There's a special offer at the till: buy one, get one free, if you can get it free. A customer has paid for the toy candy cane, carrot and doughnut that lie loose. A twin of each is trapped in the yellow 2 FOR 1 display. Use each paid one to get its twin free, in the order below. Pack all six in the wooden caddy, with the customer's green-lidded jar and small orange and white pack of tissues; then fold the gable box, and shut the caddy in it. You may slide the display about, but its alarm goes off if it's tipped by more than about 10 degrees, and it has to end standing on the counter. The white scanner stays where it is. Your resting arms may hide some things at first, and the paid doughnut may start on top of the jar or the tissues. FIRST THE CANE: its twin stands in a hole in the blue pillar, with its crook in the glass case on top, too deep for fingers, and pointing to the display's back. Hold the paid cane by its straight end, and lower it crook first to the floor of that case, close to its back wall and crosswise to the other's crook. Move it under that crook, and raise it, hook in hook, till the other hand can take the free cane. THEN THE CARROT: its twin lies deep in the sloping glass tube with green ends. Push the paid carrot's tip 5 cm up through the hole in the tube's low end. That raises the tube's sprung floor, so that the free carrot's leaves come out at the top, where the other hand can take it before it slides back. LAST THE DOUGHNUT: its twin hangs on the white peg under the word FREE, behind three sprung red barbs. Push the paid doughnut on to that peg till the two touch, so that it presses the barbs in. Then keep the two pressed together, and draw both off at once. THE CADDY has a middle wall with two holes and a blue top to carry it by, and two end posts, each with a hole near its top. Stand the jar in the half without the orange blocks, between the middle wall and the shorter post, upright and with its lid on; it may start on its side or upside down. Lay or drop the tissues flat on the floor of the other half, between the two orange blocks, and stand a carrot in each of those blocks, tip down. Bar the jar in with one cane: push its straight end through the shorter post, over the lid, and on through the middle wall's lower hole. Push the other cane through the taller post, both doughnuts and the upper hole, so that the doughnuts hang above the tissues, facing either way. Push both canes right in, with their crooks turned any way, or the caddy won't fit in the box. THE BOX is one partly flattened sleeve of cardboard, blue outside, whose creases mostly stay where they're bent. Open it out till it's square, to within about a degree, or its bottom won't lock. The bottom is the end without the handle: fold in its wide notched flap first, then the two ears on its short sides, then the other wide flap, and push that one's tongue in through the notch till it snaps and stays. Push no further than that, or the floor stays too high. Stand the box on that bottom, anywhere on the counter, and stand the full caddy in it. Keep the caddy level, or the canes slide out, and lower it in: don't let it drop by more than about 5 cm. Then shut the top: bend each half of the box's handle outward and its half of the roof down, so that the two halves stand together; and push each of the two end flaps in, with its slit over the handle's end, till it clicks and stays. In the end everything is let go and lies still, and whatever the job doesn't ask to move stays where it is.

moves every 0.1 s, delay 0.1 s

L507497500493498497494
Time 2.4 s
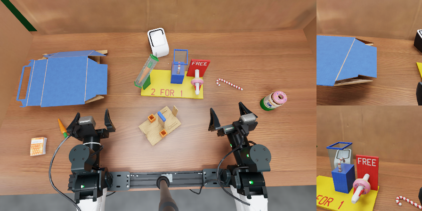C571 R556645302477499597597502523103 L436654297487514598599497514104

L514494499486495495494
L516485499484491493491
L509474499487485493493
L504474499487481492491
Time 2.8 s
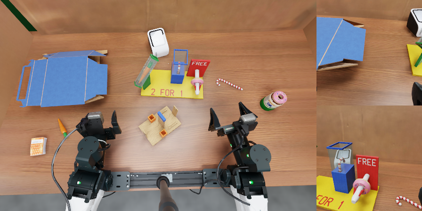C571 R556645302477499597597502523103 L445656296490538592599495512092

L504475500487481491494
L507474502488481490491
L511474503489482489493
L519475503490483488491
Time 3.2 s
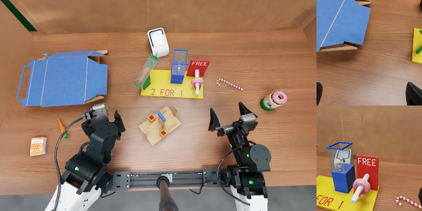C571 R556645302477499597597502523103 L449654295482558579597497524081

L525477503490484487494
L533478504490484486491
L538480504489485486493
L543482503489486486491
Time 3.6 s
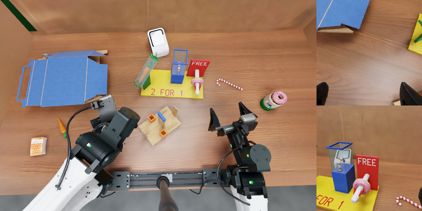C571 R556645302477499597597502523103 L457650294477575562593499537070

L547485502490487486494
L542488501492489487500
L542490500492490488493
L543490498490490489493
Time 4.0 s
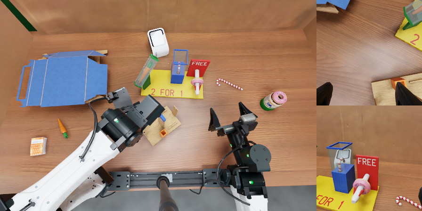C571 R556645302477499597597502523103 L470647294477585547589498546061

L546491499490491489500
L547493498489491489494
L547492496488492490494
L546492496488493490500
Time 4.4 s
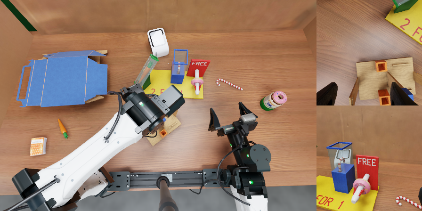C571 R556645302477499597597502523103 L485645294481593532584499554051

L545496497488493490495
L541499496489494491495
L536500496490495493500
L525500496493496495500
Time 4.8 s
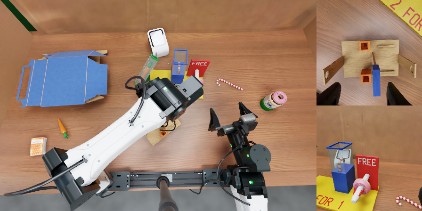C571 R556645302477499597597502523103 L496645294486597520581500559046

L515504498496497496500
L508508499498498497500
L505511501
L502513500
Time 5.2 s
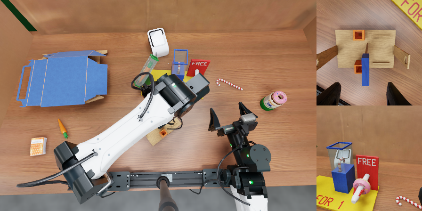C571 R556645302477499597597502523103 L500646293489598516579499561046

L499513499
L499512500
L499512500
L499508500
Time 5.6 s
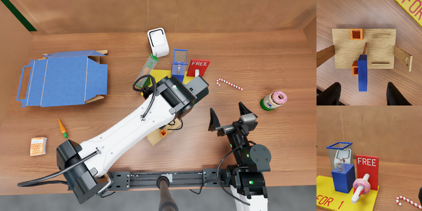C571 R556645302477499597597502523103 L501650293489598515579499561046

L499504499
L500502500
L500502500
L500500500
L500499500
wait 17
L499506501
L497512501
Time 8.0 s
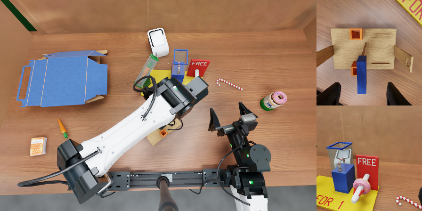C571 R556645302477499597597502523103 L501650293489598515579499561046

L495516500
L491518497498500502500
L491514496
L492512497
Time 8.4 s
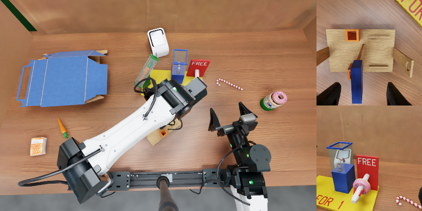C571 R556645302477499597597502523103 L501655294490598515579499562046

L492511497
L492511497
L492510497
L493507497
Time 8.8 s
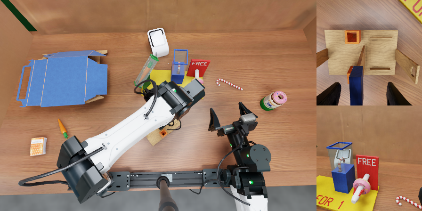C571 R556645302477499597597502523103 L501657295490598515579499562046

L494504496
L494503496
L494503496
L494503496
L494503496
L494503496
L494503496
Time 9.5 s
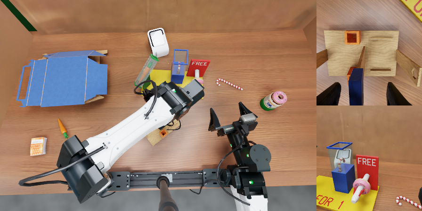C571 R556645302477499597597502523103 L501658294489598515579499562046

L495500497
L496499498
L496499498
L496499498
L496499498
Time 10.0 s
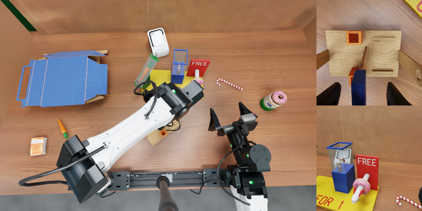C571 R556645302477499597597502523103 L500659294489598514579500562046

L497499499
L498499499
hold
hold
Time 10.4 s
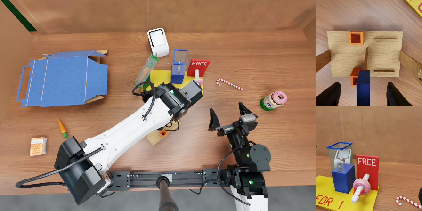C571 R556645302477499597597502523103 L499659294489598514579500561046

L500500500500500500460
L500500500500500500460
L500500500500500500477
L499500499500500500491
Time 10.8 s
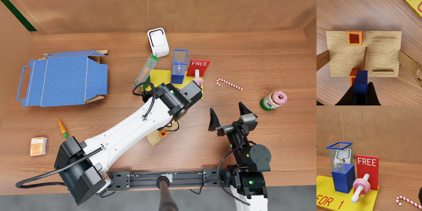C571 R556645302477499597597502523103 L499659294489598514579500561010

L499499500500500500491
L499500500500500500491
L499499500
L499500500
L499499500
L499500500
L499483500500502500490
L499466500500505500491
L498468501501512499491
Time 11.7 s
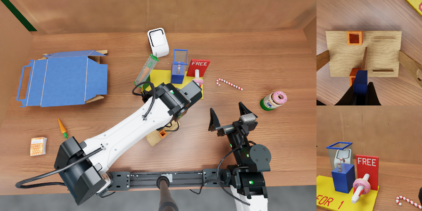C571 R556645302477499597597502523103 L498657293488598512580502561010

L502479505504519496490
L495484502503524497490
L490483498502527499490
L485484496501526500490
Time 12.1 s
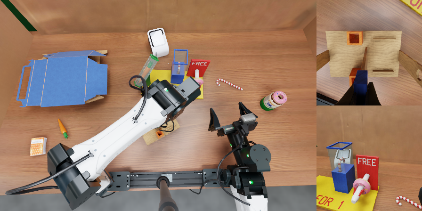C571 R556645302477499597597502523103 L497651293492599515589500546010

L485487495501525500490
L489492496500518501491
L495500498500512501490
L499506499500507501490
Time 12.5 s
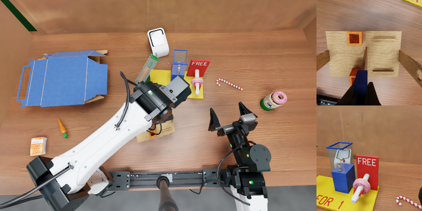C571 R556645302477499597597502523103 L493648292496598517596499527010

L499508499500504500490
L500506501
L500505501
L500504501
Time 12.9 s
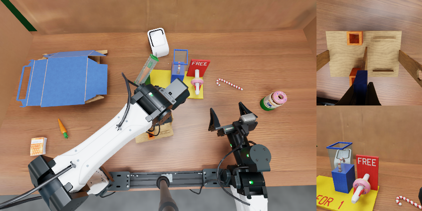C571 R556645302477499597597502523103 L492651291496599516597501522010

L500505501
hold
hold
L500497501
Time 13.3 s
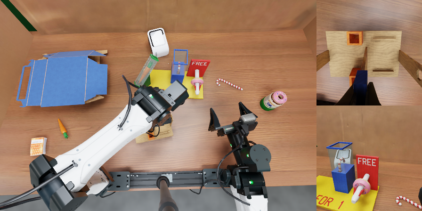C571 R556645302477499597597502523103 L492654291496599516598501522010

L501496501
L500497501
L501498501
L500498501
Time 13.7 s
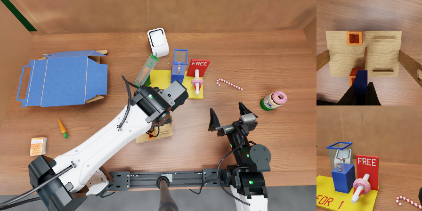C571 R556645302477499597597502523103 L492653291496599516598500522010

L501498501
L501498501
L501498501
L500498501
L501498501
L501498501
L501498501
L501498501
L501498501
L500498501
L500498501
L500498501
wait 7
L501504501
L501507502
L500511501501501501490
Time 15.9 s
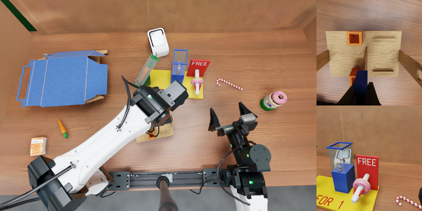C571 R556645302477499597597502523103 L493653291497598517598499522010

L498513499
L497510499
L498509499
L498510500
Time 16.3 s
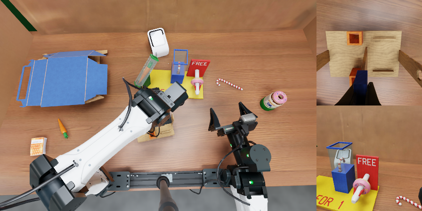C571 R556645302477499597597502523103 L493656292498598518598498521010

L498511499
L497509499500500502531
L497506499500500502530
L497505499500500502521
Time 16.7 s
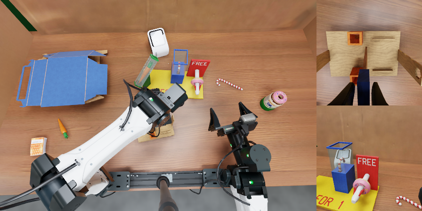C571 R556645302477499597597502523103 L493657292498598518598498521029

L497506498499500503500
L497507497498500503500
L497507497498500503500
L497507497498500503500
L497507497498500503500
L497507497498500503500
L497507497498500503500
L497507497498500503500
L498507498
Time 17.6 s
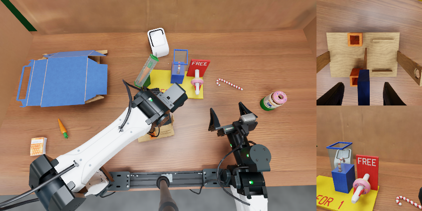C571 R556645302477499597597502523103 L493657292498598519598498521039

L499505499
L499505499
L500505500
L500505499
L500505499
L499505499
L499505499
L499505499
L500504499
L500504499
L500504500
L500504500
L500503500
L500503500
L500503500
L500503500
L500503500
L500502500
hold
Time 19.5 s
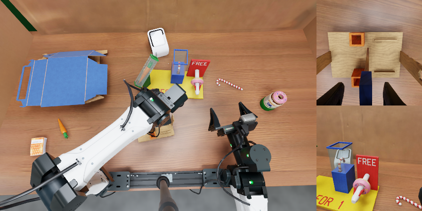C571 R556645302477499597597502523103 L493659292496598518598500522039

hold
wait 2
R515503502495501499500 L499487499501501499500
R529506505490502498500 L498473499502502499500
R534506505487501498500 L500462501504503497500
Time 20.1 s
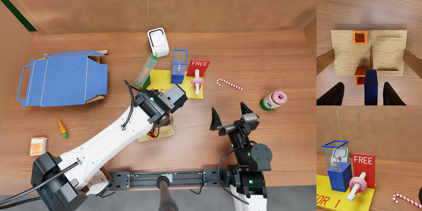C571 R564649303485506599599503515103 L490658290493599515598504521039

R527498503488495498495 L496464507510506493500
R524494503490492497495 L486472508514509492500
R523494504490492496500 L477479507515511493500
R525495505491492495500 L472483506514513496500
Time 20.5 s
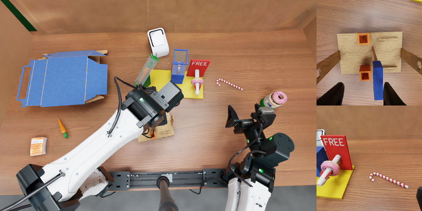C571 R578653305489525596599507509099 L487649292501597525599495516039

R529493506492493493500 L472485506513514497500
R532493507492495492500 L473484507513515498500
R534493507492495491493 L474483506513515498500
R538493508492496491493 L476484506513516497500
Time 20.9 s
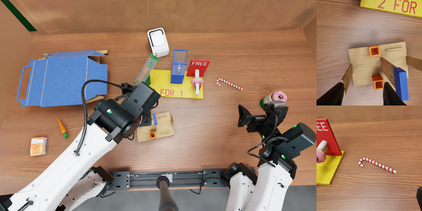C571 R589656306487542590599510509095 L477645294506593537599491506039

R542494508492498490500 L477485505513517497500
R529491507497497491500 L487489501509514497500
R531493507496498491500 L488489500509515497500
R536497506492500492500 L486489502510516496500
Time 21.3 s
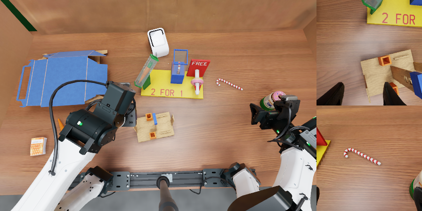C571 R598658307487550585599508510092 L470642296511588546599489497039

R544500507489502492500 L482487503511517496500
R548501507488502492494 L483487502513519496500
R550502506487502492494 L485490502513520496500
R550502506487503492500 L486492502513521496500
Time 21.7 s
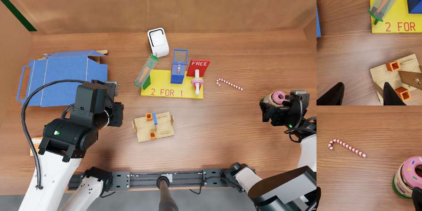C571 R611660310489564576599508507087 L459640298518582554598488487039

R549505507487503491500 L485494503515523495500
R549507509487503492500 L484496504518525494500
R539506506489502493500 L492496502516524495500
R525514510493502495500 L494499503518526495500
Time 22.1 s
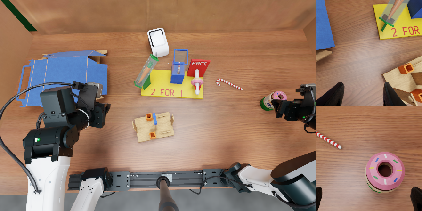C571 R623663312494573568600504505087 L449641299525576559596486477039

R513521516496501496500 L489503506521527495500
R508517514498501497500 L494503505517522496500
R501511508 L493500505520524495500
R500504503 L486497506524524495500
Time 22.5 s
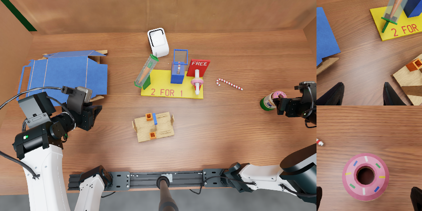C571 R628668316498576564600499505087 L441645300538568562591485461039

R500502502 L478499508525524494500
R499502502 L483496508525524496500
R499502502 L485488511528522498500
R499501502 L484480515529518502500
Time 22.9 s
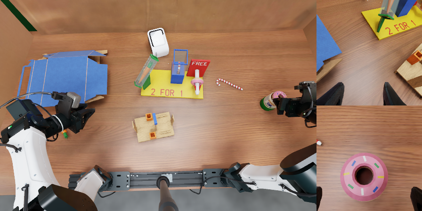C571 R628669316498577564600499504087 L433652300555558561582480446039

R499500502 L485480514527514503500
R499499502 L487482512524511503500
R499499502 L488484511521508502500
R500498502 L488485511519506502500
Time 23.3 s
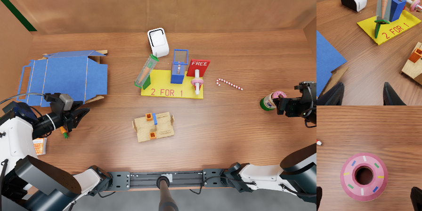C571 R628669316498577564600499504087 L429652302564548560573487433039

R500498502 L489486510517505502500
R500497502 L488486510516504502500
R500497502 L489487509514504501500
R500497503 L491487509513502501500
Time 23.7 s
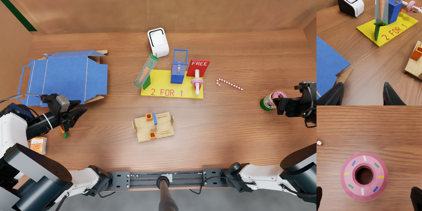C571 R628669315498577564600499504087 L427652303567543560570491429039

R500497503 L493487509512501502500
R500497503 L494485508511500502500
R500497503 L494486508509499501500
R500497503 L495487507508499500500
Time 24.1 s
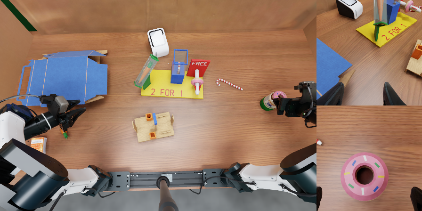C571 R628669315498577564600499504087 L426652303568542560568494427039

R500497503 L496488506508499500500
R501496503 L496488506508499500500
R502496502 L496488506508498500500
R502497502 L496488506507498499500
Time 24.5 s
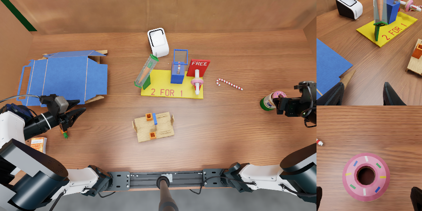C571 R628668316498577564600500504087 L426652303568542560567495426039

R502498502 L496488506507498499500
R502498502 L496488506507498499500
R502498502 L497488506507498499500
R502498502 L497488506507498499500
R502498502 L497488506507499499500
R501498501 L497488506507499499500
L497488506507498499500
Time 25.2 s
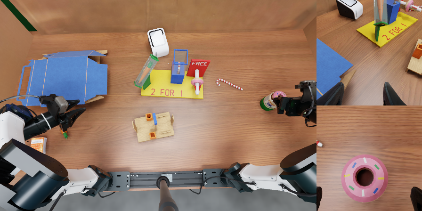C571 R628668316498577564600499503087 L426652303568542560567496426039

L496488507507498499500
L496488506507498499500
L496488506507498499500
L496488506507498499500
L497488507507498499500
L497489507507499499500
L497490505506499500500
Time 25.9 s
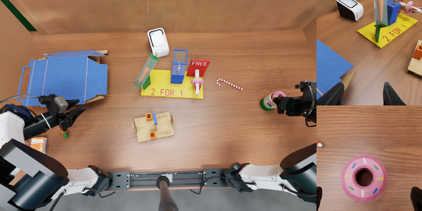C571 R628668316498577564600500503087 L426652303568540561568496427039

L497491505505499500500
L497491505505499500500
L497491505505499500500
L497491505505499500500
L497491505505499500500
L497491505505499500500
L497492504504499501500
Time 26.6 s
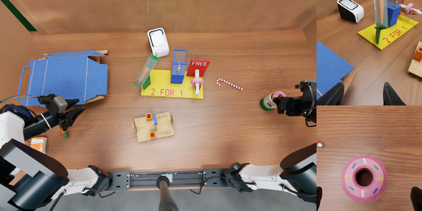C571 R628668316498577564600500503087 L426651304568539562568496427039

L497494503503499501500
L498497502
L499497501
L499497501
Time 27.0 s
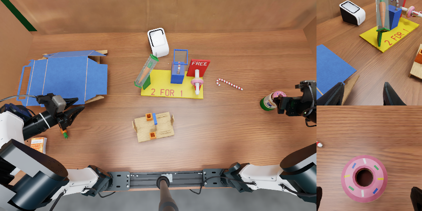C571 R628668316498577564600500503087 L425650304568538563569497427039

R498507505 L499497501
R496513509 L499498501
R496516511 L499498501
R494519507499502501500 L499498501
R494518501499502502500 L499498500
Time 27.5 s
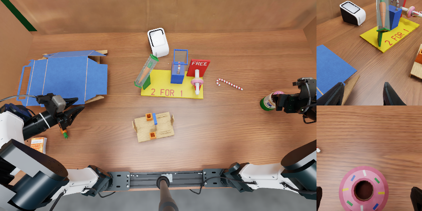C571 R628669320499576565600497505087 L425650304568538563569498427039

R494518498498502503500 L499498500
R495518498498502503500 L500498500
R495518500498501502500 L500498501
R494516499498501502500 L500498500
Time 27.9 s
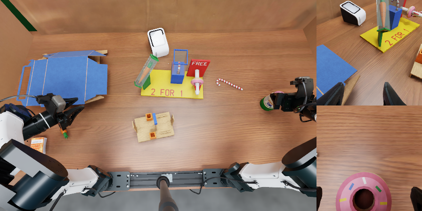C571 R628672322499575566600498503087 L425650304568538563569498427039

R495514497498501502500 L500498500
R496512495 L500497500
R496511494 L500498500
R496511494 L500498500
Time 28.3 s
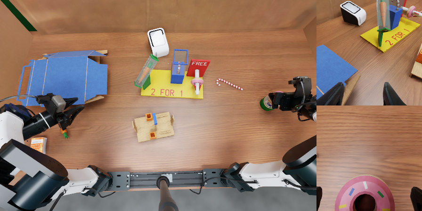C571 R628672323499576565600498503087 L425650304568538563569498427039

R496508495 L500498500
R498505496 L500498500
R498505496 L500498500
R498504496 L500498500
R498504496 L500498500
R499504497 L500498500
R499504497 L500498500
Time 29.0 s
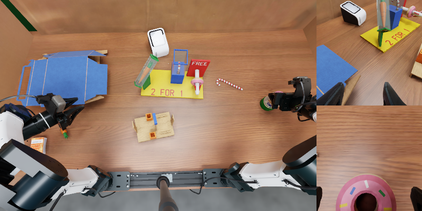C571 R628673323499576565600499503087 L425650304568538563569498427039

R499504497
R499504497
R499504497
R499504497
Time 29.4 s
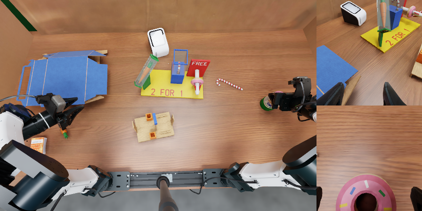C571 R628673323499576565600499503087 L425649304568538563569499427039

R499504497
R499504497
R499503497
R498503497
R498503497
R498503497
R498503497
R498503497
R499502498
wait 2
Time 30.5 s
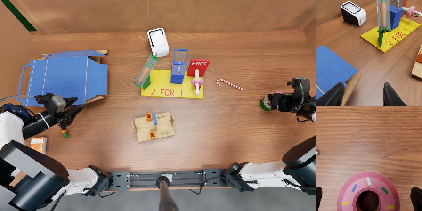C571 R627674322498577564600500503087 L425649304568538563569499427039

R500500500500500500460
R500499500500500500460
R500500500500500500479
R501499500500500500488
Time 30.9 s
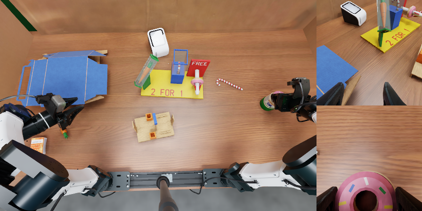C571 R627674322499577564600500503056 L425649304568538563569499427039

R500499500500500500488
R500499500500500500488
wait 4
R500477500
R500454500
R494454492502500498490
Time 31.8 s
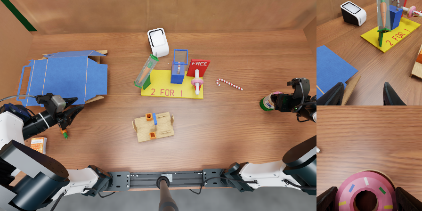C571 R624673319493580559600507502056 L425649304568538563569499427039

R491456487507500492490
R482468479507499493490
R475487471504499496490
R474499469502499498490
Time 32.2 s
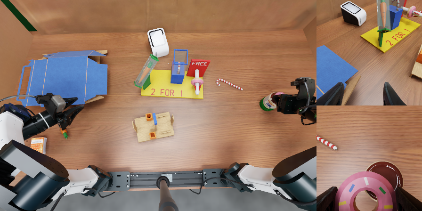C571 R620664315498578563600501502056 L425649304568538563569499427039

R476500473502498498490
R481509480503498497490
R486519484504497497490
R488525486503497498490
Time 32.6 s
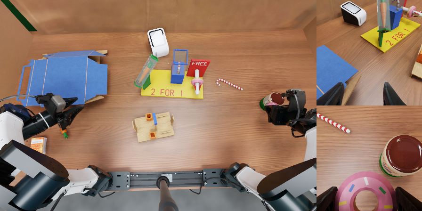C571 R612668306498579562600502501056 L425649304568538563569499427039

R490528489503497498490
R491528492504497497490
R491528493504498498490
R493522494503498499490
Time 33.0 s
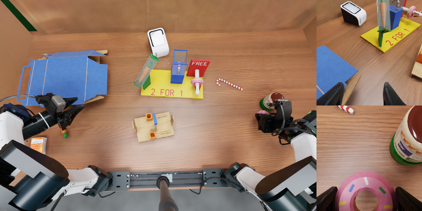C571 R609680301498578562600501502056 L425649304568538563569499427039

R496520497502498499490
R498519499502498499490
R498518499
R498516499
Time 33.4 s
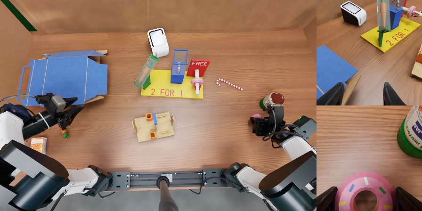C571 R607689300499578563600500502056 L425649304568538563569499427039

R499512500
R499507501
R500505501502498499490
R501505501502498499490
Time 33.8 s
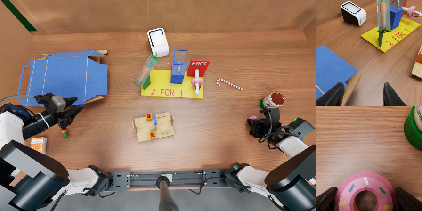C571 R607692299498578562600501502056 L425649304568538563569499427039

R500507501502498499490
R500508501502498499490
R500505501
R500501501
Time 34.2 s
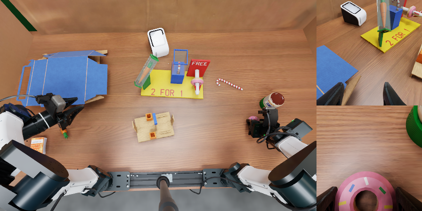C571 R607694299499578563600500502056 L425649304568538563569499427039

R501499502
R501499502502498499524
R501499502502498499524
R501499502502498499516
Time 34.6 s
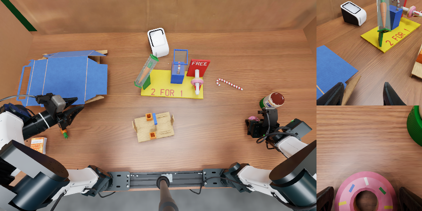C571 R607695299498578563600501502071 L425649304568538563569499427039

R501499502502498499500
R501498502502498499500
R502498502502498499500
R502498503502498499500
R502498502502498499500
R502497503502498499500
R502497503502498499500
R502497503503498499500
R502497503503498499500
R502497503502498499500
R502497503502498499500
R502497503502498499500
R502497503502498498500
R502497503502498498500
R502497503502498499500
R502497503502498499500
R502497503502498499500
R502497503502498499500
R502497503502498499500
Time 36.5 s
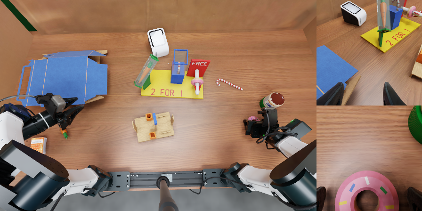C571 R606695299498578562600501502079 L425649304568538563569499427040

R502497503502499499500
R502497503
R502498502
R503498502
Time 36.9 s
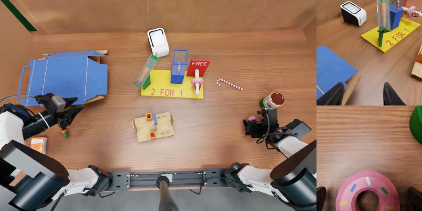C571 R606695299497578563600501503079 L425649304568538563569499427040

R503498502
R503498502
R503497502
R503498502
R503498502
R509476496502500499500
R515454489
R526441501510500496507
R537437520518499491507
R539448529521498494511
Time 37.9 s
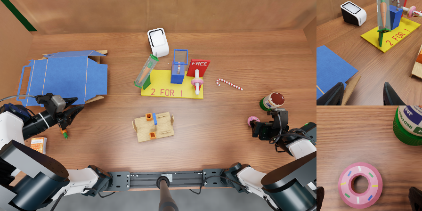C571 R611684297497576564600504500084 L425649304568538563569499427040

R538455532522498498508
R538474532522497500511
R532488529520497501508
R521497522515497504500
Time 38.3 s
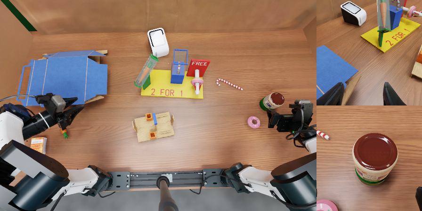C571 R627674308501558581600496502100 L425649304568538563569499427040

R509500520510498505500
R505499521507499503500
R501500520504500503500
R499502519502500503500
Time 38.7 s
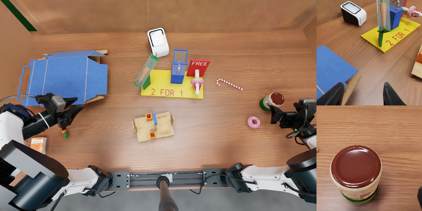C571 R631676312499552586600498503100 L425649304568538563569499427040

R499502517502500503500
R500501512
R501499508
R501497507
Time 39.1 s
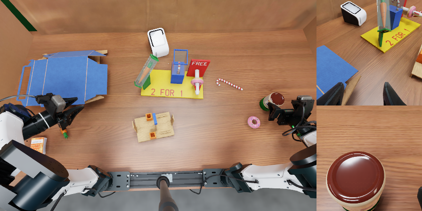C571 R630677315497550586600500503100 L425649304568538563569499427040

R501496506
R501496507
R499498505
R497499503
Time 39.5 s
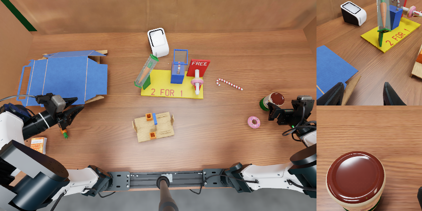C571 R630677315497550586600500503100 L425649304568538563569499427040

R495501501
R492504499
R491505498
R491504498
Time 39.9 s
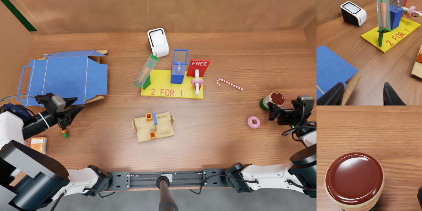C571 R630678315498550587600499503100 L425649304567538563569499427040

R493502500
R495500500
R495500501
R495500501
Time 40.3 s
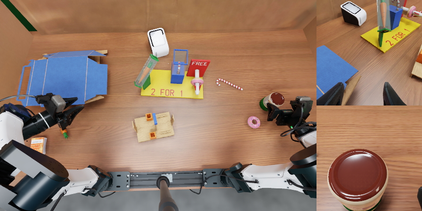C571 R629678315498550587600500503100 L425649304567538563569499427040

R495500501
R495500501
R495500501
R495500501
R495500501
R496499501
R499498501
R500497500
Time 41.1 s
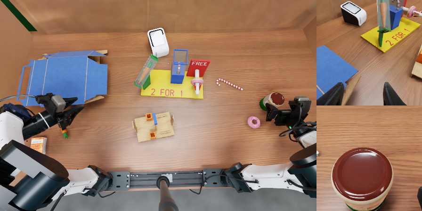C571 R628679315497550586600501503100 L425649304567538563569499427040

R500497500
R500497501
R500497501
R500497500
R500497501
R500497500
R500497500
R500497501
R500497501
R500497500
R500497500
R500497501
R499500510
R499502518
R498506521
R501510514497502502500
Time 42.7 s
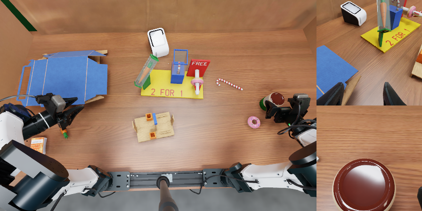C571 R627678319496548588600498505100 L425649304567538563569499427040

R505508512497503501500
R509504513
R510502514
R510500511
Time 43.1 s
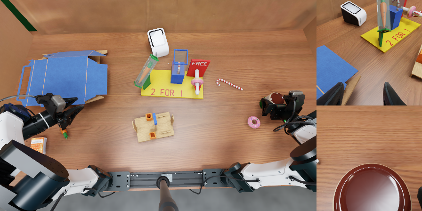C571 R626681322496550587600501505100 L425649304567538563569499427040

R510499507
R509498505
R509499505
R509499505
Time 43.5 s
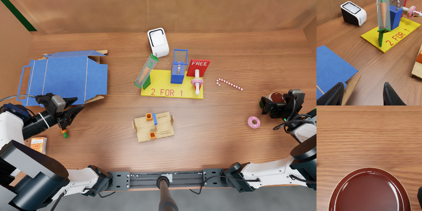C571 R626681323496550586600501504101 L425649304567538563569499427040

R507501503
R505502502
R503504500
R501508497
R499509496
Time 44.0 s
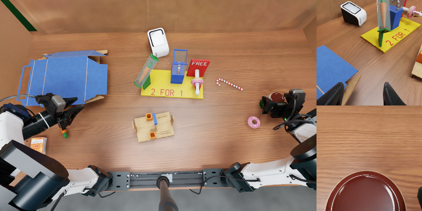C571 R627680323497549587600499504101 L425649304567538563569499427040

R499509496
R501507497
R502506498
R502506498
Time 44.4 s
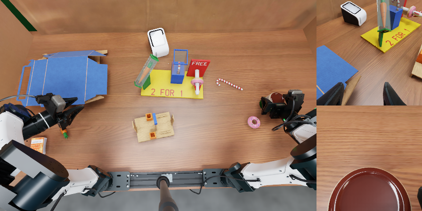C571 R626681323497549587600499504101 L425649304567538563569499427040

R502506498
R502506498
R502506498
R501505499
R501503499
hold
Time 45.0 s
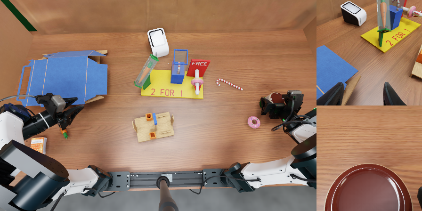C571 R627682323497550586600500503101 L425649304567538563569499427040

hold
R500500500500500500460
R500500500500500500460
R500500500500500500474
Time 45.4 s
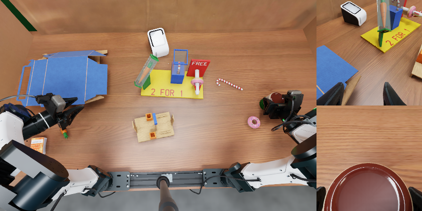C571 R627682323498550586600499503064 L425649304567538563569499427040

R500500500500500500489
R500500500500500500489
R500500500500500500490
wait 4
R501478502
R502456505499500501490
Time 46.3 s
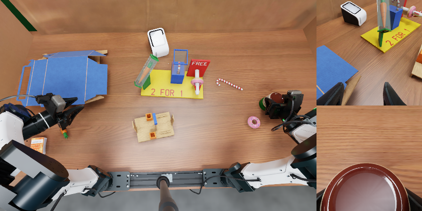C571 R627682323497551586600500503064 L425649304567538563569499427040

R493451503495499502490
R488450505494498499490
R477458505491497498490
R471466504488497499490
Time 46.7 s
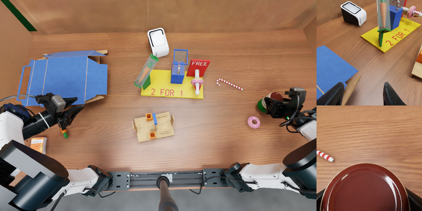C571 R619675320489563577599513503064 L425649304567538563569499427040

R469472502486498500490
R471473501486499500490
R472473501486499501490
R471473501486499501490
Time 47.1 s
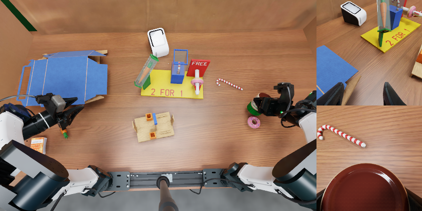C571 R606674317480577561598521504064 L425649304567538563569499427040

R470476502486500501490
R468480501486500502490
R467482500485501503490
R467484500485501504490
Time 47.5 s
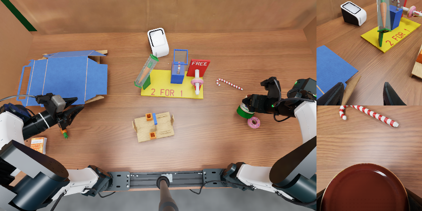C571 R590672313471588538595530502064 L425649304567538563569499427040

R466488501485501505490
R465493501483501506490
R463497500482501506490
R462499500482501507490
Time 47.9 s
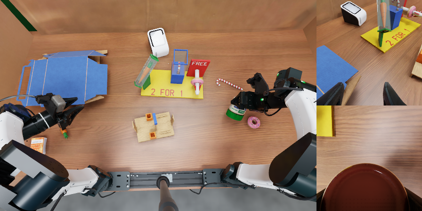C571 R577672311464592517593537497064 L425649304567538563569499427040

R476496503489502504490
R475496504489502505490
R469496502487502506490
R473496504491501505490
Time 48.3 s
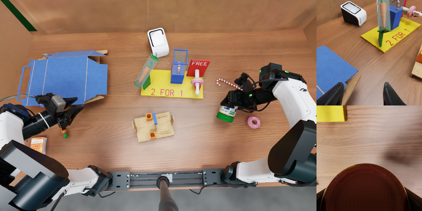C571 R569674309459591502591541491064 L425649304567538563569499427040

R470497502489501507490
R465497501486501508490
R471496503490501507490
R467497503489501508490
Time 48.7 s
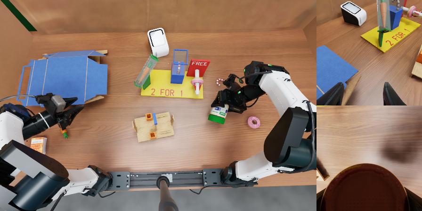C571 R559677307455588486589543486064 L425649304567538563569499427040

R464496502487502509490
R469496503490501508490
R469499502490502509490
R470499503490502509490
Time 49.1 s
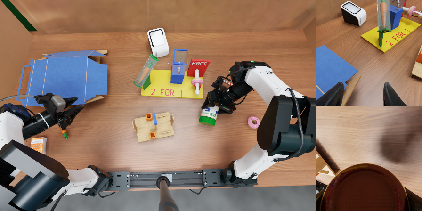C571 R550679305450582473587546479064 L425649304567538563569499427040

R474499504492502508490
R481504503495502506490
R489505504499502504490
R492508504500502503490
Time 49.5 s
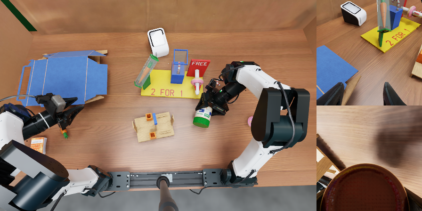C571 R544682304446577466584547475064 L425649304567538563569499427040

R492509500499501503490
R493509497498501503490
R493506497498501503490
R494504498499501503490
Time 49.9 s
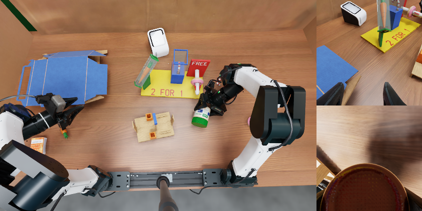C571 R544687305446577466584548474064 L425649304567538563569499427040

R494504500
R494505500
R494505499
R494502499
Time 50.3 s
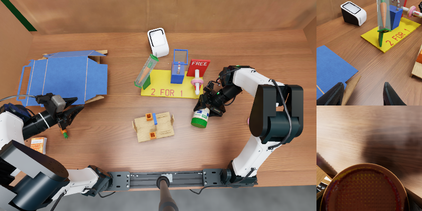C571 R544689305446577467584548474064 L425649304567538563569499427040

R494499500
R494498501499500502538
R494498501499500502538
R494497502500500502522
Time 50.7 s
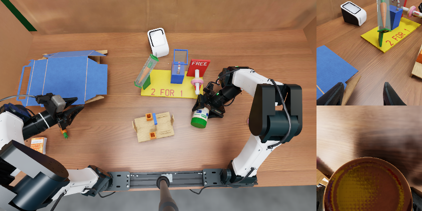C571 R543689305445576466583549473090 L425649304567538563569499427040

R497500500
R498500500
R498500499
R498500499
R498500499
R498500499
R498500499
R498500499
R498500499
R498500499
R498501499
R510481508
R523462517502499499500
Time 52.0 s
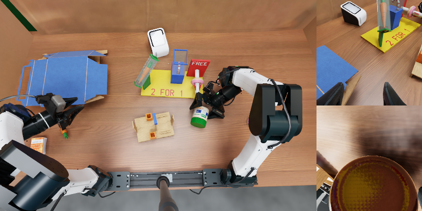C571 R543689304444575466583549472101 L425649304567538563569499427040

R518456515510500495500
R510460508519502491500
R500456494521503488500
R496451489521505486500
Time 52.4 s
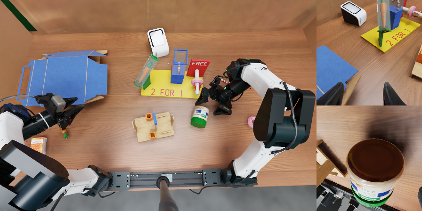C571 R547676306448582475585546475101 L425649304567538563569499427040

R494456488520506485500
R495464487519508484500
R496473485518509484500
R497478484518510483500
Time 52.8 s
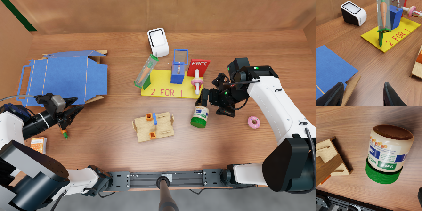C571 R544665303459591494590539481101 L425649304567538563569499427040

R498486483518511483500
R498491483519512483500
R500495483519513483500
R502496484519513483500
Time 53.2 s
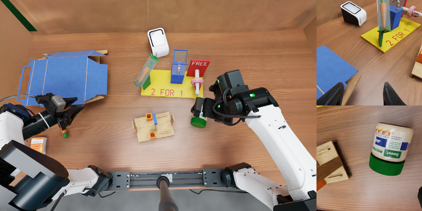C571 R540662296473595515594529485101 L425649304567538563569499427040

R504500487520514483500
R505503489522515484500
R506509491523516484500
R508511494525516484500
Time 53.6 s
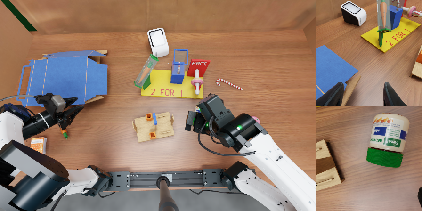C571 R537665289489594533597516485101 L425649304567538563569499427040

R509517497526517484500
R509519499527517485500
R509520503527516487500
R509517506526515489500
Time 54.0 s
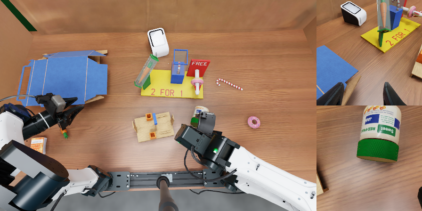C571 R536676283511584553598500479101 L425649304567538563569499427040

R508507509522512494500
R508501514517509498500
R507499518512506501500
R508501517508503499500
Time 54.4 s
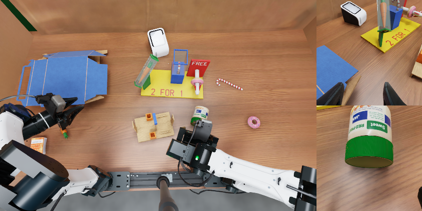C571 R537681285519575563596500471101 L425649304567538563569499427040

R510502514506502497500
R509501511505500496500
R508500510504499496500
R507498509504499496500
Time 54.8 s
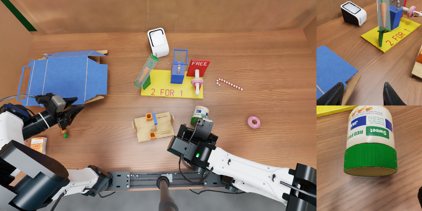C571 R538683288520574565595502469101 L425649304567538563569499427040

R506496507503499496500
R505495505503500496500
R505495505503500497500
R504495505503500497500
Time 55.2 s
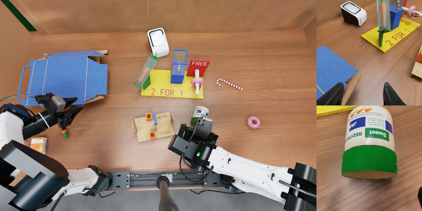C571 R539684288520574565595501470101 L425649304567538563569499427040

R501494504503500497500
R498495503504500498500
R496494502504500498500
R497492503504501499500
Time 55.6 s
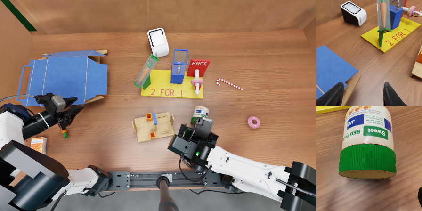C571 R539685288522574564595498470101 L425649304567538563569499427040

R497490505505501500500
R496489506505501501500
R496489506505500500500
R496489506505500500500
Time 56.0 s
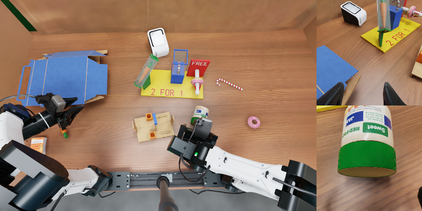C571 R539685288522573564595498469101 L425649304567538563569499427040

R496489506505500500500
R496489506505500500500
R496489506504500500500
R496489506504500500500
R496490505504500501500
R496491505504500501500
R496492505504500501500
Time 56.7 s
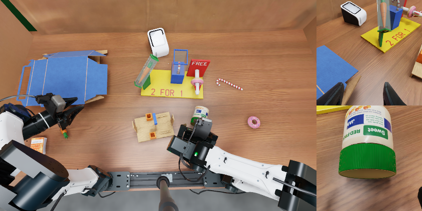C571 R539685288522573565595498469101 L425649304567538563569499427040

R496492504503500501500
R497492504
R496492504503500501500
R496492504503500501500
R496492504503500501500
R496492504503500501500
R496492504503500501500
R496492504503500501500
R496493504503500501500
R497494503
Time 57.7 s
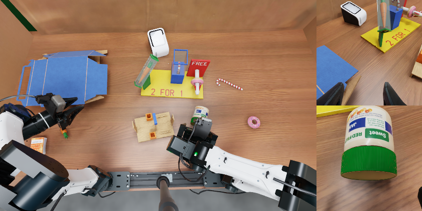C571 R539684289522572566595499469101 L425649304567538563569499427040

R499496502
R499497501
R499498501
R505501509
R510505515
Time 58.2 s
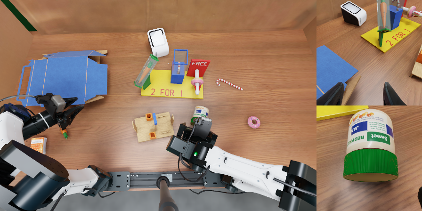C571 R538683290522571567595500469101 L425649304567538563569499427040

R514507515
R517513508497498496500
R513515505496497496500
R511516503496497496500
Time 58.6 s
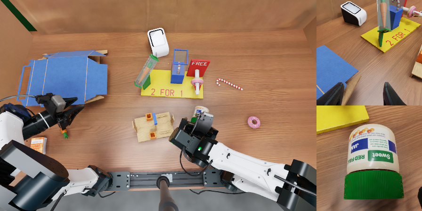C571 R540684296521569569594504467101 L425649304567538563569499427040

R510517501496497496500
R510516498495498496500
R510515498495498496500
R509515499495498497500
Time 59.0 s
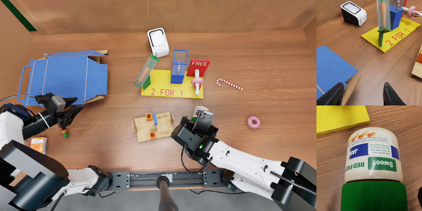C571 R541686298521569569595503468101 L425649304567538563569499427040

R509516499495498497500
R509515497495498497500
R508513495495499497500
R508511495496499497500
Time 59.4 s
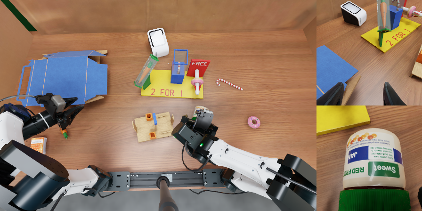C571 R541687299521569569595502469101 L425649304567538563569499427040

R507510495496499498500
R506510495496499498500
R505510495496499498500
R505509495496499498500
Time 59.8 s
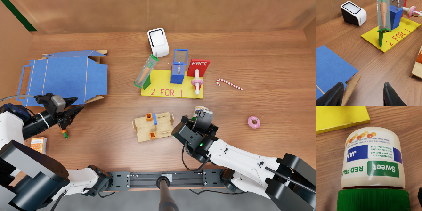C571 R541688299521569569595501469101 L425649304567538563569499427040

R505509495497499499500
R504508496497499499500
R504508495497499499500
R505508495497499499500
R505508495497499499500
R505508495497499499500
R505508495497499499500
R505508495497499499500
R504507496497499499500
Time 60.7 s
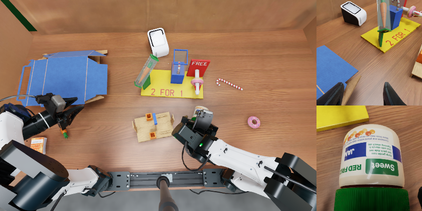C571 R542689298521570568595501469101 L425649304567538563569499427040

R502504498
R502503499
R502502500
R502502500
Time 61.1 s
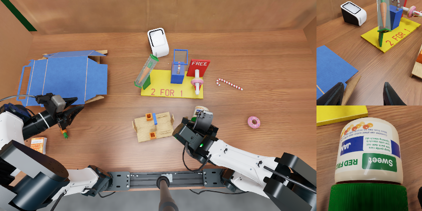C571 R542689297521571567595500470101 L425649304567538563569499427040

R502502500
R502502499
R502502499
R502502499
R502502500
R502502500
R502501500
R502501499
hold
R501501499
R502501500
R502501500499501499460
R502501499499501499460
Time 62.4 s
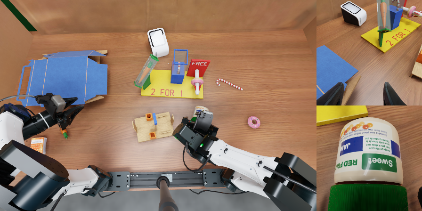C571 R542690297521571567595500470091 L425649304567538563569499427040

R501501500500501499473
R501501500500500500487
R501501500500500500488
R501501499499500500488
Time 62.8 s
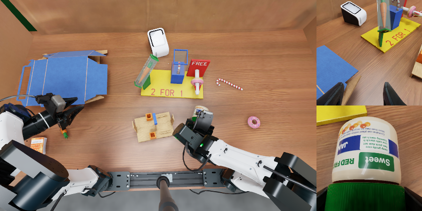C571 R542690297521571567595500470067 L425649304567538563569499427040

hold
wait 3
R499479501
R496458503498501501490
R489453502497503508490
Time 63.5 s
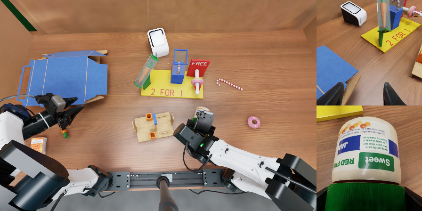C571 R545688295525573564595494470067 L425649304567538563569499427040

R479456502498506516490
R482471492493509518490
R483480486489511520490
R481482484488512523490
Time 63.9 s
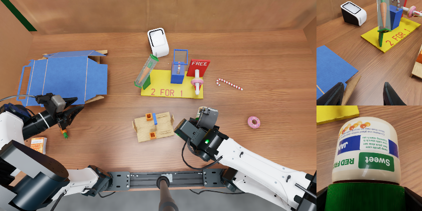C571 R543679292523581554594496466067 L425649304567538563569499427040

R480481483487513524490
R480481482486513524490
R480482482486513523490
R479482481485512523490
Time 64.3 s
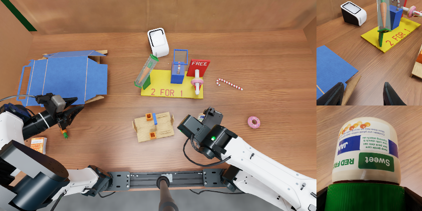C571 R541675284512593534588506453067 L425649304567538563569499427040

R479482481485512523490
R477482482485512523490
R475482484484511522490
R472483487484511522490
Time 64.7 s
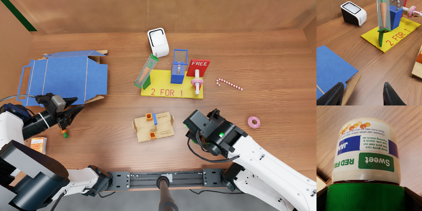C571 R538673277500598517581510443067 L425649304567538563569499427040

R469484489484511522490
R466484492482511521490
R464483494481511521490
R461481498481511521490
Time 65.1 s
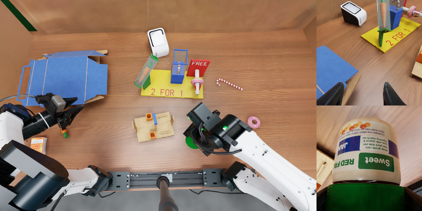C571 R531671274483598501572513432067 L425649304567538563569499427040

R460480499481511521490
R459479499481511521490
R459479499481511521490
R459478499481511521490
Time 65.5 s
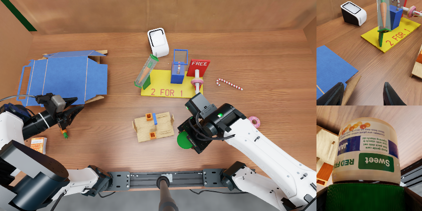C571 R521668273464592482561508421067 L425649304567538563569499427040

R459477501481511521490
R460478502481511521490
R461478504481510520490
R469484509486508516490
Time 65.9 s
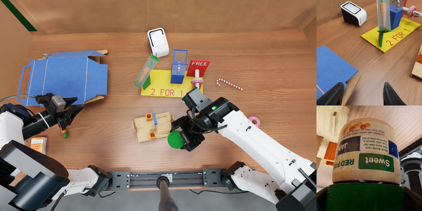C571 R511665273448580471551502414067 L425649304567538563569499427040

R477488514491505511490
R483491516495503508490
R485492516498502507490
R487492515499501506490
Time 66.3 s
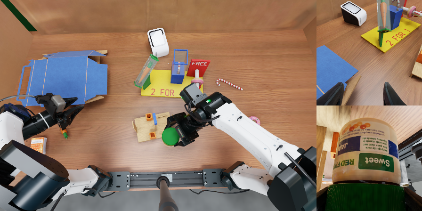C571 R507666276442575467547498412067 L425649304567538563569499427040

R489491512500501506490
R490490509500500505490
R491489506501500505490
R491490506501500505490
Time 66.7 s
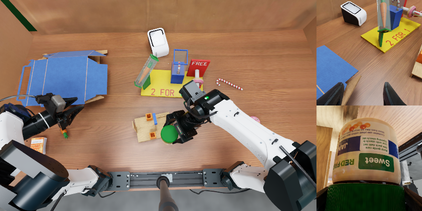C571 R506666277441574467546498411067 L425649304567538563569499427040

R492490505501500505490
R493492503501500505490
R494494501501500505490
R495496498500500504490
R497497495499500504490
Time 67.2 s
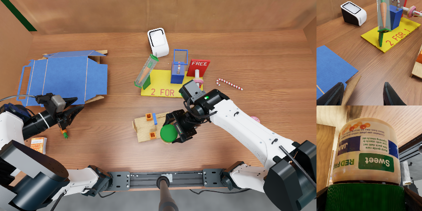C571 R506666278440574468546499411067 L425649304567538563569499427040

R497497495499500504490
R496494497500500504490
R495492499500500504490
R495492499500500504490
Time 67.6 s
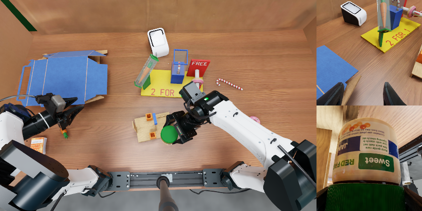C571 R506667277441574467546498411067 L425649304567538563569499427040

R495492499500500504490
R495491499500500504490
R495492499500500504490
R495491499501500504490
R495492499500500504490
R495492499500500504490
R495492499500500504490
R495492499500500504490
R495491499500500504490
R496492499501500504490
R497493500501500503490
R497494499
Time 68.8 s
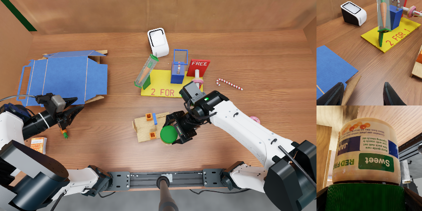C571 R506667277439572467546499411067 L425649304567538563569499427040

R498496499
R498496499
R498496499
R498496499
R498496499
R498496499
R499498499
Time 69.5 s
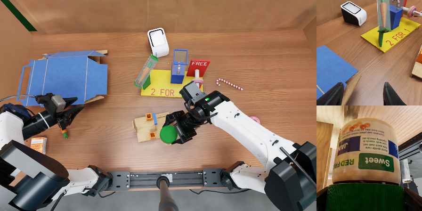C571 R506666277438572468546500411067 L425649304567538563569499427040

R499499500
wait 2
R496498511501500500490
R493497521502501499490
R491497528
R493501529502501499490
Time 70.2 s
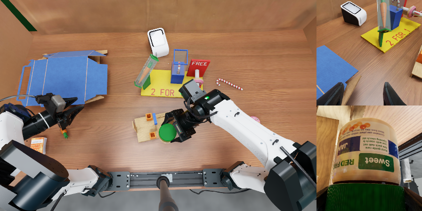C571 R504664280437571469546502411067 L425649304567538563569499427040

R496504527
R497505524
R496504526
R496504527
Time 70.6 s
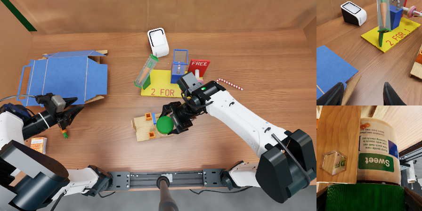C571 R502664287437571470544502410067 L425649304567538563569499427040

R498510522
R499517515
R501521508
R502522506
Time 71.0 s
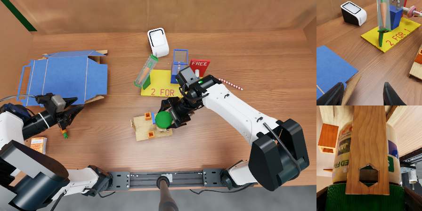C571 R501666292436571471544503410067 L425649304567538563569499427040

R504523502499499497490
R505522500498499497490
R505521500499499497490
R504520500499499497490
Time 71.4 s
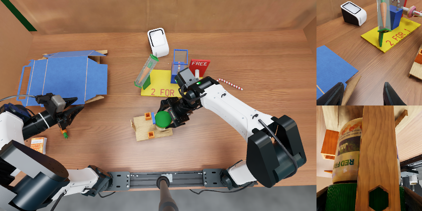C571 R500670292436571472545505411067 L425649304567538563569499427040

R505521500498500497490
R505521500498500497490
R505518500498500496490
R504515500498500496490
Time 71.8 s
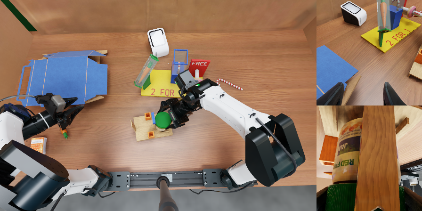C571 R500672292436571472545505411067 L425649304567538563569499427040

R504513501498499497490
R504513501498499497490
R504512501499499497519
R503510501499500497519
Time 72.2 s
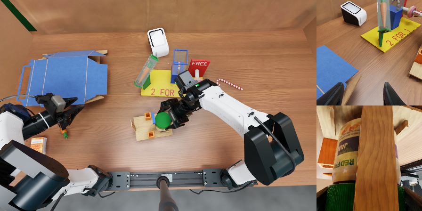C571 R500673292436571471545504411069 L425649304567538563569499427040

R503509501499500497513
R503509501499500497500
R503509501499499497500
R503509501499499497500
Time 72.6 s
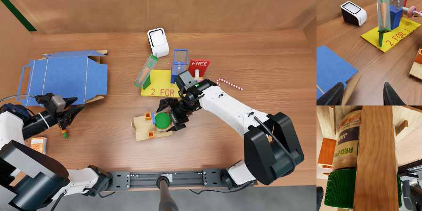C571 R500673292436571471545504411084 L425649304567538563569499427040

R503509501499500497500
R503509501499500497500
R503509501499500497500
R503509501499499497500
R503509501499499497500
R503509501499499497500
R503509501499500497500
R503509501499500497500
R503509501499500497500
R503509501499499497500
R503509501499499497500
R503509501499499497500
R503509501499500497500
R503509501499500497500
R503509501
R503509501
R503509501
R503509501
R503509501
R502507501
R502504501
R501502501
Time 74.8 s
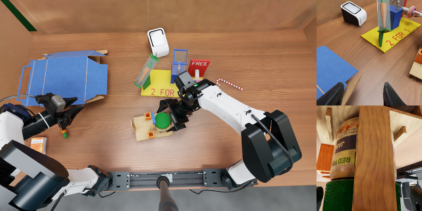C571 R501675292437572470545502411084 L425649304567538563569499427040

hold
hold
R508489506 L491506490499496501505
R516477511 L482513480497491501505
R520467520 L476519471496487502500
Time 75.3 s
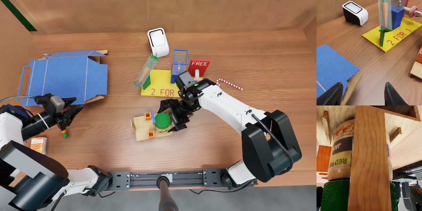C571 R503674292439573469544499410084 L423650303565538566571499430043

R512470521506498503500 L485517476496491502500
R510476516508496503500 L484516477496492504506
R510480510509495502500 L480517476496491504506
R513480509509495501500 L474521472495489505500
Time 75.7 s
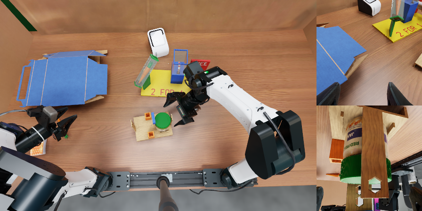C571 R509666296439573469545500411084 L414655294554541574582495443050

R511482509509496501500 L481518478496493504500
R508486506513494501500 L482519478495493503506
R506489502516493501500 L480522475495491502506
R507489499518491501500 L476526471494488501500
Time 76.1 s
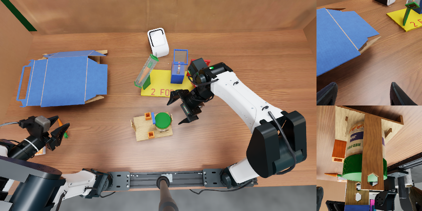C571 R512664298441575471549505413084 L405659287542546579589498454055

R506491496514493501500 L484521478494492500500
R506492496514493500500 L485521478494492500506
R506492497515492500500 L481522476494491500506
R506489498517491500500 L476525471493488499500
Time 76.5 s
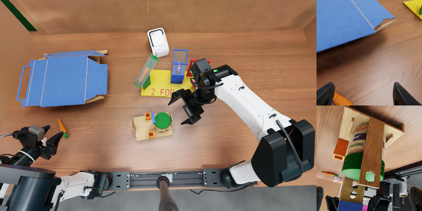C571 R513663297442578476554514417085 L398663281531549581594499465059

R504490499514492500500 L485520478494492498500
R505491498514492499500 L484518479494492498506
R505491498514492499500 L479518477494490499506
R506489498516491499500 L472520473494487499500
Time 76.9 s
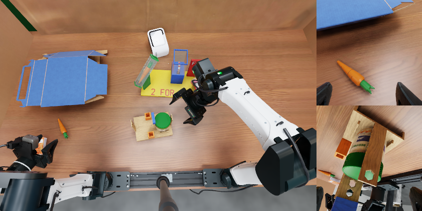C571 R515662298444581482560524424085 L390669272519554582598499478066

R504490498514492500500 L478516478495490498500
R504491497514492500500 L477515478495490498506
R505491497515491499500 L471516476494489499506
R505490496516490499500 L466517472494487500500
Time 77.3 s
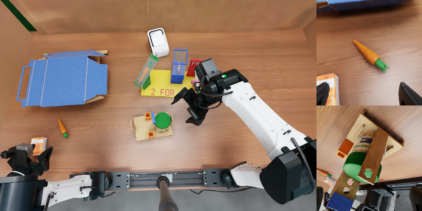C571 R517660298445583487564532430085 L383673265509557582599499489070

R504490497514492500500 L475514478495489498500
R504490497515491499500 L476516478495489498505
R505490497517490499500 L473519477494488499505
R505490497518490499500 L472520477494487498500
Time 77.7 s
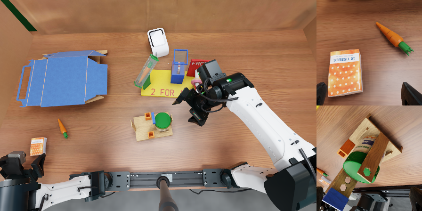C571 R518658298447584494569539439085 L374678258497561580600502502075

R506488497520488499500 L485526495496490496500
R507488496521487498500 L496531512497494496500
R505490497517489498500 L507527514499496493500
R506490497518488498500 L514520511500498489500
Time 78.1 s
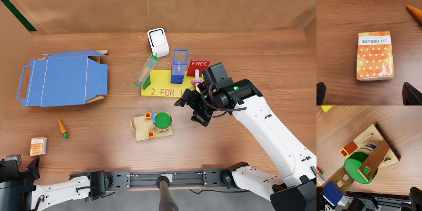C571 R521655298448585505575549455085 L367685257486563576599507512076

R507490498520487498500 L509512503500498492500
R509488497523486498500 L506509502499499495500
R510485499525485498500 L507509502499500495500
R511486499526485497500 L504506502499500495500
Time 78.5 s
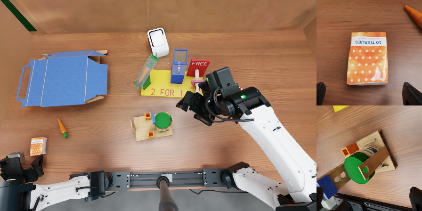C571 R523653297447583515580555475085 L367686257487563576599503514076

R512488499525485497500 L500502501499501496500
R515490498525485497500 L499502501499501497500
R516492498525485497500 L497502501
R518493497525485497500 L498503501
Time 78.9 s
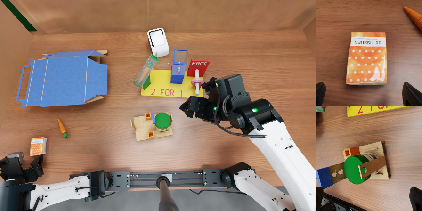C571 R526650298446580526582557497085 L367685257488564576599502515076

R519494496525484497500 L499504501
R520495495525483497500 L499504502
R520496494525482498500 L499504502
R519496494525481498500 L499504501
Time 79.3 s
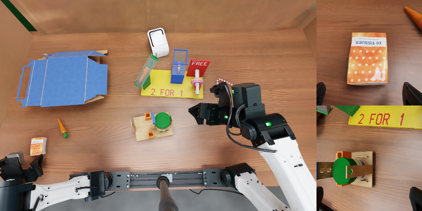C571 R535650297445574539583551522085 L367685257488564576599502515076

R518496493526480499500 L499504501
R516496493527479499500 L499504501
R515495492527479499500 L499504501
R514494492528478499500 L499504501
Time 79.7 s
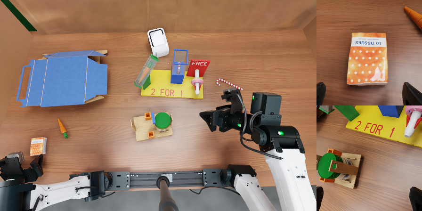C571 R544651297442567546581543539085 L367685257488564576599502515076

R514494491528478499500 L499504501
R512493492529477499500 L499503501
R512491495530477499500
R513488497531477498500
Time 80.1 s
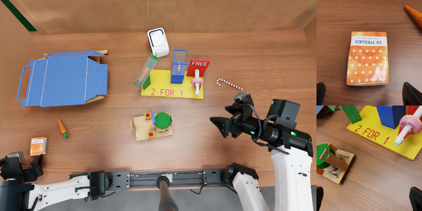C571 R553652295435557550573532560085 L367686257489564576599501514076

R513484501532479497500
R510480506532483496500
R510480507531486495500
R510482505527488496500
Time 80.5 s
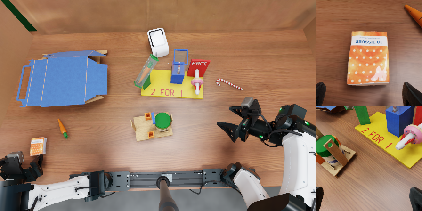C571 R557652293427548548563521575085 L367686257489564576599501514076

R511485505524490497500
R511487506523491496500
R509488506521493496500
R506489507517496496500
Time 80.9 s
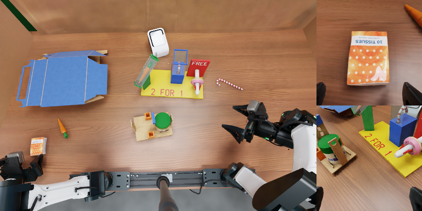C571 R560651293422541547556510583085 L367686257489564576599501514076

R504489506513498497500
R502489506509500498500
R502490506507501500500
R501492504505501500500
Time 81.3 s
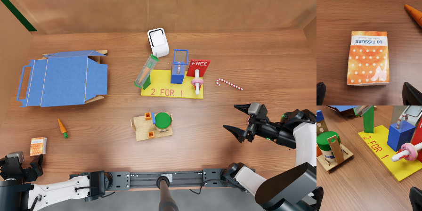C571 R560651293422540548553503584085 L367686257489564576599501514076

R501495502505501500500
R500497500505501501500
R500497500504501501500
R499497500503501502500
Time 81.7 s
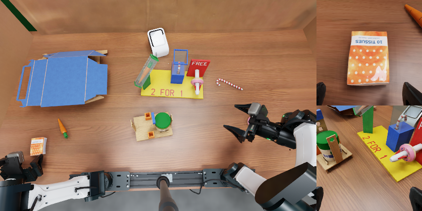C571 R561651293422540549553500585085 L367686257489564576599501514076

R499497500502502502500
R498497500501502503500
R498497500501502503500
R498496501501502503500
R498496501501502503500
R498496501501502503500
R498496501501502503500
R498496501501502503500
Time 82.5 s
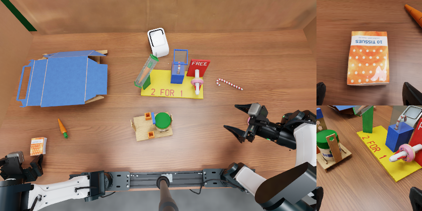C571 R561651293423540549553499585085 L367686257489564576599501514076

R498497500
R499497500
R500498500
R500498500
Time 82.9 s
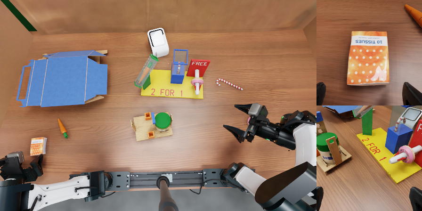C571 R560650293422538550554500584085 L367686257489564576599501514076

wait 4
L503507507
L505513512
L510517515
L515519513501500494500
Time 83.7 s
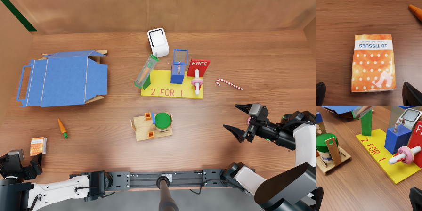C571 R560650294422538551554499584085 L365687260488564576599504513076

L514515508501499494500
L510513506500499496500
L508511506500499497500
L508511507
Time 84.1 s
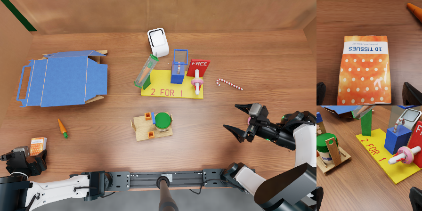C571 R560650294422538551554499584085 L366691263489564576599502512076

L509510506500499497500
L509508503500499497500
L509507501500499497500
L508506500
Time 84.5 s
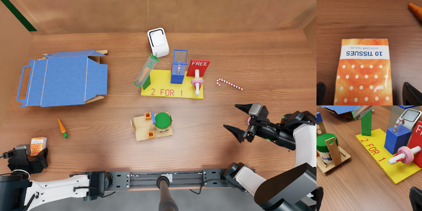C571 R560650294422538551554499584085 L366692265489564576599502513076

L508506500
L505503500
L502501500
L502501500
hold
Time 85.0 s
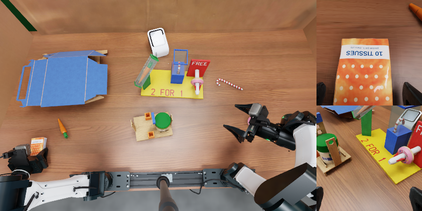C571 R560650293422538551554499584085 L367692265489564576599501513076

hold
hold
L500500500500500499467
L500500500500500500467
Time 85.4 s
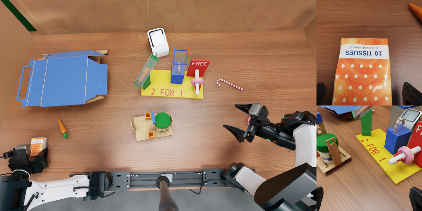C571 R560650293422538551554499584085 L367692265490564576599500513060

L500500500500500500484
L500500500500500500494
L500500500500500500494
L500500500500500500494
L500500500500500500504
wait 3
L499480501
L498460502500501500500
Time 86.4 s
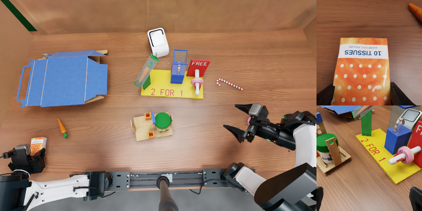C571 R560650293422538551554499584085 L367692265491565576599498513050

L506448511500507504500
L511442520500512509500
L526448527500517509500
L535453529501520508500
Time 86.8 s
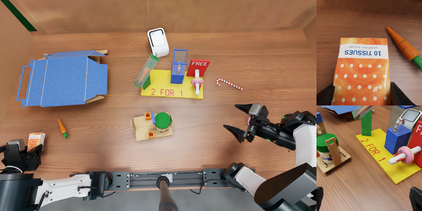C571 R560650293422538551554499584085 L373679269501565576600492506050

L540456526501521509500
L542456524502522510500
L545457520502522510500
L547458517503522510500
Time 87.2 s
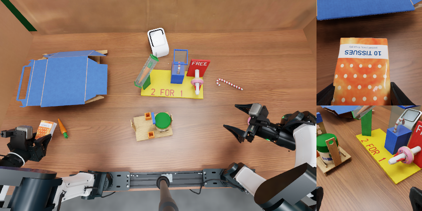C571 R560650293422538551554499584085 L389666278519565573598491483050

L542464512503519509500
L537469508504517509500
L534472505504515508500
L522480503504511507500
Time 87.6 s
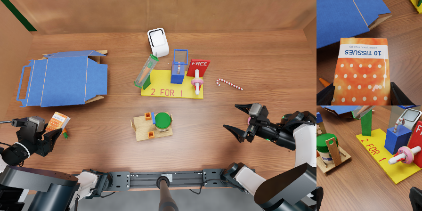C571 R560650293422538551554499584085 L404655282533565569593492463050

L522481503504511507500
L529481503504513506500
L534480503504514506500
L535481504504516507500
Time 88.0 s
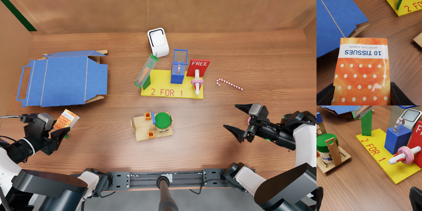C571 R560650293422538551554499584085 L414650283541565564587493451050

L537484506504517506500
L530488505504515505500
L531493506504515504500
L535498508504517503500
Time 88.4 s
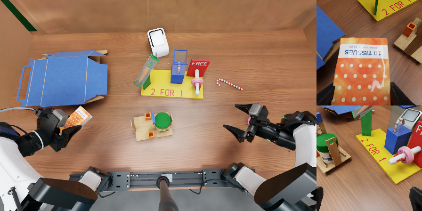C571 R560650293422538551554499584085 L426646286551565557577495436050

L530499507503514503500
L532502506503514502500
L536505506502515500500
L533505503501512499500
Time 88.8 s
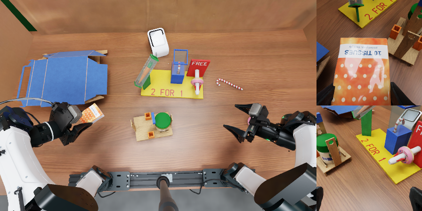C571 R560650293422538551554499584085 L438646290561565545560500420050

L534505500500512499500
L539505499500514499500
L534504498500513499500
L535504495500513498500
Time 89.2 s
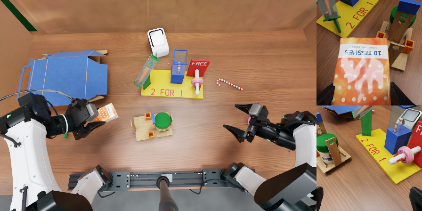C571 R560650293422538551554499584085 L450647291568566534545499411050

L537505494500514498500
L534505493500512498500
L532505491500511498500
L530504490500510498500
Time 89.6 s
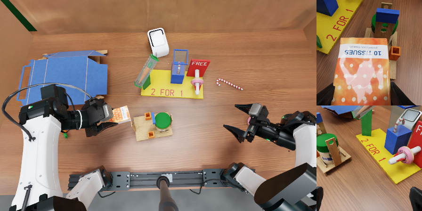C571 R560650293422538551554499584085 L461649290572566522530499405050

L529504489500509498500
L522503491500506498500
L518504494500503498500
L515506496
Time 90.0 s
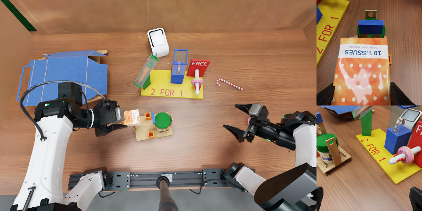C571 R560650293422538551554499584085 L469650289574566515520500402050

L513506495
L511505494
L510505495
L509505496
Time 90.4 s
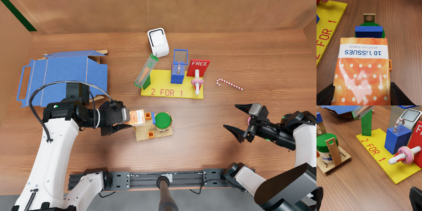C571 R560650293422538551554499584085 L472651289574565514519500402050

L509506495499500499500
L507505495
L504504496
L501504497
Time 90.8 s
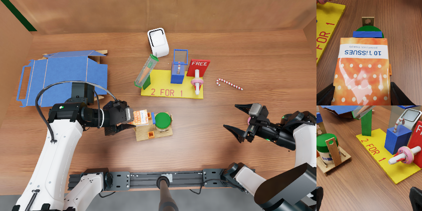C571 R560650293422538551554499584085 L475652290575565514519499402050

L500503497
L500503497
L500504497
L500504496
L500504496
L500504496
L500504496
L500504496
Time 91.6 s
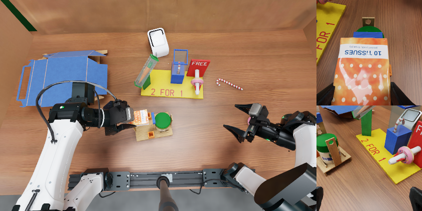C571 R560650293422538551555499584085 L475652290575565513519498402050

L500502497
hold
hold
hold
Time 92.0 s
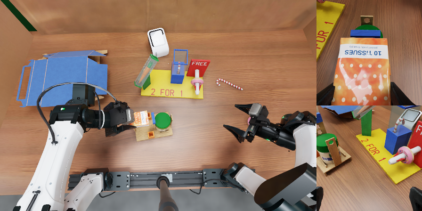C571 R560650293422538551555499584085 L475653289575565514519499402050

hold
hold
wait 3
L503502501
L506504502500499499500
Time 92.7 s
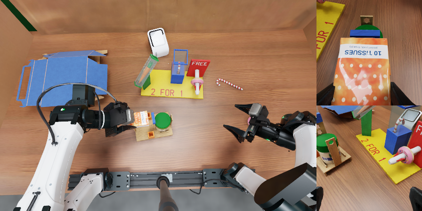C571 R560650293422538551555499584085 L475653289575565515519500402050

L508506501
L509506499499498499500
L507507499
L504508498
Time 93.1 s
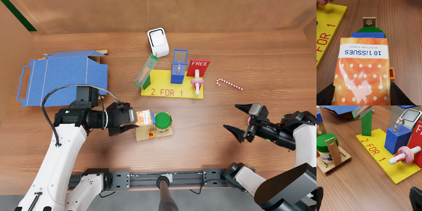C571 R560650293422538551555499584085 L478655290576563517520502402050

L502511499
L501512499
L500518498
L500524498
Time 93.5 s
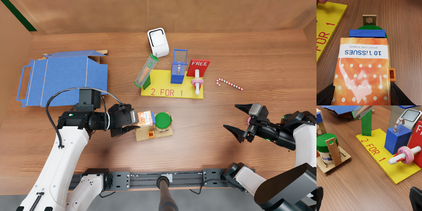C571 R560650293422538551555499584085 L478658290576563517521502402050

L500531498
L500534498497500501500
L500535497496500501500
L500533496496500501500
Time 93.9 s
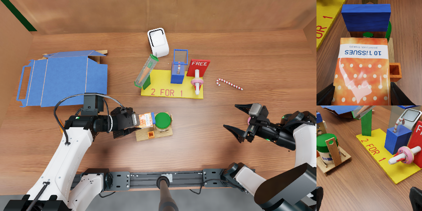C571 R560650293422538551555499584085 L478667290576563518521503402050

L500525496496501501500
L500521497497501501500
L500518499
L500518498
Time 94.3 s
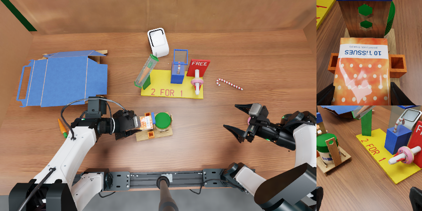C571 R560650293422538551555499584085 L478674290575563518522501402050

L500515497
L500513497
L500512498
L500513498
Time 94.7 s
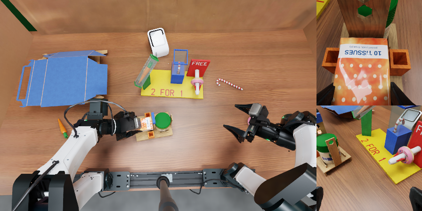C571 R560650293422538551555499584085 L478678290575563517522501402050

L500512498
L500509498
L500506498
L500505498
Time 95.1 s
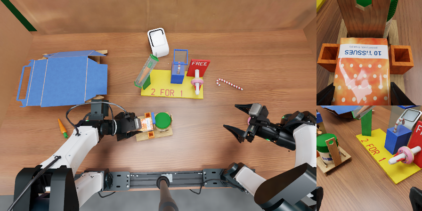C571 R560650293422538551555499584085 L478680289575563517522501402050

L500505498
L500503499499501501514
L501501501499501501514
L501501501499501501509
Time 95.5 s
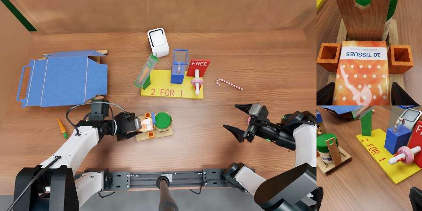C571 R560650293422538551555499584085 L478680289575563517522500402059

hold
hold
hold
hold
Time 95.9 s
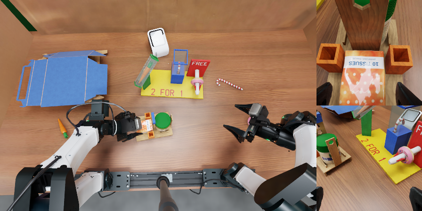C571 R560650293422538551555499584085 L478681289575564516521500402063

L500500502
L500498503
L500498503
L500498503
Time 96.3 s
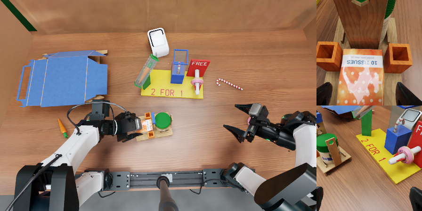C571 R560650293422538551555499584085 L478681289575564516521499402063

L500498503
L500498503
L500498503
L500498502
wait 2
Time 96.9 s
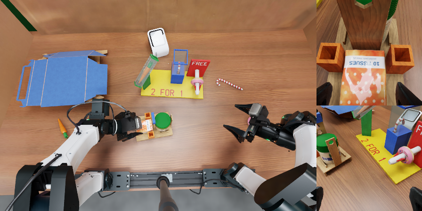C571 R560650293422538551555500584085 L478681289575564516521499402063

hold
R502502505496497497495 L495486502
R504504510492494494495 L490472503
R507505514489493491500 L487461508504500499500
R509508516486492489494 L484455509508500499500
R510511516484492487494 L484455505508501499500
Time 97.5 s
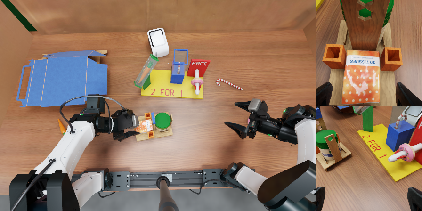C571 R562650297422546543550503587078 L474671289574566512522494403063

R509511513486493488500 L488464503508501499500
R509512512486494487494 L491463504509502498500
R510512514486494485494 L493460501506501498500
R510512514487495485500 L494460503507501498500
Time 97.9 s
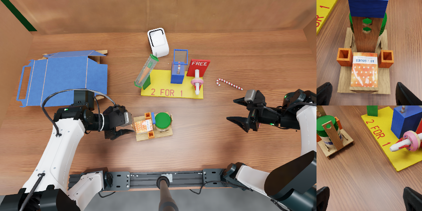C571 R563653300425559530544510589070 L471660288574566512521494402063

R511513515488496484494 L495458504508500499500
R512513516488496483494 L495457502506500499500
R512512517489497483500 L496457502505500498500
R516516523489497480494 L497471503506500498500
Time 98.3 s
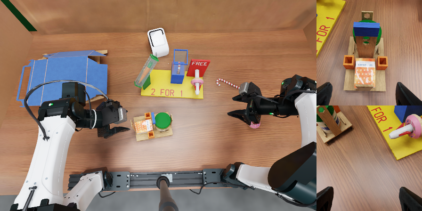C571 R565655304433572519541515590064 L469646288574566513520496402063

R519519529488498477494 L499486503505500498500
R522522535489499476492 L500494500503499498500
R524524537490500476494 L500495500
R522521532492501479500 L500495500
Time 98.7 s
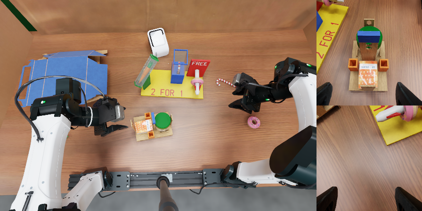C571 R569660312447584510541516590055 L469644289574565514519499402063

R522521533494501480494 L500498499
R523521536495501480494 L501501498
R524522541496501480500 L501504496
R518517530497500484500 L501505495
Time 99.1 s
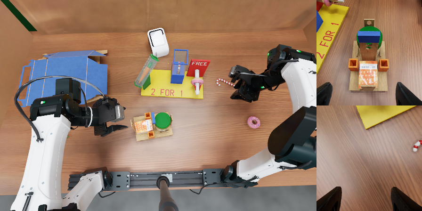C571 R576667324464593503544514589048 L469644289574565515519500402063

R518517530498501484494 L501505495
R520517535499501483494 L501503497
R522521542499501481500 L501502497
R517519532498500485500 L501502497
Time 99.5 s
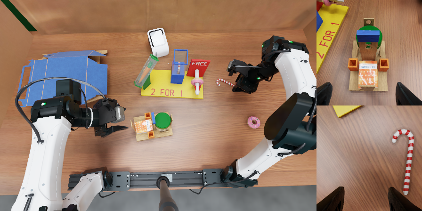C571 R580671331476597502546510588043 L469644288574565515519500402063

R517520531499500484494 L501502497
R518519533500501484494 L501502497
R518521535500501484500 L501502497
R514519527499501486500 L501502497
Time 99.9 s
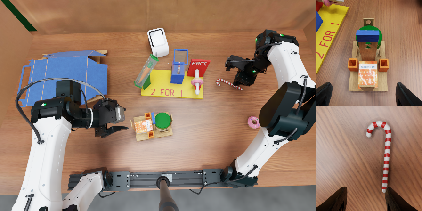C571 R585676340488599500548506587038 L469645288575565515520500402063

R510520518500500490500
R506519512501500492500
R504519508501499494500
R501522501498499495500
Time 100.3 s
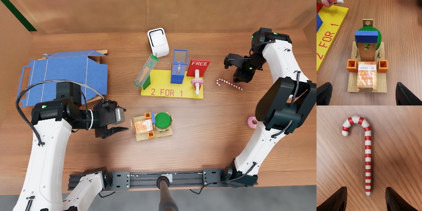C571 R588680346496600502549500587038 L469645287575564515520500402063

R499522498497499496500
R499521499497499497500
R499521500497499497500
R499520500498499497500
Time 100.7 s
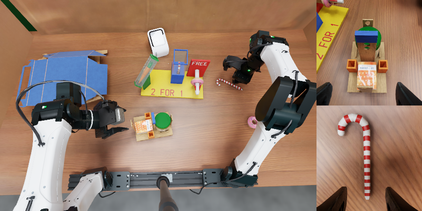C571 R588684345497600502550500587038 L469645287576564516520500402063

R499518500497499497500
R499515499497499497500
R499512500497499497500
R499512501498499497500
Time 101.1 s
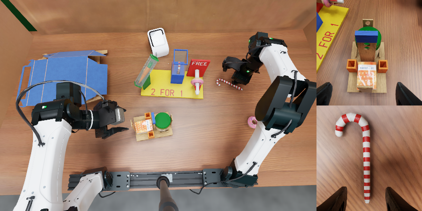C571 R588686345497600502550500587038 L469645287576564516520500402063

R500510501498499497500
R501508502498499497500
R501508502498499497500
R500508502498499497500
R501508503498499497500
R501508503498498497500
R501508504499498497500
R501508504499499497500
R501508504499499497500
R501508503498499497500
R500508503498498497500
R501507504499498497500
R501507504499499497500
R500507504499498497500
R501507504499499497500
R501507504499499497500
R501507504499499497500
R501507504499498497500
R501507504499498497500
R500506504
R500504504
R499504504
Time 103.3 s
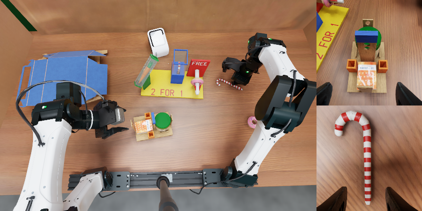C571 R589687345497600501550500587038 L469645287576564516520500402063

R499504504
R499504504
R499504504
R499504504
R499504504
R498513504
R497519504
R498522502
R498522496
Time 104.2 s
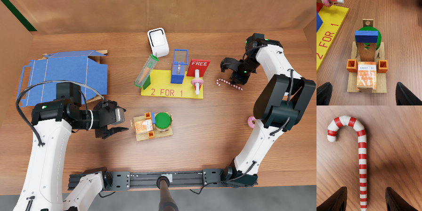C571 R588689347499600503549498587038 L469645287576564516520500402063

R498520494497500500500
R498518494497500500500
R498516495
R498516494
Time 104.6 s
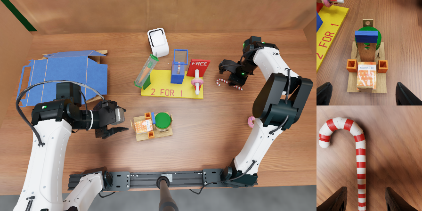C571 R588694347499600502548499587038 L469645287576564516520500402063

R498515494
R498513494
R499510495
R499508495
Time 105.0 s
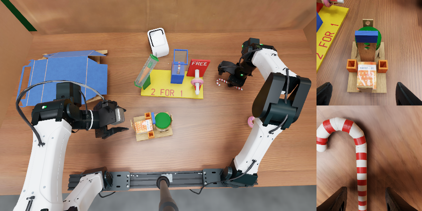C571 R588696347499600502548499588038 L469645287576564516520500402063

R499508495
R500505495
R501503494
R501503494
R501503494
R501503495
R501503495
R501503495
R501502495
R501502495
R501502496
R501502496
R501502496
R501502496
R501502496
R501502496
R501502496
R501502496
R501502496
R501502496
R501502496
R501502496
R501502496
R501501497
R501500498
hold
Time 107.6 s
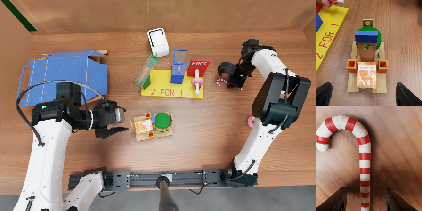C571 R588696346499600501548500588038 L469645287576564516520500402063

R501500499499500499462
R500500499500500499462
R501500499500501500488
R500501499500501500493
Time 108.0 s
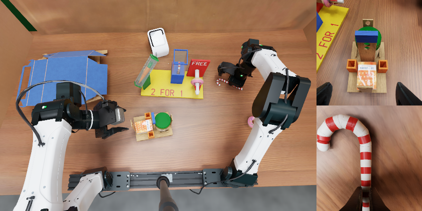C571 R588696346499600501548500588008 L469645287576564516520500402063

R500501498499501500493
R500500498499501500493
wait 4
R500479503500500500493
R499458506
R492458501504493499493
R485469495508488499493
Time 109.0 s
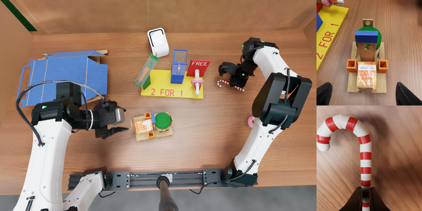C571 R587692343499600495549505587008 L469645287576564516520500402063

R474477479505481500493
R469476477505475500493
R478477489506480500493
R479478488507480500493
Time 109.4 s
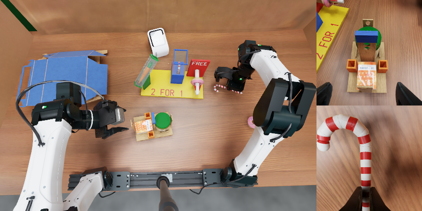C571 R579687334499600494532506595008 L469645287576564516520500402063

R477481483506478500493
R480482485505482500493
R477481487506480500493
R476482484506478500493
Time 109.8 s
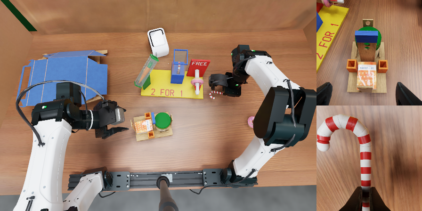C571 R574686328500600494518505598008 L469645287576564516520500402063

R480483486505482500493
R478482486506480501493
R476483482506478501493
R480485485505482501493
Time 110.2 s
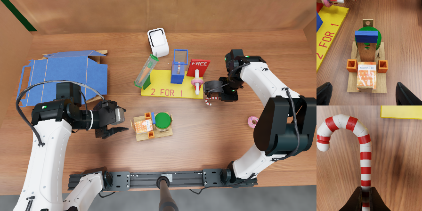C571 R567683321500600495500505600008 L469645287576564516520500402063

R477486486506480501493
R475488482505478501493
R479490485504482501493
R478490485505481502493
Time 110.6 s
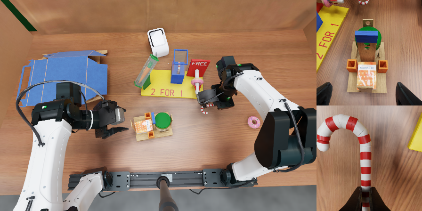C571 R559682313501600495478505597008 L469645287576564516520500402063

R476493480505479502493
R479493484504482502493
R477494484505481502493
R474497481504479502493
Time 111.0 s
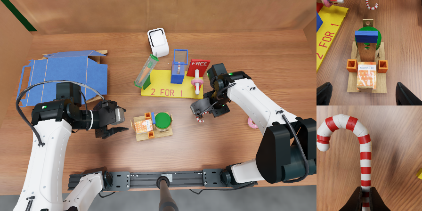C571 R553682307501600496464504593008 L469645287576564516520500402063

R478496483504482502493
R477496484504482502493
R475498481504480502493
R479497485504483502493
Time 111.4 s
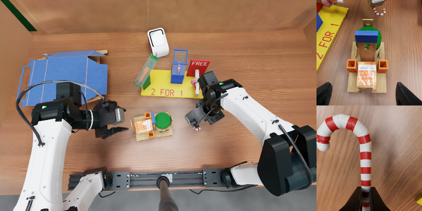C571 R545683298502600496445505583008 L469645287576564516520500402063

R478498483504482503493
R474499481504480503493
R478498483503483503493
R477498483503482503493
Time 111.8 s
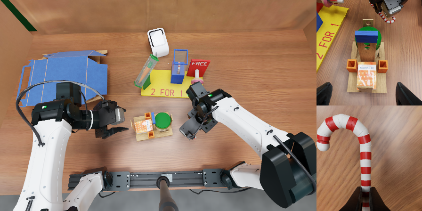C571 R539685290503600496430505572008 L469645287576564516520500402063

R474499480504480503493
R477498484503483503493
R479501484503484503493
R479504485503485504493
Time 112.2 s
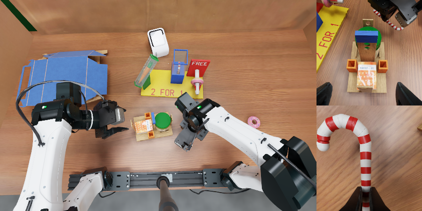C571 R533686285503600497420504560008 L469645287576564516520500402063

R482504485503487503493
R489507492502491503493
R493510498502495503493
R496512500502496503493
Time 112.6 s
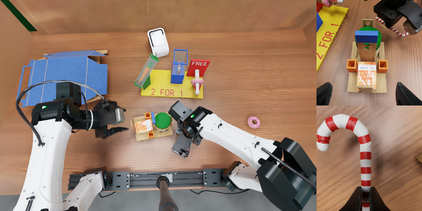C571 R529689281502600498414503552008 L469645287576564516520500402063

R497513498501496501493
R498511497500496501493
R498509498500497500493
R498508499500497501493
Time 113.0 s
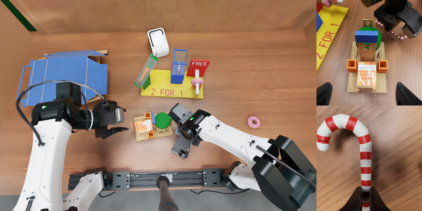C571 R528693280501600499414501551008 L469645287576564516520500402063

R497509500500497501493
R498509499
R498506499
R498503499
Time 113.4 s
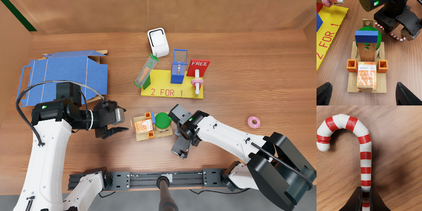C571 R528696281501600499414501551008 L469645287576564516520500402063

R497501500
R497501500
R497500499
R496499498
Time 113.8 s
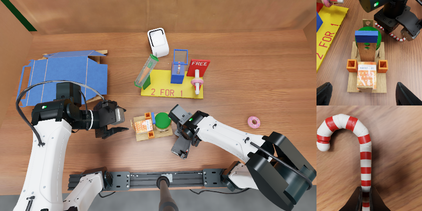C571 R528696281501600499414501550008 L469645287576564516520500402063

R496499499500498501523
R496499500500498501523
R497499500500499501516
R497499500
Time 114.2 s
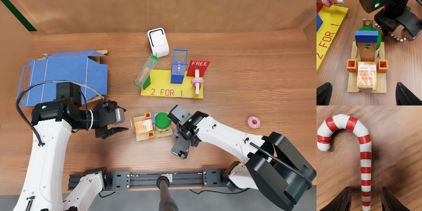C571 R528696280501600500413501550029 L469645287576564516520500402063

R497499500
R497499500
R497499500
R497499500
R497499500
R497499500
R498499501
R498499501
R498499501
R498499501
R498499501
R498499501
R498499501
R498499501
R498499501
R498499501
R498499501
R499499501
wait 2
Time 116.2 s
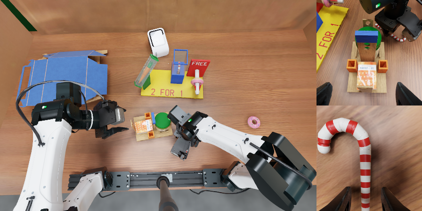C571 R527696280500600499413501549029 L469645287576564516520500402063

hold
hold
R499499502
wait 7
R500486504 L499497501
R499471507 L499495502
R498460510500501501500 L499493504
R498466511502502503500 L499492504
R508472517500508505500 L499493505
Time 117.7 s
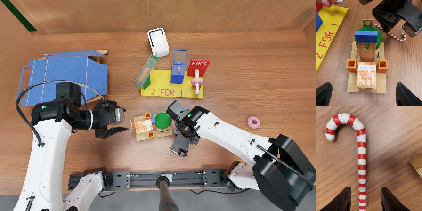C571 R526688282501600498413502549029 L469645287576564516521500402063

R520477519496514506500 L499495504
R528479524495518508500 L499495504
R528480525496519510500 L499495504
R518485515498512509500 L499495504
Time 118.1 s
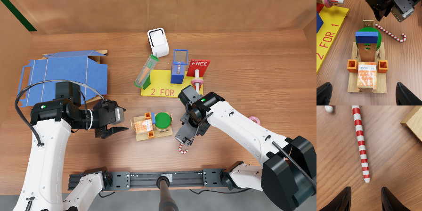C571 R535681291494600494424500566029 L469644287575564516521500402063

R518486515498512509500 L499495504
R521484517497514510500 L499495504
R518486516498512508500 L499497503
R515488514498511508500 L514497503498498504500
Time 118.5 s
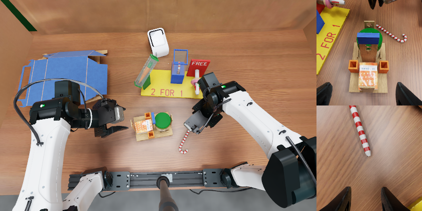C571 R541678297486599494435495576029 L469644288575564516521500402063

R515490512496511508500 L529496504495495507500
R519490515496514508500 L537495503492491510500
R519490517497514509500 L537496502488486511495
R518489516497514509500 L536498504486483512495
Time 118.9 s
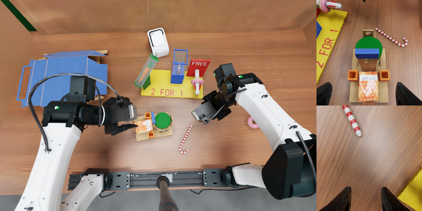C571 R547674303477597495447492584029 L479642289572568515519501402062

R518489516497514509500 L534501506486482513500
R517489516498514509500 L534501507488481513500
R518490516498515510500 L534502509489480514500
R517490515498515510500 L532500509491481514500
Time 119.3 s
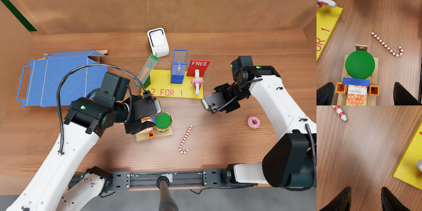C571 R554670310469595499462488592029 L494641289562578511528492404059

R515491514499515510500 L533498511492481514494
R513491514499516510500 L534498510492482514494
R512492513498516510500 L533498509493483513500
R511492513498518510500 L534499509494483513500
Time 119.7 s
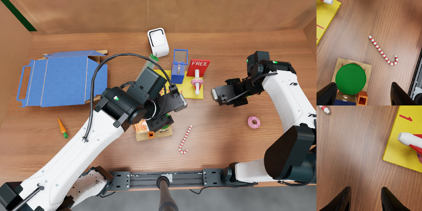C571 R560667316461592506477484596029 L507640290550586509541486410054

R511493512498519511500 L536500509494483514500
R508493510498518510500 L532501509496485512500
R507495507499520512500 L531509509495485513495
R507497504500522513500 L531514508494484515495
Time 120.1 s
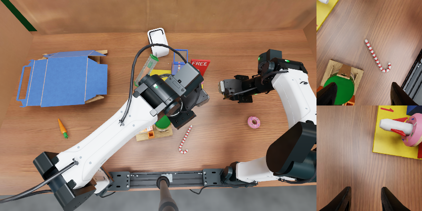C571 R565664320455588513494482598029 L519640292536593505553484417052

R508496503498525515500 L530526508493483516495
R506493500497525517500 L525536507493483516500
R502490500498519513500 L513527506496487512500
R501490500499517513500 L508528505497488511500
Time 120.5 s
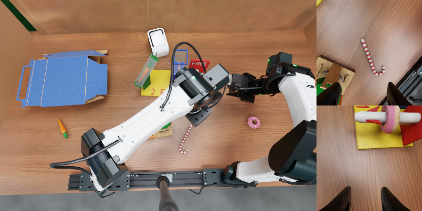C571 R569664324450583525518481597029 L529649293521598498566484427047

R502490501499517514500 L506531504497489511500
R503492500499517513500 L506534502496490511500
R504491500499517514500 L505541501495491513494
R503490501499517515500 L505543500494490514494
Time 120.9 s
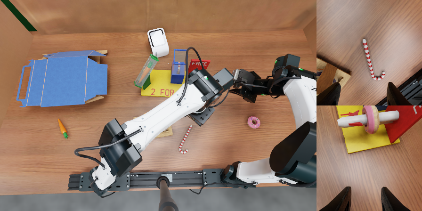C571 R571663326446577534534483593029 L531658294511599492575487435045

R503490501498516515500 L506538501496491512500
R503491501498516516500 L506540501495491513500
R504491502499516516500 L506539500495491512500
R504491501498516516500 L507538500496492512500
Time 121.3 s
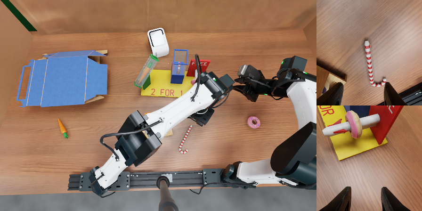C571 R574661330444570543549486586029 L532671294500599484582491444041

R500492497498512513500 L504527499498494509500
R499492496498510512500 L503522498499496506500
R500493497498509511500 L501518497500497504500
R501493498499509511500 L501519497500498504500
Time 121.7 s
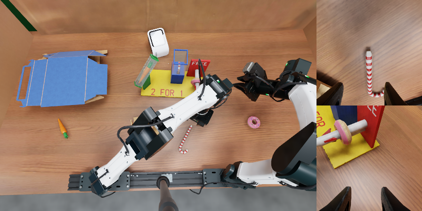C571 R576659331442565550559491580029 L533679294493598479586495450041

R500494497499508510500 L500522495500499504500
R499496495498507510500 L499524494499499505500
R499496495498506509500 L497523492498500506500
R499495495499506508500 L496522492498500506500
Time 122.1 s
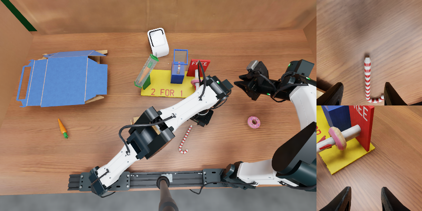C571 R577658333441561553564495576029 L534682295493598479588496452041

R499496495499505507500 L497521493498500505500
R498497494498504506500 L497517493499500504500
R498497494499503505500 L497515493499500504500
R498497494499502504500 L496514493499501505500
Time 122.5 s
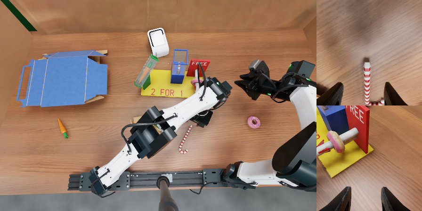C571 R577658333441559555567497574029 L534685294492597478588496453041

R498497494499502503500 L496512494499501504500
R499499492499502503500 L497510495500501504500
R500501491499502503500 L498508496500501504500
R499501491499502503500 L498508496500501504500
R498500492499502503500 L499508497500501503500
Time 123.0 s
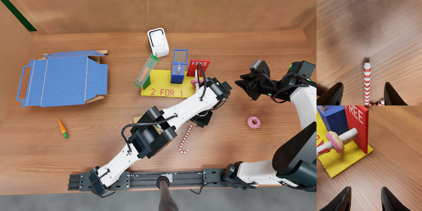C571 R578658333441559555567498574029 L534685294492597478588497453041

R497499493 L499507497500501503500
R498498493 L499506497500501503500
R498498493 L500506497
R498498493 L500507498
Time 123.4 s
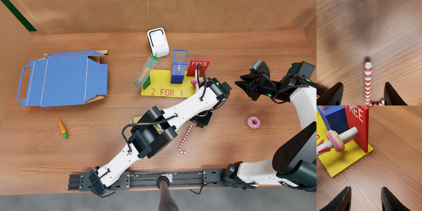C571 R578659333441559555567498574029 L534685294491597477588497453041

R497498493 L500507498
R497498493 L500507498
R498497495 L500506498
R499497496 L500506498
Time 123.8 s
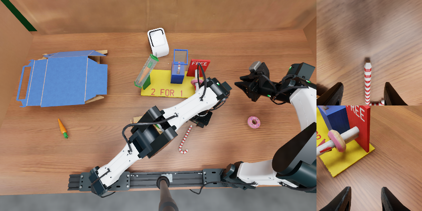C571 R577659332440558555568499574029 L534686294491597477588497453041

R499497496 L500506497
R499497496 L500507498
R499497496 L499507497
R499497496 L500507497
R498498497 L499507497
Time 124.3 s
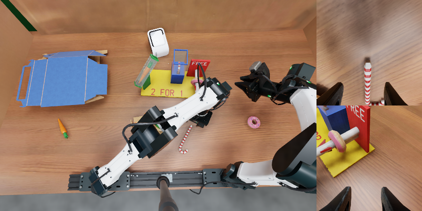C571 R577658332441558556568499573029 L534685294491597477588497453041

R498499498 L499507497
L499507497
L499507497
L499507497
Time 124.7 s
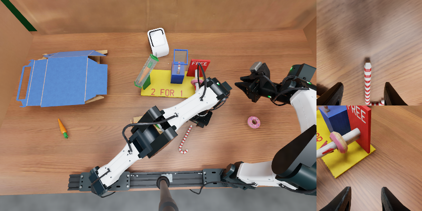C571 R577658331440557556568500573029 L534685294491597477588497453041

L499507497
L499507497
L499507497
L499507497
L499507497
L499507497
L499506498
L499504500
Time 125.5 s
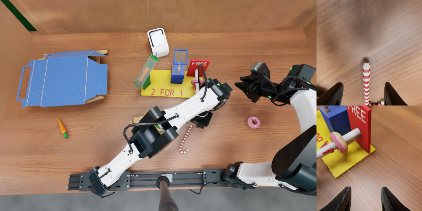C571 R577658331440557556569500573029 L534687293490597477588498452041

L499502501
L499502501
hold
hold
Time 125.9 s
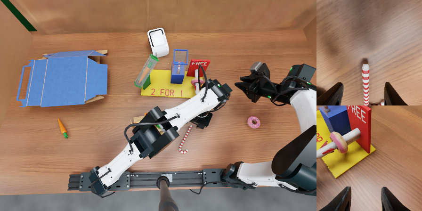C571 R577658331440557556569500573029 L534687293490597477588498452041

hold
L499507498
L498512496
L496516493
L495513492
L496506495501501501500
L497504497
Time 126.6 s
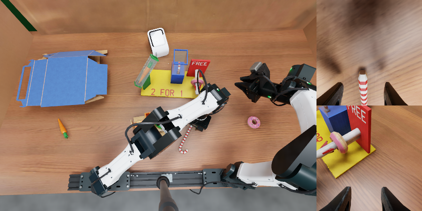C571 R577658331440557556569500573029 L534692291489596476588498452041

L497504498
L497504498
L496503498
L497500499
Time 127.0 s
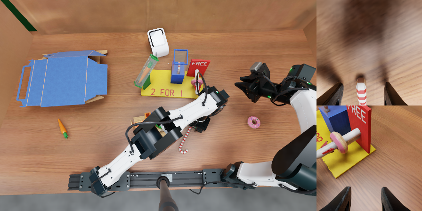C571 R577658331440557556569500573029 L534695290488596476588499452041

L497499499
L497499499
L497499499
L497500499
L497502499
L497502499
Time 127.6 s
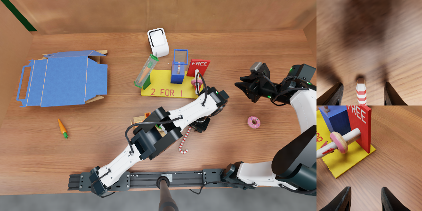C571 R577658331440557556569500573029 L534695290489597477588499452041

L497502499
L497502499
L497502499
L497502499
L497502499
L497502499
L497502499
L497502499500501501460
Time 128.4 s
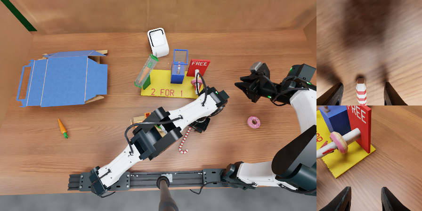C571 R577658331440557556569500573029 L534695290489597477588499452041

L497502499500501501460
L498502498500500500483
L498502498500500500492
L497501498499500501492
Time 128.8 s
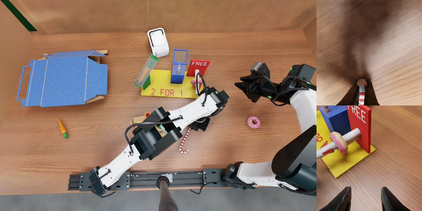C571 R577658331440557556569500573029 L533695291489597478588499452008

L497502498499500501492
L498502498
L498502498
L498501498
L498502498
L498502499
L498502498
L498502498
L498502498
L498502498
L498502498
L498502498
L498501498
L498501498
L498502499
L498502499
L498502499
L498502498
L498501498
L498502499
L498502499
L498502499
L498501499
L498502498
L498502499
L498502499
R495494506502499500500 L498486499
R489488513505497501500 L498471499
R487484516505497502500 L501461501
R483480518506497503500 L508453510506500494492
R483476522507497503500 L506448513510499493492
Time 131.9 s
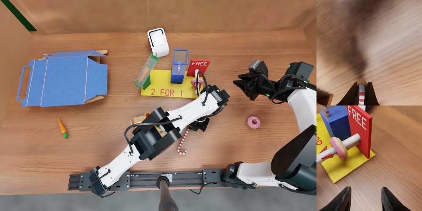C571 R574657334439555557567497574029 L531690289484595475588502452008

R485476521507498503500 L504446513511498493492
R474469525510495505500 L504432520518497490492
R463463528513492507500 L503423524523496488492
R456469523513490509500 L500423524524495489492
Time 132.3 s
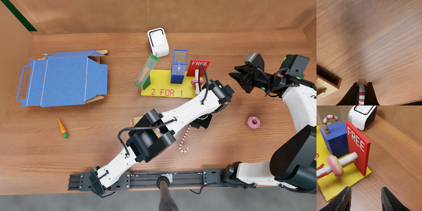C571 R568651341435547560563490577029 L531679292488598483588503453008

R458480516510490510500 L498427523523495490492
R462492508505491510500 L497435521521495492492
R461501502502490510500 L496439519521495493492
R460504501501489510500 L496439519521495493492
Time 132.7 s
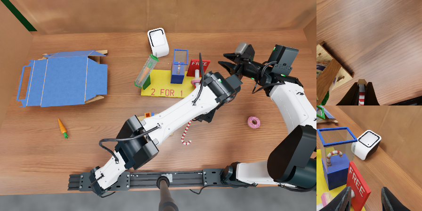C571 R555641347426532559554477581029 L531662298495600502591505458008

R461506501500489510500 L495437518521496492492
R461510498499489510500 L495434519521496491492
R461513495497488509500 L493433518522495492492
R462514493496488509500 L493434517522495492492
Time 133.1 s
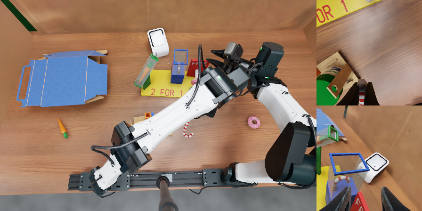C571 R540637347415518550544470584029 L530647303500598521592508463008

R475514496494492506500 L493434518522495491492
R488517498491497504500 L492434520523495491492
R497516501492500502500 L491441518521495492492
R498516502493500502500 L489443521522494492492
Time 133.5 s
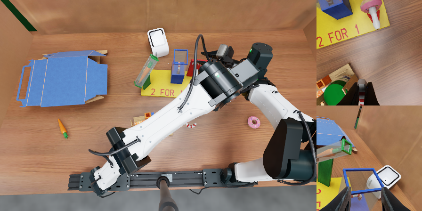C571 R534637345411514544539471587029 L530633308504592538594509468008

R499514503494500501500 L488443525524494492492
R499515503494500501500 L489450521521495492492
R500514503494501501500 L483452526521495492492
R501512503494501501500 L476454532521495493492
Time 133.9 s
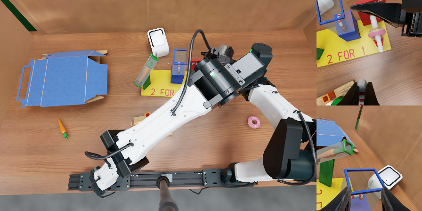C571 R534637345411513544539471588029 L531624315509583554596507473008

R501512503494501500500 L472461531519495496492
R501511503495501500500 L470469537519494498492
R501510503495501500500 L472475539520495498492
R502509504496501500500 L475479533517496500492
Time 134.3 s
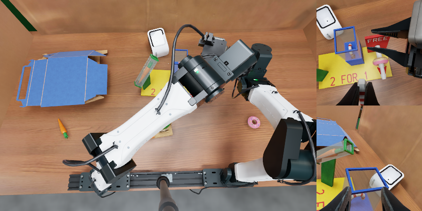C571 R534638345411514544539473588030 L528618327512570570598503480008

R501509504497501500500 L472479532517496501492
R501508504 L474477535519496499492
R501509504497501500500 L474477531517496499492
R501509504497501500500 L472478531517495500492
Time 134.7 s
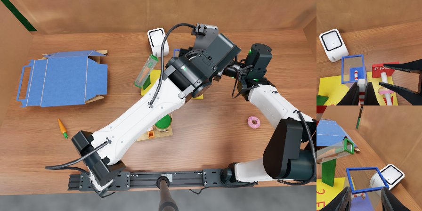C571 R534638345411514544539474588030 L525617338512559580599502484008

R501509504497501500500 L474477534518495499492
R501509504497501500500 L475479529516495500492
R501509504497501500500 L474484530516495501492
R501508504497501500500 L477486530516495500492
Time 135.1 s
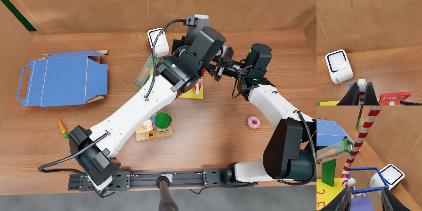C571 R534638345411514543539474588030 L521615351511541591599499489008

R501507503 L478488528514496501492
R501505503 L480490520510496502492
R501503502 L485499514507497503492
R501503502 L489506510504498503492
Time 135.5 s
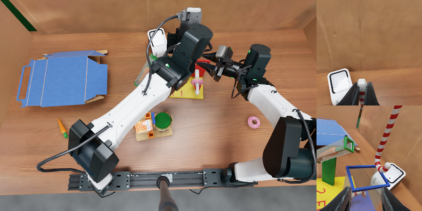C571 R534639345411514543539475589030 L517613358509529595600497492008

R500503502 L489510508503498503492
R500503502 L489510508503498502492
R501503503 L490508507502498503492
R501503503 L492504505501498503492
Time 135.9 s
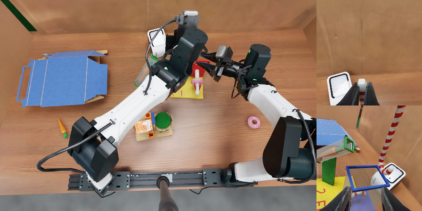C571 R534639345411514543539475589030 L516617360508526596600497492008

R501503503 L493500505501498503492
R501503503 L493500504
R501503503 L493500504
R501503502 L494498503
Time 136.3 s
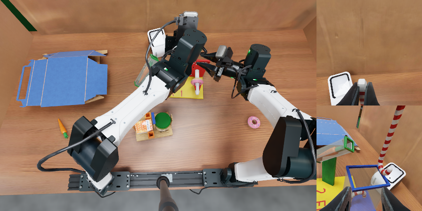C571 R534640345411515543539475589030 L516617360508525596600498492008

R501501502 L496495502
L497493501
L498490500
L498488501
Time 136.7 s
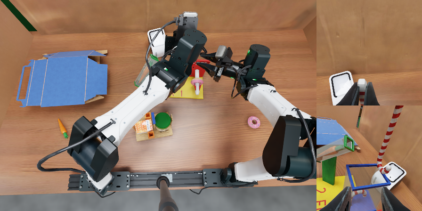C571 R534640345411515543539476589030 L516618360507526596600499493008

L498487502
L499485502
L499486502
L499486502
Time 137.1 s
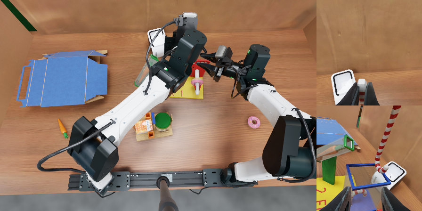C571 R534640345411515543539476589030 L515618360506527596600500494008

L499486502
L499486502
L499486502
L499488502
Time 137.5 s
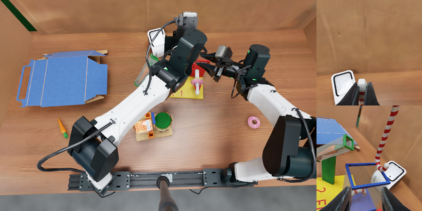C571 R534640345411515544540476589030 L515617360506526596600499494008

L499493501
L500497501
hold
hold
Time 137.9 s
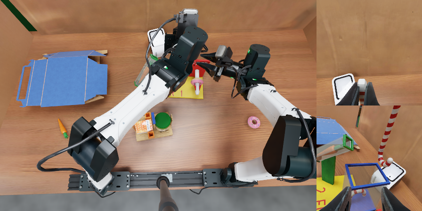C571 R534640346411515544540476589030 L515615360505525597600499495008

hold
hold
hold
L497508501
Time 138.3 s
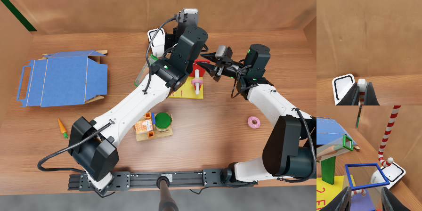C571 R534640346411515544540476589030 L515615361505525597600500495008

L495517503
L495522502
L496530499497500502492
L498529498497500502492
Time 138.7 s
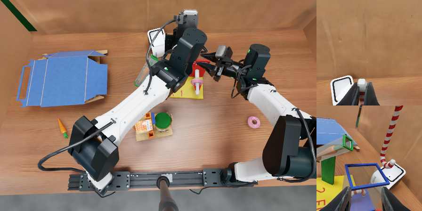C571 R534640346411515544540476589030 L515616361506523597600499495008

L498527498497499501492
L497533498497499501492
L496538499497499501492
L496543499497499502492
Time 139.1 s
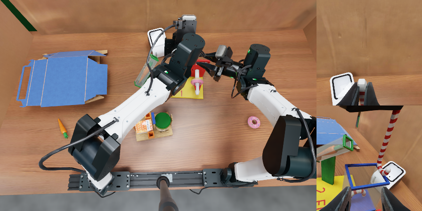C571 R534640346411515544540476589030 L515620361505521598600497496008

L497551498495500503492
L497560498493501504492
L498568498491502506492
L499574497490503507492
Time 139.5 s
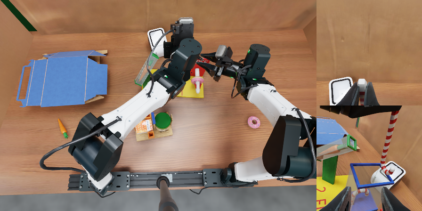C571 R534640346411515544540476589030 L514620361503515599600493498008

L501573497488503508492
L501566498490503507492
L499535498496502502492
L497520498
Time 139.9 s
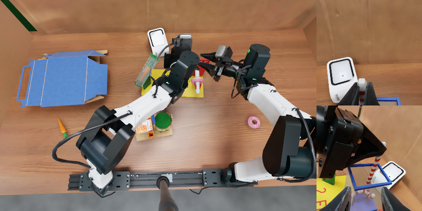C571 R534640346411515544540476589030 L515639361503524597600500497008

L497518497
L497520497497501502492
L498513491497501502492
L499506486497501501492
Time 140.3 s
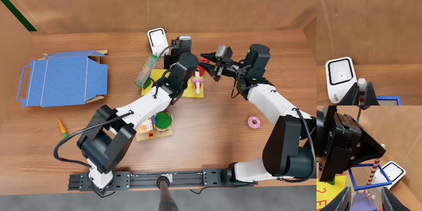C571 R534640346411515544540476589030 L515640361503523597600499497008

L497504483
L497501480
L495498479
L494498478
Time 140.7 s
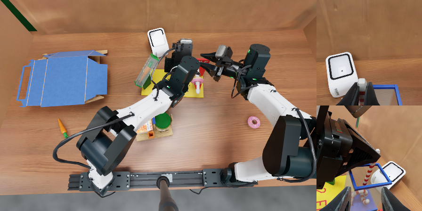C571 R534640346411515544540476589030 L516642357504525597600502496008

L494487484
L495477490
L495472493
L496466495502500496492
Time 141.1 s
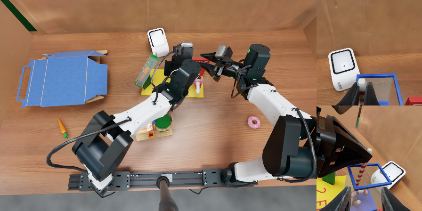C571 R534640346411515544540476589030 L515642354503528596600504496008

L496462495504500495492
L496458495504500494492
L496454495504500494492
L496451495504500494492
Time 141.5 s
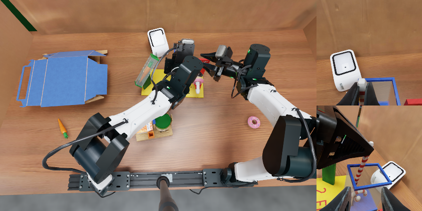C571 R534640346411515544540476589030 L515638354503529596600505495008

L495448495505500494492
L495443495506499493492
L494439494506499493492
L494439494506499493492
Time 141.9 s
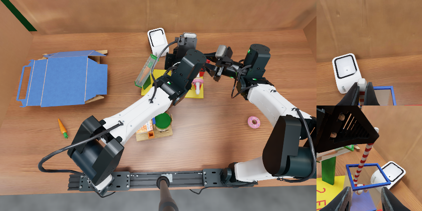C571 R534640346411515544540476589030 L516631354503531595600506495008

L494441493506500493492
L493440493506500493492
L493435493507499492492
L493440493507499493492
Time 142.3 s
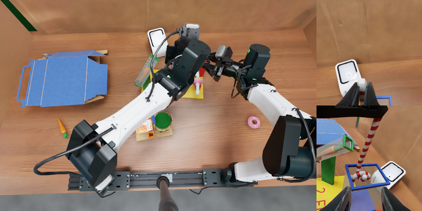C571 R534640346411515544540476589030 L516621354503531595600505495008

L494451494505499494492
L495459495504500495492
L496467495504500495492
L496476495503500495492
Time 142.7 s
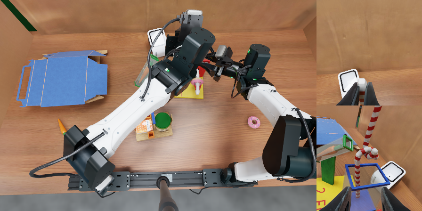C571 R534640346411515544540476589030 L515610354503528596600503496008

L496484495502500496492
L496485495502500496492
L497487495503500496492
L497490496502500496492
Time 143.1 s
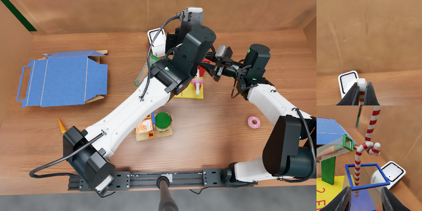C571 R534640346411515544540476589030 L515608354503528596600503496008

L497492496502500496492
L497492495502500496492
L497492495502500496492
L497493495502500497492
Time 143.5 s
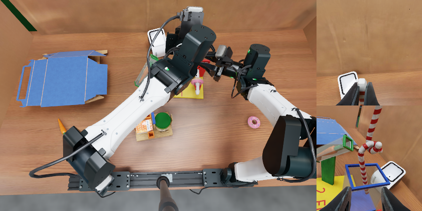C571 R534640346411515544540476589030 L515608354504527596600503496008

L497493495501500497492
L497494495
L497494495
L496494495501500497492
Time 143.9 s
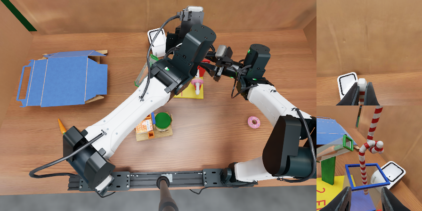C571 R534640346411515544540476589030 L515608354504526596600502496008

L497494495501500497492
L497494495
L496494495
L496494495
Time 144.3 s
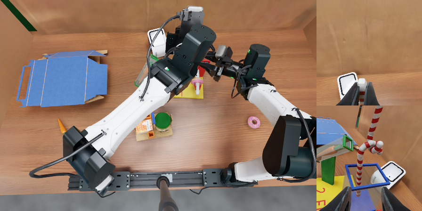C571 R534640346411515544540476589030 L515608354504526596600502496008

L497494495
L497495495
L496494495
L496494495
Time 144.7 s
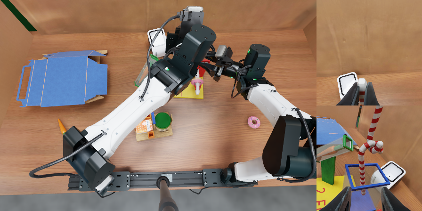C571 R534640346411515544540476589030 L516608354504526596600502496008

L496495495
L496495495
L496494495
L496495495
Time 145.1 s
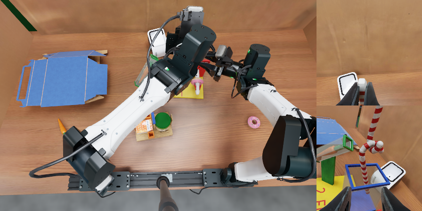C571 R534640346411515544540476589030 L516608354504526596600502496008

L496494495
L497494495
L496495495
L496494495
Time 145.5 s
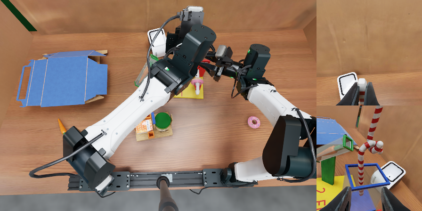C571 R534640346411515544540476589030 L516608354504526596600502496008

L496495495
L496495495
L496495495
L496495495
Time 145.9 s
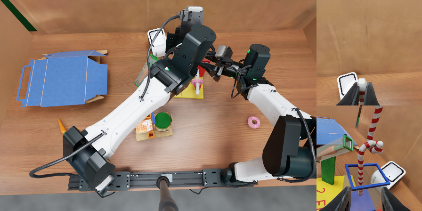C571 R534640346411515544540476589030 L516608354504526596600502496008

L496495495
L497494496
L498495497
L499497498
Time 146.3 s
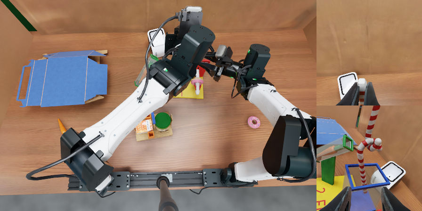C571 R534640346411515544540476589030 L515607353504526597600501496008

hold
hold
hold
hold
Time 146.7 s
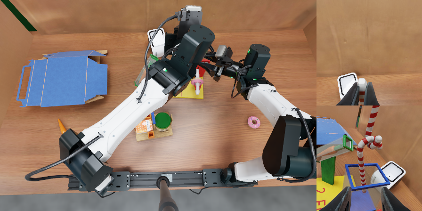C571 R534640346411515544540476589030 L515606353504526597600500496008

hold
hold
hold
hold
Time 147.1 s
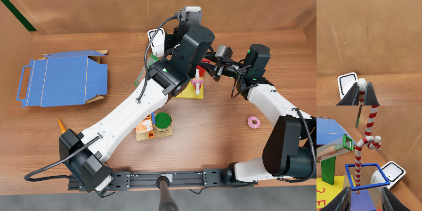C571 R534640346411515544540476589030 L514606353504526597600500496008

hold
hold
hold
hold
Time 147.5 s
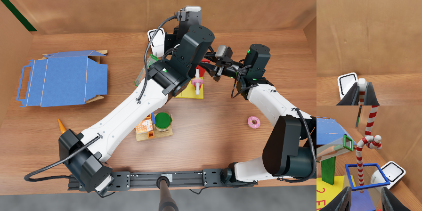C571 R534640346411515544540476589030 L514606353504525597600500496008

hold
hold
hold
hold
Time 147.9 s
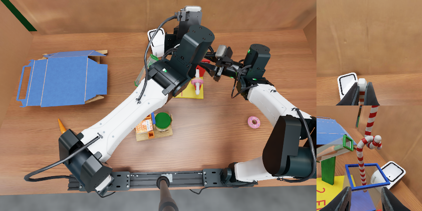C571 R534640346411515544540476589030 L514606353504525597600500496008

hold
hold
hold
hold
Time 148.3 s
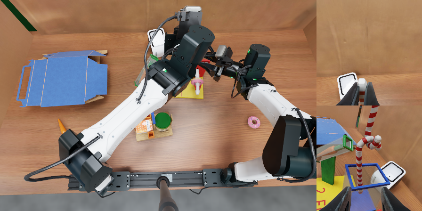C571 R534640346411515544540476589030 L514606353504526597600500496008

hold
hold
hold
hold
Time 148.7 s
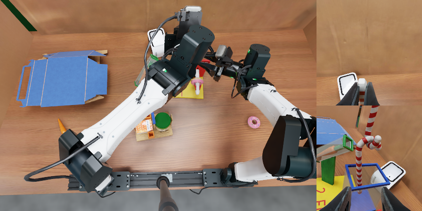C571 R534640346411515544540476589030 L514606353504525597600500496008

hold
hold
hold
hold
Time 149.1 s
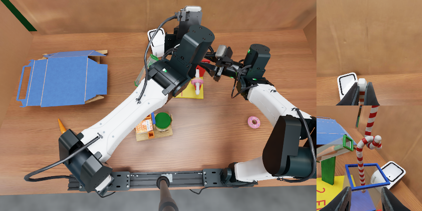C571 R534640346411515544540476589030 L514606353504525597600500496008

hold
hold
hold
hold
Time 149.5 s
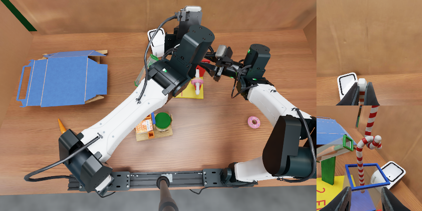C571 R534640346411515544540476589030 L514606353504525597600500496008

hold
hold
hold
hold
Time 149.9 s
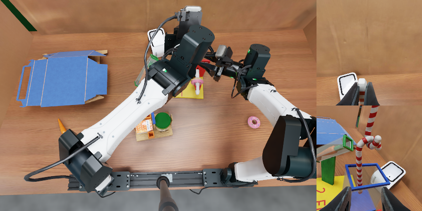C571 R534640346411515544540476589030 L514606353504525597600500496008

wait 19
R488503503
R477505506
R469505509499499500494
R468505510497500500494
R480502510
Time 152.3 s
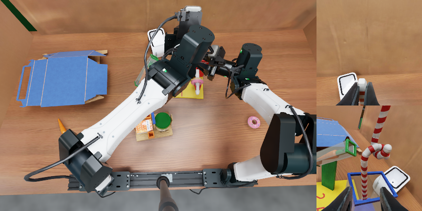C571 R527641346410515541537475589026 L514606353504525597600500496008

R486497512500503500500
R488495514500503500500
R486497513
R486499511
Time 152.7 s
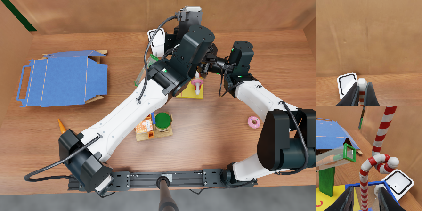C571 R522640349410515541537476590024 L514606353504525597600500496008

R491501508
R492501508
R492500508
R490500508
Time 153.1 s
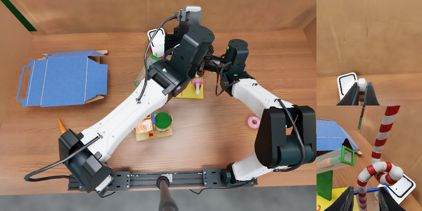C571 R519641351410515542538476590024 L514606353504525597600500496008

R493500507
R496500506
R498499505
R498498504
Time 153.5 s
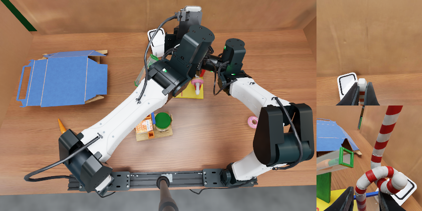C571 R517641352411516542538476590024 L514606353504525597600500496008

R498498504
R498501500
R499503497
R499505495
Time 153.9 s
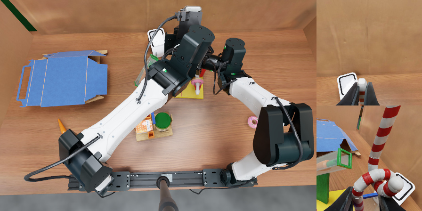C571 R517641352411515543539475589024 L515606353504525597600500496008

R499506494
R499507494
R499507494
R499507494
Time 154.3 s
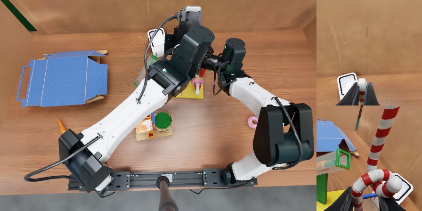C571 R517640352411515543539474588024 L515606353504525597600500496008

R499506494
R499507494
R498504495
R498503496
R499503496
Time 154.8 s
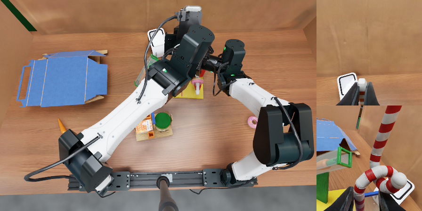C571 R517641352411515543539475589024 L515606353504525597600500496008

R499503496
R499503496
R499503496
R499503496
R499503496
R500501497
hold
R500498499
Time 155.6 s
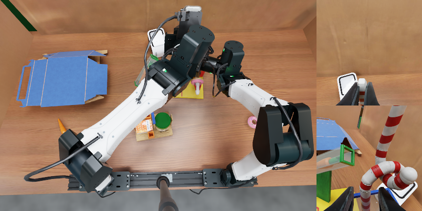C571 R517643351411516543538476589024 L515606353504525597600500496008

R500497499
R500497499
R500497499
R501497500
R500497499
R501497499
R500497500
R500497500
R500497500501500500475
R501497500501501500475
R501497500501501500493
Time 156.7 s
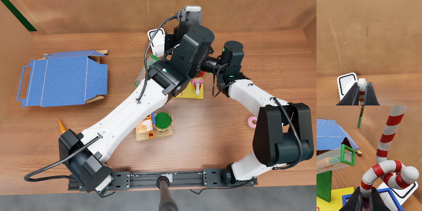C571 R517643351411516543539476589008 L515606353504525597600500496008

R501497500501500500493
R500497500501500500493
R500497500
R501497500
R501497500
R500496500
R500496500
R501497500
R500497500
R500496500
R500497500
R501497500
R501497500
R500497500
R500497500
R500496500
R501497500
R500497500
R500497500
R500497500
R501497500
R500497500
R500497500
R500497500
R500497500
R500497500
R501497500
R501485501 L495504501500500496492
R501473502 L490509502500500491492
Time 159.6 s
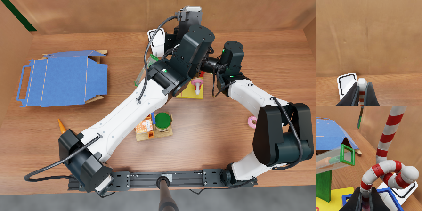C571 R517643351411516543539477589008 L515606353504525597600500496008

R501467503 L486511502499500487492
R500460505506500501493 L485509503499500485492
R500466504506500501493 L484509503499500484492
R500473504505500501493 L487515502498501484492
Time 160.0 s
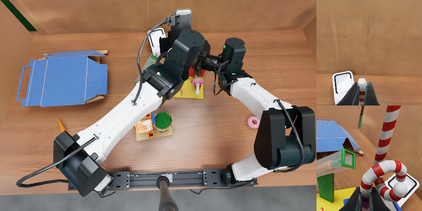C571 R517640351411518542539480590008 L511609353507523597599487497008

R501478503505500501493 L488519502497502485492
R501480504505500501493 L489519502497502484492
R501487503505501501493 L494512501497502489492
R501494501505501500493 L498506500498502493492
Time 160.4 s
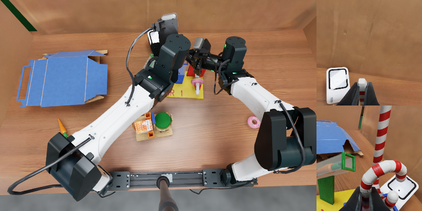C571 R517639351411517542538479590008 L507614354509523597596472497008

R501497501504501500493 L492501500499502496492
R502500500 L485499500
R502498500 L480497500
R503498501 L479495500
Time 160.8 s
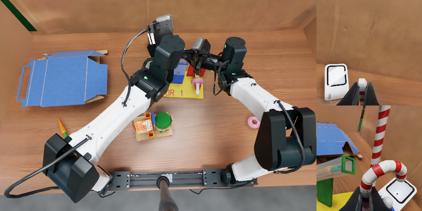C571 R516638350410515541538477590008 L503615354512525596595468497008

R504498502 L482495500
R505498502 L485496500
R505498502 L488497500
R504498502 L488499501
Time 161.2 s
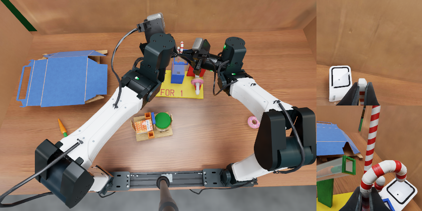C571 R516638350410515542538477590008 L499614354512524596594466497008

R504498501 L488499501
R504498501 L488498501
R504498501 L490498501
R504498501 L493499501
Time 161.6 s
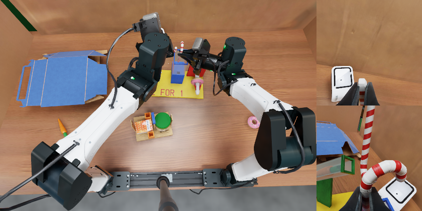C571 R516638351411515542538476589008 L497613354512524596594466497008

R504498501 L495500501
R503498501 L495500501
R502498500 L496500501
R502498500 L497500501
R502498500 L497500501
R502498500 L497500501
R501498500 L497500501
R501498500 L497500501
R501498500 L497500501
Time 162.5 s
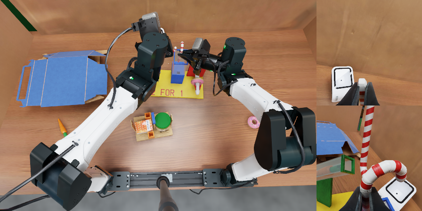C571 R516638351411515542538476589008 L496613354513524596594466496008

R501498500 L497500501
R501498500 L497500501
R501498500
hold
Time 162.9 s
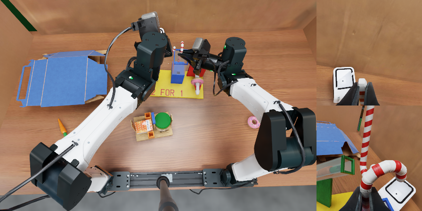C571 R516638350411515543538476589008 L496613354512524596594467496008

hold
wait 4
R504494501 L492493489
R506488501 L483488478
R508481501 L476482470
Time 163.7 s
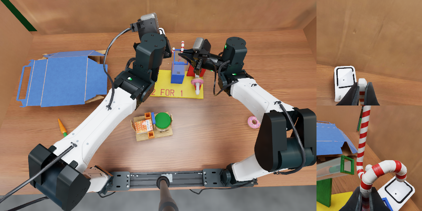C571 R517638350411516543539476589008 L494613353512525596594467496008

R507477500 L475484469498502502492
R506474499503498501493 L478492471494504505492
R505464494503497501493 L485502480490508508492
R504455491503497501493 L493506487487511510492
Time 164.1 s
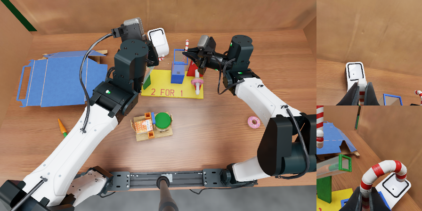C571 R520635350412518545541479589008 L485608342513529595595470496008

R501459493505497501493 L500502495491509507492
R501457492504497502493 L504500498493511506492
R502461491499497502493 L503508498490512508492
R502470494492500503493 L499516496487513511492
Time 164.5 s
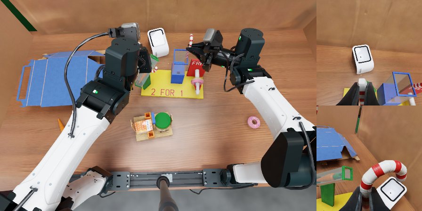C571 R522625347412518544541479589008 L482613337517545588597479492008

R500474498487502504493 L501515496486514511492
R498481499482504506493 L501515496486515511492
R497486500479506506493 L501514497486515511492
R497487500477507506493 L500513497486515511492
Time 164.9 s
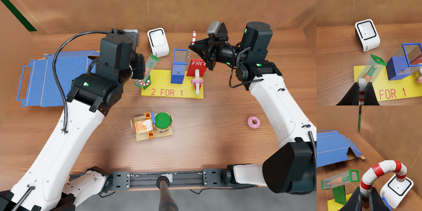C571 R523621345413523544544494590008 L478620333520563575598489483008

R496484500477507505493 L500513497486515511492
R497484501478508505493 L499515497486515511492
R495487502479508505493 L499516497486515511492
R494493502478508505493 L496521494486515512492
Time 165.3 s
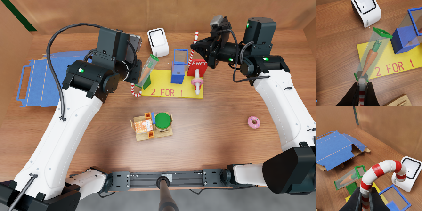C571 R524620345416532545552519583008 L476626329520579558596497471008

R493496502477509505493 L493525492486515512492
R494496503479508504493 L491530490488513511492
R494496504480507504493 L490532490489512509492
R494497505482506504493 L489537486488511509492
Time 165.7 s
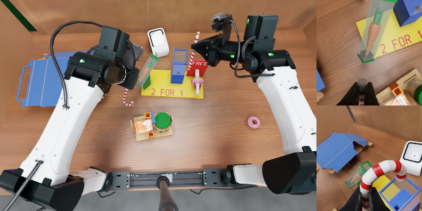C571 R525618343420539545558538572008 L472634324517589543591503459008

R493500506482506503493 L485542481486510510492
R493503505481507503493 L484541479486510510492
R493503506482506503493 L483538480487510509492
R494502506482507503493 L482538480487510509492
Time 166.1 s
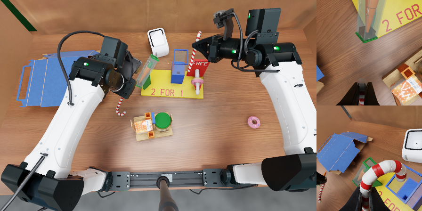C571 R525617342423546543563552558008 L467647317511595528586505449008

R493502506482506502493 L482538480487509509492
R493502505482507502493 L482539479487509510492
R493502506483507502493 L481540479487509511492
R493502505482507502493 L480540479487510511492
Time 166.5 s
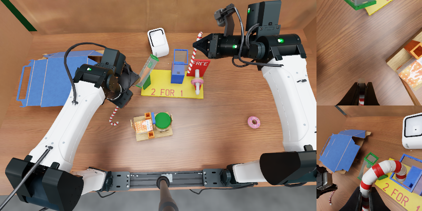C571 R525616342425552541566560545008 L462657311507598516582504442008

R493502506482507502493 L479541480487510511492
R493503507487505502493 L485530488491507508492
R493504506487505502493 L485531487490507509492
R493504504485506501493 L483533486489507510492
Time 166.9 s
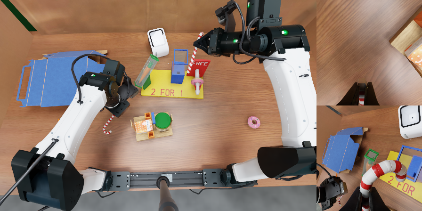C571 R526615341428558538569566530008 L457667304500600505576504435008

R492504505484506501493 L480540480487508511492
R493505504483507501493 L479543479486508511492
R494507503482508501493 L479542479487508511492
R494508503483508501493 L481538482488508510492
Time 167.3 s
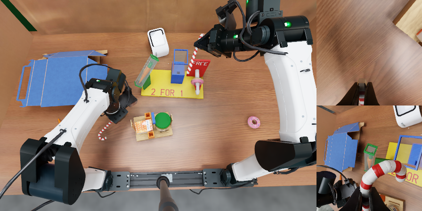C571 R526615340430563535571569516008 L453678298492600495571502430008

R495512501481510500493 L485538486491506508492
R497516498478511499493 L489540491493504506492
R499524494477512499493 L492535493494502505492
R500529492477513499493 L494528493494501504492
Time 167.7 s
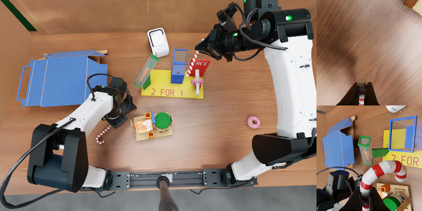C571 R527617338435570529572569495008 L450689295487599490567502426008

R501532487475514498493 L495517495496501503492
R502532481473514497493 L496511496496501503492
R503529481475514496493 L496508495496501503522
R503529481476515496493 L496507496496500503522
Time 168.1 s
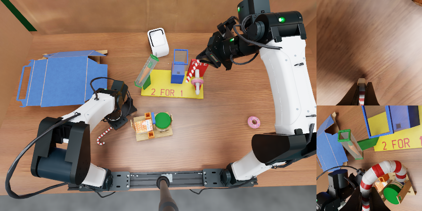C571 R530625333440578520571563469008 L449693295486598489566501425011

R503529481477515495493 L496507496497500503516
R504527479477515495493 L496507496497500503500
R503522481480514495493 L500492500497500502500
R502518483483512495493 L503478504497500502500
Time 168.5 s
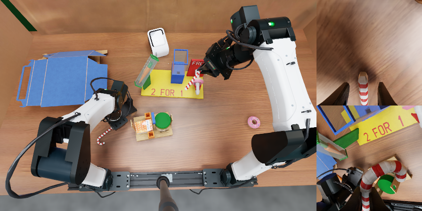C571 R533636327448585508568547443008 L449693294485598488566501425029

R501515484485511495493 L507465511
R500511487489508496493 L509469519503500501500
R500512487489508496493 L508465516505500499500
R501514486487509495493 L507462509504500498500
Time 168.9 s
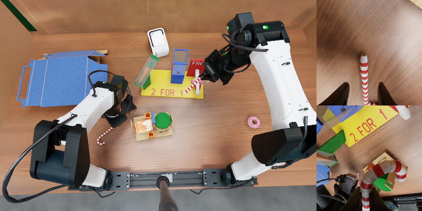C571 R534640324452588504564538433008 L449685295484598485566499425029

R501516484486510495493 L507456508504500497500
R501518484485510494493 L508453510505501496500
R502519483485510494493 L507454509505501495500
R502519484485510493493 L507455507505502494500
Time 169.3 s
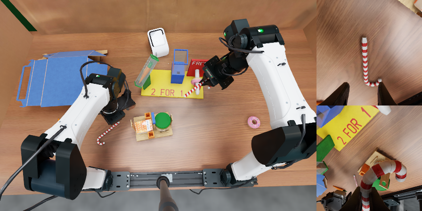C571 R536644320456590497559526423008 L450671295486598486566499425029

R503523482484511492493 L510454506505503492506
R504525481483512491493 L513454506505504491506
R503522484485511492493 L512464507505503492500
R504522483484512491493 L518469505506504490500
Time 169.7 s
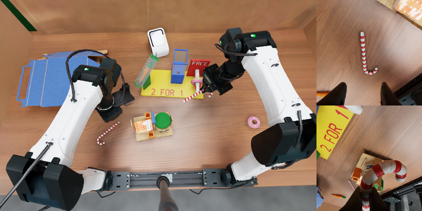C571 R538651315461591488551511415008 L452657295492599490563498422035

R504525481482513489493 L524470502506505488500
R506529478480514487493 L532477499508508484508
R507531477478515486493 L537485498510509482508
R508533476478515484493 L542493496509511480509
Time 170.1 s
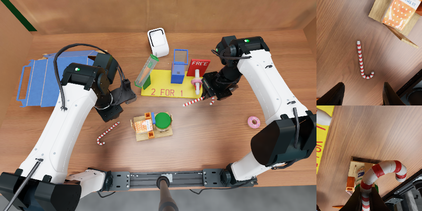C571 R540657309469592478539492408008 L459648296506600502558498419042

R508535476477515483493 L544500492506512480505
R505535477478514483493 L545502491505513480507
R502533478479513484493 L545501490505514479505
R487524482484510487493 L544500489505515479507
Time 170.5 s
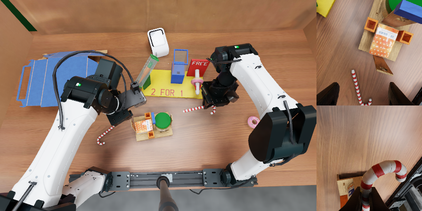C571 R542665304476591467525473407008 L470648295524597511549498413050

R474516487489507491493 L543499489504515480505
R476511491492504494493 L532500490501511486500
R485510495494504496493 L530499490501511486505
R493510498494504497493 L529498491502512486505
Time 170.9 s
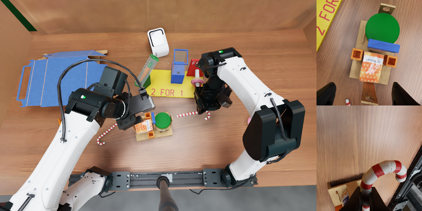C571 R537668300482590461519464409008 L480648294542590514537497407057

R495509499495503498493 L525498491501511488500
R495509499495502498493 L520498492503512487505
R495509499495501498493 L517497495505513485500
R496509499495501498493 L512502495503511489500
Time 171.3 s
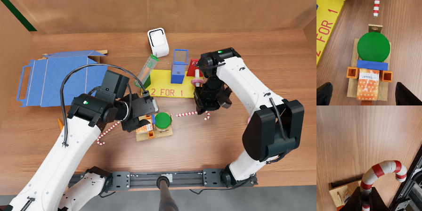C571 R537668300482590461516463408008 L487647292556581515526500403065

R495509499495501499493 L509506495500508493500
R495508499496501499493 L506509496499505496500
R495508499496501499493 L505509497499503497500
R496508499496501498493 L504509498499502497500
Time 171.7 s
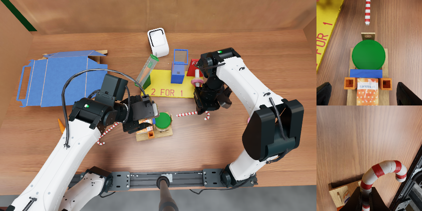C571 R537668300482590460516463409008 L489649292561578513520501402065

R496508498495500498493 L503509498498502497500
R495508499496500499493 L503508498498502498500
R495508499496500499493 L503506499
R495508498495500499493 L503503499
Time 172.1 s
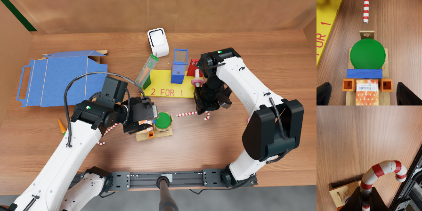C571 R537668300482590460516463409008 L489651291562578513519501402065

R495508498495500499493 L503503499
R495508499496500499493 L503502499
R495508499496500499493 L503502499
R495508498496500499493 L503502499
R495508499496500499493 L503502499
R496508499496500499493 L503502499
R496508499496500499493 L503502499
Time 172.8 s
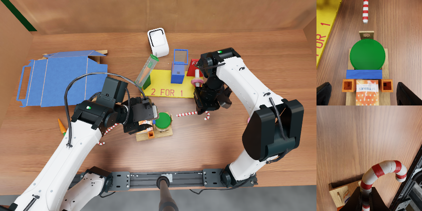C571 R537668300482590460516463409008 L489651291562577513518501402065

R495508499496500499493 L502503500
R495508498495500499493 L501503500
R495508499496500499493 L501503500
R495508499496500499493 L501503500
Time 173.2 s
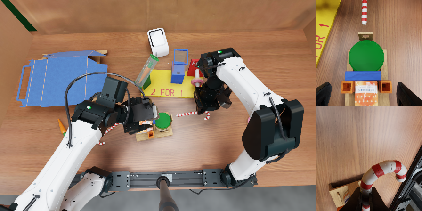C571 R537668300482590460516463409008 L489651291563577512518501402065

R496508499496500499493 L501503500
R496508499496500499493 L501503500
R495508498496500499493 L501503500
R495508499496500499493 L501502500
R495508499496500499493
R496508499496500499493
R496508499496500499493
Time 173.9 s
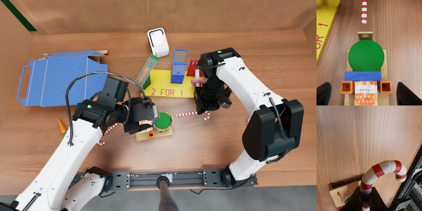C571 R537668300482590460516463409008 L489652291563577511518500402065

R495508498496500499493
R495508499496500499493
R495508499496500499493
R496508499496500499493
R496508498495500499493
R494513497496500497493 L505508501
R493517497496499497493 L509514502
R494517495495499496493 L507516499
R496514494494500497493 L506515498
R497512496495500497493 L506513500
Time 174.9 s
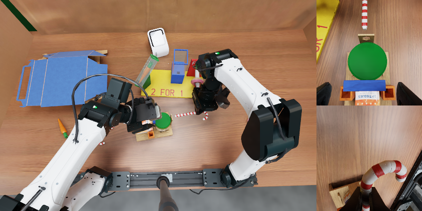C571 R536669300483590461517464408008 L492655292564576512517500402065

R497512496495500497493 L506513500
R497511496495500497493 L504511499
R498511496495500497493 L501508499
R498511496495500497493 L499505500
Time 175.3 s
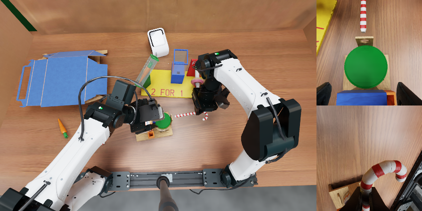C571 R536670300483590461517464408008 L494658292564576511517500401065

R498508497495500497493 L498504500
R498505497495500497493 L499503500
R498504497495500497493 L499503500
R498504497495500497493 L498500500
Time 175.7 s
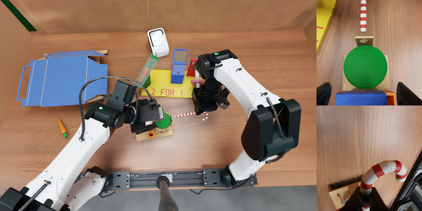C571 R536669299483590460517463409008 L494658292564576511518499402065

R498504499496500497493 L498497501
R497505499496500497493 L498497501500499501465
R497505500496500497493 L499497502501499501465
R497505500496500497493 L499496502501499501483
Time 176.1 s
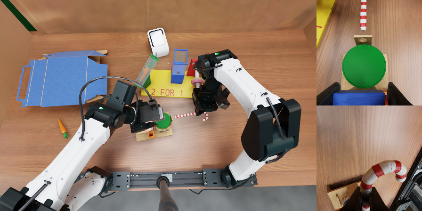C571 R536669299483590460517463409008 L494659292564576510518499402044

R497505500496500498493 L499497502501499501490
R497505500496500498493 L499497502501499501490
R497505500496500498493 L499497502501499501490
R497505500496500498493 L499497502
R497505500496500498493 L499496502
R497504500498500498493 L499497502
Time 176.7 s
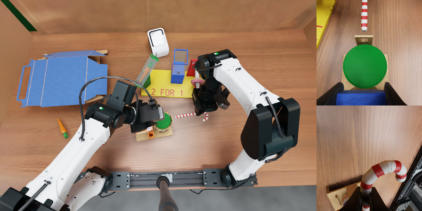C571 R536670299484590459517461409008 L494659292564576511518498402040

R498502500 L499497502
L499497502
L499497502
L499496502
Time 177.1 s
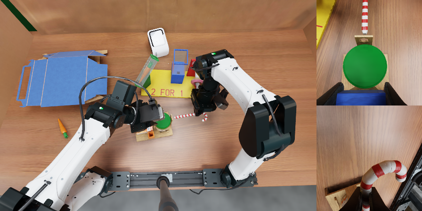C571 R535671299484589457516460410008 L494659292564576511518498402040

L499497502
L499496502
L499496502
L499496502
L499496502
L499497502
L500496502
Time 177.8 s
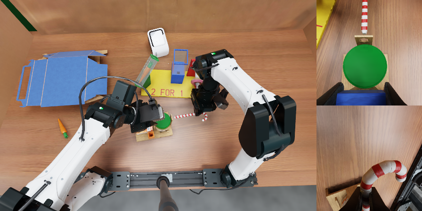C571 R535670299485589458516460410008 L494659292564576511519498402040

L500497502
L500497502
L500497502
L500497502
L500497502
L500497502
L500497502
L500497502
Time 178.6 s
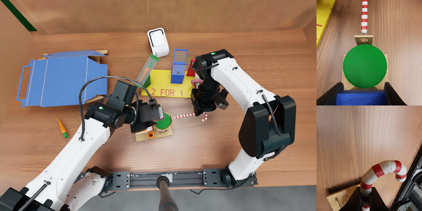C571 R535671299485589457516460410008 L494659292563577511519498402040

L500497502
L500497502
L500498502
R497501501 L500498502
R495502502 L500498501
R493501503499499500493 L500498501
R492499504 L500498501
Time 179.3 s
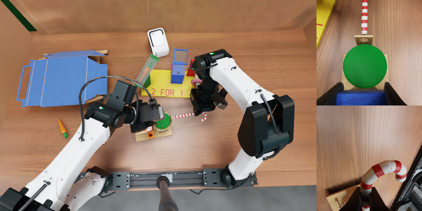C571 R534671299486589457517460410008 L494658292563577511519498402040

R494498503 L500498501
R497498500 L500498501
R499499498 L501498501
R497499498 L501498501
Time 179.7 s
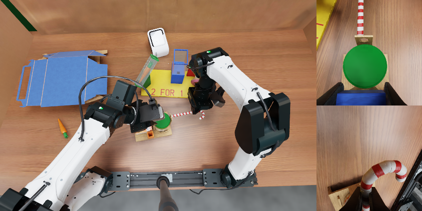C571 R533671301486589458517460410008 L493658292562577511519499402040

R494499497 L501498501
R491499497 L501498501
R493499497 L501498501
R492500497
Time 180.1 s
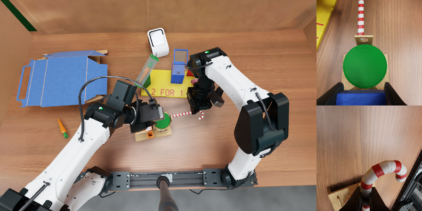C571 R532671301487590458517460410008 L493658292562577511519499402040

R489500496 L501498500
R487500496 L501498500
R485500495498501502493 L501498500
R483500494498501503493 L502499500
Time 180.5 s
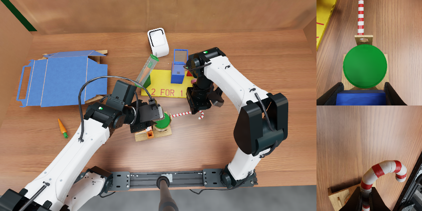C571 R532671301489590459517461410008 L493658292562578512520499402040

R482500494498501504493 L502499501
R479500493497502505493 L502499500
R476500492497502506493 L502499500
R475500492497502506493 L503499500
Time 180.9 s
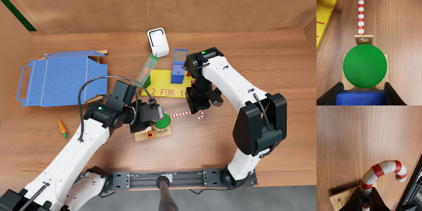C571 R532671301492591460516461409008 L493658292562578512520499402040

R473500491496502507493 L503498500
R471500491496502508493 L503498500
R500500500500500500493 L504498500
R500500500 L504498500
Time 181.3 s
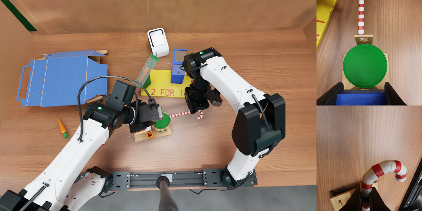C571 R531671301495592461516462409008 L492658292561578512521499402040

L504498500
L504498500
L504498500
R499500500500500500493 L504498500
R500500500 L504498500
L504499500
L504499500
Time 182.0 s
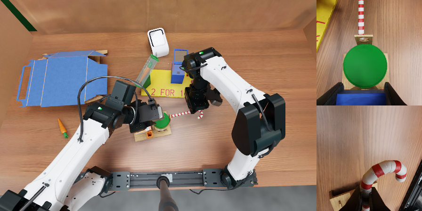C571 R531671301495592461516462409008 L493658293561578513520500402040

L503499499
L503499498
L503499498
L503499498
L503499498
L503499498
L503499498
R502500500 L503499498
R505501502 L503499498
R506501502 L503499498
R509501502 L503499499
R510501501 L503499499
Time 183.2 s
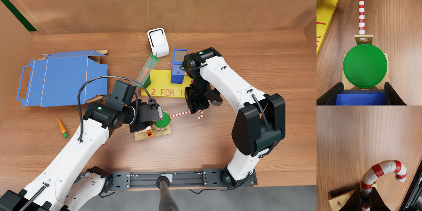C571 R532671301495592461516462409008 L493658293562578513519501402040

R512501501 L503499499
R509501500 L501500499
R507500499
R506500498 L499502500
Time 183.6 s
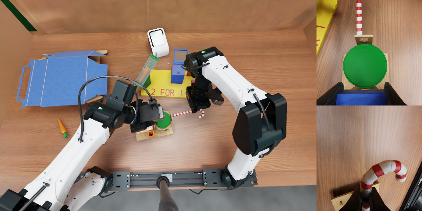C571 R533671302495592461516462409008 L494658292563577512518500402040

R506500499 L499502500
R506500498 L499502500
R506500499 L499502500
R506500499 L499502500
R506500498 L499502500
R506500498 L499502500
R506500498 L499502500
R506500498 L499501500
R506500498
R506500498
R505500498 L498501500
R504500499 L497501501
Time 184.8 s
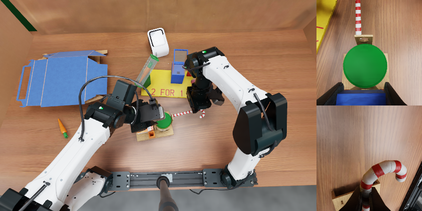C571 R534671302495592461516462409008 L494658292564576511518499402040

R502499499 L497501501
R502499499 L497501501
R501499499 L497501501
R501499499 L497501501
R501499499 L497501501
R501499500 L497501501
R501499500 L498501501
R501499500 L498501501
R501499500 L498501500
R501498500 L498501500
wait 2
R502497498500501501493
R503495496500501503493
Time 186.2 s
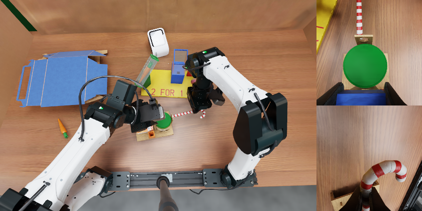C571 R534671302495592460516462409008 L494658292563576511518499402040

R504495495500501504493
R504493495500501505493
R503490495501501506493
R502490495502502507493
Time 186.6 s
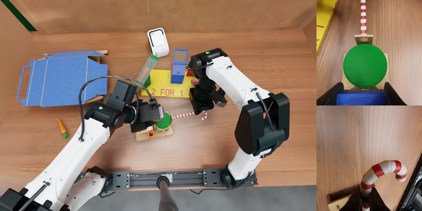C571 R536672300492590458516460410008 L494658292563577511518500402040

R497490496502501505493
R493491498502500504493
R492493499502500502493
R491493500
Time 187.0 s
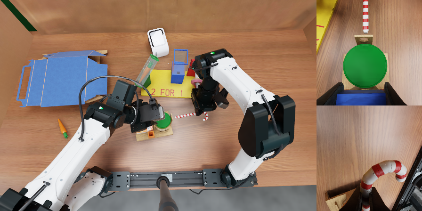C571 R536670299488590458515460410008 L494658292563577511518499402040

R490492500
R490492501
R491492501
R493493503503501501493
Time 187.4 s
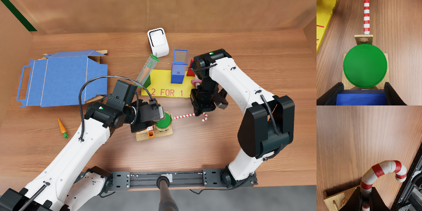C571 R535670298488590457516459410008 L494658292563577511518499402040

R494493503503501501493
R495494503503501501493
R497496503503500501493
R497496503503500501493
R497496503503500501493
R497496503503500501493
R496496503503500501493
R497496503503500501493
R497496503503500501493
R497496503503500501493
R497496503503500501493
R497496503503500501493
R497496503503500501493
R497496502
R498498501
R498499501
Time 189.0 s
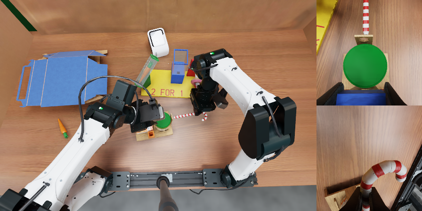C571 R535669299487590459516461409008 L494658292563577512518500402040

R498499501
hold
hold
hold
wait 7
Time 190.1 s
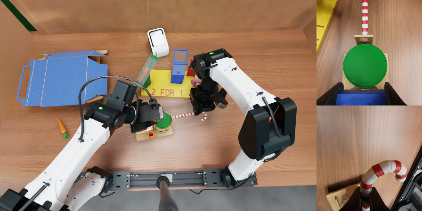C571 R534669299487591460516462409008 L494658292563577511518500402040

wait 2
R499500500
R497499501
R496498502499500501493
R497499502
R496501499
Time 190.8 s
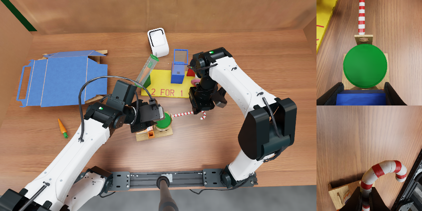C571 R533668301486591462517464408008 L494658292563577511518499402040

R496503496497499500493
R495504496497499500493
R493505495497500500493
R491505495497500500493
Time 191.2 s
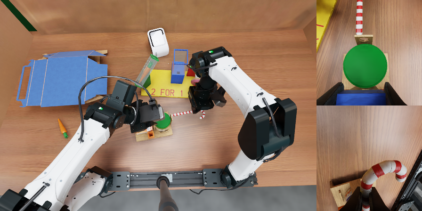C571 R533668301486591462517464408008 L494658292563577511519499402040

R490505495496500501493
R487505495496500501493 L501499502
R485505494496499502493 L502498502
R484505494496499503493 L502498501
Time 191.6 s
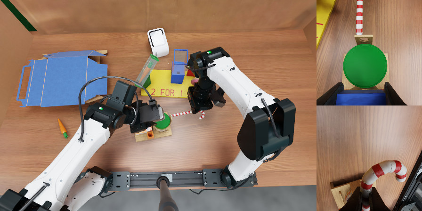C571 R532668300488592463516465408008 L493658292562578511519499402040

R482506493495500504493 L503498501
R480506492495500504493 L502498502
R479506492495500504493 L502498502
R476506491495500504493 L502498502
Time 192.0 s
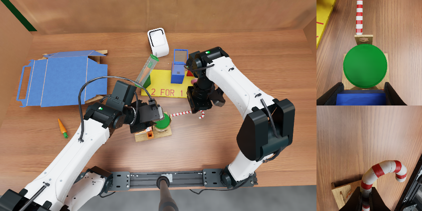C571 R532667301490593464516465408008 L493659292562578511519499402040

R500500500500500500493 L503498502
R500500500500500500493 L503498502
L503498501
L503498501
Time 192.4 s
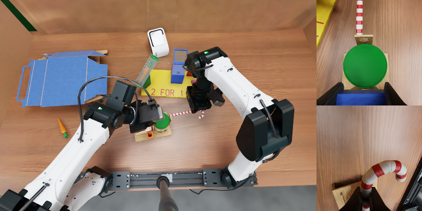C571 R532667301492593464516466407008 L493658292562578512520499402040

L503498501
R500500500 L503498501
L503498502
L503498502
L503498501
L503498501
L503498501
L503498501
L503498501
L503498501
L502498501
L502499500
L502499500
R499501499 L502499500
R499502498 L502499500
R499503498499500502493 L502499500
R499504497 L502499500
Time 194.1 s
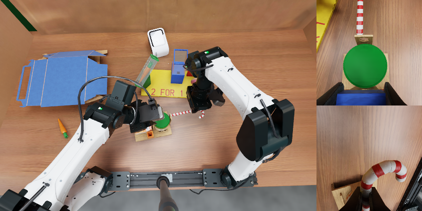C571 R532667301491593465516466407008 L493658292562578512520499402040

R500505496499500503493 L502499500
R500506494498500503493 L502499499
R500506493497500503493 L502499499
R500507493497500502493 L502499499
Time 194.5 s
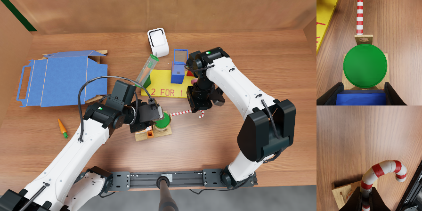C571 R532668301489593465517467407008 L493658292562577512520500402040

R500507492497500502493 L502499499
R500507492497500502493 L502499499
R500507492497500502493 L502499499
R500507492497500503493 L501498500
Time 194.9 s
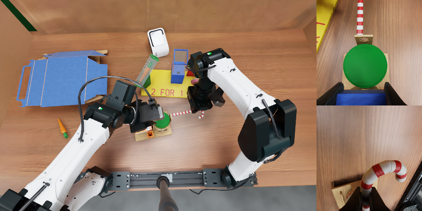C571 R532669301487593465518468407008 L493658292562578512520500402040

R500507492497500502493 L501498500
R500506492497500501493 L501498500
R500505492497500500493 L501498500
R500504492497500500493 L501498500
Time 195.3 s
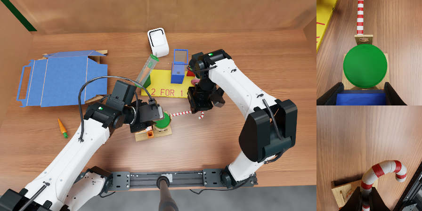C571 R532669301485592465519468407008 L493658292562578512520500402040

R500504492497500500493 L501498500
R500504493 L501498500
R500504493 L501498500
R499504493 L501498500
R499504493
R499504493
R499504493
R499504493
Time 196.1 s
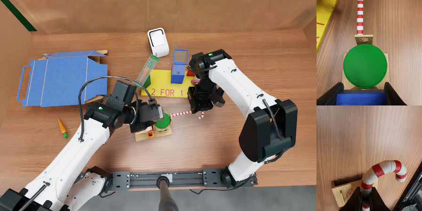C571 R532670301484592465519468407008 L493659292562577511519499402040

R499504494 L501498501
R499503496 L501498501
R499502497 L501498502
R499501497 L501498502
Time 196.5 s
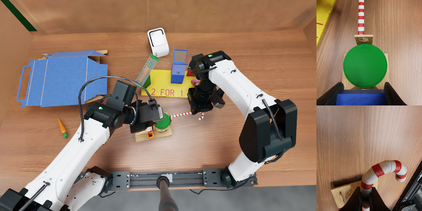C571 R532670300484592464519467408008 L493659292562577511519498402040

R499501497 L500498502
R499501497 L500498502
R499501498 L501498502
R499501498 L500498502
R499501497 L500498502
R499501496 L500498502
R500501496 L501498502
R500500496 L500498502
R500500496 L500498503
R500500496 L500498503
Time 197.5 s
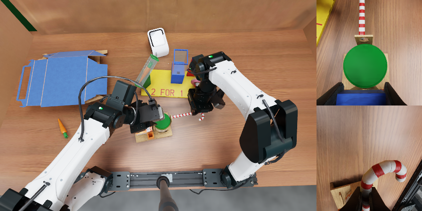C571 R532671299484592464519467408008 L493658291563577510519498402040

R497500496 L500499503
R495500496 L500499503
R493500496 L500499504
R491500496 L500499504
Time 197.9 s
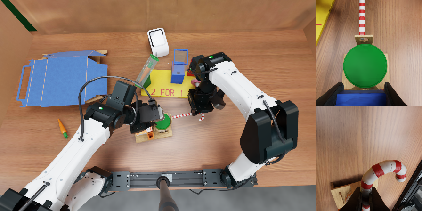C571 R532671299484592464519467408008 L493658291563577510519497402040

R488500495 L500499503
R485500495 L500499503
R485500495 L500499503
R482501494 L500499503
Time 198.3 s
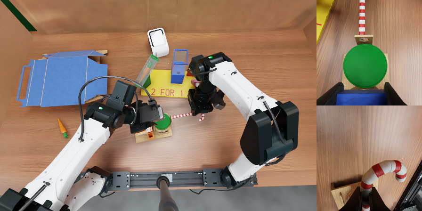C571 R532670299486593465518467407008 L493658291563577510519498402040

R479501494497500502493 L500499504
R478501493497500503493 L500499504
R475500493497500503493 L500498504
R500500500500500500493 L500498504
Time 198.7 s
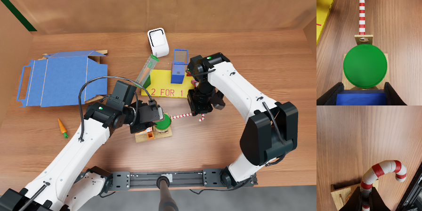C571 R532670299488593465517468407008 L493659291563577510518498402040

L500498504
L500498504
L500498504
L500498504
R500500500500500500493 L500498504
L500499504
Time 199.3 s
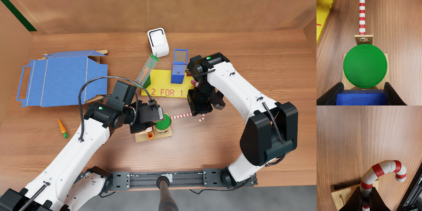C571 R532670299489593466517468407008 L493658291563577510518498402040

L500499503
L500499503
L500499503
L500499503
L500499503
L500499503
L500499503
L500499503
L500499503
R502500500 L500499503
R505500500 L500499503
R505500500 L500499503
R506500500500500501493 L500499503
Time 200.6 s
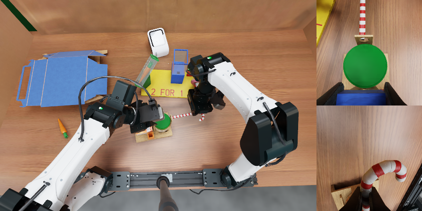C571 R533670299488593466517468407008 L494658292563577510519498402040

R506501499500499501493 L499500502
R506500498500499502493 L499500502
R506500498 L498500501
R506499499500499501493 L498500501
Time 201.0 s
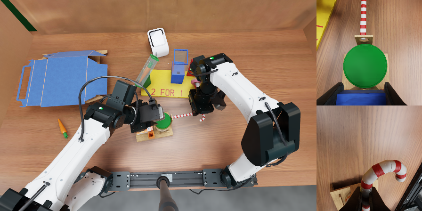C571 R533671299484593465517468407008 L494658292564576511518498402040

R505499499 L498501502
R505499500 L497501502
R505499499 L497501502
R504499500 L497501502
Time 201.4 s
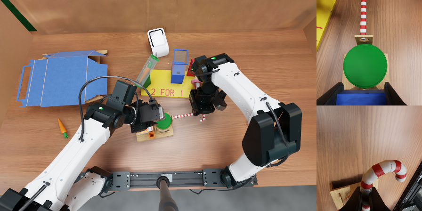C571 R534671299484592465518468407008 L494658292564576510518498402040

R504499499 L497501502
R504499500 L497501502
R504499500 L497501502
R504499500 L497501502
R504499500 L497501502
R504499500 L497501502
R504499500 L497502501
R504499500 L497503500
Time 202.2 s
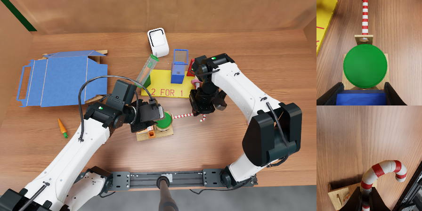C571 R534671299483592465518468407008 L494657292564576511518499402040

R504500499 L497503499
R503500499 L497503499
R503500499 L497503499
R503500500 L497503499
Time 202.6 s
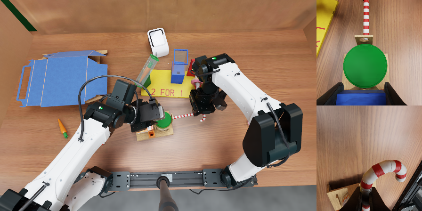C571 R534670299483592465519468407008 L494657292564576512518500402040

R503500500 L497503499
R503500500 L497503499
R503500500 L497503499
R503500500 L497503499
R502500500 L497503499
R502500500 L497503499
R502500500 L498503499
R502500500 L498503499
R502500500 L498503499
R502500501 L498503499
R502500501 L498503499
R502501501 L498503499
R502501501 L498503499
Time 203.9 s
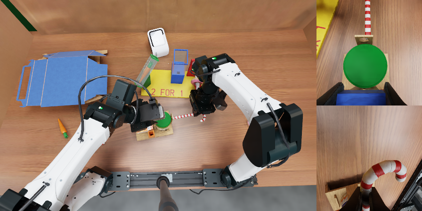C571 R534670298483592465519468407008 L494657293563576512519500402040

R502501501 L499503499
R502501501 L499503498
R502500502 L499502499
R501499502 L499502499
R500498503 L499502498
R500497504 L499502498
R499497506 L499502499
R499496508 L499502499
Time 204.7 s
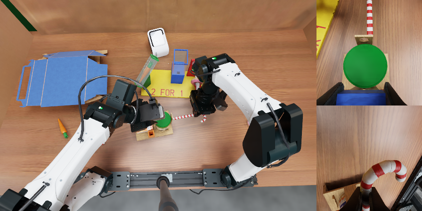C571 R534670298484592464519467408008 L494657293563577512519500402040

R498497509 L499502498
R498498509 L499502498
R499499507 L499502499
R499499507 L499502499
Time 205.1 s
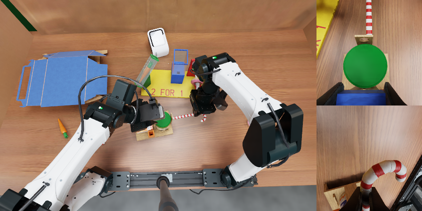C571 R534669298484592464519467407008 L494657293563577512519500402040

R499499507 L499502498
R499499507 L499502499
R499499507 L499502499
R499500507 L499502498
R499500507 L499502498
R499501505 L499502499
R499501505 L499502499
R499501505 L499502498
R499501505 L499502498
R500502504 L499502499
R500502504 L499502499
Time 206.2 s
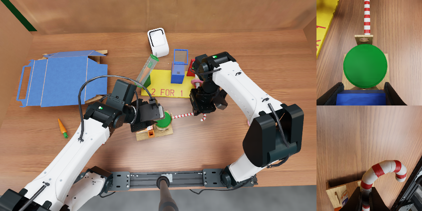C571 R534669299483592465519469407008 L494657293563577512519500402040

R500502503 L499502498
R500502503 L499502499
R500502503 L499502498
R500503503 L499502498
R500503502 L499502498
R501503502 L499502499
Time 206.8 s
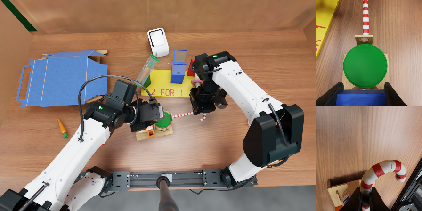C571 R533668299483593466519469407008 L494657293563577512519500402040

R501503502 L499502499
R501503502 L499502498
R500503501 L499502499
R500504501 L499502499
R501505502 L499502499
R501506502 L499502499
R501506502 L499502499
R501505502 L499502499
R501505502 L499502498
R501505502 L499502498
R501505502 L499502499
R501505502 L499502499
R501504502 L500502499
R501503502 L500502498
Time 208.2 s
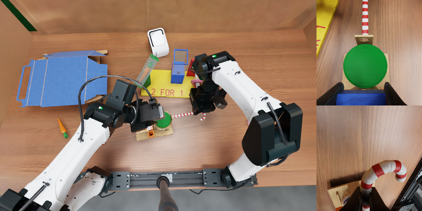C571 R533669299483592465519468407008 L494657293563577512519500402040

R500501502 L500502499
R500501502 L499502499
L499502499
L499502499
L499502499
L500502498
L500502498
L500502499
R498500501 L499502499
R496500500 L499502499
R495499500 L499502499
R494499500 L500502498
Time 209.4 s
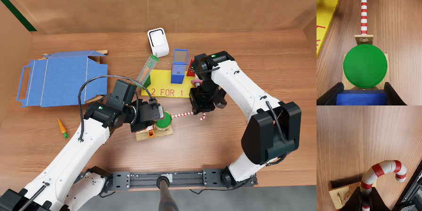C571 R533670300484592465519468407008 L494657293563577512519500402040

R492499499 L500502498
R490500497 L500502499
R490500497 L499502499
R489499497
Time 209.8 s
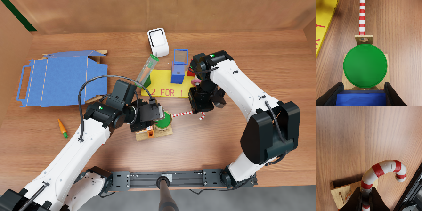C571 R533669301485593466518469407008 L494658293563577512519500402040

R487499496
R487499495 L501501498
R485499495 L502500498
R483499494 L502500498
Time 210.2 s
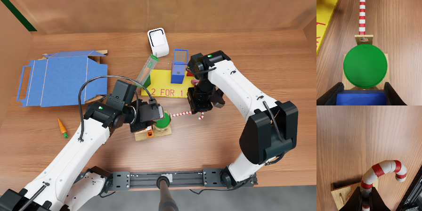C571 R532670301487593467518469407008 L493658293561578512520500402040

R482499494498501503493 L503499498
R480499493498501503493 L503499498
R478499492497500504493 L503499498
R500500500500500500493 L504499498500502498490
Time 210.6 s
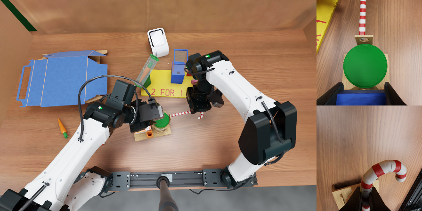C571 R531669301489594468517470406008 L493658293561578513521499402040

R500500500500500500493 L504499498501503498490
L504499498501503498490
R497500499 L504499498501503498490
R498500499 L504499498501503498490
R499500500 L504499498501503498490
R500500500500500500493 L504499498501502498490
L504499498500502498490
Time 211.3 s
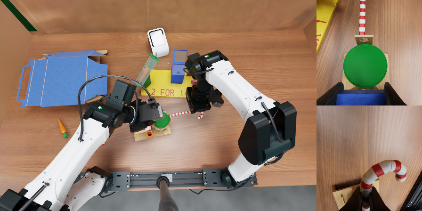C571 R531669301490594469517471406008 L493658293561578513521500402040

L503499497
R498500499 L503499497
R497500499 L503500497
R497500499 L503500497
R498500499 L503500497
L503500497
L503500497
R498500499 L503500497
R498500499 L503500497
L502500497
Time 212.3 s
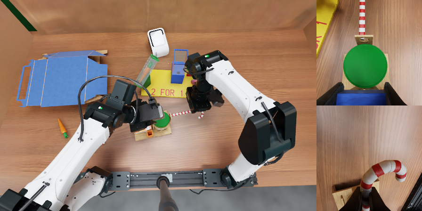C571 R532669302491595469517471406008 L493658293561578513520500402040

L502499498
L502499498
R501500499499500502493 L502499498
R503500498498501504493 L502499498
R503499496497500505493 L502499498
R504499495496500506493 L501500498
R504500493496500506493
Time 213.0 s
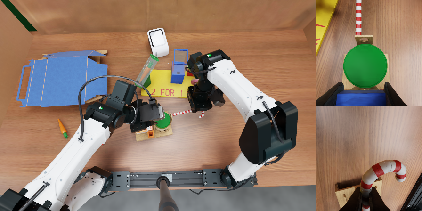C571 R533669302489594469517471406008 L494658292563577511519499402040

R505500492495500507493 L498501501
R504500491496500505493 L497502502
R504501490496499503493 L496503503
R504501490497499501493 L494503504501498503490
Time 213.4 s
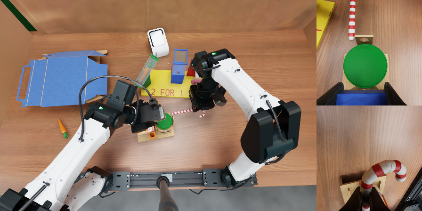C571 R533669302483593467518471406008 L495657291565575509517498401040

R505501491 L494504504502497503490
R505501491 L494504505502497504490
R506501492 L493505504501497504490
R506501492 L492505504501497504490
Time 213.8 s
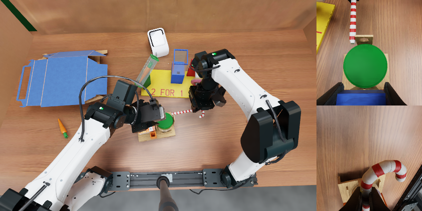C571 R532669302482593467519470406008 L496657291566574510516498401040

R506501492 L492505504501497504490
R506501492 L492505504500497504490
R506501492 L492505504501497504490
R505500494 L492505504501496504490
R504499495 L491505505501496505490
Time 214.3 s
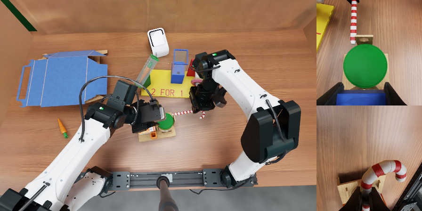C571 R533670301482592465518468407008 L496657291567574509515498401040

R503498497 L491505506501496505490
R502498497 L490505506501496505490
R502497497 L490505506501496505490
R502498497 L490505506501496505490
R502498497 L491504506501496505490
R502497497 L491505506501495505490
R502497498 L492504506501496505490
R502497498 L491504506501496505490
R502497498 L491504506501496505490
R502497498 L492504506501496505490
R502497498 L492504506501496505490
R502497498 L492504506501496505490
R502497498 L492504506501496505490
R501497498 L492504506501496505490
R501497498 L491504506502496505490
R501497499 L492504506502496505490
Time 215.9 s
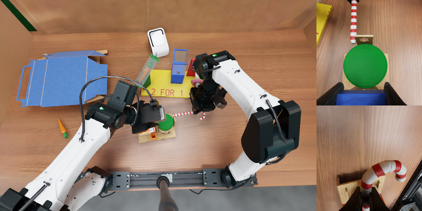C571 R533670300482592465519468407008 L496657290566574508515497401040

R501498499 L493503506502496504490
R501498499 L494503506502497504490
R501498499 L494503506502497504490
R503498499 L494503506502497504490
R505497499 L494503506502497504490
R506497500 L494503506502497504490
R507498500501498499493 L494502506502497503490
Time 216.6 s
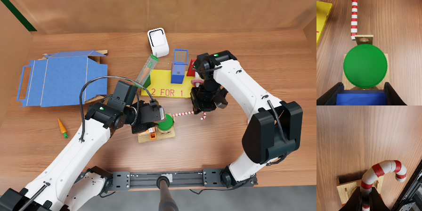C571 R534669300481592465518468407008 L495657291565575509516498401040

R505499502 L496501504501497502490
R503500503
R502500503 L501498500
R502500503 L501498500
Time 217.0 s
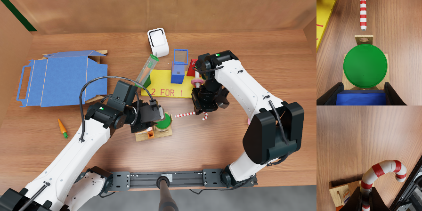C571 R535669300482592464521468408008 L494658292562577511518500402040

R502499503 L501500500
R502499503 L501501500
R502499503 L501503500
R502500503 L501505498
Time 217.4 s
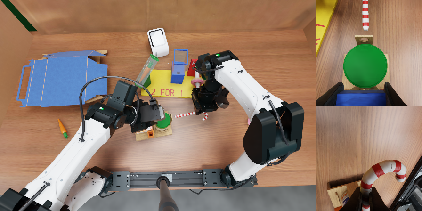C571 R535669300482592464521468408008 L494658293562577512519501402040

R501500503 L500505497
R501500503 L500505496
R501500503 L500505496
R501500503 L500505496
R501500503 L500505496
R501500503 L500505496
R500500503 L500505496
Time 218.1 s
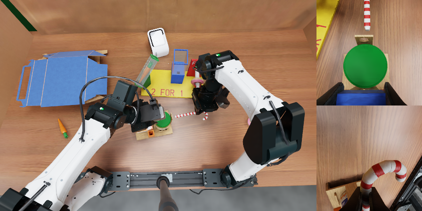C571 R536669300483592464521468408008 L494658293563577513519501402040

R500500502 L500505496
R499500502 L500505496
R499500502 L500505496
R499500502 L500505496
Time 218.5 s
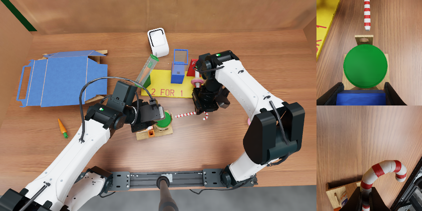C571 R536669300483592464521468408008 L494658293563576514519502402040

R499500502 L500505496
R499500502 L500505496
R499500502 L500505496
R499500502 L500504496
R499500502 L499504496
L499504497
L499504496
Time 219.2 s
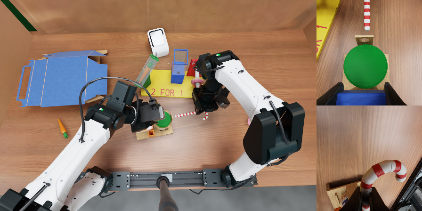C571 R536669300483592465520468407008 L494658293563576514519502402040

L500504496
R497500501 L500504496
R495501501 L500504496
R493501501 L500504496
R492502501 L499504496
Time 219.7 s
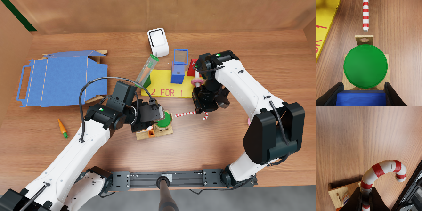C571 R536669300483592465519469407008 L494658293563576514519502402040

R493501500 L499504497
R494501500 L499504497
R495501500 L500504497
R495501500 L500504497
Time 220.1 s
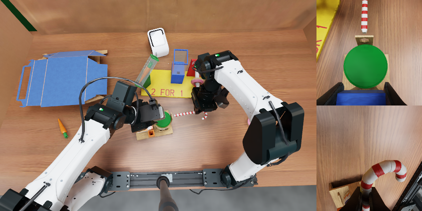C571 R535669301483592466518469407008 L494658293563576514519502402040

R495501500 L499504497
R495501500 L499504497
R495501500 L500504497
R496501500 L500504496
R497501501 L499504497
R498501501 L499504497
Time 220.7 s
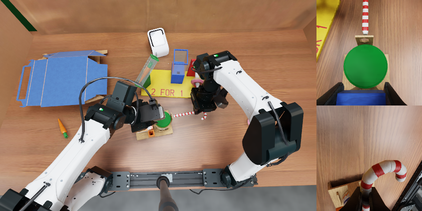C571 R535669300483592466519469407008 L494658293563576514519502402040

R498501501 L499504497
R498501501 L500504497
R498501501 L500504497
R498501501 L499504496
R498501501 L499504497
L499504497
L499504497
L500504496
R500502500 L500504496
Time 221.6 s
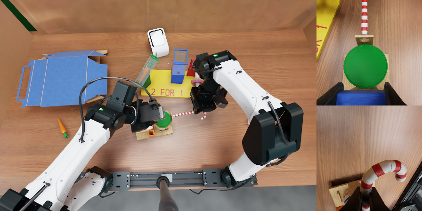C571 R534669301483593466519469407008 L494658293563576514519502402040

L499504497
L499504497
L499504497
L500504497
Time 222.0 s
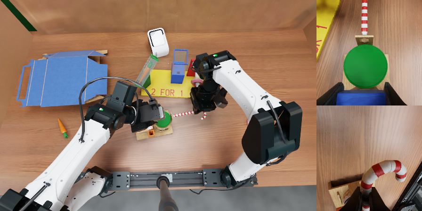C571 R534670301483592466519469407008 L494658293563576514519502402040

L500504497
R499500500 L499504497
R497500499 L499504497
R495501499 L499504497
R494501498 L500504496
R493501498 L500504496
R492500497 L499504497
R493500498 L499504497
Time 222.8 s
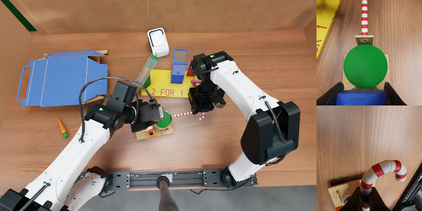C571 R532670300484593466520469407008 L494658293563576514519502402040

R493500498 L499504497
R492500499 L499504497
R493500498 L499504497
R492500498 L500504496
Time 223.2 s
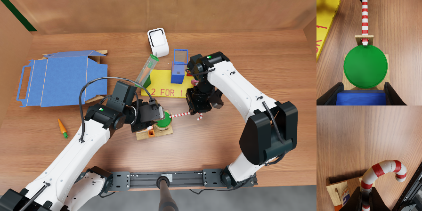C571 R530670300484593466520469407008 L494658293563576514519502402040

R492500498 L500504496
R492500498 L499504497
R492500498 L499504497
R491500498 L499504497
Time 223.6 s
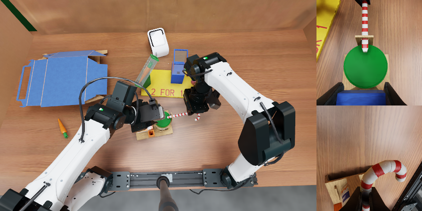C571 R528670299484593466520469407008 L494658293563576514519502402040

R492500498 L500504497
R492500498 L499504497
R492500498 L499504497
R492500498 L499504497
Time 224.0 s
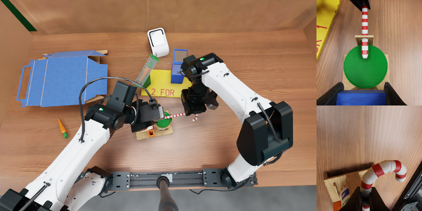C571 R525670299484593466520469407008 L494658293563576514519502402040

R492500498 L500504497
R491500498 L500504497
R492500498 L499504497
R492499498 L499504497
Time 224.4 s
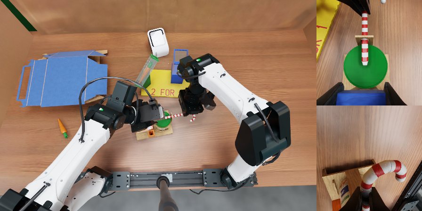C571 R523670298484593466520469407008 L494658293563576514519502402040

R491499498 L499504497
R492500499 L500504497
R495500499 L499504497
R498500499 L499504497
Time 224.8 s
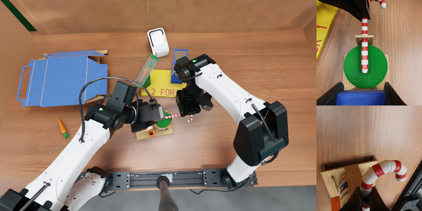C571 R521670298484593466520469407008 L494658293563576514519502402040

L499504497
L500504497
L500504497
L499504497
L499504497
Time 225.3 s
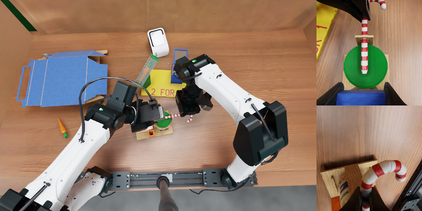C571 R520670298484593466519469407008 L494658293563576514519502402040

L499504497
L499504497
L499504497
R497500500500500501493 L500504497
R494500499 L500504497
R492500498499500502493 L499504497
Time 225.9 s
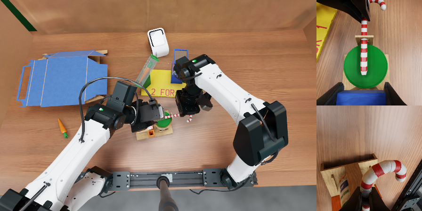C571 R520670298483592466519469407008 L494658293564576514519502402040

R492501498 L499504497
R492501499499501502493 L499504497
R492501499 L499504497
R491500498 L499504497
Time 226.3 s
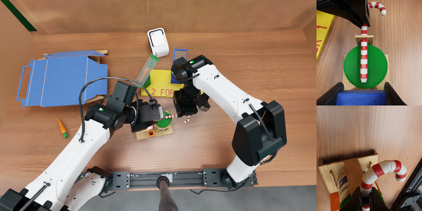C571 R517670297481592465520469407008 L494658293564576514519502402040

R491500498 L499504497
R491500498 L499504497
R492500499 L499504497
R495500499 L499504497
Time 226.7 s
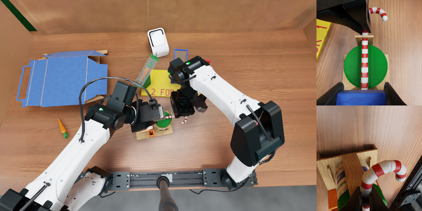C571 R515670297481592465520469407008 L494658293564576514519502402040

R497500500 L499504497
L499504497
L499504497
L499504497
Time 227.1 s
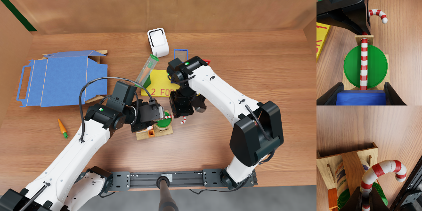C571 R514670297481592465519469407008 L494658293564576514520501402040

L499504497
L499504497
L499504498
L499504498
R498500500500499501514 L499504498
R497500500 L499504498
R498500499500500501505 L499504497
R499500499500500500495 L499504497
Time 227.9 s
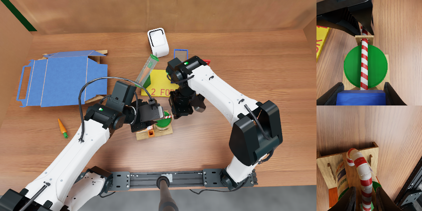C571 R513670297481592465519469407020 L494658293564576514520501402040

R499500498 L499504497
R499500498 L499504497
R499500498 L499504497
R499500498 L499504497
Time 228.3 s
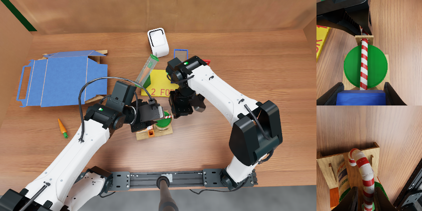C571 R513670297481592466519469407016 L494658293564576514520501402040

R499500498499499501507 L499504497
R499500498499499501507 L499504497
R499500498 L499504498
R499499498 L499504498
R499499498 L499504498
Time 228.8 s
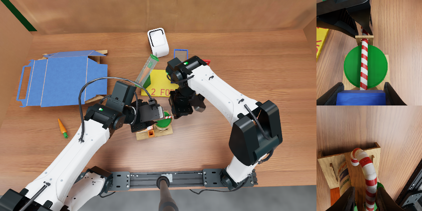C571 R513670297481592466519469407022 L494658293564576513519501402040

R499499498 L499504498
R499499498 L499504498
R499499498 L499504498
R502488502 L499504498
R506476507 L499504498
R511475508503493502500 L499504498
R516483508507487504500 L499504498
R523493505508481503500 L499504498
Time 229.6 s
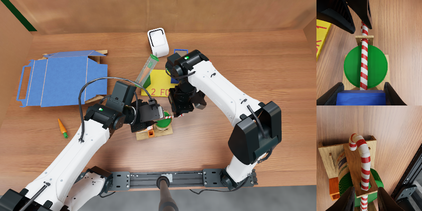C571 R513664298481591464526470408022 L494658293564576513519501402040

R527495503510478503500 L499504498
R528495503512476503500 L499504498
R528494503513475502500 L499504498
R529494504514475502500 L499503499
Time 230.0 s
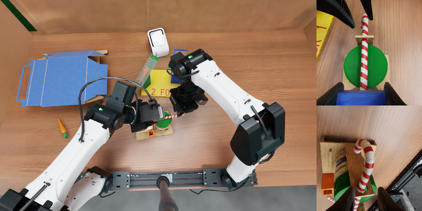C571 R515664298481592465544477413022 L494658293564576513519501402040

R530495504514475502500 L499503499
R530496504514475501500 L499503499
R529496504514475501500 L499503499
R528497504514475501500 L499503499
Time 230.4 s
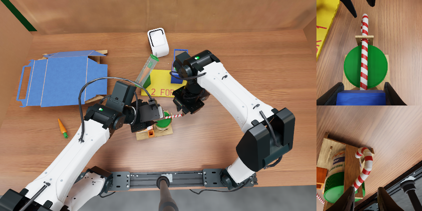C571 R519663298483594471565488425022 L494658293564576513519501402040

R528498504513475501500 L499503499
R526499504513475501500 L499503499
R525499503514475501500 L500503499
R524500502514475501500 L499503499
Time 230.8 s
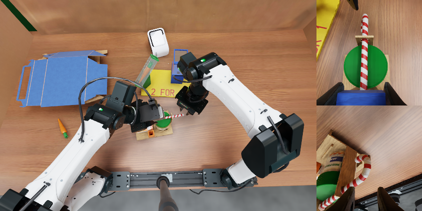C571 R522663299483596476582500442022 L494658293564576513519501402040

R523500502513475500500 L499503499
R522500502513475500500 L499503499
R522501503513475500500 L500503499
R522501502513475500500 L500503499
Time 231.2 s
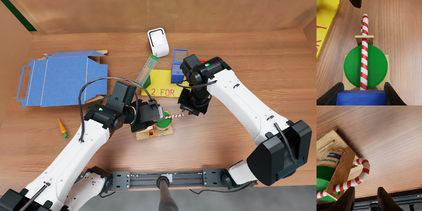C571 R524663299482597482593510465022 L494658293564576513519501402040

R522501503513475500500 L499503499
R521501502513475500500 L499503499
R521501502513476501500 L499503499
R520501501513476501500 L499503499
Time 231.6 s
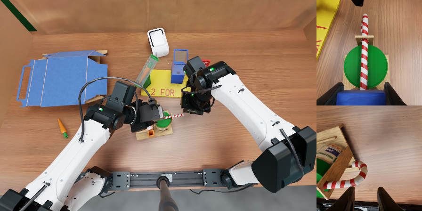C571 R526664300481597488598518490022 L494658293564576513519501402040

R520501501513476501500 L499503499
R518510500511480500500 L499503499
R517518500509485499500 L500503499
R516515499505492497500 L499503499
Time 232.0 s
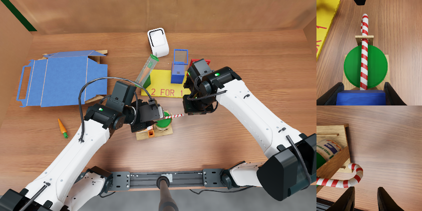C571 R527667301478597494596523514022 L494658293564576513519501402040

R516515498504496496500 L499503499
R515515500504499496500 L499503499
R516518498502500496500 L499503499
R516515498502501496500 L499503499
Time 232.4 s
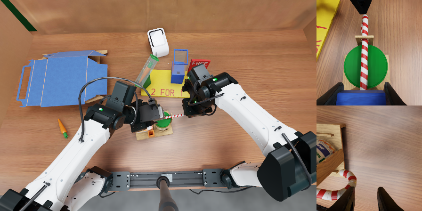C571 R527672300477597495595523521022 L494658293564576513519501402040

R515514498502501496500 L499503499
R515513498501501496500 L499503499
R514512498501501496500 L500503499
R514510499501501496500 L499503499
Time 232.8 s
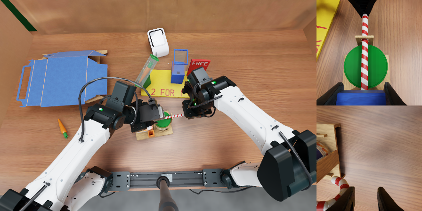C571 R528675300477597496595523521022 L494658293564576513519501402040

R514508498501501496500 L499503499
R514507499501501496500 L499503499
R514506499501501496500 L500503499
R513503501501501496500 L499503499
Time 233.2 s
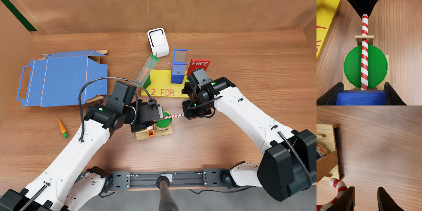C571 R528676300477597496595523522023 L494658293564576513519501402040

R511501502501502496500 L499503499
R511501503501502496500 L499503499
R511501503501502496500 L499503499
R511501503501501496500 L499503499
R511501503501501496500 L499503499
R511501503501502496500 L499503499
R511501504501502496500 L499503499
R511501504501502496500 L499503499
R511500504501501496500 L499503499
R511500504502501497500 L499503499
R511500504502502497500 L499503499
R511500504502502497500 L499503499
R511500503501502496500 L500503499
R511500503501502496500 L499503499
R511500503502502497500 L499503499
R511500504502501497500 L499503499
R511500503501501496500 L499503499
R511500503501502496500 L499503499
R511500504502502497500 L499503499
R511500504502502497500 L499503499
R511500503501502496500 L499503499
R511500503501502496500 L499503499
R511500504502502497500 L499503499
R511500504502501497500 L499503499
R511500503501501496500 L499503499
R511500503501502496500 L499503499
R510501504502502497500 L499503499
R508501503502502497500 L499503499
R504500502501502496500 L499503499
R500499502501502496500 L499503499
R497498504501503497500 L499503499
R495497504502503497500 L499503499
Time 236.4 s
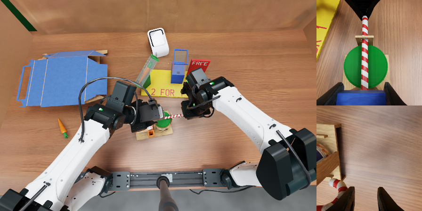C571 R527676300477597495595523522023 L494658293564576513519501402040

R495498503502503496500 L499503499
R495499502501503496500 L499503499
R497500502501504496500 L499503499
R499500502501504496500 L499503499
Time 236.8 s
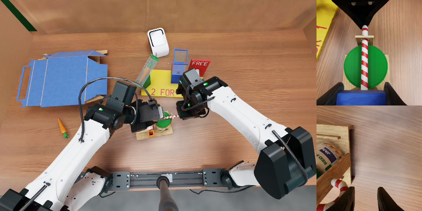C571 R522675299477597495595523522023 L494658293564576513519501402040

R501500503502504496500 L499503499
R502500503502504497500 L499503499
R502499503502503498500 L499503499
R503499503501502498500 L499503499
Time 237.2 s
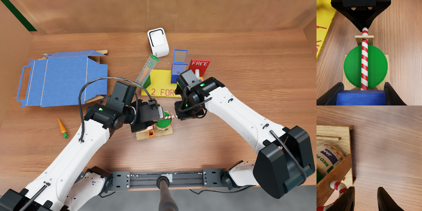C571 R521675299479598496596521520023 L494658293564576513519501402040

R502499503 L499503499
R500500501 L499503499
R499501499 L499503499
R497501497 L499503499
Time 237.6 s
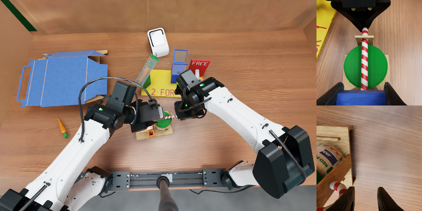C571 R521676299481598496596520520023 L494658293564576513519501402040

R497501497 L499503499
R497501497 L499503499
R497500497 L499503499
R497500497 L499503499
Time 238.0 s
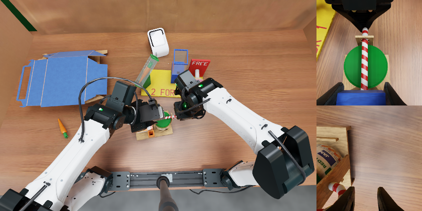C571 R521676299482598497596518520023 L494658293564576513519501402040

R497500497 L499503499
R497500497 L499503499
R497500497 L499503499
R497500497 L499503499
R503487499 L500502499499500501514
R509473501501500502500 L500501500499500501508
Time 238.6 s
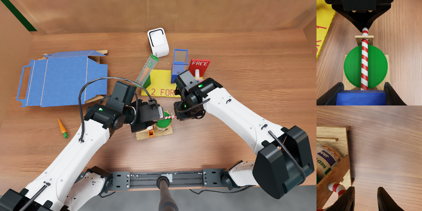C571 R521676299482598497596518519023 L494659293564576513519501402043

R514460505502500503500
R514462511505500503500 L502494504
R523468509512497504500 L502492504503500499518
R533477502515495504500 L502491505503500499518
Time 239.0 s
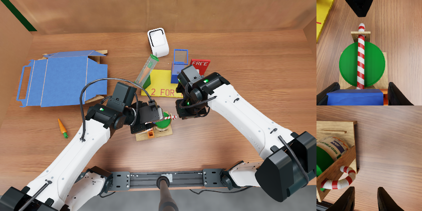C571 R522668298479598495596522520023 L493661291563577511519498402052

R544481496518492505500 L503490506503500498509
R548485496521490505500 L503490506504500498500
R547488495520489505500 L496477506504500498500
R544490494520488504500 L488464506504500499500
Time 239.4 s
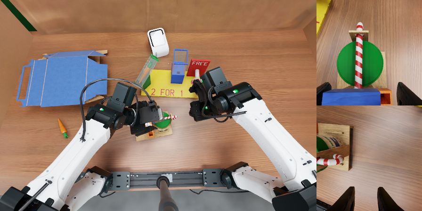C571 R534660297468594513591527530023 L493661289562578507519494402065

R533494495515489502500 L490458511507500498500
R533494493516488502500 L488456515510497497500
R537493492518488504500 L484461514509494498500
R541491491521487505500 L481466513506488501500
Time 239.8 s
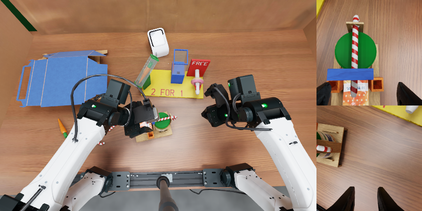C571 R543657296461589523587528540023 L488656288561579505522490403065

R537490489523484505500 L482470513505483503500
R528493488522482506500 L480474513503479505500
R522493489523482506500 L477476514502475506500
R515495492524482506500 L476477515501474506494
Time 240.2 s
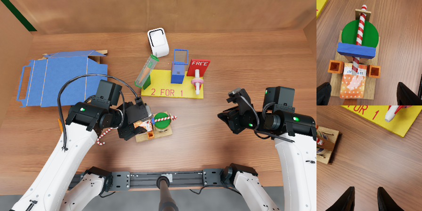C571 R555654295451579537581526552023 L482653287556582509536486408065

R512497494525482506500 L476478514501473506494
R507498495525483507500 L475478514502472506495
R504498496525484508500 L475478514502471507500
R503497496526485508500 L474477514503471507500
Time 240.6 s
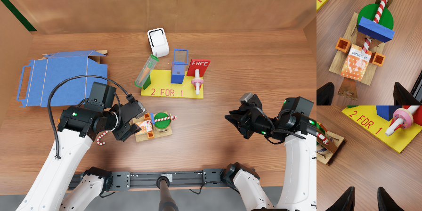C571 R560652294438564546571520568023 L476653286547587515558482421059

R503496497526486507500 L474477514503471507500
R505496498527487506500 L473477514504470506500
R506495499528488506500 L473477514505470506500
R506496500523491502500 L470483511505470506495
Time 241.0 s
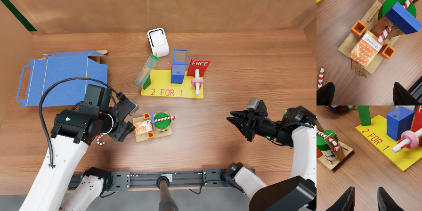C571 R560651293423543547557514581023 L468652285535592520580482443058

R505497501519495497500 L468488509505470506495
R504498499512498496500 L461494507505470507495
R504499497505500498500 L456501504503470507500
R501501495 L452506502501473507500
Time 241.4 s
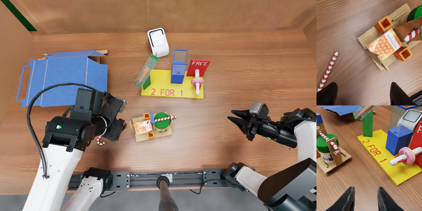C571 R561650294421537549553500585023 L458653285523593528594486468051

R499502495 L452507502501476507500
R498502495 L459505502502481507500
R498502494 L460505502503484507500
R499503494 L457506503503484507500
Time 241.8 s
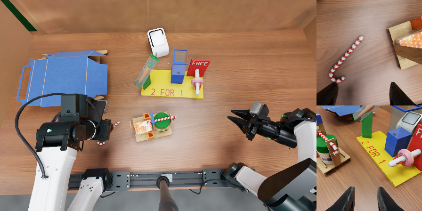C571 R561649295421536550553499585023 L446659283514595527599487493051

R499503494 L454508503503485508500
R499503494 L467502504503491507500
R500503494 L467503503502492507495
R500503494 L461505504501490507495
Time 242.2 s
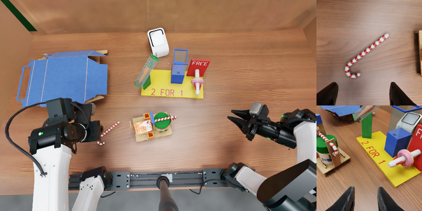C571 R560649295421536550553499585023 L436663282508596527599489508050

R500503495 L455509502500487507500
R500503495 L453510500499487507500
R500503494 L452510499498487507500
R500503495 L452510499498487507500
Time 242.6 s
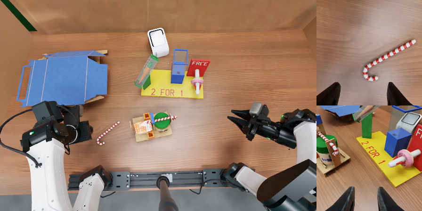C571 R560649295421536550553499585023 L425668281503597525597490524047

R500503495 L451508499498487507500
R500503494 L450507499497486507500
R500503494 L448506500497486507500
R500503494 L447506501497486507495
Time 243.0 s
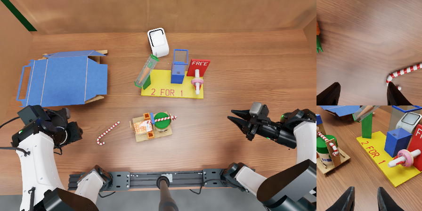C571 R560649295421536550553499585023 L413675279500598519591492540047

R500503495 L447504503498487508494
R500503495 L449500506499489509500
R500503495 L458494507501492509500
R500503495 L467496508502495509500
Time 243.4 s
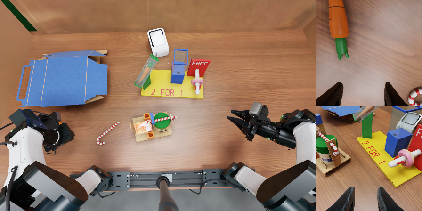C571 R560649294421536550553499585023 L403682277500599514585493552041

R500503495 L473498508502497509500
R500502496 L478501506501497508500
R500502496 L482502503500497507500
R500502496 L484503501500497506500
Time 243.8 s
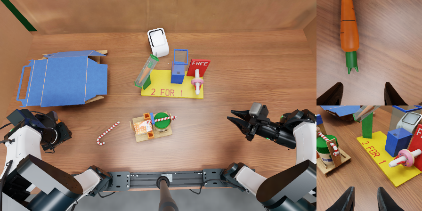C571 R560649294421536550553499585023 L399684279497599515584494554041

R500502496 L485503501500497506500
R500502496 L485503501500497506500
R500502496 L486502501500498506500
R500503496 L485499501500498506500
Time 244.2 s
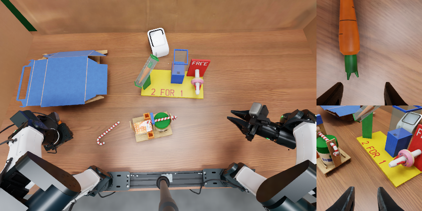C571 R560649294421536550553499585023 L399688279497599515584494554041

R500503496 L485496501500498506500
R501503496 L484494502500498506500
R501503496 L485494502500498506500
R501503496 L484492503500498506500
R500503496 L483491504500498506500
R500502496 L483491504500498506500
R500502496 L483491504500498506500
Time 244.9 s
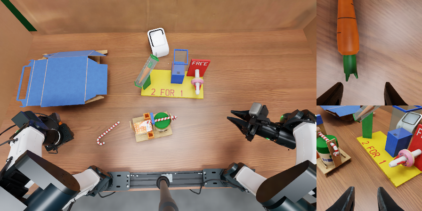C571 R560649294421536550553499585023 L399688278497599515584494555041

R501503496 L483490505500498507500
R501503496 L482490505501498507500
R500503496 L483490505501498506500
R500503496 L483490505501498506500
R500502496 L483490505501498507500
R500502496 L483490505500498507500
R500502496 L483490504500498507500
R501503496 L483490505501498507500
R501503496 L483490505501499506500
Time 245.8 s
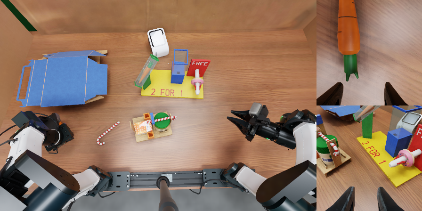C571 R560649294421536550553499585023 L399689278497599514583495555041

R500503496 L483490505501499506500
R500503496 L483490505501499507500
R500503496 L483490505500498507500
R501503496 L483490505500498507500
R501503496 L483490505501499506500
R500503496 L483490505501499506500
R500503496 L483490505501499506500
R500503496 L483490505501499507500
R501503496 L483490505501499507500
R501503496 L483490505501499507500
R500503496 L483490505501499506500
R500502496 L483490505501499506500
R500503496 L484490505501499506500
R501503496 L484490506501499506500
R501502496 L481497506501499506500
R500503496 L480503507501499506500
R500503496 L480506507501499506500
R500502496 L483506504500500505500
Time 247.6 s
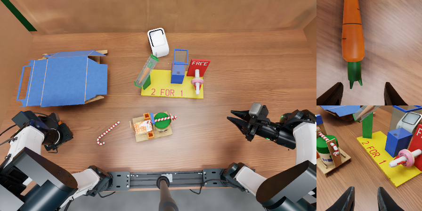C571 R560649294421536550553499585023 L397691280495599515583496556041

R500503496 L486504502500500504500
R501503496 L488505501499500504500
R501502496 L490505501499500504500
R500503496 L491506500499500504500
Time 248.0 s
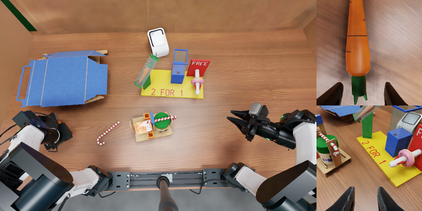C571 R560649294421536550553499585023 L395693280494599516583496556041

R500503496 L492505500499500503500
R500502496 L492503501499500503500
R501502496 L492500501500500503500
R501502496 L492498501500500504500
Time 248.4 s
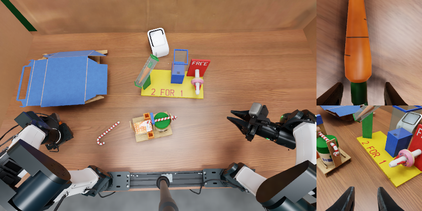C571 R560649294421536550553499585023 L395695280494599515583497556041

R500503496 L492498501500500504500
R500503496 L493498501500500504500
R500502496 L495498502500500504500
R500503496 L495498502500500504500
R501503496 L494498501500500504500
R501503496 L494498501500500503500
R500503496 L494498500500500503500
R500503496 L494498501500500503500
R500502496 L493498501500500504500
R501502496 L493498501500500504500
R501503496 L493498500500500504500
R500503496 L494498501500500503500
R500503496 L494498501500500503500
R500502496 L494498501500500503500
R501502496 L493498501500500504500
R501503496 L493498500500500504500
R500503496 L493498500500500503500
R500502496 L494498501500500503500
R500502496 L494498501500500503500
R501502496 L494498501500500504500
R501502496 L493498501500500504500
R500503496 L494498500500500504500
R500502496 L493498500500500503500
R500502496 L494498501500500503500
R500503496 L494498501500500503500
R501503496 L494498501499500503500
R501503496 L493498501499500503500
R500502496 L493498501500500504500
R500502496 L490496501500500505500
R500503496 L488495502499500506500
R501503496 L487495502499500507500
R501502496 L487495502499500506500
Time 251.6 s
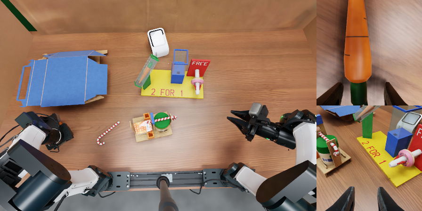C571 R560649294421536550553499585023 L395695280493599515583497556041

R500502496 L488495502500500506500
R500503496 L489495503500500505500
R500503496 L490495503500500505500
R500502496 L490495503500500504500
R501502496 L490495503500500504500
R501503496 L493496503501500503500
R500502496 L496497502501500502500
R500502496 L497498502
R500502496 L497498502
R501503496 L496497502
R501503496 L496497502
R500502496 L496497502
R500502496 L496497502
R500503496 L496497502
R501503496 L496497502
R501502496 L496497502
R500502496 L497497502
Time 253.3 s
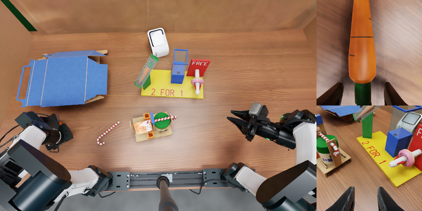C571 R560649294421536550553499585023 L394695280491599515583499556041

R500503496 L497498501
R500503496 L498498501
R500502496 L498497501
R501503496 L498498501
R501502496 L498497501
R500502496 L498498501
R500503496 L498498501
R500503496 L498497501
R501502496 L498497501
R501502496 L498497501
R500503496 L498497501
R500502496 L498498501
R500502496 L498498501
R501503496 L498498501
R501503496 L498498501
R500502496 L498498501
R500502496 L498498501500500500464
R500502496 L498498501500500500464
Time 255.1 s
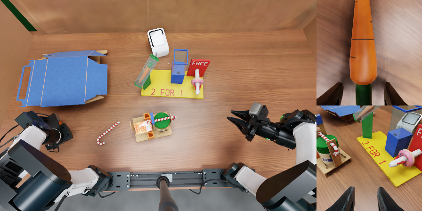C571 R560649294421536550553499585023 L394695280491598515583499556030

R501502496 L498498501500500500486
R501503496 L498498501500500500493
R500502496 L498498501500500500493
R500503496 L498498501500500500493
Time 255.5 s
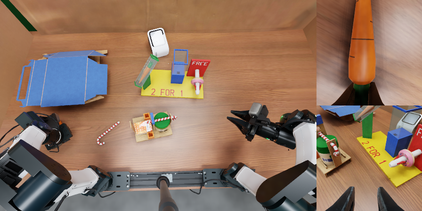C571 R560649294421536550553499585023 L394695280491598515583499556014

R500503496 L498498502
R500502496 L497498502
R501503496 L497498502
R501502496 L497498502
R500502496 L497498502
R500503496 L497498502
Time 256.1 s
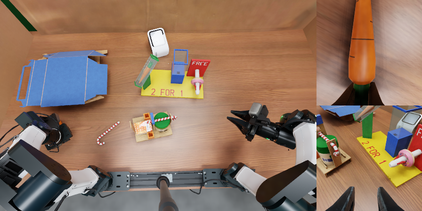C571 R560649294421536550553499585023 L394695280491599514583499556014

R500503496 L498499502
R501502496 L499499501
R501503496 L499500501
R500503496
R500502496
R500502496
R501502496
R501503496
R500503496
R500502496
R500502496
R501503496
R501502496
R500502496
R500503496
R500503496
R501502496
R501502496
R500503496
R495489504491499499500 L497477503
R489474512483497500500 L494454506501501500490
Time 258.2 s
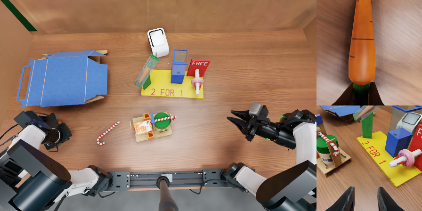C571 R560649294421536550553500585023 L394694280492599514583499556014

R486466519479499498500 L503456507506505501490
R485468521476502498500 L514467506510509503490
R486476516475505499500 L526483499509511500490
R486479518475508499500 L535492496508514497490
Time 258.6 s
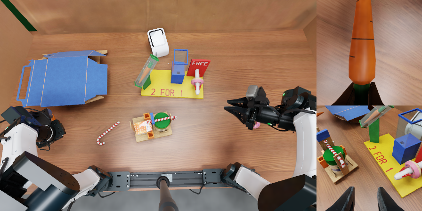C571 R552637301418544537547513587023 L395681281490598518585499552014

R484482522476509498500 L539495496508516495490
R483482524476510498500 L540494498509517495490
R482487527475512498500 L539492499510518495490
R482492530475513497500 L540492499510518496490
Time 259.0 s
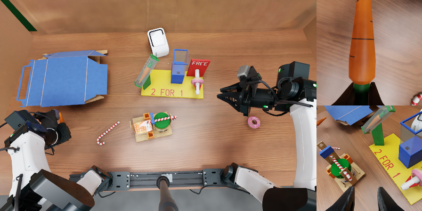C571 R545630308420550532549525584023 L403678280495597525591494542014

R481495531476514497500 L540493499510519496490
R481498533478515496500 L539494499510518496490
R481501535480516496500 L538494499510518496490
R481503536481516496500 L538494498510518495490
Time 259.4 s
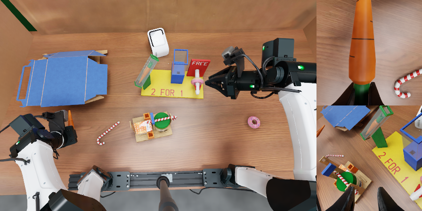C571 R534627318422557526555541573023 L413674280501594535597489524014

R490504527485514496500 L531497499508514496490
R489505528487515496506 L530499501509514496490
R486503532488515497506 L533500501509515496490
R480503537488516497500 L537499501510516496490
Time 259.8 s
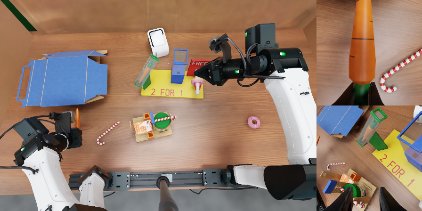C571 R527627325425561525561549563027 L419671280506591542598488512014

R490505528490514497500 L529500500508513496490
R490508529490515498500 L529503505508513496490
R487507533491517499500 L531507509509515496490
R483508536491517500500 L532507511510516496490
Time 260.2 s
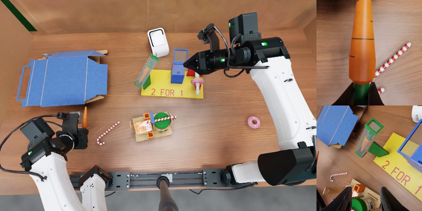C571 R520628333427563526566555552028 L426670282512587548599487498014

R483514535488519502500 L533512513510516495490
R484516537488521503500 L535518517511518495490
R487515532489519502500 L533519513508516495490
R487517531488519503500 L533523513507516493490
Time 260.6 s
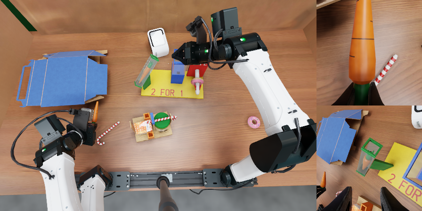C571 R509633343428563529569563535028 L434674290521580556597490478014

R486517533490519504500 L533524518508516493490
R489515530491517503500 L531523513506515493490
R489518525493513501500 L533524512505515492490
R488519524496511499500 L532524516506517492490
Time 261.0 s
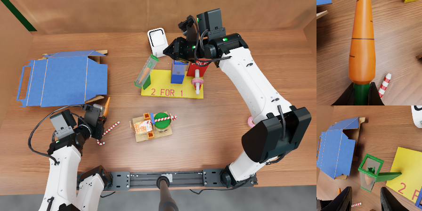C571 R503637349428561531568569522028 L440679298530574560593492464014

R490516522499508498500 L531523511504515492490
R497511517499507498500 L530519512503516492490
R504505514501506497500 L529514518506518493490
R507500514502506497500 L526511520506517494490
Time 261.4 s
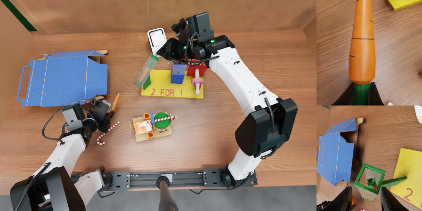C571 R498643352428562531568571516028 L448687307543569558585491448014

R506499513503505497500 L526507524509518494490
R506499513503505497500 L527506524510518494490
R506500512503505497500 L526508519508517494490
R506500512503504497500 L524499513506513495490
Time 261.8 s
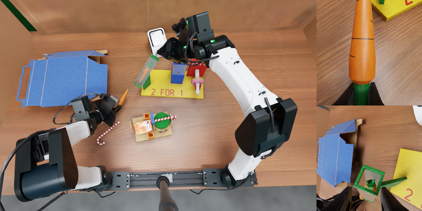C571 R498642352428562532569571515028 L453692316554563556576492435014

R506500511503504497500 L520491511505509496490
R506500511503504497500 L517486510505506497490
R507500511502504497500 L514487509503505497490
R507500511502504497500 L512490506502504496490
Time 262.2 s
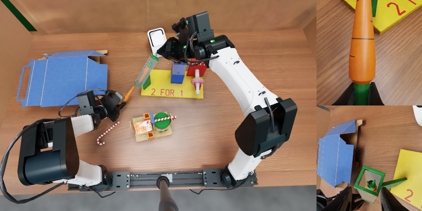C571 R498642352428562532568571516028 L458690320558561555571495430014

R506500511503504497500 L509493503501503496490
R507501511502504497500 L508496499500502496490
R507501511502504497500 L507497497500502496490
R507501511502504497500 L507497497500502497490
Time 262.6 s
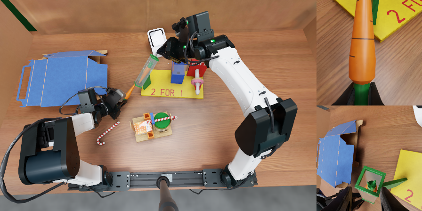C571 R498642352428562532568571516028 L458689321558560555571495430014

R507501511502504497500 L507499495500502497490
R507501511502504497500 L508501493500502497490
R506502509502504497500 L509503491500502497490
R506503507501503498500 L510506487499502497490
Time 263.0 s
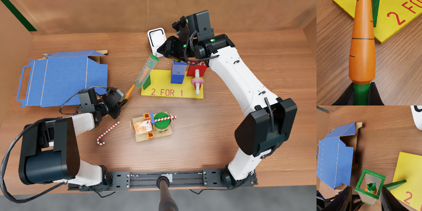C571 R499642354429562534569570516028 L459688322558559556571497430014

R504503504 L509508484497502497490
R503502503 L508508484496502497490
R502502503 L507506487497501497490
R502502503 L507506487497501497490
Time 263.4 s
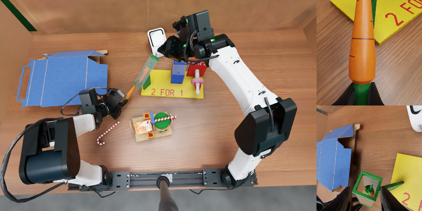C571 R499642354431563535570569515028 L459688322559558556571497429014

R502502503 L507506488497502497490
R503501503 L506506488497502497490
R503501503 L506505489497502497490
R502501502 L506504489497502497490
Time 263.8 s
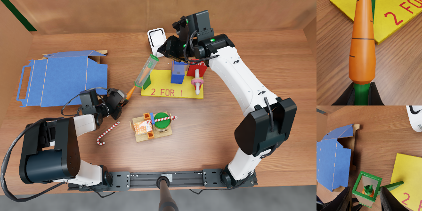C571 R499642354431563535570569515028 L460689321559558556571496429014

R501501502 L506504489498502497490
R501501502 L506504489498502497490
R501501502 L506504489497502497490
R501501502 L506504489497502497490
R501501502 L506504489498502497490
L506504489498502497490
L506504489497502497490
L506504489497502497490
L506504489498501497490
L506504489498502497490
L506504489497502497490
L506505488497502497490
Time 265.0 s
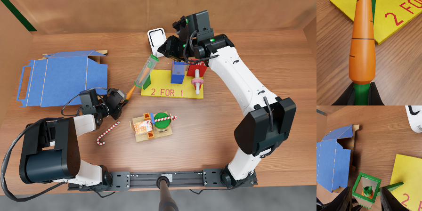C571 R499642355431563536571569515028 L460688321559558556571497429014

L506504489497502497490
L506504489497502497490
L506504489497502497490
L506504489497502497490
L506504489497502497490
L505504490498501497490
L504503492
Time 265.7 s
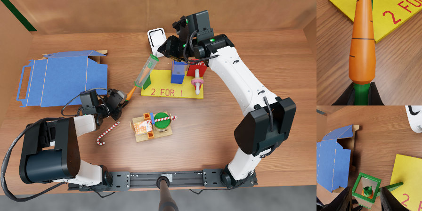C571 R499642355431563536571569515028 L460689320560559555570495429014

L503501496
L502499499
L502499499
L502499499
L503491505
L504483510499499499490
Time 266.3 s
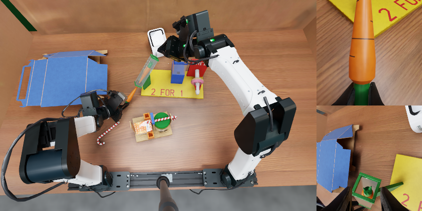C571 R499642355431563536571569515028 L461690318561559554570492429014

L506480514
L505473521505499500490
L505474521506498501490
L505477519505498501490
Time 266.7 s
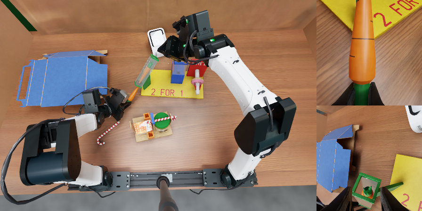C571 R499642355431563536571569515028 L464688319562560551569488429014

L505477519505498501490
L505475520505498501490
L506474521506499501490
L506473521506499501490
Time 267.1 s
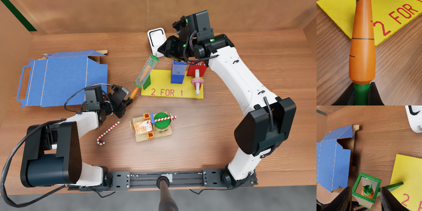C571 R499642355431563536571569515028 L466685322562560550570487430014

L507473521506499501490
L507473521506499501490
L508472521506499501490
L508472520506499501490
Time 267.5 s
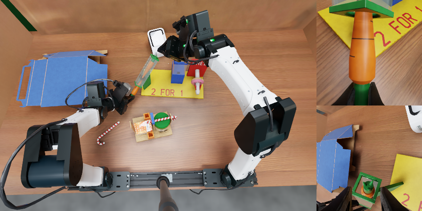C571 R499642355431563536571569515028 L468682324562560550570487430014

L506475518507499501490
L503478515507499501490
L501481513507499501490
L501481512507499501490
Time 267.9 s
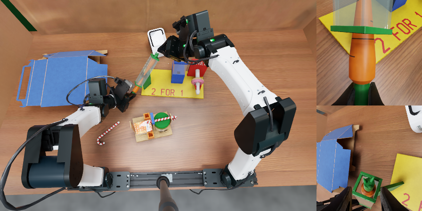C571 R499642355431563536571569515028 L469681326562561550570487430014

L502484511507499501490
L502487509507500501490
L502490507506500501490
L501493505505500501490
L501495503505499501490
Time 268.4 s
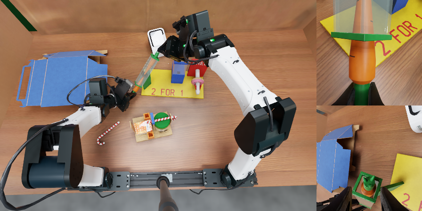C571 R499642355431563536571569515028 L470680327561560552570488430014

L501496502504499501490
L500497501
L500496501
L500496501
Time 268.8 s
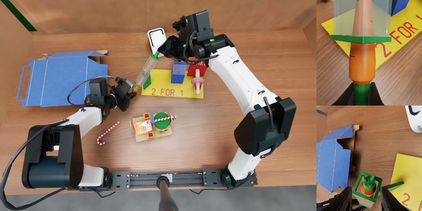C571 R499642355431563536571569515028 L470680327561559553570490430014

L500496501
L500496502
L500496501
L500496501
L500496501
L500496501
L500496501
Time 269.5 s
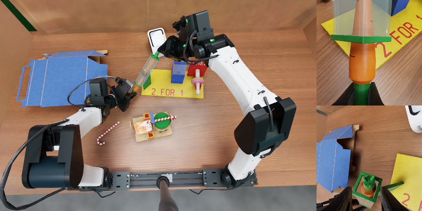C571 R499642355431563536571569515028 L470680327561559553571490430014

L500496501
L500496501
L500496502
L500496502
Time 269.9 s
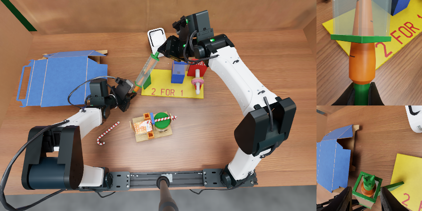C571 R499642355431563536571569515028 L470680327560559554571491430014

L500496502
L500496502
L500496502
L500497502
L500497501
L500498501
L500498501
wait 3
R498508499
R496515498
R497521496498501499500
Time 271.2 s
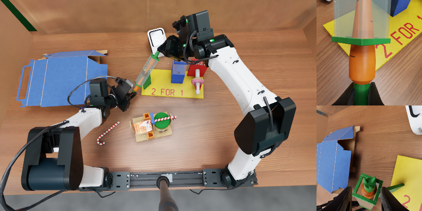C571 R499643355430562537570569516028 L470679327560559554571491430014

R499516496497501499500
R495511498
R492509499
R492509499
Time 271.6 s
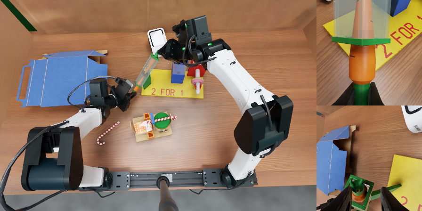C571 R499647356431562537571569515028 L470679327560559554571491430014

R491509499
R491507501
R491504503
R493502503
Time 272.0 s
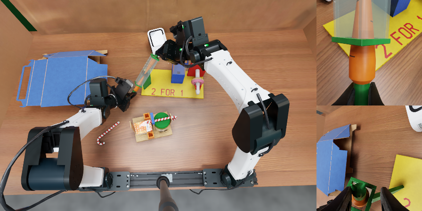C571 R497648356431562536570570515028 L470679327560559554571491430014

R496499502
R497498501
R497497501
R497496502
R496494503
R496494503
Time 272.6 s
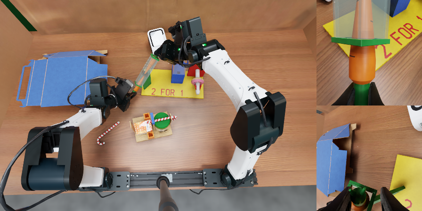C571 R496649356430563535570570514028 L470679327560559554571491430014

R497494502
R497494501
R497494501
R497494501
R497494501
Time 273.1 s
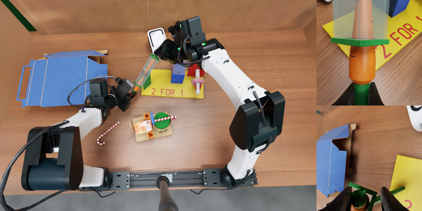C571 R496649357431563535571570514028 L470679327561558554571491430014

R497494500
R498495500
R499498499
R499498500
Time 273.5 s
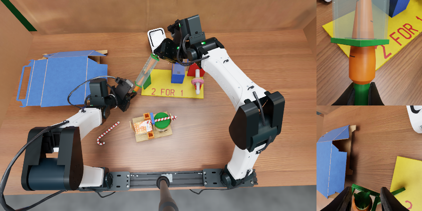C571 R495648357432563536571569514028 L470679327561558554571491430014

hold
R499498500
hold
R499498499
hold
R500499499500500500488
R500499499500500500488
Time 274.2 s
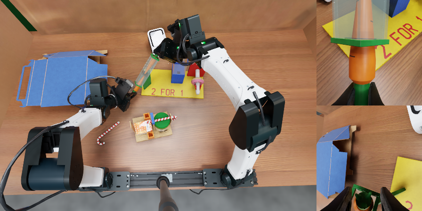C571 R495648357432563536571569514023 L470679327561558554571491430014

R500499499500500500494
hold
hold
hold
R501500499500501500488
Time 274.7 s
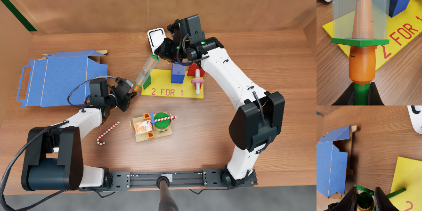C571 R495648357431563536571569514017 L470679327561558554571491430014

R501500499500500500488
R501501499500500500492
R501501499500500500493
R501501499500500500493
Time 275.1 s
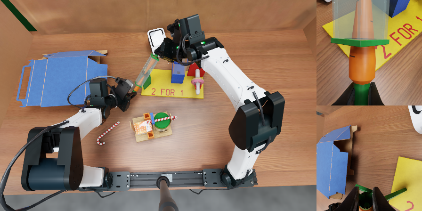C571 R495648357431563536571569514014 L470679327561558554571491430014

hold
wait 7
R501501499
hold
hold
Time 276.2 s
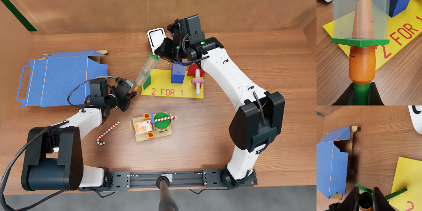C571 R495648357431563536571569514013 L470679327560559554571492430014

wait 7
R508494504 L494507494
R515488509 L488514488
R516481514 L485522481
R519476521 L482530473497501499490
R522471528504501501490 L476535473495498500490
R523471528505500501490 L476537472494498501490
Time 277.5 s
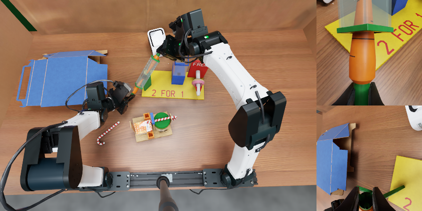C571 R498645358432566533572569511013 L467681325562555555569495427014

R520474527505499501490 L479536470492497500490
R516476525505498502490 L483534468490497499490
R514477524504498502490 L491520477483494496490
R513476523504498502490 L498506486477493494490
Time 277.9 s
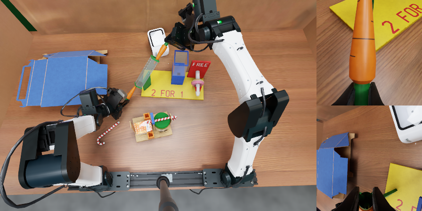C571 R505638364434566535573568510013 L461687320561557555571493429014

R508481518505497503490 L502497492475491492490
R502487513505497503490 L502488499479489493490
R499481500504497503490 L503492495477488493490
R497472492503497502490 L506496491475488492490
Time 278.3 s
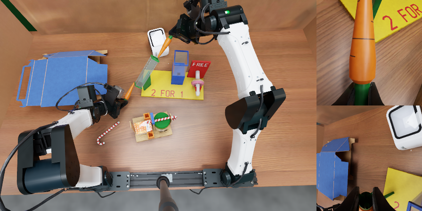C571 R508634368434566536573567510013 L460684319561565545575472440014

R497461486504497502490 L506496491475488493490
R497450485507497503490 L506498490475488493490
R498463477510496500490 L506500490477489493490
R498474467512495498490 L505502490479490494490
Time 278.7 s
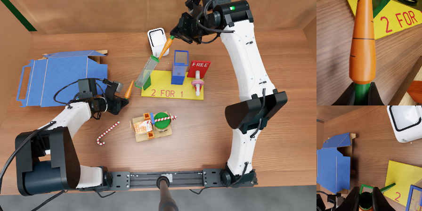C571 R510629363435568534574567509013 L462681318562570535578452459014

R499482458513494495490 L506504489480491494490
R499484455514494494490 L506504489480492495490
R501487457514494493490 L506504489479493495490
R502490458513494492490 L507505490479493494490
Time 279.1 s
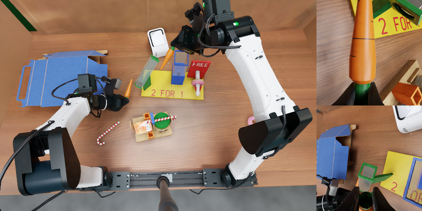C571 R510629348437569536577561518013 L463677317563572529578443473014

R501488473511495494490 L506509491484494496490
R501488474512495494490 L506509489483494495490
R502491470513495494490 L506507487481494494490
R503493461513495493490 L507506488479494494490
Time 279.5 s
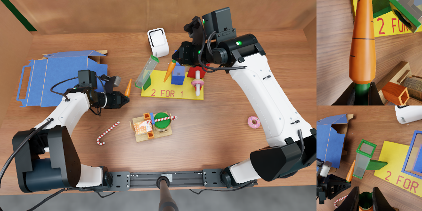C571 R511632336441572537581553525013 L463676317564573524577438485014

R501487473512496495490 L506508490483495495490
R501486475512496495490 L507507490483495494490
R501492472512496494490 L507506488481494493490
R500496464512495493490 L508505488479494493490
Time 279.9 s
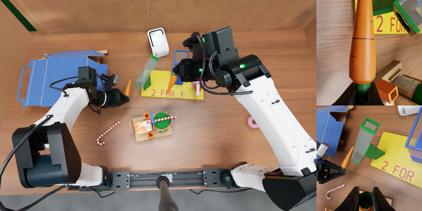C571 R512633324444573540583546533013 L464674316566573519575434497014

R498493463515495492490 L508504489478493493490
R497492464516495492490 L508504490478493492490
R497494468515496492490 L508504490479493493490
R495496470515496491490 L508504489478493492490
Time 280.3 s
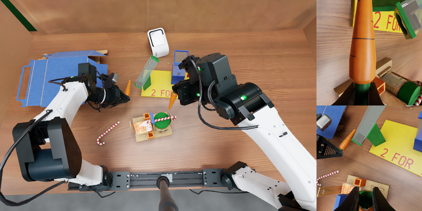C571 R511634311447573543583536542013 L465672316568572513571431510014

R492498470516496491490 L509502489477492492490
R492497474516497492490 L509503490478493493490
R491497475518498494490 L509502489478492493490
R489497476519499495490 L510501488478492493490
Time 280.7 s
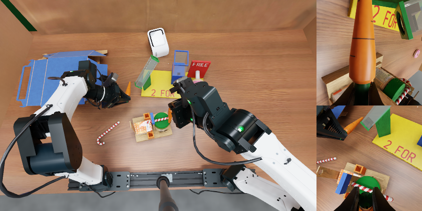C571 R507637297450572548581519555013 L466669315572569505565430528014

R489497476518500496490 L511501488478493493490
R489496477518502498490 L512500488478493492490
R488496477519502500490 L513500488477493492490
R489496478518503502490 L513500488477493493490
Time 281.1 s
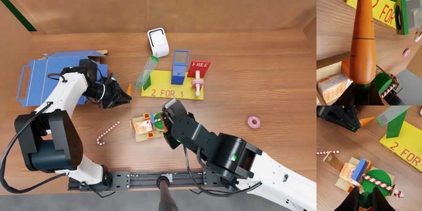C571 R501641284449565556576504565013 L468666313576565500559432544014

R496492491513505503490 L514497488475492492490
R501488503508507503490 L516494486473490491490
R502485508505507504490 L517492486471489490490
R499485505504504505490 L518491486469489490490
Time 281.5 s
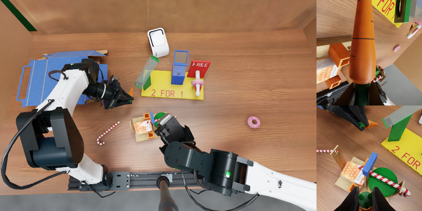C571 R500642281450561562577497564013 L471662311580560495552437558014

R495486505503503505490 L518490487469489490490
R493487506502502505490 L517491488469489490490
R493488505502502504490 L517490487469489490490
R494490504501502503490 L517489488468489491490
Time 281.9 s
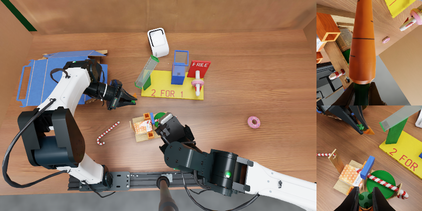C571 R500641281451559563578497563013 L476657308585551490540449576014

R494490504501502503490 L517489486468488491490
R495489504501502504490 L517488485468488490490
R495489504501502504490 L517487483467488490490
R495489504501502504490 L517486481467489490490
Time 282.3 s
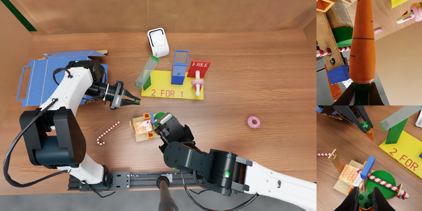C571 R500641281451560563578497563013 L480652306590541488528466590014

R495489504501502504490 L517486481467489490490
R495489504501502504490 L516487482468489491490
R495489504501502504490 L512498485473492493490
R495490503501501503490 L508507489480494495490
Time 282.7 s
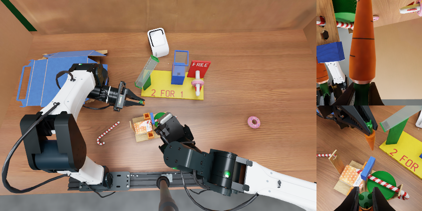C571 R499641282450559564578498563013 L485646303595530489516487598014

R496490502501501503490 L505514490484496496490
R497489502501501503490 L503515489486498497490
R497489502501501503490 L503515489487499498490
R497490502 L503517490488499498490
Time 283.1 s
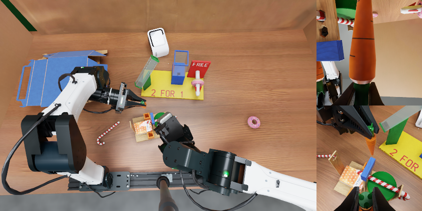C571 R499641282451559564578498562013 L485648303595528490513491599014

R497490502 L503520490488499498490
R497490502 L503519490487499498490
R497490501 L503517490487499498490
R497490501 L503515490487499498490
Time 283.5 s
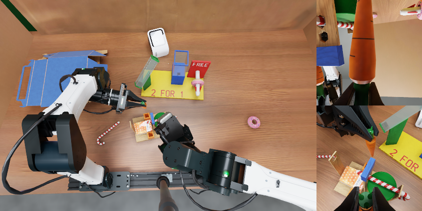C571 R499641282451559564578498562013 L485649303596528491513490599014

R497490502 L503514490487499498490
R497490502 L503514490488500498490
R497490501 L503514489488500498490
R496490501 L503514490488500499490
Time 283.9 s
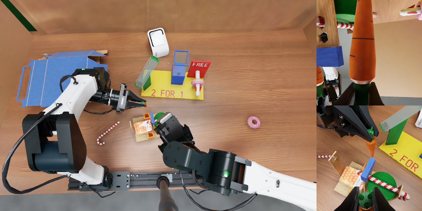C571 R499641282451559564578498562013 L485649303596527491512491599014

R497490501 L503513489488500499490
R497490502 L503513489488500499490
R497490502 L502513490488500499490
R497490502 L502513490488500499490
R497490501 L502513490489500499490
R497490501 L502513490488500499490
R497490501 L502513490488500499490
R497490501 L502513490488500499490
R497490502 L502513490488500499490
R498492502 L502513490488500499490
R498496501 L502511491491500499490
R499497500 L502506494494499499490
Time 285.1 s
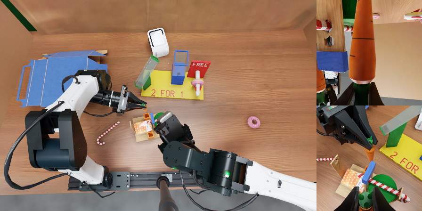C571 R498639282450558564579499562013 L486652301596526488513498599014

R499497500 L501502497497499499490
R499497501
R499497501
R499497500
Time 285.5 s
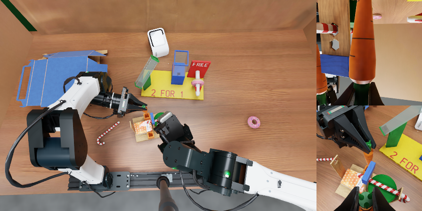C571 R499639282450558565579499562013 L486653301596526488512500599014

R499498500
R499498501
R499498501
R499498500
R499498500
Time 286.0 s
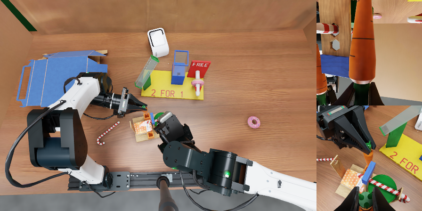C571 R498639282450558565579499562013 L486653301596525488512501599014

R499498500 L502502499500501502490
R499498500 L503503498500501504490
R499498500 L502505497499501504490
R499498501 L501506496498501504490
R499498501 L499507497500500504490
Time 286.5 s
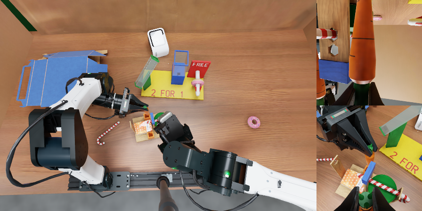C571 R498639282450558565579499562013 L487655301596526488512502599014

R499498500 L499507498501501503490
R499498500 L499509498
R499498500 L499510498
R499498501 L499511498
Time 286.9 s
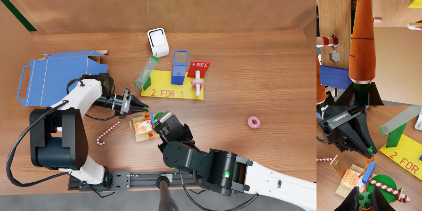C571 R498639282450558565579499562013 L487657301596527488512502599014

R499498501 L499512498
R499498500 L499513499
R499498500 L499515499
R499498500 L499515499
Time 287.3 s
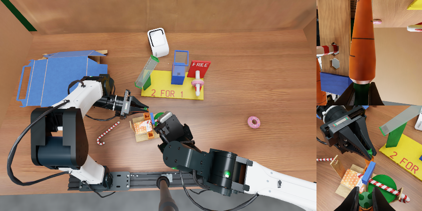C571 R498639282450558565579499562013 L487659300596527488512501599014

R499498501 L499512498
R499498501 L499508498
R499498500 L499506499
R499498500 L499506499
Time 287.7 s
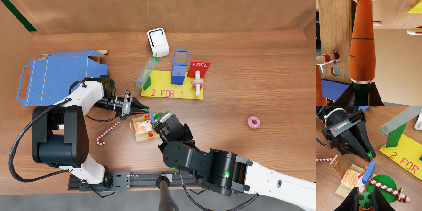C571 R498639282450558565579499562013 L487661300595527488512502599014

R499498500 L499506499
R499498500 L499506499
R499498500 L499506499
R499498501 L499506499
R499498501 L499505499
R499498501 L499503500
R499498500
R499498500
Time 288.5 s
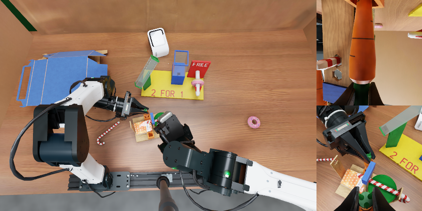C571 R498639282450558565579499562013 L487662300595529487512503599014

R499498500
R499498500
R499498500
R499498500
R499498501
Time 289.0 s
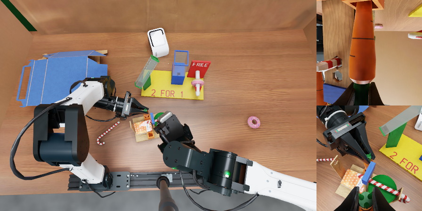C571 R498639282450558565579499562013 L487662300595529487513502599014

hold
hold
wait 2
R492506500501500500490 L500499501500499500514
R484513500
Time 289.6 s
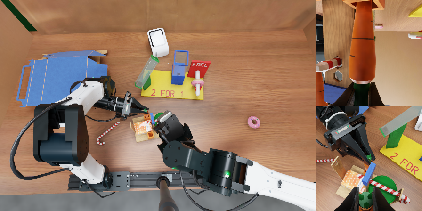C571 R498638282449557565579500562013 L487662300595529487513502599015

R481521501502501499490 L500499501500499500512
R482526499
R488532499501501497490
R492537498500501495490
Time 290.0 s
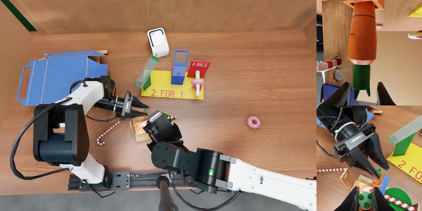C571 R489640284447552567579501561013 L487662300595529487513502599027

R499532498500501495490
R504528497499501495490 L494497500
R507524497499500496490 L488495501
R506524497499500496490 L486495502
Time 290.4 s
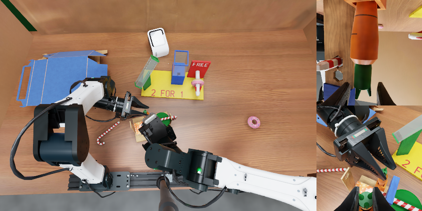C571 R487645284448552568579501561013 L486662299595528487512505599027

R506525497499500495490 L485497508506501500500
R507524497499500495490 L487499507506501500500
R507523496499500495490 L489500506506501501500
R507522496499500495490 L489499505505501501500
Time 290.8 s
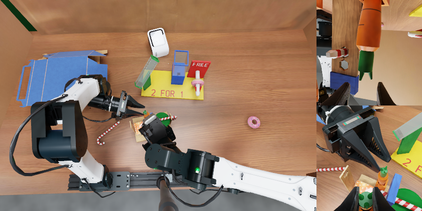C571 R486648284448552568580501561013 L483660300595528487512506599027

R507522496499500496490 L489499505504501501500
R507521497499500496490 L489500505504501501500
R507520496499499495490 L492501504504501501500
R507518496499499495490 L495501503503501500500
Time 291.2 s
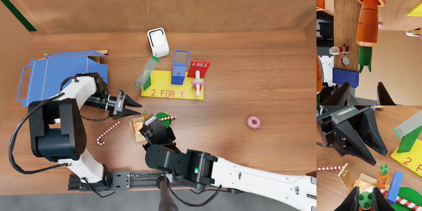C571 R486650284448552568580501560013 L480659300595528487512505599027

R507517496499499495490 L497501503
R507517497499499496490 L497501503
R506517496499499496490 L497501503
R507517496499499495490 L497500503
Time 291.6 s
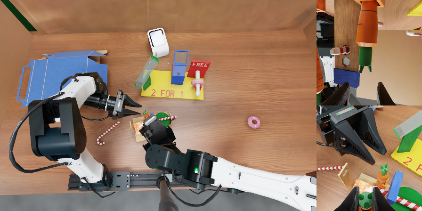C571 R486650284448552568580501560013 L480659300595528487513503599027

R507516496499499495490 L497500503
R507516496499499495490 L497500503
R507516497499499495490 L497500504
R507516496499499495490 L497501504
R505513497499499496490 L497501503
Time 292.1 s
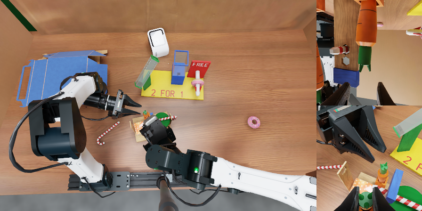C571 R487651284448552568580500560013 L480659300595528487513503599027

R505512497499499496490 L498501502
R505512497499499496490 L498501502
R504512497499499496490 L498501502
R504511497499499496490 L498501502
R505511497499499496490 L498501502
R505511497499499497490 L498501502
R505511497499499497490 L498501502
R505511497499499496490 L498501501
R504510497499499497490
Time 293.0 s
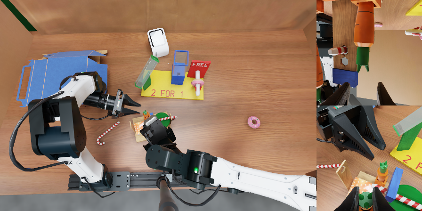C571 R487651284449553568580500560013 L479660301595528487513503599027

R504510497499499497490
R504510497499499497490
R504510497499499497490
R504510497499499497490
R504510497499499497490
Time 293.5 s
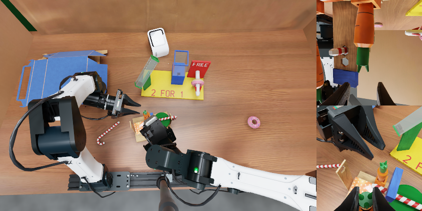C571 R487652284449553568580500560013 L479660301595529487513502599027

R504509497
R502506498
R501503498
R500502498
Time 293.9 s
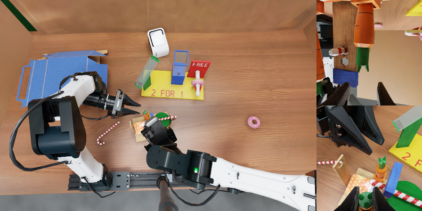C571 R488653284450554568580499560013 L479660301595529487513502599027

R500502498
R500504498
R500506497
R500509497
R500510498
R500510500
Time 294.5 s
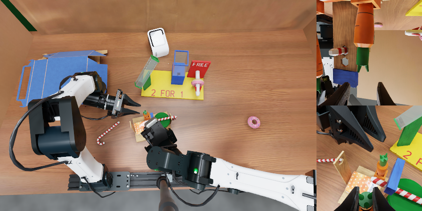C571 R488655283450554567579498561013 L479660301595529487513502599027

R500510500
R499511500
R500512500
R500512499
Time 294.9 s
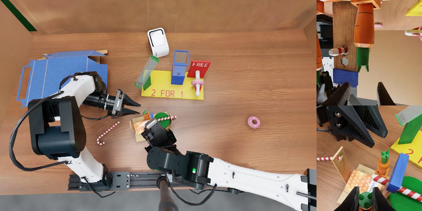C571 R488658283449554567579498561013 L479660301595529487513502599027

R500511499
R500510500
R500510500
R501510500
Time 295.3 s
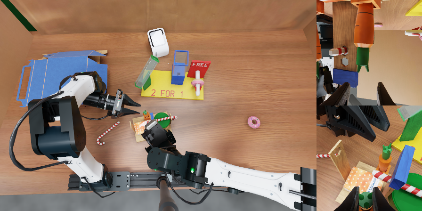C571 R488662283449554567579498561013 L479660301595529487513502599027

R500507500
R500504500
hold
hold
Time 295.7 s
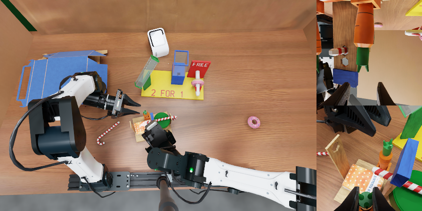C571 R488663283450555567579498561013 L479660301595529487513502599027

hold
hold
hold
hold
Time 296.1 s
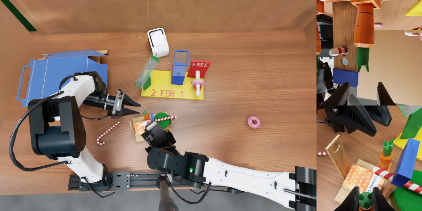C571 R488663283449555567579498561013 L479660301595529487513502599027

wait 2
R503500499500500500514 L490503501499495506505
R504499498 L479508503497490512505
R504498499500500500512 L472510501494486517507
R503496499 L472510496490484519505
R502496500 L474512495489484519507
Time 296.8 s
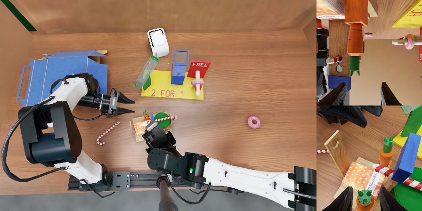C571 R488664282450555566579498561027 L472663304592539498502500600035

R502496500 L474514495487483519505
R509482496 L475514493488484517507
R515469493499500500500 L476514490489485516505
R515457493 L479513489491487514500
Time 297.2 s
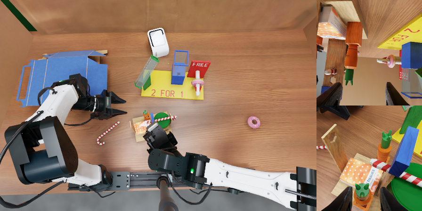C571 R491665281452558566579495562027 L463666305583555508485507599044

R517461500497501504507 L480512487492488514505
R524475506493502503507 L480511484493488514505
R531490508489502500500 L479511482494488514500
R520491507491501501500 L485509486496491510500
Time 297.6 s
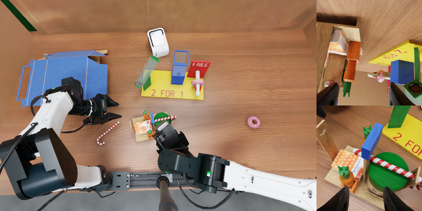C571 R501659281456563564580495560033 L456669302573567514472510596050

R520494504490499500506 L484510483496491510505
R526497505488499498506 L482511478496490511505
R533496507487499497500 L478511474496489513500
R519491504491497501500 L484508481497492510500
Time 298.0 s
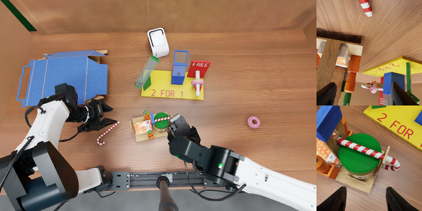C571 R513662284465574558584497555039 L451671297564574518462511592055

R516490503491495501506 L483510479497492511505
R522492504489496499506 L482512474496491511505
R530494507488497498500 L478513469496490513500
R517490504492495501500 L483510476497493511500
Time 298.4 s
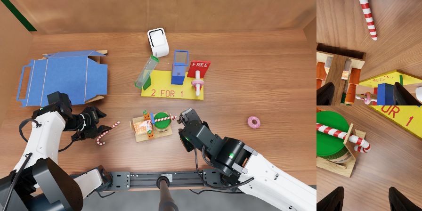C571 R524665286472583548586499551044 L445673290555581521453509588059

R516492504493494501506 L483511476497493511505
R521495505491494500506 L482512473496492511500
R529498508490496498500 L479513468496491512500
R518496506492494500500 L484511474496494510500
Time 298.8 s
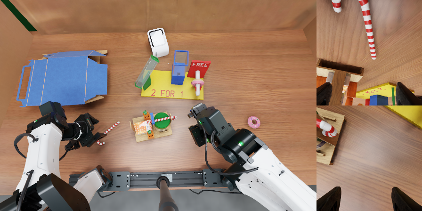C571 R537668288480591537588501547050 L437676283542587525442505581064

R518495506492493500506 L486513476496495510500
R523495508491494499507 L486515477496495510500
R531497511490495498500 L484517475496494511500
R520495509494494499500 L488513480497496509500
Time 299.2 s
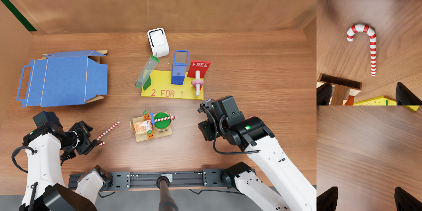C571 R546670289485595526589502545056 L433678277534591525436503577064

R518494509495493500506 L496522489498498507500
R520493509494494500506 L503531496499500505500
R527495511493496499500 L506526494497500503500
R528496512493496498500 L507516492496499500500
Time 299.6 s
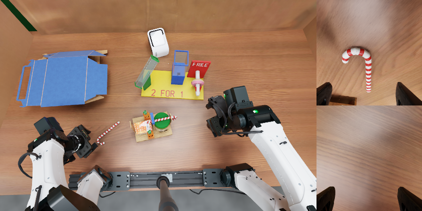C571 R556672291489598515589503545061 L430684275527593526434498575064

R532497513492497497506 L504508494497499501500
R536499513491497496506 L503507495
R540500513490498495500 L503507495
R530498510494497496500 L503506495
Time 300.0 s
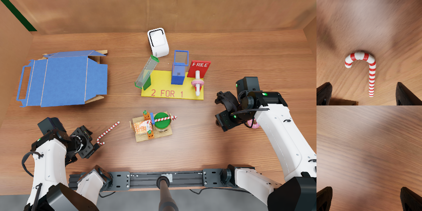C571 R568675294494600500591505542067 L431686275527593525434499575064

R531498511494497496506 L504506495
R535498511492498495506 L504506495
R543501513490499494500 L503506495
R533500509492498495500 L503506495
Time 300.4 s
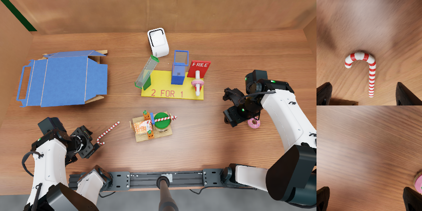C571 R579677297500599490591504540072 L431686275527593525433499575064

R534499509492498495507 L503506495
R537499510491499494507 L503506495
R545502512489500493500 L503506495
R534500508492500495500 L503506495
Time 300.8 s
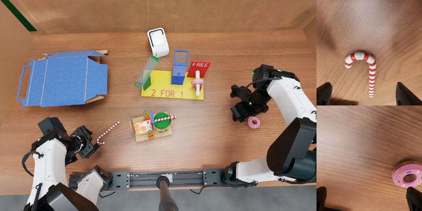C571 R588679299505598480592503539078 L431686275527593525433499575064

R535501506492500494505 L503505496
R537502506491500494505 L501502498
R539505507490500494500
R529503504492500496500
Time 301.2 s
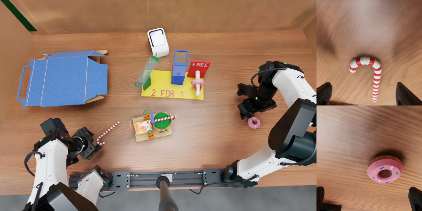C571 R599681301511594469593501537083 L432687274527594523433501575064

R519505499496499498500
R512507496
R510510494
R507512490498499502500
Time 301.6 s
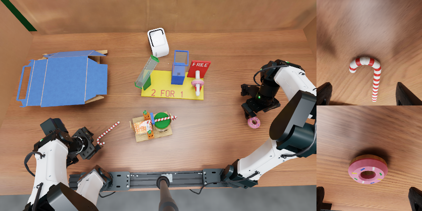C571 R605684302515593466593498537083 L432687274526594523433500575064

R505511489497499502500
R504510490497499502500
R503509491497499502500
R503507492497500502500
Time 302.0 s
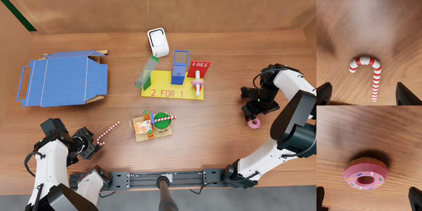C571 R606687300516592465593498537083 L432687274526594523433500575064

R503504494498500502500
R503502495
R502502495
R500500498498500503500
R499499500498500503500
R499498503
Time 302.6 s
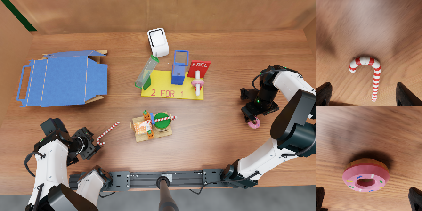C571 R606688299516592464593498537083 L432687274526594523433500575064

R500497504
R501496504
R501496504
R500497503
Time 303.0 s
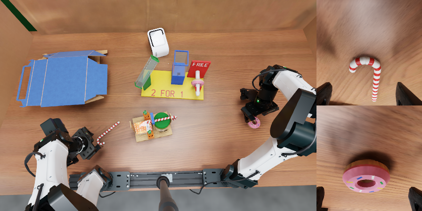C571 R606688299516592463593499537083 L432687274526594523433500575064

R501497503
R501497503
R501497503
R501497503
R501497503
R500498503
R499499501
hold
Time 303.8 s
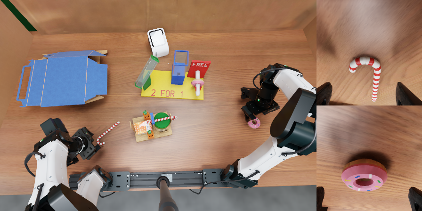C571 R606688300516592463593499537083 L432687274526594523433500575064

hold
hold
hold
hold
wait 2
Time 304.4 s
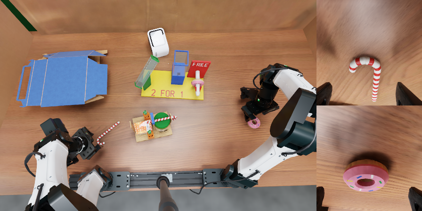C571 R606688300515592463593500538083 L432687274526594523433500575064

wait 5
R502507495
R503512491
R503516487
R501516484
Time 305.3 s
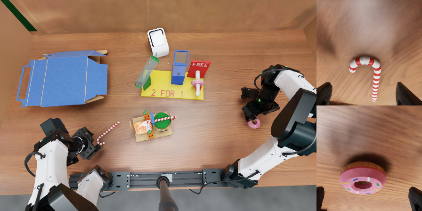C571 R607690299514592464593500537083 L432687274526594523433500575064

R500513486498498500500
R500511489
R501510490
R501510490
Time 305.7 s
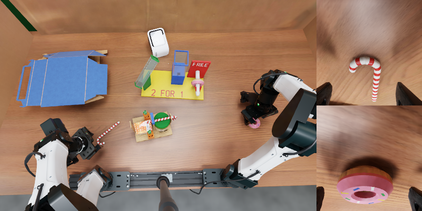C571 R607693297513592464593501537083 L432687274526594523433500575064

R501510490
R500507491
R500505492
R500505492
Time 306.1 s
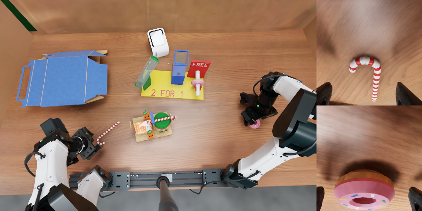C571 R607694297513592464593501538083 L432687274526594523433500575064

R500505492
R499504494
R499503497
R499503498
R499503499
R500502499
hold
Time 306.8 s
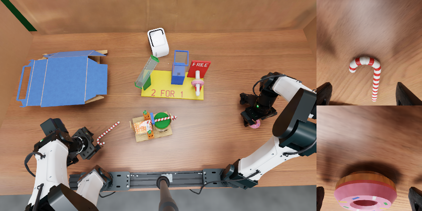C571 R607695296513592463593502538083 L432687274526594523433500575064

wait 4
R500501498
R500501498
R499501497
R499501498
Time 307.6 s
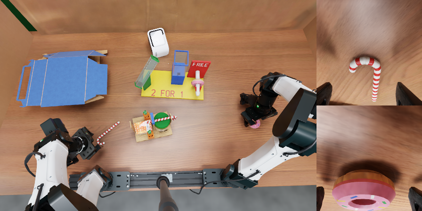C571 R608695296514592463592501538083 L432687274526594523433500575064

R499501498
R499501498
R499501498
R499502498
R498501498
R498501498
R498501498
R499501498
R498501498
R499501499
R499501499
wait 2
R499501499499501500461
R499501499499501500461
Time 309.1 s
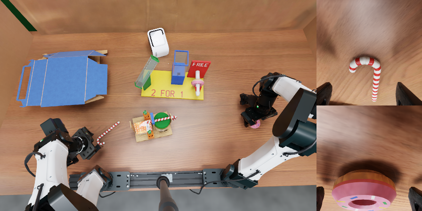C571 R608695296514592463592501538072 L432687274526594523433500575064

R499500500500500499482
R499500501500500499488
R499500500500500499488
R499500500500500500488
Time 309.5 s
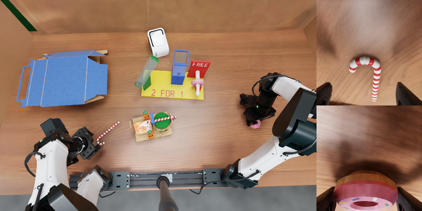C571 R608695296514592462593501538056 L432687274526594523433500575064

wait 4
R499480503
R500459505502500500490
R490461510510501499490
R482470517521501497490
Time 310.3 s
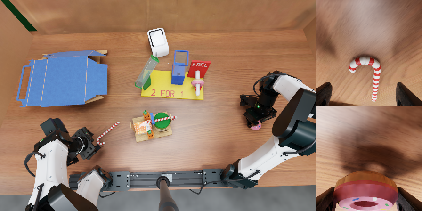C571 R607691293513590458593504538056 L432687274526594523433500575064

R470479517526501498490
R462487511526502501490
R461490511526503502490
R461490511527504503490
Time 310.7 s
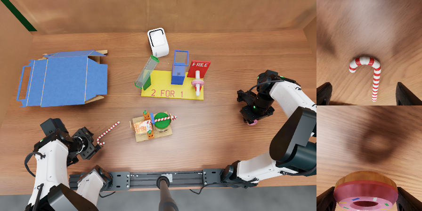C571 R597686298518597485592488538056 L432687274526594523433500575064

R461489512527504503490
R461490511527504504490
R462490511526504504490
R463491510526504504490
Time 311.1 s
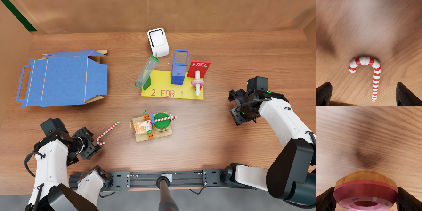C571 R586685302519597514592478533056 L432687274526594523433500575064

R463491510526504504490
R464491509525505504490
R465491509525505504490
R467491509525506503490
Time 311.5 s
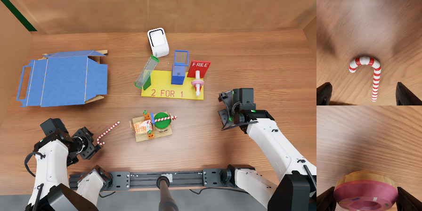C571 R572685306515590541592472527056 L432687274526594523433500575064

R470490508525507502490
R472489508526508501490
R475490508526509501490
R477491508526509501490
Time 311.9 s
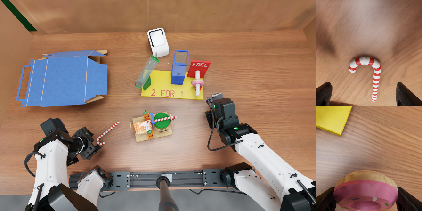C571 R559684310513575564593468519056 L432687274526594523433500575064

R479490508526510501490
R480493507525510500490
R482493507524510499490
R485493506523510498490
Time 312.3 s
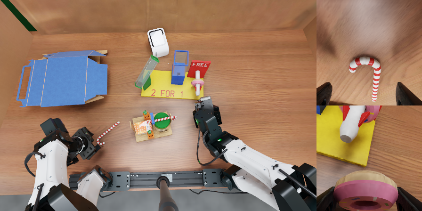C571 R548682313512557582594467509056 L432687274526594523433500575064

R495493504516509497490
R502493507509508497490
R503490512507507498490
R497488516506505500490
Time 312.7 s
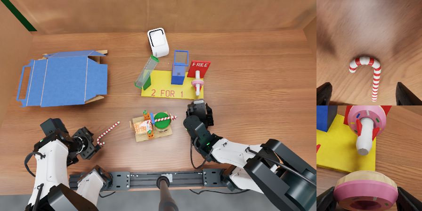C571 R544682315517544588593464500056 L432687274526594523433500575064

R493486518506503501490
R492484518506502502490
R493486517505502501490
R494487516505502501490
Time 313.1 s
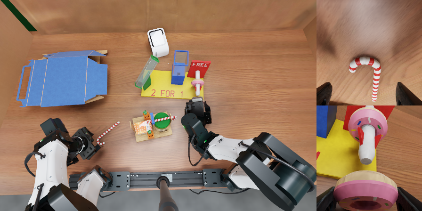C571 R542682317518542589593464498056 L432687274526594523433500575064

R496487513505502501490
R498487510504502500490
R499488509504502500490
R499488509504502500490
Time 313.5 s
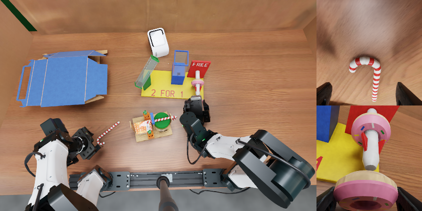C571 R541682319518541589593464497056 L432687274526594523433500575064

R499491507503501500490
R499493505503501501490
R499493504503502501490
R500494503503502500490
R501493504503502500490
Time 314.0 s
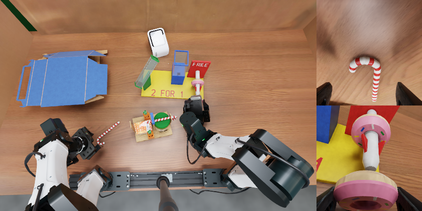C571 R541682319519540590593464497056 L432687274526594523433500575064

R501493504503502501490
R501493504503502501490
R501493504
R501494503
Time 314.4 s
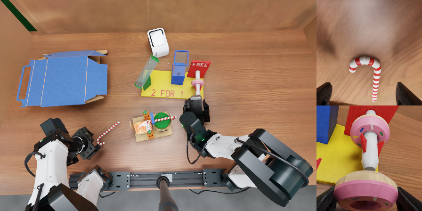C571 R541681319519540590593464496056 L432687274526594523433500575064

R501494503
R501494503
R501494503
R500494503
R500494503
R500495503
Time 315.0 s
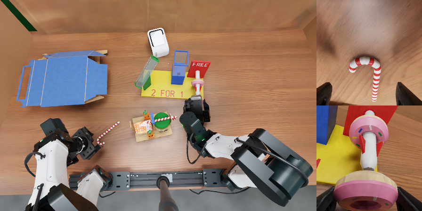C571 R542681319519539590593464496056 L432687274526594523433500575064

R500495503
R500495503
R500495503
R500495503
R500495503
R500495503
R499496503
R498496503
R498496503
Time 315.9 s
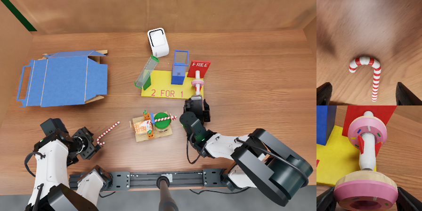C571 R542681319520539590593464495056 L432687274526594523433500575064

R499496503
R498496503
R498496502
R498496503
R498494508501499501490
R496491514
R495491518
R495493520
R497498518500497500490
R496499518499497500490
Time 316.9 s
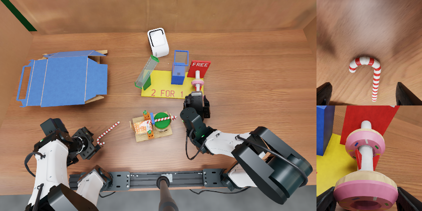C571 R542679324520538590593465493056 L432687274526594523433500575064

R496498519499497500490
R496496520
R496495520
R496495520501497501490
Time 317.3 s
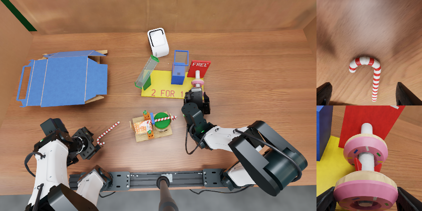C571 R542680328520539590593464494056 L432687274526594523433500575064

R496494521
R496494521
R496494516
R496494515
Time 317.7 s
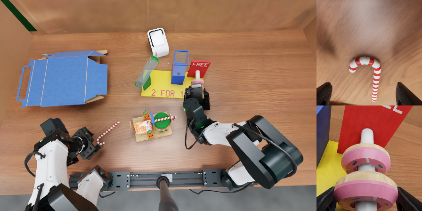C571 R542680332520539590593465495056 L432687274526594523433500575064

R496495515
R496495517
R496495513
R495495510
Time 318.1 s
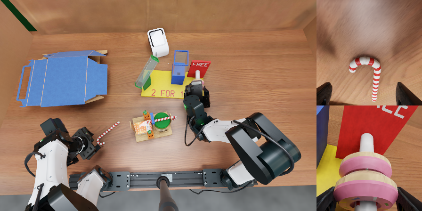C571 R543680335520539590593465495056 L432687274526594523433500575064

R495495508
R495495507
R496497505
R497499503
R498501501
R498501500
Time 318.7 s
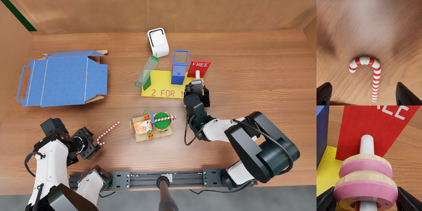C571 R543680335520538590593465494056 L432687274526594523433500575064

hold
hold
hold
hold
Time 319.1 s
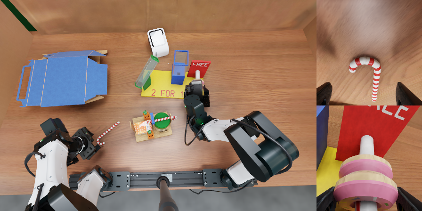C571 R543680335519538591594465494056 L432687274526594523433500575064

hold
hold
hold
hold
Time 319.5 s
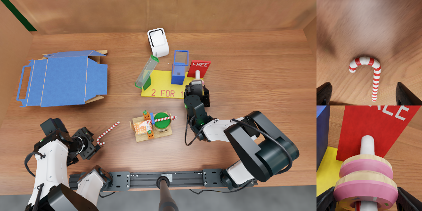C571 R542680335519538591594465495056 L432687274526594523433500575064

hold
R498499502500499500514
R497497505500500500505
R498496504500500500518
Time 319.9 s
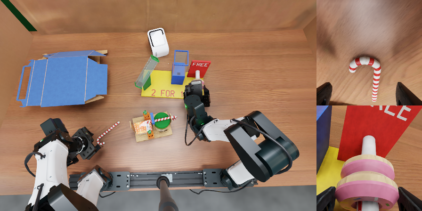C571 R542680336517538591594465497062 L432687274526594523433500575064

R499496504500501499513
R499495505501502500508
R500494505
R500493505
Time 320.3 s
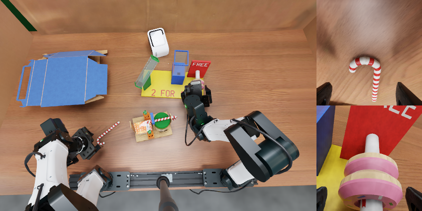C571 R541680335516539591594465498077 L432687274526594523433500575064

R500494505
R498480498501501500500
R496466491
R498459496501494501500
R499461502500487503500
R499472505494481500500
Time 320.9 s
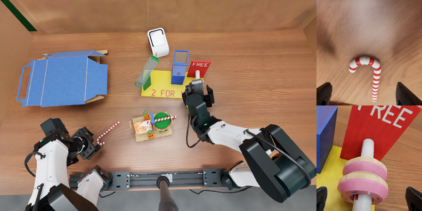C571 R542674333514542590593464502077 L432687274526594523433500575064

R498477506491478498500
R492474508492475499500
R489469510494473500500
R490469508494472500500
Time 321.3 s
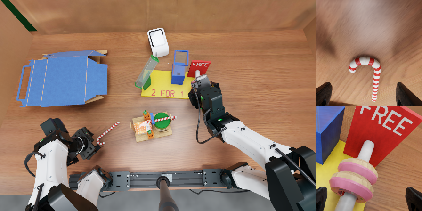C571 R545670333498554584590464525077 L432687274526594523433500575064

R490470506494472500500
R490473506495472500500
R490477505496471501500
R491479505495471500500
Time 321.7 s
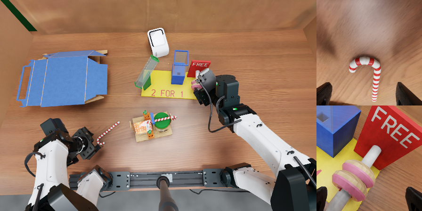C571 R545666333480565574581469550077 L432687274526594523433500575064

R492481505494471500500
R494484506494472500496
R496487506494472500500
R498491507495472500500
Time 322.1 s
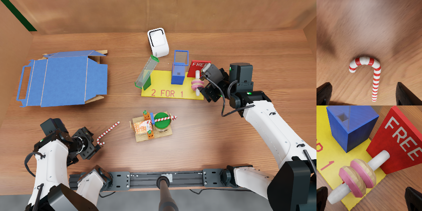C571 R546664334463573557566477572075 L432687274526594523433500575064

R500493508495472500500
R502495508495472499500
R503496509496472499500
R504496510497472500500
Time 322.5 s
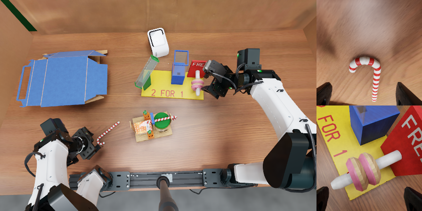C571 R547664334451580535545489588074 L432687274526594523433500575064

R505498510497472500500
R505500510498473500500
R506502510498474500500
R500506508500481500500
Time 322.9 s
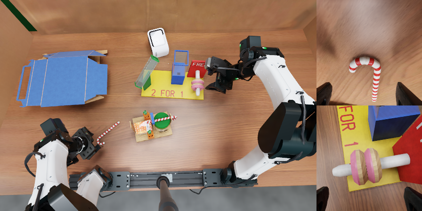C571 R549665335445582512521500598074 L432687274526594523433500575064

R496509507503488501500
R493509502502493501500
R491508500501496501500
R491511499
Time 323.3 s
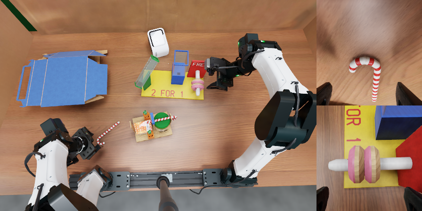C571 R550667337444582507509497600074 L432687274526594523433500575064

R490513495496498501500
R489513493495498501500
R491511494496498501500
R493510494496499501500
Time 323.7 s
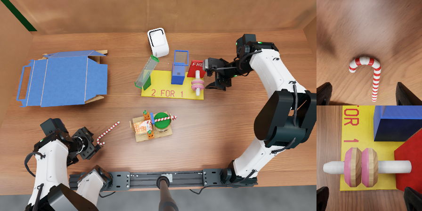C571 R549669338444582508507496600074 L432687274526594523433500575064

R494508495496499501500
R494507495496499501500
R494507495496499501500
R496506496496499501500
R498504497496499501500
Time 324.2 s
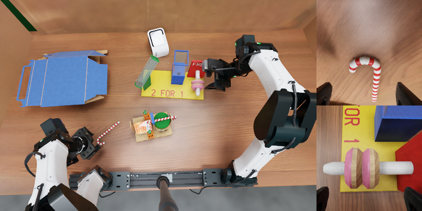C571 R548670338444582507507496600074 L432687274526594523433500575064

R498503498497499501500
R498500499
R498498499
R498498499
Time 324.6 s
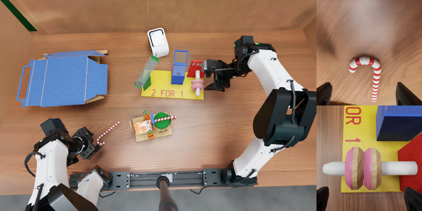C571 R548671337444582506507497600074 L432687274526594523433500575064

R498498499
R498498499
R498498499
R499498501
R499498502
R499499502
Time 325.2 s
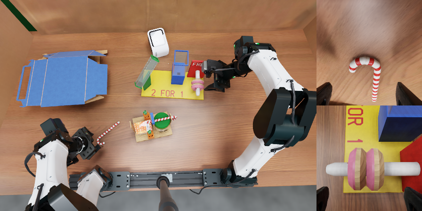C571 R548671337443582505507499600074 L432687274526594523433500575064

R500499502
R500499502
R500499502
R500499502
R500499502
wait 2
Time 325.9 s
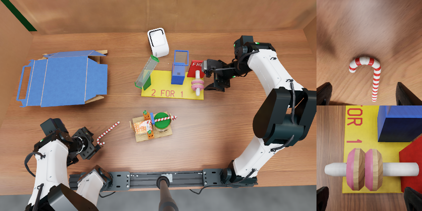C571 R548671337443582505506499600074 L432687274526594523433500575064

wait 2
R497502499 L502509502
R495505499 L504516503
R493507498 L507521501
R494507497 L508517497496499498500
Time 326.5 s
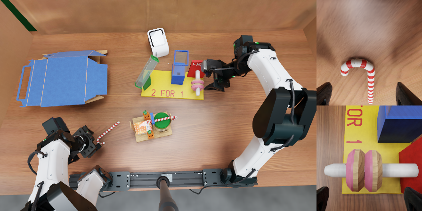C571 R547671337443582505506498600074 L432690276524594526434496575064

R494510495 L506514497497499498500
R494513494497501500500 L505513498498499498500
R494513493496501500500 L505513498498499498500
R493514493496501500500 L505509497497499498500
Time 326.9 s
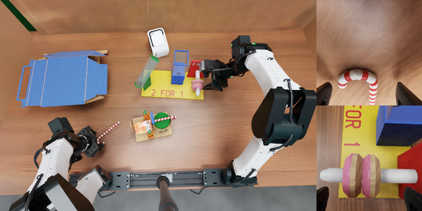C571 R546672338443582505504496600074 L433694277525594525434497575064

R494515494497502500500 L504505496497499498500
R494516493496502500500 L503504496
R496513492496502500500 L503503497
R497510493496502500500 L503503497
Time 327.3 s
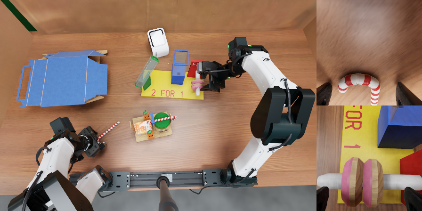C571 R544674338443582505504497600074 L433695276525594524434498575064

R498508494497502500500 L503503497
R499507494497502500500 L502503497
R500507495497501500500 L502503497
R501506495497501500500 L502503497
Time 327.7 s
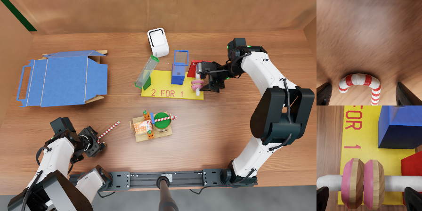C571 R544674337443582505504497600074 L434695276526594524434499575064

R501506495497501500500 L502502497
R501505496 L502502497
R501505497 L502502497
R501505497 L502502497
R501505497 L502502497
R501504497 L501502498
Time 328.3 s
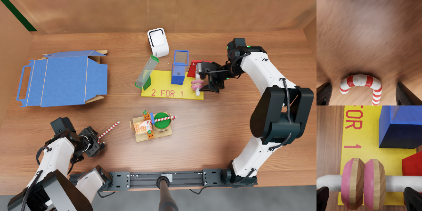C571 R544675337443582505504498600074 L434695276526594524434499575064

R501504497 L501502499
R501504497
R501504497
R501504497
R500504497
R501504497
R501504496
R500504496
R500504496
R501504496
R501504496
R500504496
R500504496
R500504496
R501504496
R501504496
R500504496
R501504496
R501504496
R501505494497502500500
R501507492496502500500
R501507492496502500500
R501505494497502500500
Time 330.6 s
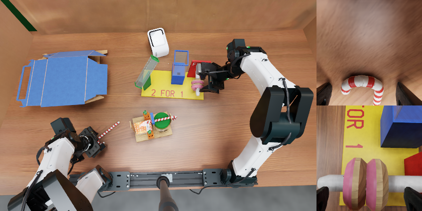C571 R544676337443582503504499600074 L434695276526594523434500575064

R501504495497502500500
R501504495497502500500
R501504495498502500500
R501504496498502500500
R501502498
R500499501500501500500
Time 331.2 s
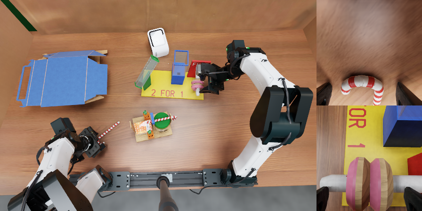C571 R544676336443582503505500600074 L434695276526594523434500575064

R500499501
R501499502
R501499501
R501499502
R501499502
R501499502
R501499502
R501499502
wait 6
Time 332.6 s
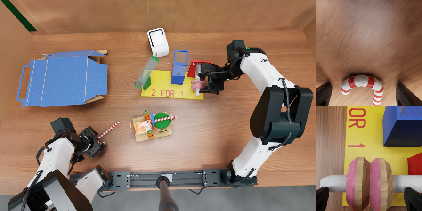C571 R544676336443582503505500600074 L434695276526594523434500575064

hold
hold
R500499501501500500476 L501501499500500500486
R500499500501500500476 L501501499500500500486
R500499500501500500489 L501501498499500500493
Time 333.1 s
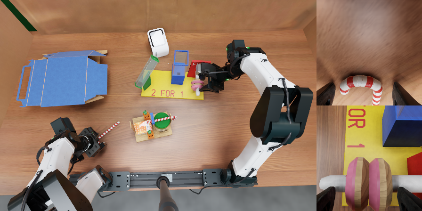C571 R544676336443582503506500600056 L434695276526594524433499575054

L501501498
L501501498
L501501498
R500500499500500500479 L501501498499501500481
R500499499500500500479 L501501498499501500481
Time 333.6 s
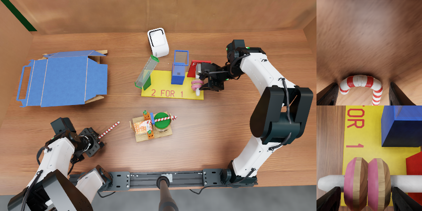C571 R544676337443582504506499600042 L434695276526594524433499575041

R500499499500500500488 L500501498499500500491
R500500499500500500488 L500501498499500500492
R500500498500500500488 L500501497499500500492
L500501498499500500492
L500501498
L500501498
L500501497
L500501497
L500501498
L500501498
L500501498
L500501498
L500501498
L500501498
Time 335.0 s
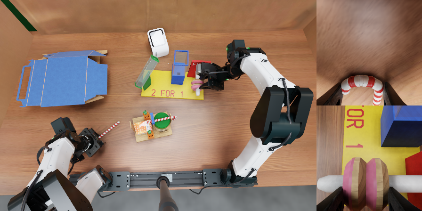C571 R544676337443582504506499600041 L434695276526594524433499575040

R499497495 L499486500
R498495491 L497472503
R499493489 L492460511
R499493488 L486452521507504504490
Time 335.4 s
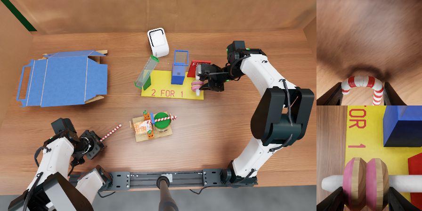C571 R544676335442582504506500600041 L436692273529594517434507574040

R498493488 L490452517506508503490
R498493486 L494458512504515502490
R498494486 L496463511504520501490
R498494483 L497463510503524500490
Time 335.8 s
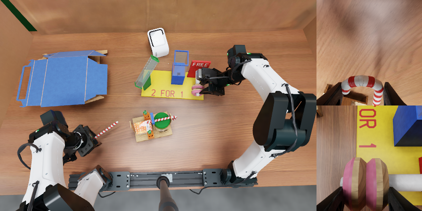C571 R543676330442582503506501600041 L435680274532594513439509579040

R497494480 L498463509502526500490
R497494476 L498461510503526500490
R497495475 L498460509503526500490
R496493476 L508466512504521500490
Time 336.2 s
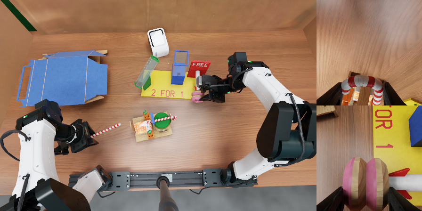C571 R543676320442581502506502600041 L436667274539592498463518591040

R494491477502500499490 L518473515505516501490
R486479483502503499490 L515482513505509501490
R479470488502507499490 L507487510505502501490
R475464492502510499490 L501490508505499500490
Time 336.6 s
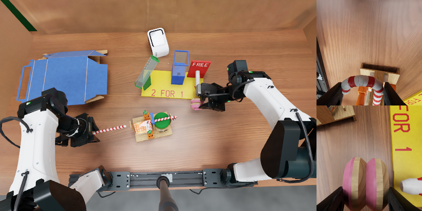C571 R539671312442582504508501600041 L441663276537593493477517596040

R484474496501509499490 L500490508505499500490
R486476498499509499490 L500490508505499500490
R486475499498509499490 L500490508505499500490
R481467498499509499490 L501495504505499500490
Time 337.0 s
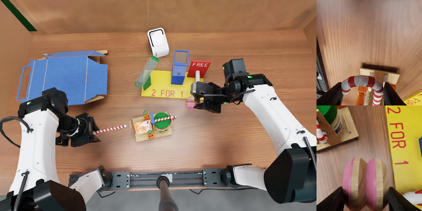C571 R534664310443581508515500599041 L441663276537593493476517596040

R480458501502510499490 L501500501505499500490
R478454502503511499490 L501499500505499500490
R477454499503513499490 L502498500504500500490
R476455497502514499490 L501496503505500500490
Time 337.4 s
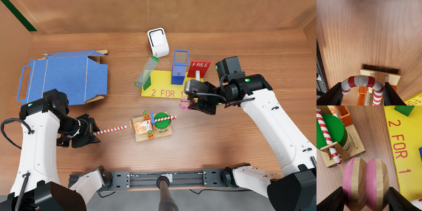C571 R525653306444582512522502597041 L441664275537593493476517596040

R484464500502512499490 L501496503504500500490
R484464501502512499490 L501495503504500500490
R483463499501513499490 L500495504504500500490
R477456497502513500490 L500495504505499500490
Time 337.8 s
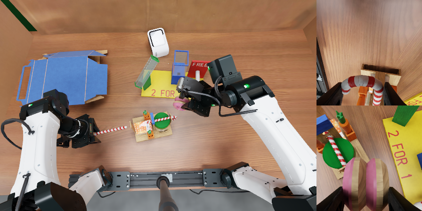C571 R519646304446583515530503595041 L441664275537593493476517596040

R484461500504512500490 L500495504505499500490
R482462500504513500490 L500495504504500500490
R480463499503514499490 L501495504504500500490
R476461498503514500490 L500495504504500500490
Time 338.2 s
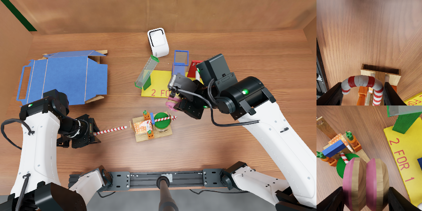C571 R511635300448583520539502592041 L441664275537593493476517596040

R475461499503516500490 L500495504504499500490
R475464499502518499490 L500496504504499500490
R477469502502518499490 L500495504504500500490
R476477502502521499490 L500495504504500500490
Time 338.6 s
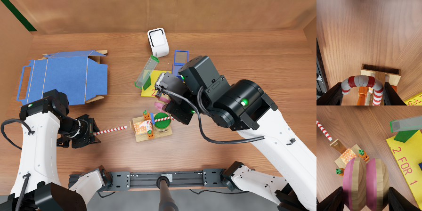C571 R502625295449582525547502588041 L441664275537593493476517596040

R475483501502524499490 L500495504504500500490
R475498500502528499490 L500496504504499500490
R477511502502531499490 L500496504504499500490
R479522504503534499490 L500496504504500500490
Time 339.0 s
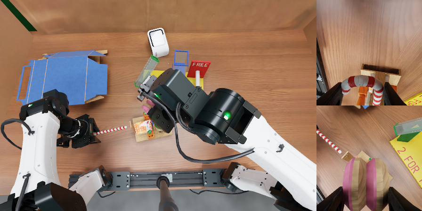C571 R492623290455583533563503577041 L441664275537593493476517596040

R481531505502535498490 L501496503504500500490
R483536506502535498490 L501496503504500500490
R482535506503535499490 L500496503504499500490
R489521508505527500490 L500496503503499500490
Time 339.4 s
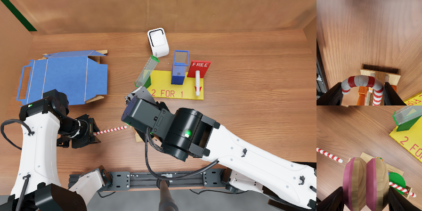C571 R486633287467585541581503559041 L441664275537593494476516596040

R488516508505526500490 L501496503503500500490
R486512509506525500490 L501496503503500500490
R485510507506522500490 L500496504504500500490
R487507508507517501490 L500496504504499500490
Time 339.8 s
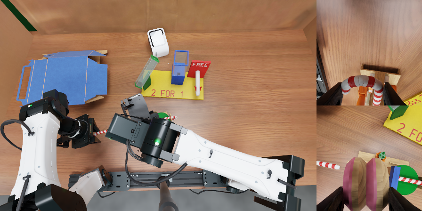C571 R482642286480586546592500539041 L441664275537593494476516596040

R492502509507513503490 L500496504504500500490
R493500510507509502490 L500496503503500500490
R493503509507507501490 L500496503503500499490
R494506507506505499490 L500497504503499500490
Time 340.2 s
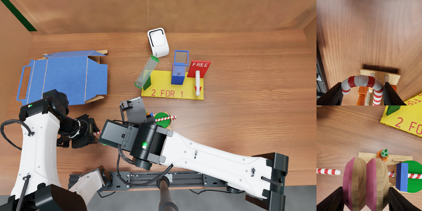C571 R480645286484586549596502528041 L441664275537593494476516596040

R495508506506504498490 L501497504503500500490
R496510506506504498490 L501497504503500500490
R496510507506504498490 L500496503503500499490
R497509507506504497490 L500496503503499500490
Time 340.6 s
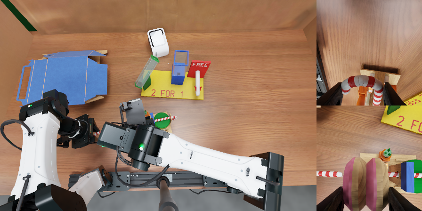C571 R479647286484585550597503525041 L441664275537593494476516596040

R497506507506503497490 L500497504503500500490
R497503507506502497490 L501497504503500500490
R497501507506501498490 L500497504503500500490
R497501507506501498490 L500496503503499500490
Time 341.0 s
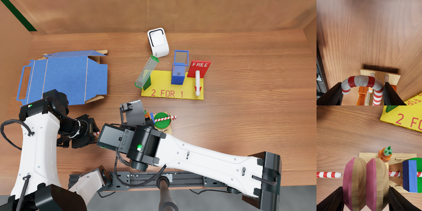C571 R479649285485585550597503524041 L441664275537593494476516596040

R497501507506501497490 L500496503503499500490
R498500507506501497490 L500497504503500500490
R498500507506501497490 L500497504503500500490
R498500507506501497490 L500497503503499500490
R497500507505501497490 L500496503503499500490
R497500507505501498490 L500497503503500500490
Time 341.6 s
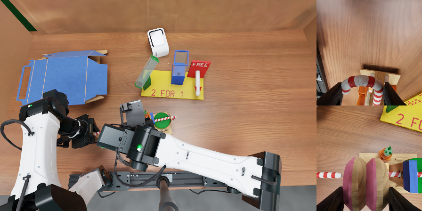C571 R479649286486585551597503524042 L441664275537593494476516596040

R497499507505501498490 L500497504503500500490
R498496506505501499490 L500496504503500500490
R498496506505501499490 L500497503503499500490
R498496505504501499490 L500497504504499500490
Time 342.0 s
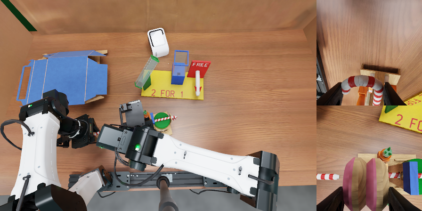C571 R479650286487585551597501523042 L441664275537593494476516596040

R498497505504501499490 L500497504503500500490
R497496505504501499490 L501496503503500499490
R497496505504500499490 L501496503503500499490
R497496505504500499490 L500497503503500500490
R498496505504500499490 L500497504503500500490
R497496505504500499490 L500496504503499500490
R497496505504500499490 L500497503503499500490
R497496505504500499490 L500497504503499500490
R498496505504500499490 L500497503503500500490
R497496505504500499490 L501496503503500499490
R497496505504500499490 L500496503503500500490
R497497504503500500490 L500497504503500500490
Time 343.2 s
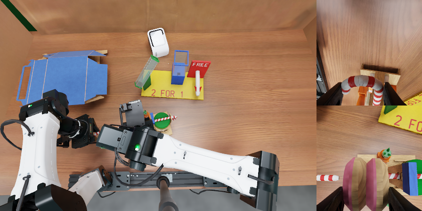C571 R479650286487584552597501523042 L441664275537593494476516596040

R497496504503500500490 L500497504503500500490
R497496504503500500490 L500497504503499500490
R497496504503500500490 L500496503503499500490
R497500505503500500490 L503493506503500499490
R497503505503500500490 L505490509503500499490
R498509504 L507490510504500499490
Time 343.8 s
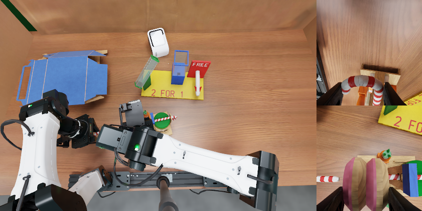C571 R478650287487584553597501523042 L441664275537593494476516596040

R501516503502500498490 L508491510504499499490
R503521502502500497490 L506492509504499499490
R503521502502500497490 L504492509504499499490
R503516501501500497490 L502492508504499500490
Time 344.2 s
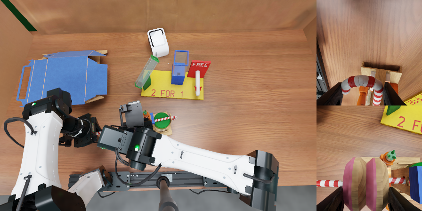C571 R478654287486583554597502522042 L443663276537593493477517596040

R503514501 L502492508504499500490
R502513501 L501492508504499500490
R502514501 L500492508505499500490
R502514501 L500492508505499500490
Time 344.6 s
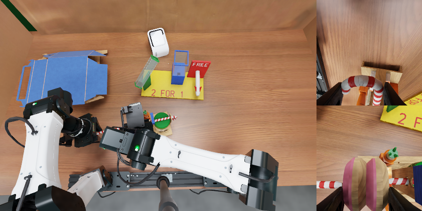C571 R478657287486583554597502522042 L443663276537593492477517596040

R502511501 L501495506505499500490
R503508500 L501497504505499500490
R502506500 L501497503504499499490
R502504500 L502497502503500499490
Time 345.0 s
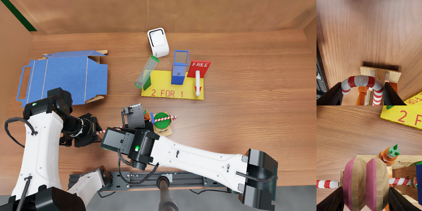C571 R478660287487583554597501522042 L443663276536593494477516596040

R501504501 L502498502503500499490
R502504501 L502498502503500499490
R502504501 L502497501
R502504501 L502497502503499499490
R501503501 L501497502503499499490
R501503501 L501497502503500499490
R501503501 L502497502503500499490
R501503501 L502497503503500499490
R501503501 L502497503503500499490
R501503501 L502497502503500499490
R501503501 L501497502503499499490
R501503501 L501497502503499499490
R501502500 L502497502503500499490
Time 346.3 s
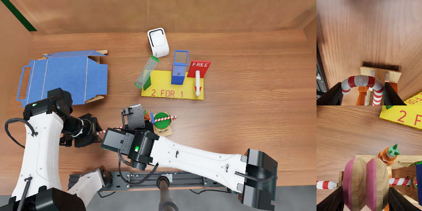C571 R478660287488583554597500522042 L443663276536593494477516596040

L502497502503500499490
L502497503503500499490
L502497503503500499490
L502496503503500499490
L503495504503499499490
L503494505503499499490
L504493507503500499490
L504493507504500499490
L503493507504499499490
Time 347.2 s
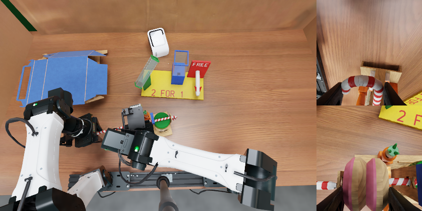C571 R479661287488583554597499522042 L444663276536593493477516596040

L502493507504499499490
L501493507504499499490
L501493507504499499490
L501493507504500499490
L502493507504500499490
L501493507504499499490
L501493507504499499490
L501493507504500499490
L501493507504500499490
L501493507504500499490
L501491509504499499490
L501488510504499499490
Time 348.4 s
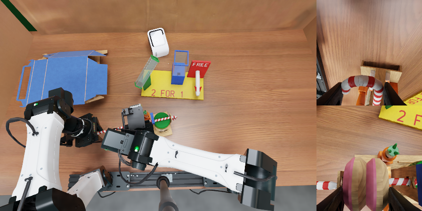C571 R479661287488583554597499522042 L444663276537593494477516596040

L501490509503500500490
L501492506
L502494504
L501495504
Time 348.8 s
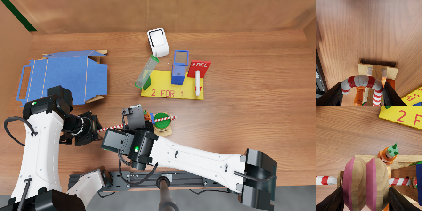C571 R479661287488583554597499522042 L444662277536593495477514596040

L501495504
L501495504
L501495504
L500495504
L500495504
L500495504
L500496503
L499498502
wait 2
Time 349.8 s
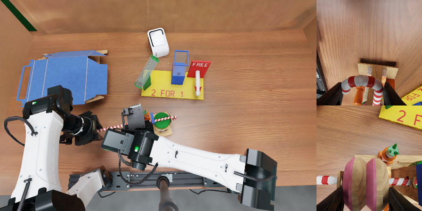C571 R479661287488583554597499522042 L444661278537593496477514596040

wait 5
L500501498
L500503496
L500503496
L500503496
L500503496
L500503496
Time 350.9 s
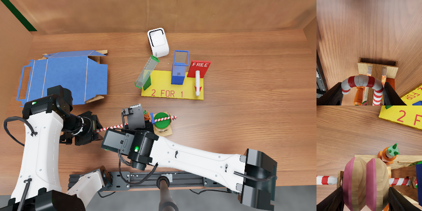C571 R479661287488583554597499522042 L444661278537593496477513596040

L500503497
L500502498
L500501498
hold
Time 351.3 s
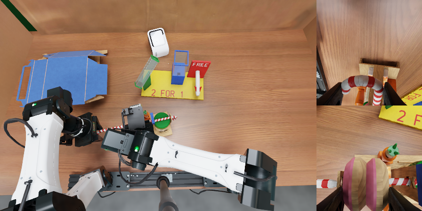C571 R479661287488583554597499522042 L444662277537593496477514596040

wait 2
L501504499
L500507500
L500508500
L501505499
L501502499
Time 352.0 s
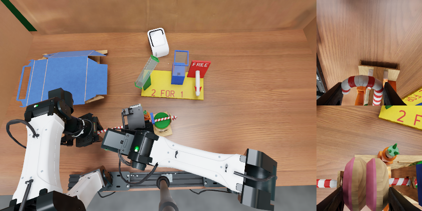C571 R479661287488583554597499522042 L444664276537593496477513596040

L500498500
L500495500
L500495501
L500495502
L499496502
L499496502
L499496502
L499496502
L499495502
L499496503
L499496503
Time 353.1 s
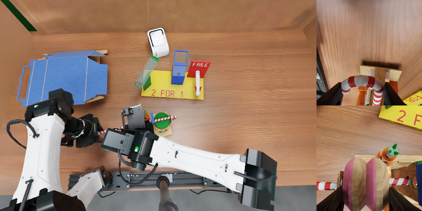C571 R479661287488583554597499522042 L444664276537593495477514596040

L499497503
L499497503
L499497504
L499497504
L499497504
L499497504
L499497504
L499498503
hold
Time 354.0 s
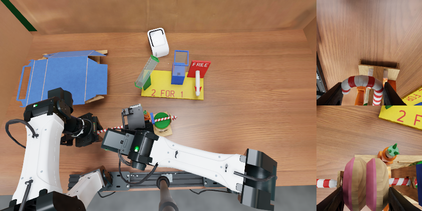C571 R479661287488583554597499522042 L444663277537593496477513597040

hold
hold
hold
hold
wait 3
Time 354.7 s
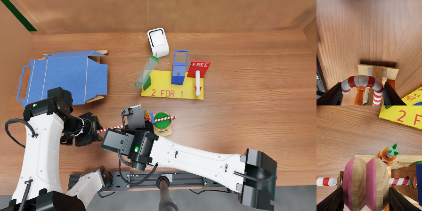C571 R479661287488583554597499522042 L444663277537593496477513597040

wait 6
L503500500
L505500501
L506500501
L508500501
L509500502
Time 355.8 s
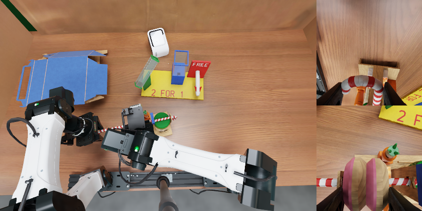C571 R479661287488583554597499522042 L445663277537593495477514596040

L510500503
L509500503
L509500502
L509500502
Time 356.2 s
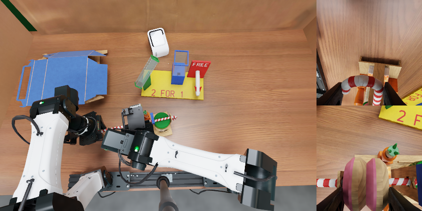C571 R479661287488583554597499522042 L448663278537593494477515596040

L509500502
L509500501
L510500501
L509500501
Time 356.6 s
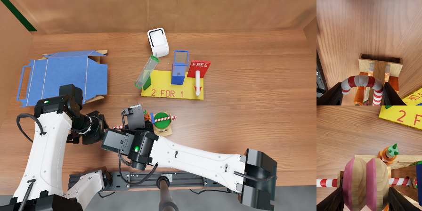C571 R479661287488583554597499522042 L450663278537593494477515596040

L510501501
L510501502
L510501501
L510501500
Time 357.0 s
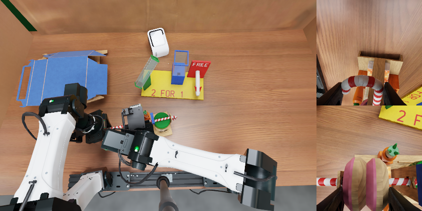C571 R479661287488583554597499522042 L452663279536593494478515596040

L510501500
L510501500
L510501500
L510501500
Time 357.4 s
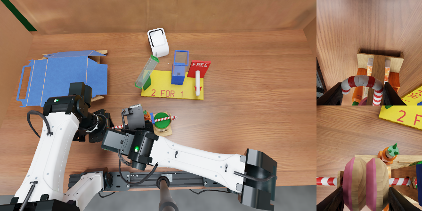C571 R479661287488583554597499522042 L455662280536593494477514596040

L510501500
L510501500
L510501500
L510501500
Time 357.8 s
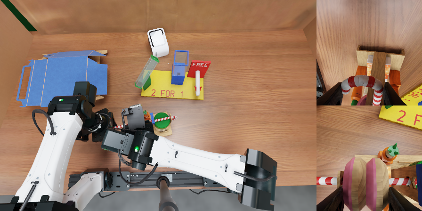C571 R479661287488583554597499522042 L457663280536593495477514596040

L507501499
L505501498
L503501498
L503501498
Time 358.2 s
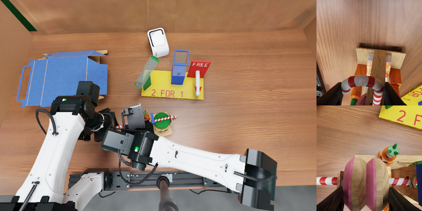C571 R479661287488583554597499522042 L459663281536593494477515596040

L503501498
L503501498
L503501498
L503501498
L502501498
L501502498
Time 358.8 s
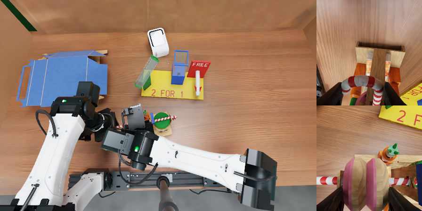C571 R479661287488583554597499522042 L459662281536593496476513596040

L501502498
L501502498
R500499501500500500508 L501502498
R501499501 L501502498
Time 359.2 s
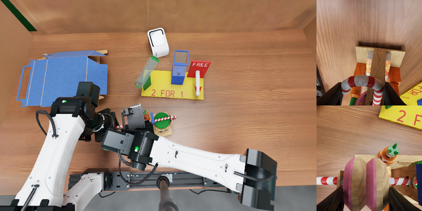C571 R479661287488583554597499522042 L459662281536593496476513596040

R501498501500500500514 L501502498
R502497501500500500508 L500501498
R501483498
R500469493
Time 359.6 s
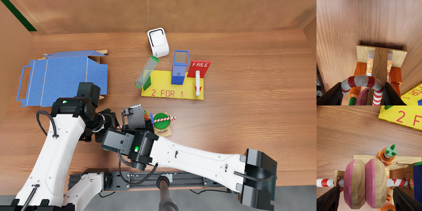C571 R479661287489583555597498522051 L460663280537593496476514596040

R504466491
R507470490501500506500
R518477493500502505500
R524481495499502504500
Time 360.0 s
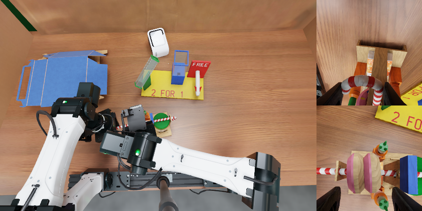C571 R482653284489583554597497524050 L460663280537593496476514596040

R522485505494502501490
R518487512489502499490
R510489514489501500495
R503489513489500502491
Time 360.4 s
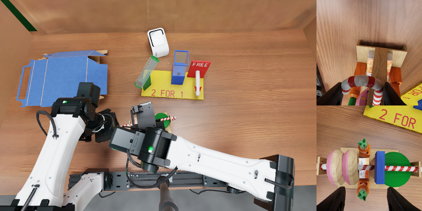C571 R489650286492586550598496522041 L460663280537593496476514596040

R502496508489498501491
R503501508489499500500
R502503507490498500500
R501503506491499500500
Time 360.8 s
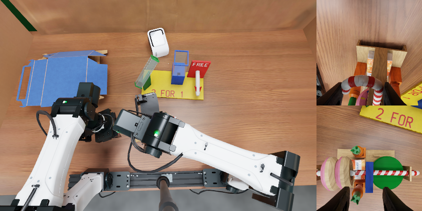C571 R491649290492590543598498522032 L460663280537593496476514596040

R499502504493499501500
R497500502495499501500
R496500501496499501500
R496499501496500501500
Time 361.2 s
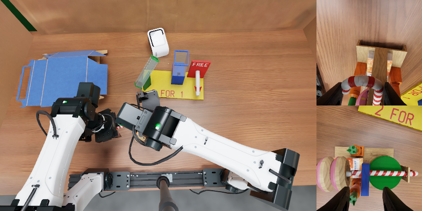C571 R492649290492592539597499523032 L460663280537593496476514596040

R497500502497500501500
R498502501497500501500
R500505500
R501507499497501501500
R501507499497501501500
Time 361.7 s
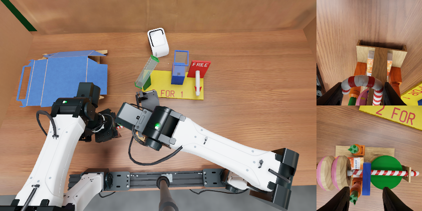C571 R492649290492592539597499523032 L460663280537593496476514596040

R501505499497501501500
R500503499
R501503499
R501502499
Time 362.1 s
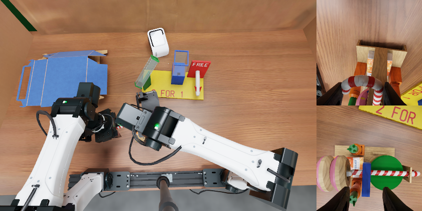C571 R492650290492592539597498523032 L460663280537593496476513596040

hold
hold
hold
R500506501497501501500 L505498503
R500510504 L510496506
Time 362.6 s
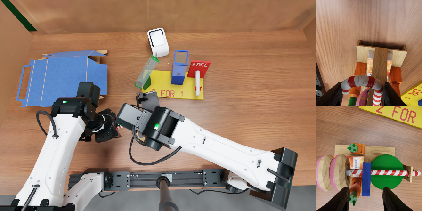C571 R492651290492592538597499523032 L460663280537593496477513596040

R500514505498502501500 L514495508
R500515505 L515495509
R500512503 L511496509
R500512503 L507496509500497499490
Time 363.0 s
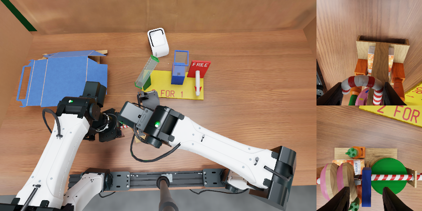C571 R491653291491592538598501522032 L463662281536593495479513597040

R500513503499501498500 L504496508500497499490
R501515504498502498500 L503496508
R500513503498502498500 L503496508
R501511503 L503496508
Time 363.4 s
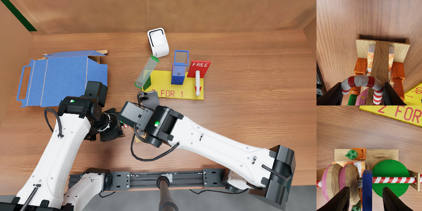C571 R491655292491592538598501521032 L464662281536593495478514596040

R501508501 L503496508
R501508501499501498467 L503498505
R500508501499501498467 L502501501
R501508501499501498491 L502502499
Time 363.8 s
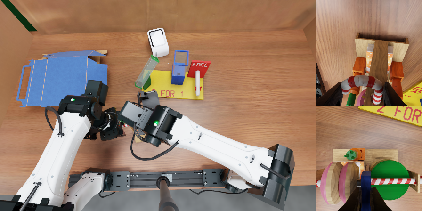C571 R491655292491592538598501521009 L464662281536593495477514596040

R500508501499501498491 L501502499
R500508501499501498491 L501502498
R500508501 L501502498
R500508501 L501502498
R500508501 L501502498
R500507501 L501502498
R500507501 L501502498
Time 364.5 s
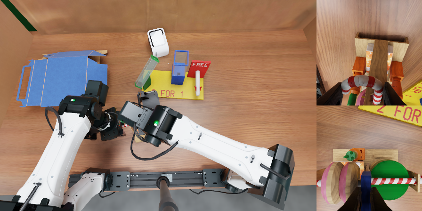C571 R491655292491592538598501521010 L464662282537593496477514596040

R500507501 L501501498
R500507501
R500507501
R500507501
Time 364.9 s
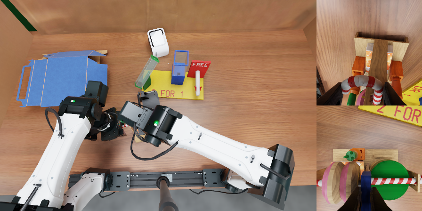C571 R491655292491592538598501521010 L464663282537593496476513596040

R500507501
R500507501
R500507501
R500507501 L501500498
R500507501 L501500498
R500507501 L501500498
R500507501 L504500499
R500507501 L506500500
R500507501 L507500500
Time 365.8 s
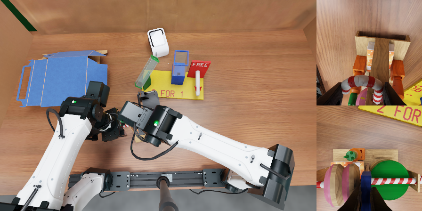C571 R491655292491592538598501521010 L466662281537593496477513596040

R500507501 L507500501
R500507501 L505500500
R500507501 L503500500
R500507501
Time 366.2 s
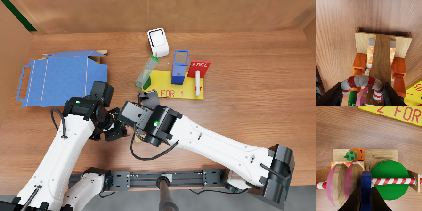C571 R491655292491592538598501521010 L467663281537593497476513596040

R500507501
R500507501
R500507501
R500507501
R500507501
R499501502499501499514 L501498502499500500514
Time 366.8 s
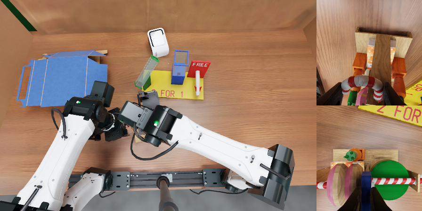C571 R491655292491592538598501521010 L468662281537593497476513596040

R498496502 L501497504
R498493503499501499513 L500497505500500500512
R496486503 L499497506
R495485504 L498496505
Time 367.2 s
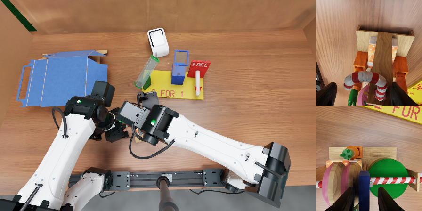C571 R492656292494593536598498521024 L468663281538592496477514596054

R496489503 L498496505
R499475496 L492485505
R500459489 L486473505
R509467495494500505500 L485475507505507502500
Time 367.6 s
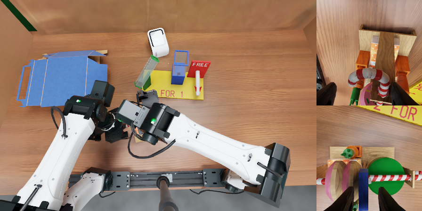C571 R493653291496593535598497520024 L468660280538592494476516596055

R519484501489499509500 L485484509509514502500
R523494501488498508500 L488493506508515503500
R530497501486496508500 L488495505508518503494
R530499499485494509500 L488494505509520504494
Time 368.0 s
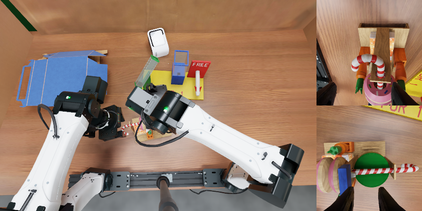C571 R499650293494596526598502517024 L466655281538592495487511598054

R525500499487494508500 L488495506508517505500
R524503499490493507500 L487496506508517505500
R525507499491493507500 L487496506507517505500
R530510503491494507500 L486496505508518505500
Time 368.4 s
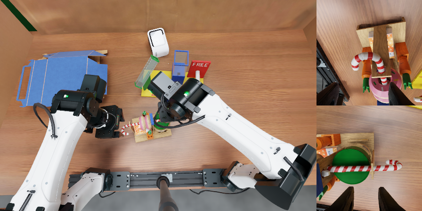C571 R510654295490599512598508517024 L465654281537593495504504600050

R530510504492494507500 L486496506508518506494
R529511504493493508500 L486496505508518506494
R529511503494493508500 L486495506508517506500
R519505501497493507500 L487496505506513505500
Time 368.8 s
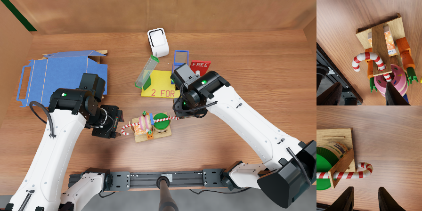C571 R522661298488599501598511515024 L463653281535593494521498598044

R512510500498493507500 L487496505507515505500
R509519501499494507500 L486496505508518506500
R510519500498496506500 L486496506508517506500
R505522497498496504500 L485497505509519506494
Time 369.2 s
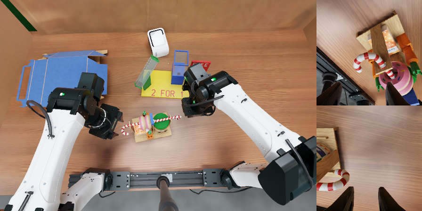C571 R529668300485599497597516518024 L462652282533594495535493593044

R499527498500496504500 L485498504509522506494
R497521496499497503500 L484502503510525506494
R499511494497498502500 L483505503511526507500
R498501497498499502500 L483508502512527507495
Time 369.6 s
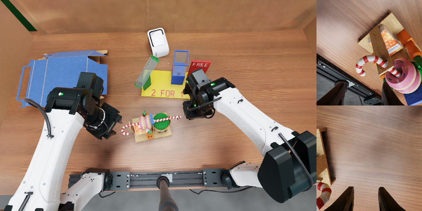C571 R530676300483599497597517520024 L461652282531595495554487583036

R497499499 L483510501512527507500
R497499499 L482512500511528507495
R497499499 L482512500510528507500
R497499499 L482513500510528507495
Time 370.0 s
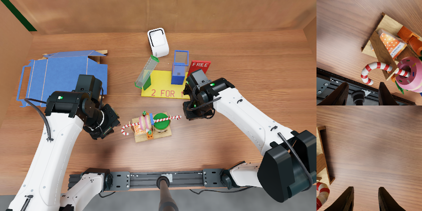C571 R530676299483599497597517520024 L458655282527596499576479562029

R497499499 L483512500511528507500
R497499499 L483512500511528507495
R497499499 L483512500510528507500
R497499499 L485519500508523507500
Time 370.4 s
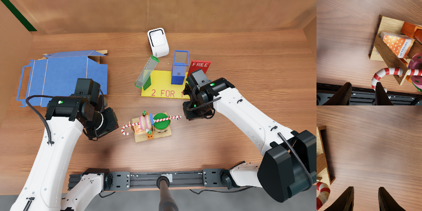C571 R530676299483598497596517520024 L456658283526597502588476540024

R498499499 L486525500507519506500
L487534498504512506500
L488540497502507505500
L490529496500504505500
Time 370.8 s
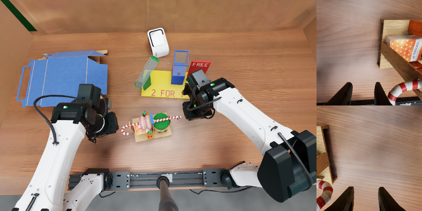C571 R529676299482598496596519520024 L455668284524597506594475522023

R492497500 L494515496499502505500
R484495499 L499505501499501504500
R478493500 L502503502499500504500
R474490502 L504503503499499504500
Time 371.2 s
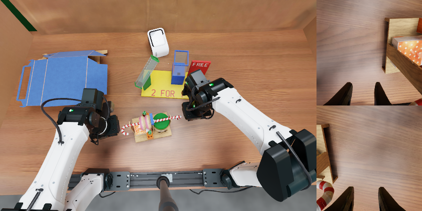C571 R528677299482598495596519521024 L456671283524597505595476520023

R474490503 L503502505500498504500
R476492501 L502501506500498504500
R482493500 L500500506500498504500
R485493500 L500499508501498503500
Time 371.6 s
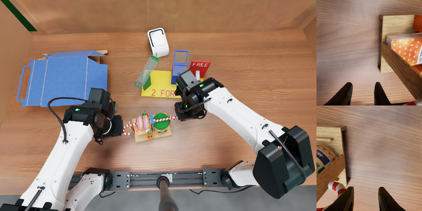C571 R521676298482598495596519521024 L459671283523597503595477519023

R485493502 L500498510501498503500
R483493501 L501497511502498503500
R482493501 L502496511502499502500
R482492500501500503500 L502495511
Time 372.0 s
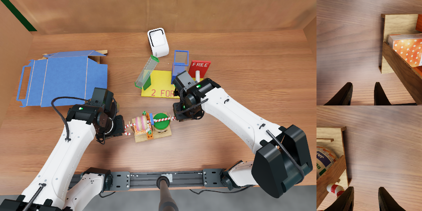C571 R521676298485599496597516520024 L459672282520598502596480521023

R482492500501500504500 L502495511
R482492500500499505500 L502494510503499499500
R482492500500499505500 L502494510503499499500
R483494499500499505500 L503495509503499499500
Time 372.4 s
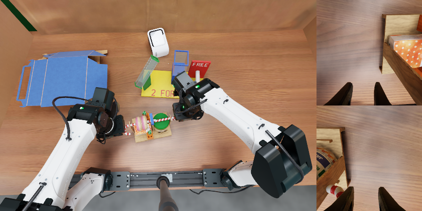C571 R521676298486599496597515519024 L459672283519598501596481521023

R485497498500499505500 L503495508503499499500
R486499497500499505500 L504495507503499499500
R487500496500499505500 L504495507503500499500
R487499496500499505500 L504495507503500499500
R487498495499499505500 L504495507503500499500
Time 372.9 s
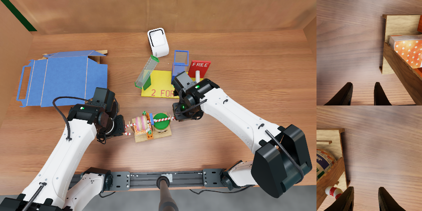C571 R521677298486599497597514519024 L459672283519598502596481522022

R486498494499499505500 L504495507503500499500
R486498495499499505500 L504495507503500498500
R487498495499499505500 L504495507503500498500
R487497494499499505500 L504495507503500498500
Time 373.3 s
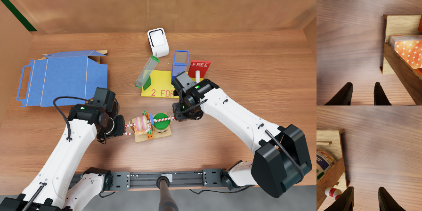C571 R521677299486599497597514519024 L459672283518598502596482522022

R487498494499499505500 L504495507503500498500
R487497494499499505500 L504495507503500498500
R487497494499499505500 L504495507503500498500
R487497494499499505500 L504495506503500498500
R487497494499499505500 L503495506503500498500
R487497494499499505500 L503495506503500498500
R487497494499499505500 L505495506503500498500
R487497494499499505500 L507495506502500498500
R487497494499499505500 L509495506502500498500
R487497494499499505500 L511495507502500498500
R487496494499499505500 L511495506502500497500
R487497494499499505500 L511495506502500495500
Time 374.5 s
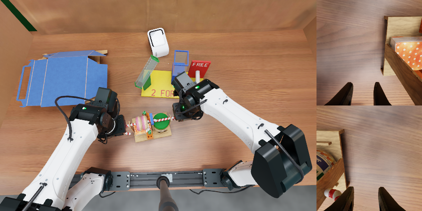C571 R521677299486599497597515519024 L459672283515599503597485521022

R487496494499499505500 L511495506502500494500
R487496494499499505500 L511495506501500494500
R487496494499499505500 L511495506501500494500
R487496494499499505500 L511495506502500494500
R487496494499499505500 L511495506502500494500
R487496494499499505500 L511495506501500494500
R487496494499499505500 L511495506501500494500
R487496494499499505500 L511495506502500494500
R487496494499499505500 L511495506502500494500
R487496494499499505500 L511495506501500494500
R487495495499499505500 L511496504501500494500
R487493495499499505500 L511496502502500494500
R487491496499499505500 L511497500502500494500
R487489496499499505500 L511497498501500494500
R486489496499499505500 L511499497500500495500
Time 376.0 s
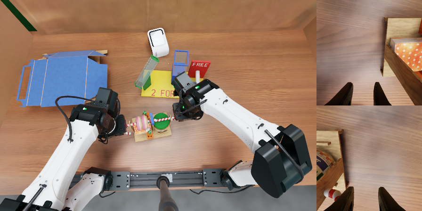C571 R521677299486599498597514519024 L459672283515599504596484521022

R485489496499499506500 L510500496500501495500
R485489496499499506500 L509500496499501495500
R485489496499499506500 L509501496499501495500
R485489496499499506500 L509501496499501495500
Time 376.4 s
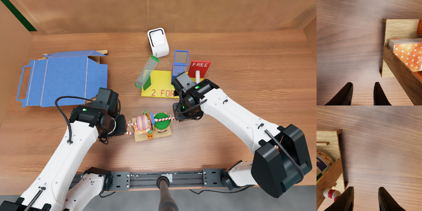C571 R522677299487599498597513519024 L459671283515599505596484522022

R485489496499499506500 L509501496499501495500
R485489496499499506500 L509501496499501495500
R485489496499499506500 L509501496499501495500
R485489496499499506500 L509501496499501495500
R485489496499499506500 L509501496499501495500
R484489496499499506500 L509501496499501495500
R484489496499499506500 L509501496499501495500
R491490497499499505500 L501500496499501496500
R498492498499499504500 L494499496499500497500
R503493499499499504500 L488499496500500498500
R509494500500500502500 L484499495500501500500
R514495502 L483489495
R520496503502500498500 L481480496498502503500
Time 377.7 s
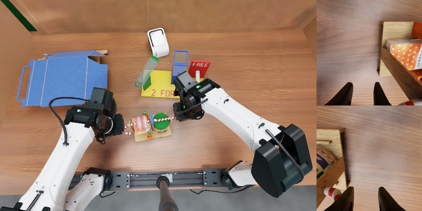C571 R522677298484599496597516519024 L458670284519598507595480523022

R516478503502499500500 L478470505501503502500
R512459502502499502500 L474465512504503502500
R507448508507499505500 L468478514505504504500
R503445517514500507500 L464492515505504505500
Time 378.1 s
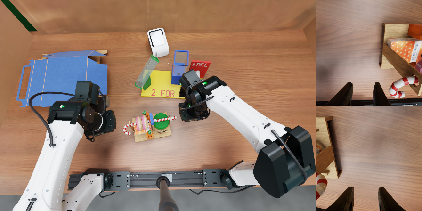C571 R526672298484598493597517518024 L452659287520597510595478522022

R509464521519503504500 L460502513504504506500
R515482524523505500500 L459502515505505507500
R517491524522507497500 L457501517506505508500
R521496517517508493500 L455502517507505508500
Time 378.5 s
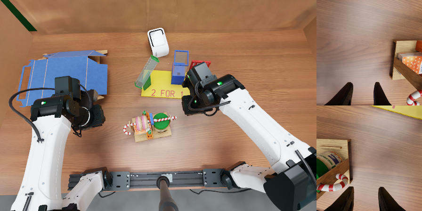C571 R526664304476596513596521521024 L440658292518597517595479521022

R521494518516509493500 L453503516507505508500
R519493514513508494500 L464503510504505506500
R518493514514508494506 L465502510504505506500
R518493517515509495506 L462502513505504506500
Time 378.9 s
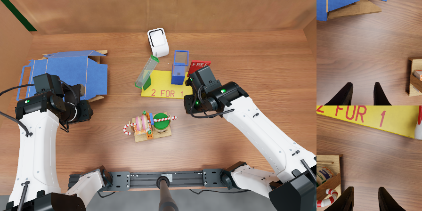C571 R528664309480594526597516519027 L429659298514596526597481518022

R519493518516510495500 L455502515506503507500
R517493514513509495500 L465503510503503506500
R518495513514509494500 L465503509503504506500
R518496515515509495500 L461502512504503506500
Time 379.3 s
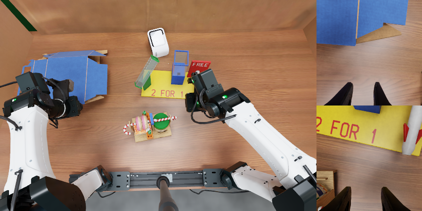C571 R530664313482591538598513516030 L419659303510594533597484516022

R519497516516510494500 L454503514506502506500
R517496513513509495500 L465504509503502505500
R517498513513509495506 L466504508503503504500
R517499515515509495506 L462503511504503505500
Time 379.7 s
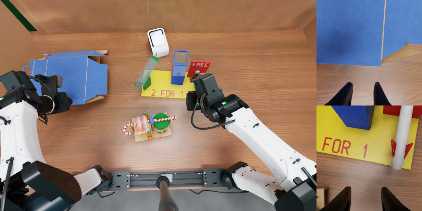C571 R532666318485585551599509513031 L408659309507591541598486514022

R519500516516510495500 L455503514506502506500
R518499511513509495500 L466504508503502504500
R518501511513509495500 L466505508503502504505
R518503514515510495500 L462504511505502505505
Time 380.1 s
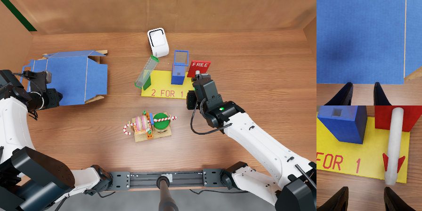C571 R534668322489577562599507509035 L398658314504588548599489512023

R519506515516510494500 L455504513506501505500
R518507510511509494500 L466505507503501503500
R518510509509509493506 L466506508503501504500
R518511512511509493506 L462505511505501504500
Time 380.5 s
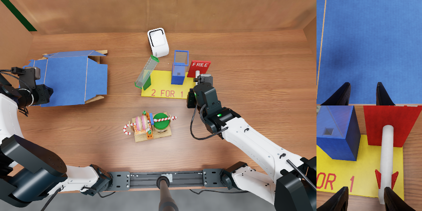C571 R536670327492566575600506505036 L387658320502583555599491510026

R519512514513510493500 L455505513506501505500
R519512508508509492500 L465507506503500503500
R518511510504508492500 L466507506503501503500
R516507517504507494500 L462505510504501504500
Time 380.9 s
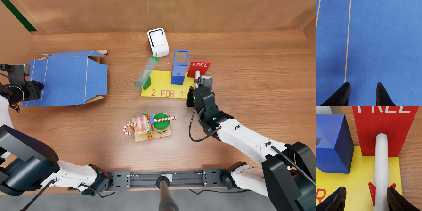C571 R538674332497556582600504500040 L376658326499578562599494509026

R514507522505506495500 L454506513506500505500
R514504518504506495500 L465509506503500503500
R512503510501505495500 L466509505503500502500
R511502506500505496500 L461507509504500504500
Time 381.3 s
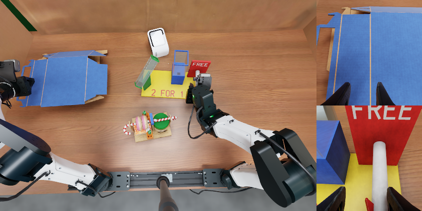C571 R538675336499552585600503499040 L366658331497573568600496508026

R511502505499505496500 L454507512506500505500
R511502504499505497500 L465510505503500503500
R511502504499505497500 L466514504503500502500
R511502504499505497500 L465513506503499503500
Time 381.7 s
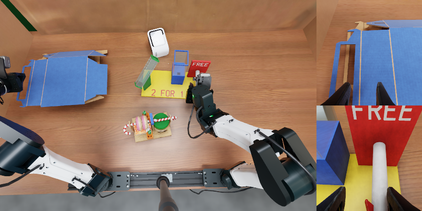C571 R538675337499552585600502499040 L355657336495567574600500507026

R511502504499505497500 L464514507503499503500
R511502504499505497500 L471516501
R511503504499505497500 L477519499
R510503503500504497500 L480520497
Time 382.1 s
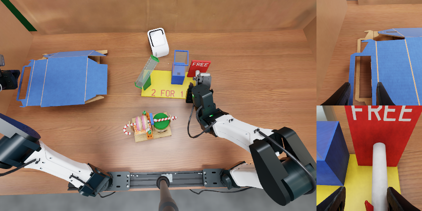C571 R538675337500552585600502499040 L347659341494563578600501506026

R510504501500504497500 L482522496
R510504500500504497500 L483523494
R510504500499504497500 L483521494498498501500
R509505499499504497500 L483520493498498501500
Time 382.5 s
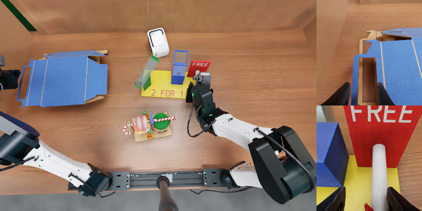C571 R539675338500552585600502499040 L345662343495562578600501506026

R509505499499504497500 L484519493498498501500
R509505499499504497500 L485517492497498501500
R509505499499504497500 L487515492497498501500
R509505499499504497500 L488513491497498501500
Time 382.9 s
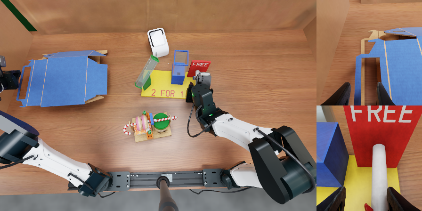C571 R539675338500552585600502499040 L344664343495562579600501506026

R509505499499504497500 L488513490497498501500
R509505499499504497500 L490513491497498501500
R509505499499504498500 L493513491497498501500
R509505499499504498500 L493514491497498501500
R509505498499504498500 L493515490496498500500
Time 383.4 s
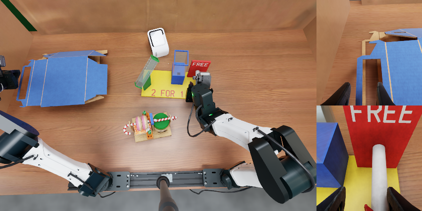C571 R539675338500552585600502499040 L343663344494561579600502505026

R509505498499504498500 L494516489496498499500
R509505499499504498500 L494516489496498499500
R509505498499504498500 L494516489495498499500
R509505499499504498500 L494516489495497499500
R509505498499504498500 L494516489496497500500
R509505498499504498500 L494516489496497500500
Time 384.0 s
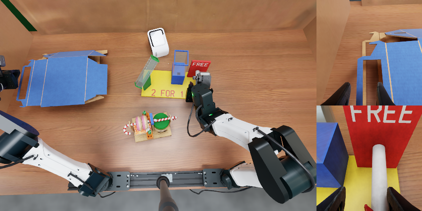C571 R539675338500552585600502499040 L344663344494561579600502505027

R509505498499504498500 L494517489495497499500
R509505498499504498500 L495517488495497499500
R509505498499504498500 L495517488495497499500
R509505498499504498500 L495517488495497499500
R509505498499504498500 L495517488495497499500
R509505498499504498500 L495517488495497499500
R509505498499504498500 L495517488495497499500
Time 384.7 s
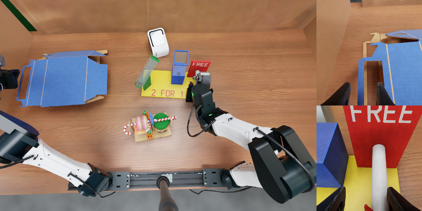C571 R539675338500552585600502499040 L343663344494560580600503505027

R509505499499504498500 L495515489495498499500
R509505498499504498500 L495512491496498499500
R509504499499504498500 L496509495
R509505499499504498500 L497508497
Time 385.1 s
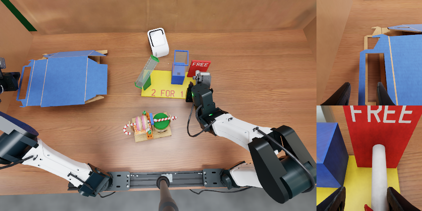C571 R539675338500552585600502499040 L343665342493562578600502507027

R509505499499504498500 L498507497
R509505498499504498500 L498507498
R509505498499504498500 L498507498
R509505498499504498500 L498507498
R509505498499504498500 L498507498
R509505498499503498500 L498507498
R509505498499504498500 L498507498
R509505498499504498500 L498507498
R510506506499504497500 L498506498
R511507512499504497500 L498507498
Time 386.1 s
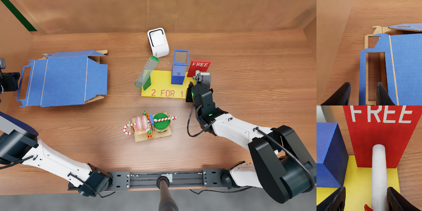C571 R539675338500552585600502498040 L343665342493563577600502507027

R510507513499504498500 L498506498
R511509510499503498500 L498506498
R510510507498502498500 L498506498
R506510506 L498507498
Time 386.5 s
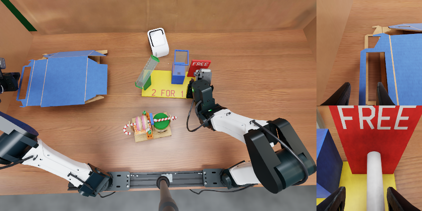C571 R540676342503551586600501496040 L343665342493563577600502507027

R507510506 L498506498
R508511505498502498500 L498506498
R508510502498502498500 L499505499
R508510500497502498500 L499505499
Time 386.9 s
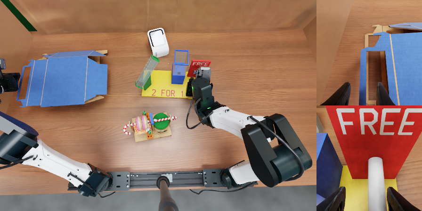C571 R540676345503551586600501496041 L342666341493563577600502507027

R508510498497502499500 L499505499
R508510498497501499500 L499505499
R509512496497501499500 L499505499
R509514494497502498500 L499504499
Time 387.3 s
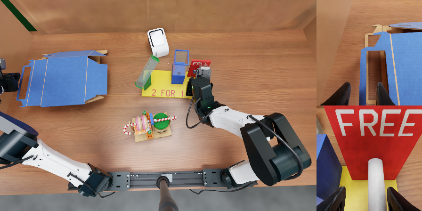C571 R540676345503551586600501496041 L342666341493563577600502507027

R509515494497502498468 L499503499
R509515493497502498468
R503514492496499499486
R499514492496498500491
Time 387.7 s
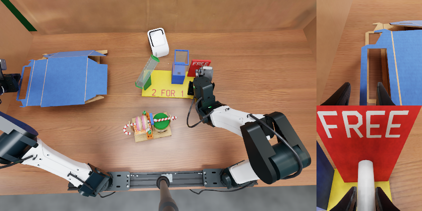C571 R543676346507550586600499492018 L342667341493564577600502507027

R499514492496498500491
R499514492496498500491
R499514492496498500490
R499514492496498500490
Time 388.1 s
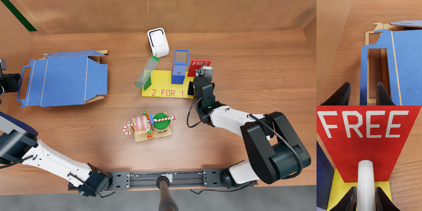C571 R543676346507550586600499492018 L342667341493564577600502507027

R499514492496498500490
R499514492496498500490
R499514492496498500490
R499514492496498500490
R499514492496498500490
R499514492496498500490
R505513495496498500490
R510511499496498500490
R516511501496498500490
R520511503496499500490
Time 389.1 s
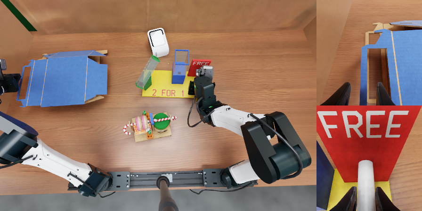C571 R544676347506550586600499494018 L342667341493564577600502507027

R524511503496500500490
R526511503497501499490
R528511504497502499490
R529511504497503499490
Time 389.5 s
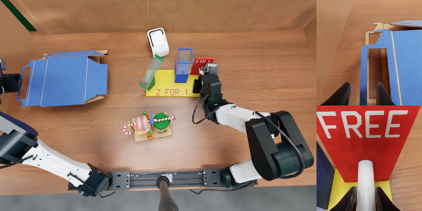C571 R548676349502550586600500497018 L342667341493564577600502507027

R530511504497503499490
R529511503497504498490
R526511502497504498490
R524511501496505498490
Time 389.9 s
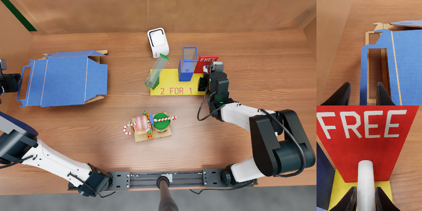C571 R553676351500550587600501499018 L342667341493564577600502507027

R523511500496505498490
R523511500497505497490
R524511500497506497490
R523511500497506497490
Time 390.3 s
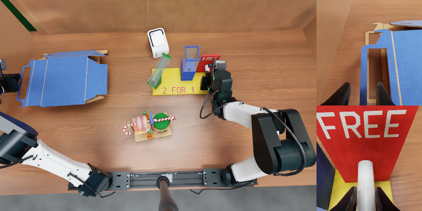C571 R555676353499550587600502500018 L342667341493564577600502507027

R521511499496506497490
R520511498496506497490
R519511497497506497490
R518511497497506497490
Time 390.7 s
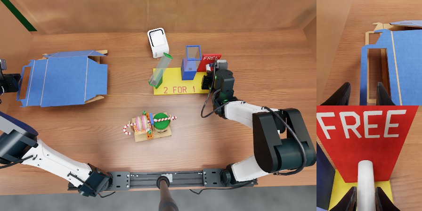C571 R556676353499550587600502500018 L342667341493564577600502507027

R518512496496507497490
R518514495496507497490
R518513495497507497524
R518513495497506497524
R518515494496506497516
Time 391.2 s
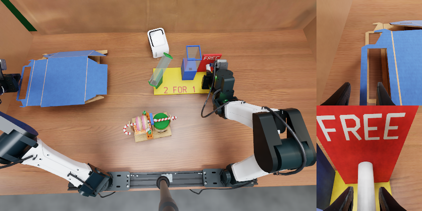C571 R558677354501550587600501499033 L342667341493564577600502507027

R508509494497503498500
R508505495498503498500
R507505495498503498500
R507505495498503498500
R508505495498503498500
R507505495498503498500
R507505495498503498500
R507505495498503498500
R508505495498503498500
R507505495498503498500
R507505495498503498500
R507505495498503498500
R507505495498503498500
R507505495498503498500
R507504495499503498500
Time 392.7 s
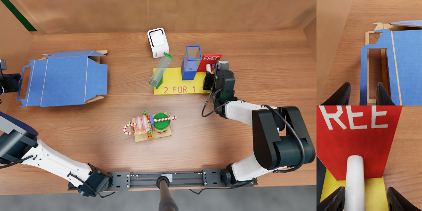C571 R559679353502552586600501497041 L342667341493564577600502507027

R507504495499503498500
R505490482498502498500
R502476469
R498468471499495496500
R491459487504488496500
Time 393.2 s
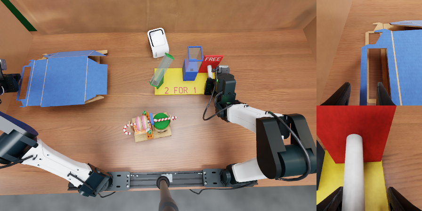C571 R561681345505560580600498496042 L342667341493564577600502507027

R483457499505480496505
R478454503505475496505
R473454505505472496505
R467454507506469497500
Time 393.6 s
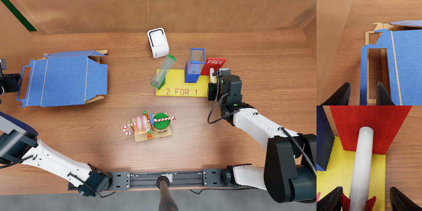C571 R561678338500567574599491509046 L342667341493564577600502507027

R465457504506468498500
R465460502505468498500
R465459501506468498505
R465458502506468499505
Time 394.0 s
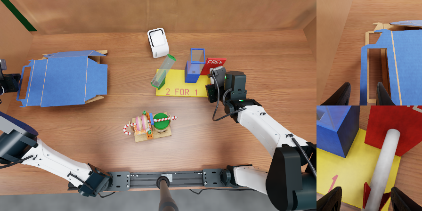C571 R556675335486574566593487534049 L342667341493564577600502507027

R465460501506468499505
R465462501506467499500
R463464499506467499505
R460466498506467500500
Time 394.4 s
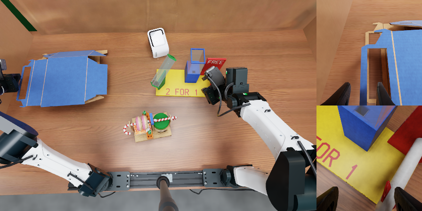C571 R550672331474580553579486560057 L342667341493564577600502507027

R457465494505468500500
R452465490504468500500
R448464487503468501505
R447463485503470501505
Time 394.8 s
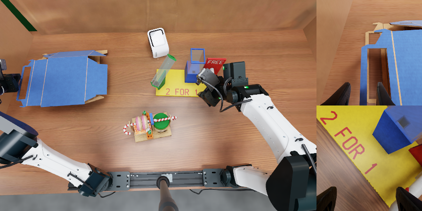C571 R542667324467586539559487579061 L342667341493564577600502507027

R456468491505476503500
R456469490505478504500
R455470485502478503500
R455469486502479504500
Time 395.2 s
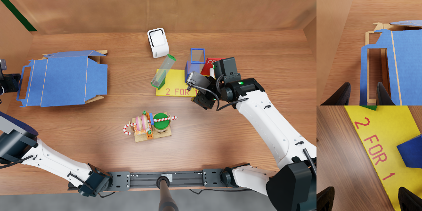C571 R534664319464588530544488589062 L342667341493564577600502507027

R454469486503480504505
R454469483502480504505
R455471482501480504500
R455470483501480503500
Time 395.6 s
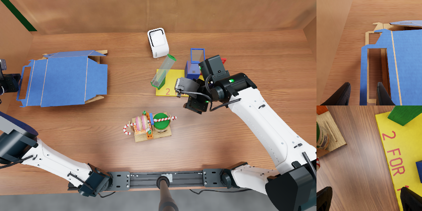C571 R523658311463591517524491597067 L342667341493564577600502507027

R454470480501480503500
R455471481501481503500
R455471480501482504506
R454472479500481503506
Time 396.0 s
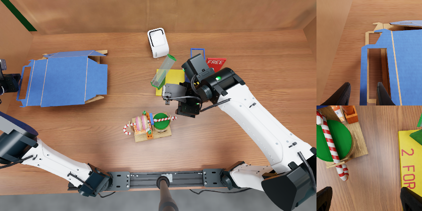C571 R515654304465593508509495600068 L342667341493564577600502507027

R456473479500482504500
R455476479499482504500
R458478479499483504500
R461481481499485505500
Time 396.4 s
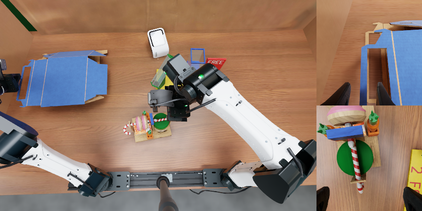C571 R503650297469595497490500599072 L342667341493564577600502507027

R468491486500489506500
R474497490501493507500
R478501491501495507500
R480504491500496506500
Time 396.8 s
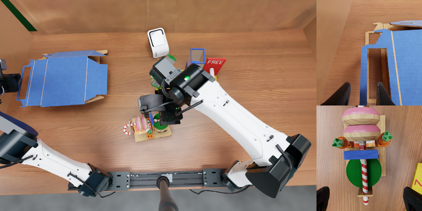C571 R498650295470595496483499599072 L342667341493564577600502507027

R483505489499496505500
R483503490499497506500
R483502490498497506500
R485499491498498506500
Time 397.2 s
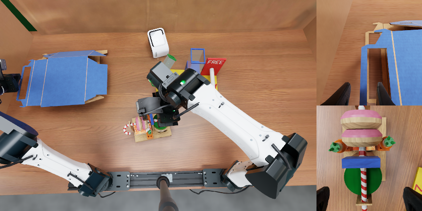C571 R498654294470595495482499598072 L342667341493564577600502507027

R485496492498498506500
R485496492498498506500
R485495492498498506500
R485492494498498506500
R485488496499498506500
R485488496499498507500
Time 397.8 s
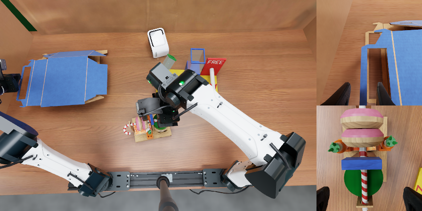C571 R498655294471596495482500598072 L342667341493564577600502507027

R484486496500498507500
R484485496500498508500
R484485496500498508500
R484485496500498508500
R484485496500498508500
R484485496500498508500
R484485496500498508500
R486488495499498507500
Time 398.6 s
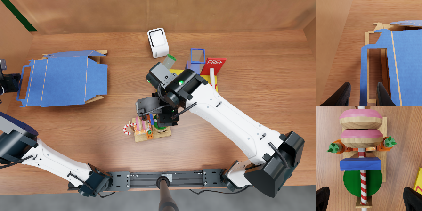C571 R497654294470595495481499598072 L342667341493564577600502507027

R489491494499498505500
R493494496499499504500
R495495497499499503500
R495496498
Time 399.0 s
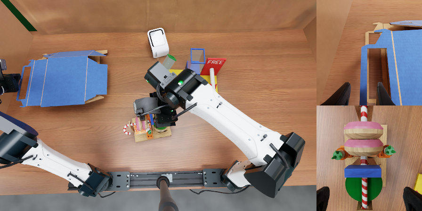C571 R495652293467594494480500598072 L342667341493564577600502507027

R496496499
R496496499
R497497498
R497497498
R497498498
R497498498
R497498498
R497498498
R497498498
R497498498
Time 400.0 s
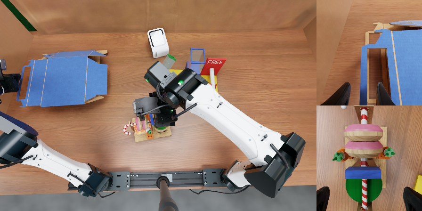C571 R494652293466594493480500598072 L342667341493564577600502507027

R498498499
R498498500
hold
hold
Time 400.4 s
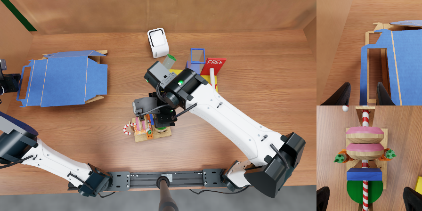C571 R494652293466594493480500598072 L342667341493564577600502507027

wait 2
R497508498
R494515496
R494520494
R500524491498501496500
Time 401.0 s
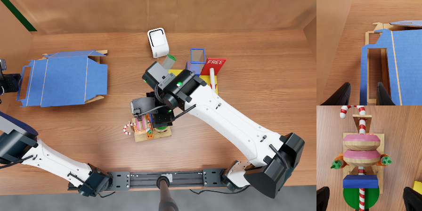C571 R491652293463593494479497598072 L342667341493564577600502507027

R502521493498501496500
R502519496498502496500
R503519498499502497500
R503521498499502496500
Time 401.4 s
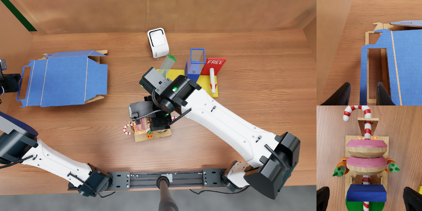C571 R490655291463593494478498598072 L342667341493564577600502507027

R504521497499501496500
R505517498499501496500
R506515499499501496500
R507514499499501496500
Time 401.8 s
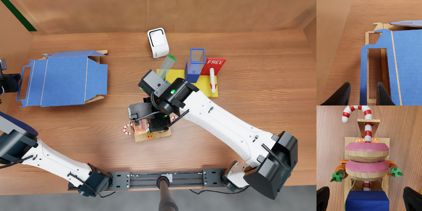C571 R489657291463593494478498598072 L342667341493564577600502507027

R507514499499501496500
R506512501499501496500
R506509503499501496500
R506509503499501496500
R505507503500501497500
R505505503
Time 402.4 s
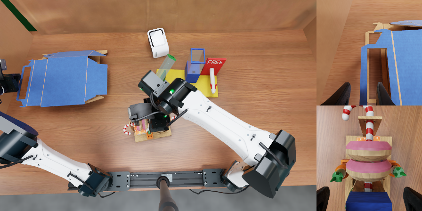C571 R489658290464593492478500598072 L342667341493564577600502507027

R505505504
R505505504
R505505503
R505505503
R505505503
R505505504
R505505503
R504505503
R504505503
R505505503
R504505503
R504505503
R504505502
R504505503
R505505503
R505505503
R504505502
R504505502
R504505503
R505505503
R504504503
R504505503
R506506504501502496500
R509508505501502495500
R508508505501502495500
R507508504500502496500
R506507503500502497500
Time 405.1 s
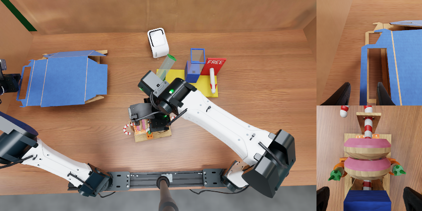C571 R490659291466594493479499598072 L342667341493564577600502507027

R506506502500501497500
R506506502500501497500
R506506502500501497500
R506506502500501497500
R503504501500501498500
R501501499499500500500
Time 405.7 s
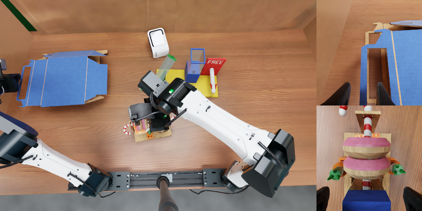C571 R490659291466594494479499598072 L342667341493564577600502507027

hold
hold
hold
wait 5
R501501500500500500460
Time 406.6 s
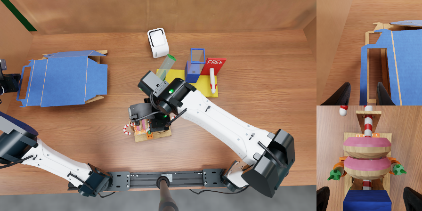C571 R490659291466594493479499598072 L342667341493564577600502507027

R501501500500500500460
R501501500500500500477
R501501500500500500489
R501502500500500499489
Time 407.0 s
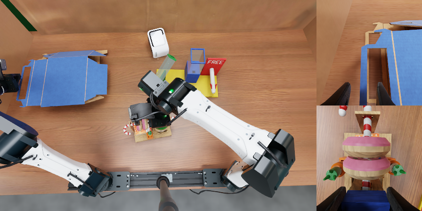C571 R490659291466594493479499598040 L342667341493564577600502507027

R501502500500500499489
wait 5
R506480502
R512459503
R522459507502501502490
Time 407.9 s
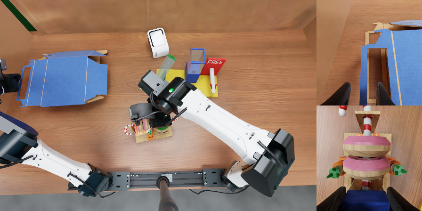C571 R492658290469595490479504598040 L342667341493564577600502507027

R525464514506501507490
R529469514508500509490
R535469508507499508490
R537472504506497507490
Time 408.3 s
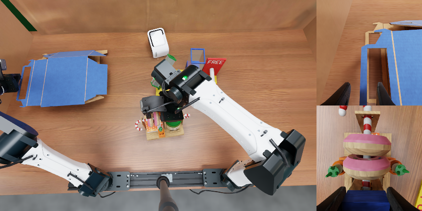C571 R505653294472596490484505599040 L342667341493564577600502507027

R537477505506496507490
R523480503506496508490
R523480502506496508490
R526479502505496507490
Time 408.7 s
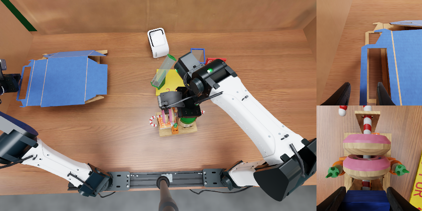C571 R516652297472596491485505599040 L342667341493564577600502507027

R535478504505496507490
R537478507507496507490
R536477508508495507490
R535477507507495506490
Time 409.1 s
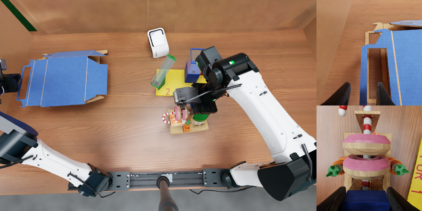C571 R529651300471595490487507599040 L342667341493564577600502507027

R520478504507495506490
R519479508509495506490
R523479513510495506490
R533480515509496506490
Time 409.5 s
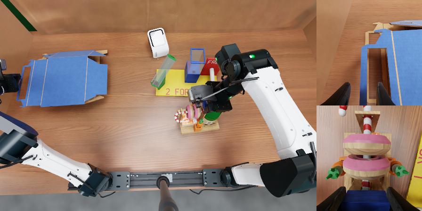C571 R540650301470595488486508599040 L342667341493564577600502507027

R522482514509496505490
R520486513509495504490
R519489511507495504490
R522489511507496503490
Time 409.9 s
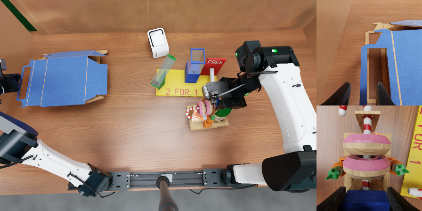C571 R550649303469594490485506599040 L342667341493564577600502507027

R519490511507497503490
R509494509507496502490
R503498507506497502490
R499500506506497502490
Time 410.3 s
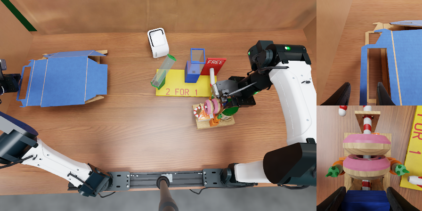C571 R557650305468594490484505599040 L342667341493564577600502507027

R499503504505498502490
R499504502504499502490
R499503502504499502490
R499502502504500502490
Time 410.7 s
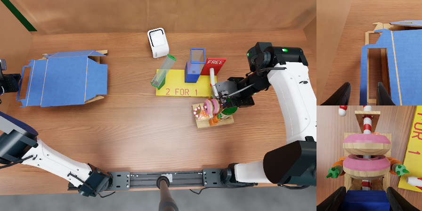C571 R557652306468594491483503598040 L342667341493564577600502507027

R499500502504500502490
R498497502504500502490
R497494503504499502490
R497493503504499501490
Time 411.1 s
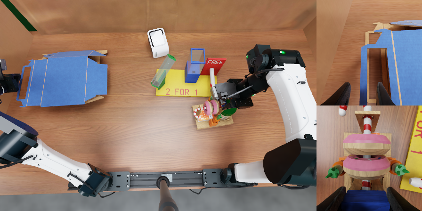C571 R557655306468594491483504598040 L342667341493564577600502507027

R497493503505499501490
R497493503505500502490
R497493503504500502490
R497493503504500501490
R497493503505499501490
R497493503505499502490
R497493503505499502490
R497493503504500501490
R497493503504500501490
R497493503505500501490
R497493503505499502490
R497493503504499502490
R497493503504499502490
R497493503505500501490
R497493503504500501490
R497493503504500501490
R497493503505500502490
R497493503504499502490
R497493503504499501490
R497493503505500501490
R497492503505500501490
R497493503504500502490
R497493503504500502490
R497492503505499501490
R496497504505499501490
R495501504505499501490
R495504503504499501490
R495500502503500501490
R496499502503500501490
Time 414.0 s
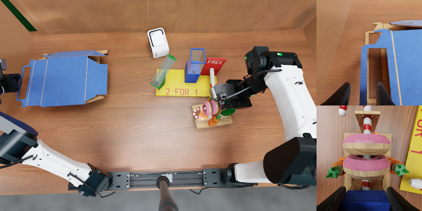C571 R557657306468594492483503598040 L342667341493564577600502507027

R496501503504500501490
R496503502503500501490
R496500502503500501490
R496498502503500501490
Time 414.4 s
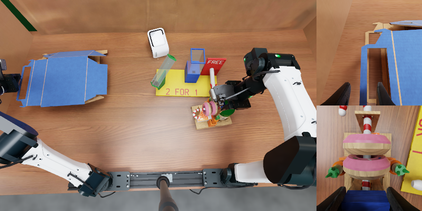C571 R557659306468594491483503598040 L342667341493564577600502507027

R496498502503500501490
R496498502503500501490
R497500501503500501531
R497502501503500501531
R497500500503500501518
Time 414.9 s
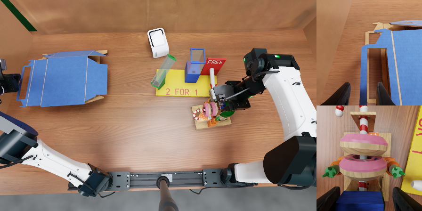C571 R557659306467594492483503598060 L342667341493564577600502507027

R498497500
R498495500
R498495501
R498495501
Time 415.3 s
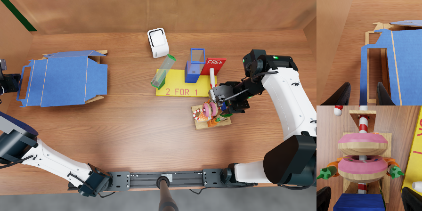C571 R557660306467594492483502598069 L342667341493564577600502507027

R498495501
R498495501
R498495501
R498495500
R499495500
R499497500
hold
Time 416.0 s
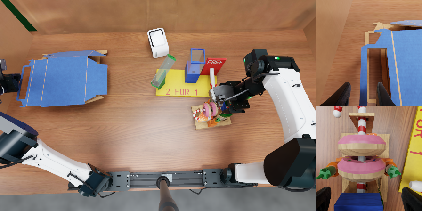C571 R557659306467594494483500599069 L342667341493564577600502507027

hold
R501484502 L499510497500500501500
R503471503500499501500 L498519495499499502500
R504464508 L499525493
R503477510503498501500 L499527492
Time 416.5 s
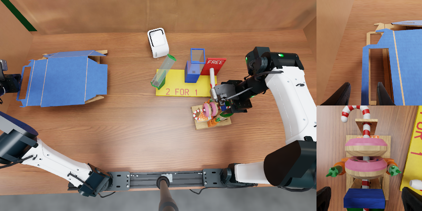C571 R557654306466594493483501598069 L342669341492563577600503508027

R503492508 L498526493
R504500504 L498528494
R504500504 L500529494
R503500504 L500524494
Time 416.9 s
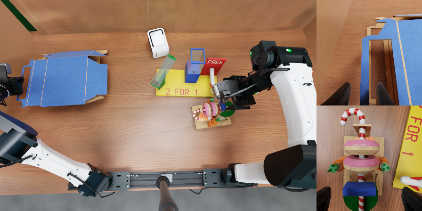C571 R557650307466594495482498598069 L341674341491563578600504508027

R504504503 L500517495
R504507502 L499512495
R504509501 L499511495
R504508499 L499511495
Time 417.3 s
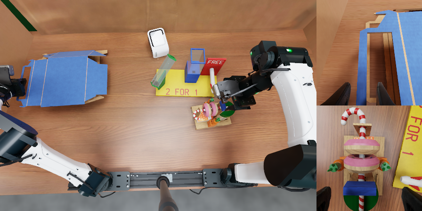C571 R557650307466594495482499598069 L342676340492563577600503508027

R504506500 L499511495
R503504501 L499508497
R503504501 L499505498
R503504501 L499502499
R503504501 L499500500
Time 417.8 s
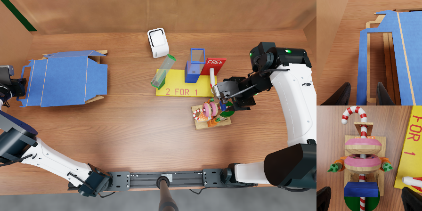C571 R557651306466594494482499598069 L342676340492563577600503508027

R503504501
R503504501 L498498502
R502504500 L497498502
R502504500 L497498502
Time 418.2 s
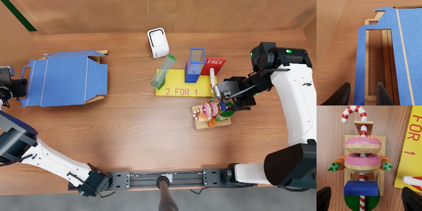C571 R558651306466594495481499598069 L342677340492564576600502508027

R501504500 L497498501
R501503501 L497498501
R501503501 L497498502
R500503501 L497498502
R500503501 L497498502
R500503501 L497498502
R501503501 L497498501
R500503501 L497498501
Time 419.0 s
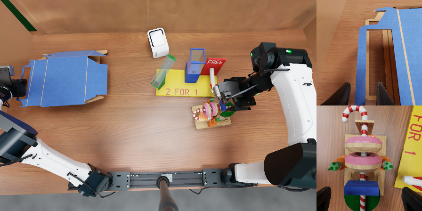C571 R558651306466594494481499598069 L342677340492564576600503508027

R500502500 L498499501
hold
hold
hold
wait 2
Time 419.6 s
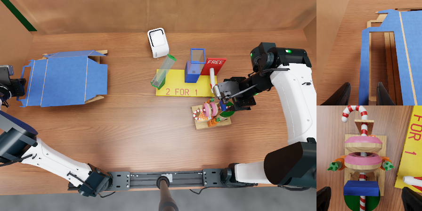C571 R558652306466594494481500598069 L341676340491564576600504509027

hold
hold
hold
hold
L500500500500500500488
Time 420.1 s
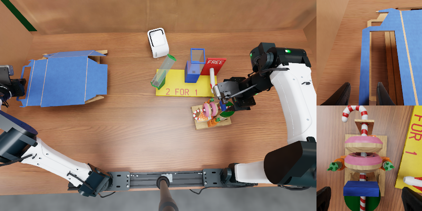C571 R558652306466594493481500598069 L341676340491564576600503509027

L500500500500500500488
L500500500500500500494
hold
hold
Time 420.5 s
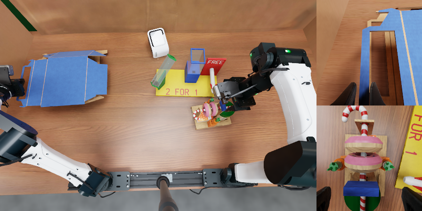C571 R558652306466594493481500598069 L341676340491564576600503509015

hold
L500500500500500500484
L500500500500500500484
L500500500500500500492
L500500500500500500492
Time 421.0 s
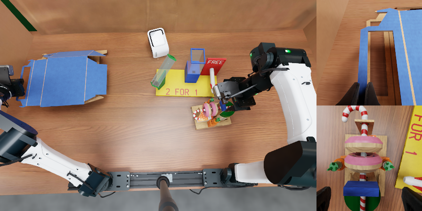C571 R558652306466594493481500598069 L341676340491564576600504509009

L500500500500500500492
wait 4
R486494500505498502500 L509499497500505500492
R473488499510496504500 L518498494500510500492
R466483497512495506500 L523497493500512500492
R459476494516495508494 L530495493501516501491
R456476494518495510494 L535494492502519501491
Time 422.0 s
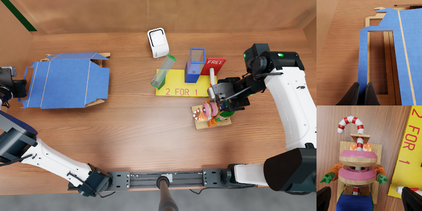C571 R551652307463593499476491597068 L345678339497566575600502502009

R465481493513496508500 L531491493502516502491
R464482492512496509500 L531486493504517503491
R461482494514496510500 L534483493504518503491
R467483492511496508500 L529481494504516503491
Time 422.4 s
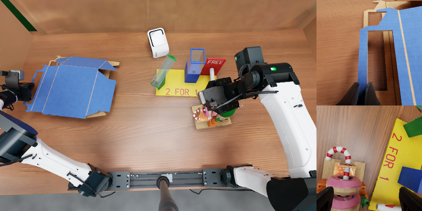C571 R538648307455588514470470591064 L354681336511567573599499485009

R466480490512496509494 L519480497505511504491
R462481493514496510494 L511480499505507504491
R468483491511497508500 L509480499505504503492
R468484490511496509500 L509480499504503502492
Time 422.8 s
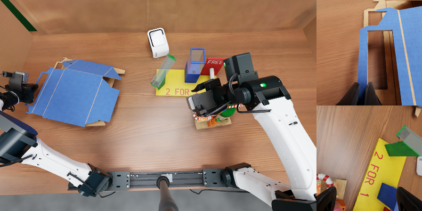C571 R527644306447581523467455583059 L356680336516567573598501478009

R464485493514495510500 L509481499504502502492
R458489491516494511493 L507482500504502502492
R457493489515494511493 L505483500504502502492
R472495490509497507500 L505483500504502502491
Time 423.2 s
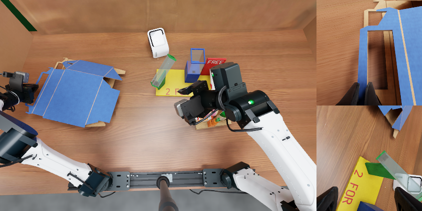C571 R515642306436570532466437570054 L357680335516567573598501478009

R475502492508498506500 L505483500504502502492
R471505495513498507500 L505483500504502502492
R475506493511498506500 L505483500504502502491
R478513493509499505493 L505483501504502502492
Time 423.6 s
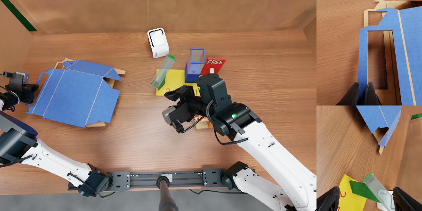C571 R504644305428560535467426558052 L357680335516566573598501478009

R476514497511499506493 L505484500503502501492
R475519496511498506500 L503488500
R473526495510498505500 L503492500
R472529496510498504500 L503493500
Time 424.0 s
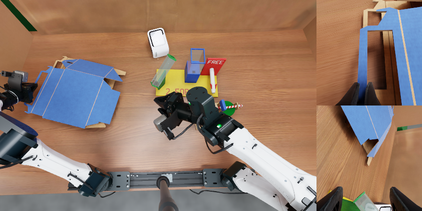C571 R493650303420545540472414542046 L357678336516565574597503477009

R474526496508498503500 L503492500
R474526497509499503493 L503492500
R471524498512498505493 L503492500
R474525497511498504500 L503492500
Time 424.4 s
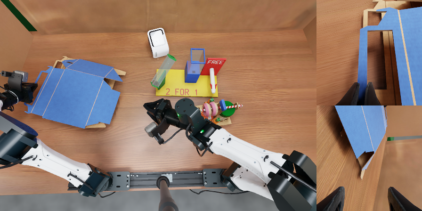C571 R483657302415535540477408530041 L357678336516565574597503477009

R473525498510498502500 L503492500
R468519500512497503500 L502493500
R466514501512497504500 L502494500
R465514502512498504494 L502496500
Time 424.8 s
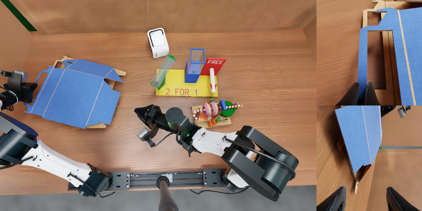C571 R474666301411526538480404518040 L357677335516565574597503476009

R464507504513498506494 L502496500
R467506505512499505500 L502496500
R477502505508500504500 L502496500
R480498506506501503500 L502496500
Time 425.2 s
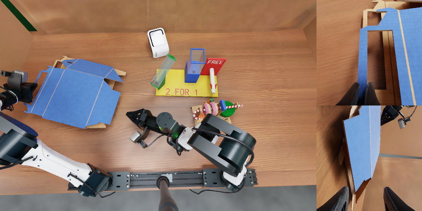C571 R464674300408518536483402507034 L357677336516565574597503476009

R480494507505501503500 L502497500
R479494507504502503500 L502499500
R481494506503502503500
R482493506503502503500
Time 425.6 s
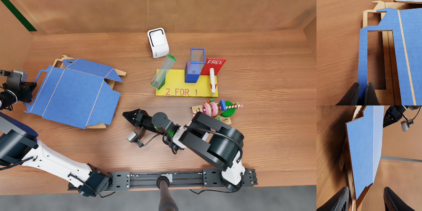C571 R461676301408517535483402505034 L357676336516565575597504476009

R484493506503502503500
R486492505503502503500
R490492504503502503500
R491491503502502503500
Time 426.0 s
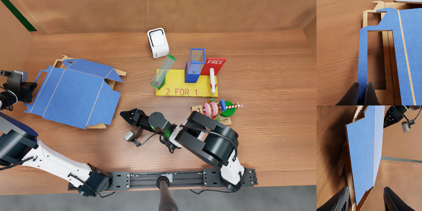C571 R458677302408517536484401504034 L358676335516565575597503476009

R492490503502502503500
R492489503502502503500
R494491502502502503500
R496493502502502503500
R497495501502502503500
R497497501
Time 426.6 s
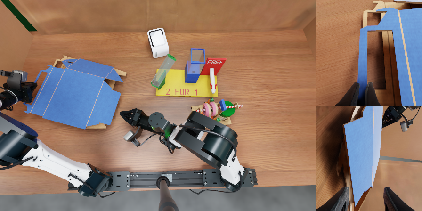C571 R458676302408515536485401503034 L358676335516565575597503476009

R497498501
R497497501
R497497501
R497497501
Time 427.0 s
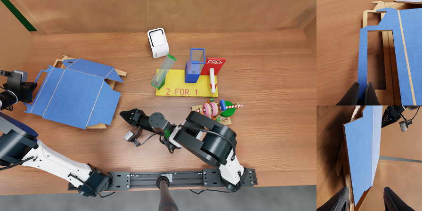C571 R458676302408515536485401503034 L358676335516565575597503476009

R497497500
R497497500
R498497501
R499497502
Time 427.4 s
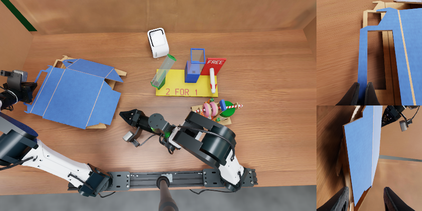C571 R458676302408515537485401503034 L358676335516565575597503476009

R498497501
R498497501
R498497501
R498497501
R498497501
R498497501
R498497501
R498497501
R498497501
R499498500
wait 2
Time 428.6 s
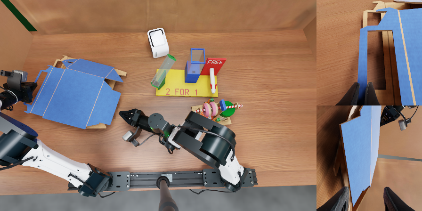C571 R457676302408514538486401502034 L358676335516565575597503476009

hold
R491505505499499498500
R482511510499499496500
R478519512499499494500
R479524511499499494500
R481520509500499495500
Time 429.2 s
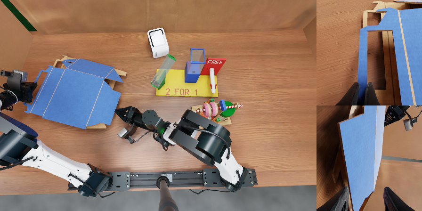C571 R451679306409517537483401504034 L358676335516565575597503476009

R481514509501499496500
R481508508501499497500
R481506508
R489492504501500498483
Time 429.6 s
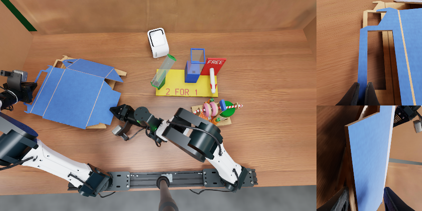C571 R445683309409520536481402505034 L358676335516565575597503476009

R496478500501500498483
R500465498502500499475
R499448499504499502482
R499456499503500503492 L503500500
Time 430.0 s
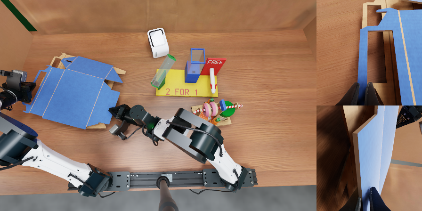C571 R443681309410525536476403506005 L357676336514565575597505477009

R500470499502500504500 L503499500
R496465501501500497500 L503499500
R493457502499500490500 L502499501
R490447504499500488498 L500498502
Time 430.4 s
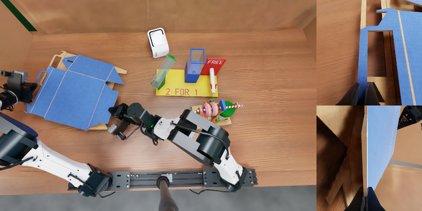C571 R443680309412533535468406509002 L358677335516565574597503477009

R491448504499500488498 L500498502
R491452504499500488498 L499498502
R491456504499500487498 L499498501
R491464504499500487498 L498498501
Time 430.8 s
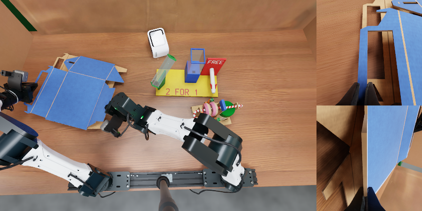C571 R441673309425558532443419515002 L358677335516565574597503476009

R491472504499500487498 L498498501
R490478504499500486498 L498498501
R489486505498500483498 L498498501
R488491504497500481498 L497498500
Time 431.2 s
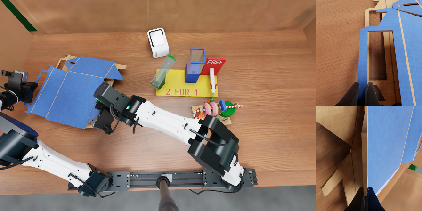C571 R439665310436571530430430518002 L358677335517565574597502476009

R488492504497500481498 L497498500
R492494504499500489498 L497499500
R495497504500499496498 L496499500
R499499502 L496499500
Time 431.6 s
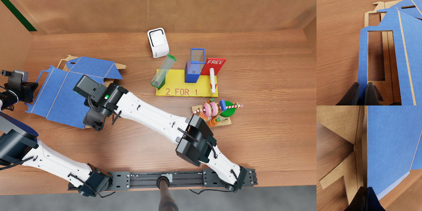C571 R436663311451583526419446521002 L359677336517565574597502476009

R500498501 L496499500
R501500501 L496499500
R503502501 L496499500
R503502501 L496499500
R503502500 L496499500
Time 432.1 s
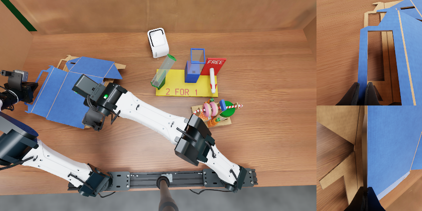C571 R435664311451583526418446520002 L359676336517564574597502476009

R504502500 L497499500
R504502500 L497499500
R504502500 L497499500
R504501500 L497499500
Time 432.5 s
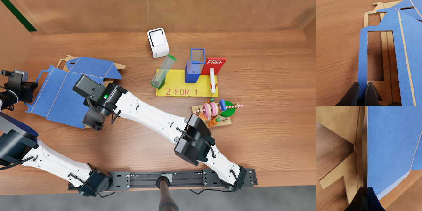C571 R435664311451583527418446520002 L359676336517564575597502476009

R504502500 L498499500
R504500500 L498499500
R504500500 L498499500
R504500500 L498499500
R504500500 L498499500
R504500500
R504500500
R504500500
R504499500
R504499500
R504499500
R503498499
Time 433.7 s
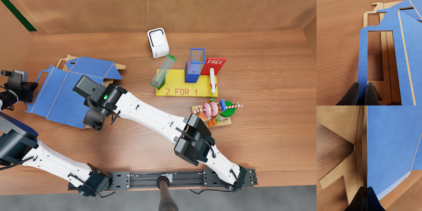C571 R435664311451583527418446520002 L359676336517564575597502476009

R503498499
R503498499
R503498500
R504498500
R503498500
R503498499
R503498499
R506499501 L500499504501500505491
R509499503501499500498 L502499507503500509491
R511499503 L503500505503499511491
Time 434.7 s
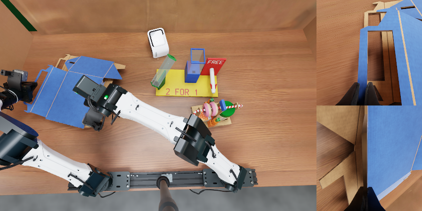C571 R435665311451583527419445520002 L357676337515564576597506476009

R514496503 L509502503501499510491
R512492503499498501498 L507500502501499511491
R511491503499498502498 L505498501502498513491
R510492502499497502498 L504498500502498514491
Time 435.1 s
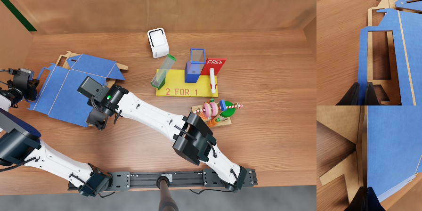C571 R437669314452583529419445520002 L359676340506561579594522476009

R510494501499497502498 L505500499501498514491
R510494501498497502498 L505501499501498513491
R510494500498497502498 L504501498501498513491
R509492499498497502498 L502501497500498510491
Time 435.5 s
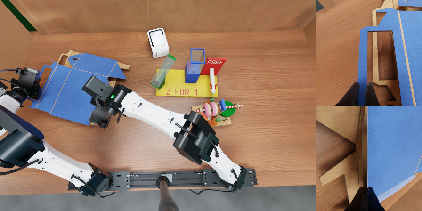C571 R438671315451582529419444520002 L361676342497558581590537477009

R507490498498497501498 L501501496499498507491
R506488497498497501498 L500500495499498504491
R505488496499497501498 L500501495499498503491
R505488496499497501498 L500501495
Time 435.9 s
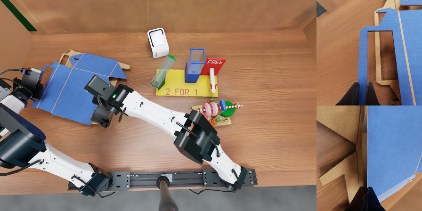C571 R439672316450582529420444521002 L361676342495558581589540477009

R504491496499497501498 L500501495
R502494496499497501498 L499501494
R501496495499497501498 L499502493
R502496495499497500498 L500503495
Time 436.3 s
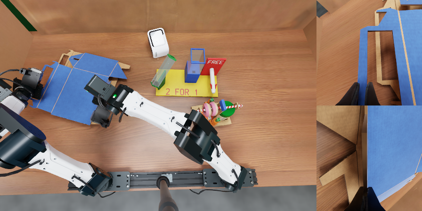C571 R438672316450582529420444520002 L361675342493557582588542478009

R502496495498497500498 L501504495
R503495496 L501505495
R502495495 L501504495
R502495495 L501505495
R502495495 L501505495
R502495495 L501504495
R502495496 L501504495
R502495496 L501504495
R501494496 L501504495
R501494496 L501504495
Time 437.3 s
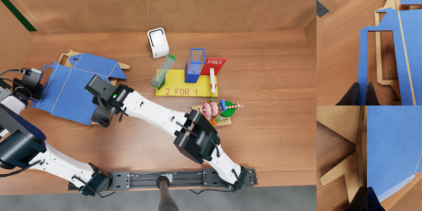C571 R438672316450582528420444520002 L361675342493557582588543478009

R501494496 L501504496
R501494496 L502504496
R501494496 L501504496
R501494496 L501503497
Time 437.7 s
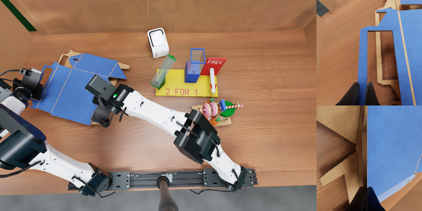C571 R439672316450582528420444520002 L361675342492558581587543478009

R501494497 L501503497
R500494497 L501503497
R500494497 L501503497
R500494497 L501503498
R500494497 L501503498
R500494497 L501502498
R500494497 L500502498
R499494497
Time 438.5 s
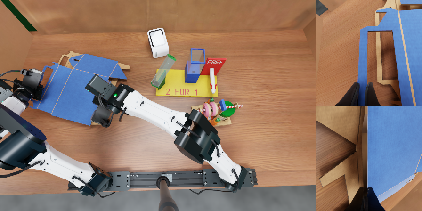C571 R439672316450582527420444520002 L361676341492558581588543478009

R499494498
R499494498
R501488497501499501514
R502482497501499501509
R501483499501499502516
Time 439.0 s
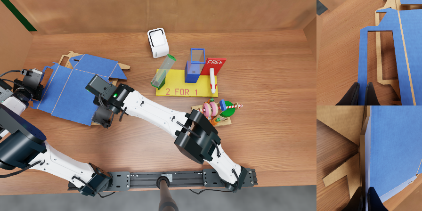C571 R440672314451583526418446520009 L361676341492558581588543478009

R498483503502501503509
R497486504502502503506
R497488505502503503500
R496487506503503504500
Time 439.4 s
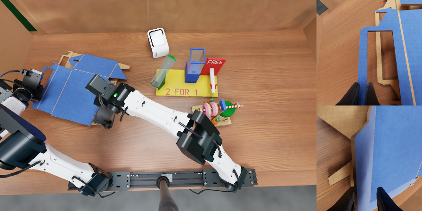C571 R441671313451584524417447518021 L361676341492558581588543478009

R496487505503503503500
R497487505502503503500
R497487506502503503500
R504478502503503504500
R511468498503503504500
R514468488504505507500
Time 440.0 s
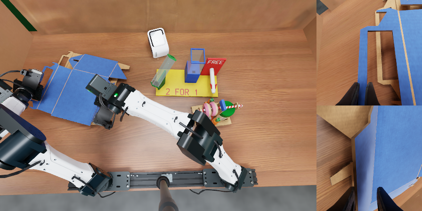C571 R443669312451584523417447518022 L361676341492558581588543478009

R512474481505507510500
R511495476504510512500
R510514470502513513500
R510524472500514510500
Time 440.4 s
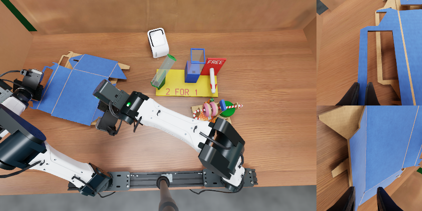C571 R446663304439574529427434516022 L361676341492558581588543478009

R512527475499516512500
R511524478500517517500
R510514487499515513500
R510521491498515513506
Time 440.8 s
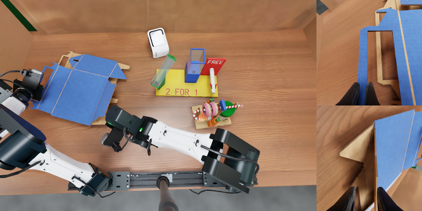C571 R448672294433566533437426521022 L361676341492558581588543478009

R506522496499516517506
R508522496498514513500
R509528493495514512500
R507528495495514515500
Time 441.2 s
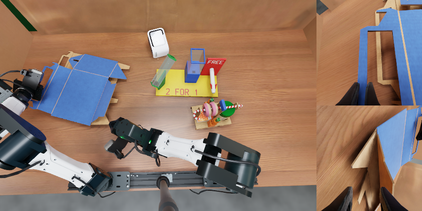C571 R449675291425553539453415524027 L361676341492558581588543478009

R508533496494512510500
R505536500493511504500
R497525506494510504500
R492516508496509505500
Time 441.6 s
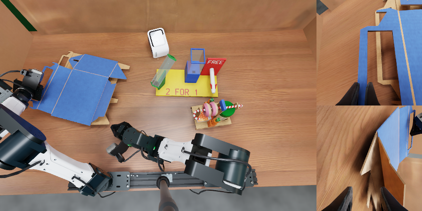C571 R449681289421545542465411529027 L361676341492558581588543478009

R491513508496508505500
R490507507497507505500
R491503507498507505500
R493503506499506504500
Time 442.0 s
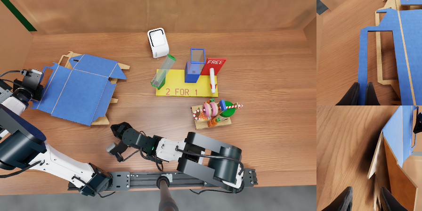C571 R449683289421544542467411532027 L361676341492558581588543478009

R494504506499506503500
R495505506499506503500
R496508506499506503500
R497511507499506502500
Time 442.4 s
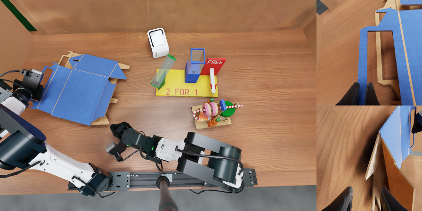C571 R448683289421543543468411532027 L361676341492558581588543478009

R499514507498506502500
R499514507498506502500
R500512507498506502500
R500512507498506501500
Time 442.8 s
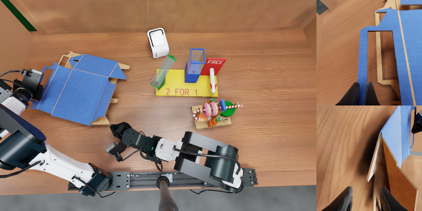C571 R448684289420543543469410531027 L361676341492558581588543478009

R500510507498506501500
R500510507498506502500
R500510507498506502500
R500510506498506501500
R501511506498506501500
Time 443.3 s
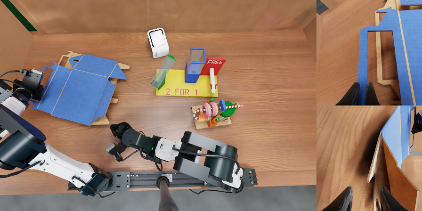C571 R448684289420542543469410531027 L361676341492558581588543478009

R500510507498506501500
R500510507498506501500
R501510507498506501500
R500511506498506501500
R500510507498506501500
R500510506498506501500
R501510506498506501500
R500510507498506501500
R500510506498506501500
R501510506498506501500
R500510506498506501500
R500510506498506501500
R500510506498506501500
R500510507498506501500
R500510507498506501500
R500507506499505501500
R499503505499505502500
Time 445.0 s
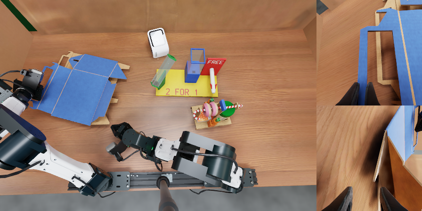C571 R448686289421544543469411533027 L361676341492558581588543478009

R499503505499504502500
R499503505499504502500
R492498512500505505500
R485492519500506508500
R481496521500506508500
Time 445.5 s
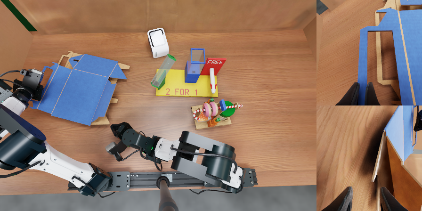C571 R447685290421542544470410532027 L361676341492558581588543478009

R482502521499505506500
R486510520499505503500
R487513519498505502500
R490510514498504502500
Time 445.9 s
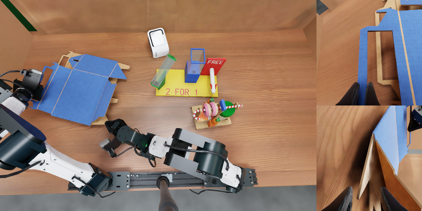C571 R440686294419538545475409532027 L361676341492558581588543478009

R491506513498503502494
R492504514498503501494
R493504513499504501500
R494504513499504501494
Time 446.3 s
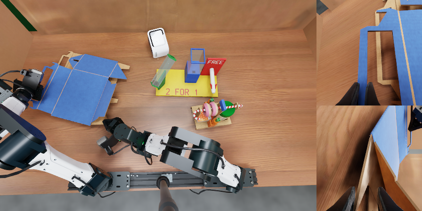C571 R438685296420538546475408532022 L361676341492558581588543478009

R494504512499503501494
R493503513499503501500
R495503513499503501500
R497504511499503501500
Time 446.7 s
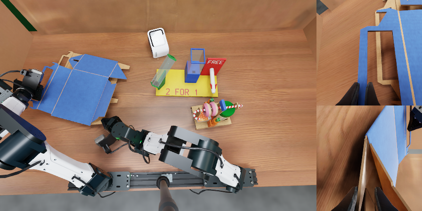C571 R436685297420538546476408532016 L361676341492558581588543478009

R498505509499503501500
R499506508499503501500
R499506508498503501500
R500507506498503501500
R501509504499503501500
R501509504499503501500
R501509505498503501500
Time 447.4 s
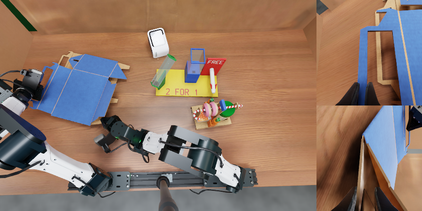C571 R436685298420537546476408532016 L361676341492558581588543478009

R501509504498503500483
R501509504498503500483
R501508505498503501500
R500506505499503501500
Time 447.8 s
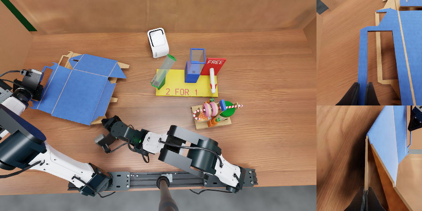C571 R436685298420538546475409532002 L361676341492558581588543478009

R500506504499503501500
R500506505499503501498
R500506505499503501498
R500506504499503501498
R500506504499503501498
R500506504499503501498
R500506505499503501498
R500506505499503501498
R500505505499503501498
R500503505499503502498
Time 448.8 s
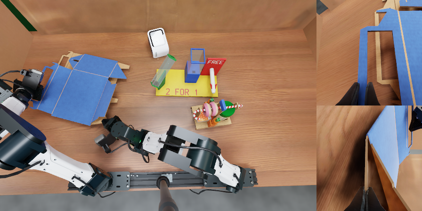C571 R436686298420538546475409533002 L361676341492558581588542478009

R500503505499503502498
R500503505499503501498
R500503505499503501498
R500502504499503501498
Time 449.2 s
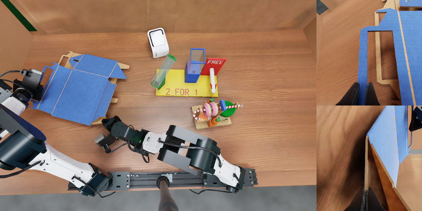C571 R436686298420538546475409532002 L361676341492558581588542478009

R500495507494502503498 L499493502
R499487509490502505498 L498486504
R499485507486502507498 L497481505
R501484505482502508498 L496478505
R502484504481503509498 L495478504500500501491
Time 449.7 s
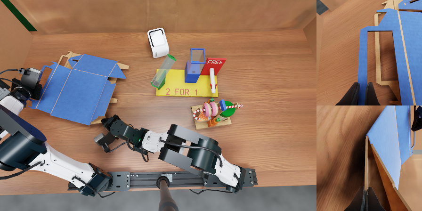C571 R435685298419539544476410537002 L361674341493559580589541478009

R502484502480503510498 L495478503
R502485500479504510498 L495478503
R502485499479504510498 L495479503501500503492
R502485499478504510498 L495479502501500503492
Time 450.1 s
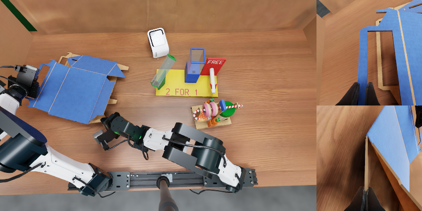C571 R435683298417540539482415550002 L362669341494560580589539478009

R502485499478504510498 L494479502501499503492
R502486497478504510498 L494480501501499503492
R502487496477504510498 L494480501
R503488495477504509498 L494481500
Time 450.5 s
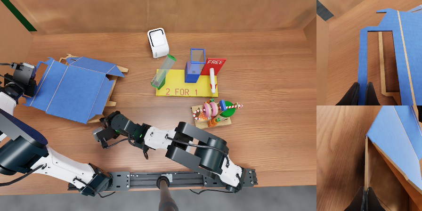C571 R435680297415540535489423562002 L362665341494559580589540477009

R503489494477504509498 L494482500
R503490493477504509498 L493483499
R504491492476504509498 L493484498
R504493490476504508498 L493485498
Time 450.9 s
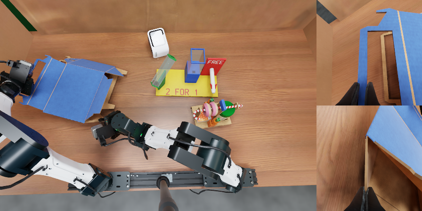C571 R434678296413539531497434575002 L361660341493559580588541477009

R505494489476504508498 L494485498
R504494488476504508498 L494486497
R503495488476504507498 L493486497
R502495486476504507498 L493487497
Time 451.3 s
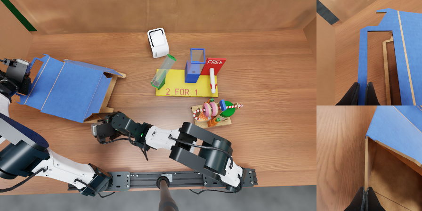C571 R434677294412538528503445584002 L361658340493559580588541478009

R502496485476504507498 L494488497
R502496485475504506498 L495489497
R502496485475504506498 L496489497
R502496484475504506498 L496490497
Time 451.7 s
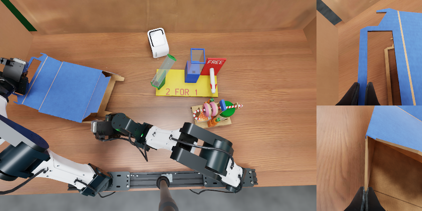C571 R434675292410536524509462592002 L360655339492559581588542478009

R502496484476504506498 L496492496
R502497483476504505498 L496493496
R502498483476504505498 L496494496500501500492
R502498483476504505498 L497495496
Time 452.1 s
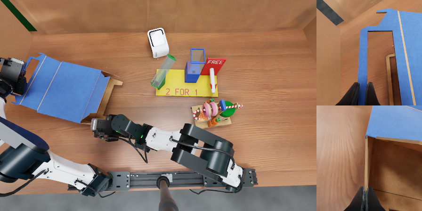C571 R433674289409536521514479597002 L360654338492559581588542478009

R502498483476504505498 L497496497
R503499486481503504498 L497497498
R503499489486502502498 L497497499
R504499491490502501498 L498497499
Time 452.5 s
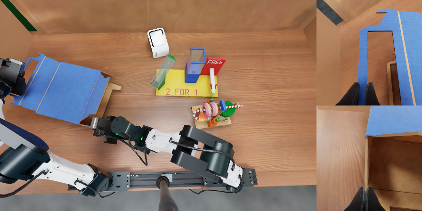C571 R432674287408535519517492598002 L360653337493559581588541478009

R504499492492501501498 L498497500
R504499493493501500498 L498497500
R504500494494501500498 L498500499
R504501494494501500498 L499503499
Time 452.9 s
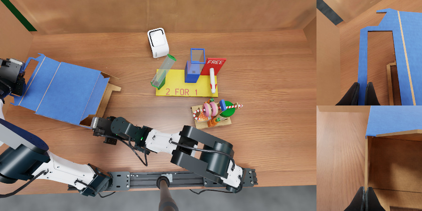C571 R432674286408535518518495598002 L360653337493559581588541478009

R503502495494501500498 L501506498
R503502495495501500498 L501508498
R503502495495501500498 L502507497
R503502495495501500498 L502507497
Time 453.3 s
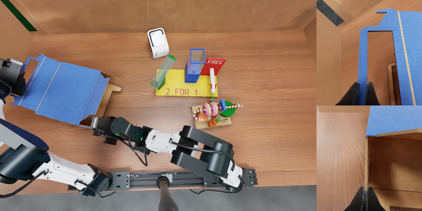C571 R432674286408535518518496598002 L360653337492558581587543478009

R503502495495501500498 L502507497
R503502496495501500498 L502507497
R504503496495501500498 L501507497
R504502496495501500498 L501507497
R504502496495501500498 L501507498
R503502496495501500498 L501507498
R503502496495501500498 L501507498
R503502496495501500498 L501507498
R503502496495501500498 L501507497
R504502496495501500498 L501507497
R503502496496501500498 L501506498
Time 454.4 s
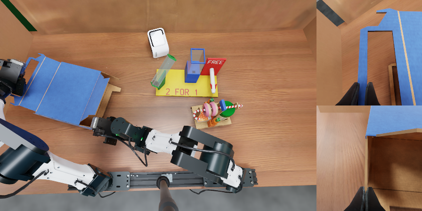C571 R432674286408535518518497598002 L360653337492558581587543478009

R503502497497500499498 L502506498
R503502497497500499498 L502505498
R503502497 L502505498
R503502497 L502505498
R503502497 L502505498
R503502497 L502505498
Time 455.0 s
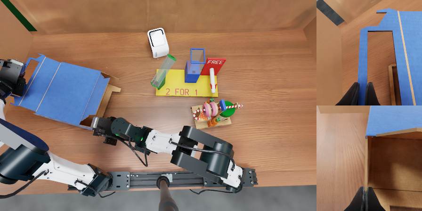C571 R432674286408534518518498598002 L360654337492558581587543478009

R503502497 L502505498
R502502498 L501504499
R501502499 L501503499
L501503500
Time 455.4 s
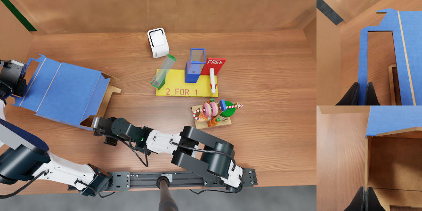C571 R433674285408535517518500598002 L360654337492558581588543478009

L501503500
L501503500
R501501499500500499522 L501503500
R501501500500500499522 L501503500
R500498500501500501514
R496491501504499503500 L498499501
R496491501505499503500 L497499501
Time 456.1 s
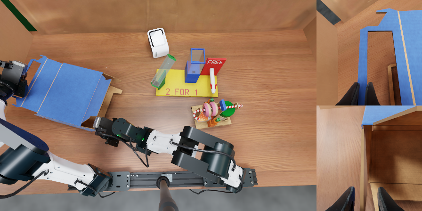C571 R434677284409539517520505598023 L361655336494559581588541477009

R496491502506499503500 L497499501
R496491502506499503500 L497499501
R496490502506498503500 L497499501
R495490502506498503500 L498499501
R496490502506498503500 L497499501
R495490502506498503500 L497499501
R495490502506498503500 L498499501
R495490502507498503500 L497499501
R495490501507498503500 L497499501
R495490502506498503500 L497499501
R495490502506498503500 L497499501
R495490502506498503500 L498499501
R495490502507498503500 L498499501
R495490502507498503500 L498499501
R496491502506499502500 L497499501
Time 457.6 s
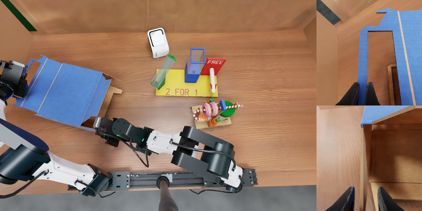C571 R434677284409538517520505598023 L361655336494559581588541477009

R496491501506499502500 L498499501
R496491501506498502500 L497499501
R496491502506498502500 L497499501
R496491502506498502500 L498499501
R496491501506499502500 L497499501
R496491501506498502500 L498499501
R496491502506498502500 L498499501
R496491502506499502500 L498499501
R496491501506498502500 L498499501
R496491501506498502500 L498499501
R496491501506498502500 L498499501
R505483501506499502500 L497499501
R515475501506499502500 L498499501
R524471500505499502500 L498499501
R526468500505498503500 L498499501
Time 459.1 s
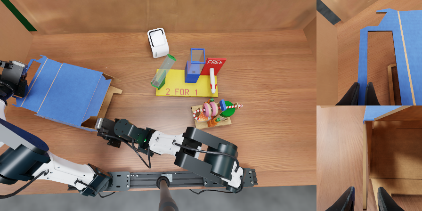C571 R437676283409539516520504598023 L361655336494559581588541477009

R522485508504499500509 L498499501
R519504516503501496509 L498499501
R511520524502502491516 L498499501
R506526529502503489513 L498499501
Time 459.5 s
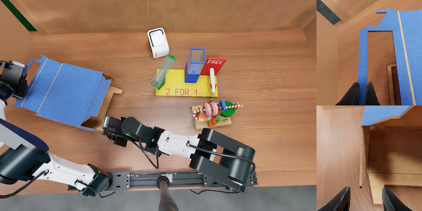C571 R444673284410541517520504598034 L361655336494559581588541477009

R501528534502503489518 L498499501
R499528535503502489513
R499520527503501492506
R497518521504500495500
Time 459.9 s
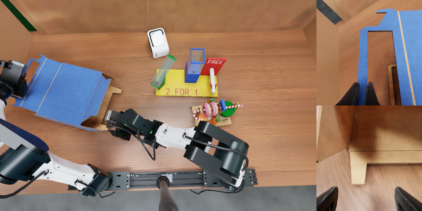C571 R447683292418554519525504597055 L360655337493559581588542478009

R494517518504500497500
R495516516503500498500
R498517513503500499500
R498514511504500500500
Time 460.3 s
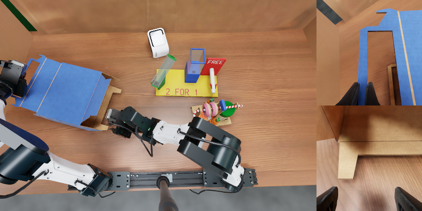C571 R447688295420557519525503597056 L360655337492559581588542478009

R498514509504500500500
R500516508503500499500
R501516507503500499500
R501514507503500499500
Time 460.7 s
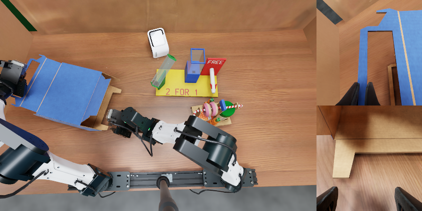C571 R446691295420556520525502597056 L360655337492559581588542478009

R502512507503500498500
R503511506503500498500
R503510506503500498500
R503510506503500498500
R503512504
R504513501
R505515499
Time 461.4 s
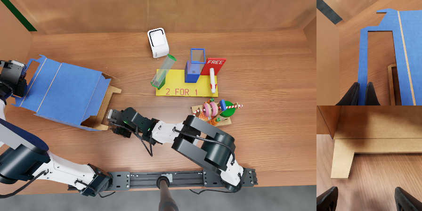C571 R446691295419555520525502597056 L360655337492559581588542478009

R506516499502500498500
R504514502
R503513502502500497500
R503512503502500497500
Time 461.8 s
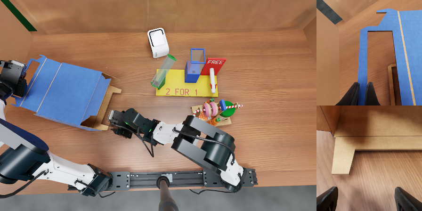C571 R447692295419555520525502597056 L360655337492559581588542478009

R503511503502500498500
R503512503502500498500
R503512503502500497500
R503512502502500497500
R503512503502500498500
R503512503502500498500
R503512503502500497500
R503512503502500497500
R503512503502500497500
R503512503502500497500
R503511503502500498500
R503511503502500498500
R503512502502500497500
R503512503502500497500
R503512503502500497500
R503511503502500498500
R503511503502500498500
R503512503502500497500
R503512503502500497500
R502511503502500498500
R502511503502500498500
R503512503502500497500
R501513508502500497500
R498515513502500497500
R497515513502499497500
R494509513502499498500
R492503513503499499500
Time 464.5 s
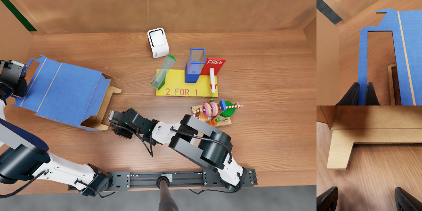C571 R447695295420557519525502597056 L360655337493559581588542478009

R490503512
R488504511503499500500
R486505510
R485505508
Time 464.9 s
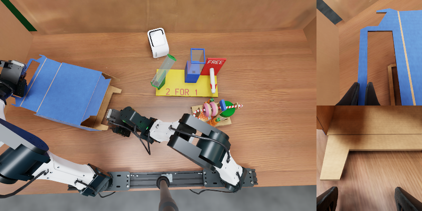C571 R445694297420557519525502597056 L360655337493559581588542478009

R485505508
R489504508
R492504507
R490499508503497501500
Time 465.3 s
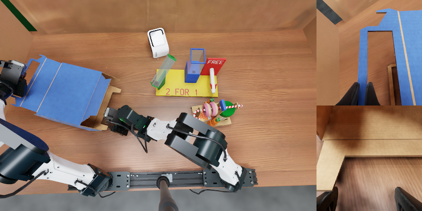C571 R442695298420557519525502597056 L360655337493559581588542478009

R487493510504493502500
R483488511504490506500
R480483510505489511500
R481483511505490514500
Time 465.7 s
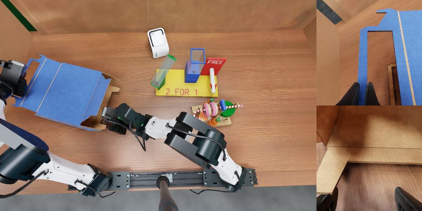C571 R439692299417554514518502598056 L360655337493559581588542478009

R482485510505490515500
R482487509505491515500
R482488509505493516500
R487492508504495511500
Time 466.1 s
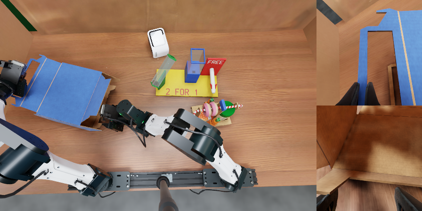C571 R434687300409540510511501599056 L360655337493559581588542478009

R492497507502497506500
R495497507501498503500
R495497508502499503500
R496497506502500503500
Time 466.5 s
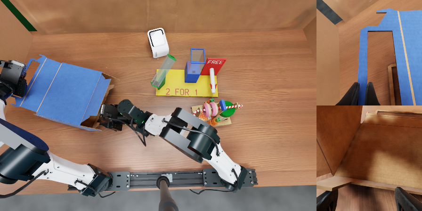C571 R433687300407536507508501600056 L360655337493559581588542477009

R497497503502500503500
R497497501502500502500
R498499501
R499499503
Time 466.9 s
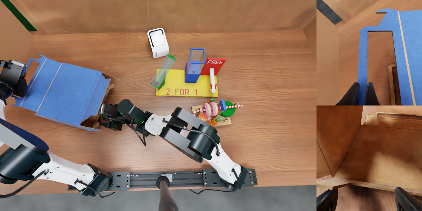C571 R432686300406535507508501600056 L360655337493559581588542477009

R500499504
R500499504
R500499504
R500499504
R500499504
R499499503
R499500503
R499501502
R499501502
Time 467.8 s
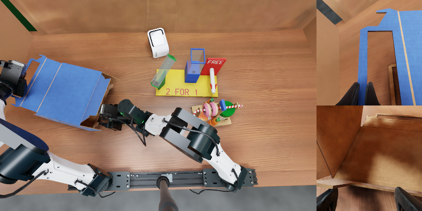C571 R432685300406534507508500600056 L360655337493559581588542477009

R499501502
R499501502
R499501502
R499501502
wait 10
R492495503501500508500
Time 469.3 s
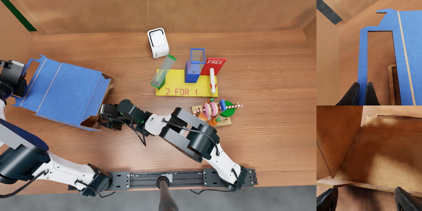C571 R432686300406534507508500600056 L360655337493559581588542477009

R485491507502501516500
R482489504501503520500
R482488500498504519500
R479492500496503514500
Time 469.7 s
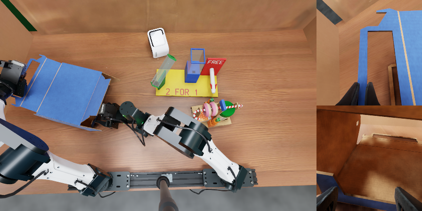C571 R428683302402514510509494599056 L360655337493559581588542477009

R474496501495502510500
R481497500496502505500
R490498498496501503500
R510497494497501501500
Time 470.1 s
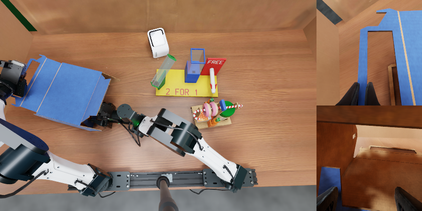C571 R422682303401504512512497599056 L360655337493559581588542477009

R526497491
R531502490496500499500
R535493489497500499500
R537478491
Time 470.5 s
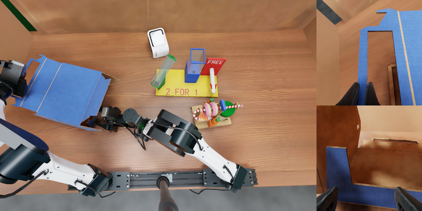C571 R430688299401507512512499599056 L360655337493559581588542477009

R529473495500500503500
R531476495500500503500
R534481492
R530485492
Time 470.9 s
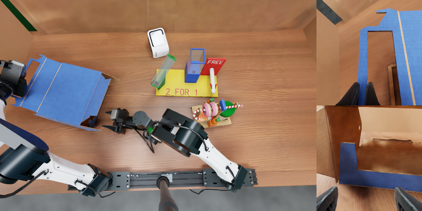C571 R440685297401505514513498599056 L360655337493559581588542477009

R521481488498502500500
R514477483499504500500
R510473484500504501500
R503473485500505501500
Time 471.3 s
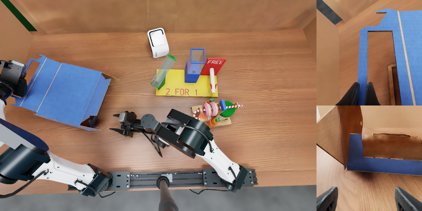C571 R446685294401508515515499599056 L360655337493559581588542477009

R501477487499506500500
R501480489499507499500
R501482491498507499500
R502483493498507499500
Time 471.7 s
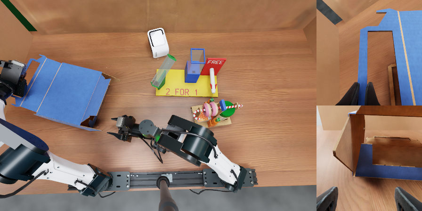C571 R445681290402509519519498598056 L360655337493559581588542477009

R502483494498507500500
R503483493498506500500
R503485494498505500500
R504486496498504500500
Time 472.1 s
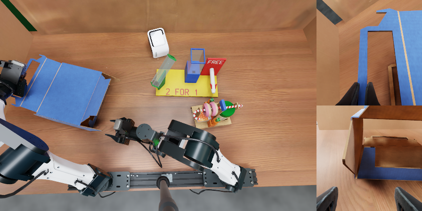C571 R444679287403511524524497597056 L360655337493559581588542477009

R504487498498503501500
R505487498
R505488497
R504488496
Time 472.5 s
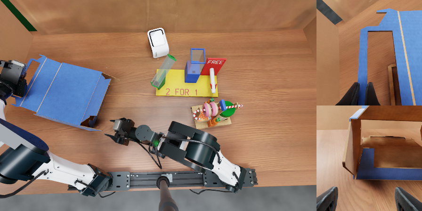C571 R444679288404511526526497597056 L360655337493559581588542477009

R504488496
R504488496
R504488496
R504487496
R503489496
R502493498
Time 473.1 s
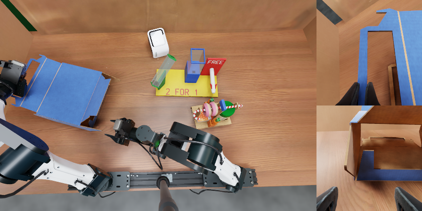C571 R444677288404510526526498597056 L360655337493559581588542477009

R502499498
R502499498
R502499498
R502499498
R502499498
R502499498
R501498499
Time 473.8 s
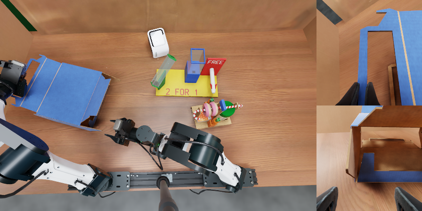C571 R445677287404510526526499596056 L360655337493559581588542477009

R500498500
R500498500
hold
hold
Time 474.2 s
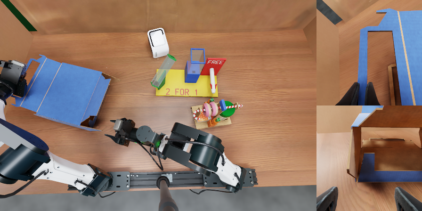C571 R445676287404510526526499596056 L360655337493559581588542477009

R487500502
R473501504
R463498505
R462502506
R478517515
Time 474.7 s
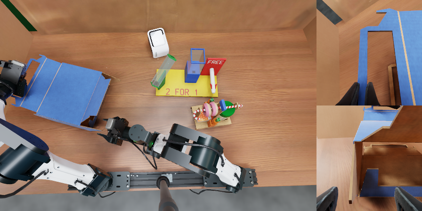C571 R435671288404507526526499597056 L360655337493559581588542477009

R491524525499500498500
R496521531499500500500
R498518535500500501500
R494516533500499502500
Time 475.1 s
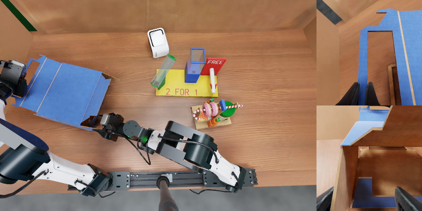C571 R433674294404507526526499596056 L360655337493559581588542477009

R490516531501499503500
R485516528501499504500
R483518526501499504500
R479518520501499504500
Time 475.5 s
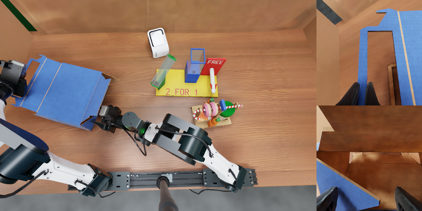C571 R429674301403502526526499597056 L360655337493559581588542477009

R476519517500500504500
R484519513
R492517509
R498516507
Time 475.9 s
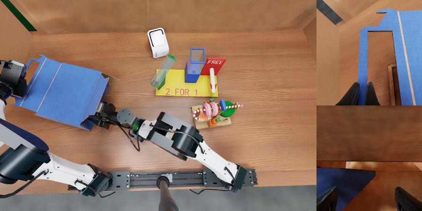C571 R423675304403497525525499597056 L360655337493558581588542478009

R498516507
R513515504
R527513500
R534514497
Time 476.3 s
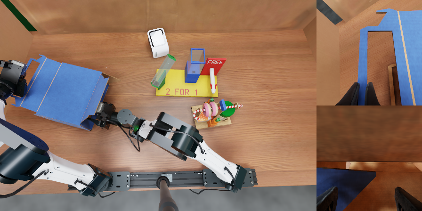C571 R425677303403497525525500597056 L360655337493558581588542478009

R539506498
R539491498
R532487499502499502500
R533492499
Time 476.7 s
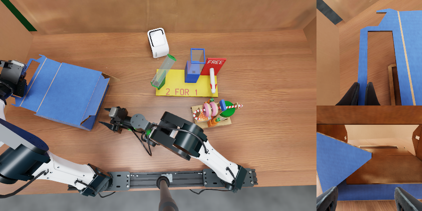C571 R438680301404500527527500596056 L360655337493558581588542478009

R537495498501499501500
R530497499
R518494516501502499500
R509490531501504498500
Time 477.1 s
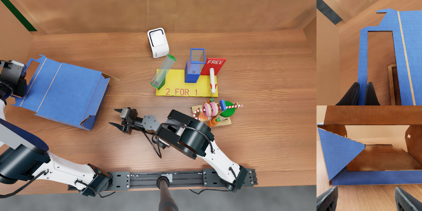C571 R447679300404500528528501596056 L360655337493558581588542478009

R508485543501506498500
R505483537502505501500
R503482537503505501500
R504486539503505499500
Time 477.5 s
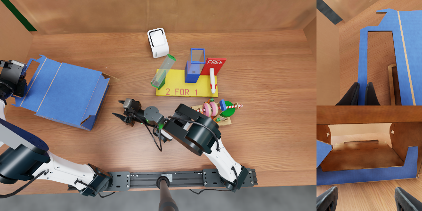C571 R450679312407506535535502594056 L360655337493559581588542478009

R506485547503507499500
R506483541504506500500
R505482538504505501500
R504483535504504500500
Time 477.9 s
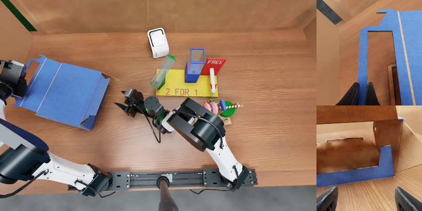C571 R453678323410510542542503591056 L360655337493559581588542478009

R504484535504505500500
R504484533505504500500
R503484528505503500500
R502485524505503500500
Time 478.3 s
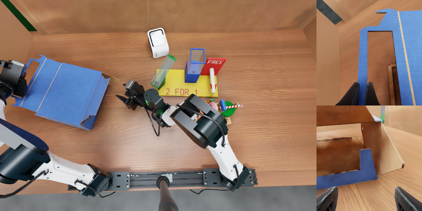C571 R454678331412513545546503589056 L360655337493559581588542478009

R502486520504502501500
R501486515505501501500
R501487513505501501500
R501488511505501501500
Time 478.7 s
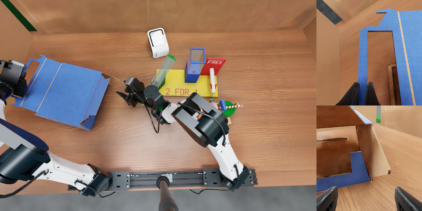C571 R454677334413513547547503588056 L360655337493559581588542478009

R501487511504501502500
R501490509504501502500
R501492507504501502500
R502495505504501501500
R502497504504501501500
R503501502504501501500
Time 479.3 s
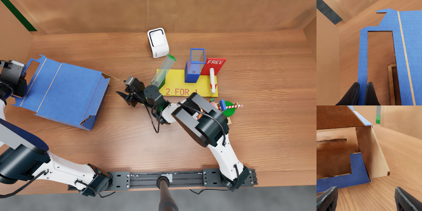C571 R454677334413512547547502588056 L360655337493559581588542478009

R503502502503501500500
R504506502
R504507503
R504506503
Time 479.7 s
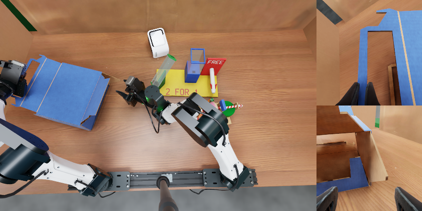C571 R454675334413510548548501588056 L360655337493559581588542478009

R504506503
R503506503
R503506503
R503506503
R504506504
R504506504
R502506502
R502506502
R502506502
R502506502
R502506501
R502506502
R502506501
R502506501
R502506501
R502506501
R502506501
R502506501
R501506501
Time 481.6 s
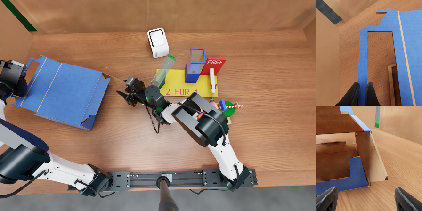C571 R454675334413510548548500588056 L360655337493559581588542478009

R501507501
R501506501
R489510507
R478514514
R469513518
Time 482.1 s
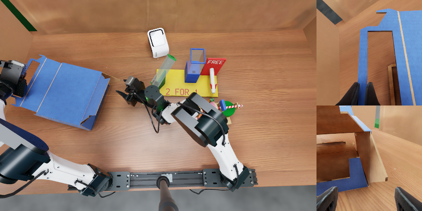C571 R453676335413510548548499588056 L360655337493559581588542478009

R468509517
R473508499501499501500
R479511483
R481513474501497502500
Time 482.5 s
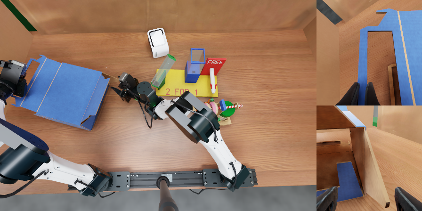C571 R446679339413509549549499587056 L360655337493559581588542478009

R481513472500496503500
R479509476500495503500
R474505479499494502500
R468504482499493503500
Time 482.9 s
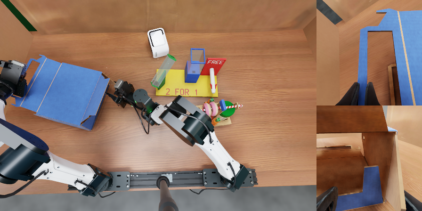C571 R441679333411504546546497589056 L360655337493559581588542478009

R463502484500493505500
R462506490500492505500
R463508495500492505500
R473507496499493504500
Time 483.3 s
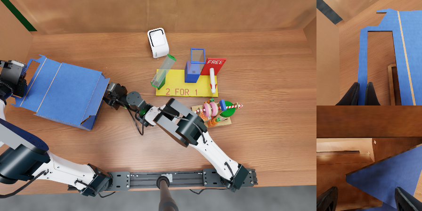C571 R432679331409499542542497591056 L360655336492559581588542478009

R482507493498494502500
R488506491497495501500
R489505491497495501500
R504503489497495501500
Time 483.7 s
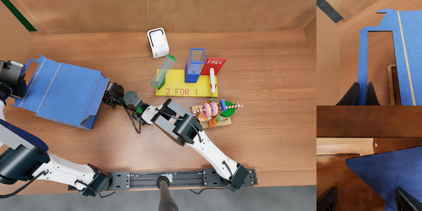C571 R429680332409497541542496591056 L360655336492559581588542479009

R518501486497495500500
R526501485496496500500
R530489487498496501500
R534471492501497505500
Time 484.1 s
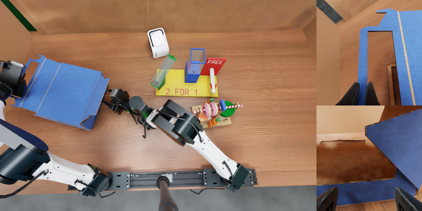C571 R437688326408503539539498592056 L360655336492559581588542478009

R526469496501498505500
R527476494500498504500
R530480490500497504500
R525482491500497503500
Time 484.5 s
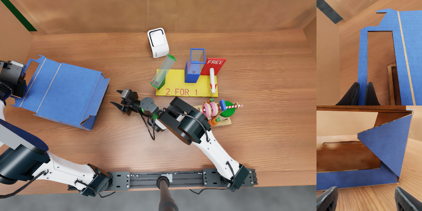C571 R449684324408500539539498592056 L360655336492559581588542478009

R519477485498494499500
R514472478498492496500
R507468479500492497500
R501468481501492498500
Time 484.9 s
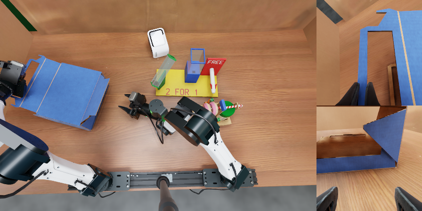C571 R455683319407507537537500593056 L360655336492559581588542478009

R499476481500493496500
R498479479499493495500
R497476482501493497500
R495475483502493499500
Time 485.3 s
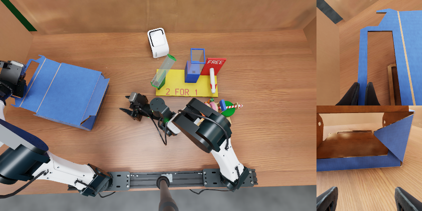C571 R458679315407515533533500594056 L360655336492559581588542478009

R494479483501493499500
R495483482500494499500
R495483484501494500500
R495484487501495501500
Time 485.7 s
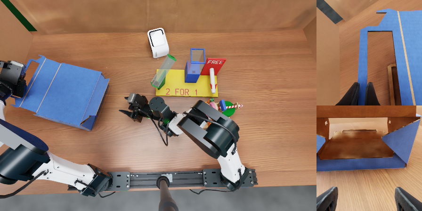C571 R458677312406518530530500595056 L360655336492559581588542478009

R495485490501496501500
R495487491501496501500
R495487491501496502500
R495484494501496502500
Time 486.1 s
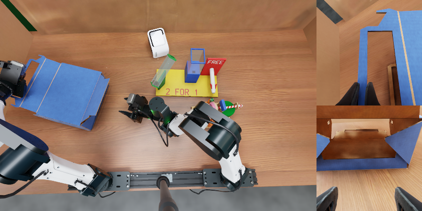C571 R458676312406519529530500596056 L360655336492559581588542478009

R495482495501496502500
R495481495501496502500
R495480496502497503500
R495482497502497503500
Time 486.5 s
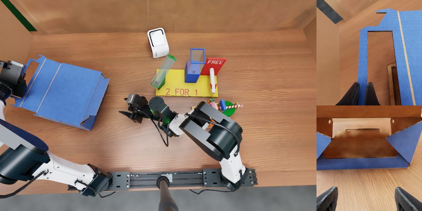C571 R458676311406520528529500596056 L360655336492559581588542478009

R495484497501497503500
R495484497501497503500
R495484497501497503500
R495484497502497502500
R495483497502497502500
R495484498502498503500
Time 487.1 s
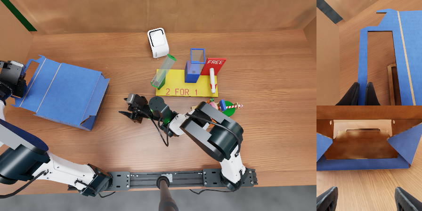C571 R458675311406520527528500596056 L360655336492559581588542478009

R495486498502498503500
R495488498501498502500
R495488498501498502500
R495487498501498502500
R495487498502498502500
R495487498502498503500
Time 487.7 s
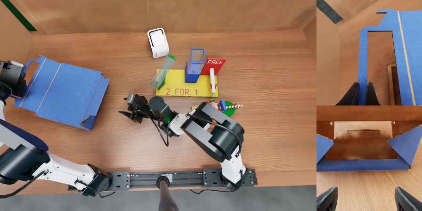C571 R458675311406520527528500596056 L360655336492559581588542478009

R495487498502498503500
R495487498501498503500
R495487498502498503500
R495487498502498503500
R495487498502498503500
R495487498502498503500
R495487498502498503500
R496488498502498502500
R496489499
R496491500
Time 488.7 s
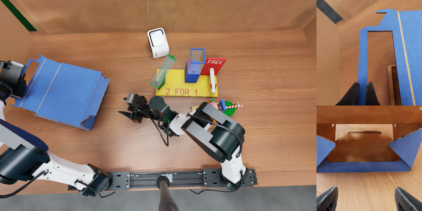C571 R457674310405519526527500596056 L360655336492559581588542478009

R497495500
R497496500
R497496500
R494483501499500498500
R491469501498500495500
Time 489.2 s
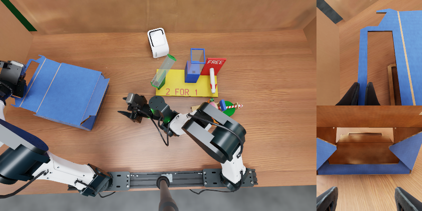C571 R457673310405519526526500596056 L360655336492559581588542478009

R488453502500500494500
R487445505502500495500
R489441505502500492500
R491439503500500487500
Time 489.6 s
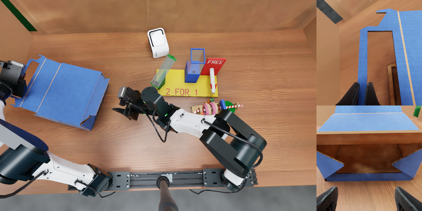C571 R454659310408533521524503597056 L360655336492559581588542478009

R485447505501501489500
R477454509504501494500
R469480512504501496500
R464502514502502496500
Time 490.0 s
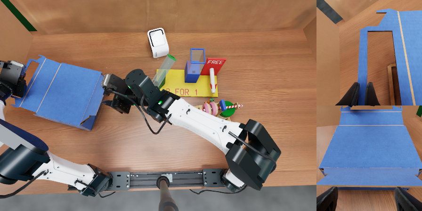C571 R448641310411540520522501597056 L360655336492559581588542478009

R467526514499502495500
R474543512497503493500
R491553509497503494500
R501557506498503495500
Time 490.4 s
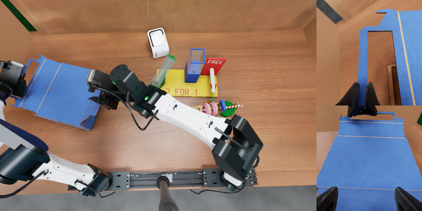C571 R438642313410539521522498598056 L360655336492559581588542478009

R507553503497503495500
R513562501495503492500
R516562502496503493500
R516566503496503493500
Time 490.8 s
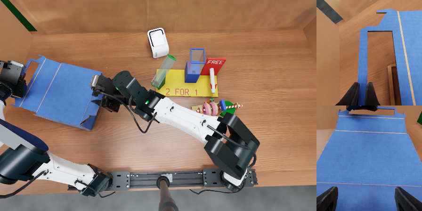C571 R439648312410537521522497598056 L360655336492559581588542478009

R514568502495502493500
R510569504495502494500
R508571505496502495500
R501566507495503495500
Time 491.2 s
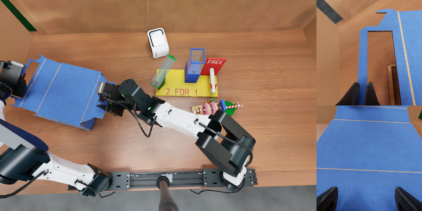C571 R440659311409534522522496597056 L360655336492559581588542478009

R496561508495503494500
R490556508495503494500
R483550509496503495500
R480544511496503496500
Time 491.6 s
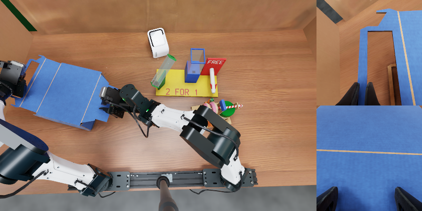C571 R438670313409536521522497598056 L360655336492559581588542478009

R479541509497503496500
R483539506496503496500
R485537504496503496500
R487534503496503496500
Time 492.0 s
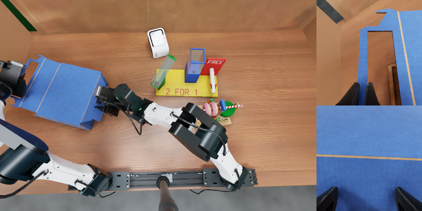C571 R431674316409536522522497597056 L359655336492558581588542479009

R488533503496503495500
R489532502495502495500 L502500500
R490532502495502495500 L502500500
R490532501496502495500 L503500501
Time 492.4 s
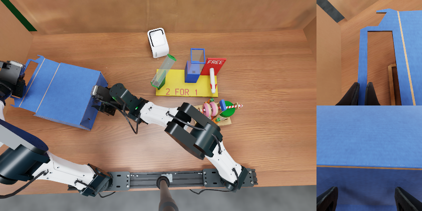C571 R428675317409536522523497597056 L358655336490558581588543480009

R493530500496502496500 L504500501
R495529498496502496500 L506500502
R496528497496502496500 L506500502
R496528498496502496500 L506500502
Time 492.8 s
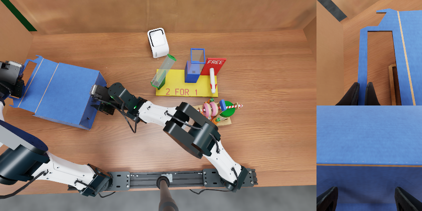C571 R427676318410536522523497597056 L358654336489558581588543480009

R498527496496502496500 L506500502
R501526495496502496500 L506500502
R501527495496502496500 L506500502
R501527495496502496500 L506500502
R501527495496502496500 L506500502
R501527495496502496500 L506500502
R501527495496502496500 L506500502
R501526496496502496500 L506500502
R501526496496502496500 L506500502
R501526496496502496500 L506500502
R503525495497502498500 L506500502
R504523495497502500500 L506500502
R506522495497501501500 L506500502
R507521495497501501500 L505500502
R508519495497501502500 L504499502
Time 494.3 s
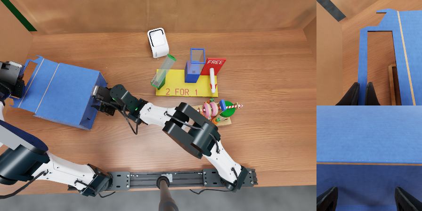C571 R428676317408533523524497597056 L358655335490559581588543480009

R509518496497501502500 L503499502
R507518497497501500500 L501499502
R506518499497501498500
R505518499496501498500
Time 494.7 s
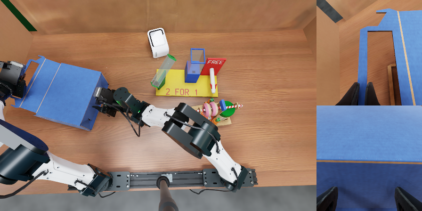C571 R429676317407528524524497597056 L360655336492559580588542478009

R505518499497501498500
R505518499497501497500
R505518499497501497500
R505518500497501497500
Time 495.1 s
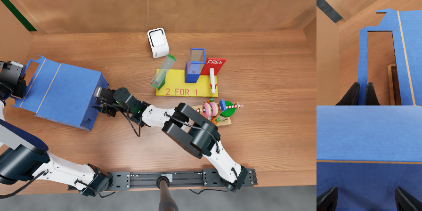C571 R429676316407528524525497597056 L360655336492559581588542478009

R504518500497501497500
R504518499497501497500
R505518499497501497500
R504518499497501497500
R504518499497501497500
R504518499497501497500
R504518499497500497500
R504518499497500497500
R504517499497500497500
R504517499497501497500
R504517500497501497500
R504517500497501497500
R504517499497501497500
R504517499497501497500
R504517499497500497500
R504517499497500497500
R504517499497500497500
R504517499497501497500
R504517500497501497500
R504517500497501497500
R504517499497501497500
R504517499497500497500
R508519498497500497500
R512520497497500497500
R516520496497500497500
R517517497497500498500
R512510499
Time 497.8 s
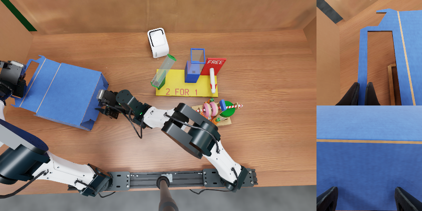C571 R431679315408530524525498597056 L360655336492559581588542478009

R507504500
R505501501
R505501501
R500502502
R495503504
R490503506
R486504509
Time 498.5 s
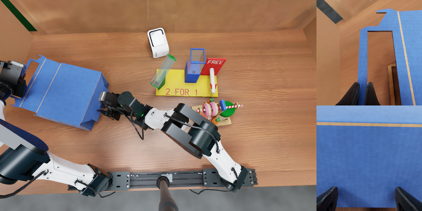C571 R432681314408530524524499597056 L360655336492559581588542478009

R486504509
R487505507
R487504505
R486504506
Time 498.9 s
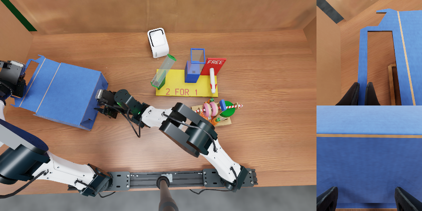C571 R428681316408530523524499597056 L359655336492558581588543478009

R486503505
R485502505
R484502504 L504501500
R483501504 L504501501
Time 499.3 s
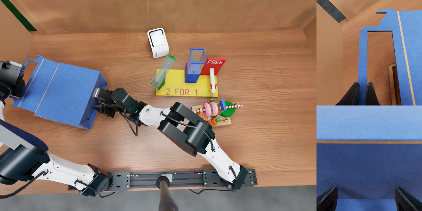C571 R426681317408531522524500597056 L358654336490558581587544480009

R486501503 L505501501
R489501503 L506501501
R492501502 L506501501
R493501501 L506501501
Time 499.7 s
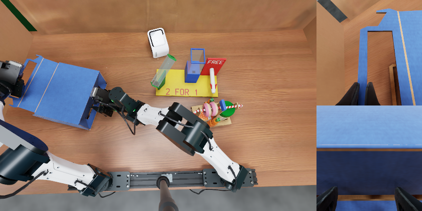C571 R424681318408531522523500597056 L358654336489558581587544480009

R493501501 L506501501
R493501501 L506501501
R493501501 L506501501
R493501501 L506501501
R506501498 L506501501
R519500495 L506501501
R531500492 L506501501
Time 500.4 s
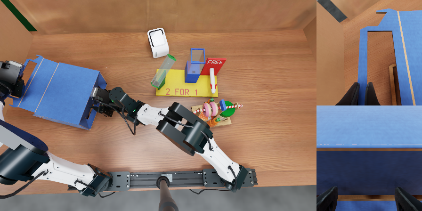C571 R425682317407531522523500597056 L358654336490558581588543479009

R537492492 L503500502
R524479498
R522474502502501503500 L496499499
R524476503502501503500 L495499498
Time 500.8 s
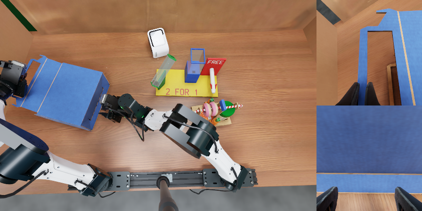C571 R433684312408533522524501597056 L361655336494559581588541477009

R527481502 L495499498
R520484504 L495499498
R516484503 L495499498
R515485503 L495499498
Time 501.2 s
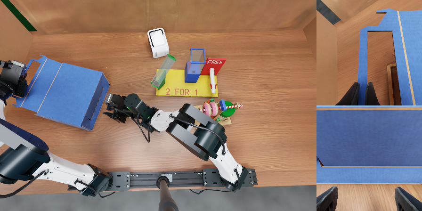C571 R440682311408532523524501597056 L361655336494559581588541477009

R516484502 L495499498
R515484504 L495499498
R514484504 L496500499
R514485504 L496499499
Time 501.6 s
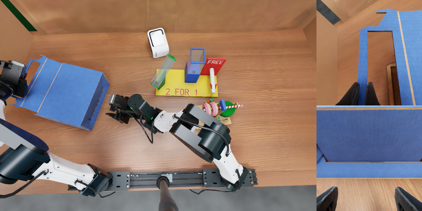C571 R443681310408532523524502597056 L361655336494559581588541477009

R514486503 L496499499
R512486504 L496499499
R509487504 L496499499
R507487505503500501500 L496499499
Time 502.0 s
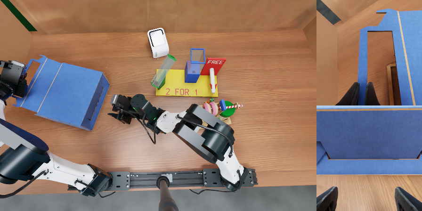C571 R445680309408532522524502597056 L361655336494559581588541477009

R506488505 L496499499
R506489505 L497500499
R506490505 L497499500
R506490505 L498499500
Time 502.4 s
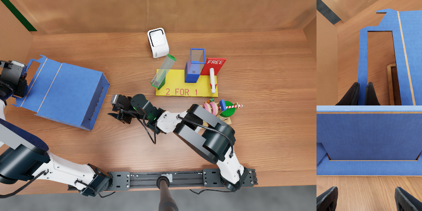C571 R445679309408532523524501597056 L361655336494559581588541477009

R506490505 L498499500
R506490505
R506490505
R506490505 L498499500
R505492505 L498499500
R504497502
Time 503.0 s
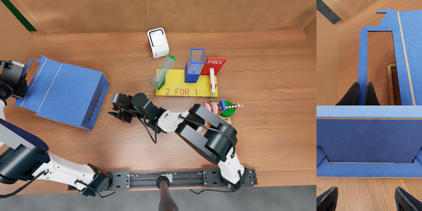C571 R446676311408530524525499597056 L361655336493559581588541477009

R502502500
R502503499
R501502499
R501502499
R501502499
R501502500
R501502500
R501502500
hold
hold
R501502500
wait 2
R514494502499501500500 L498504501499500496492
R527487504499502499500 L496508502498500491492
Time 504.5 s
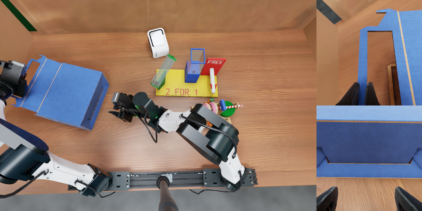C571 R448677311408531523524500597056 L360655336493559581588541477009

R535478506500503500500 L495512503497500487492
R524479505 L496511502498500488492
R523480503501501501500 L497512501498499487492
R527486501500501499500 L497512501498499485492
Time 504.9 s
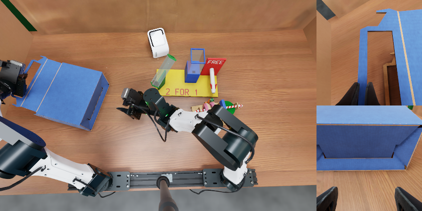C571 R457670313409531527528500596056 L359658337499562578591533476009

R534482503500502499500 L497514501497500483492
R535476505 L497515501497500482492
R534476505501502501500 L498514501498499482492
R534478503 L498513501498499483492
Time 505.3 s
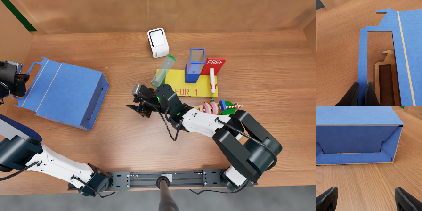C571 R471663315410532530532500595056 L359663337510565575596515475009

R534480503500501500500 L505498499500499492492
R534480503500501500500 L511482497502499501492
R533479503501501500500 L517470495504499507492
R533479502501501500500 L520459492504498510492
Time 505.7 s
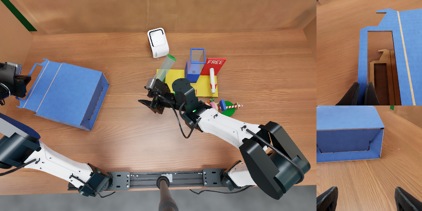C571 R484655317412533534536500593056 L359663336511565575596512476009

R533480502501501500500 L522452494505498513492
R533480503501501500500 L522453495505499514492
R539473506500501500500 L527454492504498515492
R545465508500501499500 L532455490504498517492
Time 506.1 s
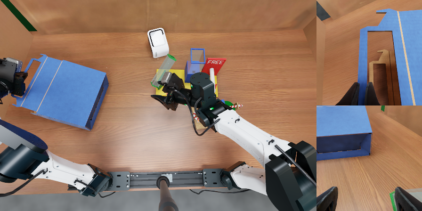C571 R495649318414534537540501592056 L365651335501562578593527477009

R543463510503501501500 L534457490504498517492
R536461511508500502500 L532461490504498515492
R531470508506499502500 L527468490504498513492
R532481507504498501500 L527473490503498513492
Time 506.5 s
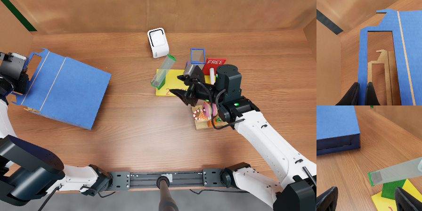C571 R512642321417537541546503589056 L375638333489557581587545479009

R534483509505499501500 L529474490503498514492
R533484509506499501500 L530475491503498514492
R533488509506499500500 L530477490503498513492
R533493509506498500500 L529479490503498513492
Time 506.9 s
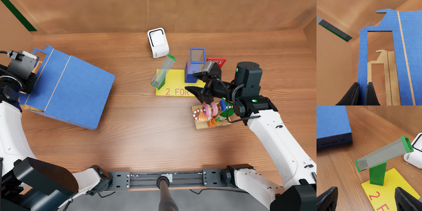C571 R526641323419538544549504587056 L384630331481552583579559481009

R535497510506498500500 L529480489503497514492
R522497509505497500500 L520485491502497510492
R523500510504497500500 L520487490502497510492
R528501511503498500500 L522489490502497511492
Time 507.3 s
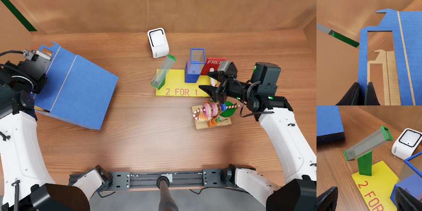C571 R538641324420537547552502586056 L393623329474546585570570484009

R538502514503500500500 L530488489503498513492
R525500512505499500500 L521492491502497509492
R525499512506498500500 L520493490502496510492
R529500512504498500500 L522493490502496511492
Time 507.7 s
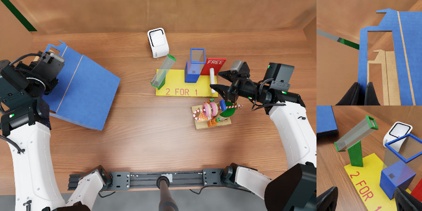C571 R549643325422538549554502584056 L403620328468540586560579486009

R539503514503500500500 L530492488503496513492
R527502513505499500500 L519494490502496509492
R527501513506498499500 L517496489502495510492
R531501513505499500500 L520496489503495512492
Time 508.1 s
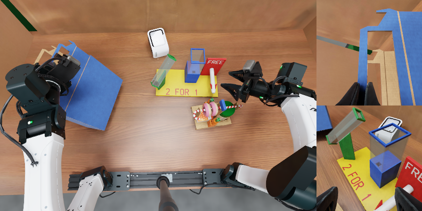C571 R559644327423539551557503582056 L412618326465534587551585487009

R541503516505500499500 L528495488503496514492
R529503513505499499500 L516497489502495510492
R529503513506499499500 L514497488502494510492
R533504513505500499500 L518499488503494512492
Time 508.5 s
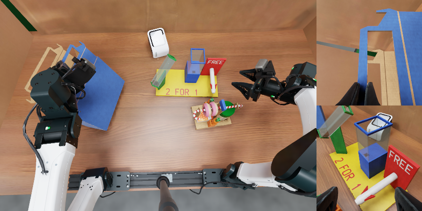C571 R570645329425539553558502581056 L422616325461527588539591490009

R543506515505501500500 L527500487503495514492
R531506513504500499500 L515500488502494510492
R515504511505498499500 L514502487502492512492
R504501509504498500500 L521504487503492515492
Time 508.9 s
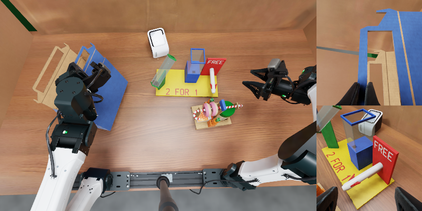C571 R581647330427539555560500580056 L432616323458518589528596494009

R502501508503499501500 L517505488501494512492
R502502508 L512511489500493511492
R502502507 L513515491501493512492
R501503506 L522519491500494514492
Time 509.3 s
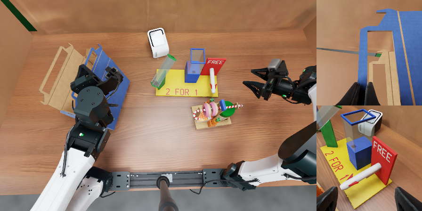C571 R581646330427539555560499580056 L440616322455509589517599499009

R500504504 L523522491498494515492
R500504504 L523520490498494515492
R500504504 L522519489497494515492
R500504504500499503500 L512517491495495512492
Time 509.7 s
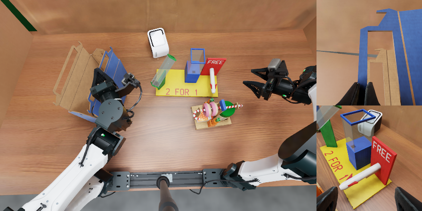C571 R581646331427539556560498580056 L450620320454498589505600505009

R500504504 L502513494494495509492
R500504504 L496507495496496505514
R500504505 L497503496498497503500
R500504505500500503500 L499501497499499501511
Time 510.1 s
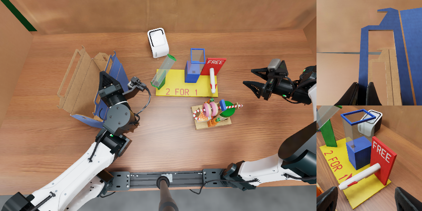C571 R581646331427539556559497580056 L452622319451497587496600501021

R500504504499500503500 L500500497
R500504504499500503500 L500500497
R500504504499500503500 L500499497
R500504504499500503500 L505499490500504496500
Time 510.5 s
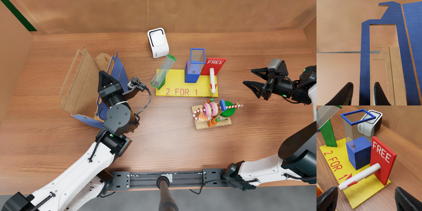C571 R581646331427539556559497580056 L452622319450497587495600500021

R500504504499500503500 L509499484500507493500
R500504504499500503500 L509497481502508490500
R500504504499500503500 L508498483503508488500
R500504503499500503500 L507501487503507489500
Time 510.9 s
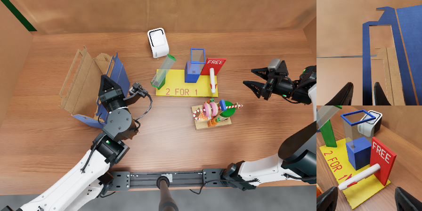C571 R581646331427539556559497580056 L455622315456501590497600498021

R500503502499500503500 L506502489503506490500
R499501502 L507504490502506492500
L507505491501506493500
L507505491501506493500
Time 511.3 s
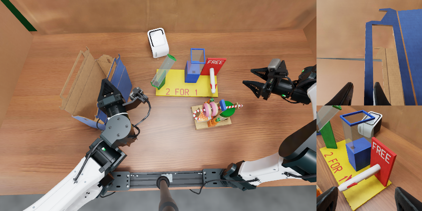C571 R581647331426537556560498580056 L456621311461502592503600499022

L505504493501505494500
L503504496501504495500
L502504498500503496500
L503505498500502497500
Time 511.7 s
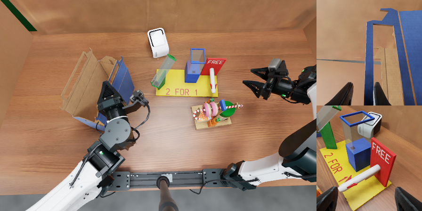C571 R581647331426537556560499580056 L457621310464503593507600499022

L502504499500502497500
L502502498500502497500
L502501498501502497500
L502500498501501497500
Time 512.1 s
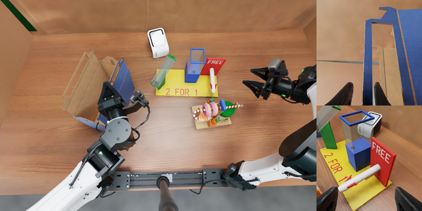C571 R581647331426537556560499580056 L457622310464504593507600499022

L502500499501501497500
L502500499501501497500
L501500499501501497500
hold
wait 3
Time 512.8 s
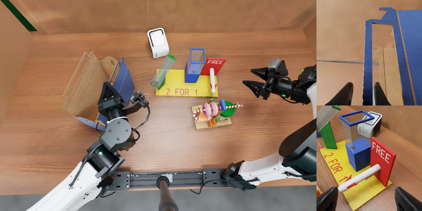C571 R581647332426537556560500580056 L458622309465504593507600499022

hold
hold
hold
hold
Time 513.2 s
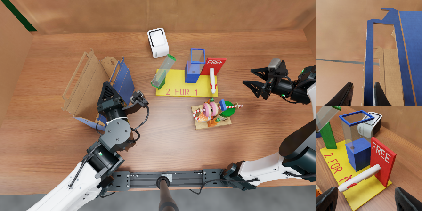C571 R581647332426537556560500580056 L458621309465504594510600500022

L501502500
L501504500
L501505500500501501506
L501507500500501501506
L500507500
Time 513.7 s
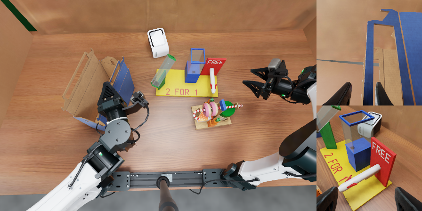C571 R581647332426537556560500580056 L458621309465503594510599500026

L500506500
L509502497
L518499495
L520499493498498500500
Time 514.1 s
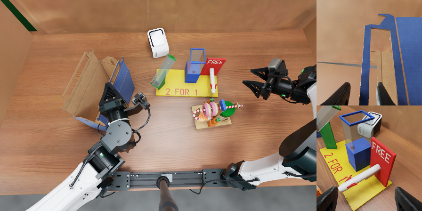C571 R581647332426537556560500580056 L462623308470504595510600499027

L515495492498495497500
L504481495497493488500
L496471500496491480500
L494462502498490470505
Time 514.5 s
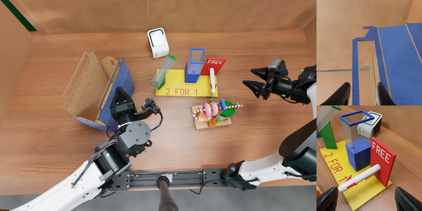C571 R581647332426537556560500580056 L466624306469513594504599487027

L496460504500490464505
L498463505500491462505
L500466506499492462500
L500470507497493464500
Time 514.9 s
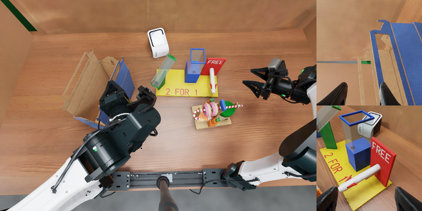C571 R581647332426537556560500580056 L464612306467532589532592479034

L500473507496493467500
L499480508494494469500
L498486509493495471500
L495494510492496472506
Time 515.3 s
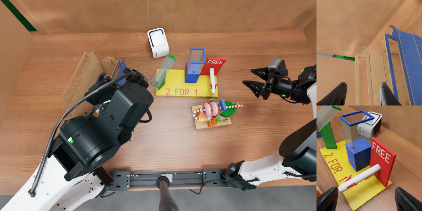C571 R581647332426537556560500580056 L461604307472547584560577477034

L493499511491497473506
L491505511490498474505
L491509512490500475500
L492511512489501476500
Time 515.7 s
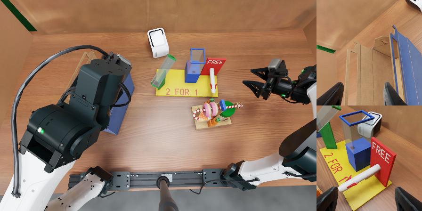C571 R581647332426537556560499580056 L456604309479559578578558476041

L492511512489502476500
L493510513490502475505
L493510513490502475505
L493509513490502475500
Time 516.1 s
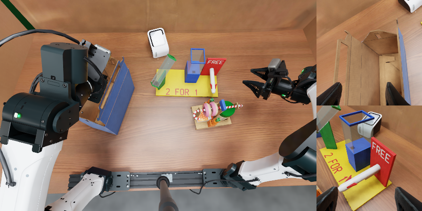C571 R581647332426537556560499580056 L448609313493573568591532475046

L493508513491502475500
L494514512493503477500
L496520512495503480500
L501529507497504486507
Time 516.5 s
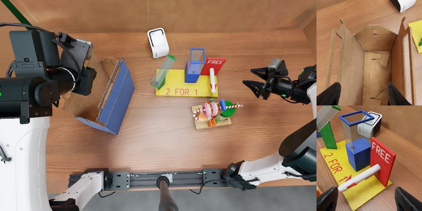C571 R581647332426537556560499580056 L444613316508578562597509476046

L505539503497504492507
L504543499498504496515
L501537497500503499512
L500534497501502500526
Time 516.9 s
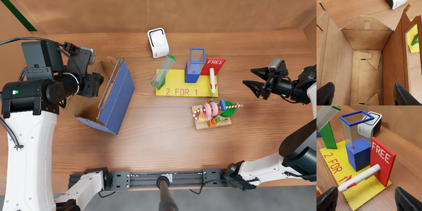C571 R581647332426537556560499580056 L445626317517579559597499474061

L498534498500501501520
L498531498500501501519
L498527499500501501510
L498524499500501501514
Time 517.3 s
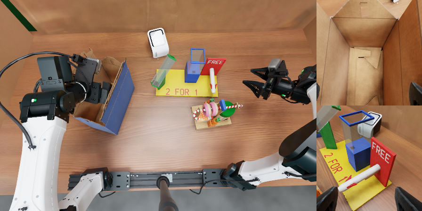C571 R581647332426537556560499580056 L445637317517579559597498474091

L498523499500501501510
L497517498500501501505
L497510498
L497503500
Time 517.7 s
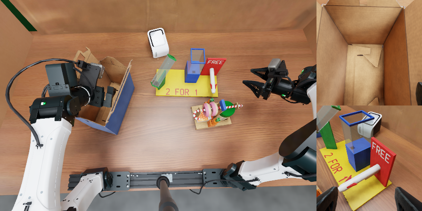C571 R581647332426537556560499580056 L445643317518579558597498474102

L497501500
L496497501501501502479
L496492502501501501479
L496490502501501502469
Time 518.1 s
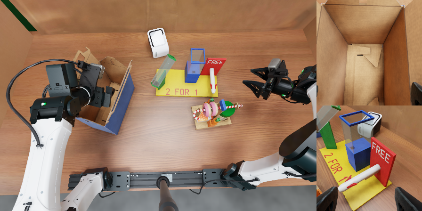C571 R581647332426537556560499580056 L445644316518580558597497474082

L496486505502501502479
L496471506503501502489
L496459506503501502500
L495446508504501502500
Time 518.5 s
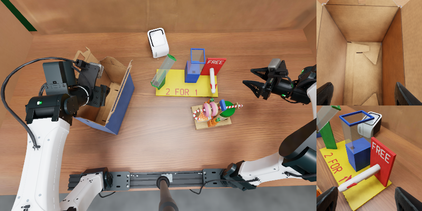C571 R581647332426537556560499580056 L445639315518580557597497474061

L496442508504501502500
L496441508503501501500
L496441508503501501500
L496460509503501501500
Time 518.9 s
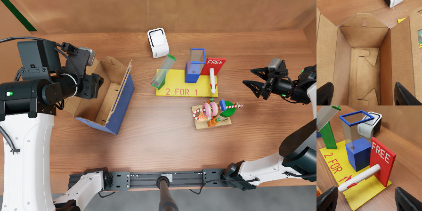C571 R581647332426537556560499580056 L445620315518580557597497474060

L496480508503501501500
L497496505
L496499505
L497500503
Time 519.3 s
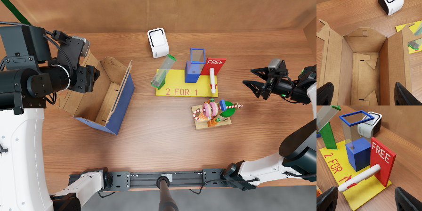C571 R581647332426537556560499580056 L445613316518579559596498474060

L498500502
L497500502
L497500502
L497500502
L497500502
L497500502
L498500502
L498500502
L499500502
L499500502
L499500502
L499500502
L499500502
L498500502
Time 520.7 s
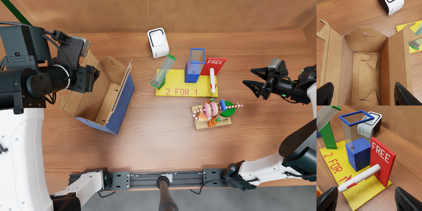C571 R581647332426537556560499580056 L445613316518579559596498473060

L499500502
hold
hold
hold
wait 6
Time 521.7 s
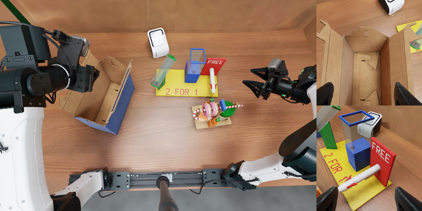C571 R581647332426537556560499580056 L445613317517579559596499473060

hold
L515499498501504499500
L530499496502509498500
L541500494502512498500
L546502490501512497500
L546502488501512496500
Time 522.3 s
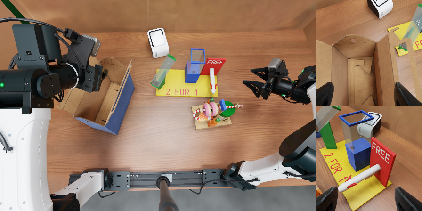C571 R581647332426537556560499580056 L455613317525577559592499461060

L544501488501511496500
L544502488501510496500
L545502488501510496500
L543503488500510496500
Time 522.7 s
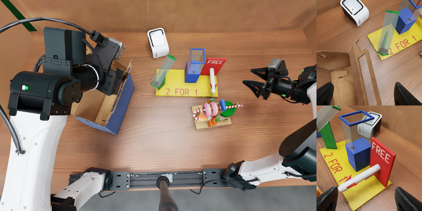C571 R581647332426537556560499580056 L469612316535574557586498449060

L541505488500510496500
L541507490500510497500
L542510489499510497500
L529510491498506498500
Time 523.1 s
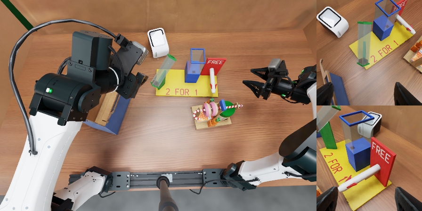C571 R581647332426537556560499580056 L486611314547570554577498436060

L529514492497506499504
L534516493497508499500
L539517492498510499500
L540521492497510499500
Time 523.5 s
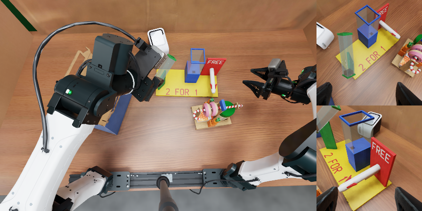C571 R581647332426537556560499580056 L495612313554568551570497429064

L540522491497511499500
L539523490497511499500
L539526489498511499500
L539528488498511499500
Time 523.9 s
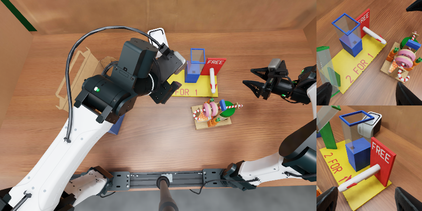C571 R581647332426537556560499580056 L509616312561565545561497421064

L538530488497511500500
L538532488497511500500
L538532488498511500500
L537532487499512500500
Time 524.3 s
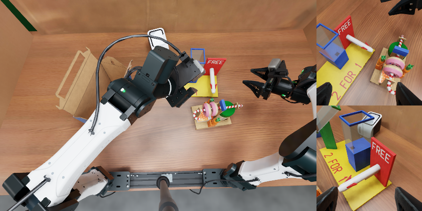C571 R581647332426537556560499580056 L522622311569562538551497414064

L537532487499512501500
L537533487499513501500
L537533487499513501500
L538530487499513501505
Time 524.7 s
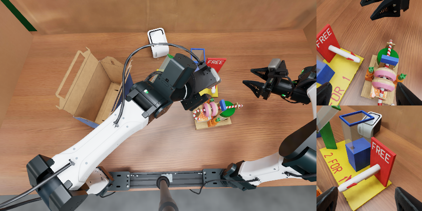C571 R581647332426537556560499580056 L536629310574559531540498408064

L539527488499513501505
L539521489500513500500
L540516491502513498500
L539512491503512497500
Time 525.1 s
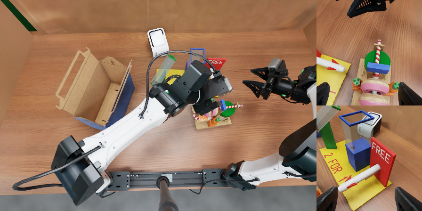C571 R581647332426537556560499580056 L549640308578560520527497404068

L534513491502511498500
L523518491501508499500
L514518493501505499500
L508517493500503499500
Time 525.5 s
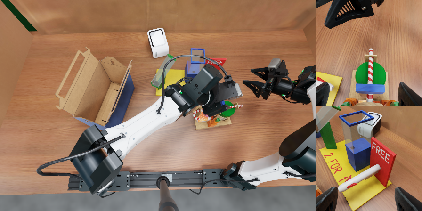C571 R581647332426537556560499580056 L557644307581557515519499402068

L503523490499503501500
L501528489497502503500
L501528489497502504500
L501524490497502504500
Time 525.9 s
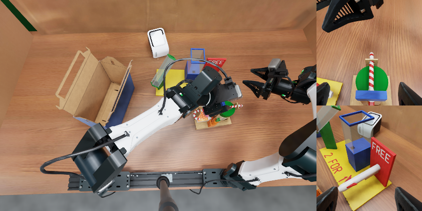C571 R581647332426537556560499580056 L559646307582555516518501402068

L501520490497502503500
L501517491498502503500
L500515491498501503500
L500514491498501503500
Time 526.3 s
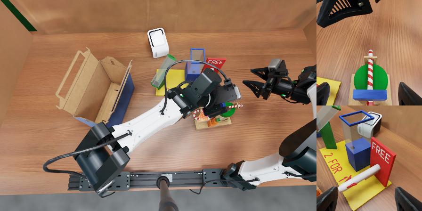C571 R581647332426537556560499580056 L559648307582555515518500402068

L500510493498501503500
L500506495498501503500
L500506496498501502500
L501504496
L502503497
L502503497
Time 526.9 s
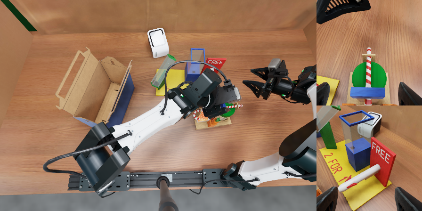C571 R581647332426537556560499580056 L559649306581557514517500402068

L502503497
L502503497
L502503497
L502503497
L501501497
L501500497
L501500497
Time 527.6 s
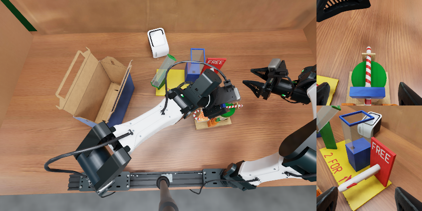C571 R581647332426537556560499580056 L559650306581557514517499401068

L501500497
L501500497
L501500497
L501500497
L501500498
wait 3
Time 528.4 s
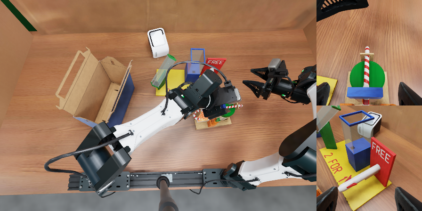C571 R581647332426537556560499580056 L559650306581557513517499401068

L501508499
L503515498
L503521497
L499527496
L496526496498500503500
L496523498499500503500
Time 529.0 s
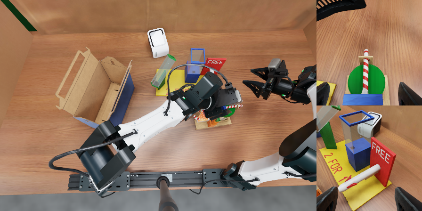C571 R581647332426537556560499580056 L561652306582555513516500401068

L497520498
L497521498
L497521497
L496518497
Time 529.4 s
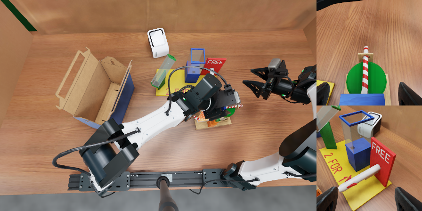C571 R581647332426537556560499580056 L561656306582555513516500401068

L496514498
L496512498
L496512498
L496509499
L497507500
L497507501
L497507501
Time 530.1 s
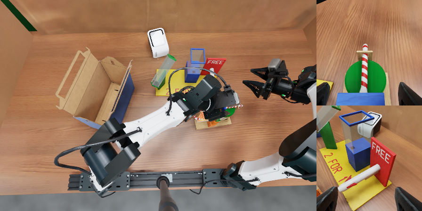C571 R581647332426537556560499580056 L561657305582556513515500401068

L497506501
L497505501
L497505501
L497505501
L497505501
L497505501
L498505501
L498505501
L498504501
L498504500
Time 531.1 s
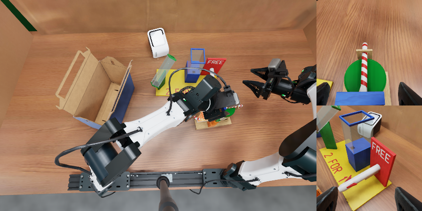C571 R581647332426537556560499580056 L561657305582556512515500401068

L498503501
L498503501
L498503501
L498503501
L498503501
L498503500
L498503500
L498503500
L498503500
L498503500
L499503500
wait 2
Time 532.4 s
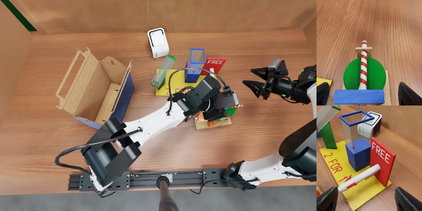C571 R581647332426537556560499580056 L561658305581557512515500401068

hold
L500501500500499500460
L500501500500499500460
L500500500500499500481
L500500500499500500489
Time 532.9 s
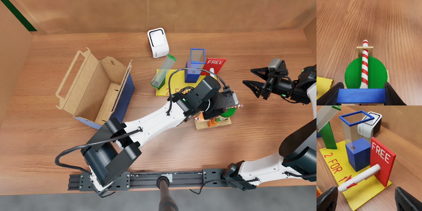C571 R581647332426537556560499580056 L561658306581557513516500401040

L500500500499500500489
L500500500499500500489
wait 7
L501479500
L502459500
L502448502
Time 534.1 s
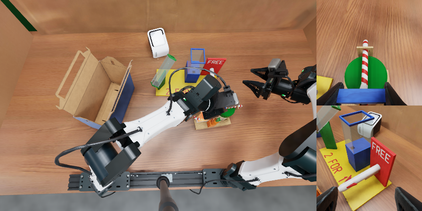C571 R581647332426537556560499580056 L560657305579560512515499401040

L501442505503498495490
L490440508505494492490
L479438511507490490490
L468429512508485489490
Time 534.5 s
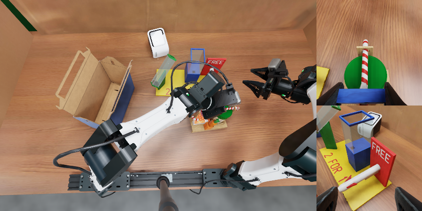C571 R581647332426537556560499580056 L558655304574566509517494402040

L474432510509488489490
L473429510509486489490
L469431508508485491490
L460431507507482492490
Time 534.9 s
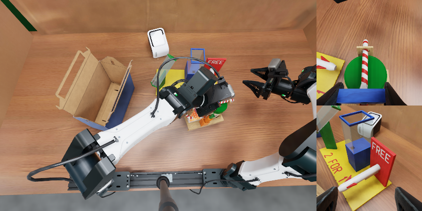C571 R581647332426537556560499580056 L549646306573565520529496404040

L457423511508480491490
L471431511509485490490
L471430511510485490490
L468426511510484490490
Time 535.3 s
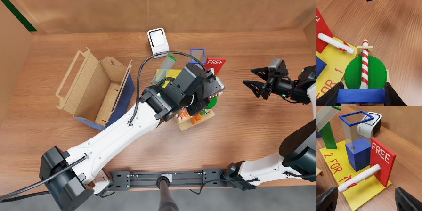C571 R581647332426537556560499580056 L537637307568567531544496410040

L474430509510487490490
L487429511513491487490
L483420511513489487490
L485430507512491488490
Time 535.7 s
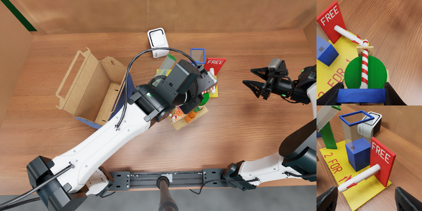C571 R581647332426537556560499580056 L530632309562569537553497416040

L473424509512487488490
L480428508513490488490
L471424508513487489490
L479431507513490489490
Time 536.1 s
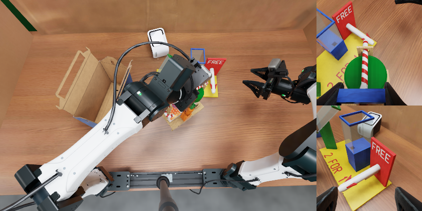C571 R581647332426537556560499580056 L524626310558569542561497421040

L473427505513487489490
L469422505514485489490
L473428504513488489490
L474424503514488489490
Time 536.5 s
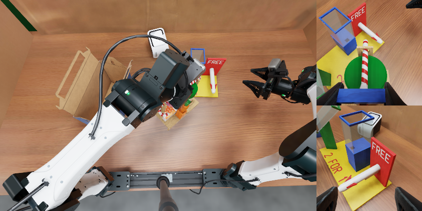C571 R581647332426537556560499580056 L517620310553570548568498427040

L473423501514487490490
L478432500513490490490
L480433502514489489490
L480436500513489490490
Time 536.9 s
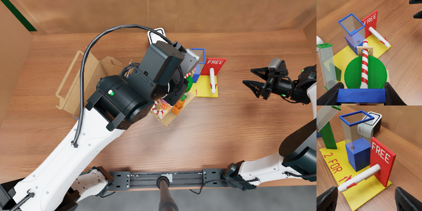C571 R581647332426537556560499580056 L512610311549568554575499433040

L477432498512487491490
L477427497513487491490
L477426498513486491490
L478431499512486492490
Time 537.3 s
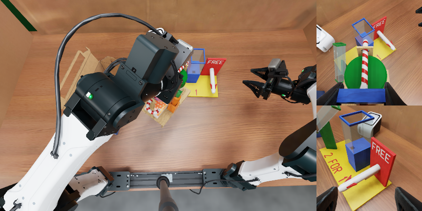C571 R581647332426537556560499580056 L506600309544567559580500441040

L479436498510487493490
L479438498510487493490
L472443501511488492490
L465450504512488492490
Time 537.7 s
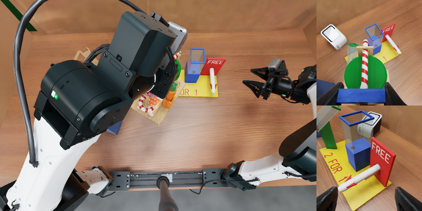C571 R581647332426537556560499580056 L500588308537567564586501449040

L457461505511490493490
L450469507510491494490
L459472501510495495490
L460472496511498495490
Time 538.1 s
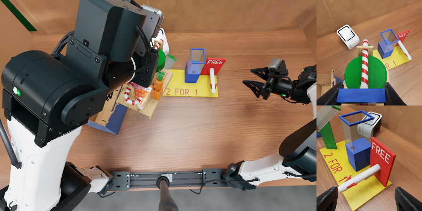C571 R581647332426537556560499580056 L488584312530566569592500460040

L460471495511499495490
L467472494511500496490
L466473495511500497490
L464476495510500497490
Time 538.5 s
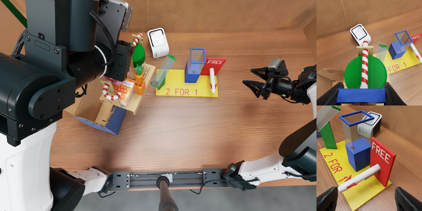C571 R581647332426537556560499580056 L476583315527565571594499465040

L470476494510500498490
L470473495511501499490
L468472495511501498490
L473471495512501498490
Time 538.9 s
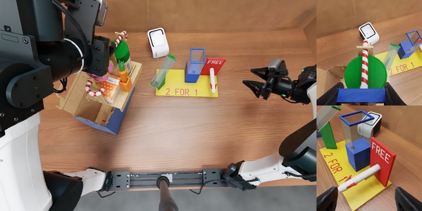C571 R581647332426537556560499580056 L464584317525566571595497469040

L477469497513502499490
L481471497512503499490
L481472498512502500490
L484475499511503501490
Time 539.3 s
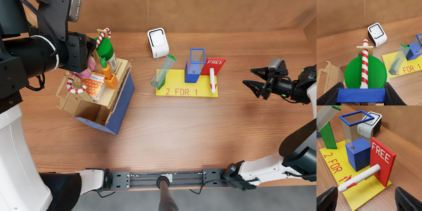C571 R581647332426537556560499580056 L453582318523565573596496473040

L492475497511503501490
L495477496511503501490
L496478494512503501490
L494479494511502501490
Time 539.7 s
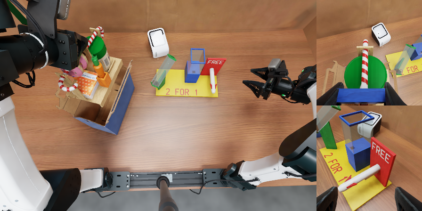C571 R581647332426537556560499580056 L450583320523565572596496473040

L494481492511502501490
L495480490511502501490
L498479490511502501490
L502475489511502501490
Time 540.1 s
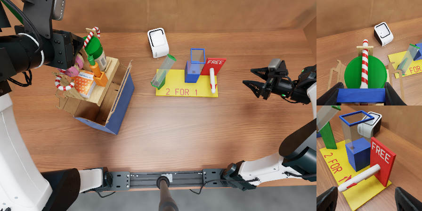C571 R581647332426537556560499580056 L446585321522566572596496474040

L504473488512503501490
L504472488512502501490
L503473488512502501490
L503475488512502501490
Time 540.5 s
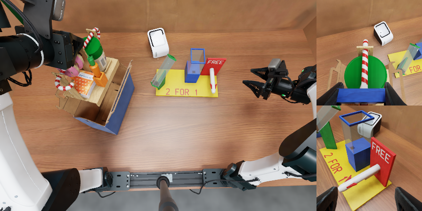C571 R581647332426537556560499580056 L447585321523566572596495473040

L504478488512502501490
L504477488512502501490
L503476488512502502490
L503474488512502502490
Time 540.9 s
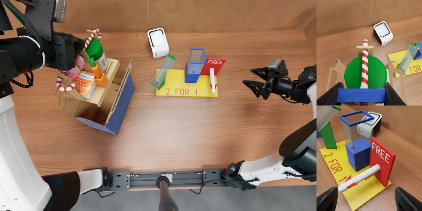C571 R581647332426537556560499580056 L447586321523565572596495473040

L503474489512502502490
L503473489512501501490
L503474489511501501490
L503474489511501501490
L503473489512501501490
L503473489512501501490
L503474489511501501490
L503474488511501501490
L503474489511501501490
L503474489511501501490
L503474489511501501490
L503474489511501501490
L503474489511501501490
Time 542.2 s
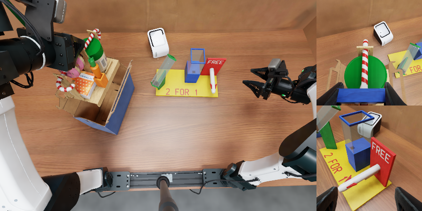C571 R581647332426537556560499580056 L447586321523565572596496473040

L503476489510501501490
L502482492508501501490
L502490497504501500490
L501495502
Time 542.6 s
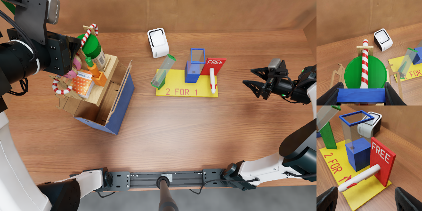C571 R581647332426537556560499580056 L447580317523559578596499472040

L500498503
L500498503
L500498503
L500498503
L500498503
L499506503
L498514503
L498525500
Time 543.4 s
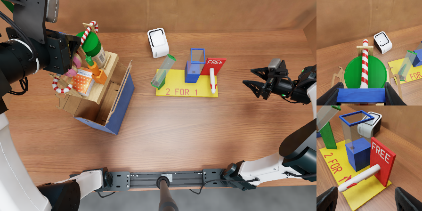C571 R581647332426537556560499580056 L448580318524557579596499472040

L498531497
L498529496
L498529496
L498528496
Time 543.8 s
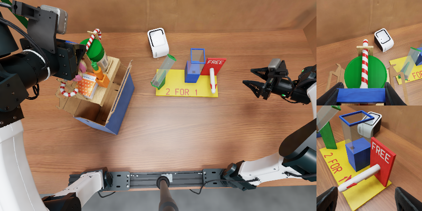C571 R581647332426537556560499580056 L447590319524557578596499472040

L498528497
L497526498
L496525498
L496525498
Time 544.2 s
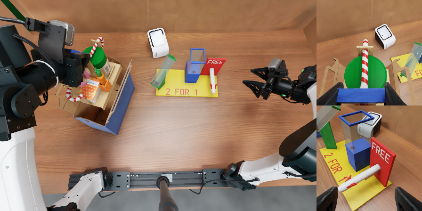C571 R581647332426537556560499580056 L446597319524557578596499472040

L497524497
L498524497
L498524497
L499523497
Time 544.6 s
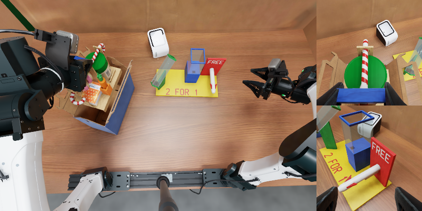C571 R581647332426537556560499580056 L445604319523558578596499472040

L499523497
L500521497
L500519497
L500516496
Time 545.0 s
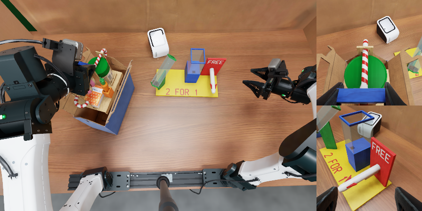C571 R581647332426537556560499580056 L445611319524558578596499472040

L500513496
L499512497
L499512498
L499513497
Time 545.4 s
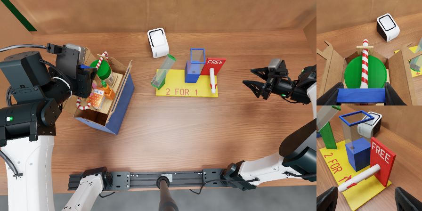C571 R581647332426537556560499580056 L445614319524558578596499472040

L500511497
L500508497
L500505498
L500504497
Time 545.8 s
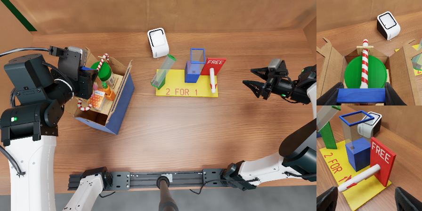C571 R581647332426537556560499580056 L445616319524558578596499472040

L500504497
L500504497
L500504497
L500504497
L500504498
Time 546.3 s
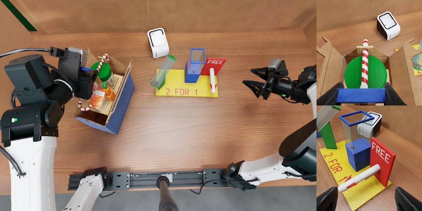C571 R581647332426537556560499580056 L445617319524558578596499472040

L500502499
hold
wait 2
L500508500
L500515501
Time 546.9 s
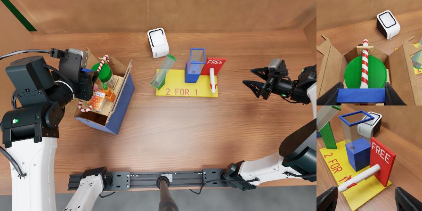C571 R581647332426537556560499580056 L445618319524558578596499472040

L501522500
L501524500
L501523499499500501490
L501521499
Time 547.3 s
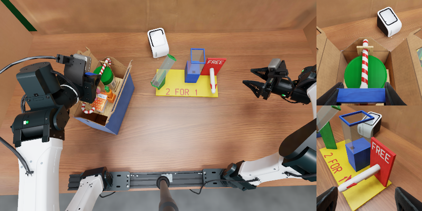C571 R581647332426537556560499580056 L445624319524558578596499472040

L501521499
L500522500
L500525500
L500527500
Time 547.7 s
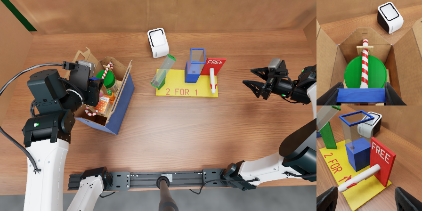C571 R581647332426537556560499580056 L445631319524557578596499471040

L500529499
L499530499
L499531499
L500531499
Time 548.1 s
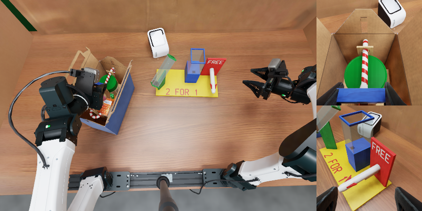C571 R581647332426537556560499580056 L445641319524557579596499471040

L500531499
L499529500
L499524500
L499522500
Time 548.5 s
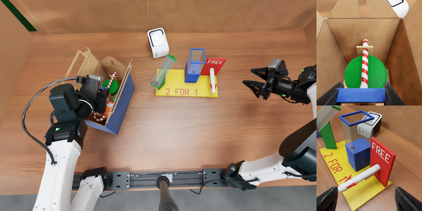C571 R581647332426537556560499580056 L445650319524556579596500471040

L499521501
L499519500497499500490
L499518500497498500490
L499517500497499500490
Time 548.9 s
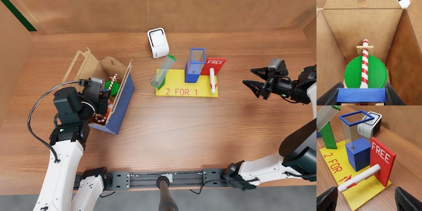C571 R581647332426537556560499580056 L445653319524556580596500471040

L499517500497499500490
L499517500496499500490
L500514500496499500490
L500510500497499500490
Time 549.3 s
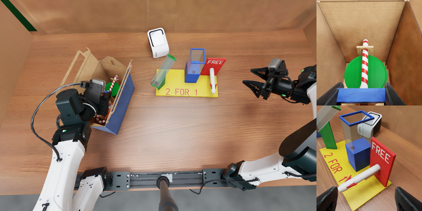C571 R581647332426537556560499580056 L445656318524556580596500472040

L500508501
L499508501497499501490
L499506500497499500490
L499503500497499500490
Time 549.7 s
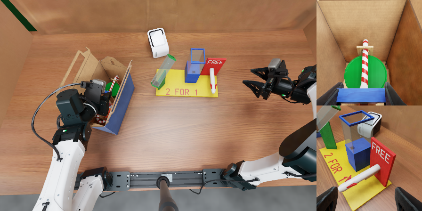C571 R581647332426537556560499580056 L445656319524556580596500471040

L499503500497499500490
L499502501
L500502501
L500502501
L500502501
L499502501
L499502501
L499502501
L500502501
L500502501
L500502501
L500502501
L500502501
L500502501
L499502501
L498502501
L498502501
L499502501
L499502501
L499502501
L499502501
L499501501
L499502501
L499502501
L498502501
R488497501500498500500 L498504502498498500514
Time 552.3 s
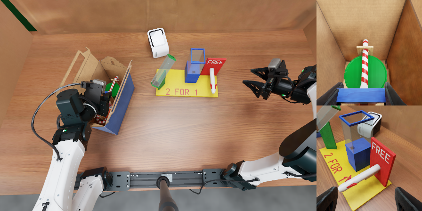C571 R581647332426537556560499580056 L445656318524556579596500471040

R476493503500496500500 L498505503
R465490503499495501500 L498506502498498500510
R460486500499495502500 L498506502
R458483500498496502489 L498507501497498500500
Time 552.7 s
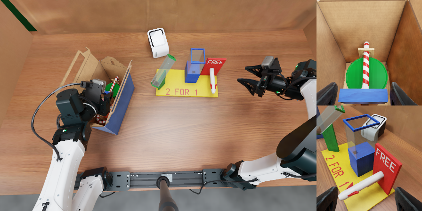C571 R574646334423536553556497583056 L445656319524556580596500471053

R457483501497496503489 L498507501497498500500
R455485501496496503495 L498508501497498500500
R470491499495498503500 L498508501497498500500
R471492498494498502492 L498499501497498500500
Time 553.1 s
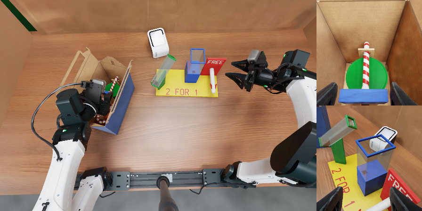C571 R560641336419534548549495587046 L445656319524555580596501471053

R468491501496498502492 L498490502497498500500
R459487502497496501500 L497482502497498500500
R468489498496498501500 L497486502
R470490500496498501492 L498485501
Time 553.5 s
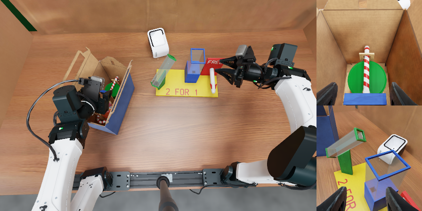C571 R549639338416533543544497590038 L445651319524556579596500471053

R468489504497498501492 L498485500
R461488505497497501500 L498480501
R470489503497498500500 L497483502
R471491505497499500492 L498480501
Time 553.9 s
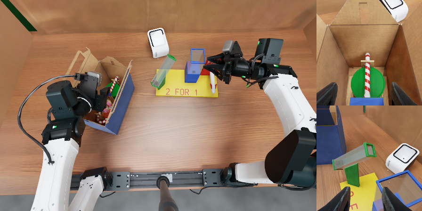C571 R538636339413532537539499592031 L445644319524556579596500471053

R468490510500498500492 L498476499
R460490511500497500500 L498468500
R470494510 L498475501
R471500511497499500492 L498477501
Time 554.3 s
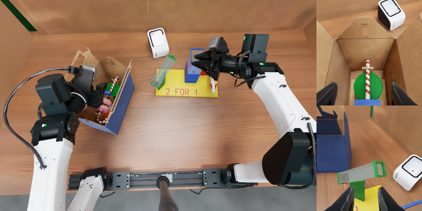C571 R526633340410531532533498594024 L445635319524556579596500471053

R468501513498498500492 L498480500
R460500513498497500500 L498475502
R469500510498498500500 L498483504
R469499511499499500492 L500487504496498500500
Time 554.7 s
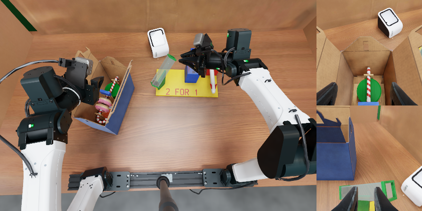C571 R513634341408530525526500596016 L445622319523554581596502471053

R466499513500498500492 L503489502494498500500
R458500513500497500500 L504483503494498500500
R468501511 L502488504495498501500
R469501511499499500492 L509498504492497502496
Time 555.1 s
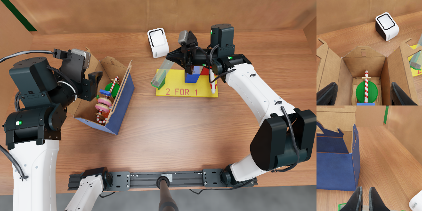C571 R503634343407529521521499598007 L447616319524556579595501470053

R466498513500498500493 L517509502487497502500
R458499514500497500500 L521511503485496503500
R467500511 L512510504488495503500
R483501509 L517510504486494505495
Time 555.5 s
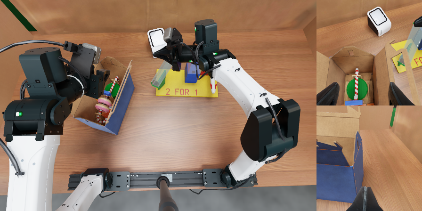C571 R489634345405528514515500599000 L455614318526565572594499467049

R495499508 L522511502483494506495
R498497508 L522511504485494505500
R498497508 L516511505487492505495
R498497508 L512511504488492505495
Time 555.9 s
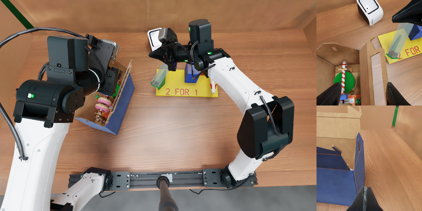C571 R489635345405529515515501599000 L465615317523576561594498467042

R498497507 L511510504490493505500
R498498507 L509510504491494505500
R498499507 L507510504492495505500
R498499507 L505510504493495504500
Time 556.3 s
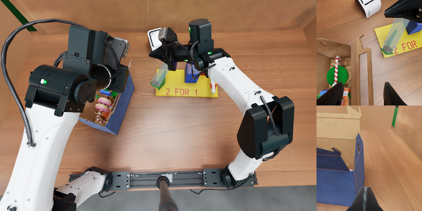C571 R489634346405529515516501599000 L469615317520580556595498469040

R498499507 L504511504493495504500
R500499506 L501511503495496504500
R501499505 L499510504496496504500
R501499504 L497510503496497503500
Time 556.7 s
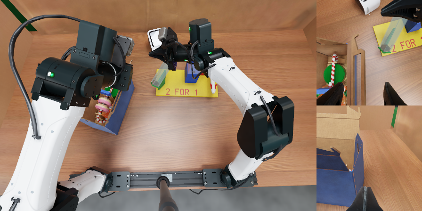C571 R489634346405529515516500599000 L471615317519582553595497470040

R501499503 L498510503496497503500
R501499503 L498512501496497503500
R501499503 L498514499496498503500
R501499503 L498514499496498504500
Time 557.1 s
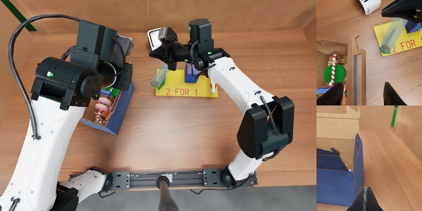C571 R489634346405529515516500599000 L471615318519582554596497471040

R501499503 L498514499496498504500
R501499503 L498514500496498504500
R501499502 L497514500496497504500
L497514500496497503500
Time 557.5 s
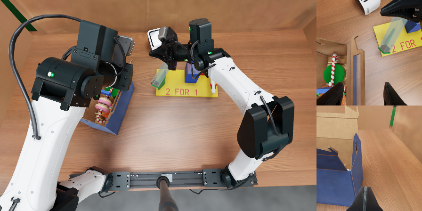C571 R489634346406529516517500599000 L472615317519582554596497471040

L497514500496498503500
L497514500496498504500
L497514500496498504500
L497514500496498503500
L497514500496498503500
L497514500496498503500
L497514500496498503500
L497514500496498503500
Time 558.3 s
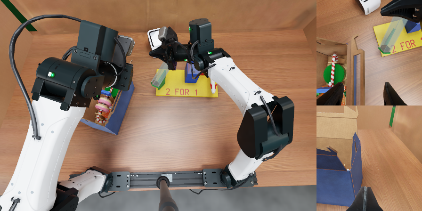C571 R489634347406529517517500598000 L472615317519582554596497471040

L497513500496498503500
L498510500497498503500
L499507501498499502500
L499507500
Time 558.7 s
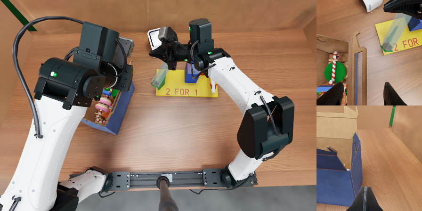C571 R489634347406529517517500598000 L471617317517583553596498472040

L500507500
L500507500
L500506501
L500506501
L500505501
L500505501
L500505501
L500505501
L499514500
L499522500
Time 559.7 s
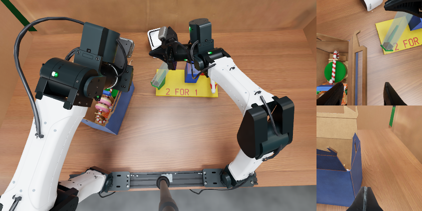C571 R489634347406529517517500598000 L471618317516584552596499472040

L498528499
L498525497
L497514496500499501460
L497505496500499501460
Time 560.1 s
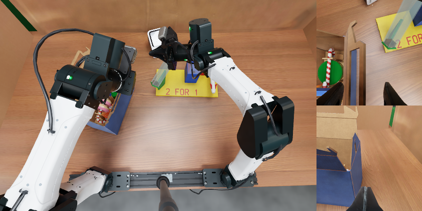C571 R489634347406529517517500598000 L471627318516585550596499472028

L498498499501500500484
L498498499501500500494
L498498499501500500494
L499498498501500500494
L490494501
L482491505
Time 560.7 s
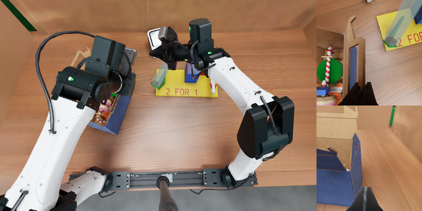C571 R489634347406529517517500598000 L471628317516585550596499472006

L477491506
L474492508
L474494508
L475495509
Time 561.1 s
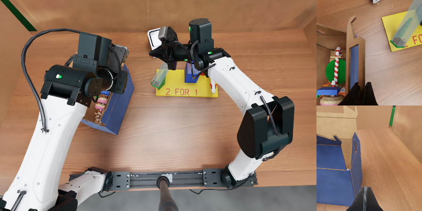C571 R489634347406529517517500598000 L464627319516585550596498473006

L475501509
L475507510
L476512510
L478517509500502502494
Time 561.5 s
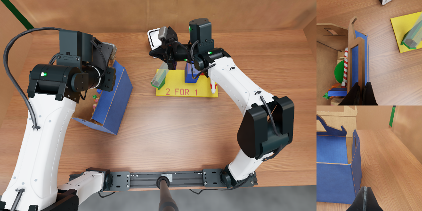C571 R489634347406529517517500598000 L456627321516584551597498474006

L481519507500503502495
L482520506499503502500
L490515503499503501513
L498510501498504500513
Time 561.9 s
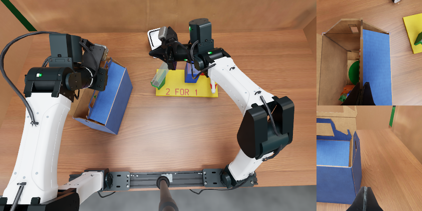C571 R489634347406529517517500598000 L448632324513584553597501475005

L502507500498504499510
L502505501498503499500
L501506501
L501505501
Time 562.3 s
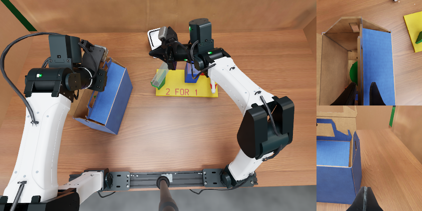C571 R489634347406529517517500598000 L448633324513584553596501474015

L501488501
L501471501
L489462509501501499509
L476464515504501499509
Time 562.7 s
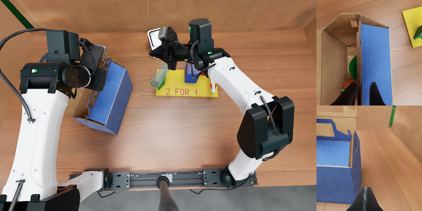C571 R489634347406529517517500598000 L448626323513586550597500474020

L476479513
L474486513501504499511
L472487513500505499511
L466484515501504499506
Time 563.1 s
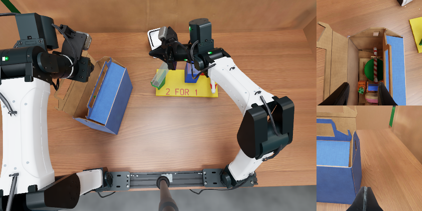C571 R489634347406529517517500598000 L437621326512585551597500477034

L471494515502505499505
L476504515502506499505
L489515509501506499500
L498520505502505499500
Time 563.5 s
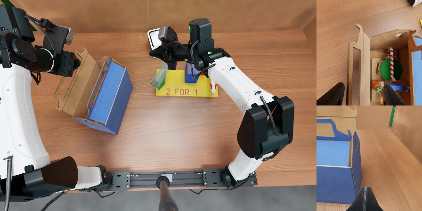C571 R489634347406529517517500598000 L427620329512585551597500476039

L504518499500504499461
L504508495500503498461
L503496498502503499485
L503494498502503499500
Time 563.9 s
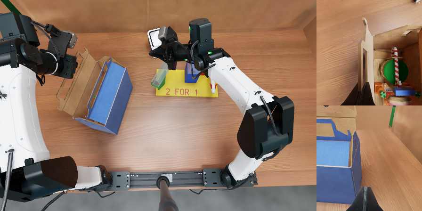C571 R489634347406529517517500598000 L427627330513586549597500475003

L503494498502502499500
L503494498502502499500
L512494495502502499498
L521494493502502499498
L528497490
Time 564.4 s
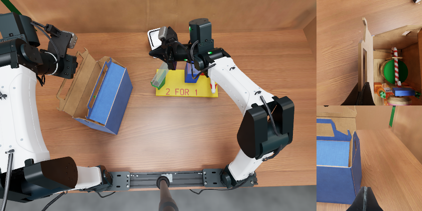C571 R489634347406529517517500598000 L428627330514586550597499475003

L531499489
L529504489
L527508490
L524513490
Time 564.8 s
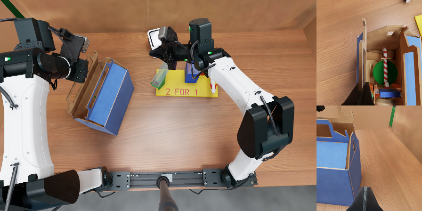C571 R489634347406529517517500598000 L437628327514585551596501473002

L522517491
L514512493500500499514
L507505495500499499514
L503500497500499499510
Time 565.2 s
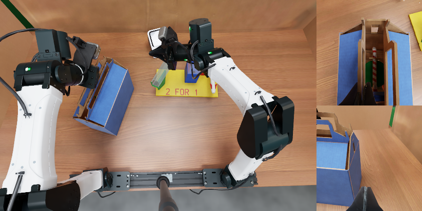C571 R489634347406529517517500598000 L443633325514585551596500473015

L502498499
L502499499
L502499499
L502485500
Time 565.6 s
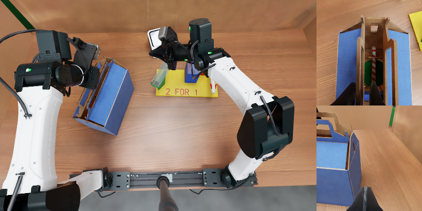C571 R489634347406529517517500598000 L443633325514585551596500473015

L502471501
L504466503498500501517
L506473507496501502517
L508489506492500503531
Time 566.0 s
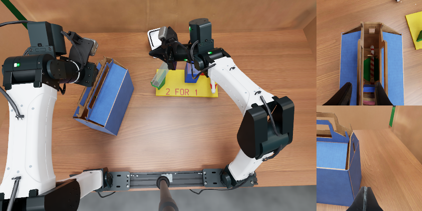C571 R489634347406529517517500598000 L444625324514586549596500473028

L508496505490500503523
L505497505493499503511
L502496506497499502500
L500497505
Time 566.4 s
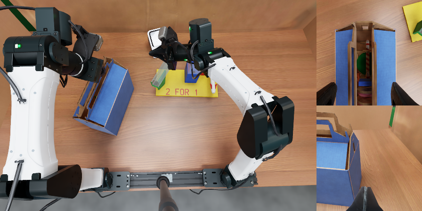C571 R489634347406529517517500598000 L446624324512591540596499472054

L500498504
L501499504
L501498502
L502497501
L502497501
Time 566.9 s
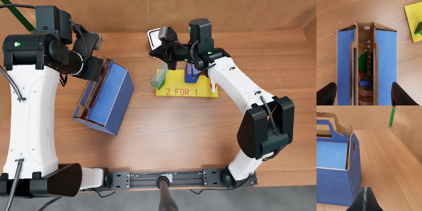C571 R489634347406529517517500598000 L446623324511591540596500473055

L502497502
L502497503
L502497503
L501497503
L501498502
L501498502
L501498502
L501498502
L501498502
L501498502
L501498502
L501498502
L501498503
L501500502
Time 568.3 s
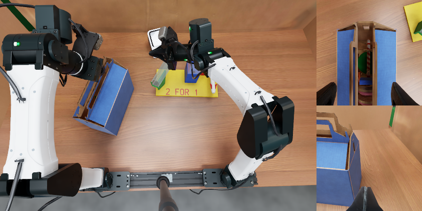C571 R489634347406529517517500598000 L446623324511591540596500473055

L501501502
hold
hold
hold
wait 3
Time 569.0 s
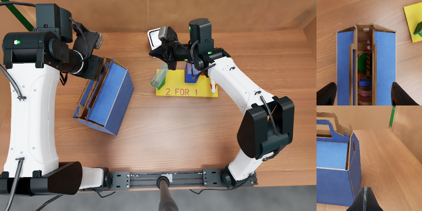C571 R489634347406529517517500598000 L446623324511591539596500473055

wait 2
L497512498
L494524496
L495536493
L498537491
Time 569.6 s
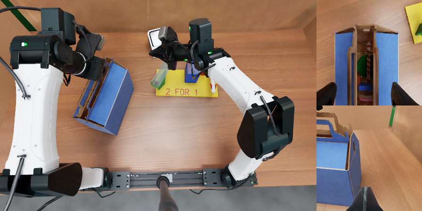C571 R489634347406529517517500598000 L446628326512591539596500473055

L499530491501500500489
L499527491501500500489
L499522491500500500483
L499520492500500500488
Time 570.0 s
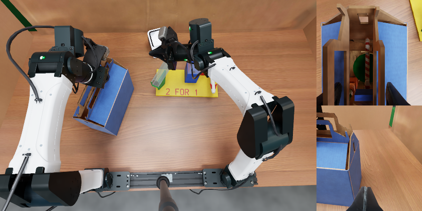C571 R489634347406529517517500598000 L446639325512591539596499473041

L499518493501500500488
L499518492500500500493
L498517492
L498514492
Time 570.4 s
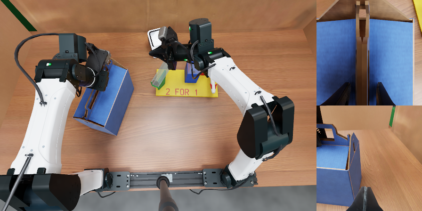C571 R489634347406529517517500598000 L446643325512591541596500473027

L498514492
L498514492
L498516492
L498516492
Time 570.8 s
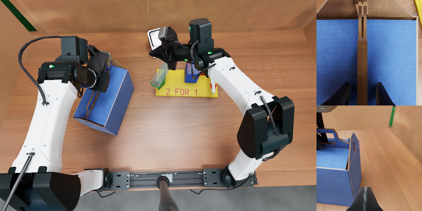C571 R489634347406529517517500598000 L446646325512591541596500473026

L498515492
L498512492
L498509492
L498508492498500500473
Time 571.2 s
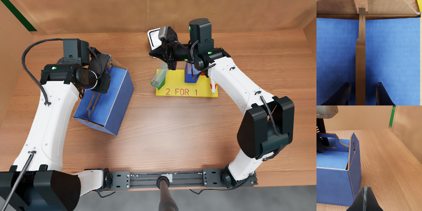C571 R489634347406529517517500598000 L446648325512591541596500473026

L498508492498500500474
L498507492499500500493
L498506493499500500495
L498506493499500500495
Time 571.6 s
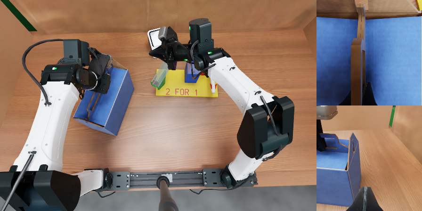C571 R489634347406529517517500598000 L447648325512591540596500472005

L498506493499500500495
L498506493
L498506493
L498506493
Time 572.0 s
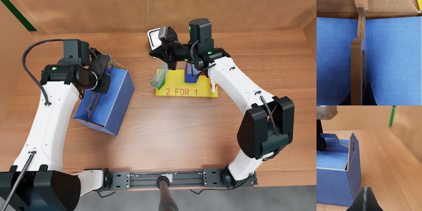C571 R489634347406529517517500598000 L447648325512591540596500472005

L499506493
L499506494
L499506494
L500506494
L499506494
L499506494
L500506494
L499506494
L499506494
L500506494
L500506494
L500506494
L499506494
L499506494
L500506494
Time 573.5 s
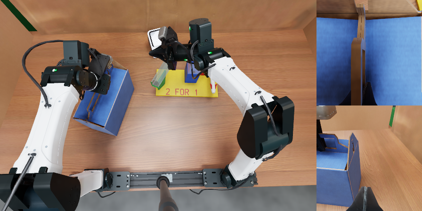C571 R489634347406529517517500598000 L447648325512590541596500472005

L499506495
R487504502 L500502497
R474507504 L500497499
R463512504499499500500 L501495501
R458521506496500499500 L501492503
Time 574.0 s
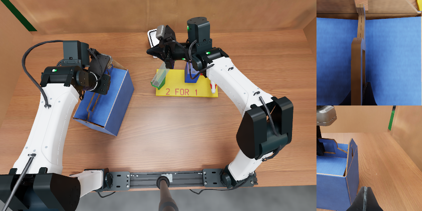C571 R485631347405527517517495598000 L447648324512590541596500472005

R460531508494501498500 L501494504
R462534510493502498500 L500495504
R464530510494503498500 L499495504
R467527509495503498500 L499495503
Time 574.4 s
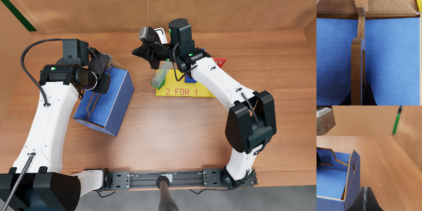C571 R470635347405526515515496599000 L447647324512591540596500472005

R472525508495503498500 L500496503
R477524508496502498500 L500495503
R481524508496502498500 L500496503
R484524507496502498500 L499496502
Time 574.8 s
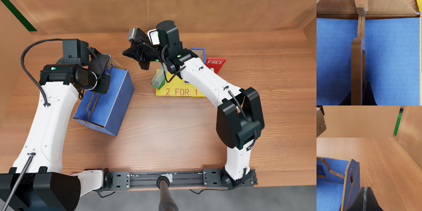C571 R463636348405526516515496599000 L447647324512591540596500472005

R486523506496502498500 L499496502
R486522505496502498500 L500496502
R486522505496501498500 L500496502
R486523505496501498500 L500496502
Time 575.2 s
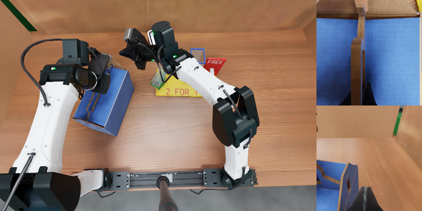C571 R461637349405526517516496599000 L447647324512591540596500472005

R489523504496501498500 L499496502
R493523503496501498500 L499496502
R495521503496501498500 L500496502
R496521503496501497500 L500496502
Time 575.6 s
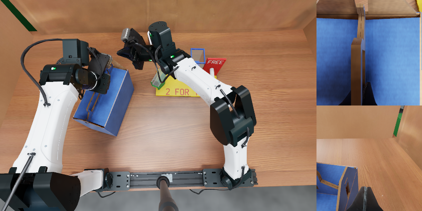C571 R459638349405525517516496599000 L447647324512591540596500472005

R496522503496501497500 L500496502
R496522503496501497500 L500496502
R496522503496501497500 L500496502
R496521503496501497500 L499496502
R496521502496501498500 L499496502
R496521502496500498500 L500496502
R496522502496500497500 L500496503
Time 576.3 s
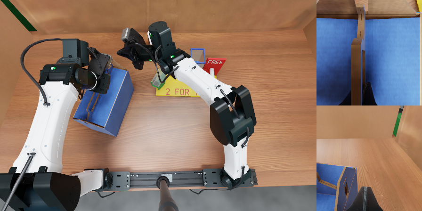C571 R459637350405525517517496599000 L447647324512591539596499472005

R496522502496500497500 L500496503
R496521502496500497500 L500496503
R496522502496500497500 L500496503
R496522502496500498500 L500496503
R496522502496500498500 L500497503
R496522502496500497500 L500497502
R496522502496500497500 L500497502
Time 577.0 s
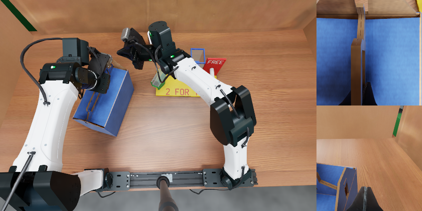C571 R459637350405525517517496599000 L447647324512591539596499472005

R496522502496500498500 L500497502
R496522502496500498500 L500497502
R496522502496500497500 L500497502
R496522502496500497500 L500497502
R496522502496500497500 L500497501
R496522502496500497500 L500498501
R496522502496500498500 L500498501
R496522502496500498500 L500498501
R496523502496500497500 L500498501
R496523502496500497500 L500498501
R495528502495500497500 L501498501
R494532503495501496500 L501498501
R494535503494501496500 L500498501
R494533503494501496500 L500498501
R494529502495500497500 L500498501
R494526501495500497500 L500498501
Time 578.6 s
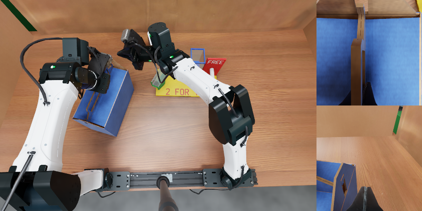C571 R458640350405527517517498599000 L447647324512591539596499472005

R495524501496500497500 L500498501
R495523501496500497500 L500498501
R496517500497500498500 L500498501
R497510500498500499500 L500498501
R497511500 L500498501
R497511500 L500498501
R497511500
R497511500
R497511500
R497511500
R497511500
R498510500
R499509501
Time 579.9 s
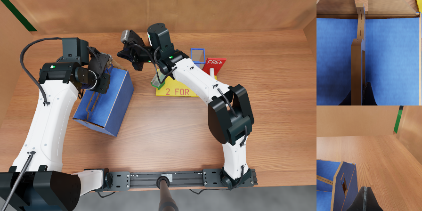C571 R458641350405527516517499599000 L447647324512591539596499472005

R500506501
R500504501
R500504501
R500504501
R500504501
R500504501
R500504501
R500503501
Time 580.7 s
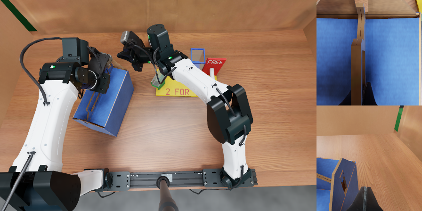C571 R458643350405528516517499599000 L447647324512591539596499472005

hold
hold
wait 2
R499499492
R498498484
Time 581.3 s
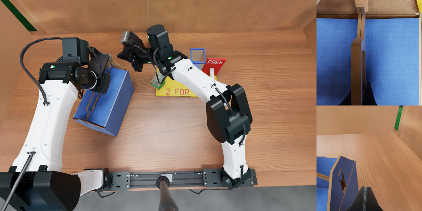C571 R458643350405528517517499599000 L447647324512591539596499472005

R497499478
R498496476
R499483478
R501474480503501502500
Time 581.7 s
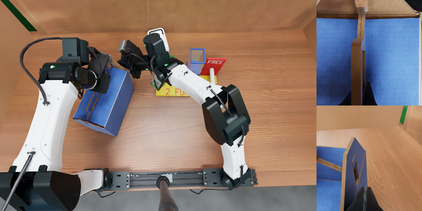C571 R456650346406531517518501598000 L447647324512591539596499472005

R498475475502499502500
R495478470502497502500
R494478471502495503500
R493478471501494503500
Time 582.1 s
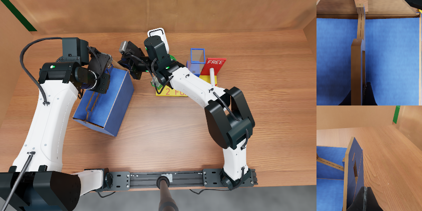C571 R457649345408532522523499597000 L447647324512592539596500471005

R493479471500492503500
R493479471500492503500
R493477475499492504500
R493476479499492504500
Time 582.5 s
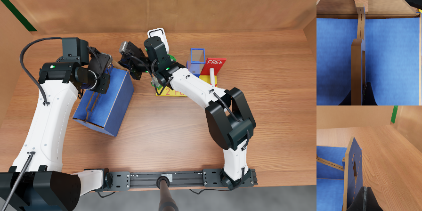C571 R457649346408532524524498597000 L447647324512592538596500471005

R494476481500491504500
R495477483500491504500
R495476485500491504500
R496476487500491504500
R496477490501492504500
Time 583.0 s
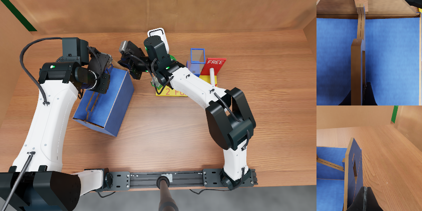C571 R457648346408532523524499597000 L447647324512591539596499472005

R497479492501492504500
R500482499501493503500
R504485506500495502500
R518488505501496501500
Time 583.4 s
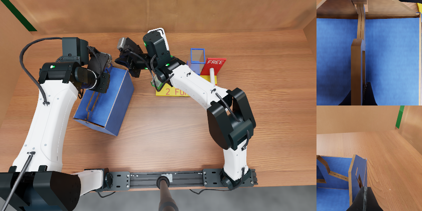C571 R455643345406530518519500598000 L446646324512591539596499473005

R530492502
R535493501
R534490496
R529480491503497502500
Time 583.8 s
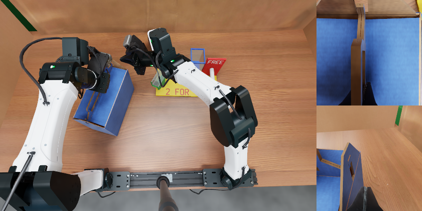C571 R461646347407531517519502598000 L446646324512591539596499473005

R525472489504497503500
R522472490504497503500
R520476491504498502500
R519481492503498501500
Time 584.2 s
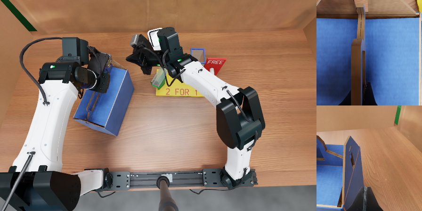C571 R467643347406530517518502598000 L446646324512591539596499473005

R519483492503498501500
R517482492504498501500
R514481492504498502500
R512481492503498502500
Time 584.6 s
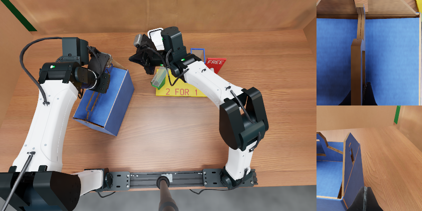C571 R469643347406531516518502598000 L447646324512591539596499472005

R510482492503498502500
R510482493503498502500
R508482494503499501500
R506482496503499501500
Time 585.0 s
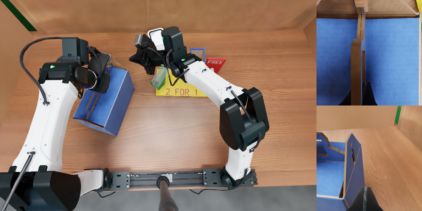C571 R469643346406531516517502598000 L447646324512591539596499472005

R506482496504499502500
R506480497504499502500
R506481497504499502500
R506481497504499502500
R506481497504499502500
R506481497504499502500
R506481497504499502500
R506481497504499502500
R506481497504499502500
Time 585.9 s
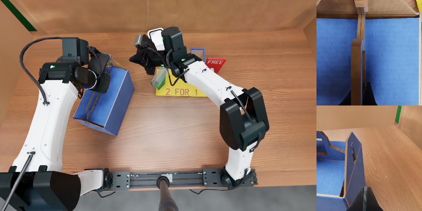C571 R470643346406531515517503598000 L447646324512591539596499472005

R505484497504499502500
R504491498
R502500498
R501505499
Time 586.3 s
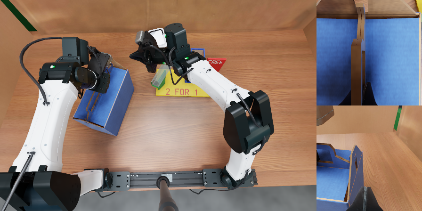C571 R471637346405528516516499599000 L447646324512591539596499472005

R501505499
R501506500
R501506500
R501506500
R501505500
R501506500
R501505500
R500506500
R500506500
R500505499
R500506499
R500505500
R486510502
R472515504
R475514505
R466522506497501498500
R463529508495502497500
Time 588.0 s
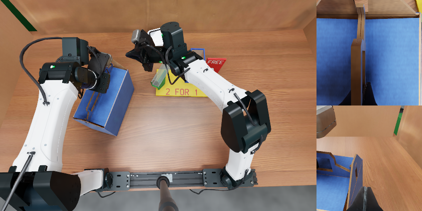C571 R467636346405526516515496599000 L447646324512591539596499472005

R469528509495502498500
R476528500495503498500
R482525494496503498500
R486524494495503497500
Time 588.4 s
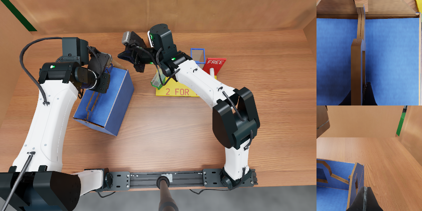C571 R459637346404525516515495599000 L447646324512591539596499472005

R488526489494502496500
R491521488495502497500
R492518488495502497500
R493512488496502498500
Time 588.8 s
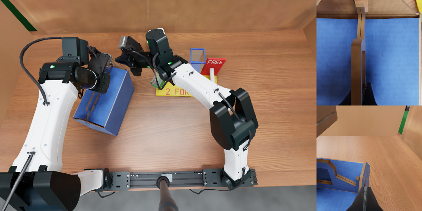C571 R457641343405528515515497599000 L447646324512591539596499472005

R493507488498502499500
R493506486
R491506484497501499500
R491506484497500499500
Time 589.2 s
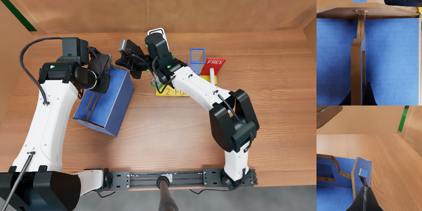C571 R457643342406528517517497599000 L447647324512591539596499472005

R492506487497500500500
R493505490
R494505492497501499500
R494506493497500499500
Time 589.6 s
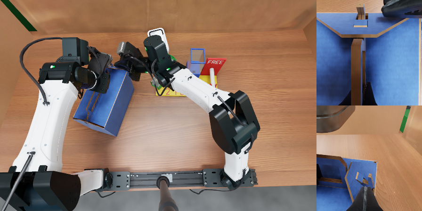C571 R456643340405528517517497599000 L447647324512591539596499472005

R494505494497500499500
R494504494497500499500
R494504494497500499500
R494504494497500499500
R494504494
R494504494
R495503495
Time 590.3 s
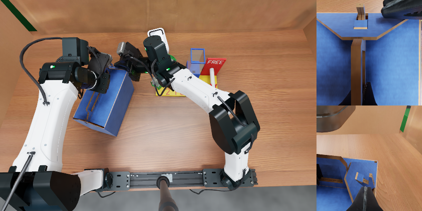C571 R456643340406528517517498599000 L447647324512591539596499472005

R495503495
R495503495
R496503495
R496503495
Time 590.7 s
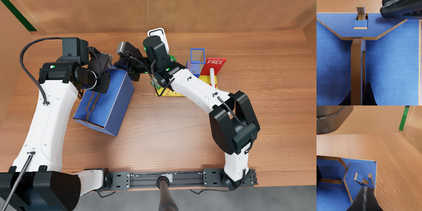C571 R455643340406528518518498598000 L447647324512591539596499472005

R496503495
R496503495
R496503495
R496503495
R496503495
R496502496
R497503496
R497503496
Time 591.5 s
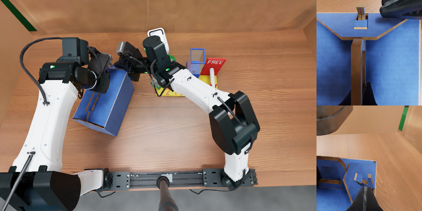C571 R455643340406529518519498598000 L447647324512591539596499472005

R497503496
R497503496
R497503496
R497502496
R497502496
R498501498
R499499500
R500499503
R501500505
R502501507
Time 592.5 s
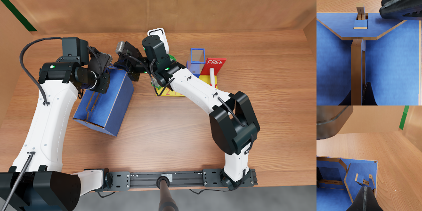C571 R455642340406530517518499598000 L446647324512591539596499472005

R504503510
R506504513
R507505516
R508506520
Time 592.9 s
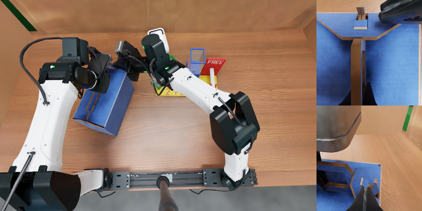C571 R454641339405529515515500599000 L446647324512591539596499472005

R510506523501503500500
R513507528502504500500
R516506532502504499500
R527505528502504499500
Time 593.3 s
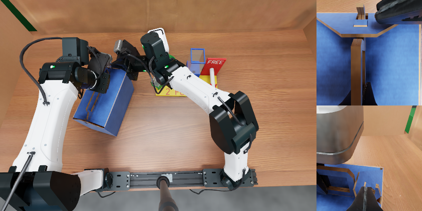C571 R453640339405529512513501599000 L446647324512591539596499472005

R538503525502504499500
R542503521503504499500
R542501516503504499500
R537491513505504501500
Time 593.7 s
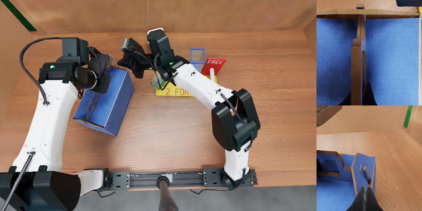C571 R459643341406531512514504599000 L446647324512591539596499472005

R533485513506503501500
R530485514506504501500
R529488514506504501500
R528492514505504501500
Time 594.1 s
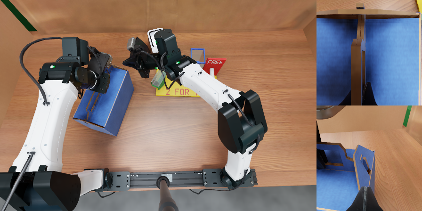C571 R464641341405530511513504599000 L446647324512591539596499472005

R528493514505504500500
R526492515505505500500
R523492515505505500500
R521492514505505501500
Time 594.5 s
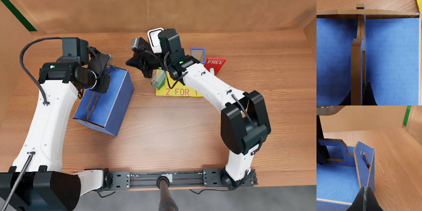C571 R467641341405530511513504599000 L446647324512591539596499472005

R520493515505504501500
R520494515505505500500
R518492517505505500500
R517491517505505500500
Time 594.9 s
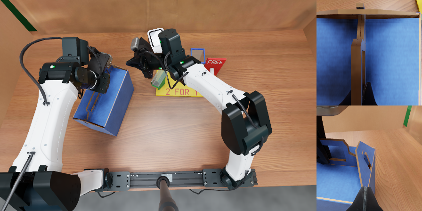C571 R467641340405530511512504599000 L446647324512591539596499472005

R517491517505505501500
R516489518506505501500
R516489518506505501500
R517489518506505501500
R516489518506505501500
R516489518506505501500
R516489518506505501500
R516489518506505501500
R517489518506505501500
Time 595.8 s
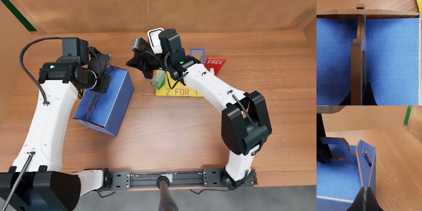C571 R468641341405531511513505599000 L446647324512591539596499472005

R514490516506505501500
R509490511505503501500
R505490507505502501500
R505491506504502501500
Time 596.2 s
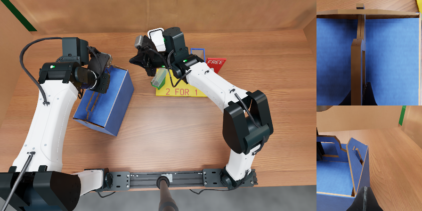C571 R470641343406530513515503599000 L447646324512591539596499472005

R505491506504502501500
R505491506504502501500
R505491506504502501500
R505491506504502501500
R505491506504502501500
R505493506503502500500
R504495505502502500500
R502498504
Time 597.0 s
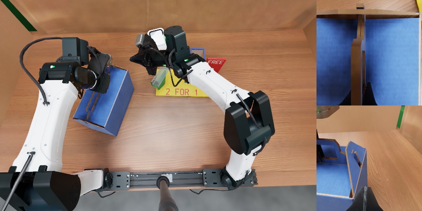C571 R471639344405529515515501599000 L447646324512591539596499472005

R501499503
R501499503
R501499503
R501499502
R501499487
R501500472501502500500
R502502459
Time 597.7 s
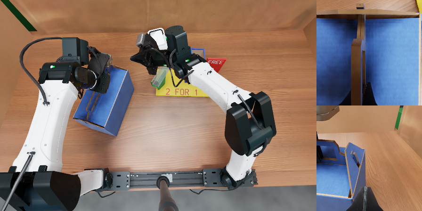C571 R472638343405528517517498599000 L447646324512591539596499472005

R499507467497502499500
R496512465495502498500
R497517463494503498500
R498517456494503497500
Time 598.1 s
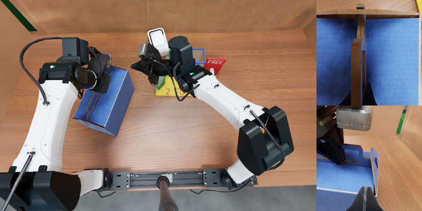C571 R473636330405526519518495598000 L447646324512591539596499472005

R498513467495502498500
R498511468495503498500
R497514465495503498500
R496517457494503498500
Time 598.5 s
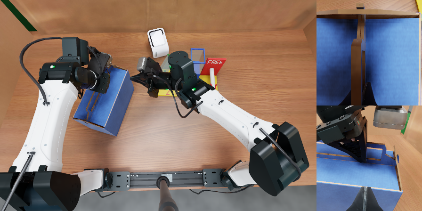C571 R473635320406526520519495598000 L447646324512591539596499472005

R496514470494503498500
R494514471494504498500
R491516469495504498500
R488518461494504497500
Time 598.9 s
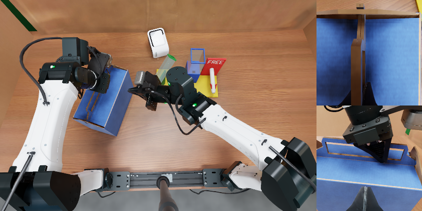C571 R471635309405526520520495598000 L447646324512591539596499472005

R484516462494504497500
R481515465495506498500
R480516467495506498500
R477518470494507497500
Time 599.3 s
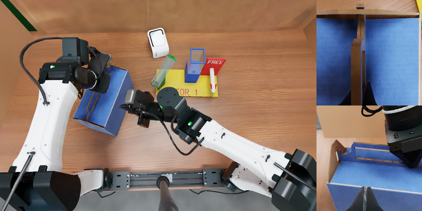C571 R465634294405525519519495598000 L447646324512591539596499472005

R474516474495508496500
R471515476495508497500
R478514487496507497500
R474514490496508497500
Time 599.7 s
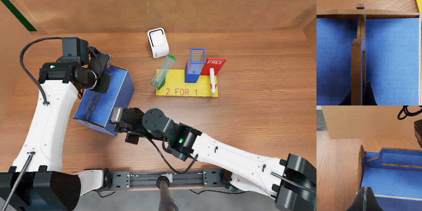C571 R457635283406526521521496598000 L447646324512591539596499472005

R469515487497508497500
R468516484497506497500
R469519495497507497500
R472520506497509498500
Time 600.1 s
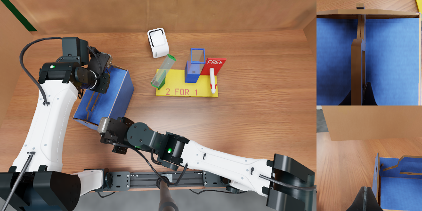C571 R448635277407527524524496597000 L447646324512591539596499472005

R475520509497509498500
R478521507497507497500
R480519505497506498500
R481518504497505498500
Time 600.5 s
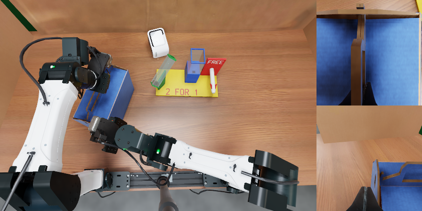C571 R443637279408526530530497595000 L447646324512591539596499472005

R483519502497504497500
R484519502497504497500
R485520501497503497500
R487521500497503497500
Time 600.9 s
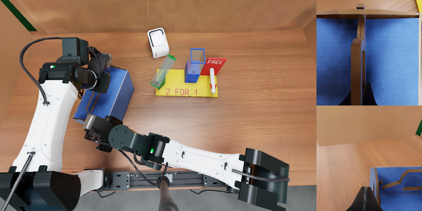C571 R440637281409526533533497594000 L447646324512591539596499472005

R490520499497502497500
R491518498497501497500
R492517498497501497500
R492517498497501497500
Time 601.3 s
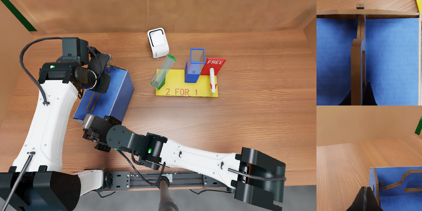C571 R439638281410526534535497594000 L447646324512591539596499472005

R494520496497501497500
R496521495497501497500
R496521495498501497500
R496522496497501496500
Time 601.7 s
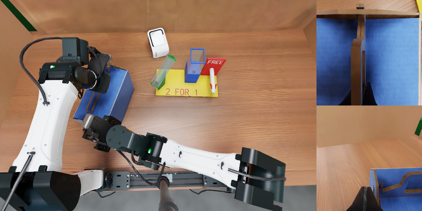C571 R438637281409525534535497594000 L447646324512591539596499472005

R497524496497501496500
R497524496497501496500
R497524496497501496500
R497525496497501495500
R497525496497500495500
R497525496497500495500
R497525496497500495500
R497525496497500495500
R497525496497500495500
R497525496497500495500
R497524496497500495500
R498520497498501496500
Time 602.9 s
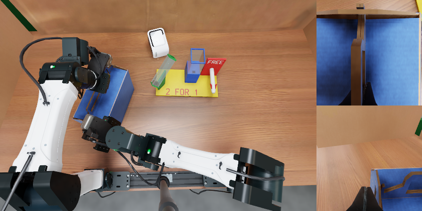C571 R438640280410527534534498594000 L447646324512591539596499472005

R500512499
R501508500
R501508500
R501508500
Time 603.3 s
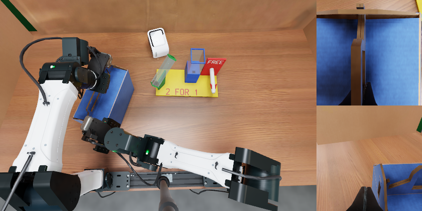C571 R437640280410527534535498594000 L447646324512591539596499472005

R501508500
R501508500
R501508499
R501507499
R501505500
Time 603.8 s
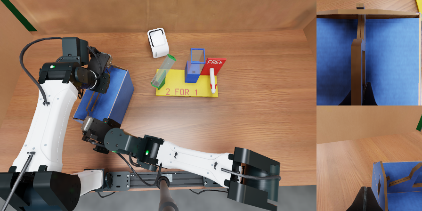C571 R437642280410528534535498594000 L447646324512591539596499472005

R500503500
R500502500
R503505508499499500500
R504507515
R503507512
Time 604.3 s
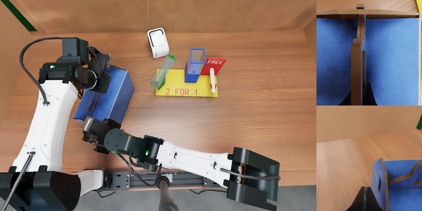C571 R438643280411529535536498593000 L447646324512591539596499472005

R504503516
R504499515
R504498514
R504498515
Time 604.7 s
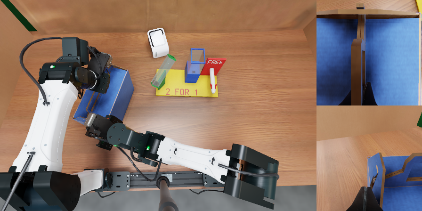C571 R438644283410530533534500594000 L447646324512591539596499472005

R505498518
R506499520
R506499521
R505499517
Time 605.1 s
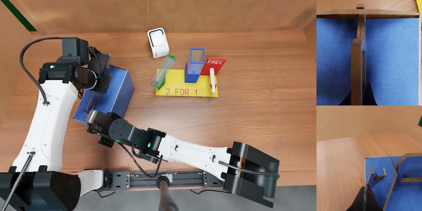C571 R439644285410529531533501594000 L447646324512591539596499472005

R504500514
R504500514502502499500
R504500514502502499500
R504500514502502500500
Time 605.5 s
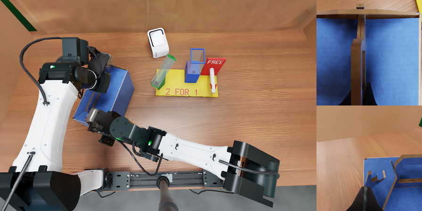C571 R439644285409529530532502595000 L447646324512591539596499472005

R504499512502502500500
R504498510502502499500
R504498511502503499500
R504498511503503500500
R504498511503503500500
R504498511503503499500
R504498511502503499500
R504498511502502499500
R504498511503503500500
R504498511503503500500
R504498511502503499500
R504498511502502499500
R504498511503503500500
R504498511503503500500
R504498511502503499500
R504498511502503499500
R504498511503502500500
R504498511503502500500
R504498511503503499500
R504498511502503499500
R504498511502503499500
R504498511503503500500
R504498511503502500500
R504498511503502499500
R504498511502503499500
R504498511502503499500
R504498511502503500500
R504498511503502500500
R504498511503502499500
R505497513503503499500
R505495515502503500500
R504494513502503500500
R504493510502503499500
R503491508502503500500
R503490506502503500500
R502488505502503500500
R502487503502503500500
R502485503502503500500
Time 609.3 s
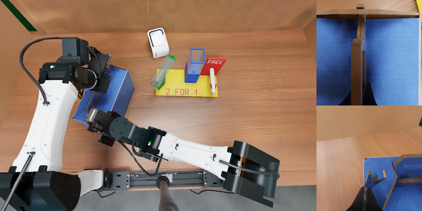C571 R439644285410530531533501595000 L447646324512591539596499472005

R502483503502503501500
R501480500502503502500
R500477497502503503500
R505481493502502503500
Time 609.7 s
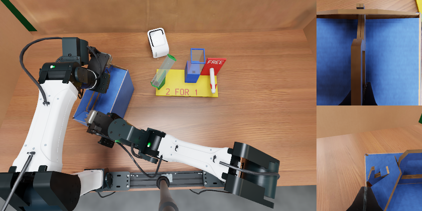C571 R439645284411533531533501594000 L447646324512591539596499472005

R510483491502501504500
R524480492502499505500
R531476493502497505500
R526471495502496506500
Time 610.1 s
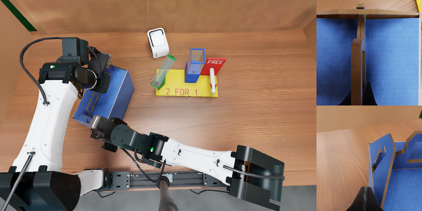C571 R443648281412535532534500594000 L447646324512591539596499472005

R521469494503495506500
R520476496503495505500
R520480497503495504500
R518481497503495503500
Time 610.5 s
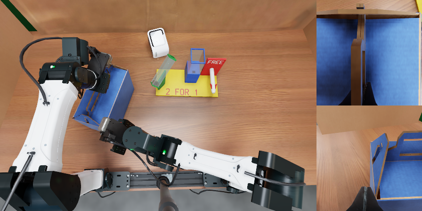C571 R451644278410533529531501595000 L447646324512591539596499472005

R515480497503495503500
R511481498503496503500
R508484499502497503500
R506486500502498503500
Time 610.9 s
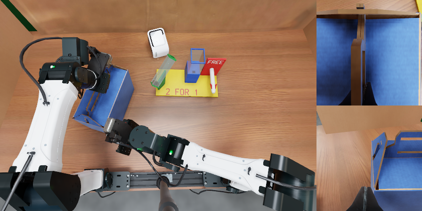C571 R453642277409532527529501596000 L447646324512591539596499472005

R506486501502498503500
R505485502502498503500
R503484499503498503500
R501484497503499503500
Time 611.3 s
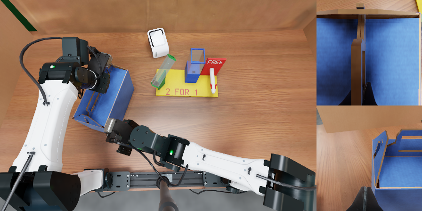C571 R453643277409532527528501596000 L447646324512591539596499472005

R499483495503499503500
R498483495502499503500
R498483495503499503500
R499482498503499504500
R499481500503500504500
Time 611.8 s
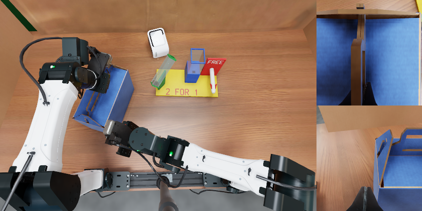C571 R453643276409533526527501596000 L447646324512591539596499472005

R500482501503500504500
R500481501502500504500
R500482500502499504500
R499481500502499504500
R499481500502499504500
R500481500502499504500
R500481500502499504500
R500481500502499504500
R499481500502499504500
R499481500502499504500
R499482500502499504500
R499482500502499504500
R499482500502499504500
R499481500502499504500
R500482500502499504500
R499482500502499504500
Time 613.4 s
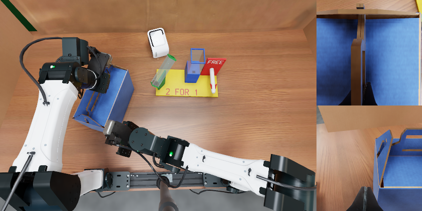C571 R453643276409533526528501596000 L447646324512591539596499472005

R499483500502499504500
R499484500502499503500
R499484500502499503500
R499484500502499503500
R499483500502499504500
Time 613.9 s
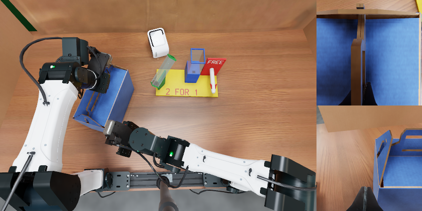C571 R453643276409533526528501596000 L447646324512591539596499472005

R499483500502499504500
R512477504502499504514 L500499500500500500514
R526472507502499504510 L500499500500500500514
R528472507503499504506 L500498500500499500510
R534480507502499502508 L499488499
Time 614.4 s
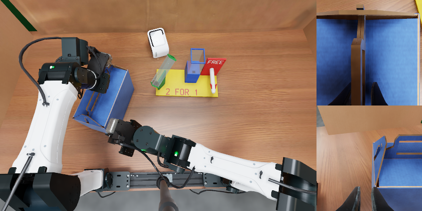C571 R458635278408529527529501596011 L447646324512591540596500472018

R537492505501498499509 L498477498
R542495505501498499515 L497466500500499500505
R542490504502497501511 L497463501501499500505
R528492500502497501505 L494464498500500500508
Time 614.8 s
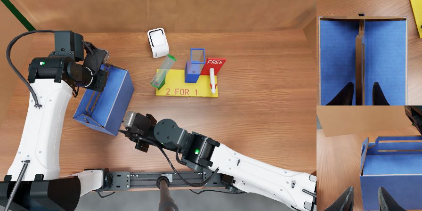C571 R471632280409529529530501595029 L447635322512591540596500472022

R514498498501496500500 L490469495499499500506
R504505496500496498500 L490481498
R503508499500498498500 L489489498498501500512
R503505500 L488493495497501500512
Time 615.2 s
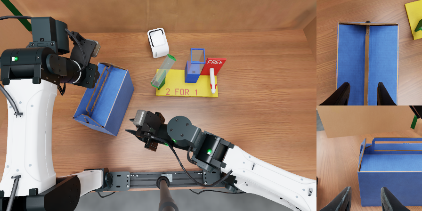C571 R474630280408528527528500596029 L444624319511590542597500474031

R503505500 L488493496497502500506
R503505500 L490494497497502500500
R503505500 L492496499498502500500
R502504500 L493500501497502500500
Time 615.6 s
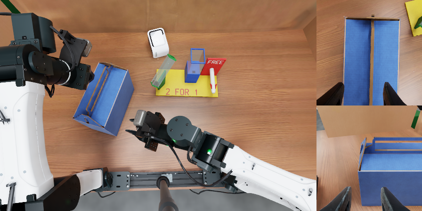C571 R474630280408528527528500596029 L441618315512590542597499475040

R502504500 L493502501497502500500
R502503500 L493502501497502500500
R502502501 L495504502497502500500
R500504499 L497506504497502500500
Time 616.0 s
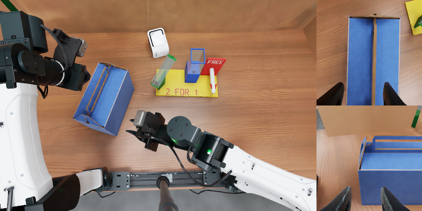C571 R474631280408529527528500596029 L439616314512590542597499474040

R498506498 L497508505496502500500
R498506498 L497508505496501500500
R499506499 L497509505496501500500
R499505500 L497509505496501500500
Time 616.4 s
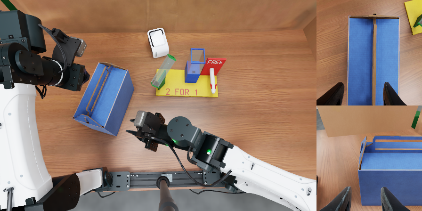C571 R474631280408528527528500596029 L439615314512590542596499474040

R499505499 L497509505496501500500
R499505499 L497509506496501500500
R499505499 L497510506496501500500
R499505499 L497510506496501500500
R499505499 L497510505496501500500
R499505499 L497510505496501500500
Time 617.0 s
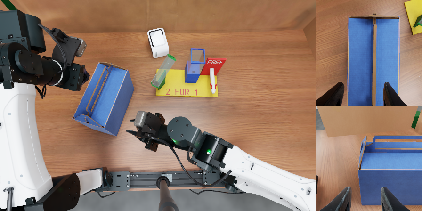C571 R474631280408528527528500596029 L439615314512590542596500474040

R499504499 L497510505496501500500
R499503499 L498510505496501500500
R499502499 L498510505496501500500
R499502499 L498508504497500500500
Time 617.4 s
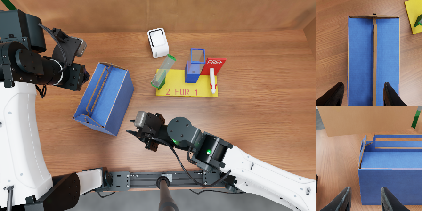C571 R474632280408528527528500596029 L439616314512590542596499473040

R499502499 L498506503
R499502499 L498506503
R499502499 L498506503
R499502500 L498506503
R499502500 L498506503
R499502500 L498506503
L499504502
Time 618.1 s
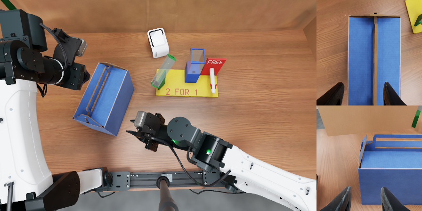C571 R474632280408529527528500596029 L439617315512591540596499473040

L499502501
hold
hold
hold
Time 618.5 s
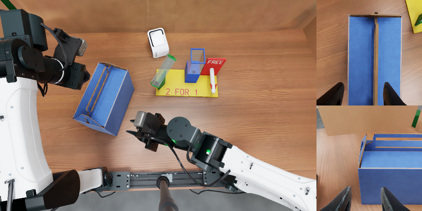C571 R474632280408529527528500596029 L439617315512591540596499473040

hold
hold
hold
hold
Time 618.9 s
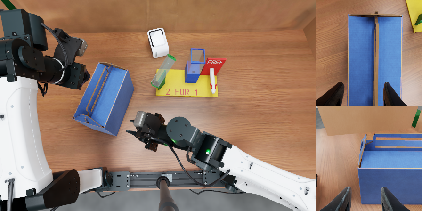C571 R474632280408529527528500596029 L439618315512591539596499473040

hold
hold
hold
hold
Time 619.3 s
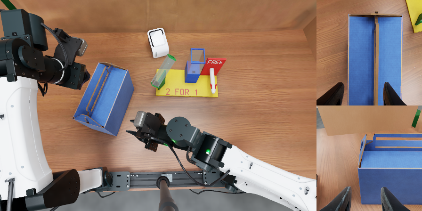C571 R474632280408529527528500596029 L439618315512591539596499473040

done
